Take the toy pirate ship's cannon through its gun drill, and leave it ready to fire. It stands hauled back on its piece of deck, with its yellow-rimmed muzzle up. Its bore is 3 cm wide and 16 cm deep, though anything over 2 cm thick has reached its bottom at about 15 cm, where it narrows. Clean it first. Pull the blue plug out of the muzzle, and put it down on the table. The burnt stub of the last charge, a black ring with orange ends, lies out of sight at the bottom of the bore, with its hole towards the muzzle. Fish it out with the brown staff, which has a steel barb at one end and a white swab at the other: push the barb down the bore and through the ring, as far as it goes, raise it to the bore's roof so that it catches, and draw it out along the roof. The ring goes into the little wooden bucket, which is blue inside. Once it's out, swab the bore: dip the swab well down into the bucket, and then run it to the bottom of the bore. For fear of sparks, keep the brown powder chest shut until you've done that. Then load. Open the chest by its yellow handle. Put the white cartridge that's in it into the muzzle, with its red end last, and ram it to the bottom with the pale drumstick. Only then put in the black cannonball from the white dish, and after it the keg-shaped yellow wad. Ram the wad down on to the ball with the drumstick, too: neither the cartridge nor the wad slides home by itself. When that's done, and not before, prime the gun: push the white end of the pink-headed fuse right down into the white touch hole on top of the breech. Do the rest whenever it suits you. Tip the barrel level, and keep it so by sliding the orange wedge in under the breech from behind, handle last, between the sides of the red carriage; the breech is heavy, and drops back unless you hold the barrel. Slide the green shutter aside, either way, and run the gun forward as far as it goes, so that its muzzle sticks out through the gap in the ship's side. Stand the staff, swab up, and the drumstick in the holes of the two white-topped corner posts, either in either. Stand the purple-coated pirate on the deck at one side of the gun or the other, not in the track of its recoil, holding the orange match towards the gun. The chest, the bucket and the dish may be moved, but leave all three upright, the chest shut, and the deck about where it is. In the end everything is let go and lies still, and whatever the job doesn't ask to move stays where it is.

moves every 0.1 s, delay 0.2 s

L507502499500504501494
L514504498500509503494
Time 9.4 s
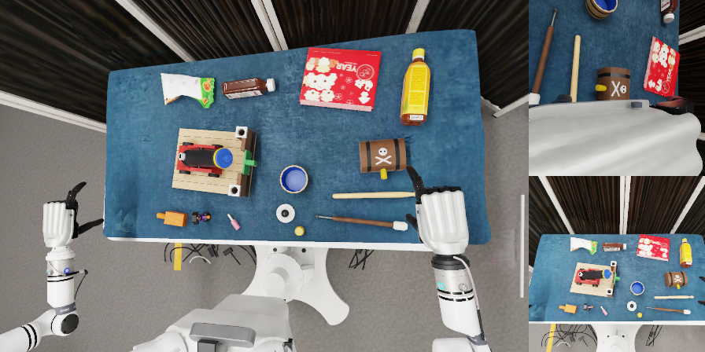C575 R535676250452576544493447584103e555611168 L328681246533581548495451587103e315612167

L530509495501519506483
L541513493501526509485
L552517492501532511474
L557517491501536512481
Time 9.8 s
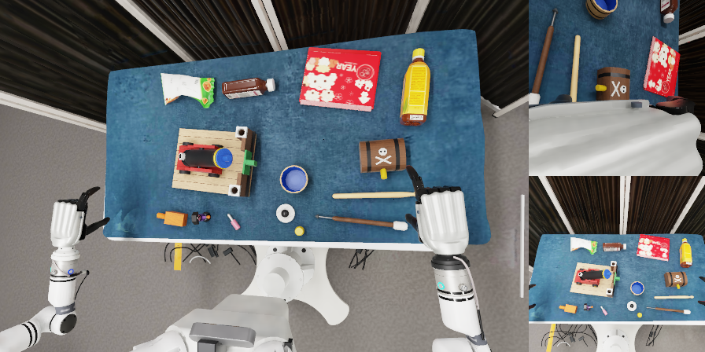C575 R535676250452576544493447584103e555611168 L337683244537583542515451586087e316614169

L560518491501537512475
L559518491502537512482
L560518491502538512494
L560519491501537513500
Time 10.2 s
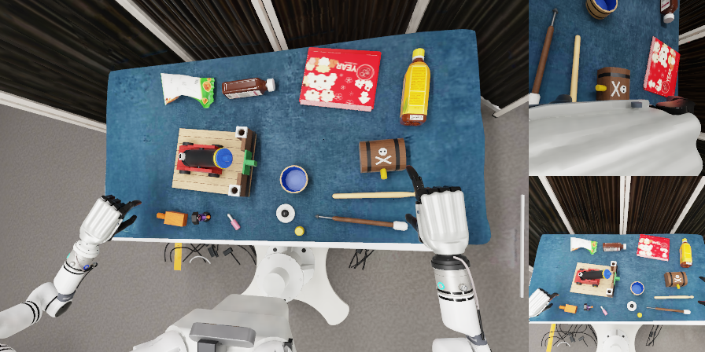C575 R535676250452576544493447584103e555611168 L360691240539589523563456565047e319616180

L554517492501533512500
L548515492501530510500
L533511495500522507500
L522507497500514505500
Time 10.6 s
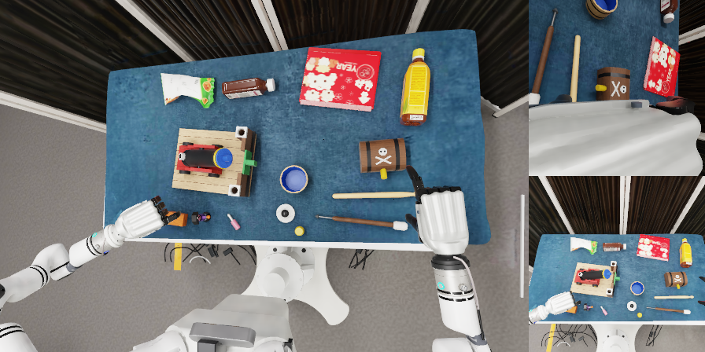C575 R535676250452576544493447584103e555611168 L384698236531595507592469524044e326616197

L509505499501506503500
L503502499
hold
hold
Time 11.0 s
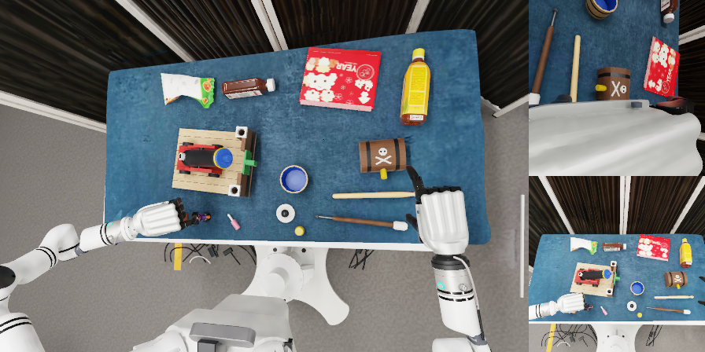C575 R535676250452576544493447584103e555611168 L392700235526597502596474507044e332616204

hold
L500509499
L501517498
L502521497
L502522497
L503519497
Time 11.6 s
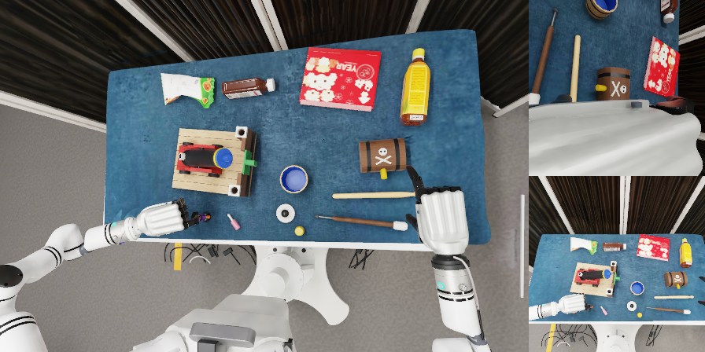C575 R535676250452576544493447584103e555611168 L392705235525597502596475507044e333620204

L503516498
L502508499499500499460
L501502499500500500460
L501499500500500500489
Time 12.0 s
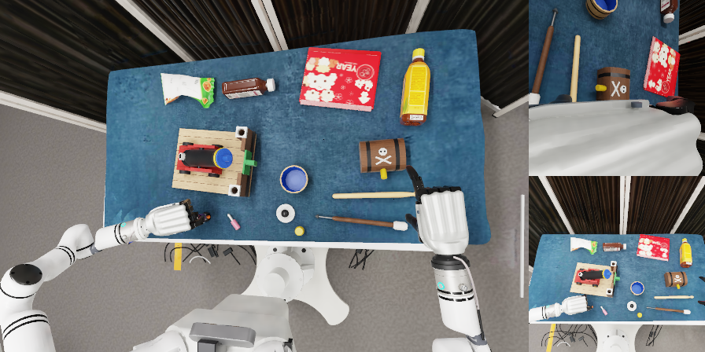C575 R535676250452576544493447584103e555611168 L392712234525597502596475507030e335627203

L500499500500500500488
L500499501500500500488
hold
hold
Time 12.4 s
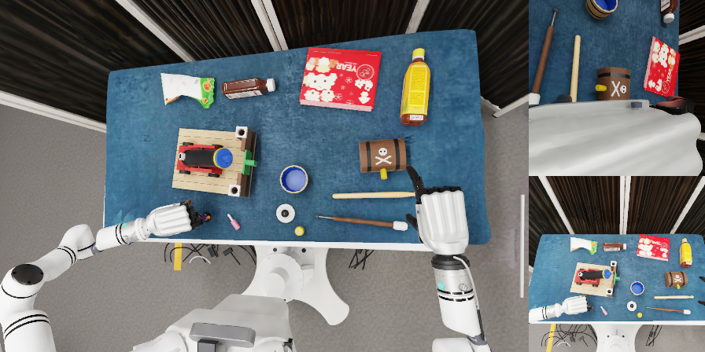C575 R535676250452576544493447584103e555611168 L393712234525597502596475507016e335627203

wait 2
L500489500
L500478500
L500479507501492499490
L500485513501485498490
L503495521500472497490
L505502532501463497490
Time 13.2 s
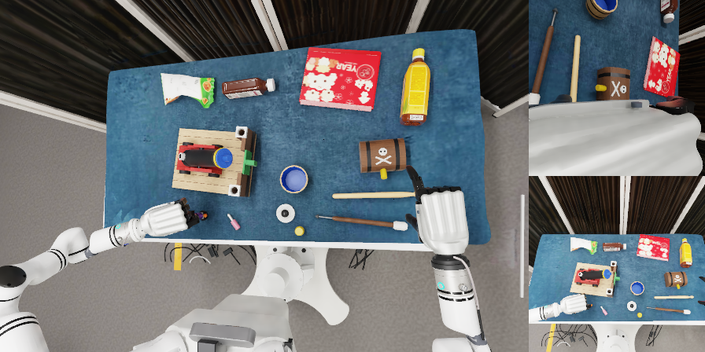C575 R535676250452576544493447584103e555611168 L393705236526596505595473514016e331621202

L508503530498461496490
L510499530497463496490
L512497524496468496490
L512496520495471497490
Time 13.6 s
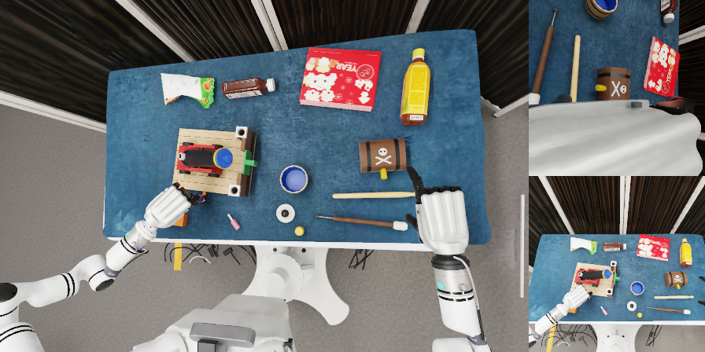C575 R535676250452576544493447584103e555611168 L394705250521596521577471557016e326625192

L510497514495477498490
L510497511496482497490
L505498507498490498490
L504498502499497498490
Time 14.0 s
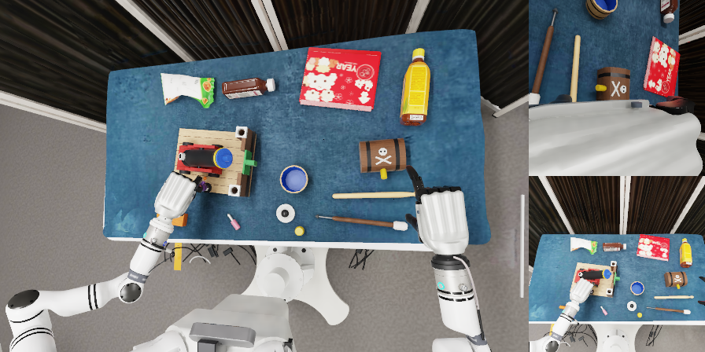C575 R535676250452576544493447584103e555611168 L397704258511597523550474583016e329638186

hold
hold
hold
L500507501501498500490
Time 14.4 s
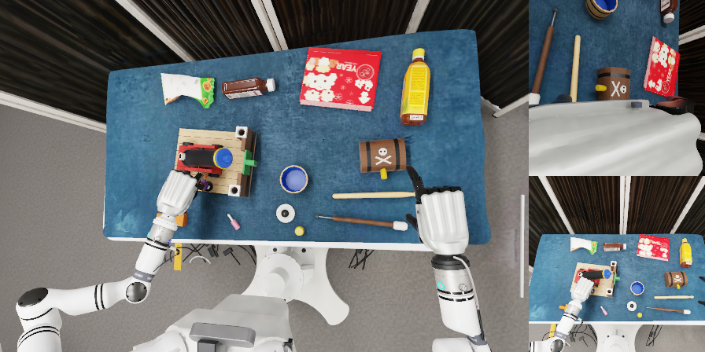C575 R535676250452576544493447584103e555611168 L398704259512597522545475586016e332642186

L501515501501498499490
L501517499
L499514500
L500508499499500500528
L500503499499500500528
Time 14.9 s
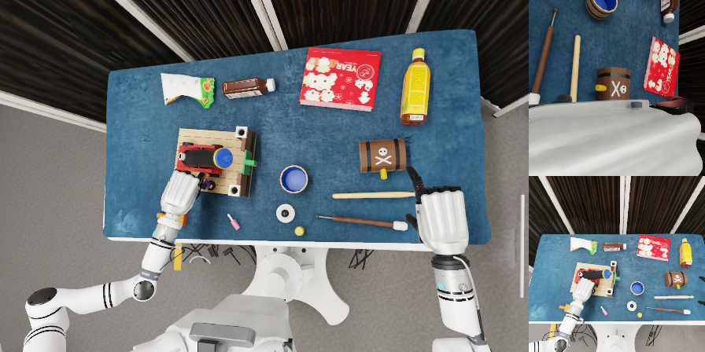C575 R535676250452576544493447584103e555611168 L398709259512596524543473586016e334644186

L500501499500500500517
L500501499500500500506
hold
hold
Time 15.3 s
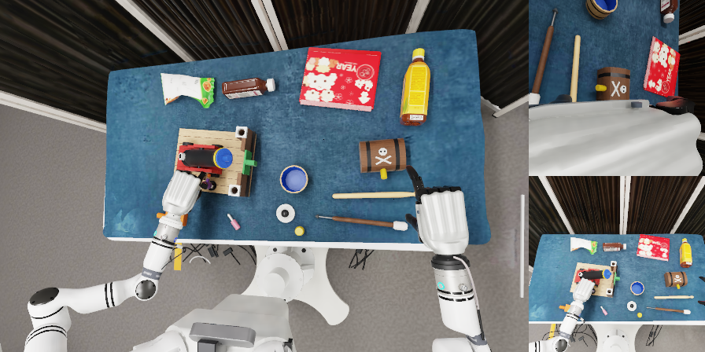C575 R535676250452576544493447584103e555611168 L398710259512596523543474586032e335645186

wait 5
R492501503501499502491 L502489498
R484503506501499504491 L503478495
R465505511502498506479 L499469493501499499500
R450506515501497508483 L494467492501498498500
R439506515500495510478 L471475492502494494500
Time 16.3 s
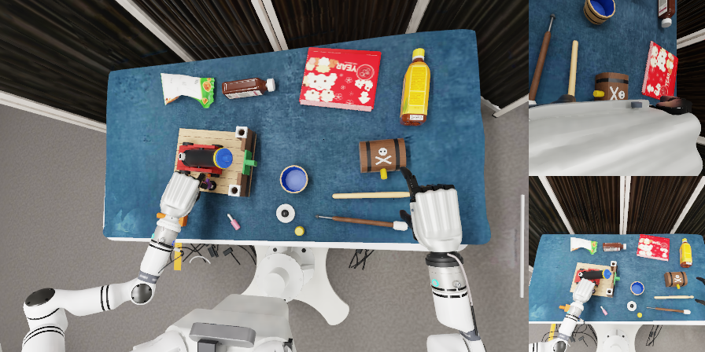C575 R530677252450574545494445584090e555614169 L399704257512597523543474586033e333643185

R437505515499495510485 L451484492504490491500
R435505513498495509482 L434487490505488492500
R435505512498494509487 L432483488506488491500
R435504512497494509486 L429480488506488491500
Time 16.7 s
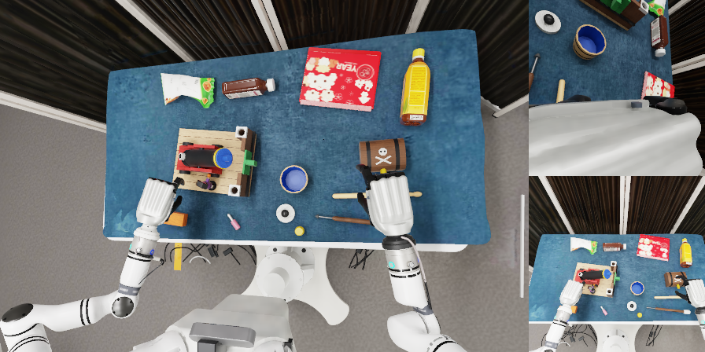C575 R507679258439568541496445583058e552623176 L386695254521594528531466589033e325636176

R435504511496494507491 L431480488506488491500
R434503510496494507500 L433480488506488493500
R435503510496494507500 L436480488506489492500
R434503509496493507500 L452484491504492495500
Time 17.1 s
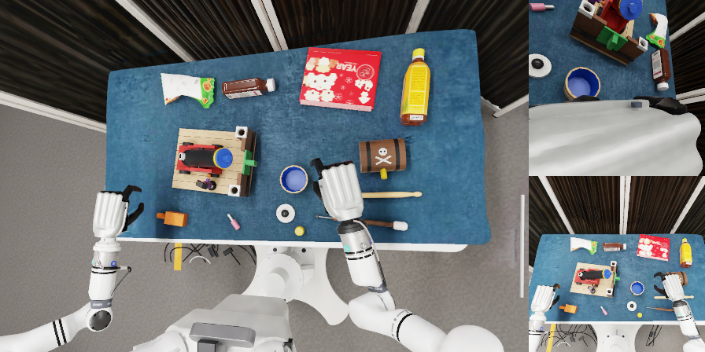C575 R481682263430563534494448585038e546632185 L359687249531586540508456589033e318625163

R434503509496493506500 L467489494503495498500
R435503508495493505500 L486494498502498499500
R434502508495493505500 L494498500
R437502508496493504500
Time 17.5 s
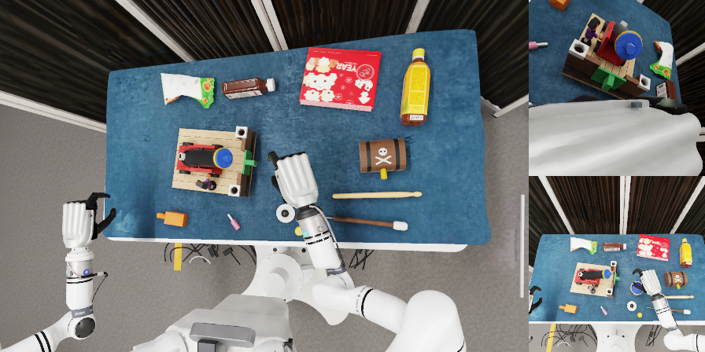C575 R455683267422559523491453588038e534640196 L343681245534581548495451587033e316618157

R439502506496493504500
R456502504497495503500
R470501502498496502500
R486500502
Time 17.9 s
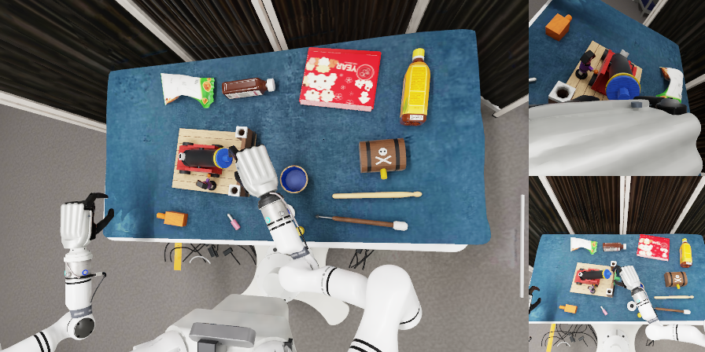C575 R431684270418555513485458589038e521645204 L342681245533581548495451587033e316618157

R494499500
R499500500
hold
hold
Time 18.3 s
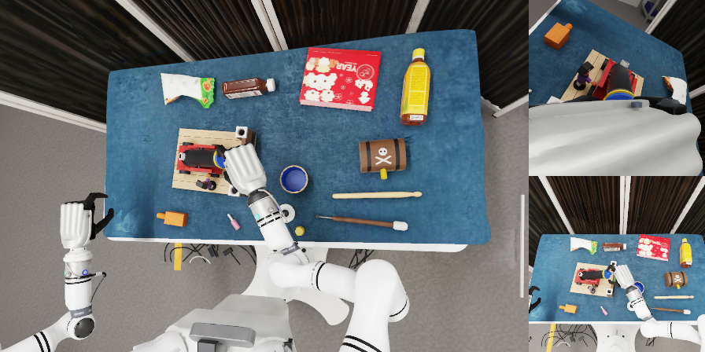C575 R426684271417554510484459590038e517645206 L342681245533581548495451587033e316618157

R500508506
R500516511
R501518511
R500517509
R500510505501500499464
R499504500501500499464
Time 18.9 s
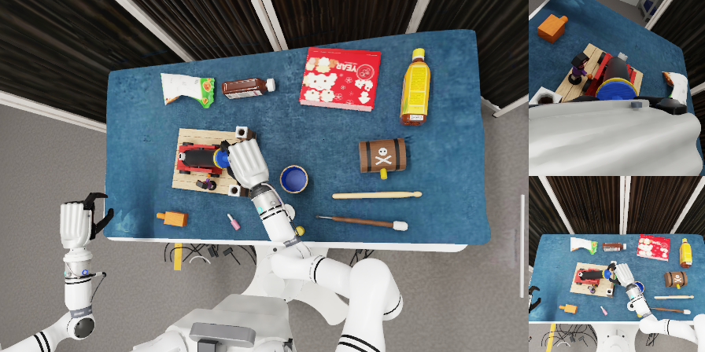C575 R426690275416554510484459590038e514647206 L342681245533581548495450587033e316618157

R498500498500500500489
R498500498500499500489
R498500499500499500489
R499500499
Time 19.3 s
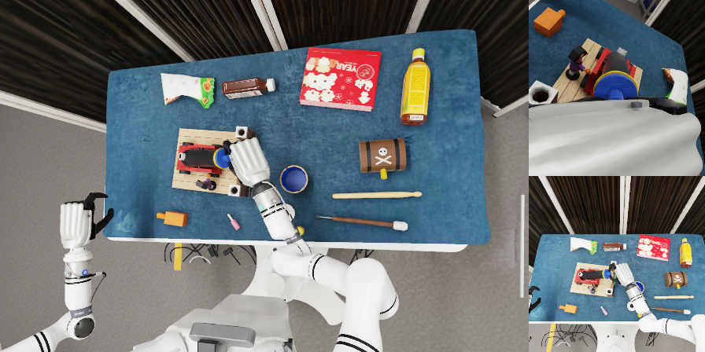C575 R426691276417554511485458589016e513648206 L342681245533581548495450587033e316618157

hold
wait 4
R504497498
R509494498
R518489498
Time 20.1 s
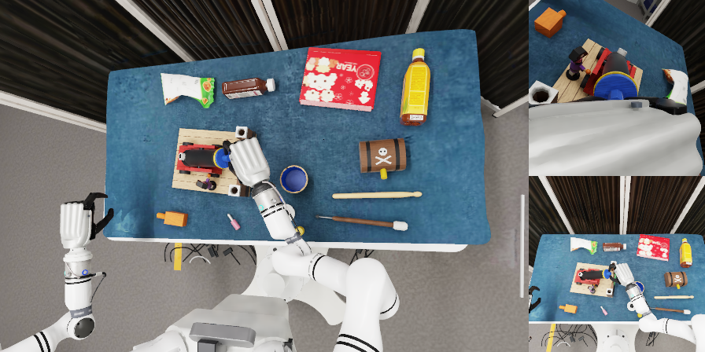C575 R426691276417555511484458589016e514647206 L342681245533581548495450587033e316618157

R525485498
R530491502500500496490
R533499507501499491490
R541514514501497481490
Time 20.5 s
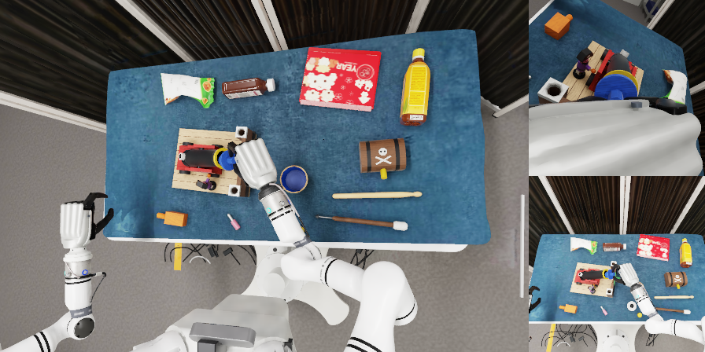C575 R433687274417555509482459589016e521643206 L342681245533581548495450587033e316618157

R546526518501495474490
R552528521501494471490
R556528522502494469490
R558526523502494468490
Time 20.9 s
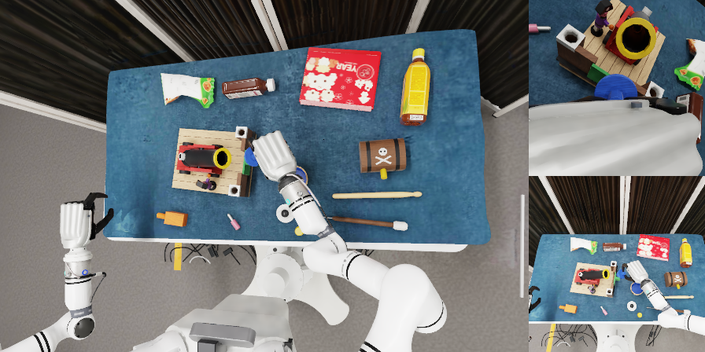C575 R448695278436577503464466587016e527631208 L342681245533581548495450587033e316618157

R556526521502493469490
R551523520502493472490
R547521518501494474490
R533513514501496482490
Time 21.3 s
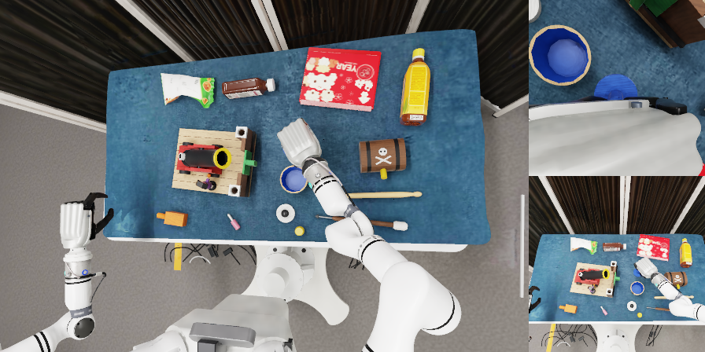C575 R471707285476597500444486581016e527621212 L342681245533581548495450587033e316618157

R521507511502498489490
R509502507502499495490
R502500503
R500498503
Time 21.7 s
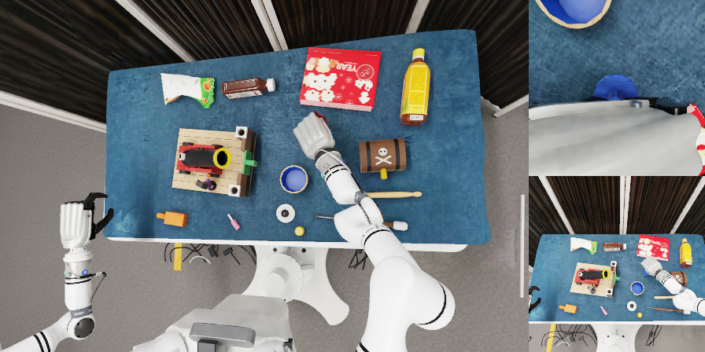C575 R483713289500600500437500578016e525618214 L342681245533581548495450587033e316618157

R501498503
R501498503
R501498503
R500498502
hold
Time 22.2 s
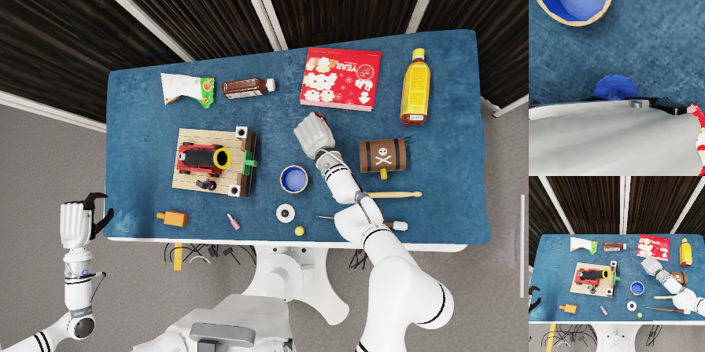C575 R483714290501600500437501578016e524618214 L342681245533581548495450587033e316618157

hold
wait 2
R500509500501500499490
R499519500502500498490
R499521498
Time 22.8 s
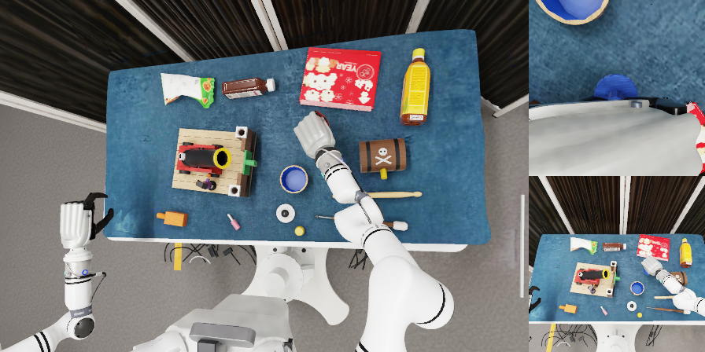C575 R483714290501600501437500578016e524619214 L342681245533581548495450587033e316618157

R499517498501500499490
R501508500501500499523
R500503499500500500523
R501501499500500500512
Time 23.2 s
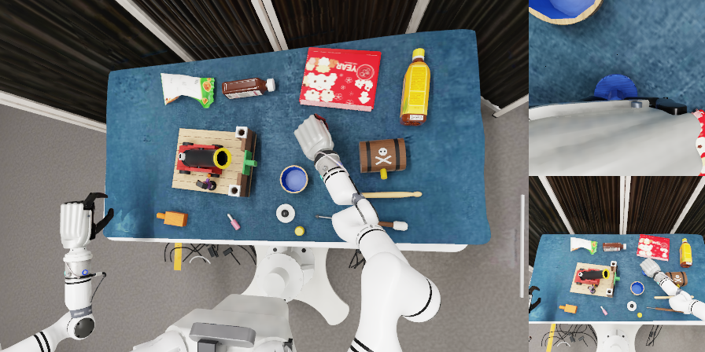C575 R483720290502600503437499578016e522625214 L342681245533581548495450587033e316618157

hold
hold
hold
hold
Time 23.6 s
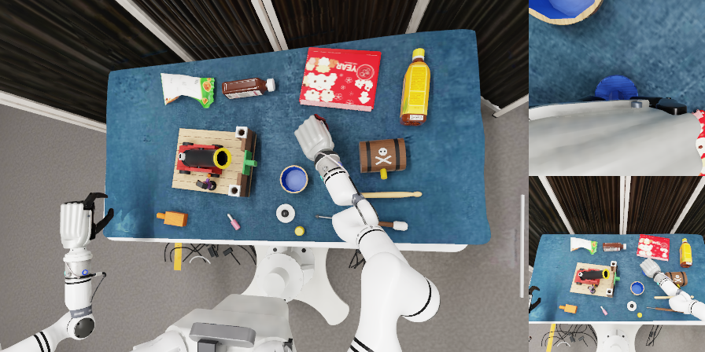C575 R483720290502600504437499578027e522625214 L342681245533581548495450587033e316618157

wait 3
R495493494
R490485488
R488477483499502502500
R491473480499503503500
R514484474497508506500
R536496470495512509500
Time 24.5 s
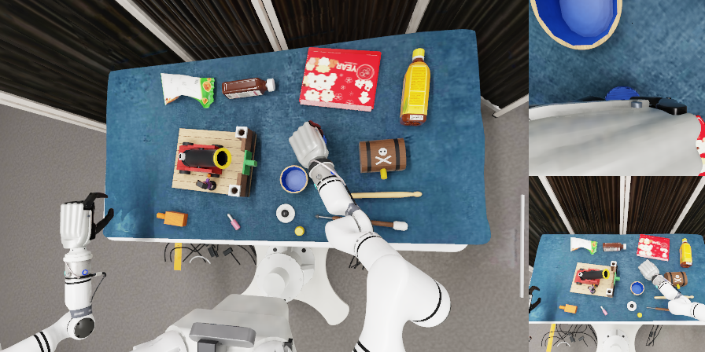C575 R479715284502600502438500578028e525620213 L342681245533581548495450587033e316618157

R553503462492517511496
R555502456492518512500
R554502452492519514500
R553503450491520514500
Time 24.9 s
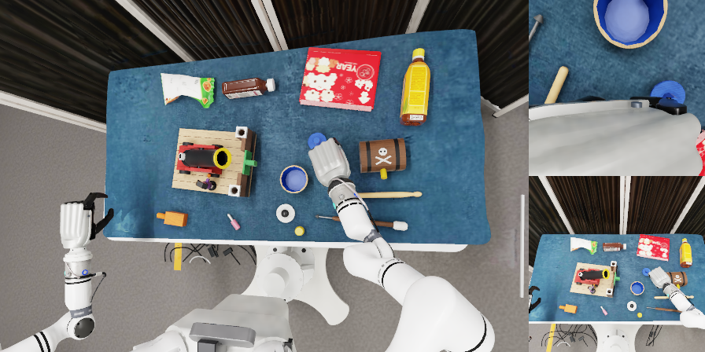C575 R492713269487599494453499588028e536615205 L342681245533581548495450587033e316618157

R551505449490521515500
R550505449490523516500
R546507450490523516500
R541509453490523517500
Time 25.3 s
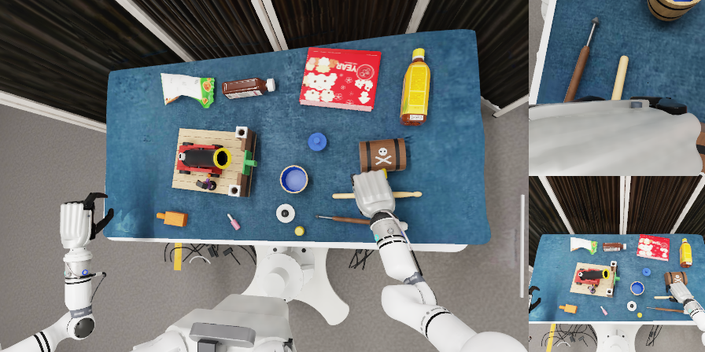C575 R512714249461591489482504598028e549612188 L342681245533581548495450587033e316618157

R529509467492517512500
R520507479494512507500
R508502492498506504500
R505501498
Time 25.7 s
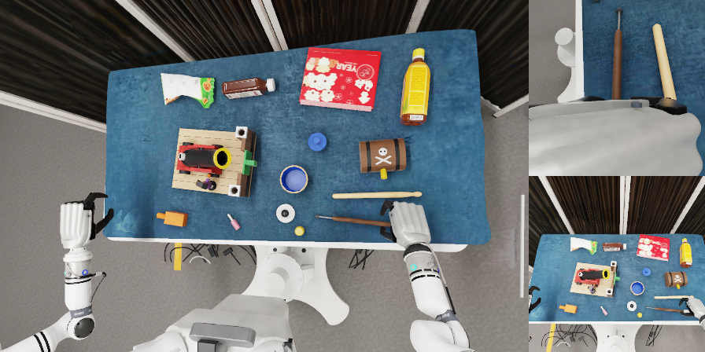C575 R526717233439579493509516598028e554611174 L342681245533581548495450587033e316618157

hold
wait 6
R502508500
R503517499
R503522497
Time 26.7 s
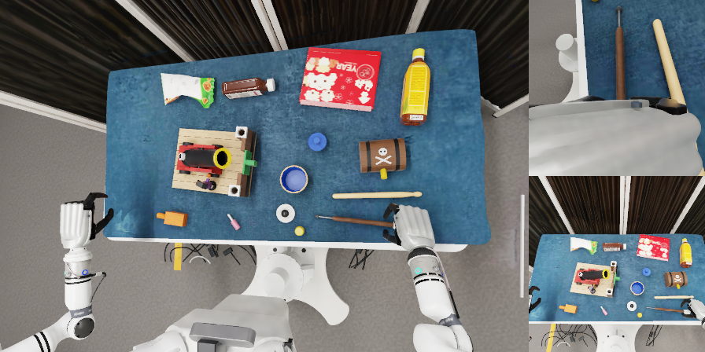C575 R528718231437577494512517598028e554612173 L342681245533581548495450587033e316618157

R502523497
R502518497499500500490
R501514497499500500490
R500508498500499500481
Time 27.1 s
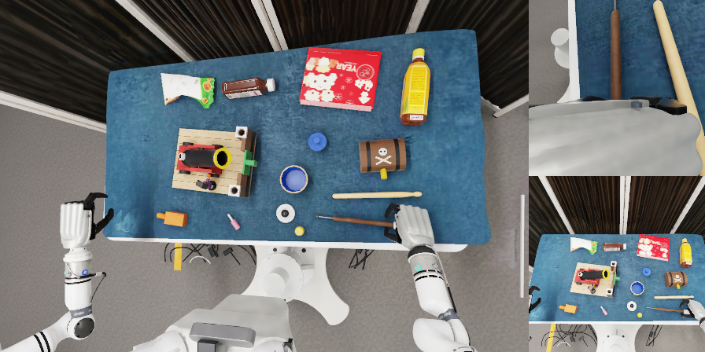C575 R529726231437577494512517598025e554618173 L342681245533581548495450587033e316618157

R499503498500499500484
R500501499500500500494
R500501498499500500494
R500501498499500500494
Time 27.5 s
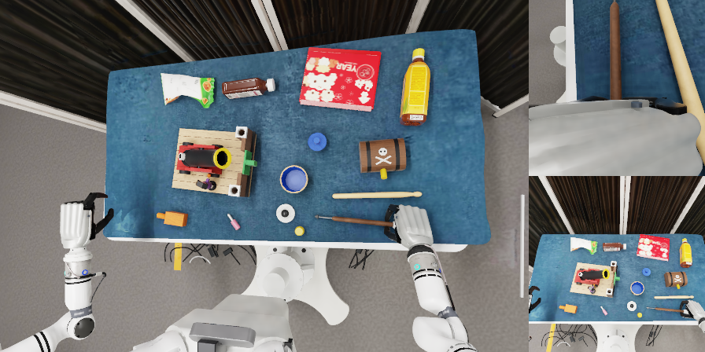C575 R529729231437577494511517598011e553621173 L342681246533581548495450587034e316618157

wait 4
R500491499
R500482499
R499469506
R496461509502501499494
R483459521504501496494
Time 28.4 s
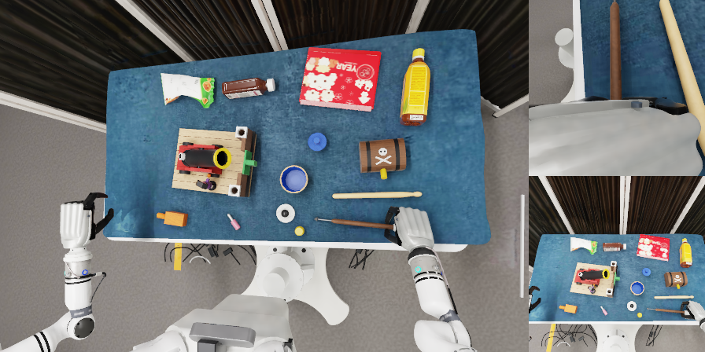C575 R529724230437577492511519598011e554616173 L342681246533581548495450587034e316618157

R472461531504502494494
R463458537504502495494
R463456537504502494494
R463455538504502494494
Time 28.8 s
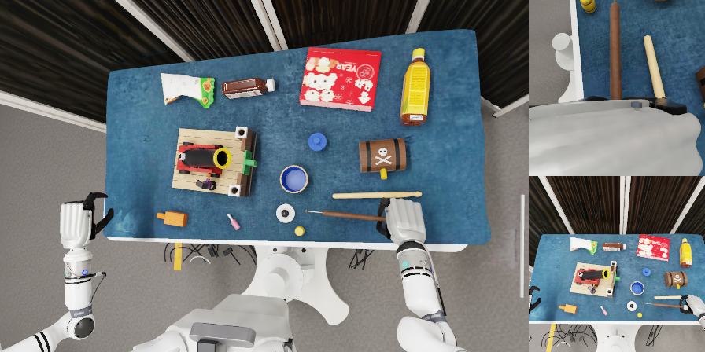C575 R521710237443582495513516598011e552604179 L342681246533581548495450587034e316618157

R463455538503501494494
R462456538503500492494
R460457538503500492494
R457458537503499491494
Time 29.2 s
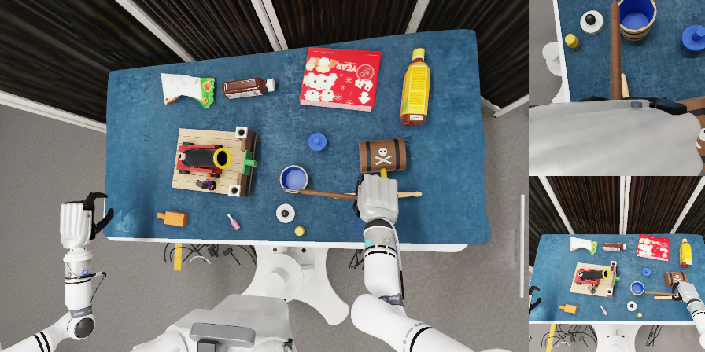C575 R507693251452588498517512598011e542593195 L342681246533581548495450587034e316618157

R455459536503498490494
R450462532503497489494
R446464528503497488494
R444470519503497488494
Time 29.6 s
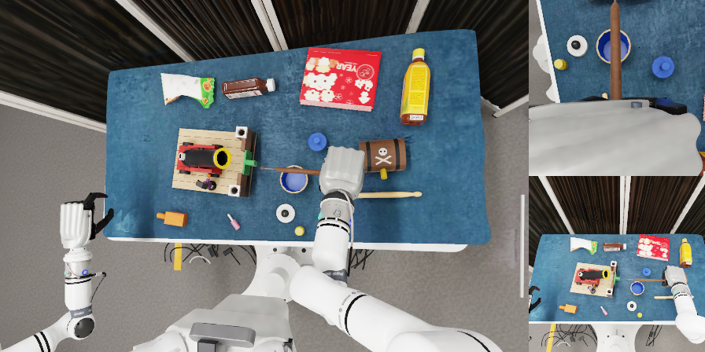C575 R491678265467594499517507598011e522582208 L342681246533581548495450587034e316618157

R444475511503497488494
R457485502502497491494
R470491498503498494494
R488497498501500496494
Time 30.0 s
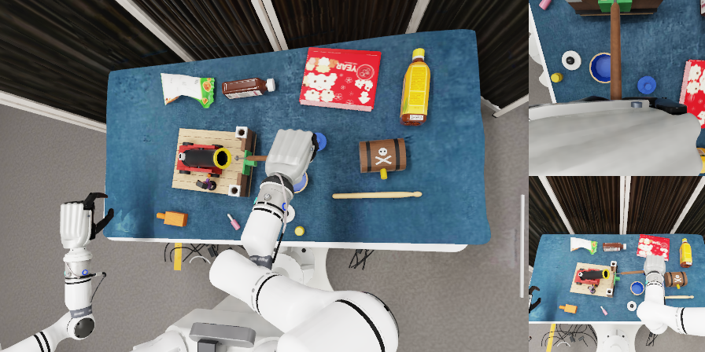C575 R470667271484599500513502599011e499577215 L342681246533581548495450587034e316618157

R495498500
R500498501
hold
hold
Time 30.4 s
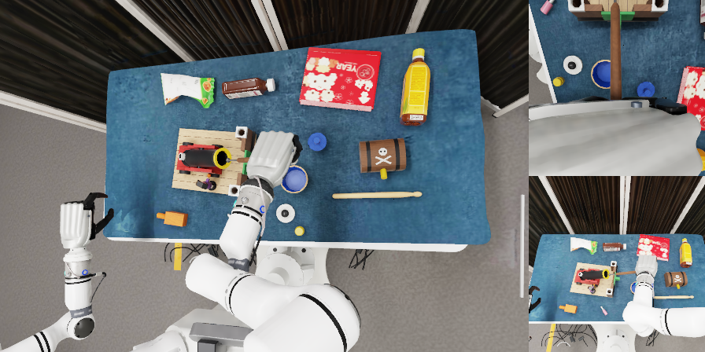C575 R465666271488599501512501599011e492578215 L342681246533581548495450587034e316618157

hold
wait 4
R494503502501501500494
R488505503
R477514502
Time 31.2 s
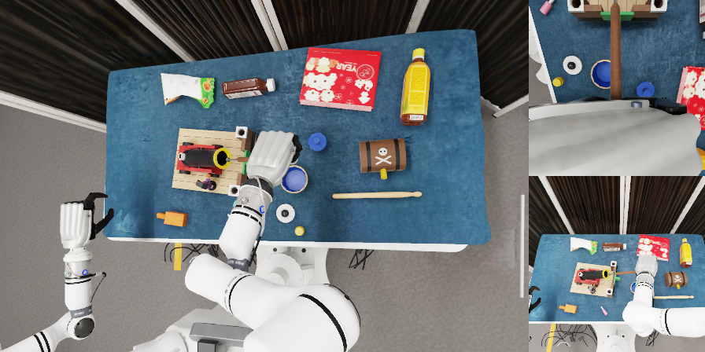C575 R465665271488599502513500599011e491578216 L342681246533581548495450587034e316618157

R470520502
R465525501
R465525502
R466525503
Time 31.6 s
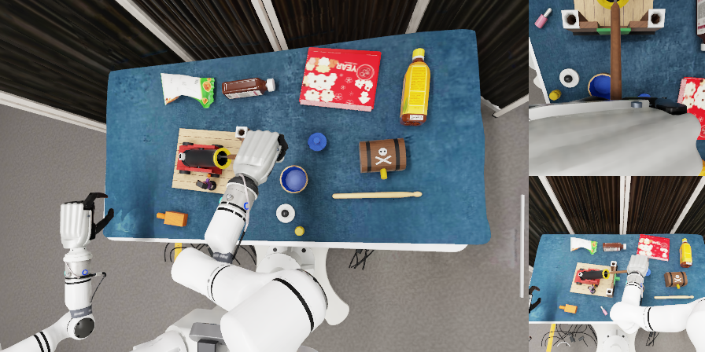C575 R455671273488599503514499599011e482585218 L342681246533581548495450587034e316618157

R466525502
R472521501
R478516500
R489508500
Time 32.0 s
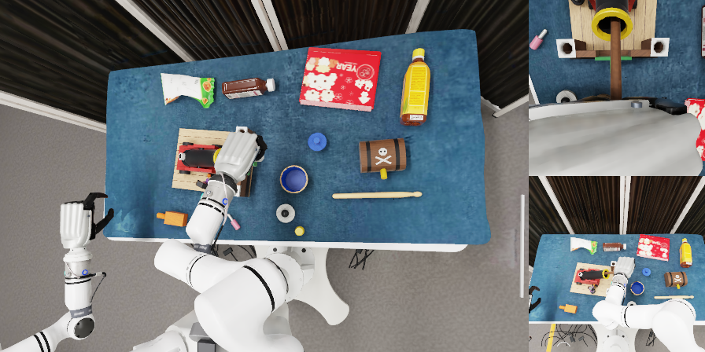C575 R442680275489599503513499599011e470595218 L342681246533581548495450587034e316618157

R496504498
hold
hold
R497503500
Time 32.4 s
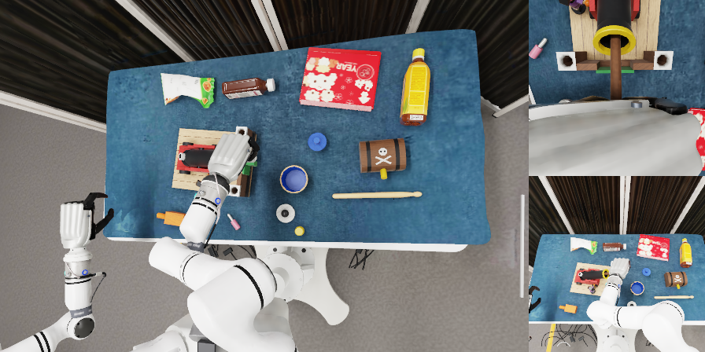C575 R438683275488599502513499599011e466598217 L342681246533581548495450587034e316618157

R495504500
R495504499
R495504499
R494505500
R494504500
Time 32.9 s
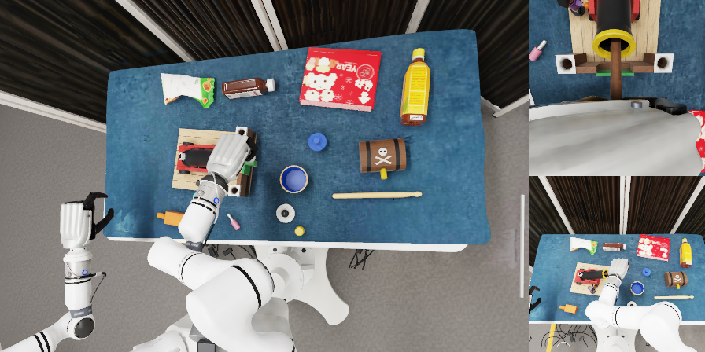C575 R437684275489599503513499599011e465600217 L342681246533581548495450587034e316618157

R494504500
R493504500
R494504500
R494504500
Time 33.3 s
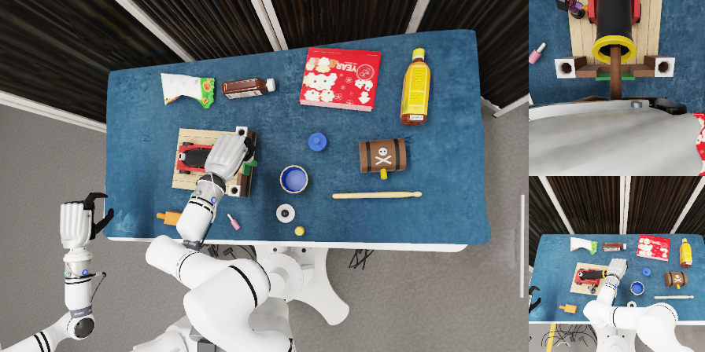C575 R435685275489599502513499599011e463601216 L342681246533581548495450587034e316618157

R494504501
R494504500
R494504500
R494504500
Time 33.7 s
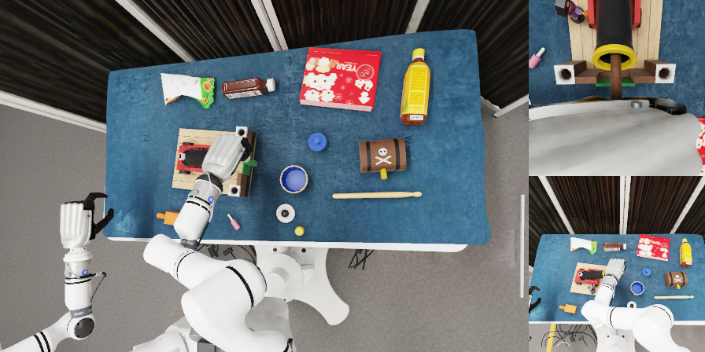C575 R432687275489599502513499599011e461603216 L342681246533581548495450587034e316618157

R495503500
R494504500
R493505500
R494504500
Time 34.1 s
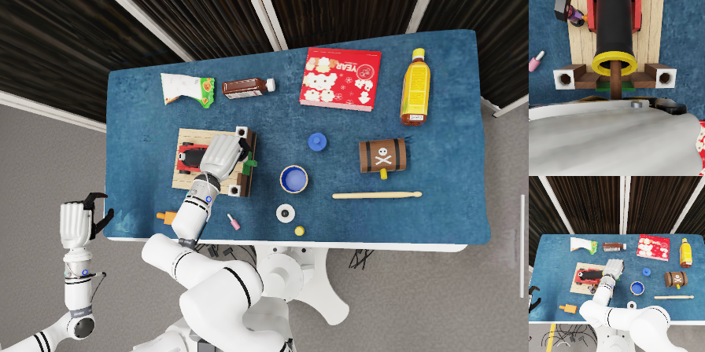C575 R431688276489599502513499599011e460605215 L342681246533581548495450587034e316618157

R495504500
R494504500
R495504500
R496503499
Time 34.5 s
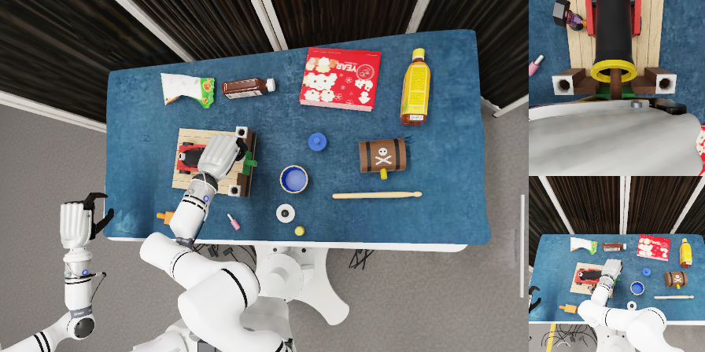C575 R429689276489599503513499599011e458607214 L342681246533581548495450587034e316618157

R500500500500500500494
hold
hold
hold
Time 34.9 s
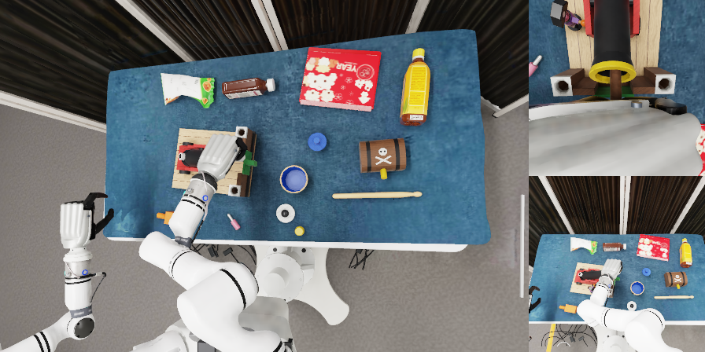C575 R429689276489599503514499599011e457608214 L342681246533581548495450587034e316618157

R498498498
R497495497499499501494
R502493497
R508492499
R515490500
R517488499
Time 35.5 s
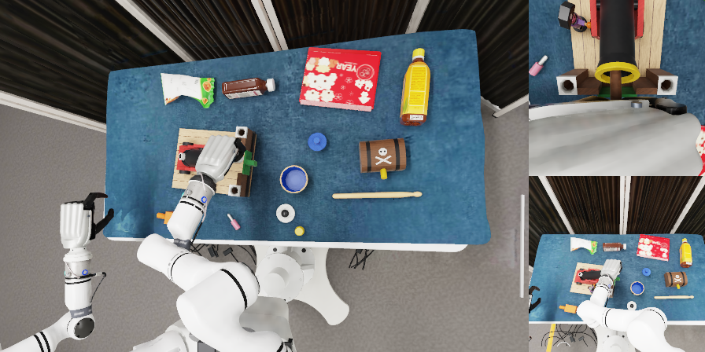C575 R429687275488599502513500599011e459605214 L342681246533581548495450587034e316618157

R522484499
R527482499
R530481499
R530481499
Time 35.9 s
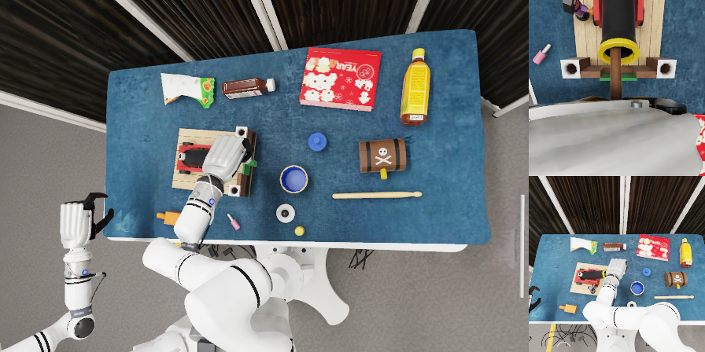C575 R436682274488599501513500599011e466599217 L342681246533581548495450587034e316618157

R530481499
R529480498
R529481498
R529481498
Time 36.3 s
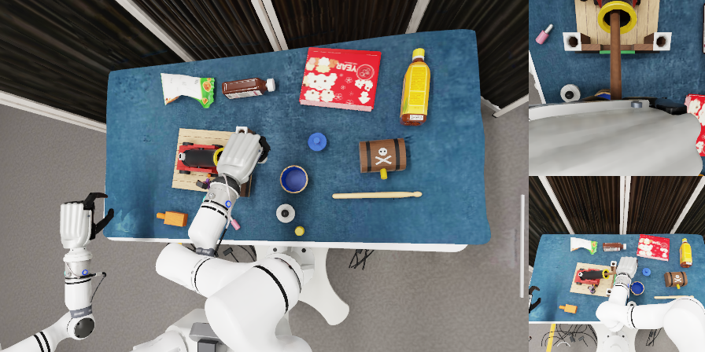C575 R447675273489599501513500599011e477591219 L342681246533581548495450587034e316618157

R526483499
R522485499
R520487498
R519488498
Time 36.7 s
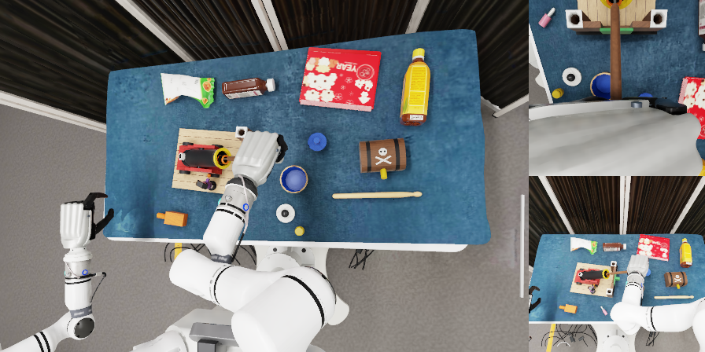C575 R458668272489599502513500599011e487584218 L342681246533581548495450587034e316618157

R517495499502500512494
R515502499503500523494
R518506498502500522494
R515506498502500520494
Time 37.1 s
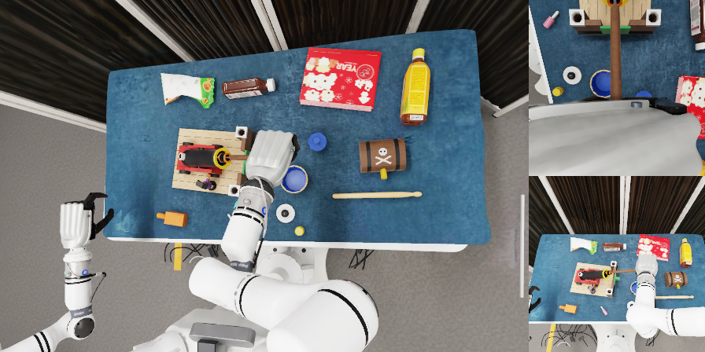C575 R464664271476597504513499599011e499580216 L342681246533581548495450587034e316618157

R508504498501500511494
R505502499
hold
hold
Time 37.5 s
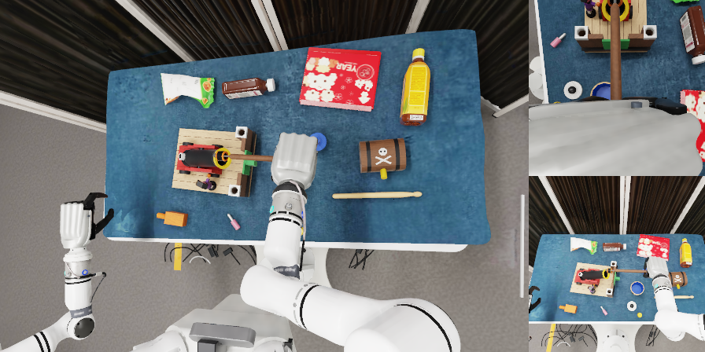C575 R469666270455589506513500599011e515582213 L342681246533581548495450587034e316618157

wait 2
R504503500
R507506500
R515514499501498500494
R519519499501497500494
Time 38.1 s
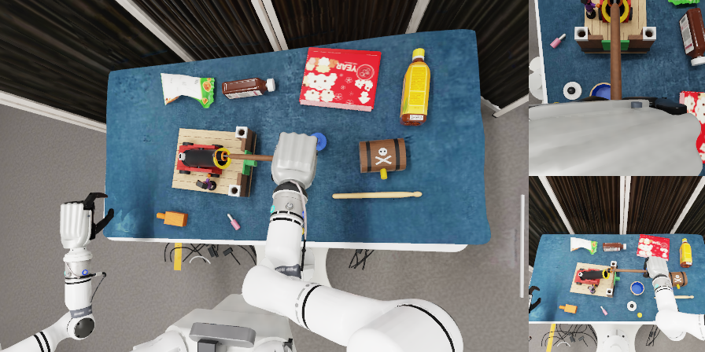C575 R469666271455589507513499599011e516583213 L342681246533581548495450587034e316618157

R526525496501497500494
R528527496502496500494
R530530494501496500494
R530529494501497500494
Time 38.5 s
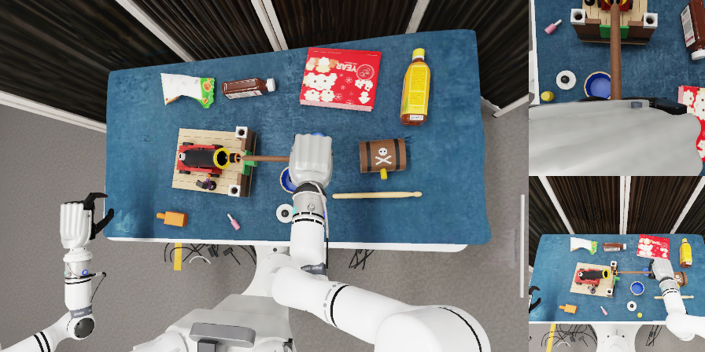C575 R477673271454588508508496600011e524589211 L342681246533581548495450587034e316618157

R531528495502497500494
R531528494502496500494
R531528493503495499494
R531528493503495499494
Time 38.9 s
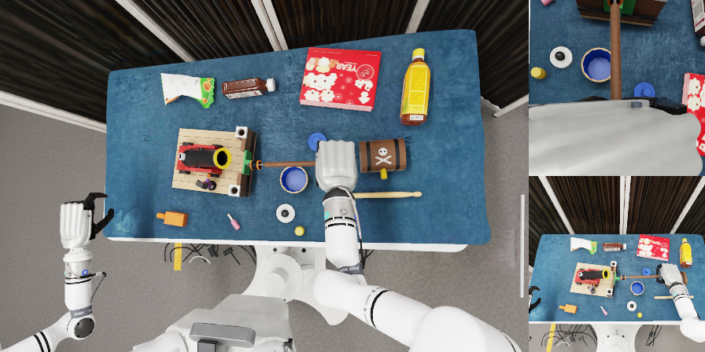C575 R489684269453588508502492600011e536598205 L342681246533581548495450587034e316618157

R531528493503495500494
R531528494503495500494
R528526494503495499494
R525523495503495499494
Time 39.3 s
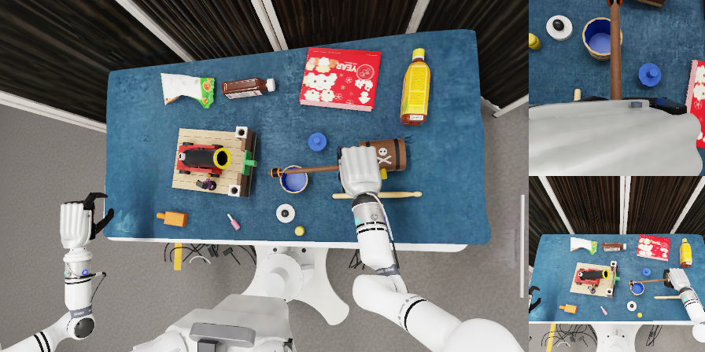C575 R501694268451587510495486599011e544607196 L342681246533581548495450587034e316618157

R511508498508495493494
R499495500513495487494
R486486500516494487494
R486485498518493484494
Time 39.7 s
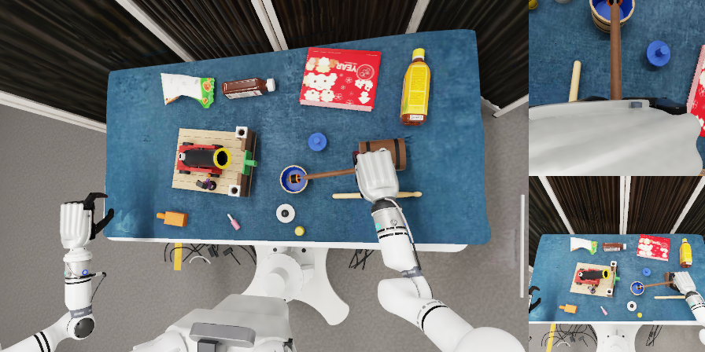C575 R508699267458589515486478596011e548614191 L342681246533581548495450587034e316618157

R483485496517493484494
R481485495517493485494
R477480497515490482494
R475475500513488479494
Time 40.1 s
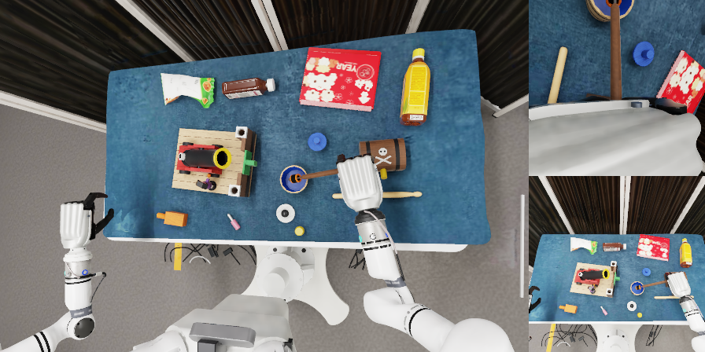C575 R503692266479591535467460586011e547621191 L342681246533581548495450587034e316618157

R472473500512488480494
R472477498512488480494
R474484495509490483494
R478487495507492487494
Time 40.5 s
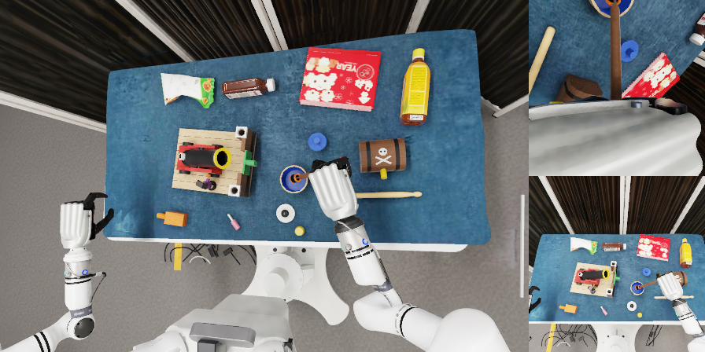C575 R493683266500586551441459570011e545621194 L342681246533581548495450587034e316618157

R485492496505495492494
R489495497504496494494
R494499498501498497494
R496500499
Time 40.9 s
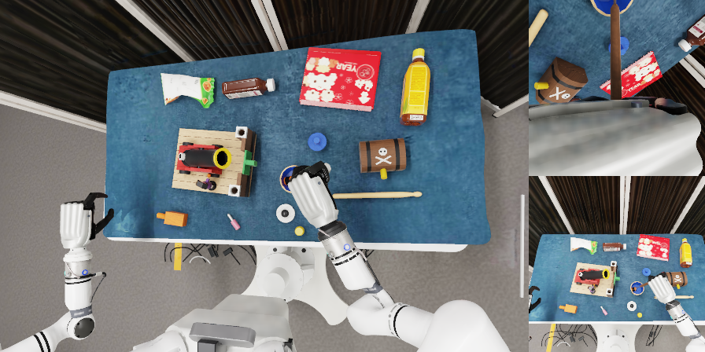C575 R486678264510580560428465559011e543620197 L342681246533581548495450587034e316618157

hold
hold
hold
R501491500
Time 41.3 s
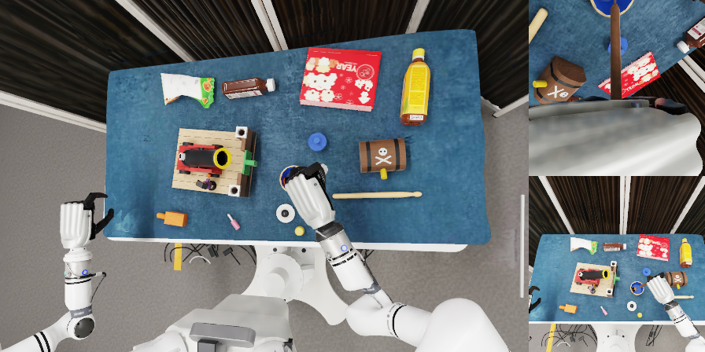C575 R485678264510579560427465559011e543619197 L342681246533581548495450587034e316618157

R502482500
R504471501500501501494 L506499503500500495500
R505465501499501502494 L513499507500500491500
R499482500494502512494 L530498513499501483500
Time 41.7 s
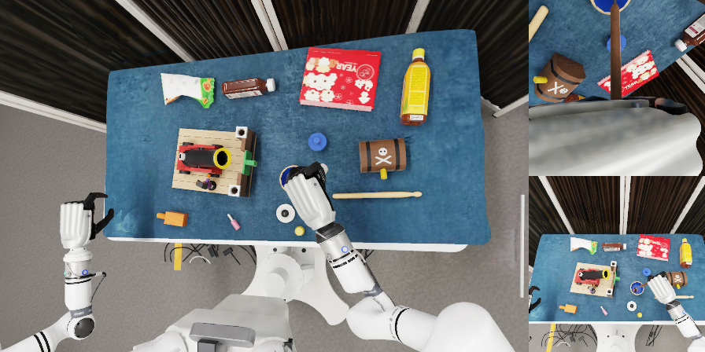C575 R485673263510580559427466559011e543615197 L342681246534581548494451587034e316618157

R492502499489504522494 L543497518499502475500
R488513496486505528494 L554496520499503469496
R486513496485506532494 L559495520498503467500
R487512497484506532494 L563494517496503467500
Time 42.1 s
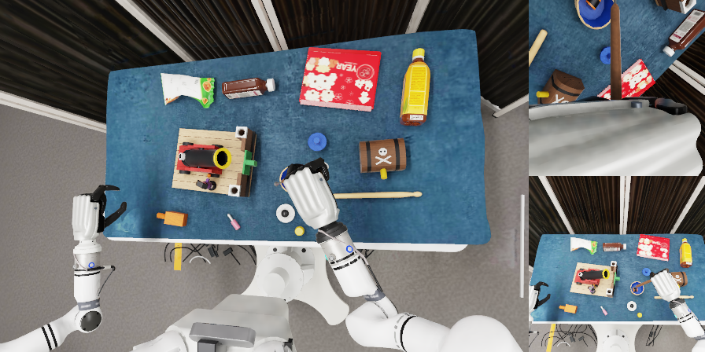C575 R483668263492587549439457566011e545610196 L355680251557568547481455587034e317623161

R487510497484506532494 L563492515495504466500
R487509498485507532494 L564491512495505466500
R487510498484507532494 L564491510494505467500
R488510497483507532494 L565491506493505467500
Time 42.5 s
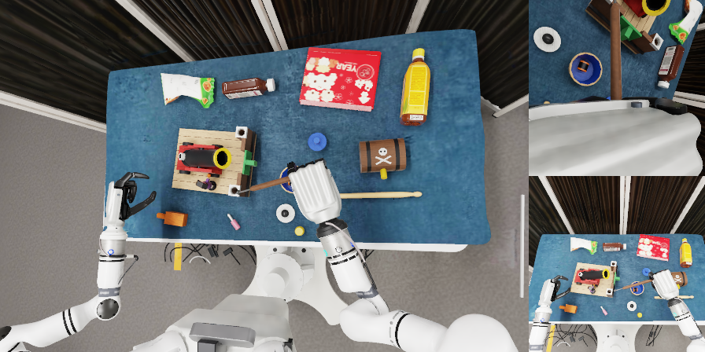C575 R476672261452582531469451581011e545617194 L380677258585534541467474591034e322633168

R489511497483507531494 L565490503492506467500
R490512497482506531494 L565489499491507467500
R490513497482506530494 L564489497490507468500
R494511498486505521494 L558491495490507471500
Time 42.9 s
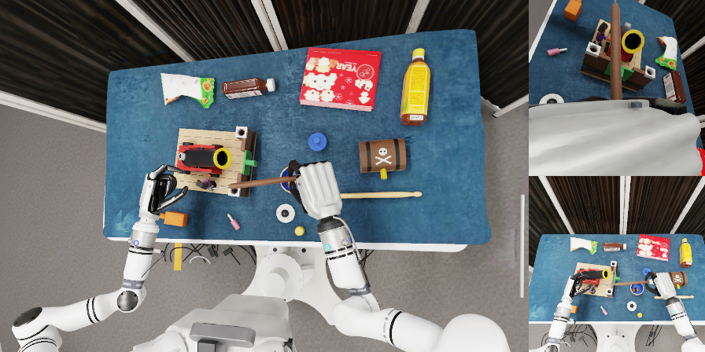C575 R470676260419556519499466594011e546624191 L406673260594493533467501594034e330644175

R496509498490503514494 L553492493490507474500
R499504500495502507494 L537495494493505482500
R501502500 L524497495495503488500
L510500498498501495500
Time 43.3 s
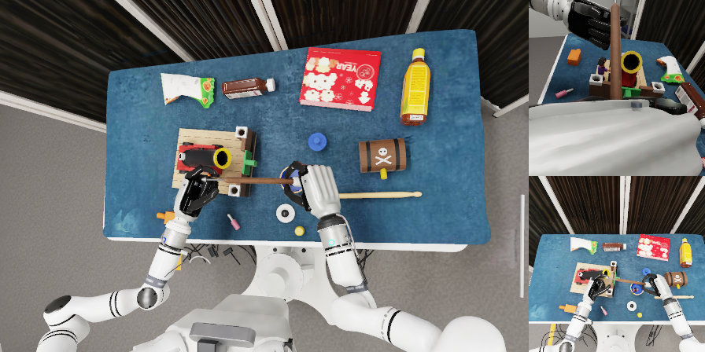C575 R468679259407534516511485598011e546627189 L428669258587460528481525595034e340652179

L504500499
hold
hold
hold
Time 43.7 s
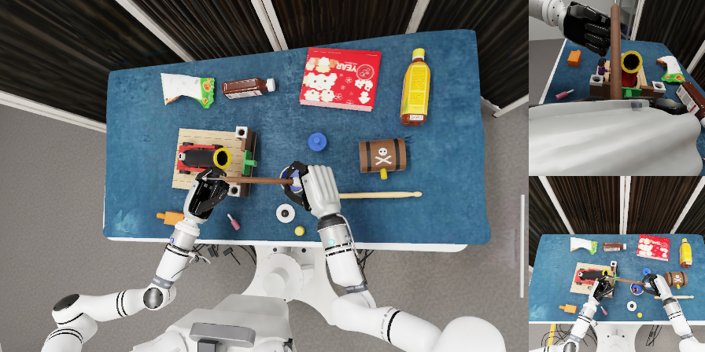C575 R468680259407533516512486598011e546627189 L432668257585454528485529594034e343655180

L508495502
L515491505499501499500
L518488506
L517489506
L510493503500499499466e509499514
L503497501500499499466e503498509
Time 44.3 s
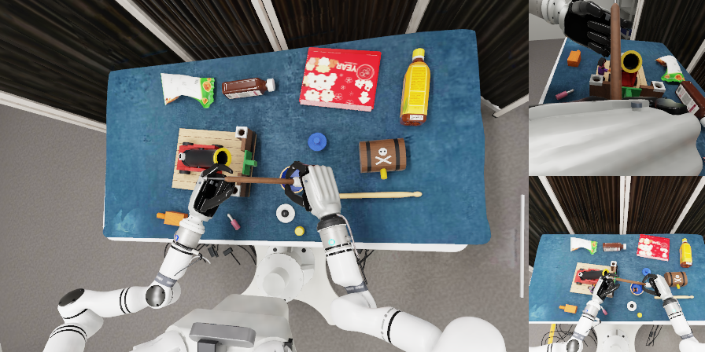C575 R468680259407533516512486598011e546627189 L438665259585455527486530594034e346656183

L500500500500500500491
L500500500500500500491
L500500500500500500491
hold
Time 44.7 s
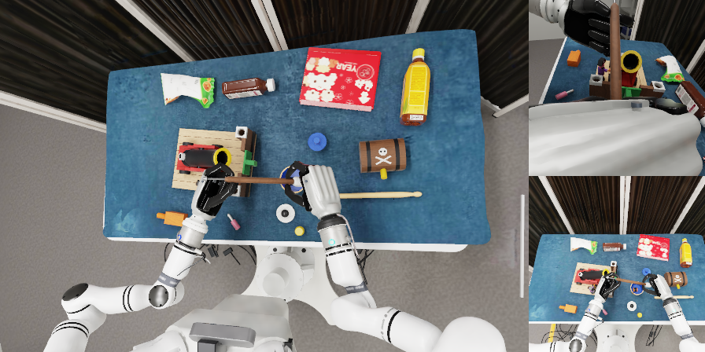C575 R468680259407533516512486598011e546627189 L440664260584453528485530594013e348656186

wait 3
R500500500500500500523
R500500500500500500523
R500500500500500500513
R500500500500500500505
hold
hold
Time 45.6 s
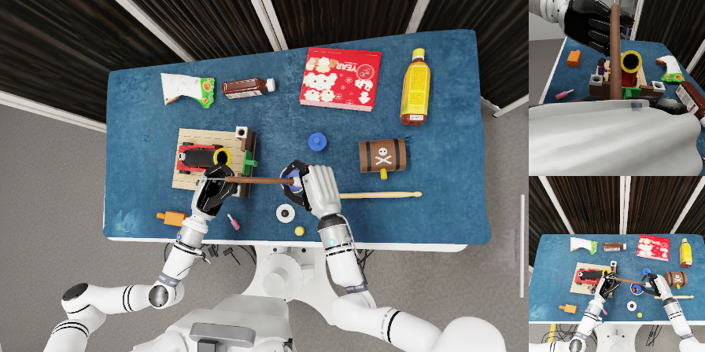C575 R468680259407533516512486598023e546627189 L440664260584453528485530594013e348656186

hold
R509497498
R518494497
R534491495501501497500
R543489493502501496500 Le499495509
R553496495509503484500 L504501499503502505491e498491515
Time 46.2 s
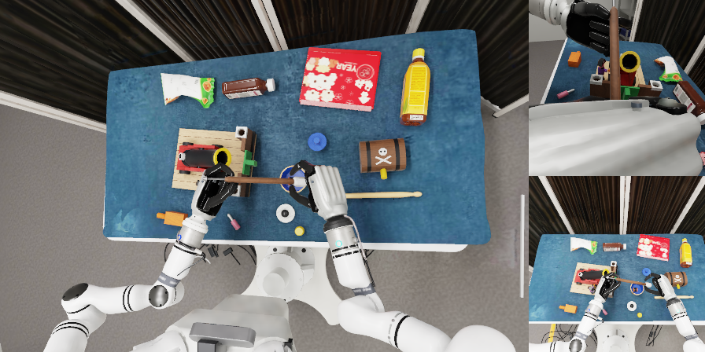C575 R473678258407532517513486598024e548624186 L440664260584453528485530594013e348655187

R557505497515505472500 L507502499506505511491
R561503495516506470500 L514503498511508519491
R564500491516505470500 L520503497514511526491
R560499489514503472500 L523501496516513528491
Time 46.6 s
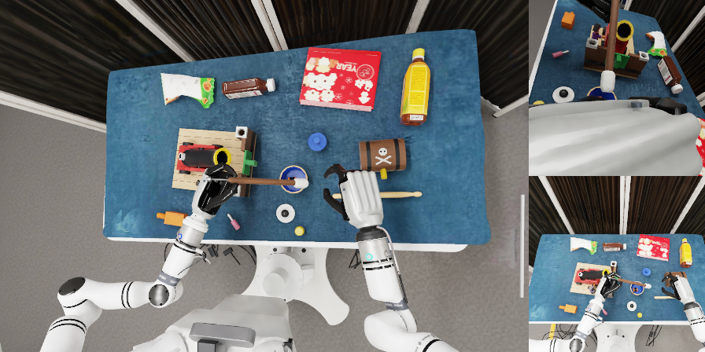C575 R494676256420553527510468594024e553616177 L442665259590463520487522597013e348652192

R553499487511502474500 L523500497516513529491
R537499490508501481500 L523498496516513528491
R524499492505501487500 L523494496516513527491
R510500496502500494500 L518501498512509520491
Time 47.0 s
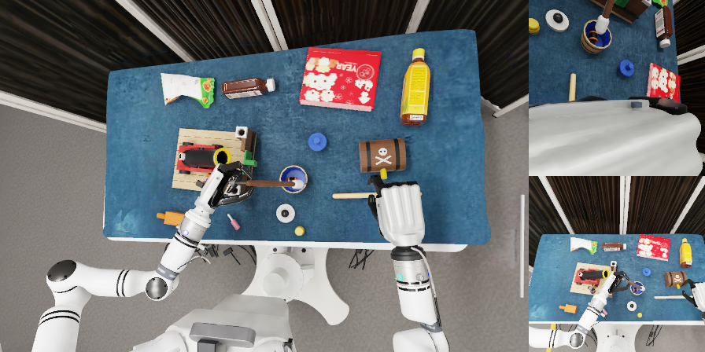C575 R517676252446573542498449586024e555614170 L452667257600504498502496600013e349643204

R504500498 L513508500507506511491
R501500499 L506520502503502506491
L504524502
L504527500
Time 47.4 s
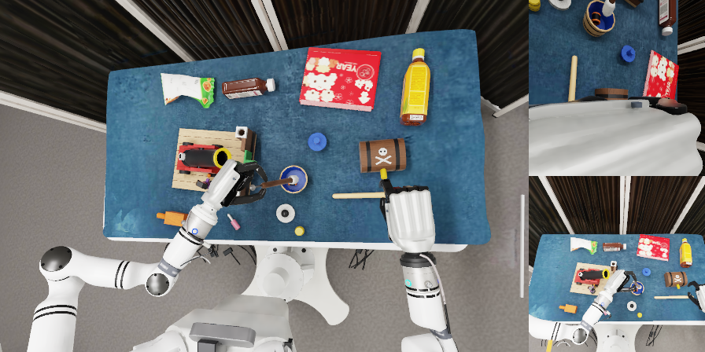C575 R521676251452576545494446584024e555614168 L458669256595530489517483597013e354636212

L503527501
L503524501
L502521501
L501512500
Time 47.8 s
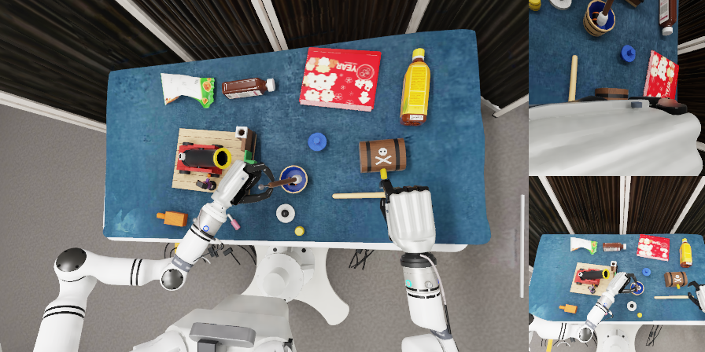C575 R521676251452576545494446584024e555613168 L460680257594531489517483597013e357641211

L500503500e502498503
Le501496504
hold
hold
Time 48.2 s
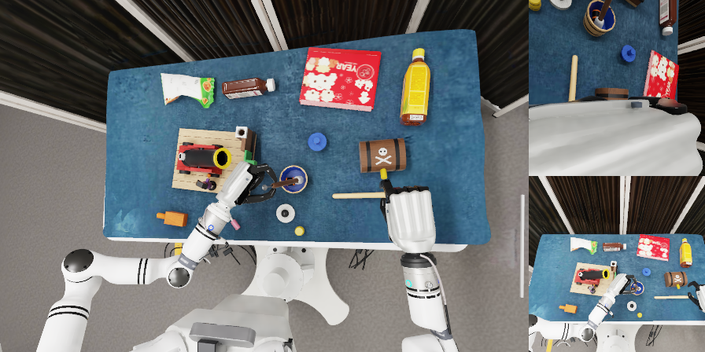C575 R521676251452576544494446584024e555613168 L460684257594531489517483597013e359643210

hold
hold
hold
hold
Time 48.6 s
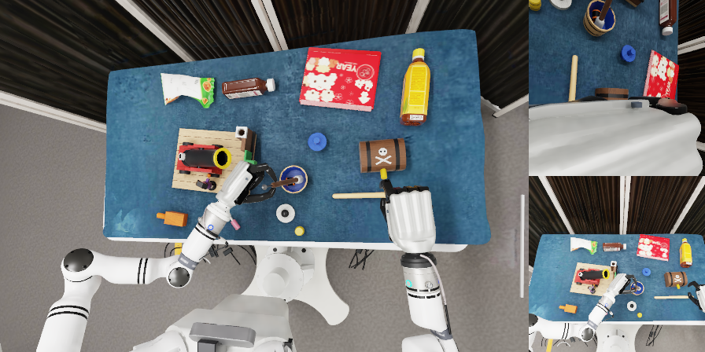C575 R521676251452576544494446584024e555613168 L460684257594531489517483597013e359642210

L499490499
L498480499
L497464499
L495455499
L498458505500500505491
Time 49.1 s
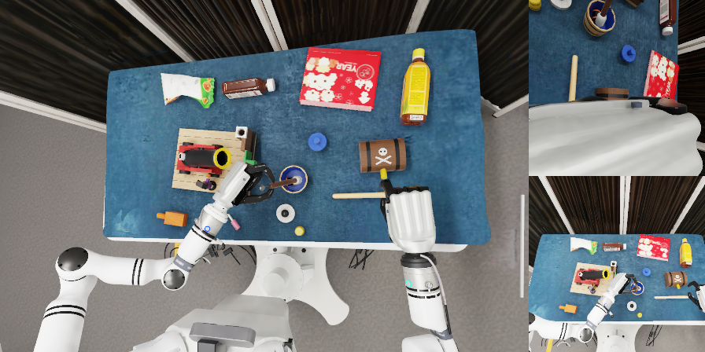C575 R521676251452576544494446584024e555613168 L459678256594532489517484597013e358639212

L500466511500500513491
L503473515501500520491
L505478517501500524491
L506482518501498527491
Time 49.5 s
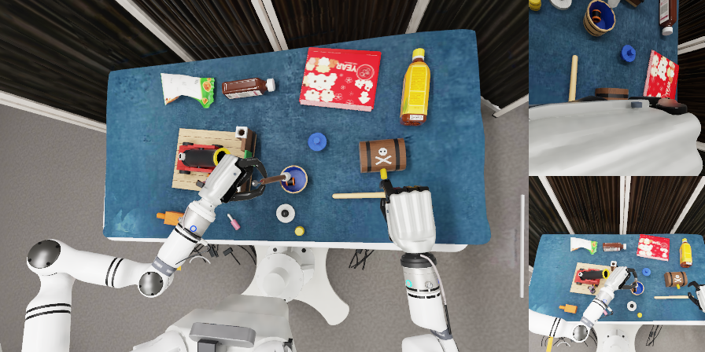C575 R521676251452576544494446584024e555613168 L458665259588545489519486597013e359624219

L506483519502497529491
L507489517502495532491
L507495516502494535491
L509507511502494535491
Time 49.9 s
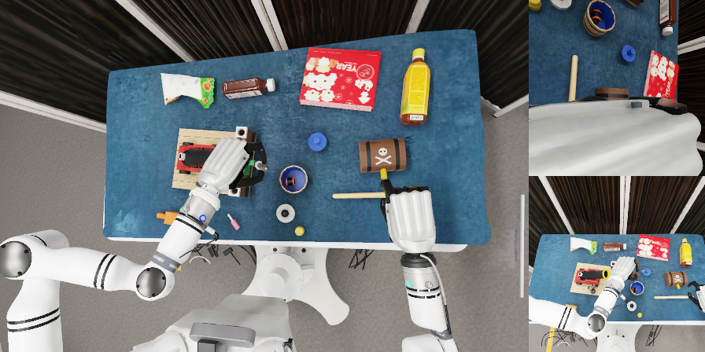C575 R521676251452576544494446584024e555613168 L459660266560579492521494598013e377600225

L509518508502493533491
L508522501502495524491
L507519499502496514491
L501511500501498507491
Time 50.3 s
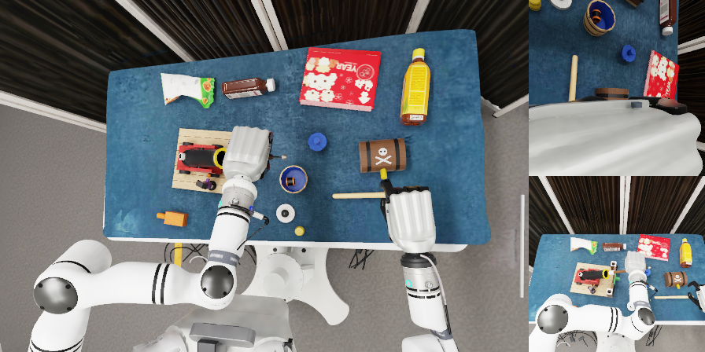C575 R521676251452576544494446584024e555613168 L461664271515599498514500599013e405593219

L501504499
hold
hold
hold
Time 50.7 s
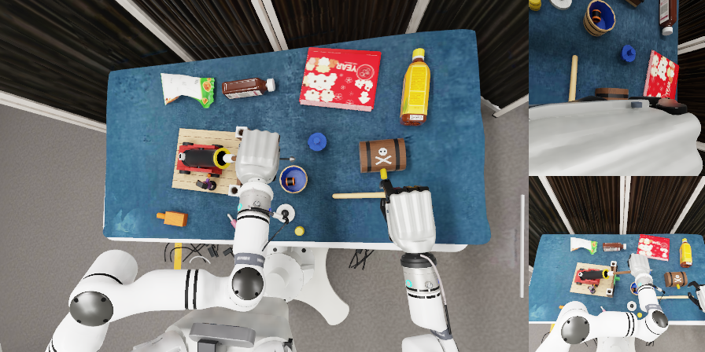C575 R521676251452576544494446584024e555613168 L462668271506600499512500599013e413597215

L493504502
L486508502500500499491
L472517504
L463523505
L458526505
L458526505
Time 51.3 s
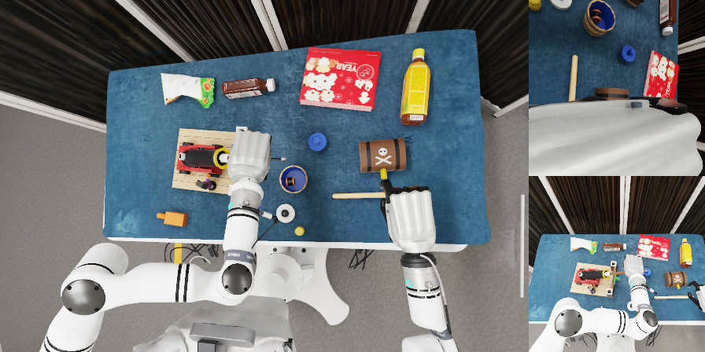C575 R521676251452576544494446584024e555613168 L455673272508600500512499599013e408598219

L458526506
L459527505
L466523504
L472519503
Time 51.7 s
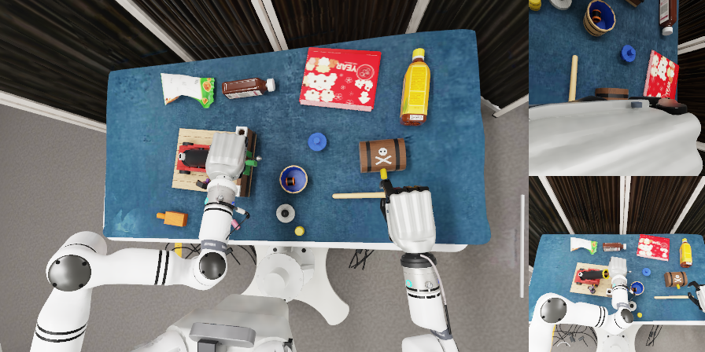C575 R521676251452576544494446584024e555613168 L438683274508600500512499599013e396602224

L482512502
L488508501
L495504500
L498502499
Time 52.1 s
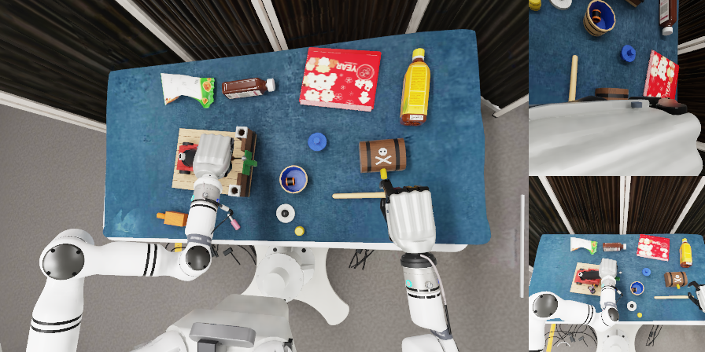C575 R521676251452576544494446584024e555613168 L428690275507600500512499599013e389605225

L498501500
L498502500
L497502500
L497501500
L498501500
L498501500
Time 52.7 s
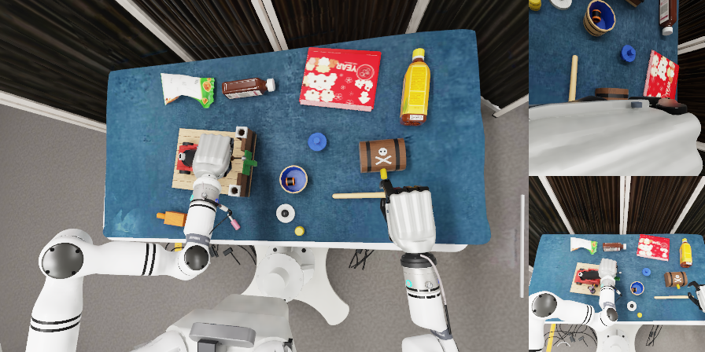C575 R521676251452576544494446584024e555613168 L428690275507600500513499599013e388605225

L498501499
L506496498
L513491498
L529481496
L542474495
L548470495
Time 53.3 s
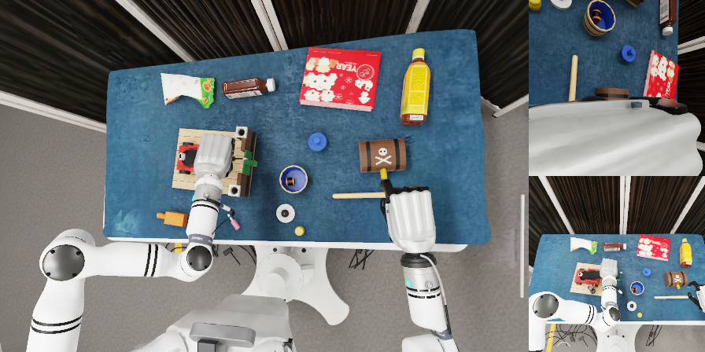C575 R521676251452576544494446584024e555613168 L431688275506600499511500599013e391604225

L547471495
L546471495
L546471494
L545471493500501497491
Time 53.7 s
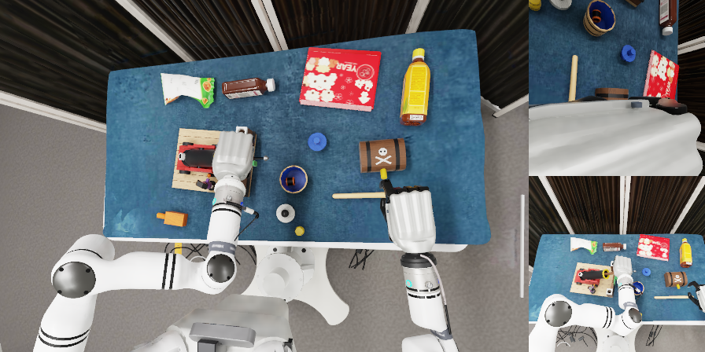C575 R521676251452576544494446584024e555613168 L448677273506600499512500599013e403600221

L544472493500501496491
L530479494497500484491
L518486494494499471491
R494502501498500505500 L502489498493499467491
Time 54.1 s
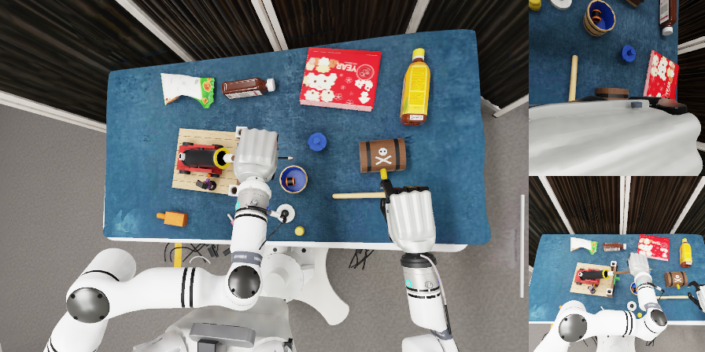C575 R521676251452576544494446584024e555613168 L464666270513599498512501599013e410597217

R488505501495500510500 L501490497493501465491
R475510502490499521500 L499493496492502464491
R466512503487499530500 L499493496491502464491
R462513503485499532500 L497494494491502464491
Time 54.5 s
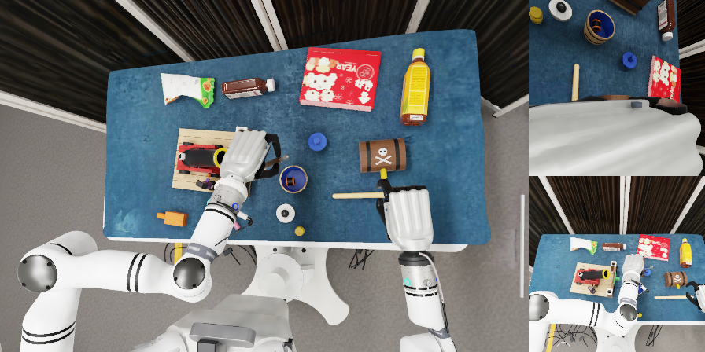C575 R518677251443572541500451587024e555614169 L466663269559580489511506599013e389598224

R460512503484499534500 L497494492491502464491
R459511503484500534500 L495496488489502465491
R459510502483501533500 L495495487489502465491
R461509501483501532500 L496495489492501473491
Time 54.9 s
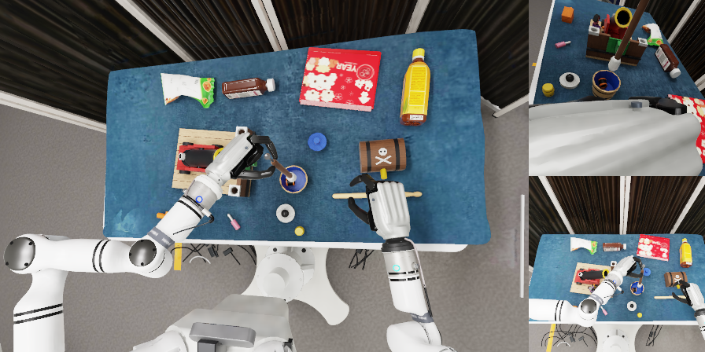C575 R503682252414542528519476595024e554617174 L465660267591537480517513598013e362615223

R463508501483501531500 L498496490494500482491
R472506501487501523500 L501494494497500491491
R480504501492500514500 L501496498500501497491
R490501501496500507500 L502495499
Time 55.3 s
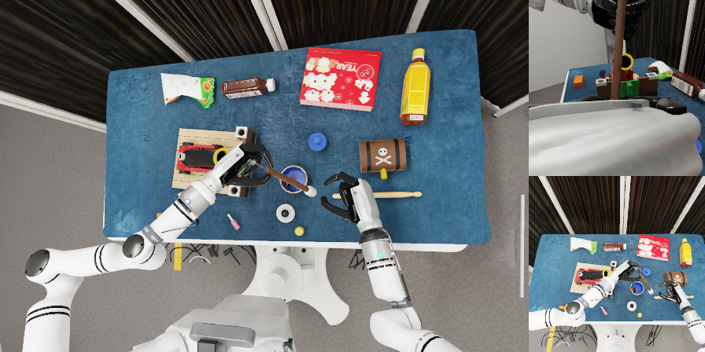C575 R489685253403505524525510596024e552621178 L463660263597503477522518596013e350633212

R496501500 L501496500
L501496501
L501497501
L501498500
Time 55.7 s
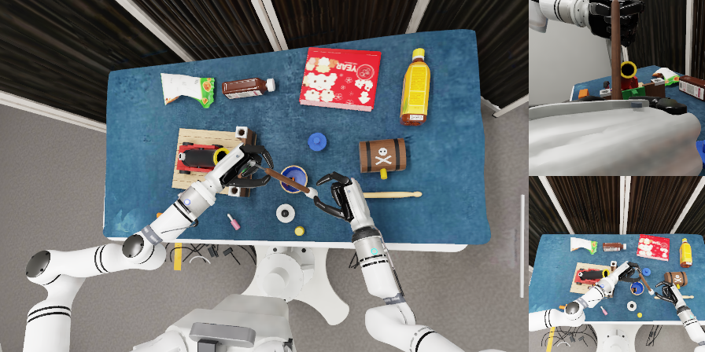C575 R485686253403498525524518596024e551623179 L463659263597501476523518596013e349634211

hold
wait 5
R491499503501499499500
R482499506501499498500
R478497506
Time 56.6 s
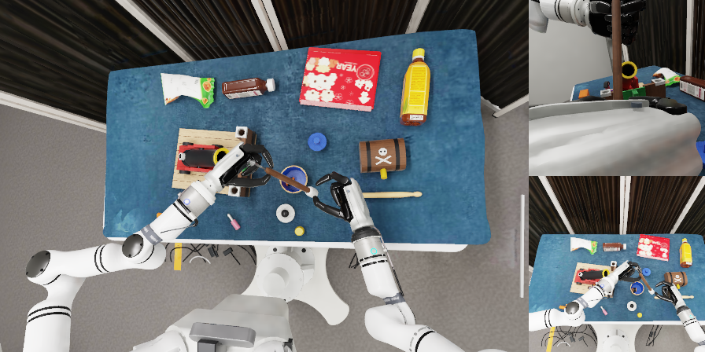C575 R484686253403498524524517596024e551623180 L463659263597501476523517596013e350634211

R479498505
R487499503500500501473
R495499501500500501473
R501499500500500500492
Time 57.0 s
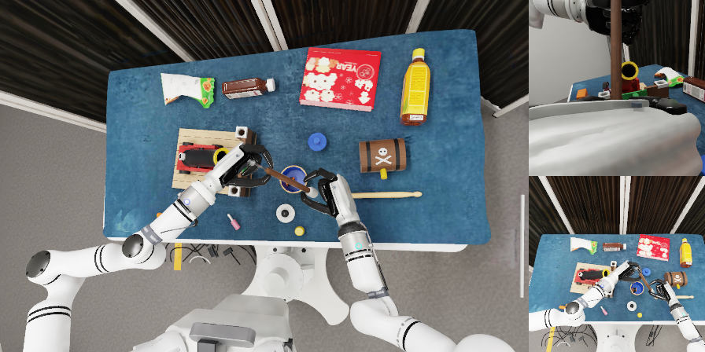C575 R477686255403499523523517596018e549626183 L463659263597501476523517596013e350634211

R501499500500500500492
R501499500501500499492
hold
hold
hold
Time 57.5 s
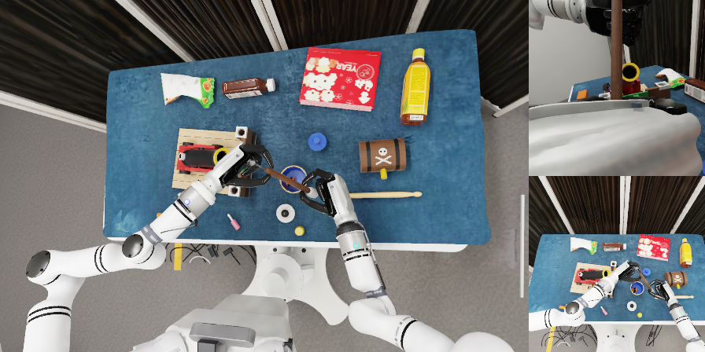C575 R476685255403499523523516596012e549627183 L463659263597501476523517596013e350634211

hold
L500500500500500500521
L500500500500500500521
L500500500500500500512
L500500500500500500505
hold
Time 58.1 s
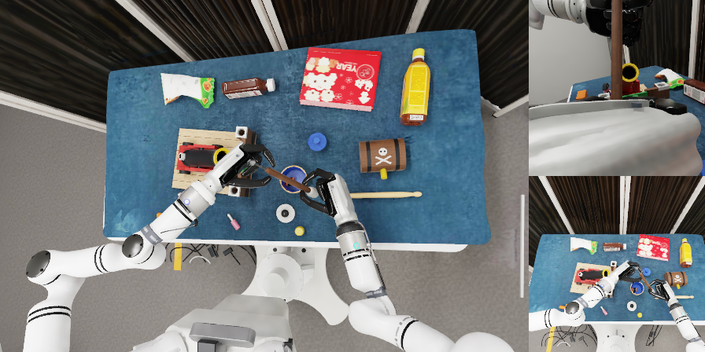C575 R476685255403499523523516596012e549627183 L463659263597501476523517596022e349634211

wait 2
L490500503
L480500505
L463503509500498502500
L453504510501498503500
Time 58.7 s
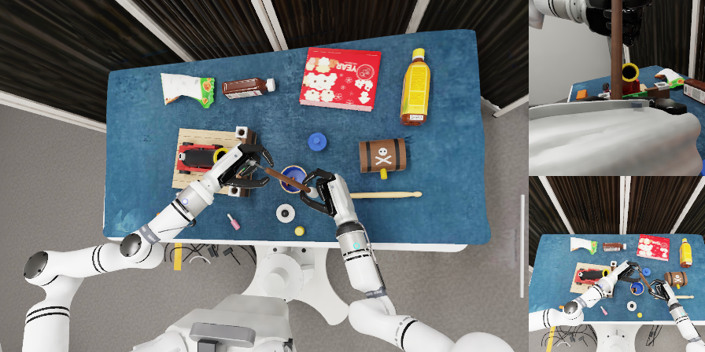C575 R476685255403499523523516596012e549627183 L461658263597501476524517596022e347633210

R499494503501497496492 L444514508505493511500
R499488505503494492492 L441524504508488518500
R496479512509487484492 L440526501509487520500
R493474516513481477493 L437524502509488520500
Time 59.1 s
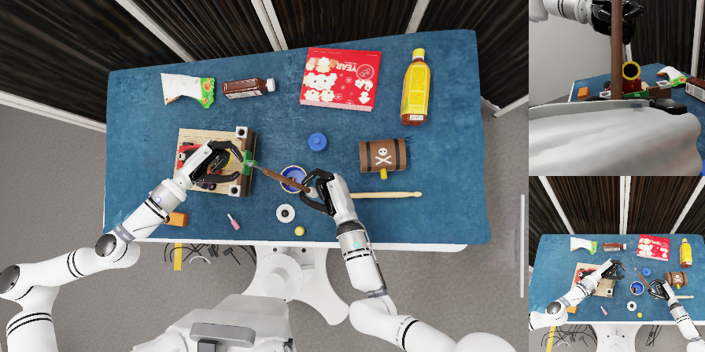C575 R476684255402503520520514597012e549623185 L441663266598513483515514598022e336628203

R491471519517479473493 L435521501509488520500
R490474519519479472493 L435520499509488520500
R488476519520480473493 L435518497509489520500
R488478520521481472493 L434517495509489520500
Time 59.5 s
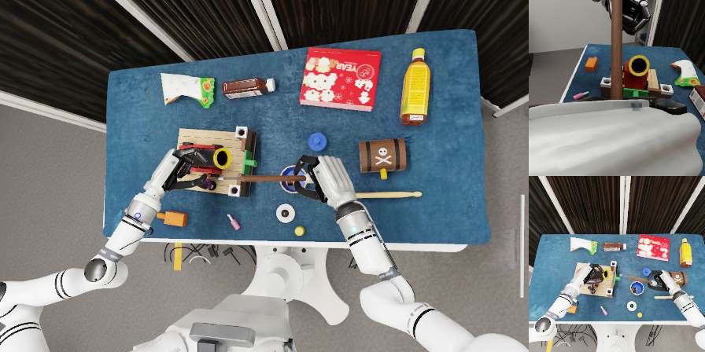C575 R473675261406534498495492600012e547608192 L416672266591542503496502600022e328627193

R487480519522482473493 L434515493510490521500
R486480519523482474493 L434514490510491522500
R485483520524483475493 L434511487510492522500
R484484521525484475493 L434510484510493522500e491494468
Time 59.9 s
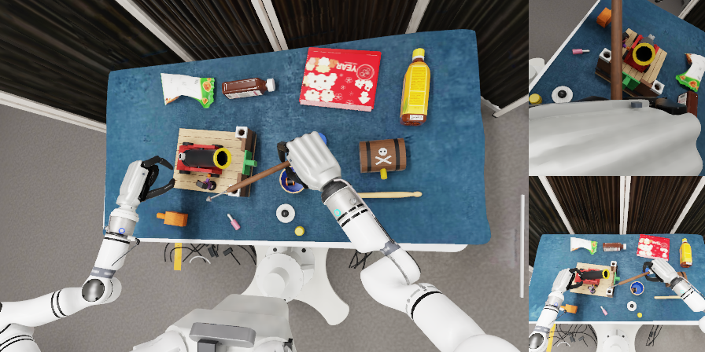C575 R468667269430571492461471587012e542597198 L389679264572565523484484597022e322628181

R482486520525485476493 L435507480510495521500e491489466
R480486520526485476493 L436505476510497521500
R477489520526486477493 L439502472510500519500
R475490520527486478493 L443499469509501515500
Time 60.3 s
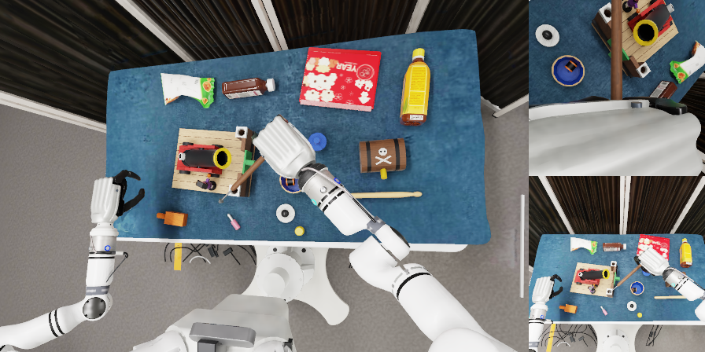C575 R462661277462592510430464562012e535592203 L363682257548579539485464592022e318625167

R472491519527487478493 L457498475506501511500
R470492520528487479493 L472497482504501507500
R465493519528488481493 L488497492502502503500
R463494519529488480493 L495500497
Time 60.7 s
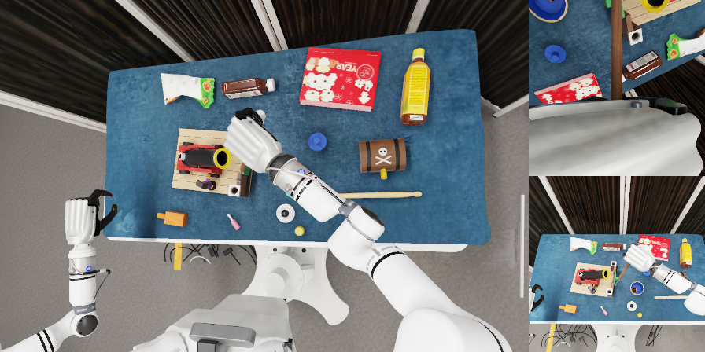C575 R453657286490589545409473532012e528592209 L344681247535581547493452587022e317620156

R460496517527489483493 L499499500
R460497516527490485493
R468502510519493490493
R477504505511496494493
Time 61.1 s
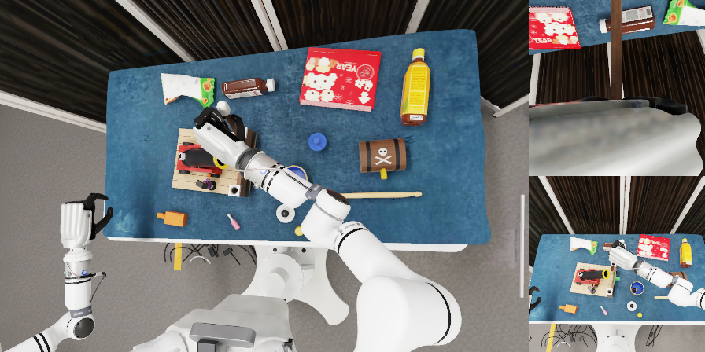C575 R438654294502562578401493508012e519597216 L342681245534581548494451587023e317618155

R489502503505498498493
R496501501
hold
hold
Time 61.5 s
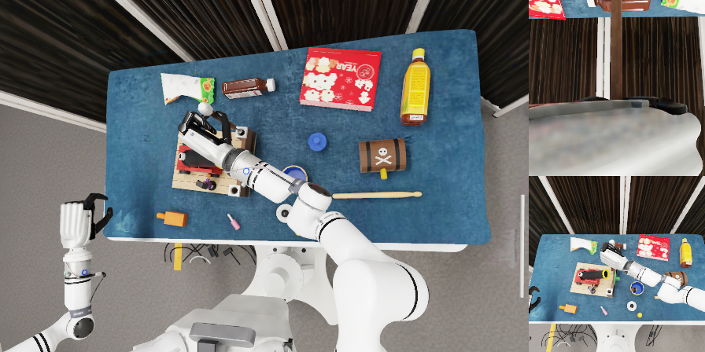C575 R431655297502550587400500502012e513602220 L342681245534581548495451587023e317618155

hold
R498504501
R497510501
R498513500
R500512500
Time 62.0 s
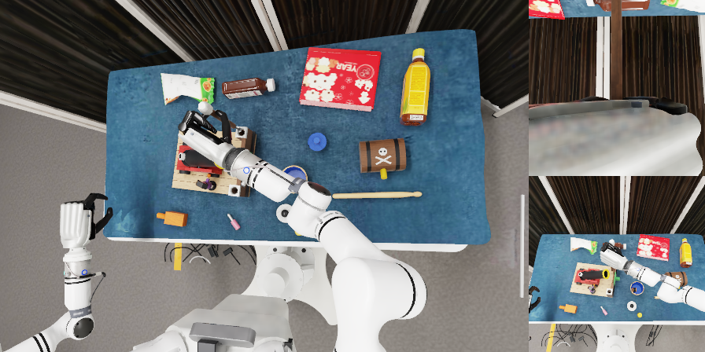C575 R430656297502550587400500502012e512603220 L342681245534581548495451587023e317618155

R501507501
R501502500
R500500500
hold
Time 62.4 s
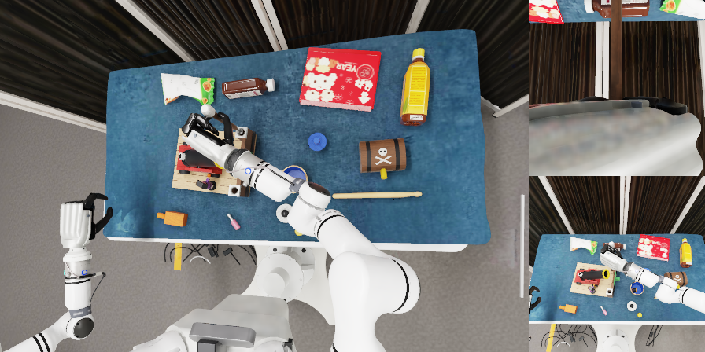C575 R430660297502550587400500502012e511607221 L342681245534581548495451587023e317618155

R500508500
R500515501
R501526500
R500532499
R500530499
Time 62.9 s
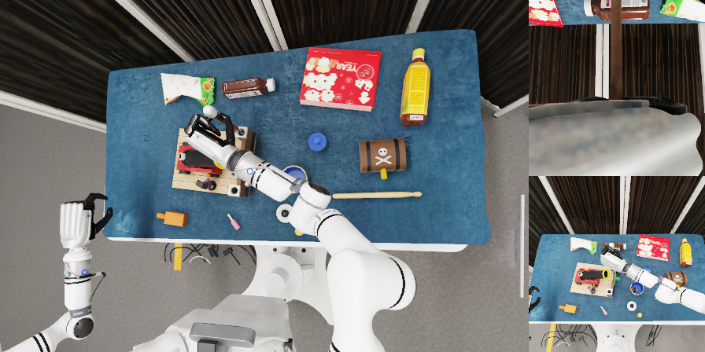C575 R430664297502549587400500502012e510610221 L342681246534581548495451587023e317618155

R500523499
R500510500500500500529
R500504500500500500529
R500500500500500500517
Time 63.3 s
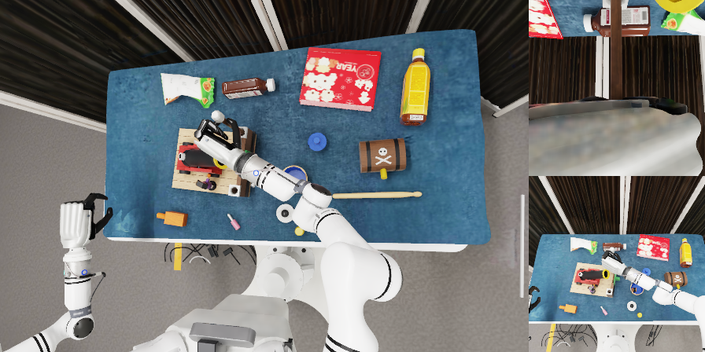C575 R430674297502550587400500502014e508618221 L342681246534581548495451587023e317618155

R500500500500500500505
hold
hold
hold
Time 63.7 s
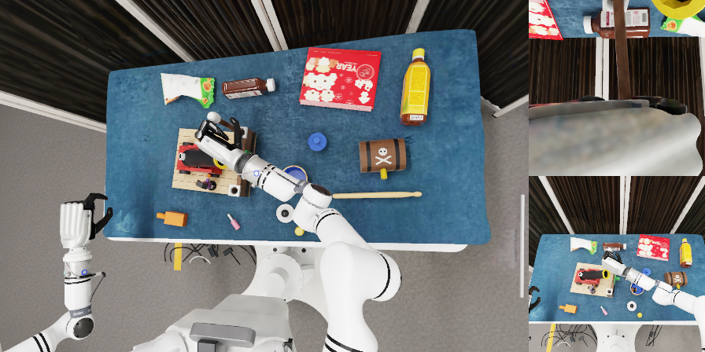C575 R430675297502550587400500502030e508619221 L342681246534581548495451587023e317618155

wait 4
R501502490
R503505480
R507509468
R511510462
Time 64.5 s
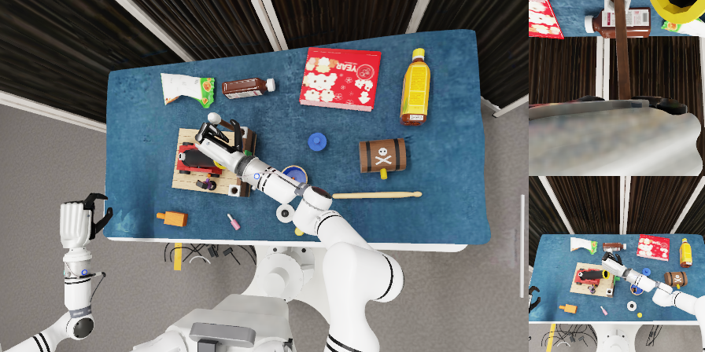C575 R430675294502549587400501502030e510619220 L342681246534581548495451587023e317618155

R528516470497503501506
R544521481496506500506
R557524484495508498507
R558524480494507498506
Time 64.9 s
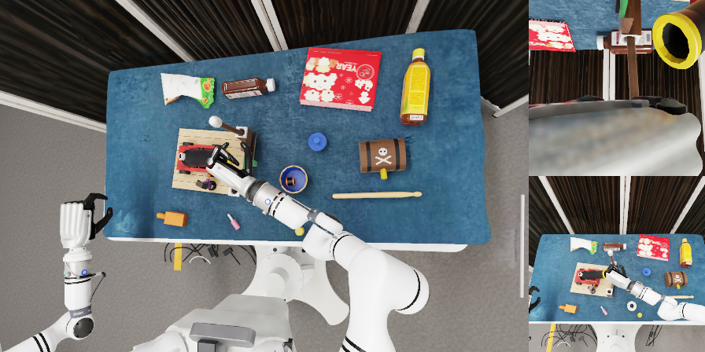C575 R438681282504550586400501504032e519621216 L342681246534581548495451587023e317618155

R560524479494508497506
R560523478493508496505
R560523478492508496506
R560522479491509496505
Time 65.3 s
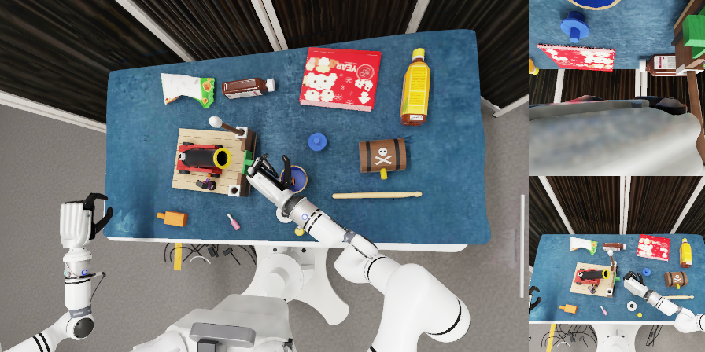C575 R462691274515557581401506514036e531621209 L342681246534581548495451587023e317618155

R560522478490510495500
R560521478491510495500
R560523479490511495500
R560523480490511494500
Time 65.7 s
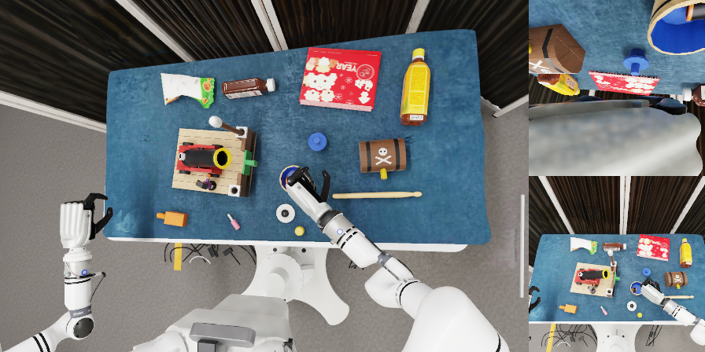C575 R487700265529565570404515526038e540617201 L342681246534581548495451587023e317618155

R560523481490513493500
R561524481490514492500
R557524483491515493500
R554524485492515493500
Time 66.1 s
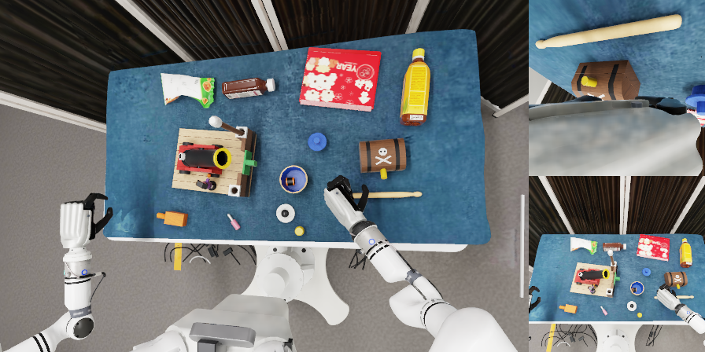C575 R511710257546571554412527539038e545614195 L342681246534581548495451587023e317618155

R539518490494512494500
R525513494496508496500
R509506498499504499500
R503502499
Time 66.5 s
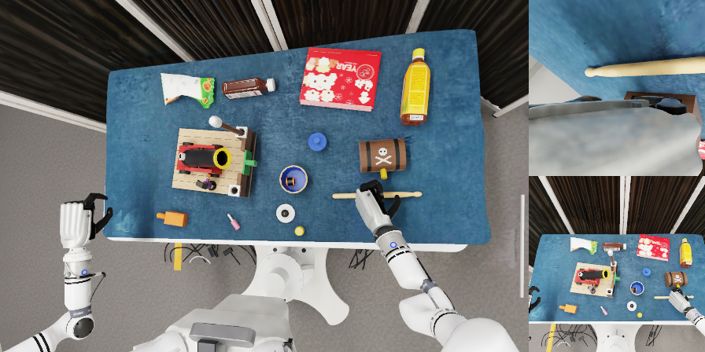C575 R530718252561570537423540551038e547614192 L342681246534581548495451587023e317618155

hold
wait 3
R500500507
R502500513
R503499519
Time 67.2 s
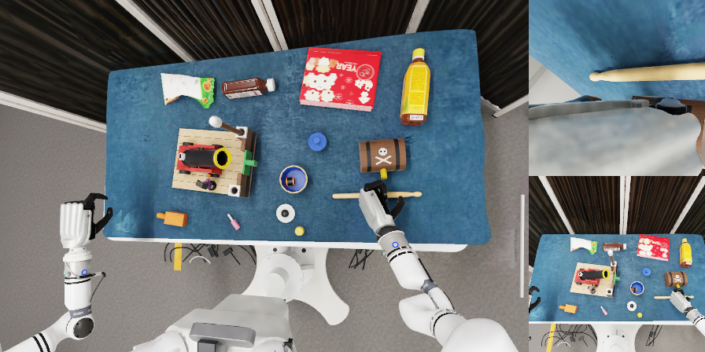C575 R532719251562570535425540552038e547615192 L342681246534581548495451587023e317618155

R503500521
R501491514504500500500
R499482506509501501500
R500475505512504502500
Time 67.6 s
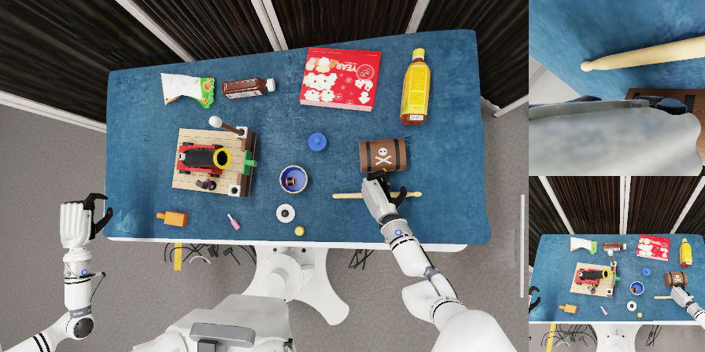C575 R534718258562570535425540553038e546615194 L342681246534581548495451587023e317618155

R501471509515506502500
R500470517514505502500
R499472521512504502500
R499474528507502501500
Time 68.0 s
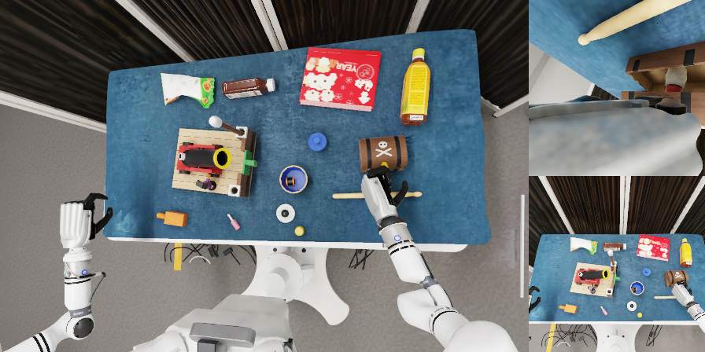C575 R533708262563563545427528562038e547616191 L342681246534581548495451587023e317618155

R499478531
R499482536
R499486538
R499493539
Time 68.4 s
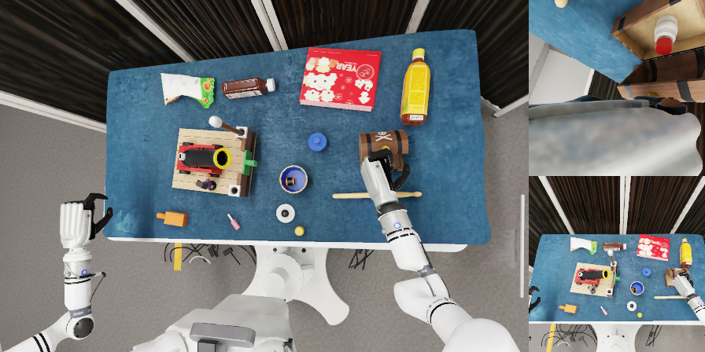C575 R533699273563561548429522567038e546614193 L342681246534581548495451587023e317618155

R498498539
R497504531
R496506525
R497504513
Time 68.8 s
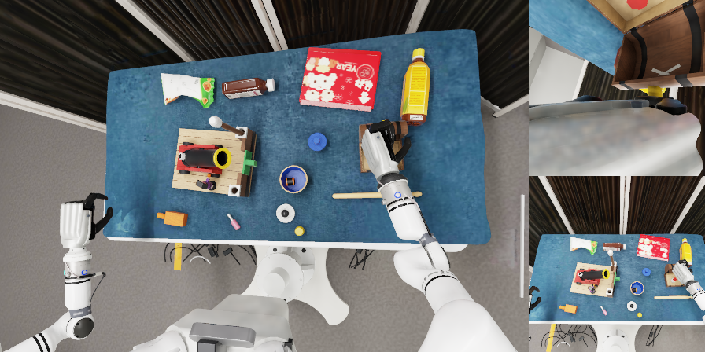C575 R533697288563561548429522567038e542614199 L342681246534581548495451587023e317618155

R497501504
hold
hold
hold
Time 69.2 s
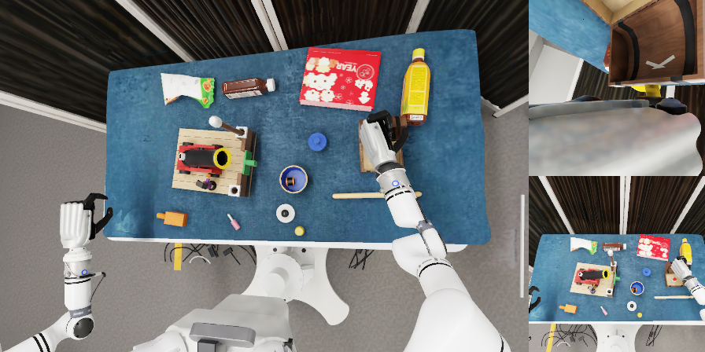C575 R533698293563561548429522567038e539616202 L342681246534581548495451587023e317618155

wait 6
R499496492
R497492484
R496488476499502502500
R495485472499503504500
R501498475496509513492
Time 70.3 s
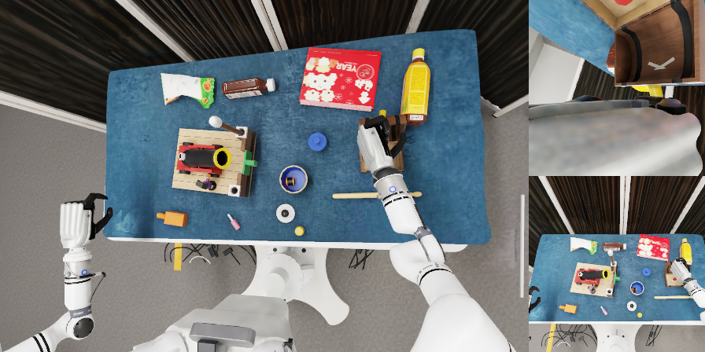C575 R531696289564560548428523566038e541614200 L342681246534581548495451587023e317618155

R508513480492514520492
R510521478490517524492
R509523474490519526494
R508522472490521527500
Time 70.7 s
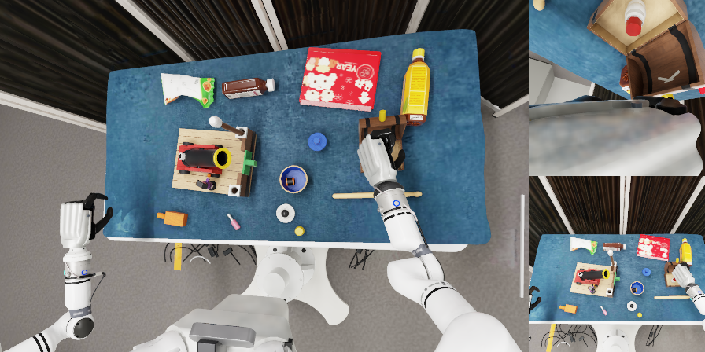C575 R531698279554577534435513575034e545610196 L342681246534581548495451587023e317618155

R507520471491522528500
R505517472492521526500
R505517472492520525500
R503512480495515518500
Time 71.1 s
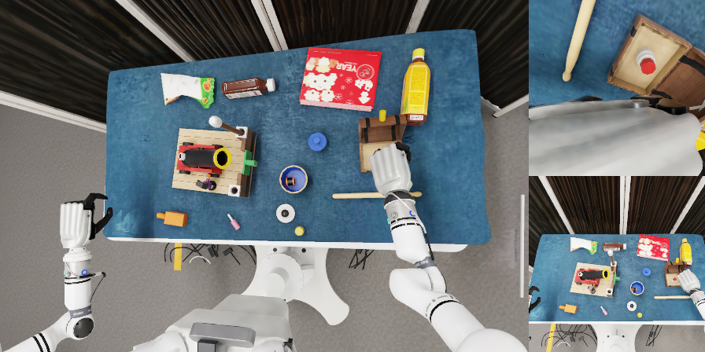C575 R533707268523597509458502591030e548611190 L342681246534581548495451587023e317618155

R504507486497510511500
R500503493499505506500
R501501497
hold
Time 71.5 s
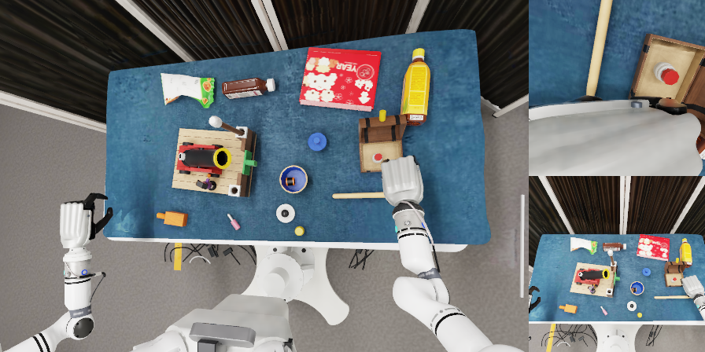C575 R533711260500600500476500597030e550613186 L342681246534581548495451587023e317618155

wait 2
R491497505499500503500
R481494510499499506500
R464498522497499514508
R454505529495499520508
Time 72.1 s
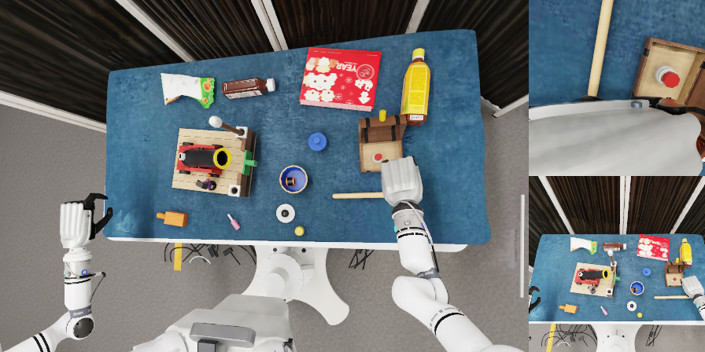C575 R531711261497600499476500597030e550613187 L342681246534581548495451587023e317618155

R465509529496499513500
R481511523498500505500
R491507513
R496502504
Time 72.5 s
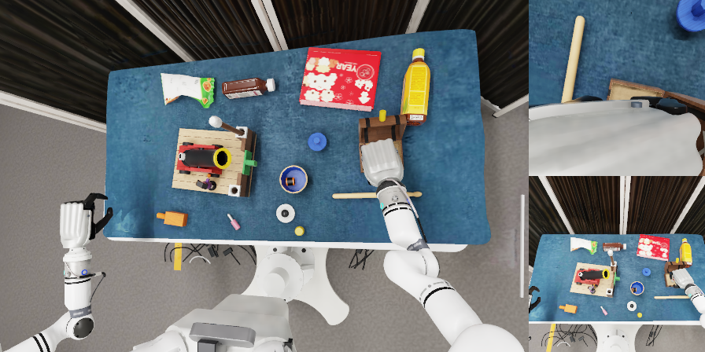C575 R517713272476597494476500597031e547616192 L342681246534581548495451587023e317618155

hold
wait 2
R506504502
R512509504
R517513504
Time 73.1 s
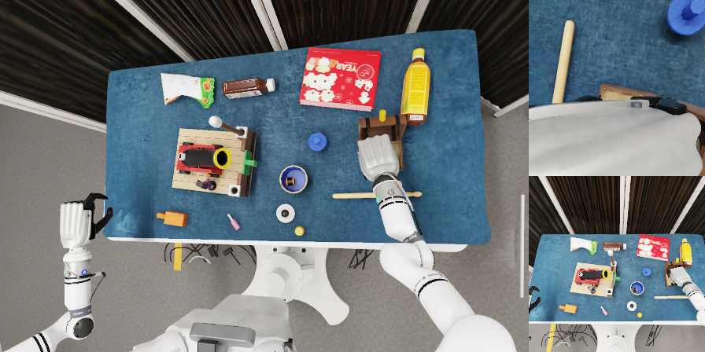C575 R516714274475597494477500597031e545619194 L342681246534581548495451587023e317618155

R517514504
R515512503
R513511502
R507507501500499499466
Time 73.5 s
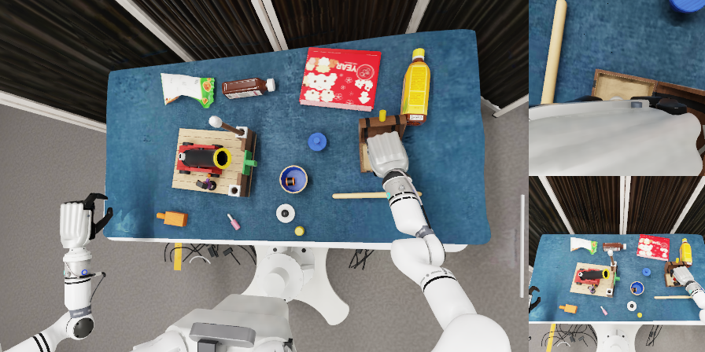C575 R522718276474596494477500597031e545623193 L342681246534581548495451587023e317618155

R503503499500499499466
R500500500500499500487
R500500500500499500487
R500500500500500499487
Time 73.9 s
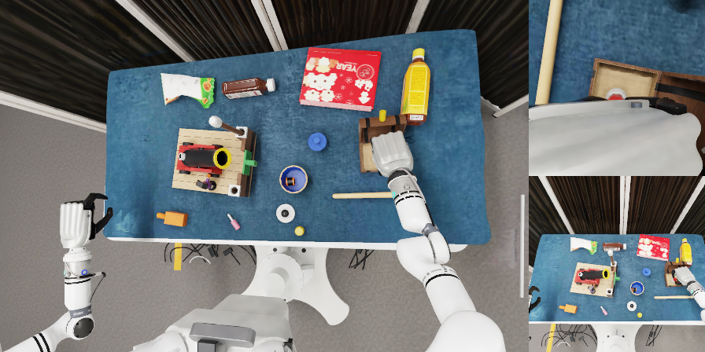C575 R524720277474596494477500597018e544625193 L342681246534581548495451587023e317618155

hold
hold
hold
hold
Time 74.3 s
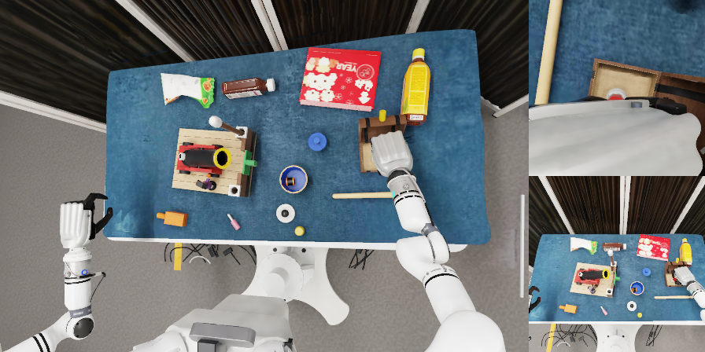C575 R524720277475597494477500597018e544625193 L342681246534581548495451587024e317618155

hold
R501491500
R501481500
R497470501501500502490
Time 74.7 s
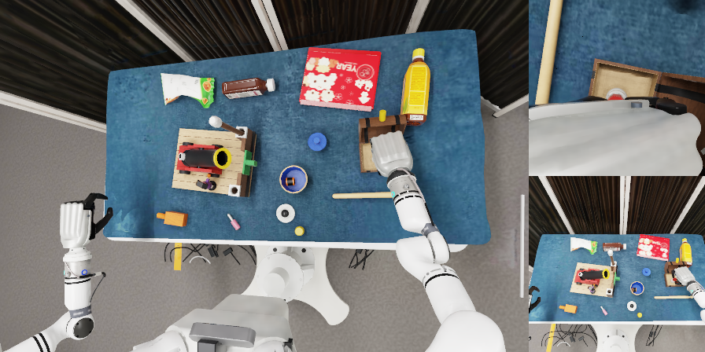C575 R524720276475597494477500597018e545624193 L342681246534581548495451587024e317618155

R492466501501500503490
R474472501503499509490
R456480500505499515490
R444483498506498518490
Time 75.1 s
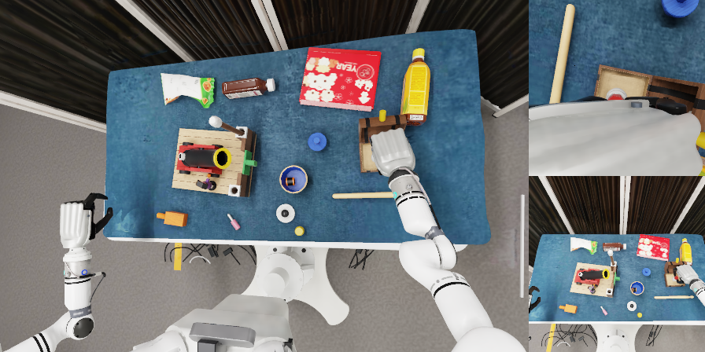C575 R521709276471596495477498597018e547617191 L342681246534581548495451587024e317618155

R439481498505499520490
R438479499504499520490
R438479499503500520490
R438481499503501520490
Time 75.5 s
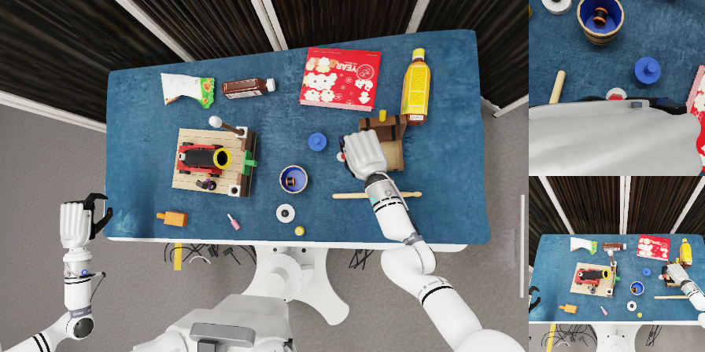C575 R499701276447585501477485596018e547620190 L342681246534581548495451587024e317618155

R436482499502501520490
R434483499501501520490
R434484499500501520490
R434486498498501520490
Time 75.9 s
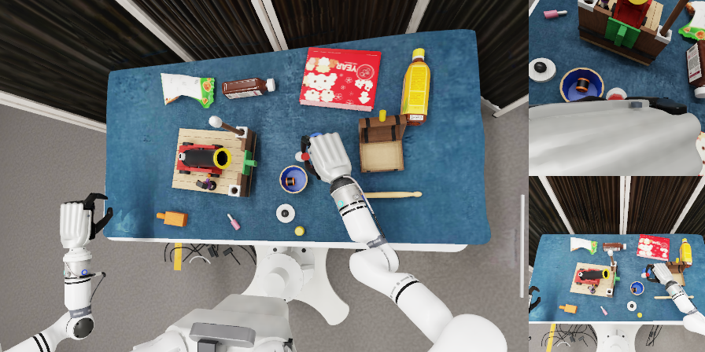C575 R474694276426567504484476596018e543629192 L342681246534581548495451587024e317618155

R433487498498501519490
R436490498497502517490
R440493498496502516490
R456495499497501512490
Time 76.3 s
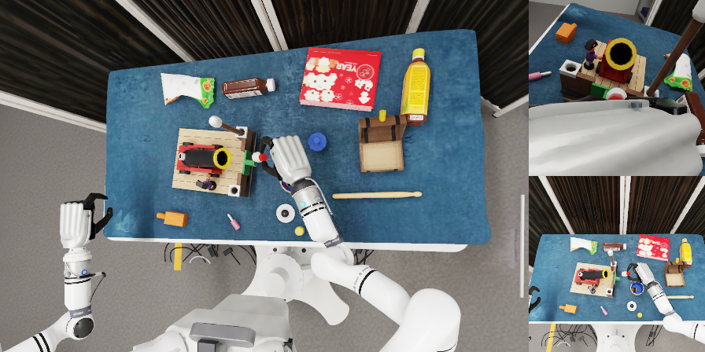C575 R448688275411545505493475597018e533641197 L342681246534581548495451587024e317618155

R470497499498501507490
R487499501499501503490
R495499500
hold
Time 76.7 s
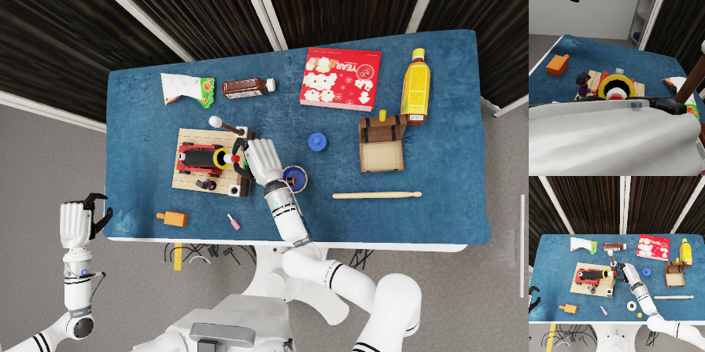C575 R432687275405532505498479598018e523649199 L342681246534581548495451587024e317618155

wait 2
R495503502500500498490
R490508502500500496490
R485510501
R484509501
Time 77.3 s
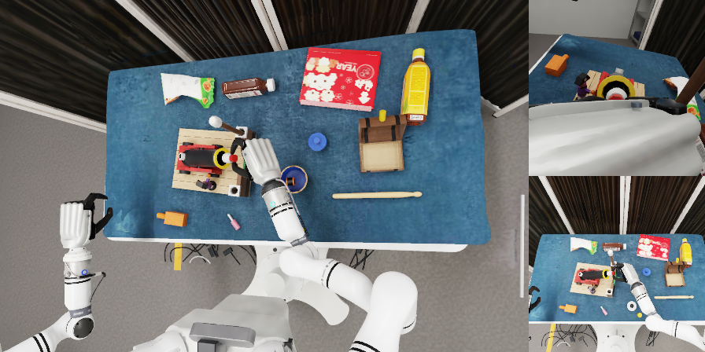C575 R430688275406534505498479598018e521649200 L342681246534581548495451587024e317618155

R485509501
R485508502
R491504501500500500516e489499507
R496500499500500500516e496496506
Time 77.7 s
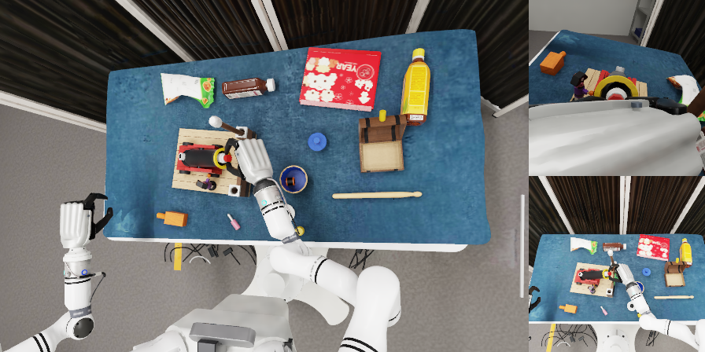C575 R425692276406535505497479598018e515651202 L342681246534581548495451587024e317618155

R500500500500500499511
hold
hold
hold
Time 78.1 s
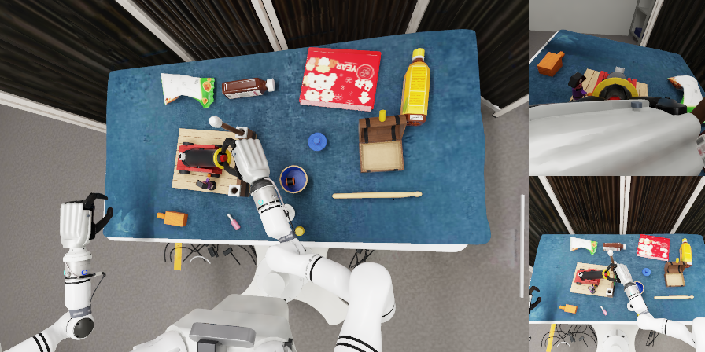C575 R423693276406535505498479598023e513651203 L342681246534581548495451587024e317618155

R501499499500500500515
R503498499500500500515
R503499500500500500509
R502500501
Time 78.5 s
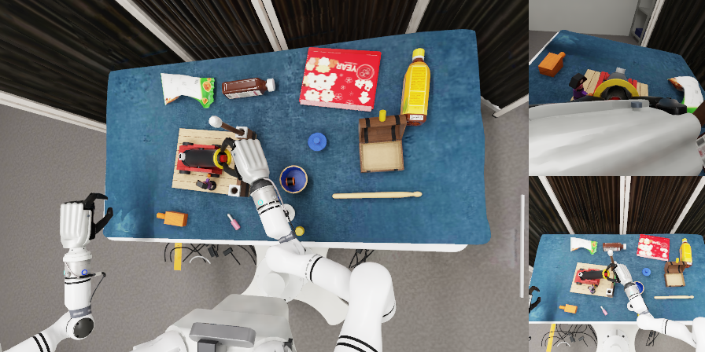C575 R423692276406535505497479598031e513651203 L342681246534581548495451587024e317618155

hold
hold
R510495499
R518488498
R530487501501499495500
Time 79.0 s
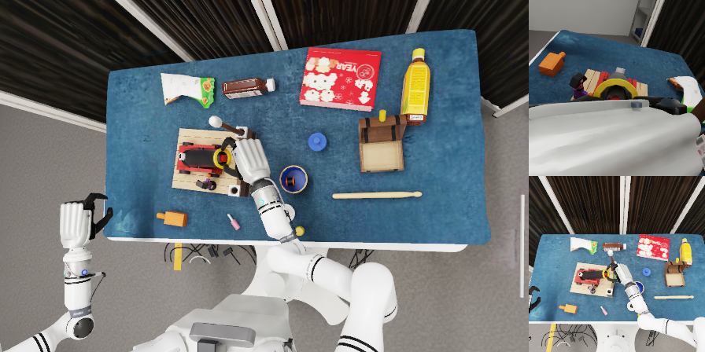C575 R424692276406535504497479598035e515649203 L342681246534581548495451587024e317618155

R537487502502497491500
R545498509506493479505
R549508514509490468505
R553509517510489464505
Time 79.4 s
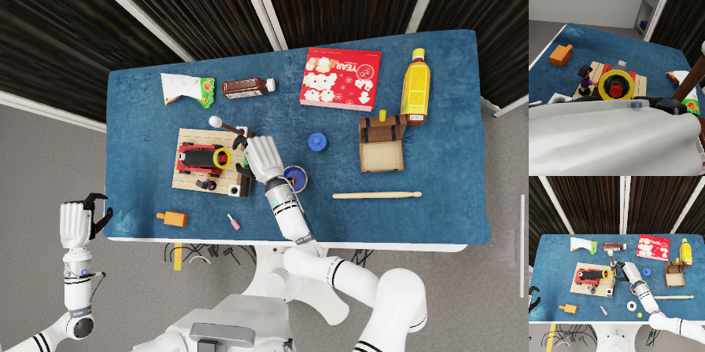C575 R436687276411545502490477597035e525641204 L342681246534581548495451587024e317618155

R555506517511489463500
R558504518512491462505
R559503519512492463500
R558503518512492463500
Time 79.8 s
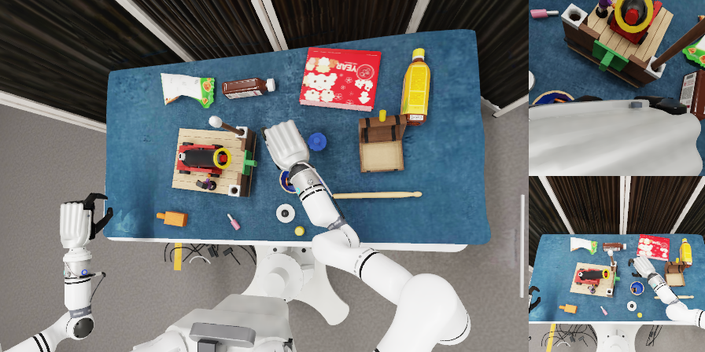C575 R459691282446584501463475589037e532622208 L342681246534581548495451587024e317618155

R560505519512492462500
R560505519510494462500
R562506519509495462500e484482511
R561507519507494463500
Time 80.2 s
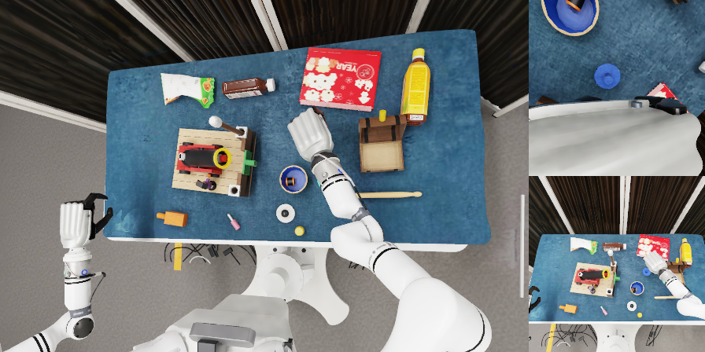C575 R484694290499599514441488580038e531609210 L342681246534581548495451587024e317618155

R563509519506494463500
R557511516503494467500
R551514512500495471500
R535511509500496479500
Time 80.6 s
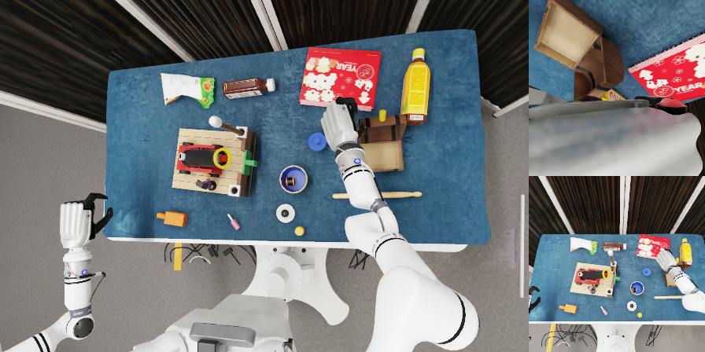C575 R511697298549583526435515575038e526605214 L342681246534581548495451587024e317618155

R521509505499497487500
R508505503499498494500
R502501501
hold
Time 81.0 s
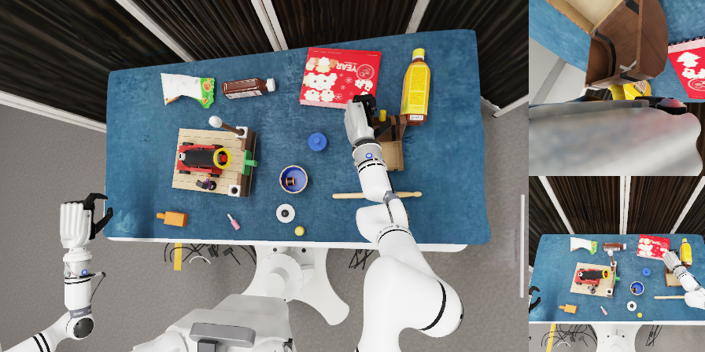C575 R525701301568567528438533571038e523608216 L342681246534581548495451587024e317618155

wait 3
R504503499
R510506498
R516509496
R518510495
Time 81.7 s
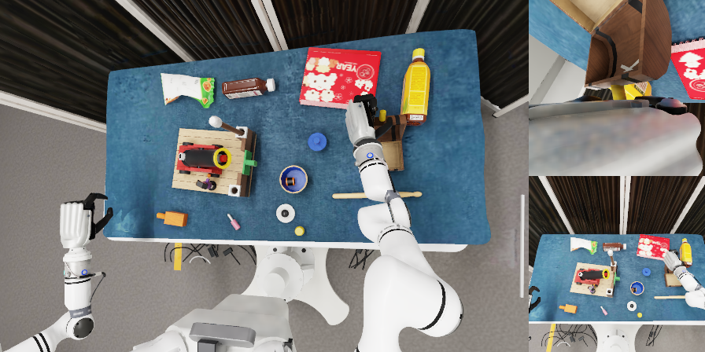C575 R526701301569567529438534571038e523609215 L342681246534581548495451587024e317618155

R512501489503498500500
R506491483506496500500
R504487475508494501500
R506487470509493501500
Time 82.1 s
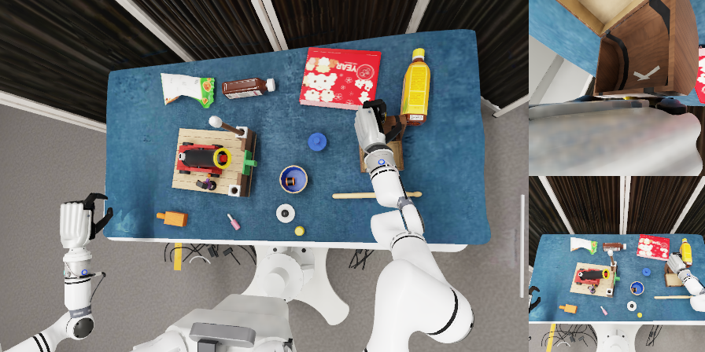C575 R531703297568566532436532570038e528612212 L342681246534581548495451587024e317618155

R506492465508494500500
R506496462507496500500
R506504460503499501500
R506509460
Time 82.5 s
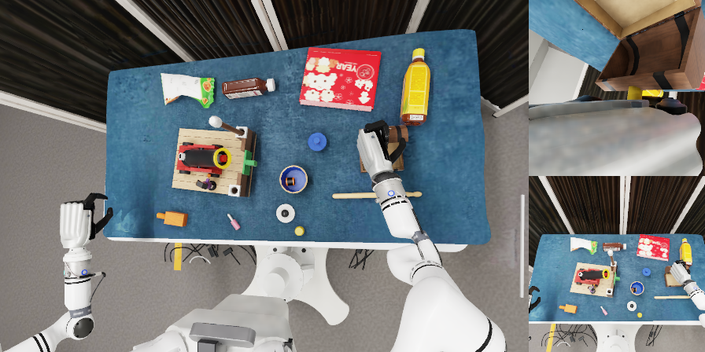C575 R531699285564561547429523567038e536612206 L342681246534581548495451587024e317618155

R505515463
R504521466
R502523473
R502521480
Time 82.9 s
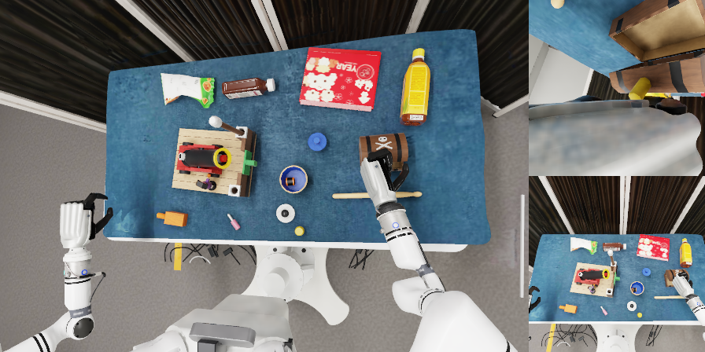C575 R533702270564560548429522567038e541616200 L342681246534581548495451587024e317618155

R502511491
R501504497
hold
hold
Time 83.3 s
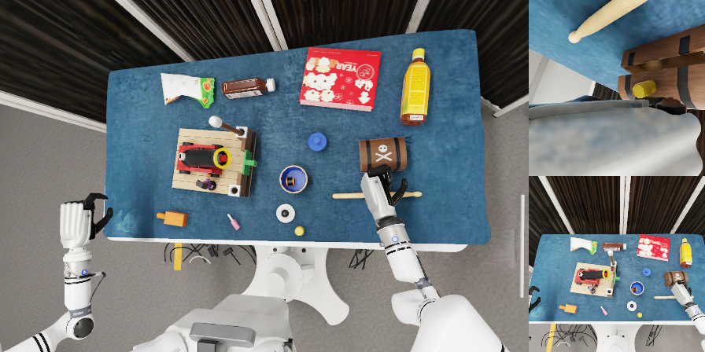C575 R533709263563561548429522567038e542622197 L342681246534581548495451587024e317618155

R501502499
R501505497
R500505497
R500505497
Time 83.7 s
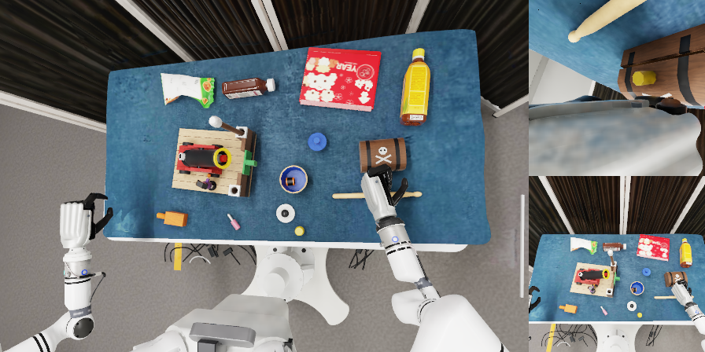C575 R533709263564561548429522567038e542623197 L342681246534581548495451587024e317618155

R501505497
R501505497
R501506497
R500507497
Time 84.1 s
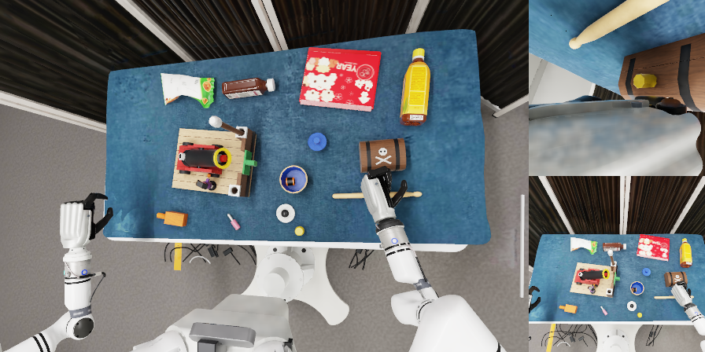C575 R533711262564561548429522567038e542625196 L342681246534581548495451587024e317618155

R500506496
R500505498
R501507499
R501507498
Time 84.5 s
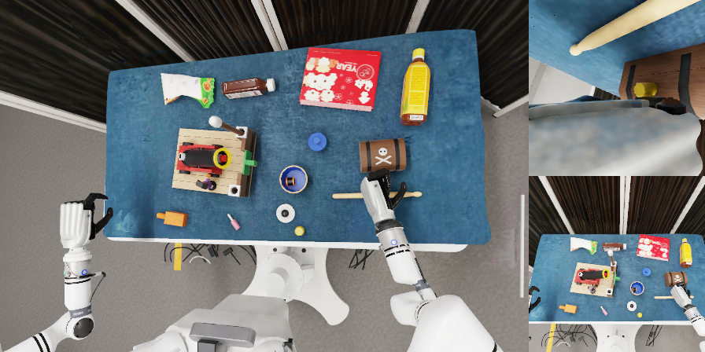C575 R533713261564560548429522567038e542627196 L342681246534581548495451587024e317618155

R500506497
R500500500500500500500
hold
hold
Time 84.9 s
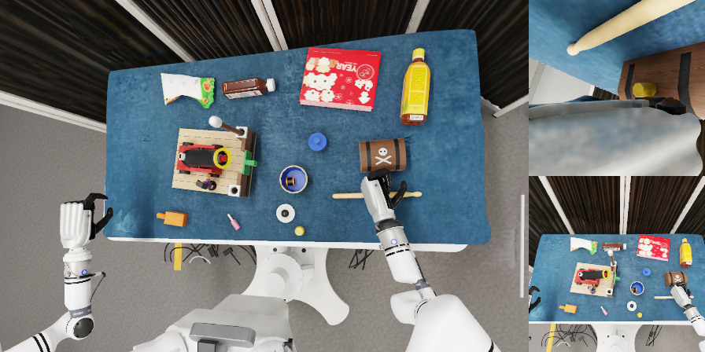C575 R533714262564560549429521567038e542627195 L342681246534581548495451587024e317618155

hold
R498490498
R495480497
R491474496500503503500
R487474495499505507500
R483493494496513518494
R482510495494520526494
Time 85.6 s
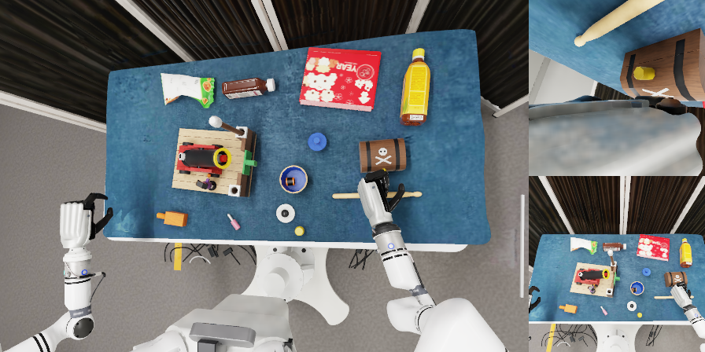C575 R530707259563562547430520568038e543622196 L342681246534581548495451587024e317618155

R478518492492523531495
R476518490492525532500
R476516490492525532500
R475516490492525533500
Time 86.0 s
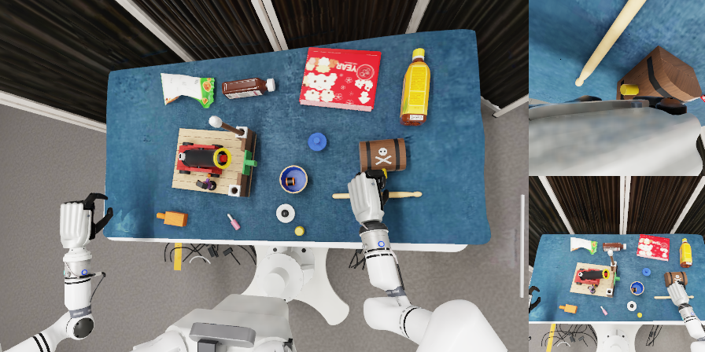C575 R522710257544587524448503585035e543622195 L342681246534581548495451587024e317618155

R476515490491524532500
R475515490491524532500
R482511493494518524500
R488508494496513516500
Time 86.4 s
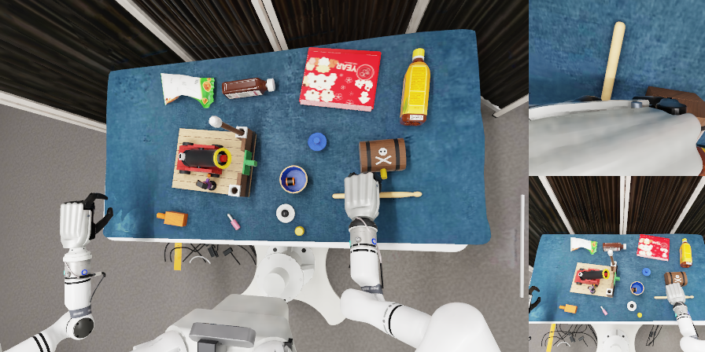C575 R512716253502600503483497598034e543627193 L342681246534581548495451587024e317618155

R494504496497507508500
R497502498499502502500
R500500500
hold
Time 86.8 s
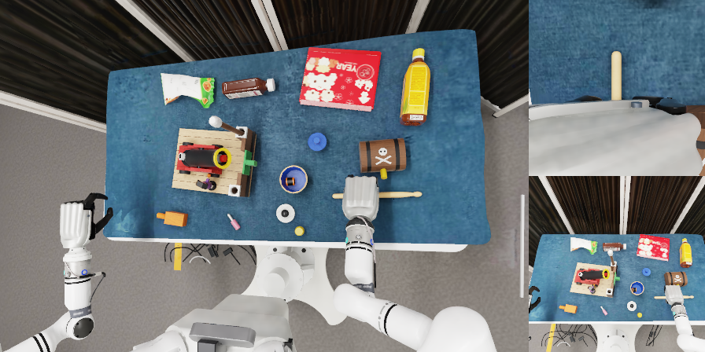C575 R507719251483598499498500600034e543630191 L342681246534581548495451587024e317618155

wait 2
R503509500
R505518500
R503523497
R501522497
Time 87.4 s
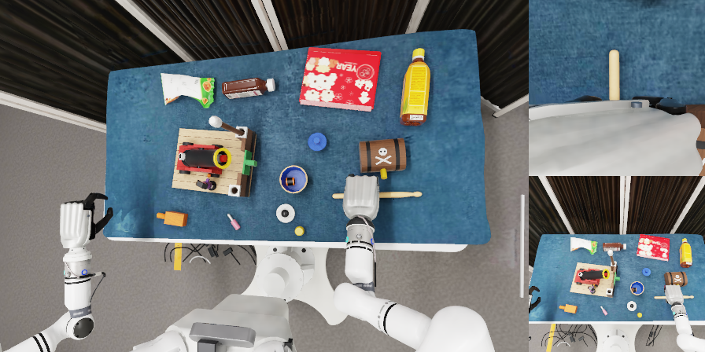C575 R508721251483599500499500600034e543631191 L342681246534581548495451587024e317618155

R501518498500499501488
R501514498500499501488
R501507498499500500477
R499503499499500500481
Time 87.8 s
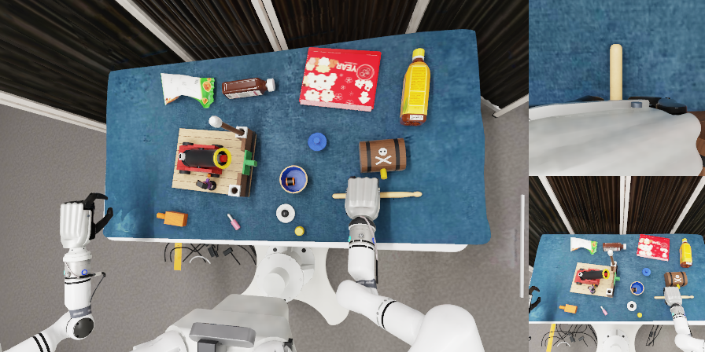C575 R509728251482598500498500600024e542636190 L342681246534581548495451587024e317618155

R499501500500500500492
R499501499500500500492
R499501499500500500492
hold
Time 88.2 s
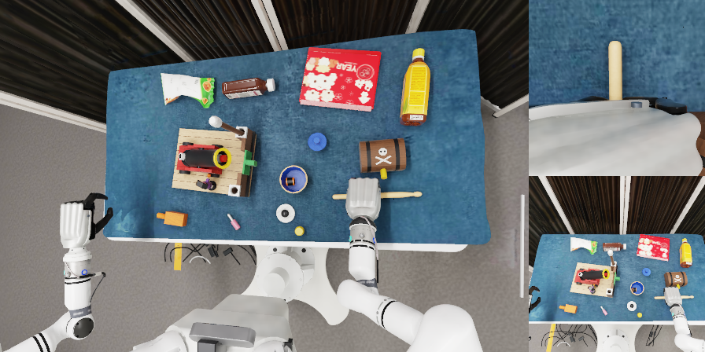C575 R509730251482598500498500600013e542636189 L342681246534581548495451587024e317618155

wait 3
R499490499
R499479500
R497468502503497499492 L509501502499500496500
R493463501506494497492 L517502505498501492500
R477471493513483494492 L537504509494503482500
R465479487519474491492 L551504511491504475500
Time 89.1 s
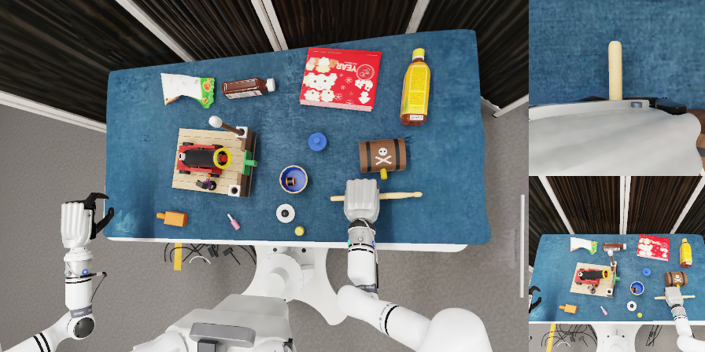C575 R508721249484599500495499600013e544633189 L344681246537580547493452587024e317618156

R457483479520469489492 L563503510490506471505
R457481480522468489492 L567503508488507469505
R457481479522468489492 L570503504486507470500
R457483478522468488492 L570501501486507471500
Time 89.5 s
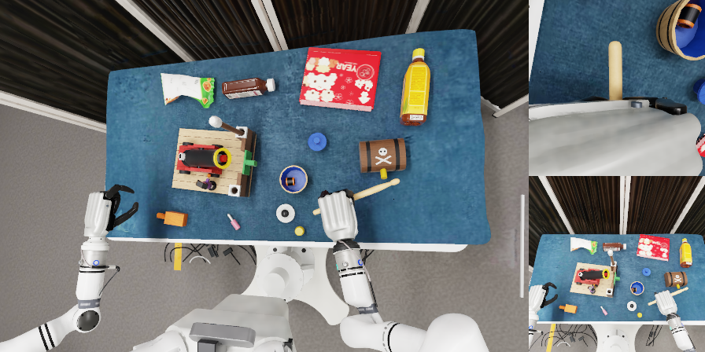C575 R493712244493597523456477587013e544635186 L365683250567566534483469593025e317620162

R457484478523468489492 L570498497485508471505
R457485479523467489492 L569498495484508472505
R457488479523467489492 L570496491482508474500
R458489480523467489492 L570495488482508475500e513512532
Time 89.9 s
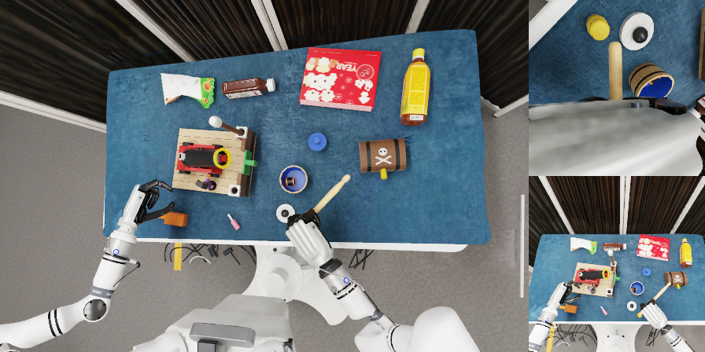C575 R475705234492586550418466546013e541639188 L393683250592536515485497599026e319625172

R460491481522468490492 L569492486481508475500
R461492483521469490492 L568494483480509477500
R471495487516477492492 L564492481481509479500
R480497492511485495492 L559491481481509482500
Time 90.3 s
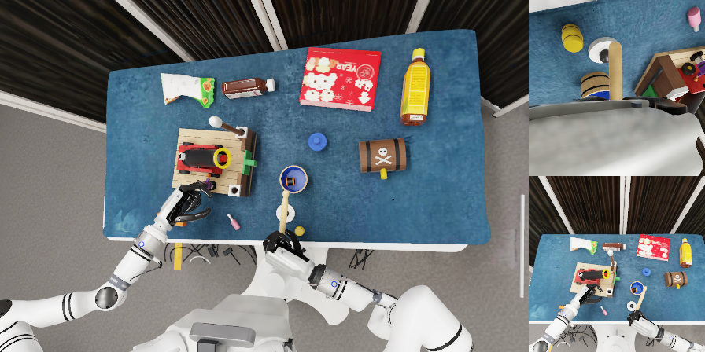C575 R458702226477569569404474493013e535638197 L421681245600502500500528596026e324630184

R491499497505493498492 L542493486486506488500
R497499499 L527495490492504492500
L512499496496502496500
R499498500 L504500499
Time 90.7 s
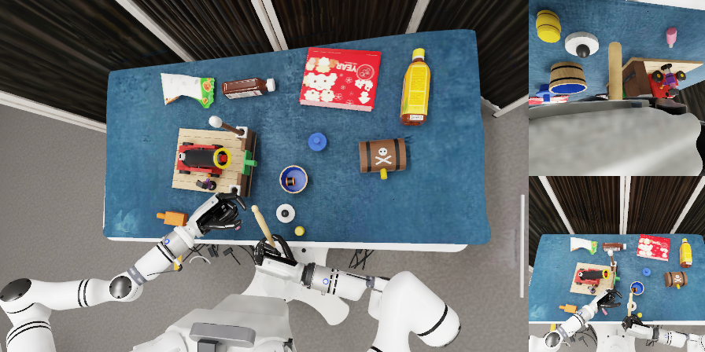C575 R452701223468562572405483473013e531637202 L441678238597479492517547586026e331633194

R499498500
R499498500
R499498501
hold
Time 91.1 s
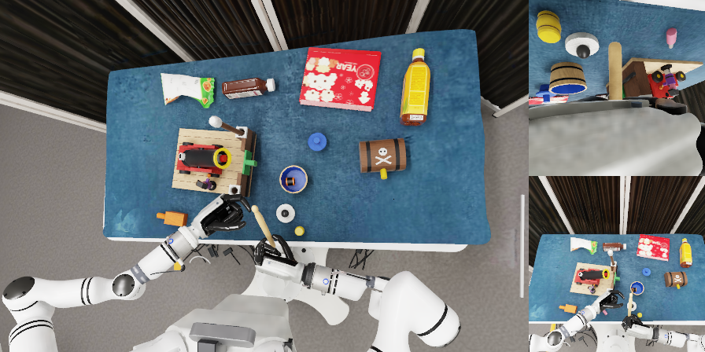C575 R452701223468562572405483473013e531637202 L443678238597476491520549585026e333634195

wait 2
L509498499
L518496499501499499500
L523494497
L522495497
L513496498500500500470
L504498499500500500470
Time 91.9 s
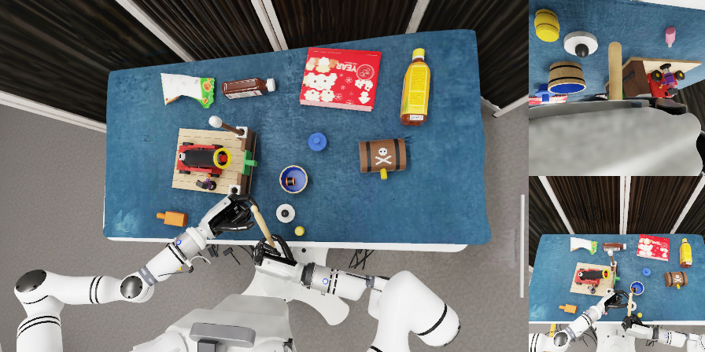C575 R451701223468562572405483473013e531637202 L450677238597476492519548586026e337637198

L500500500500500500488
L500500500500500500488
L500500500500500500488
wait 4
R500500500500500500526
R500500500500500500526
R500500500500500500515
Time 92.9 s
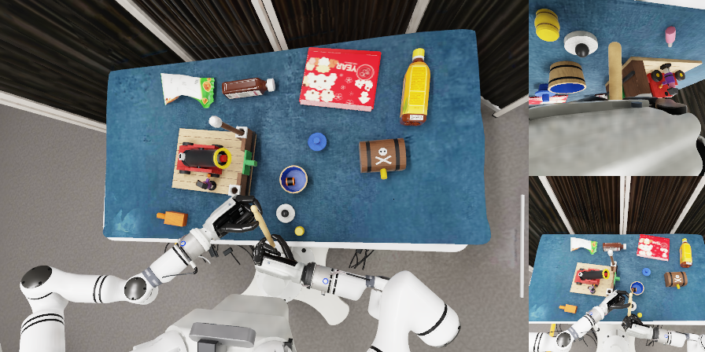C575 R451701223468562572405483473014e531637202 L452676237597475492519548585016e339638200

R500500499500500500505
hold
hold
hold
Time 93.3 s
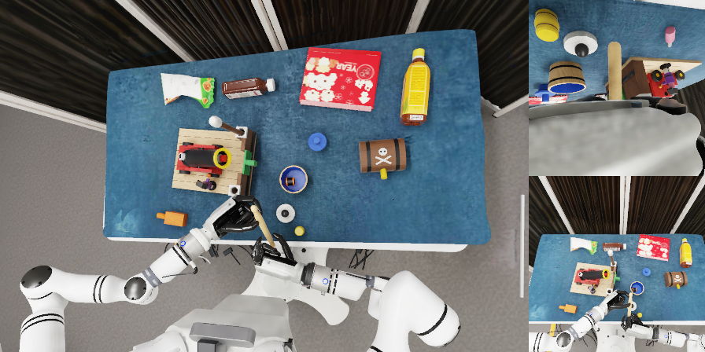C575 R451701223468562572405482473028e531636202 L452676237597475492519548585016e339638200

R504494492
R507487485
R513481478
R517476475498502501500
R524474494493508507500 L504496503502501504490
R530474515488513513500 L509492507504501507490
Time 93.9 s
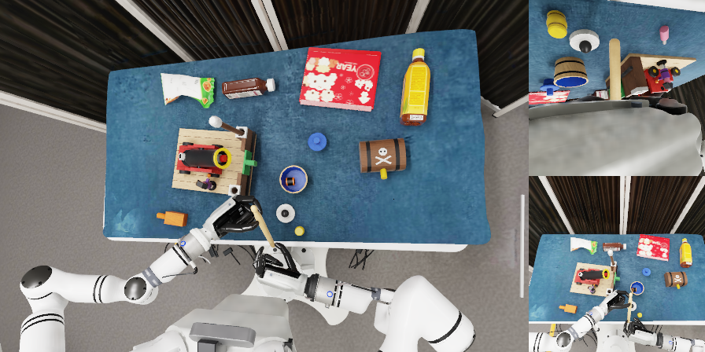C575 R455694216468561572405482473028e535632201 L452676237597475492519548585016e340637202

R541471528485519518500 L516485518511503515490
R549469531483522521500 L519483527516504522490
R555471533482524522500 L518478536520505526490
R557474532481525522500 L515480539521505528490
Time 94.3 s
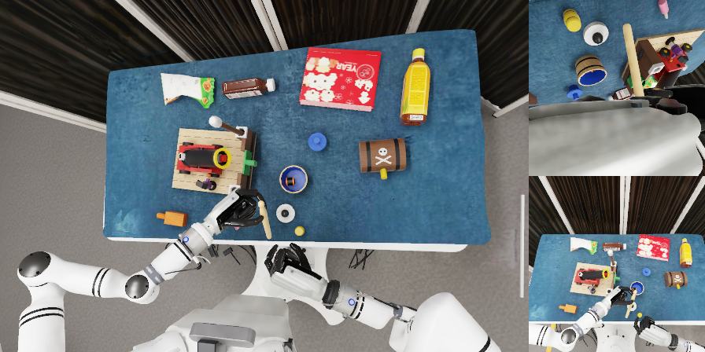C575 R468683221467569565409459498028e542628195 L456673242599494487514542590016e348628212

R558480531481525523500 L510481545523505529490
R558485531480525523500 L508484544522505529490
R558493532480526522500 L505490540519504528490
R558497532480526522500e510479485 L503497535517504528490
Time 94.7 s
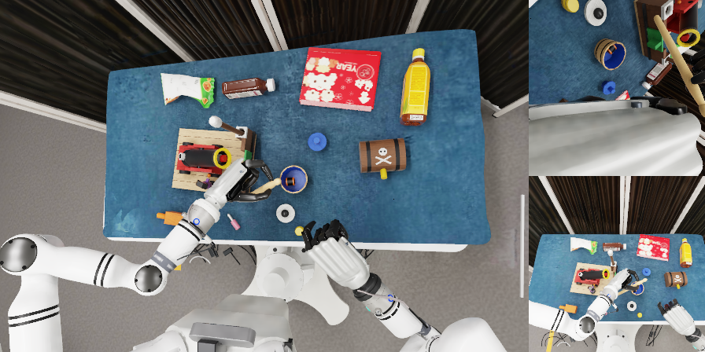C575 R491673234463575554435437543028e548622188 L461667258590540484510518598016e368606225

R553504528481523520500e508480488 L501503523511503520490
R550509526483521518500 L500507513506502512490
R535510518488515512500 L499508504502501506490
R522508512493509507500 L500503500
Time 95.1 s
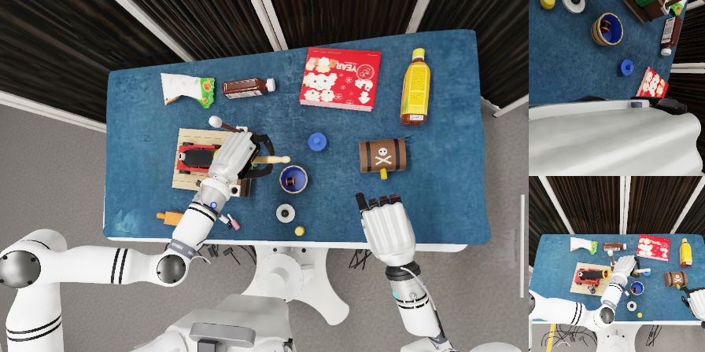C575 R513673247454576546478440577028e551614184 L462667270570570491512501599016e382594225

R509504505496504504500
R504501502
hold
hold
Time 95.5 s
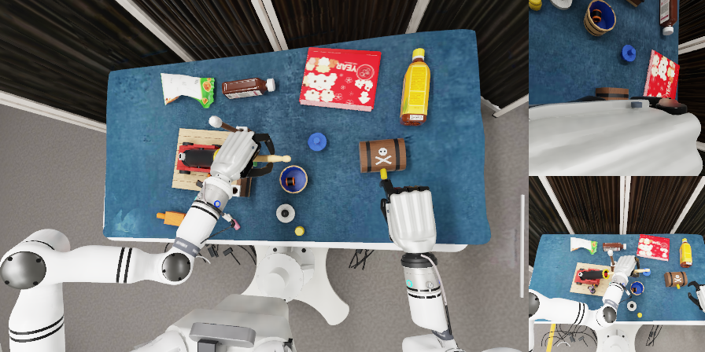C575 R521676251452576544493447584028e551611184 L462668271568573491513500599016e384594225

hold
L494504501
L489508502
L476516503
L468522504
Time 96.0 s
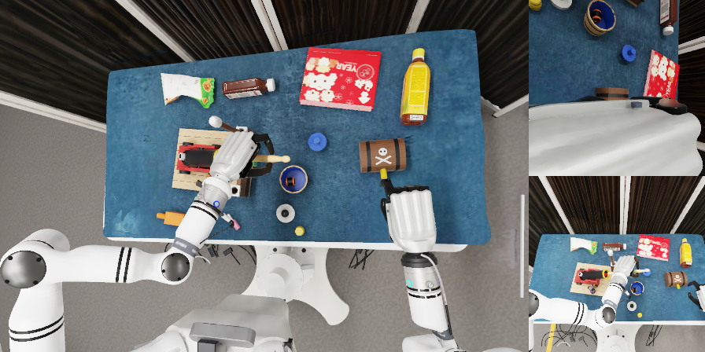C575 R521676251452576544493447584028e551611184 L460669271568573492513500599016e382595225

L458529505
L458528505
L464523504
L470519503
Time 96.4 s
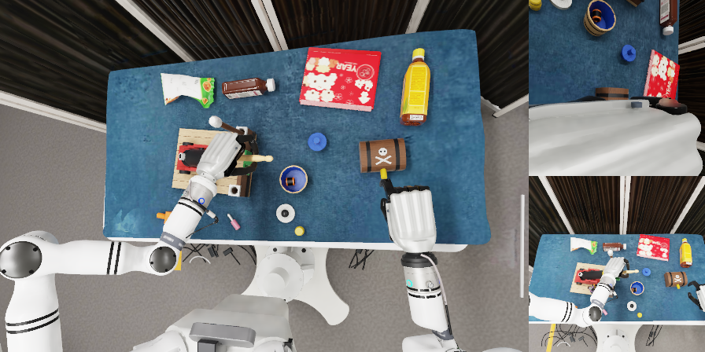C575 R521676251452576544493447584028e551611184 L448677273569572492513499599016e373600226

L481513502
L486510501
L493505501
L495503501
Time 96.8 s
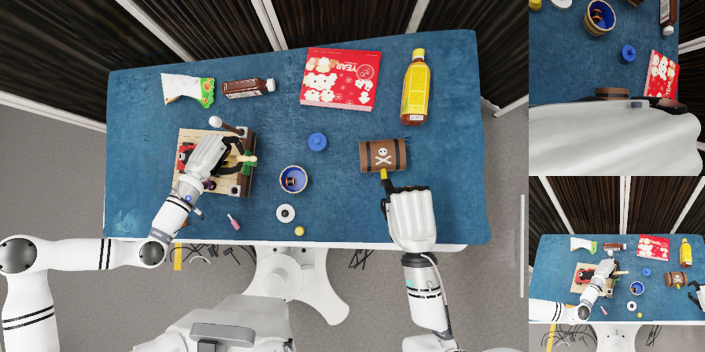C575 R521676251452576544493447584028e551611184 L438683274568572491513500599016e365604225

L495502501
L496502501
L496503501
L496503502
L496502502
L496502501
L496502501
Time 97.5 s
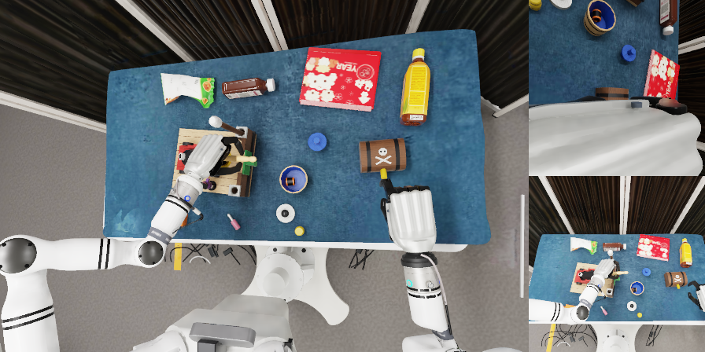C575 R521676251452576544493447584028e551611184 L438684274569572491514499599016e364604224

R492506498498500501500 L504496500
R485511496496500502500 L513491499
R469521492491499505500 L530480497
R458529490488499506500 L544471494
R449535488485499507505 L549468494
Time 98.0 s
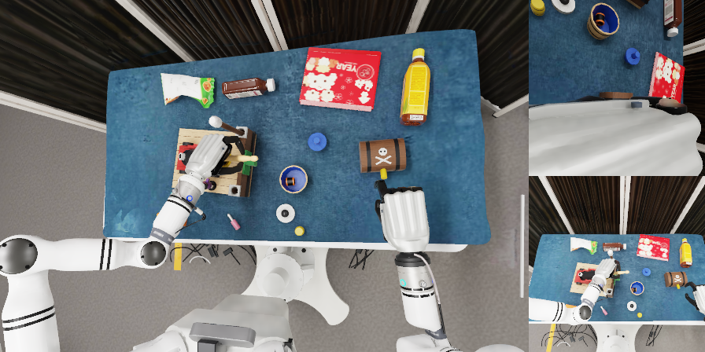C575 R517679250451577541494451587028e550613185 L441682274568573492512501599016e368602225

R447536487484499508505 L547469495
R445536486484499508505 L535470497
R445537486484499508505 L524470498501500500490
R445536486484499509500 L496464505505501501490
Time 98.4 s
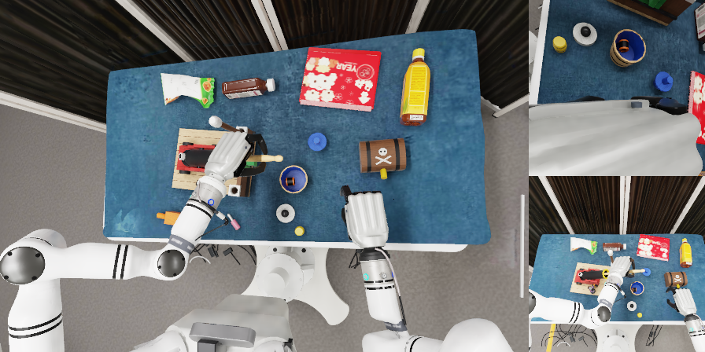C575 R498693245445580524497469595030e546621191 L458670271568573491512500599016e380595225

R446536487485499508500 L476455510509503500490
R448534487486499507500 L459453513511503501490
R450533488486499507500 L454453511512504501490
R464524491490499505500 L448459508513505500490
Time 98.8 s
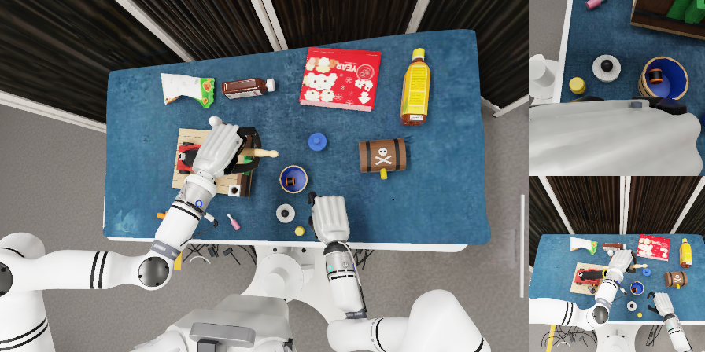C575 R477708240436577506498491600032e538632197 L455655274567574496515492599016e375586223

R475515494493499503500 L443464507514505500490
R489507498497500501500 L440478502513506500490
R496502500 L440487498513507500490
L443502492511506502490
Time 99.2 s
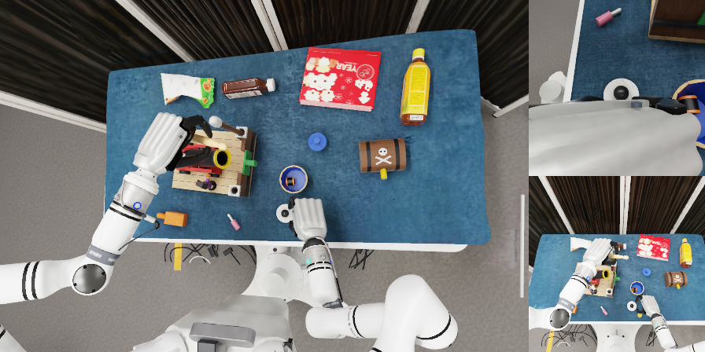C575 R464717236432573495497504600032e531639200 L433639277567574505522473594016e352579213

L448508489510505502490
L455515485508506502490
L455519484508505503490
L456525479508505504490
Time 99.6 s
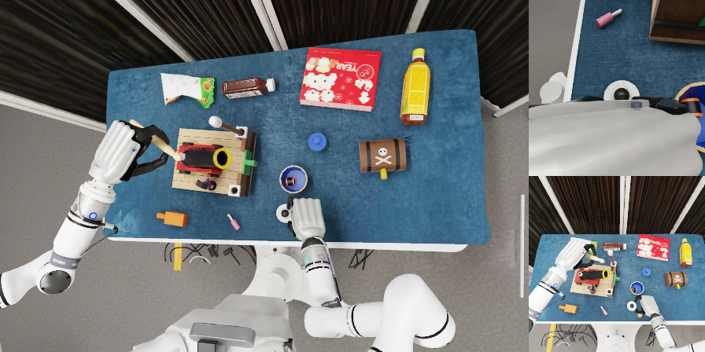C575 R463717236432573495497505600032e531639201 L412639274568573511530459586016e331584198

L458530474508505505490
L459536468507505507490
L460539463507505507490
L465540461506505508490
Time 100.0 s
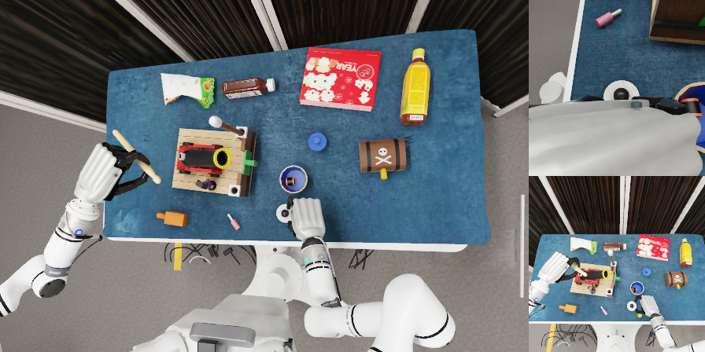C575 R463717237432573495497504600032e531639201 L394649264565575514539451578016e320593184

L471539460505505508490
L482529470503503505490
L490521480501502503490
L497508491
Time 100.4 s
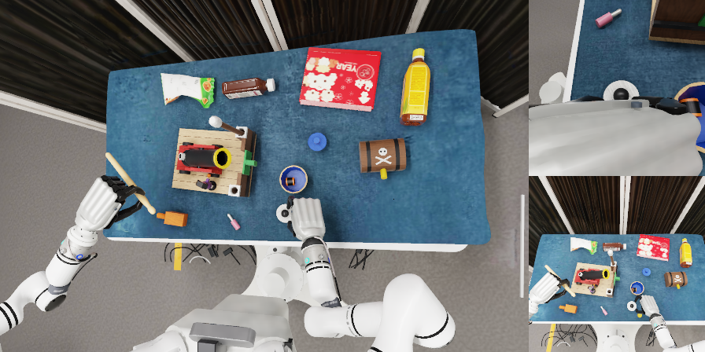C575 R463717237432573495497504600032e531639201 L381665248558580515550450571016e316600175

L499502498
hold
hold
hold
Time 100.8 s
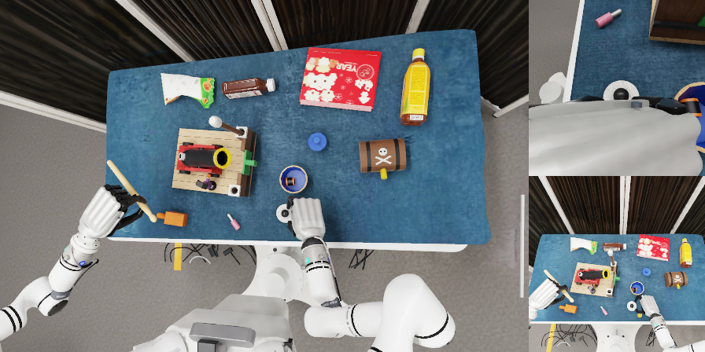C575 R463717237432573495497504600032e530640201 L379669245557581515552451570016e316603174

R496507500
R493513501
R490517500
R489519501
R490517501
R492514500
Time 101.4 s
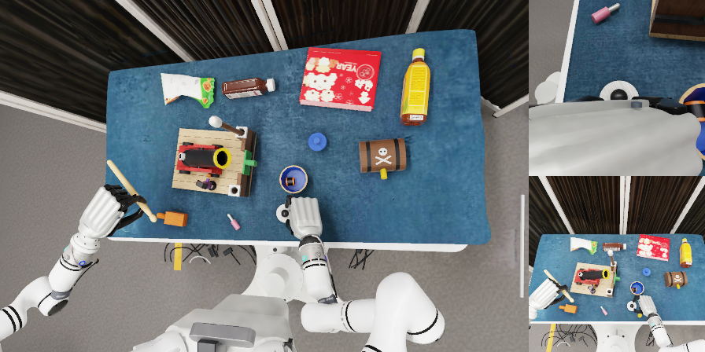C575 R461722237432573495498504600032e528643200 L379668245557581515552451570016e316603174

R496508500499500500465
R498503499499500500465
R499500500500500500483
R499500500500500500483
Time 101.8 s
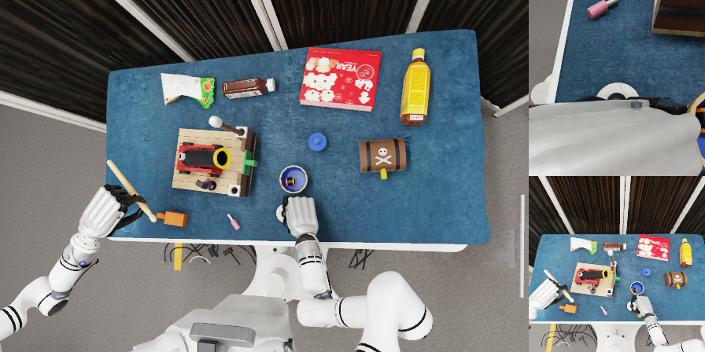C575 R458727238432573495498505600022e525647200 L379668245557581515552451570016e316603174

R500500500500500500483
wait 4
R500490500
R500480500
R499470507
R498466511502500501490
R488468530506501505490
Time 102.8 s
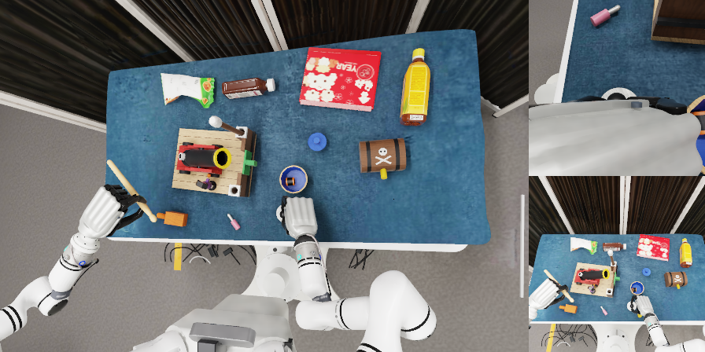C575 R458722237432573494497505600022e526644201 L379668245557581515552451570016e316603174

R481474545508502508490
R475473552510501510490
R472470551511501510490
R466467548512500512490
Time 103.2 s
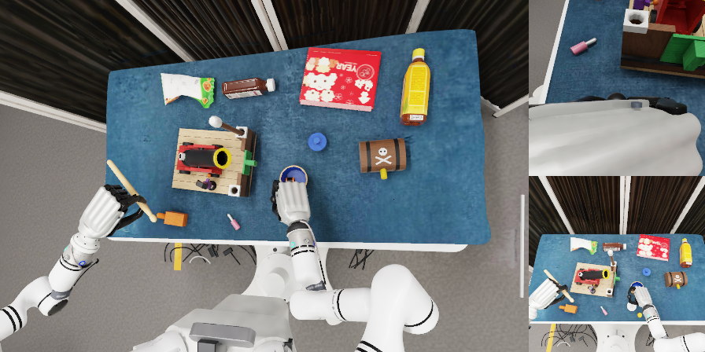C575 R452710251426567502499496600022e525640205 L379668245557581515552451570016e316603174

R462466544513499515490
R460469534514497517490
R457471526514496518490
R466482511510496513490
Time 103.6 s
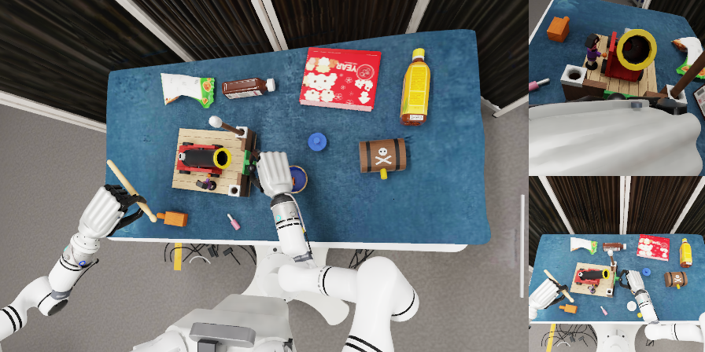C575 R439696271414549513503479598022e518641208 L379668245557581515552451570016e316603174

R475490501507496508490
R488497499503498504490
R496499499
hold
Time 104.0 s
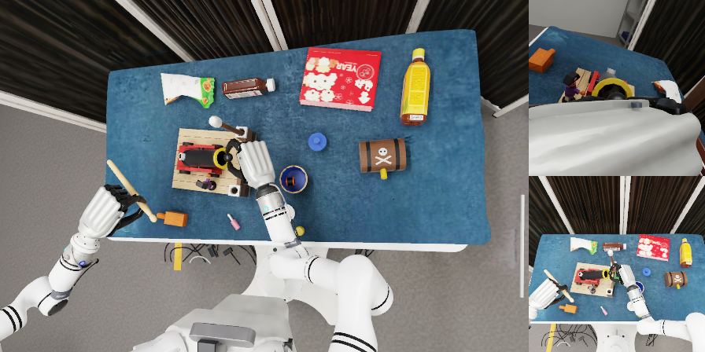C575 R427689276406531514503467594022e510648208 L379668245557581515552451570016e316603174

hold
R496502500
R492505501
R490506500
R490505500
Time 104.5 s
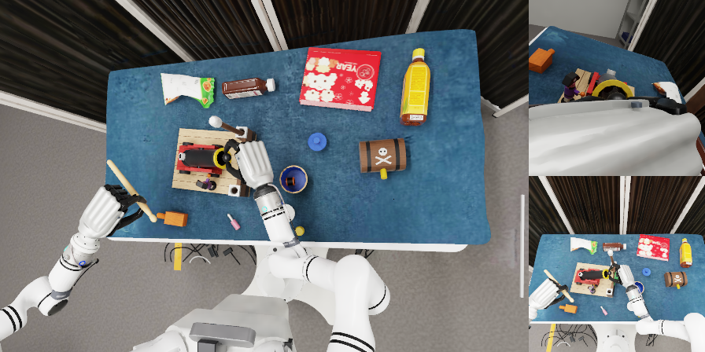C575 R426690276406531514503466594022e508648207 L379668245557581515552451570016e316603174

R494503500500499500516
R497501499500499500516
R499500500500500500512
hold
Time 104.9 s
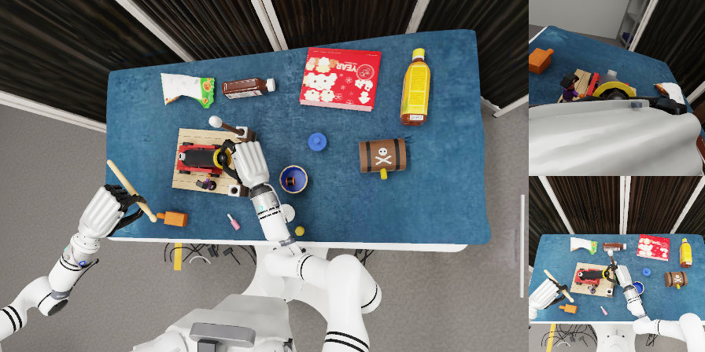C575 R423691276406531513502466594024e505650207 L379668245557581515552451570016e316603174

hold
hold
hold
R502499500500500500515
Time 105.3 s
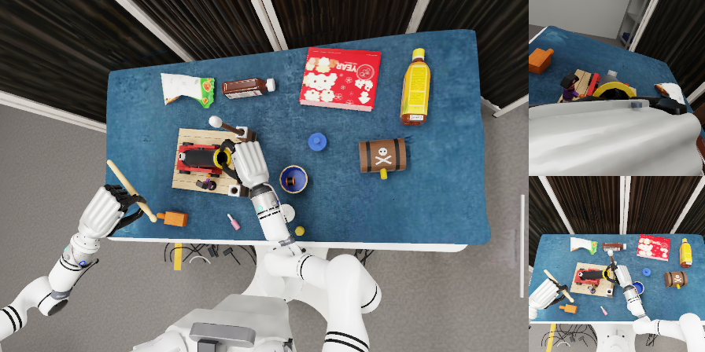C575 R423691276406531513502466594027e505650207 L379668245557581515552451570016e316603174

R503498499500500500515
R503498500500500500508
Re499496504
Re498496504
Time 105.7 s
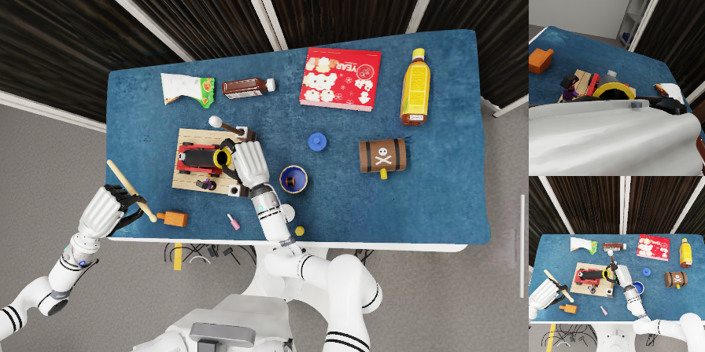C575 R423691276406531513502466594038e506649207 L379668245557581515552451570016e316603174

hold
hold
hold
hold
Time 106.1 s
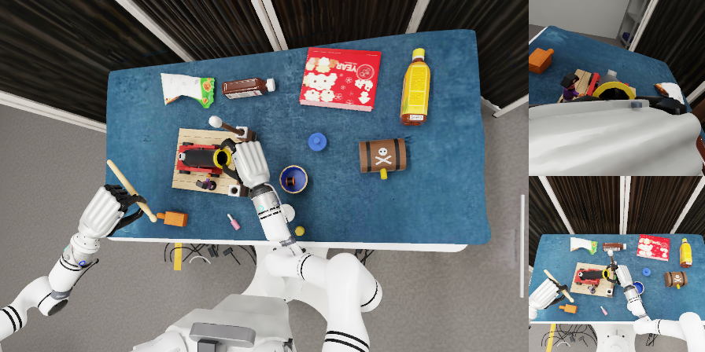C575 R424691276406531513502466594038e506648208 L379668245557581515552451570016e316603174

R509494499
R518489497
R528489496500500497500
R531492493500499495500
R533509484499496489500
R533526474499493482500
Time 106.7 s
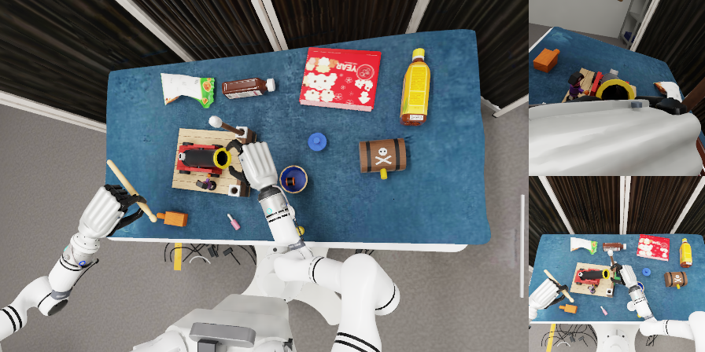C575 R431687274406533512500467594038e514644209 L379668245557581515552451570016e316603174

R537534465498491478500
R542532461498490476500
R546530460497491477500
R546528459497492479500
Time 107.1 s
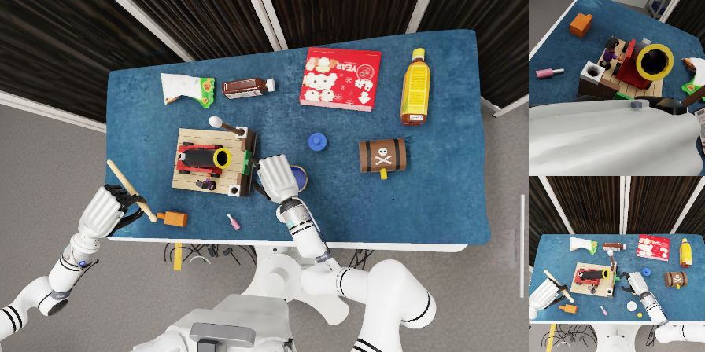C575 R445697262418557502482470594038e525636207 L379668245557581515552451570016e316603174

R545528457496492480500
R543528456495492481500
R540529459493492484500
R537531460492493487500
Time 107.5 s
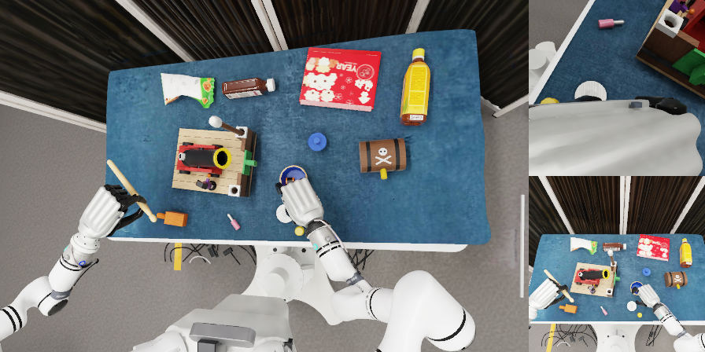C575 R463709245440579490462483591038e534627205 L379668245557581515552451570016e316603174

R527524471494495491500
R518517481496496494500
R509508492499498497500
R504503497
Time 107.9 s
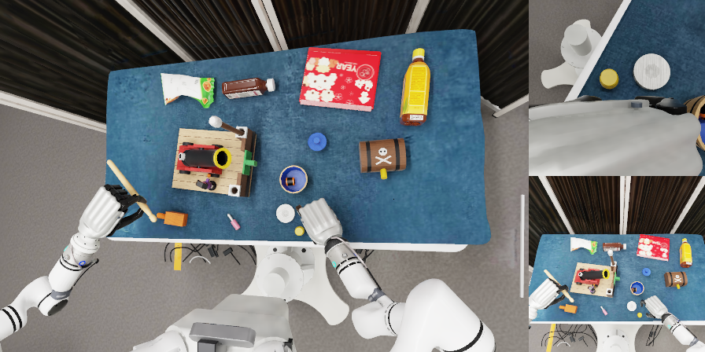C575 R476719231454586477453498588038e537624202 L379668245557581515552451570016e316603174

hold
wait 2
R494504497
R488508494
R483510491
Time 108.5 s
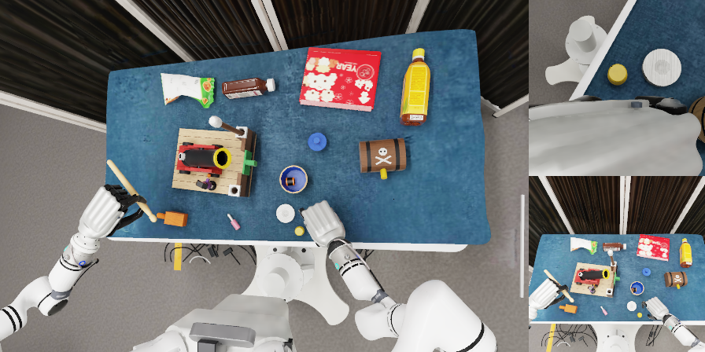C575 R477721229457587476452500588038e537624202 L379668245557581515552451570016e316603174

R483510492
R485509493
R487508494
R493505497499501501460
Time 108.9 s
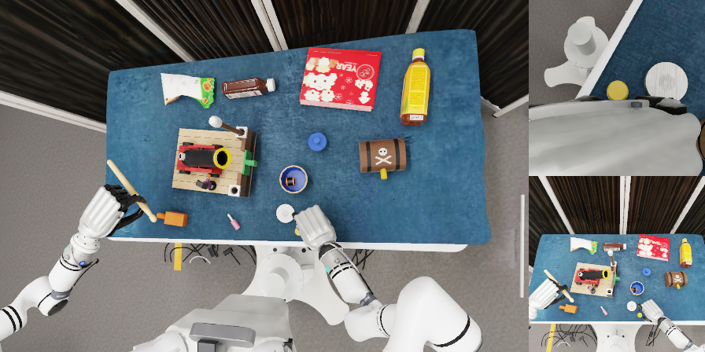C575 R471724226457587476451500587039e535630202 L379668245557581515552451570016e316603174

R498502499499501501460
R500501500500500500481
R500500500500500500481
R500500500500500500481
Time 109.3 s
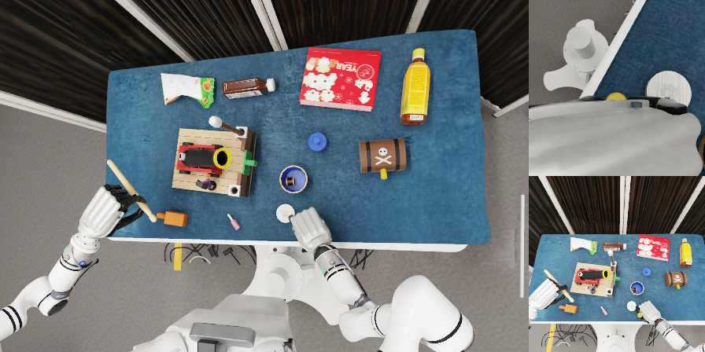C575 R469726225456586476452500588024e534632202 L379668245557581515552451570016e316603174

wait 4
R500490500
R500480500
R497471506501501502490
R495467509501502503490
R484474524500506510490
R473481537499509517490
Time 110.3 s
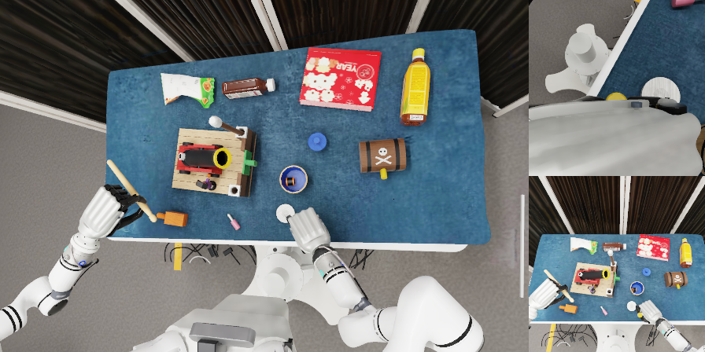C575 R468718225454586476453499588024e535628203 L379668245557581515552451570016e316603174

R466481544499511521490
R462478546499513523490
R462476547498514525490
R461475546496513526490
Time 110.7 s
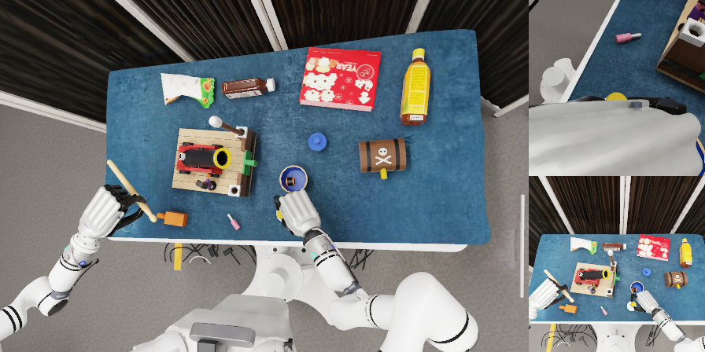C575 R457708241430570483468491594024e533628205 L379668245557581515552451570016e316603174

R462475546495514526490
R461474546494514527490
R463476541493513526490
R466478538493512524490
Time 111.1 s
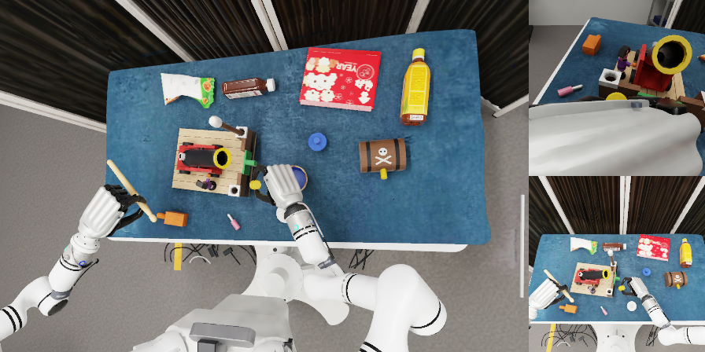C575 R441698260407536498494490599024e526637206 L379668245557581515552451570016e316603174

R475485526495509517490
R483491516497506511490
R492496508498503506490
R497498502
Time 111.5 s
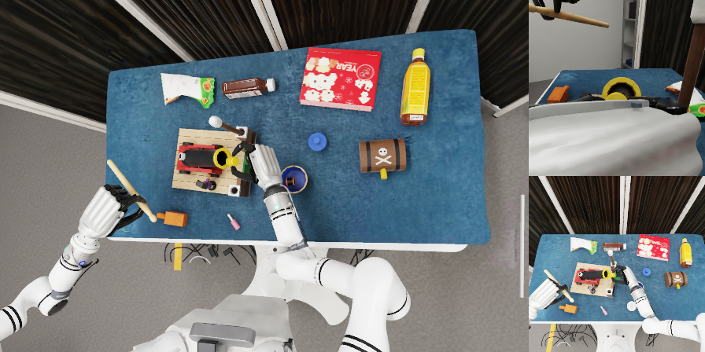C575 R430690274401508511511498599024e516644207 L379668245557581515552451570016e316603174

hold
hold
R493503501
R488506502500500502490
R485508501
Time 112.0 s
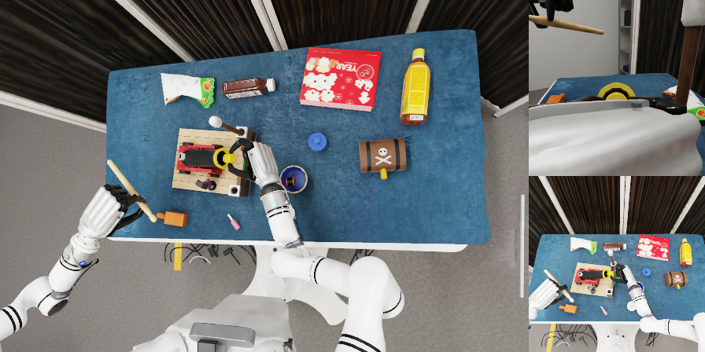C575 R429690275401505513513500599024e514645207 L379668245557581515552451570016e316603174

R485509500
R491504500500500500516
R496501499500500500516
R500500500500500500511
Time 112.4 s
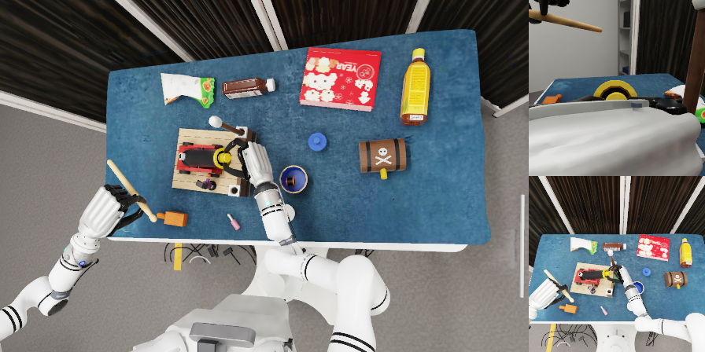C575 R424693276401503513513500599024e509648207 L379668245557581515552451570016e316603174

hold
hold
hold
R501499500500500500515
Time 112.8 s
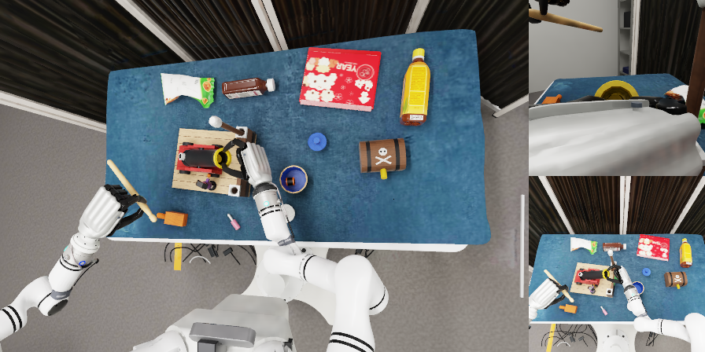C575 R423693276401503513513500599028e509649207 L379668245557581515552451570016e316603174

R503498500500500500515
R503498500500500500509
R502500500500500500505e499496503
Re498497503
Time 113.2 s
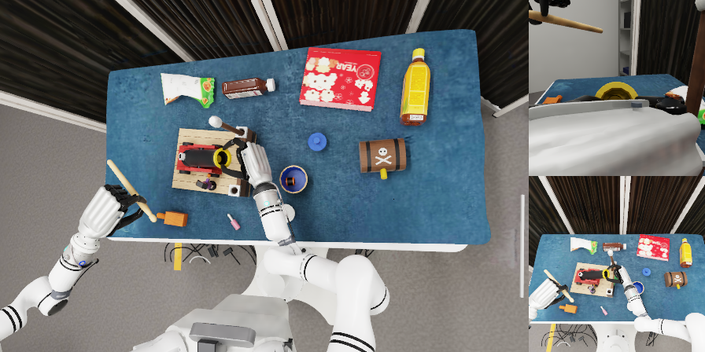C575 R424692276401503513513500599039e509648207 L379668245557581515552451570016e316603174

hold
hold
hold
R510494499 L504493504499499500490
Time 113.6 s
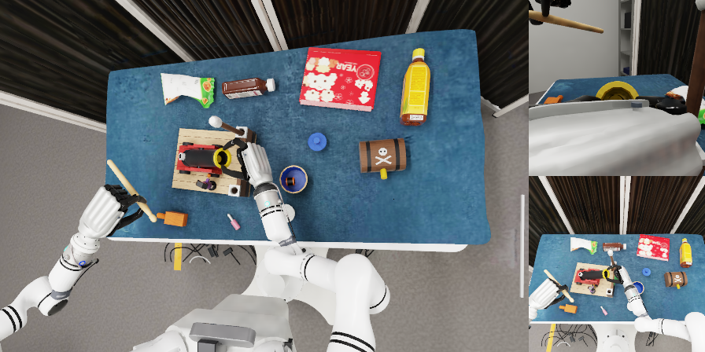C575 R424692276401503513513501599040e510647208 L379668245557581515552451570016e316602174

R518488498 L508485509
R534485496503501497500 L519471518496498499490
R546484493505502494500 L527463525493497499490
R559489493510505488500 L536459527492497499490
R566494493514506484500 L538462528491496499490
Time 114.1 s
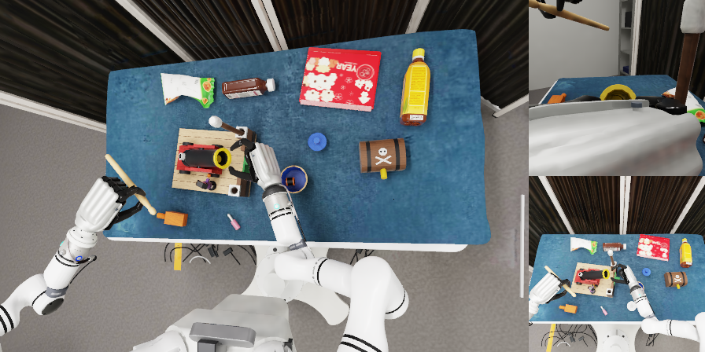C575 R433687274401506513513497599040e518643207 L384660250557581513549454574016e317596176

R568496490513506482500 L540467523491497498490
R568495488511506481500 L539472520492498498490
R567493486510505482500 L538477517491497497490
R567494484510505481500 L538480516491496497490
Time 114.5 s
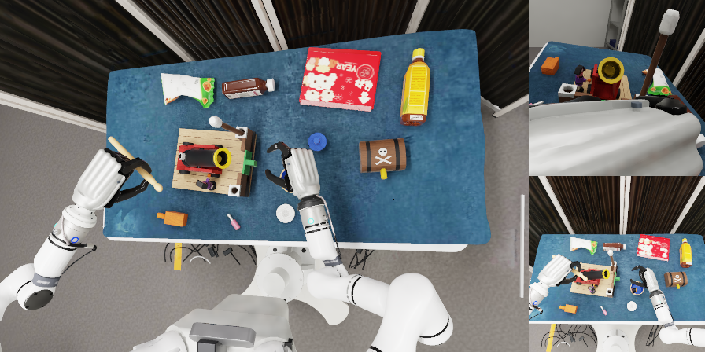C575 R460684271406526523517476596040e532637201 L399646262558581507543462582016e324582185

R566494481509505479500 L542485515491496498490
R565493479508504479500 L545489514491496498490
R564492478507504478500 L550497513490495497490
R564492477507504476500 L555505512489493497490
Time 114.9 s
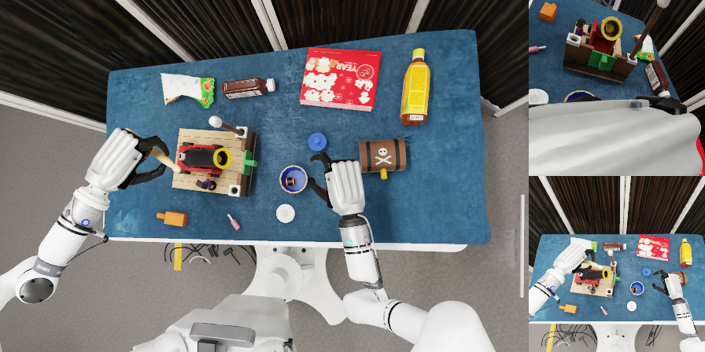C575 R487681264419548534513458590040e544628192 L414639269560580501536472589016e336574197

R559490477505503477500 L559518507488493496490
R556490477504502477500 L559526504489493496490
R539491484502501482500 L554538499489493498490
R526495490501501487500 L551542496491493498490
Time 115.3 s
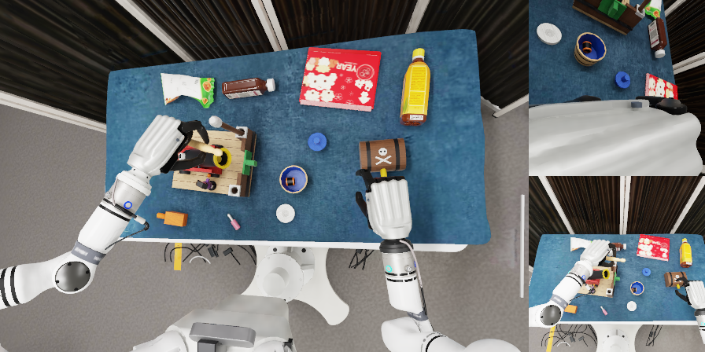C575 R512678255441568543500447585040e551618183 L436643274564576495525485596016e356573212

R510497495500500495500 L545546493492494498490
R504500498 L539547492493494498490
L526537493495496499490
L515526493497498500490
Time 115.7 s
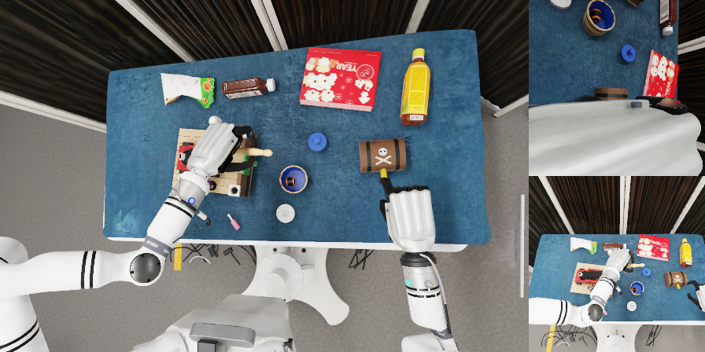C575 R521676251452576544493446584040e553612180 L456660273568573492515497599016e378584222

L505511498
L501504499
hold
hold
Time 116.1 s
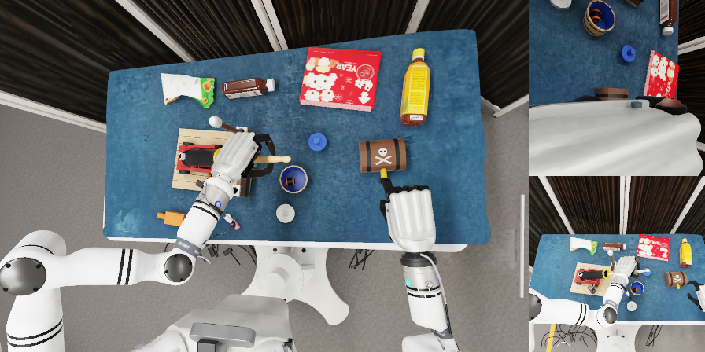C575 R521676251452576544493447584040e553611180 L462668271568572491512501599016e386591224

hold
L495503502
L490507502501501501490
L479515502
L472519502
L474518502
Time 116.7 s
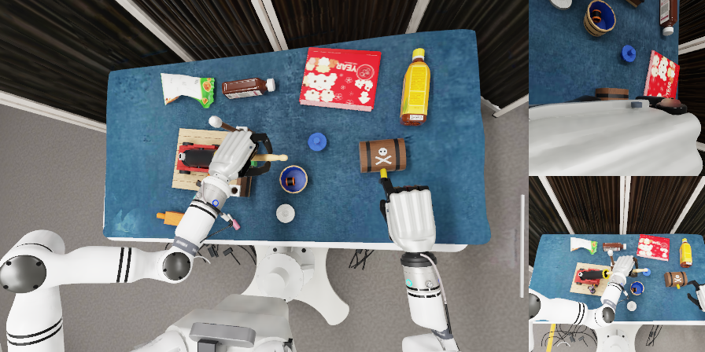C575 R521676251452576544493447584040e553611180 L459670272568573492513499599016e384593225

L480513502
L487509500
L490507500
L495504499
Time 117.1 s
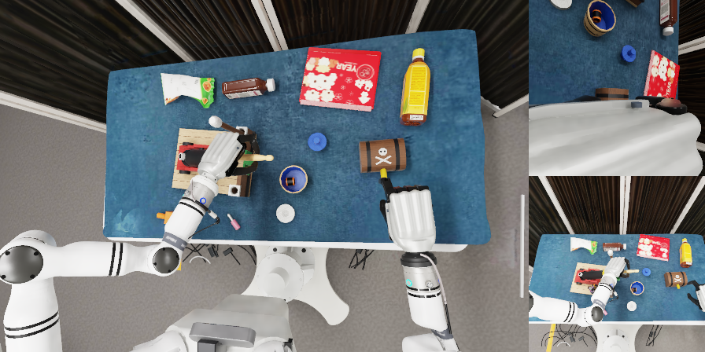C575 R521676251452576544493447584040e553611180 L450676273568573492513499599016e377596226

L495504500
L496504500
L496504500
L495504500
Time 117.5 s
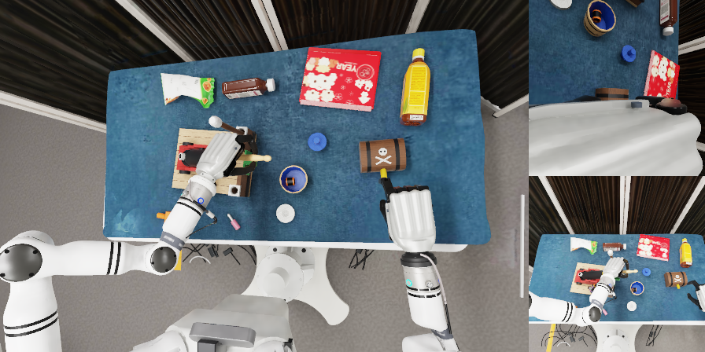C575 R521676251452576544493447584040e553611180 L449676273568573491514499599016e377597226

L495504500
L496504500
L496503500
L504498499
L512493498
L528482496
L542472495
L535469492500500493490
L521471491499499488490
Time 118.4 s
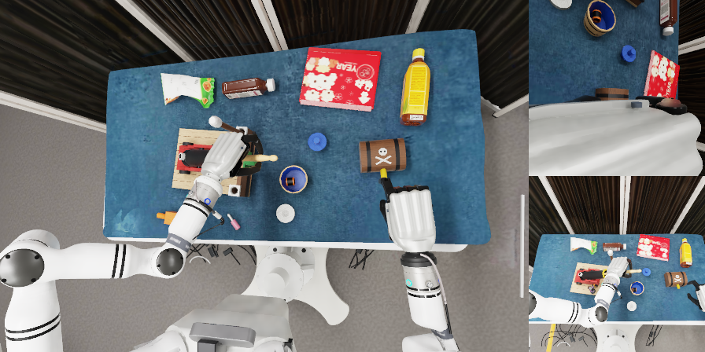C575 R521676251452576544493447584040e553611180 L456673272567574491512500599016e380594225

L494472487499498479490
L478469482499498469490
L462480481498497469490
L460485481498497470490
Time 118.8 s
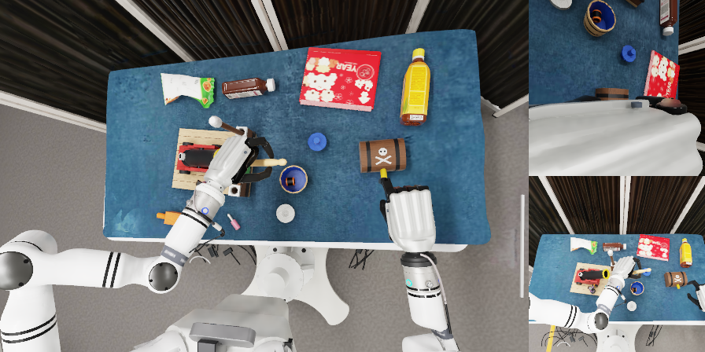C575 R521676251452576544493447584040e553611180 L461660267584553492511499599016e376595224

L456495483498497472490
L455500483498497474490
L453507484498498477490
L454509485498499479490
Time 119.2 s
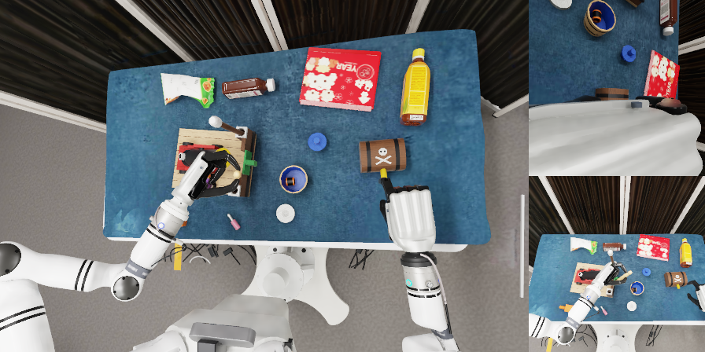C575 R521676251452576544493447584040e553611180 L444654260599511495505498600016e349611218

L464512490499498487490
L476511493500499493490
L490503496500500496490
L497502499
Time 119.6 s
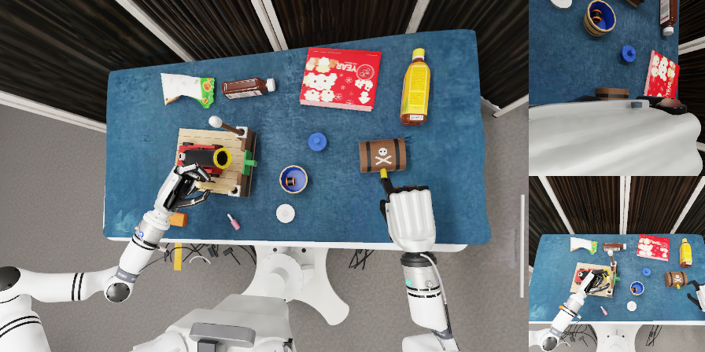C575 R521676251452576544493447584040e553611180 L428657255599484498502500600016e332623203

L501499499
L501499499
L501499499
hold
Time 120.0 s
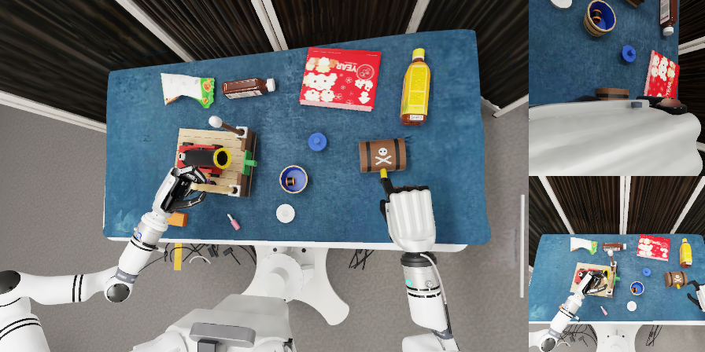C575 R521676251452576544493447584040e553611180 L426658255598482498502500600016e331624200

hold
L500505499
L500511499
L499514500
L500514500
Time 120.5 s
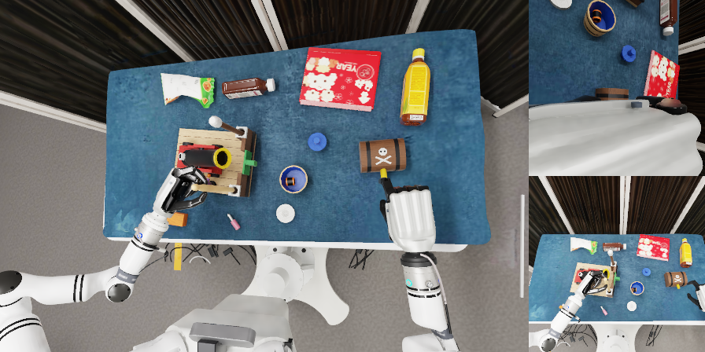C575 R521676251452576544493447584040e553611180 L426658254598482498502500600016e331625200

L500508500
L500503500
hold
hold
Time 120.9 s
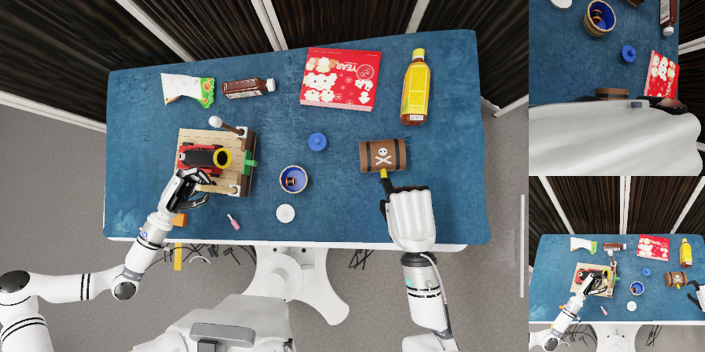C575 R521676251452576544493447584040e553611180 L426663254598482498502500600016e332628199

L500508500
L500516500
L499526500
L499532500
L500529499
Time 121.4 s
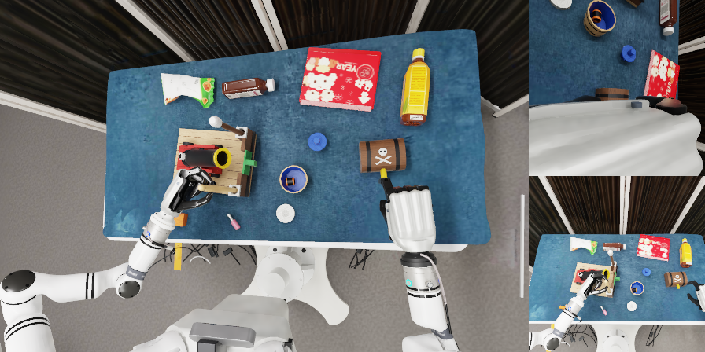C575 R521676251452576544493447584040e553611180 L426667254598482498502500600016e333631199

L501523499
L500511500500500499524
L499503500500500499524
L499500500501500500514
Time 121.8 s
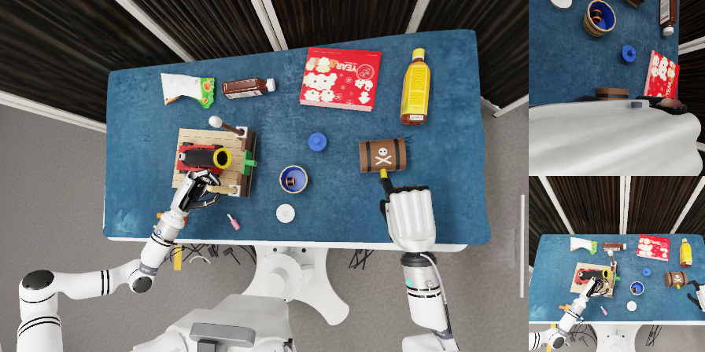C575 R521676251452576544493447584040e553611180 L426677254598482498502500600016e336637197

L499500500500500500505
hold
hold
hold
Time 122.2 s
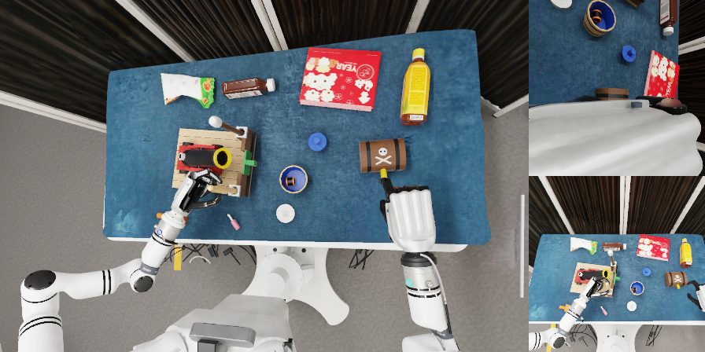C575 R521676251452576544493447584041e553611180 L426677254598481498503500600028e337638197

hold
hold
hold
hold
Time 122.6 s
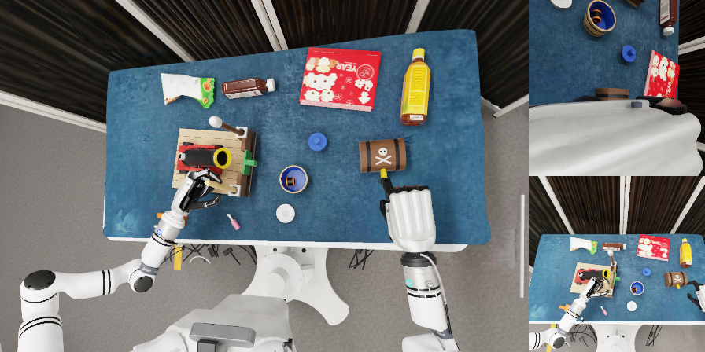C575 R521676251452576544493447584041e553612180 L426677254598481498502500600028e336638197

R492504504500498500500 L490501502
R485508508500497500500 L480502503
R468516516498493501500 L463504504503498505500
R457522522497490502500 L452504504505497507500
R448525524497489502500 L443505501511492518500
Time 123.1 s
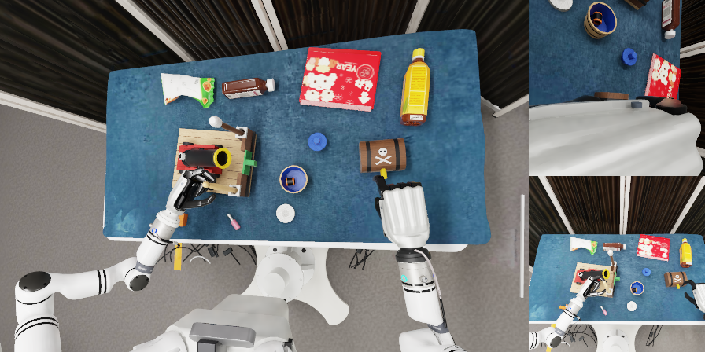C575 R517678253451576542490448585041e551614182 L420678255598481498502500600028e334635196

R445526524497489502500 L441506496517488530500
R442526524496489502500 L438503494515487531500
R442525523496490501500 L435502493513486532500
R441524521496490501500 L433502492512486532500
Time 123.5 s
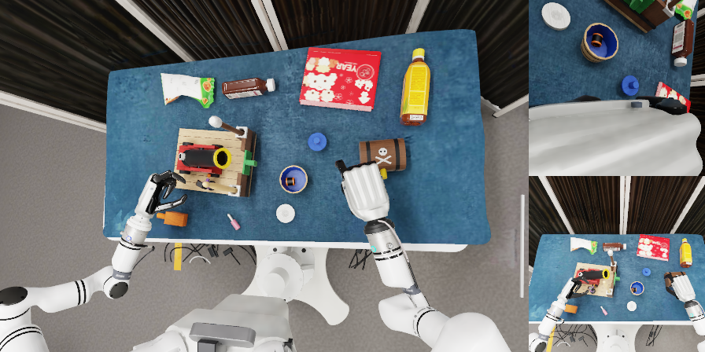C575 R497689263444577530478451585041e545622193 L397680255599513509493481598028e326629188

R440524519496490501500 L434501491510486531500
R439524517495490501500 L435500489507486532500
R439523515494490501500 L435499488506486532500
R441522513494491501500 L440498488504488530500
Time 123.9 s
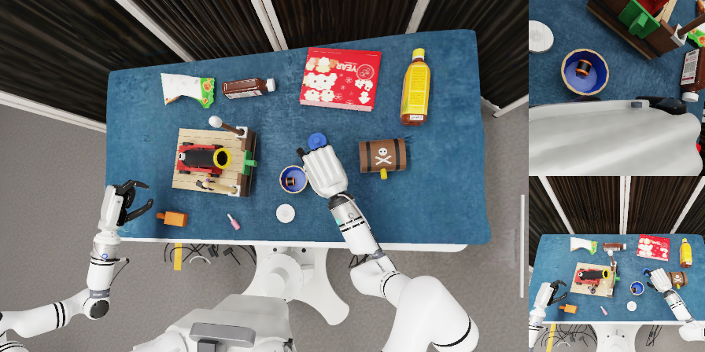C575 R474699272440578517467456584041e533630204 L370682251577555533490460591028e319622177

R443521511494492501500 L446497488502489527500
R457516506495494500500 L462496491501492519500
R470511502497496500500 L475497493501494511500
R486505502 L489499497501498505500
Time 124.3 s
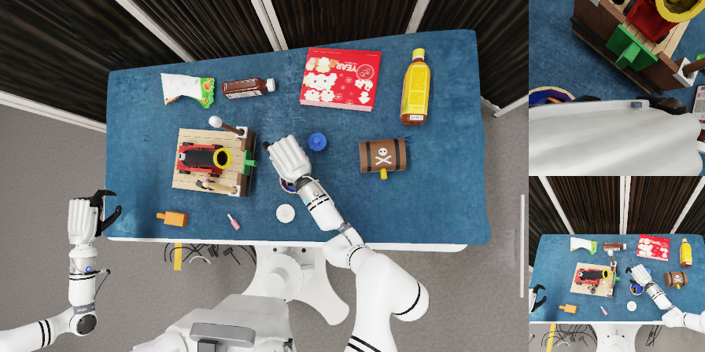C575 R452708277438578503458463583041e520635211 L346681247541579546494452587028e316617170

R494501500 L497500499
hold
hold
hold
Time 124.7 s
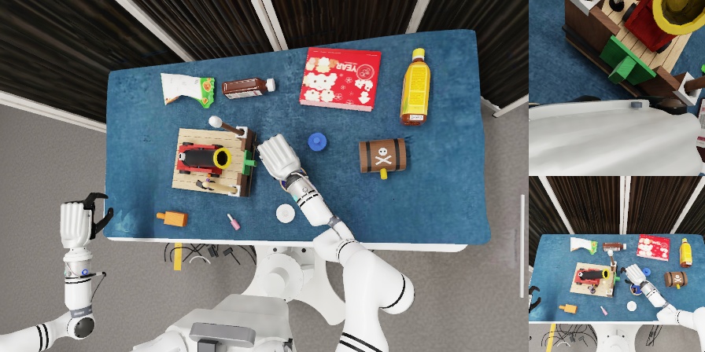C575 R446710277438578500456465582041e515637212 L342681246534581548495451587028e316616168

R491503491
R483507482
R484506474
R492502473
R497500473
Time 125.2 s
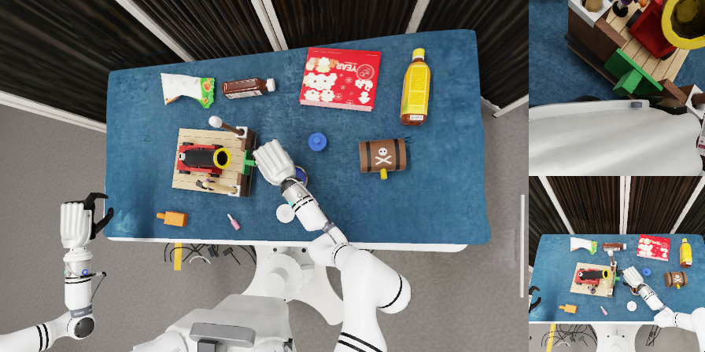C575 R442712273438579500455465582041e515639212 L342681246534581548495451587028e316616168

R497500472
R497500472
R497500473
R497501479
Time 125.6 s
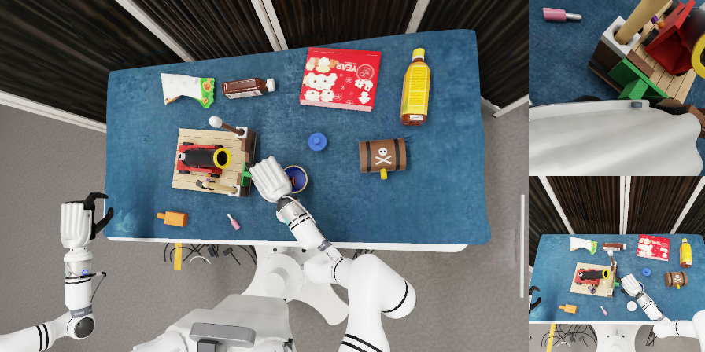C575 R440712262438578500455464582041e517641209 L342681246534581548495451587028e316616168

R498501484
R499501491
R499501496
R499501497
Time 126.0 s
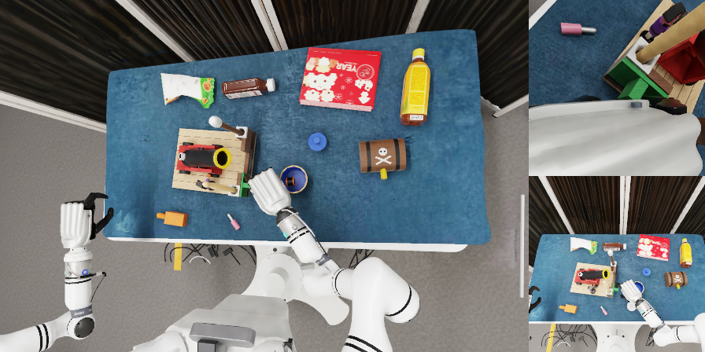C575 R440711255438578501456464582041e519642207 L342681246534581548495451587028e316616168

R499501497
R499501497
R499501498
R499501498
R499501498
R499501503 L504508505497498497505
R500501507 L509516510495497495505
R513494519 L520531520490496489508
R526487529 L527544528486494484508
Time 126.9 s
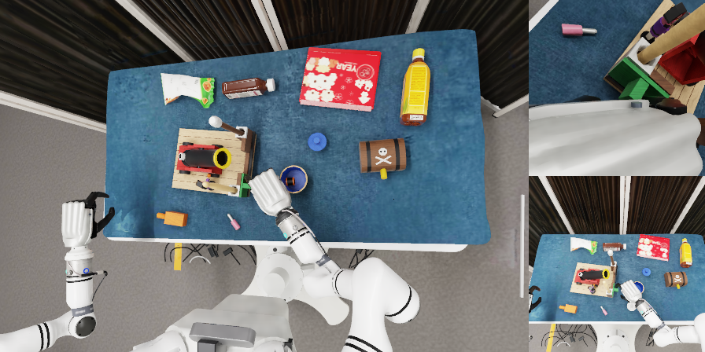C575 R440712255437578500456465583042e519642207 L342683247534581547492453588029e317618169

R544481524505507499500 L533551532484494481509
R552478510506511500500 L534553534484493481507
R558477501504512502500 L533551533485493482505
R564475502505513501500 L533548532485494482500
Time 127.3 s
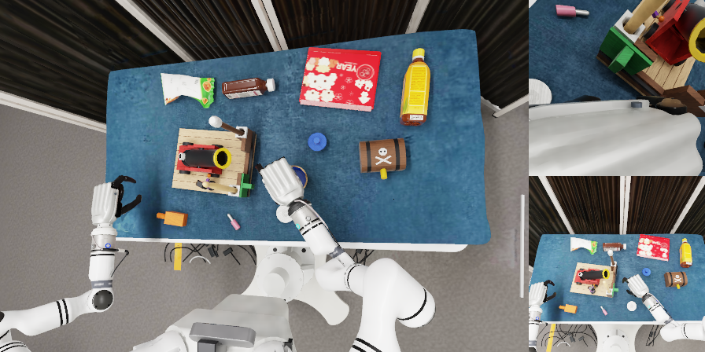C575 R451707262437578504460463584042e525636207 L352702258548580534475475594036e321626179

R565474500506513500500 L524535524489496487500
R565474498506512499500 L517522516493497492500
R564473495506511498500 L508511507496498496500
R564473493506511498500 L504503503
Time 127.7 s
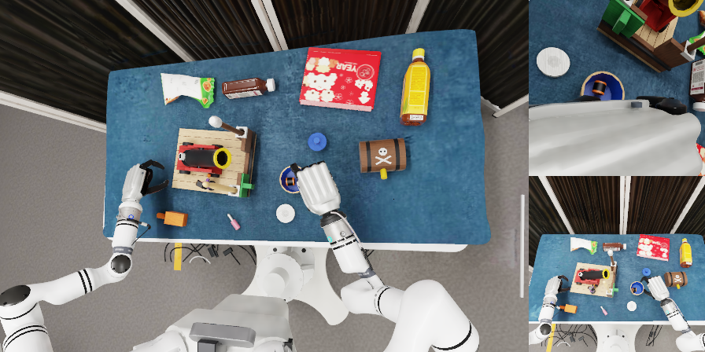C575 R475697260438576520475457586042e537630199 L362719269562574525464499593037e329633190

R562472491505511498500
R562471489505511497500
R559471487505510496500 L502500501
R556472486505509495500 L502500501
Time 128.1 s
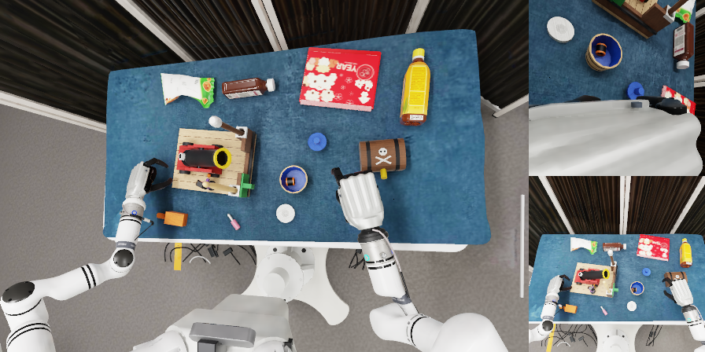C575 R500686257443575534486451586042e547622189 L363721270563574524463501593037e330634192

R541478489504506496500
R529484493502504497500
R514492497
R506496500
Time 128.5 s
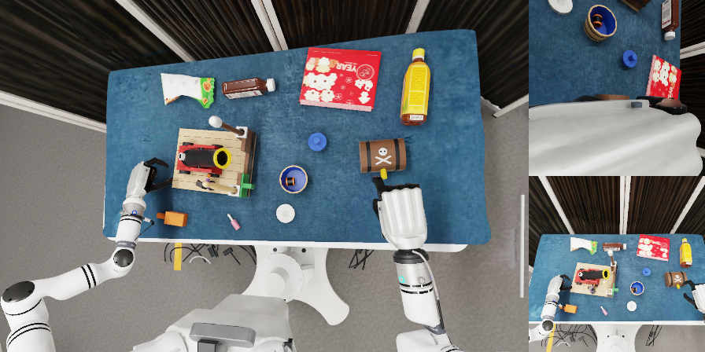C575 R518677251451576543493447585042e552613181 L364721270564573524463502593037e330634192

R501498501
R502498501
R502498501
R502498501
R502498501
R501499501
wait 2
L508510500
L515520501
L523514499
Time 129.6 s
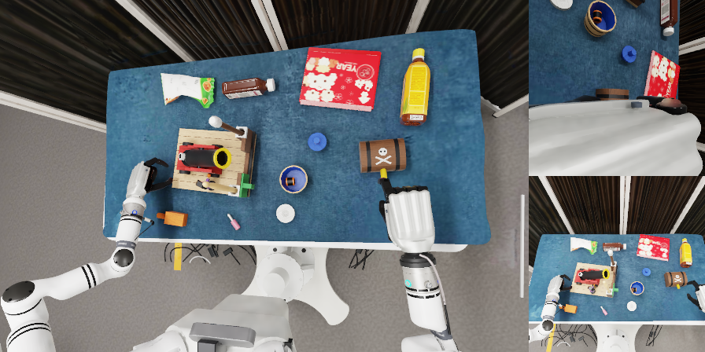C575 R521676251452576544493447584042e552611180 L364721270564573524463502593037e331635192

L524504498
L524499498
L528499497
L530499496
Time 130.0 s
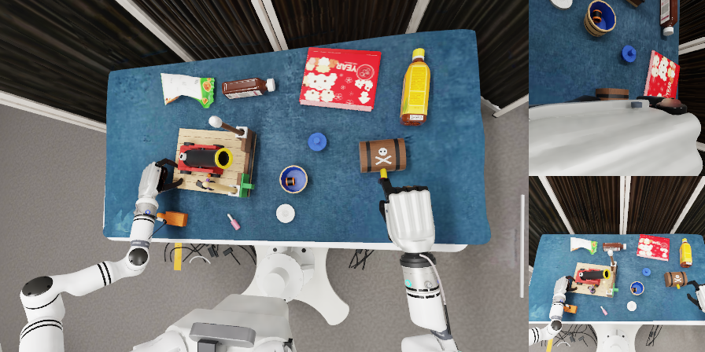C575 R521676251452576544493447584042e552611180 L371726270563574524462501593037e336641193

L528499497
L526499497
L524499497
L519499498
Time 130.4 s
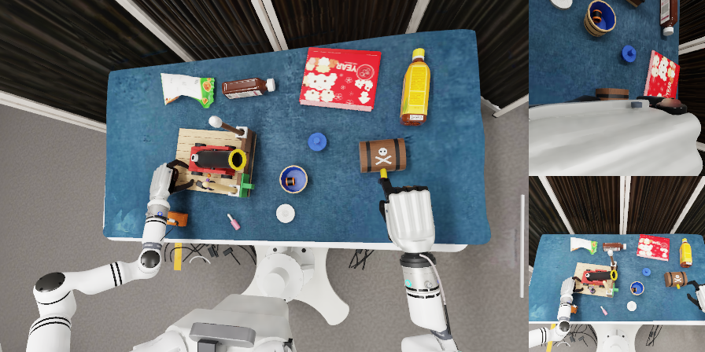C575 R521676251452576544493447584042e552611180 L381726269563574524463501593037e340644195

L515499498
L509499499
L505499499
L505499499
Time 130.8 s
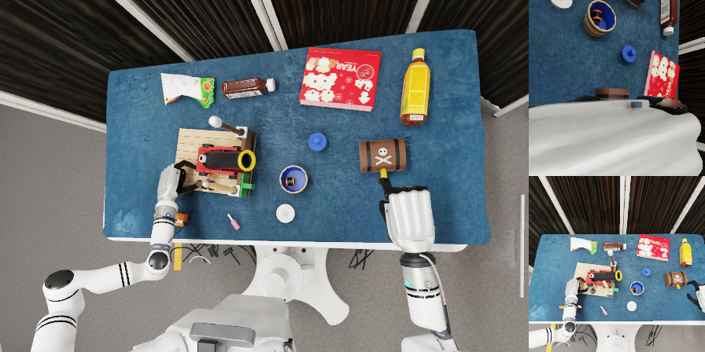C575 R521676251452576544493447584042e552611180 L386726268563574524463502593037e343646196

L505499499
L505499499
L505499499
L504499500
L504499500
L499499500
L493499501
L483487501
L474475500
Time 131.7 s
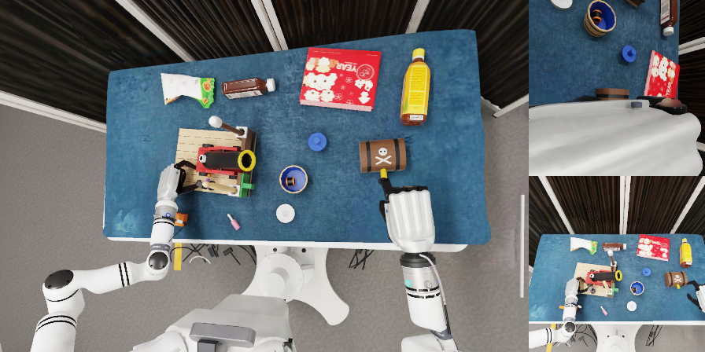C575 R521676251452576544493447584042e552611180 L386726268564573524463502593038e342645196

L464478490506499505496
L461485479512500508500
L456489465511503513500
L452486460511506518500
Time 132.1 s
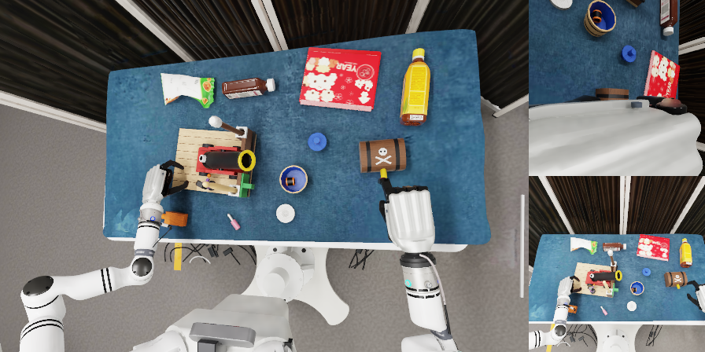C575 R521676251452576544493447584042e552611180 L378717266562573528465495594038e335640192

L454488455509511520500
L458493450506515522500
L468502452502519520500
L479510455499521516500
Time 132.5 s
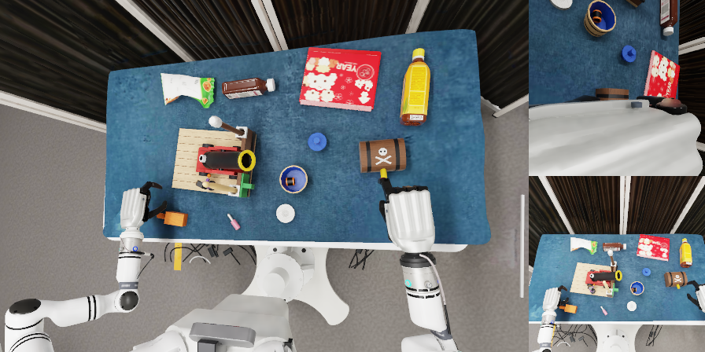C575 R521676251452576544493447584042e552611180 L362712249548582531482474595038e326637180

L489511469498516511500
L493510481498511507500
L497505492500505503500
L496502498
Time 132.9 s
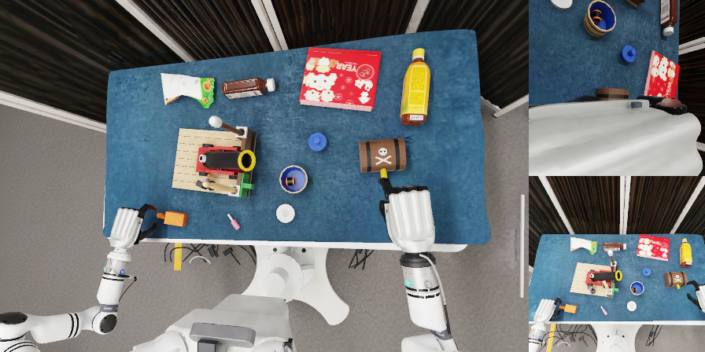C575 R521676251452576544493447584042e552611180 L356715234539590520512474596038e322632175

L497500500
L496499500
L496499500
L496499500
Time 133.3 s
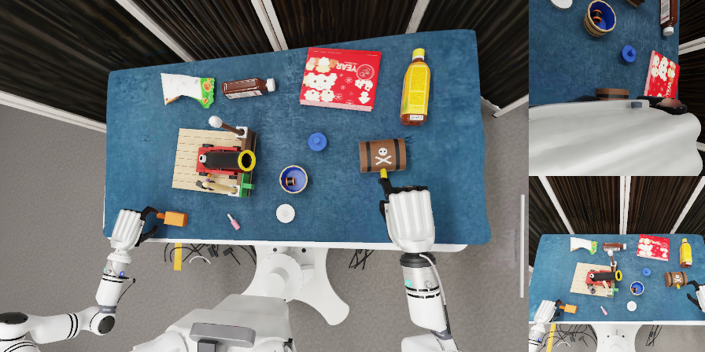C575 R521676251452576544493447584042e552611180 L356716232538591519515474595038e322632175

L497500500
hold
hold
hold
hold
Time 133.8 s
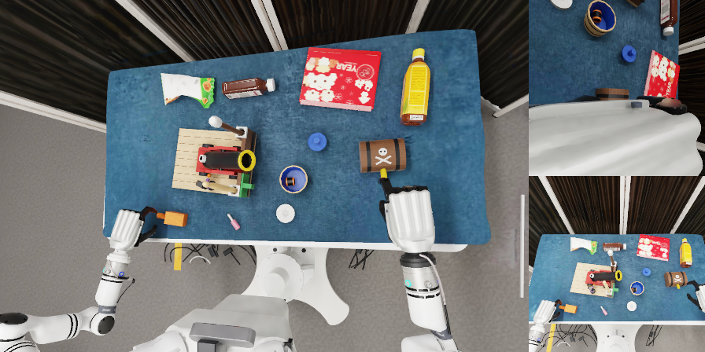C575 R521676251452576544493447584042e552611180 L355716232537591519515474595038e322632175

L499507502
L498514504
L498520505
L498522505
L499519504
L499516503
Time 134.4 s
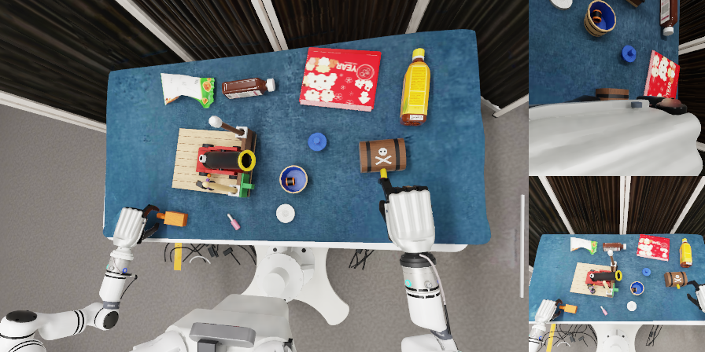C575 R521676251452576544493447584042e552611180 L354722234537591519515473595038e324636175

L500509502499501500463
L501504500499501500463
L501501500500500499487
L501501500500500499487
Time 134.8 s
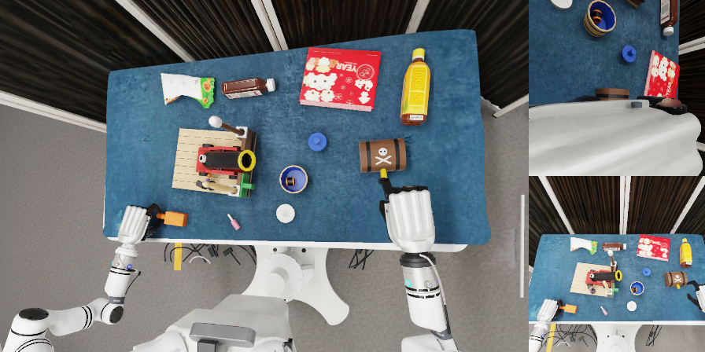C575 R521676251452576544493447584042e552611180 L353727235537591519515474595017e327640175

L501501500500500500487
hold
hold
hold
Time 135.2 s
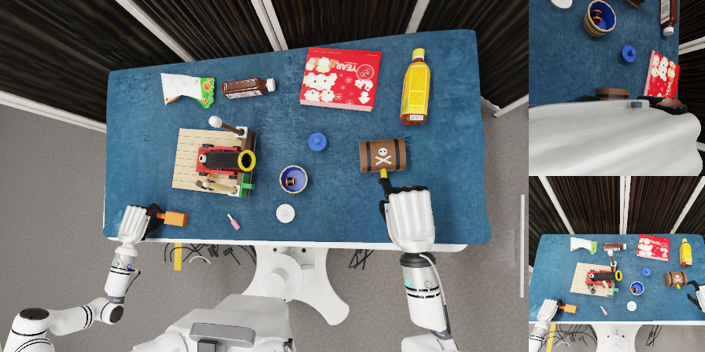C575 R521676251452576544493447584042e552611180 L353727235537591519515474595017e327640175

hold
L501492499
L501483499
L499474505
L499469511
L503478529502498499490
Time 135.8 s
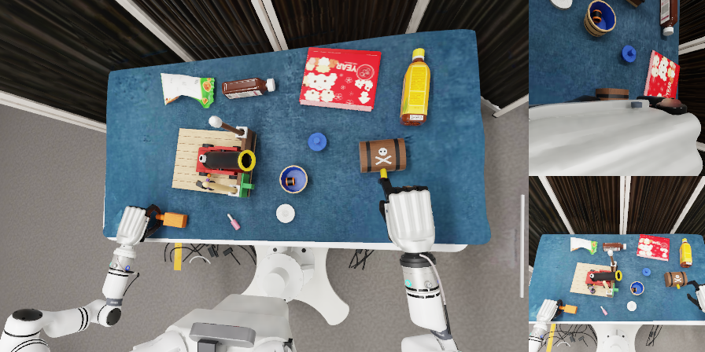C575 R521676251452576544493447584042e552611180 L354723235538591518515475596017e325637176

L507489544502497498490
L511491555503498499490
L512489559504498499490
L513489561505498500490
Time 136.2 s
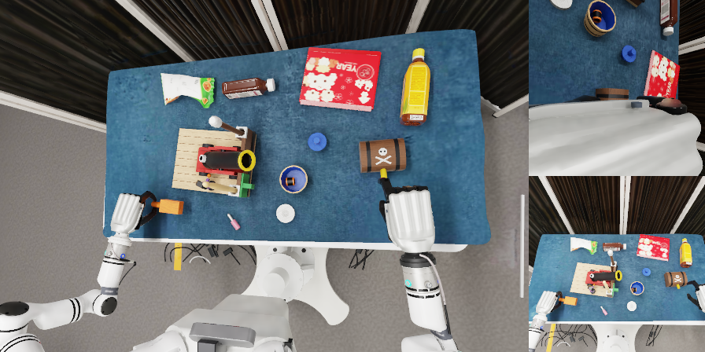C575 R521676251452576544493447584042e552611180 L356716248538590521512473595017e324632182

L513490561505499500490
L518498555501501500490
L520505550498501502490
L519510531496501501490
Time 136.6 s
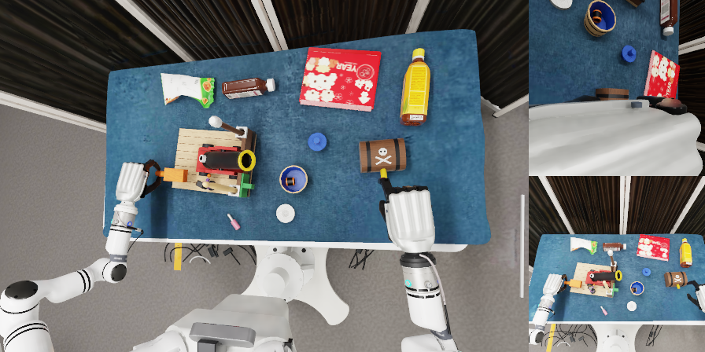C575 R521676251452576544493447584042e552611180 L361713272538589526510468594017e330633193

L515511515496501500490
L506507505
L502500503
L499498502
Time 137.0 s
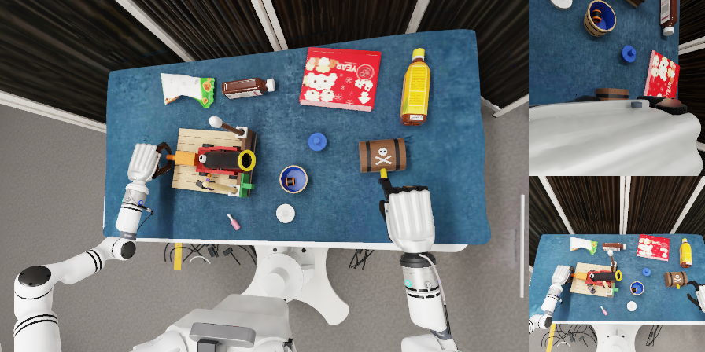C575 R521676251452576544493447584042e552611180 L368718282537591520512474596017e337634201

L498498502
L499498502
L499498502
L499498502
L499498501
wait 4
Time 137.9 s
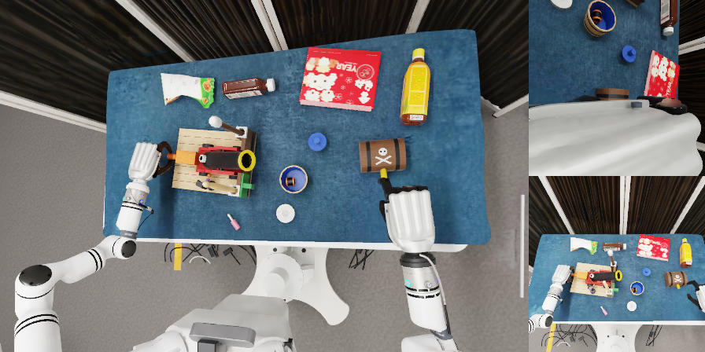C575 R521676251452576544493447584042e552611181 L368717283537591520512474596017e337634201

R494498502501496497500
R487496505502493493500
R471495510505486486511
R458495513508480481511
R447496516512477477518
R441497518514476474515
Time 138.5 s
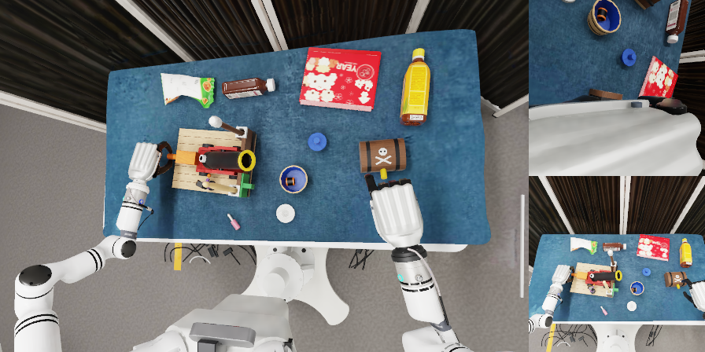C575 R513674254459581542473445579047e550610185 L368717283537591520512474596017e337634201

R437499518517477474519
R437499519520479474515
R436504519520481475521
R435506519521482475517
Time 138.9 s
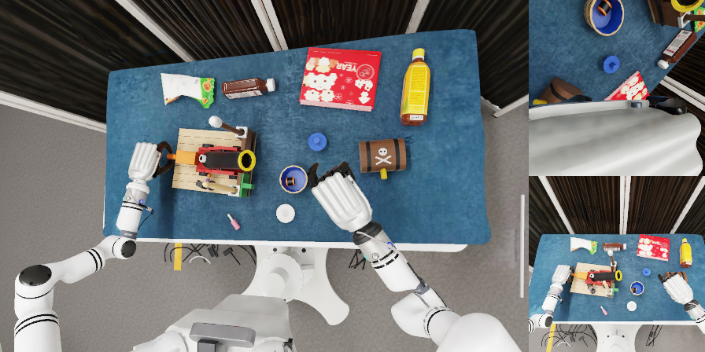C575 R490673262478583552430450550068e544611197 L368717283537591520512474596017e337634201

R435511518522484475519
R436514519522485475513
R438519518519486477506
R441520517518487478500
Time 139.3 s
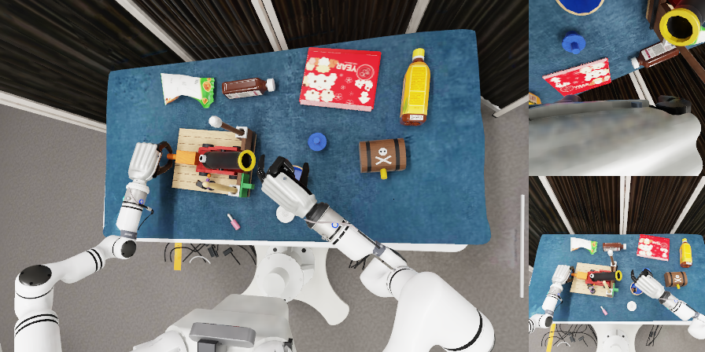C575 R465676270493567574405472517093e532615209 L368717283537591520512474596017e337634201

R454520512513489483500
R466519509508492488500
R492518505505496493500
R511519499502498498500
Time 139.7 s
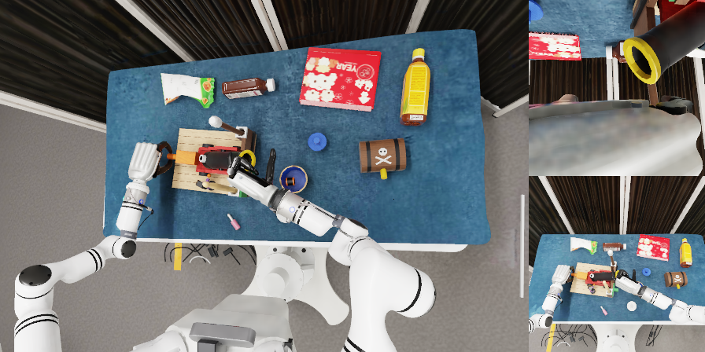C575 R444684277496550587400498497096e518621217 L368717283537591520512474596017e337634201

R521520499
R520521498
R518524498
R518528499
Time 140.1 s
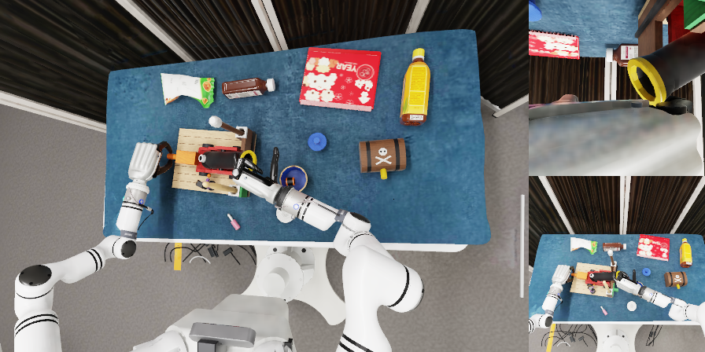C575 R447691278495547588400501494096e516627216 L368717283537591520512474596017e337634201

R514527499
R511525499
R506515500
R504507499
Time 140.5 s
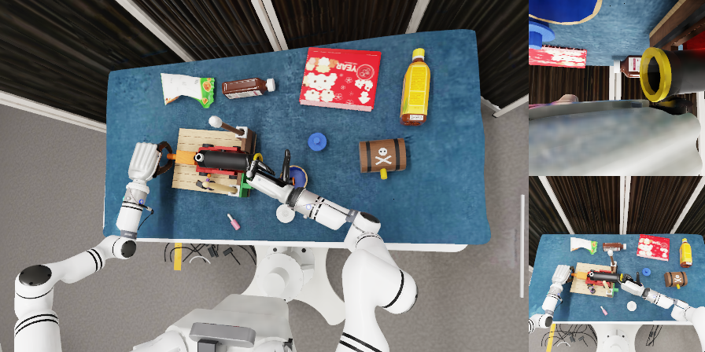C575 R452700277495546588400501494096e516635213 L368717283537591520512474596017e337634201

R502503500
R502503500
R502503500
R502503500
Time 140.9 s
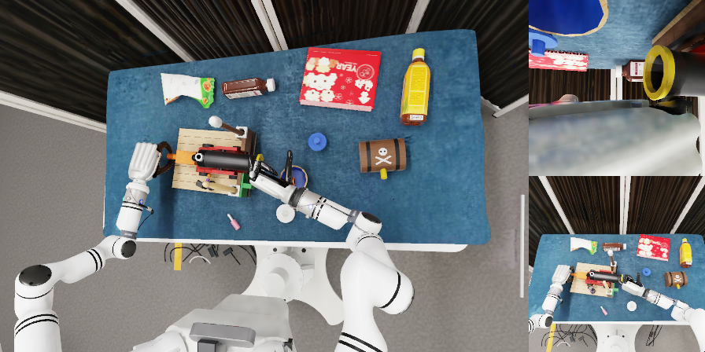C575 R453702277495547588400501494096e515638212 L368717283537591520512474596017e337634201

R502503499
R501502500
hold
hold
hold
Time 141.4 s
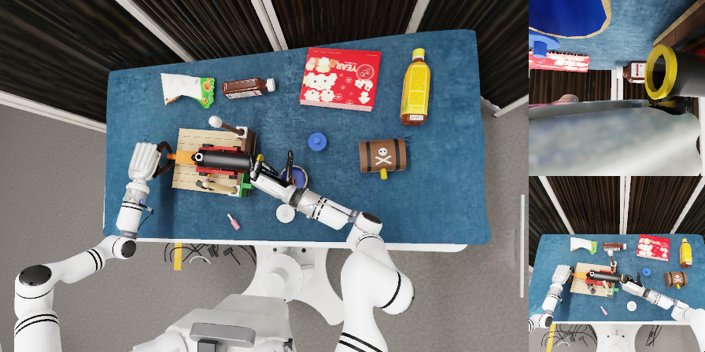C575 R454702277496547588400502494096e515638212 L368717283537591520512474596017e337634201

hold
L509501499501500501490
L519502498501501502490
L528504496
L529503497501501500490
L526503497
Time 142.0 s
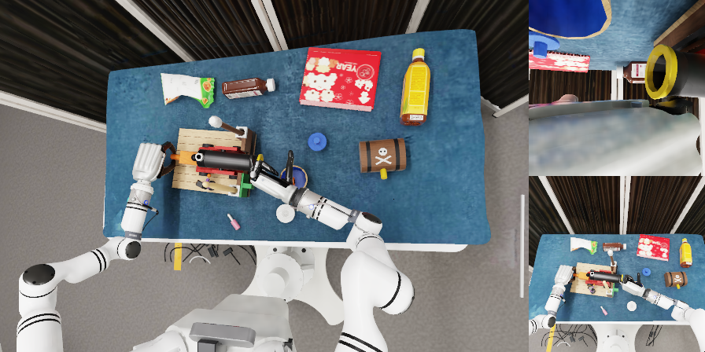C575 R454702277496547588400502494096e515638212 L372718282535591521513473595017e339636201

L525502497
L520503498
L517503498
L510501499500500500519
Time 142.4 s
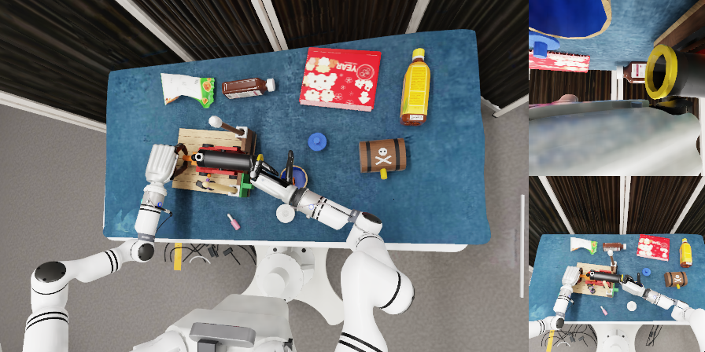C575 R454703277496547588400502494096e515638212 L381719281534591522514472595017e342639202

L504500500500500500519
L502499500500500499513
L502500500500500499505
L501501500
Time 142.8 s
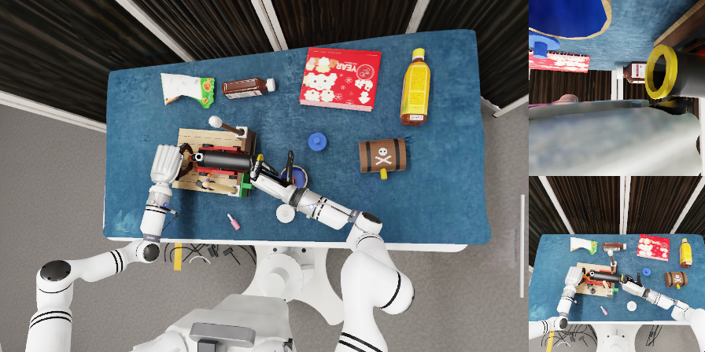C575 R454703277496547588400502494096e515638212 L385720281535591522514472595024e344640203

hold
hold
hold
hold
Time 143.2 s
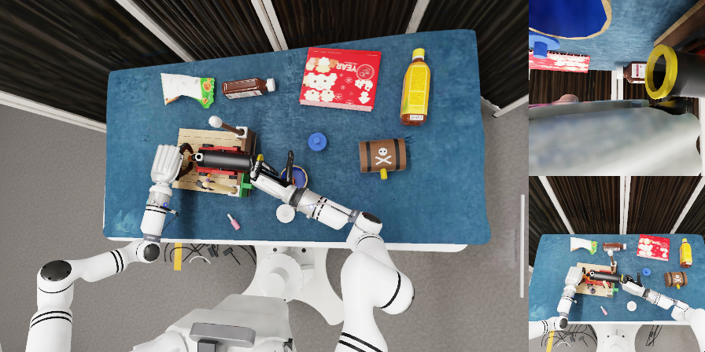C575 R454703277496547588400502494096e515638212 L385720281535591522513472595025e344640203

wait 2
R497491500 L497490497
R493483500 L493481495
R486472501 L488467493500500501500
R480465502 L486459490
R495470499497503506500 L504460480500507504500
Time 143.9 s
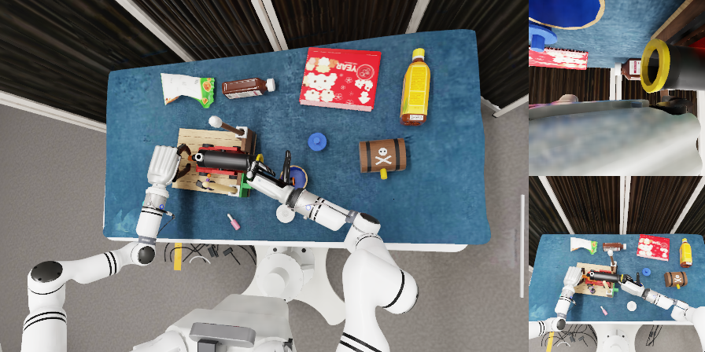C575 R452698277496547588400503494096e516633214 L384715279535591521515473595025e340636203

R514480495493506510500 L521467469499513507500
R536485489489511517500 L535475457497518509500
R548484486486515524500 L537479451498520511500
R557483483484517527500 L538493448497521511500
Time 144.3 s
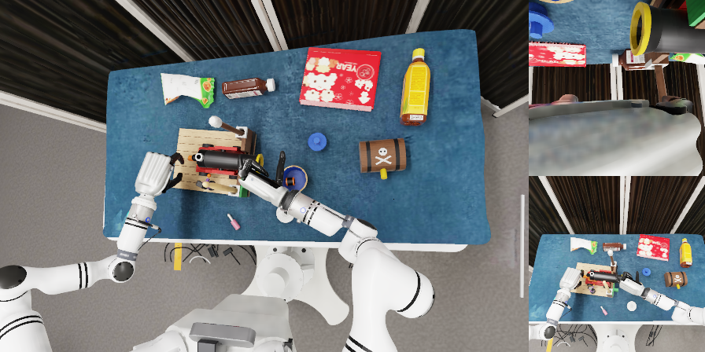C575 R452688275495553584400492500096e521625214 L388700268529594515530476592025e333623203

R559481482483518528500 L538505448497521511500
R559482482483519529500 L537520450497520511500
R559484482484519529500 L537530452497519510500
R559486482484518528500 L531538457497516509500
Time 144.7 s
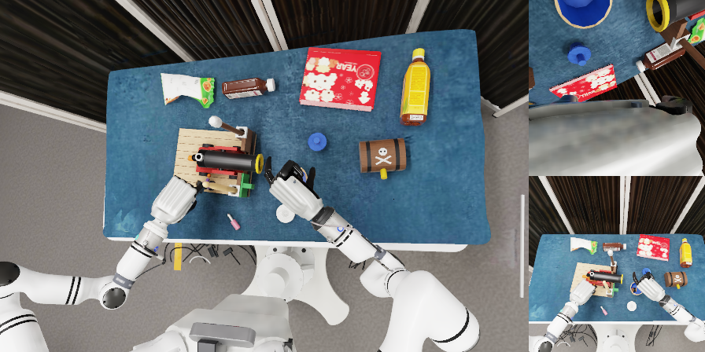C575 R474682267489571570414458529096e535625204 L403700248514599506560487579025e335619207

R560488482483518527500 L528541463498514508500
R560490481483519527500 L519533474498510505500
R560493481483519527500 L513524483498506503500
R554496482485517524500 L505512495500503502500
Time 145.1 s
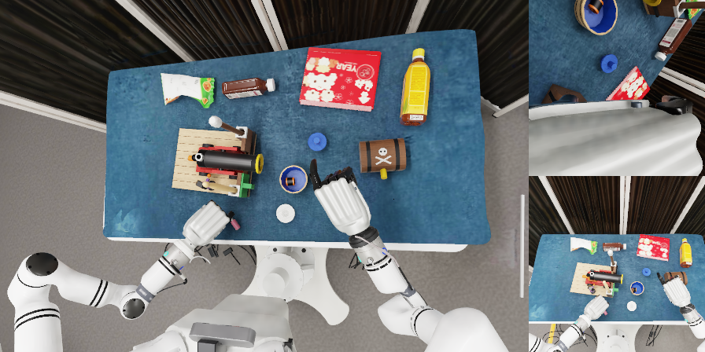C575 R496677259471579554449439561096e546621191 L415715231502600501577498564025e343630209

R550498484486516521500 L502504498
R535500489490511515500
R525501493494507508500
R510500496497503504500
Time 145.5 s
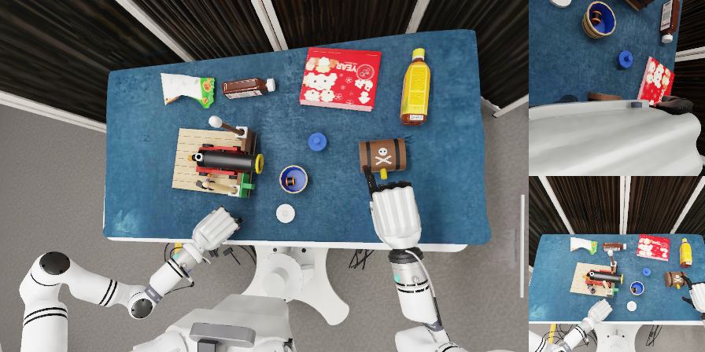C575 R516675252454577545487444582096e552614182 L417719228500600500579500561025e346634209

R505500499
hold
hold
hold
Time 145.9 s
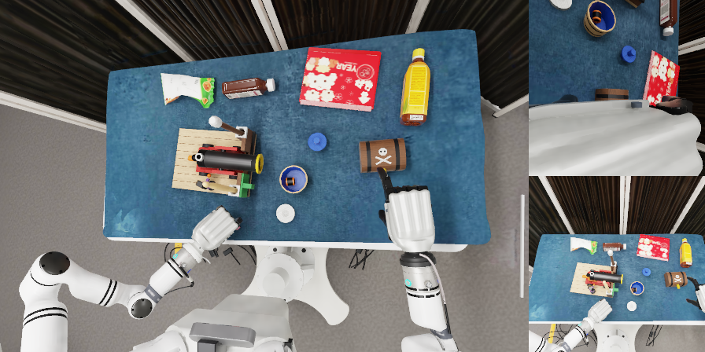C575 R521676251452576544493447584096e553611180 L417719228500600500579500561025e346634209

L501509499
L503517498
L504522497
L504522497
L502517498500500500491
L502513498500500500491
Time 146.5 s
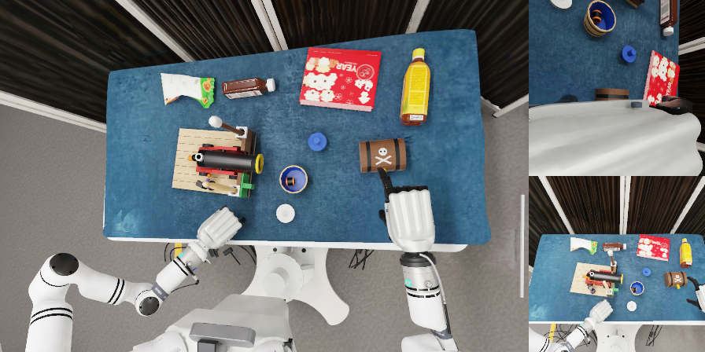C575 R521676251452576544493447584096e553611180 L418726228500600500579500561025e348638208

L501507499500500500477
L501502498500500500480
L500500499500500500489
L500500499500500500489
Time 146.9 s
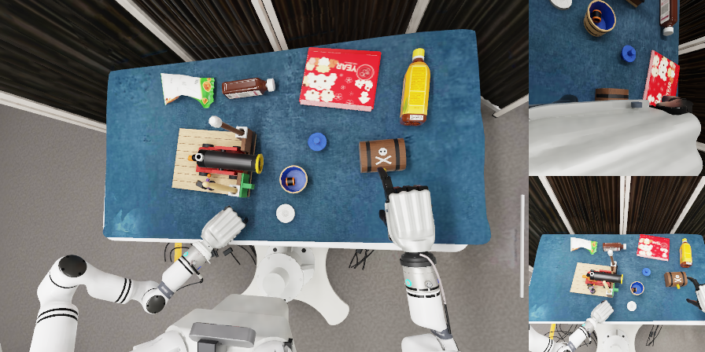C575 R521676251452576544493447584096e553611180 L418730228500600500580500560015e350641206

L500500499500499500489
hold
hold
hold
hold
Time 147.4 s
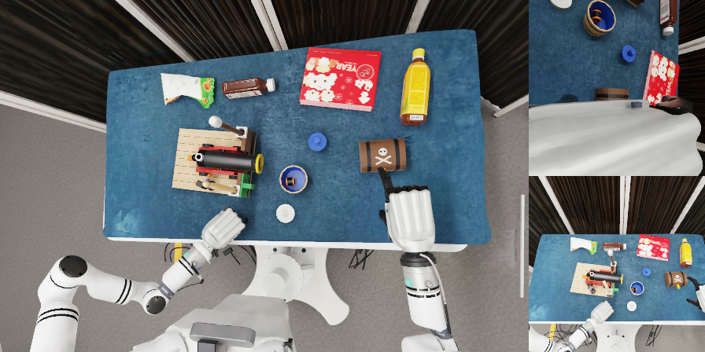C575 R521676251452576544493447584096e553611180 L419730228500600500579500561015e350641206

L500490500
L500480500
L498465504498496492490
L495457506497492486490
L487456515496485478490
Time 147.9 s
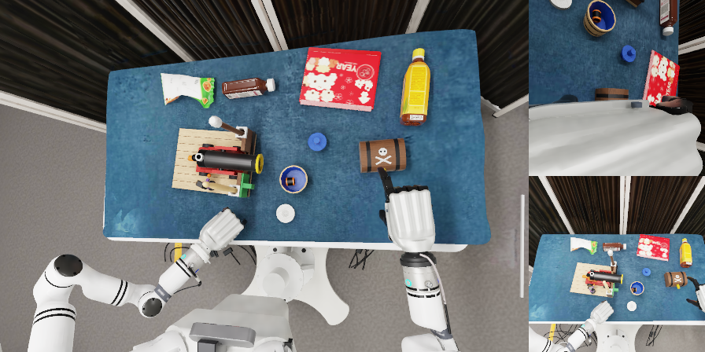C575 R521676251452576544493447584096e553611180 L419724227502600499579499562015e347639206

L485459519493480471490
L480463526493479471490
L483463528493480470490
L482467534494479470490
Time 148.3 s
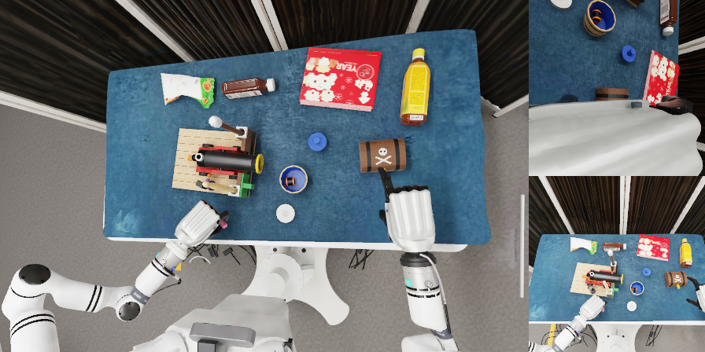C575 R521676251452576544493447584096e553611180 L415707232539592493558481579015e335631201

L483471536494479470490
L483477540494479470490
L484480543493479470490
L485485547492479470490
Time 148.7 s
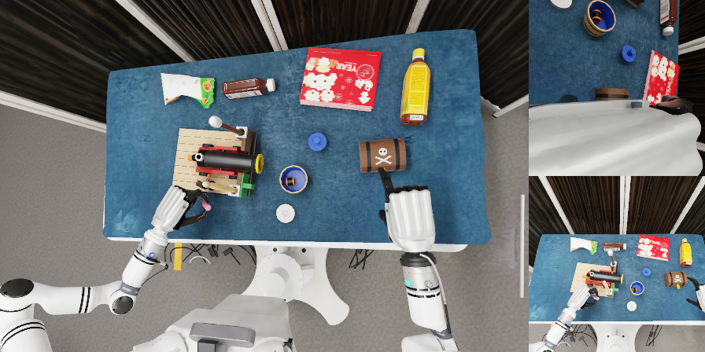C575 R521676251452576544493447584096e553611180 L409693246578562502519474595015e329631194

L486488549492479469490
L488494548493481472490
L490498547494483474490
L494500535496488482490
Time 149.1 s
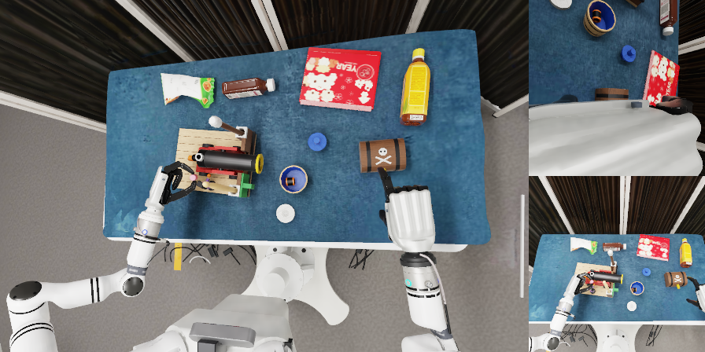C575 R521676251452576544493447584096e553611180 L403687266594522524478487597015e332637192

L497502524497493489490
L500501512498497495490
L501500504
hold
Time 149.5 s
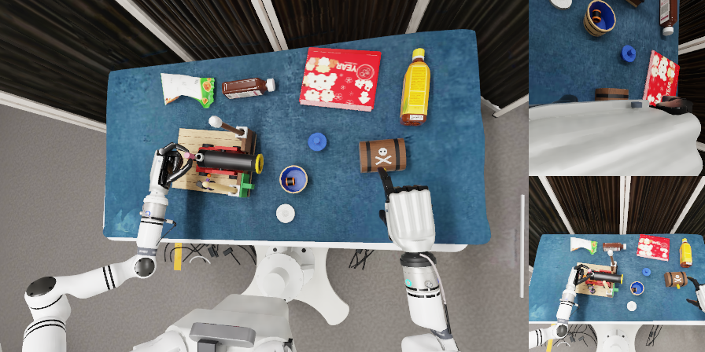C575 R521676251452576544493447584096e553611180 L400687278592502539461500592015e337642193

hold
hold
L502503500
L502506500501500500490
L502505500
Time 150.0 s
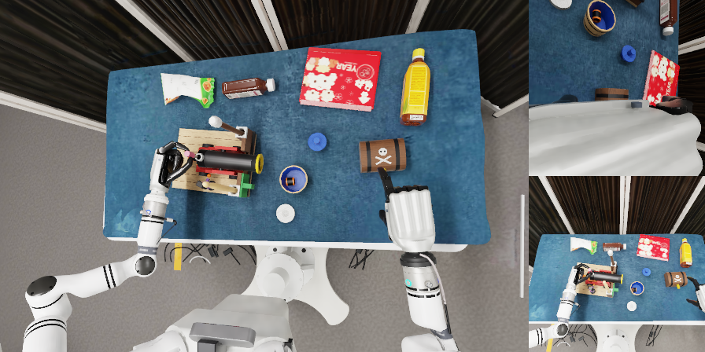C575 R521676251452576544493447584096e553611180 L400687279592501539461500592015e337642193

L501505499
L500506500
L500506500
L500507500
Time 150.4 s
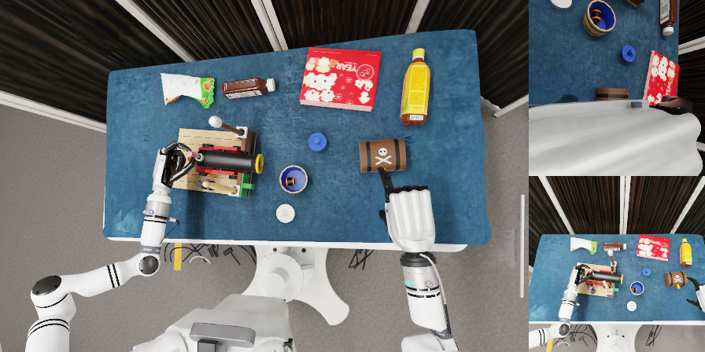C575 R521676251452576544493447584096e553611180 L401689279592501539461500592015e339644193

L501507499
L500506499
L500500500
L500500500
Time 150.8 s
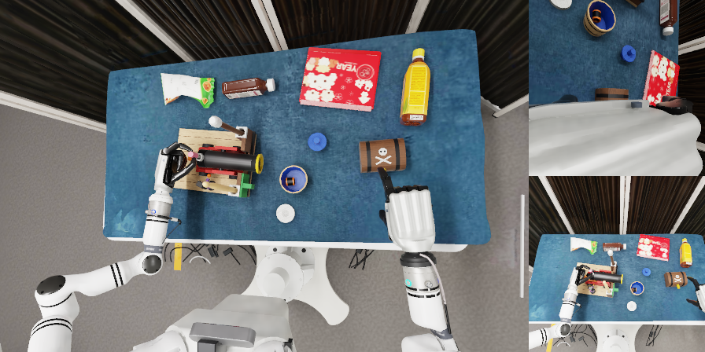C575 R521676251452576544493447584096e553611180 L401691279592501539461499592015e340645193

hold
hold
hold
L499503500
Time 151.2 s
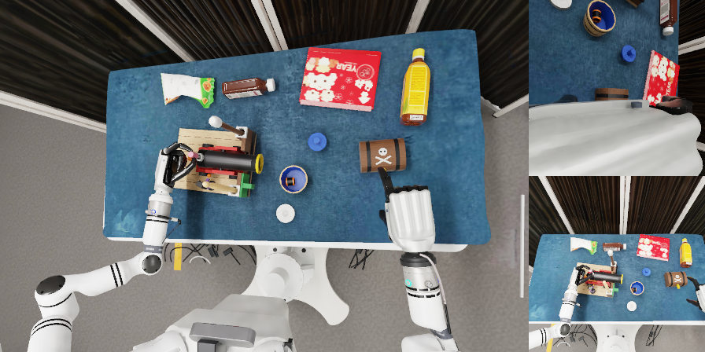C575 R521676251452576544493447584096e553611180 L401692279592501539461500592015e340645193

L499506499
L500500500
hold
hold
hold
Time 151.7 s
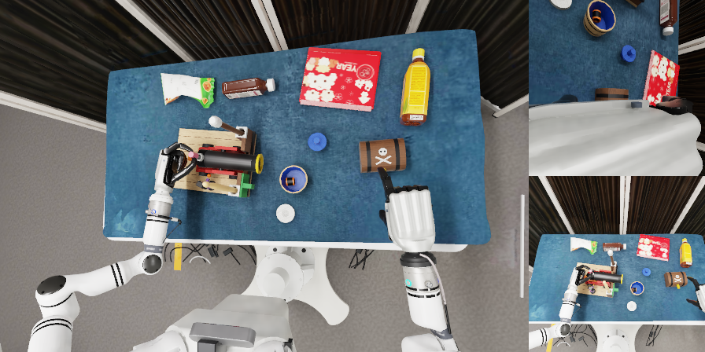C575 R521676251452576544493447584096e553611180 L401692279592501539461499592015e340645193

hold
L500500499
L501500498
L500501498
L500502498
L500504499
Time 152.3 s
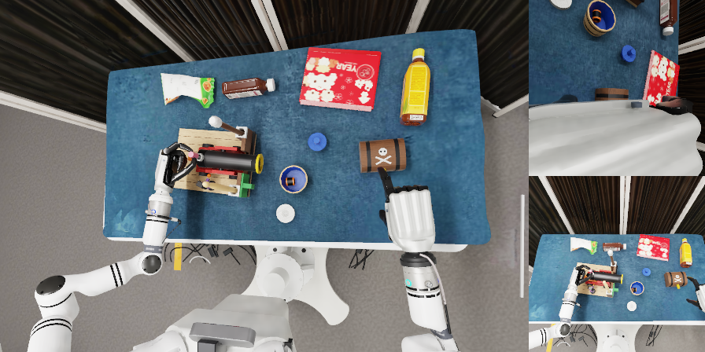C575 R521676251452576544493447584096e553611180 L401692279592501539461500592015e340645193

L500507499
L501508499
L501508499
L501506499
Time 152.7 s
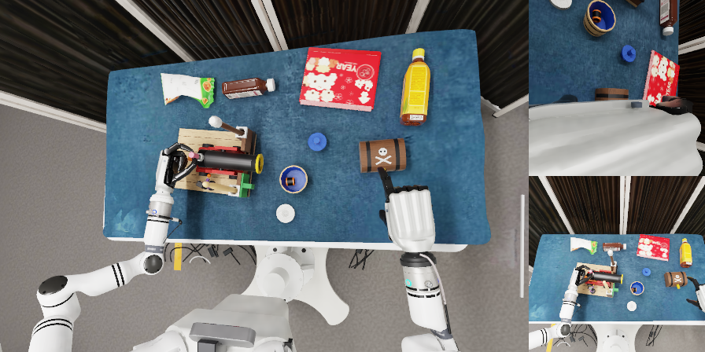C575 R521676251452576544493447584096e553611180 L401693279592501539461499592015e340646193

L501505499
L501506499
L501505499
L500500500
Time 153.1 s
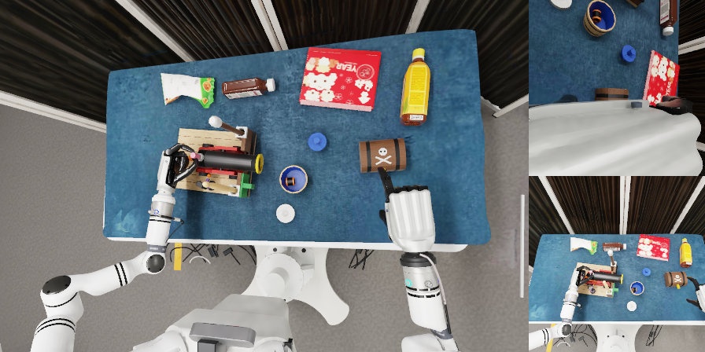C575 R521676251452576544493447584096e553611180 L401695279592501539461499592015e341647192

L500500500500500500490
hold
hold
hold
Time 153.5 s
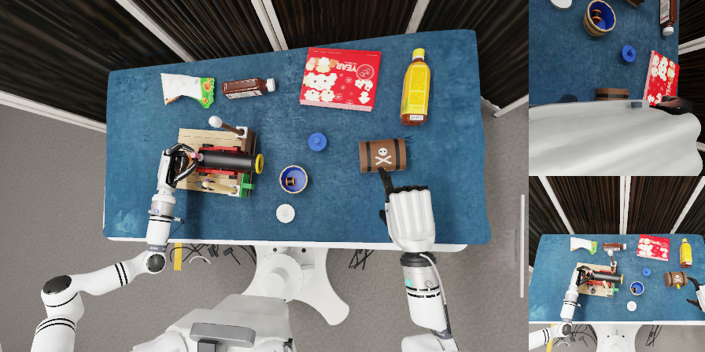C575 R521676251452576544493447584096e553611180 L401695279592501539461499592015e341647192

hold
L500501499
L500501498
L500500498500500500521
L500500498500500500521
L500501499500500500512
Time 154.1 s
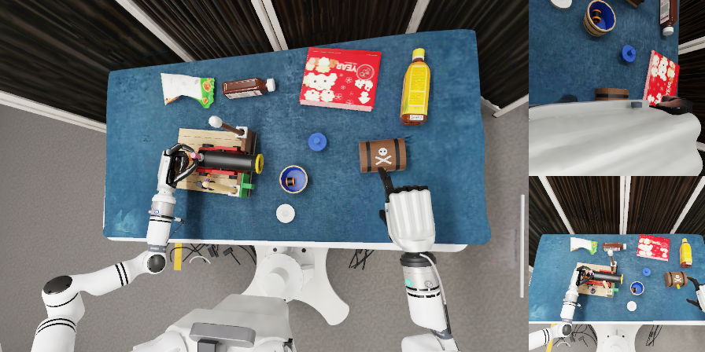C575 R521676251452576544493447584096e553611180 L401695279592500539461499592015e342648192

L500500500500500500505
hold
hold
hold
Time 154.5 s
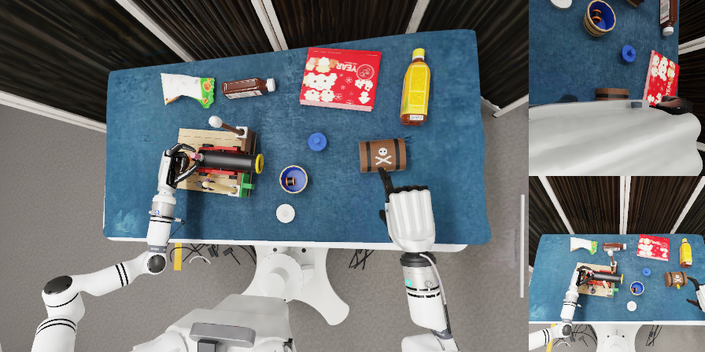C575 R521676251452576544493447584096e553611180 L401695279592500539461499592024e341647192

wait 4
L489503497
L479506495
L466508491501500505500
L460507487502501509500
L454497480505500523500
L453488474508500535500
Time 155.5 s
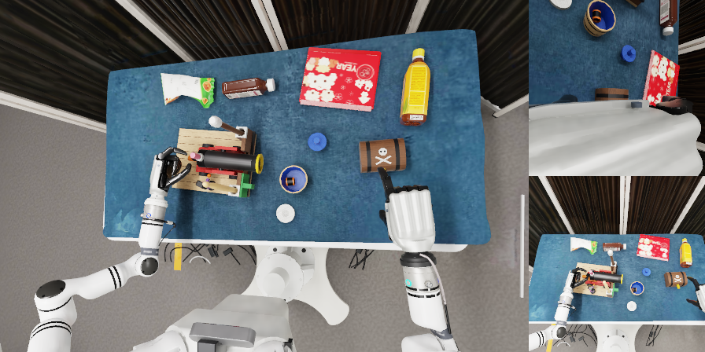C575 R521676251452576544493447584096e553611180 L391697276592503538462497592025e337645189

L450480469509500536500
L445481466507500537500
L444480465505498536500
L445480464505497536500
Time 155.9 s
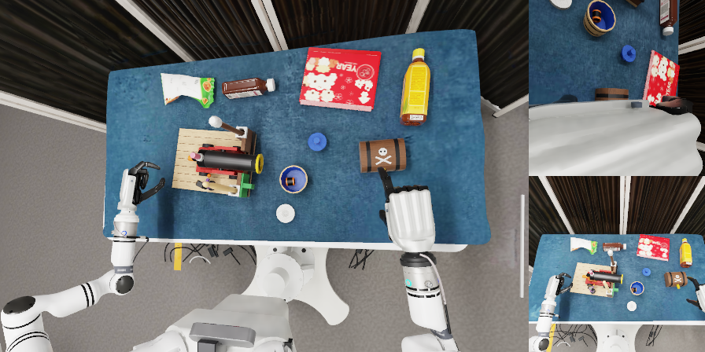C575 R521676251452576544493447584096e553611180 L371692265581543540471469591025e326635181

L450480466503497532500
L454480468502496529500
L469484477502497520500
L481490485501498511500
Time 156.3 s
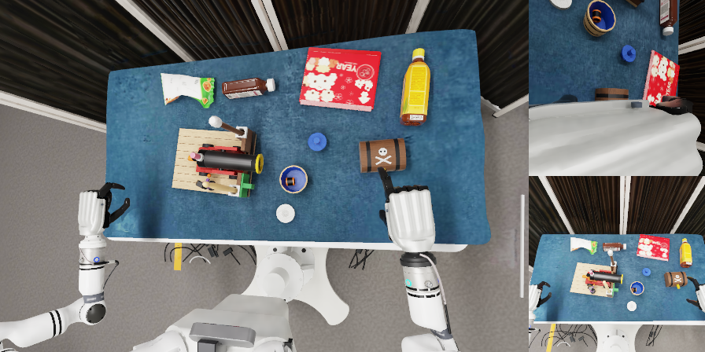C575 R521676251452576544493447584096e553611180 L349685251547575546489453588025e318622172

L492496493500500505500
L497498498
hold
hold
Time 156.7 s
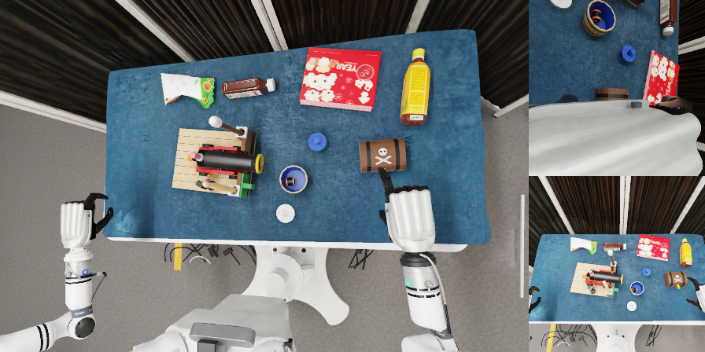C575 R521676251452576544493447584096e553611180 L342681246534581548494451587025e316616168

hold
hold
hold
hold
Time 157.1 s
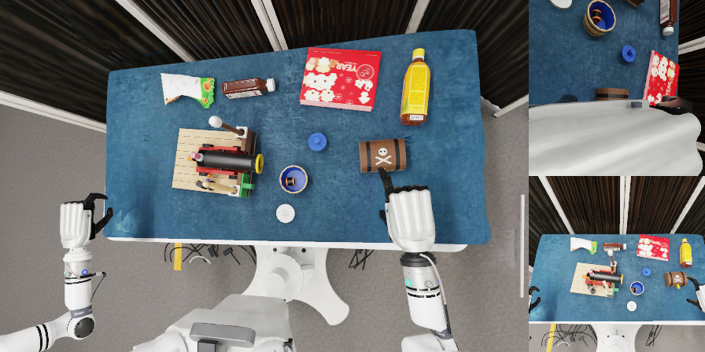C575 R521676251452576544493447584097e553611180 L342681246534581548495451587025e316616168

hold
hold
hold
hold
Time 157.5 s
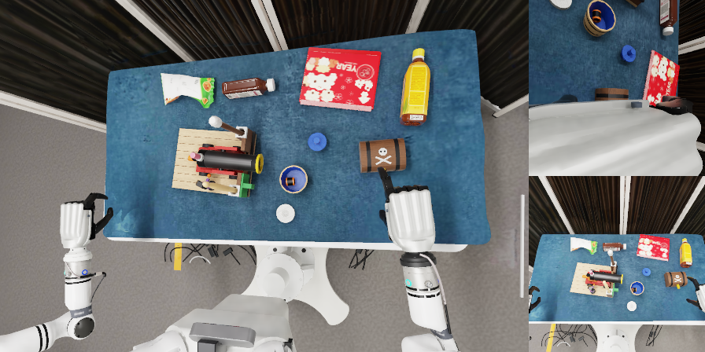C575 R521676251452576544493447584097e553611180 L342681246534581548495451587025e316616168

hold
hold
hold
hold
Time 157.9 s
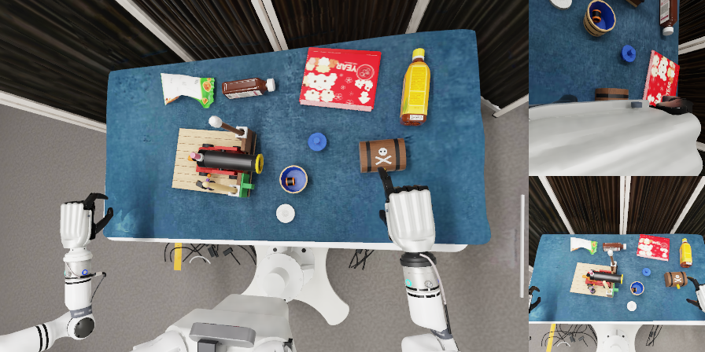C575 R521676251452576544493447584097e553611180 L342681245534581548495451587025e316616168

done
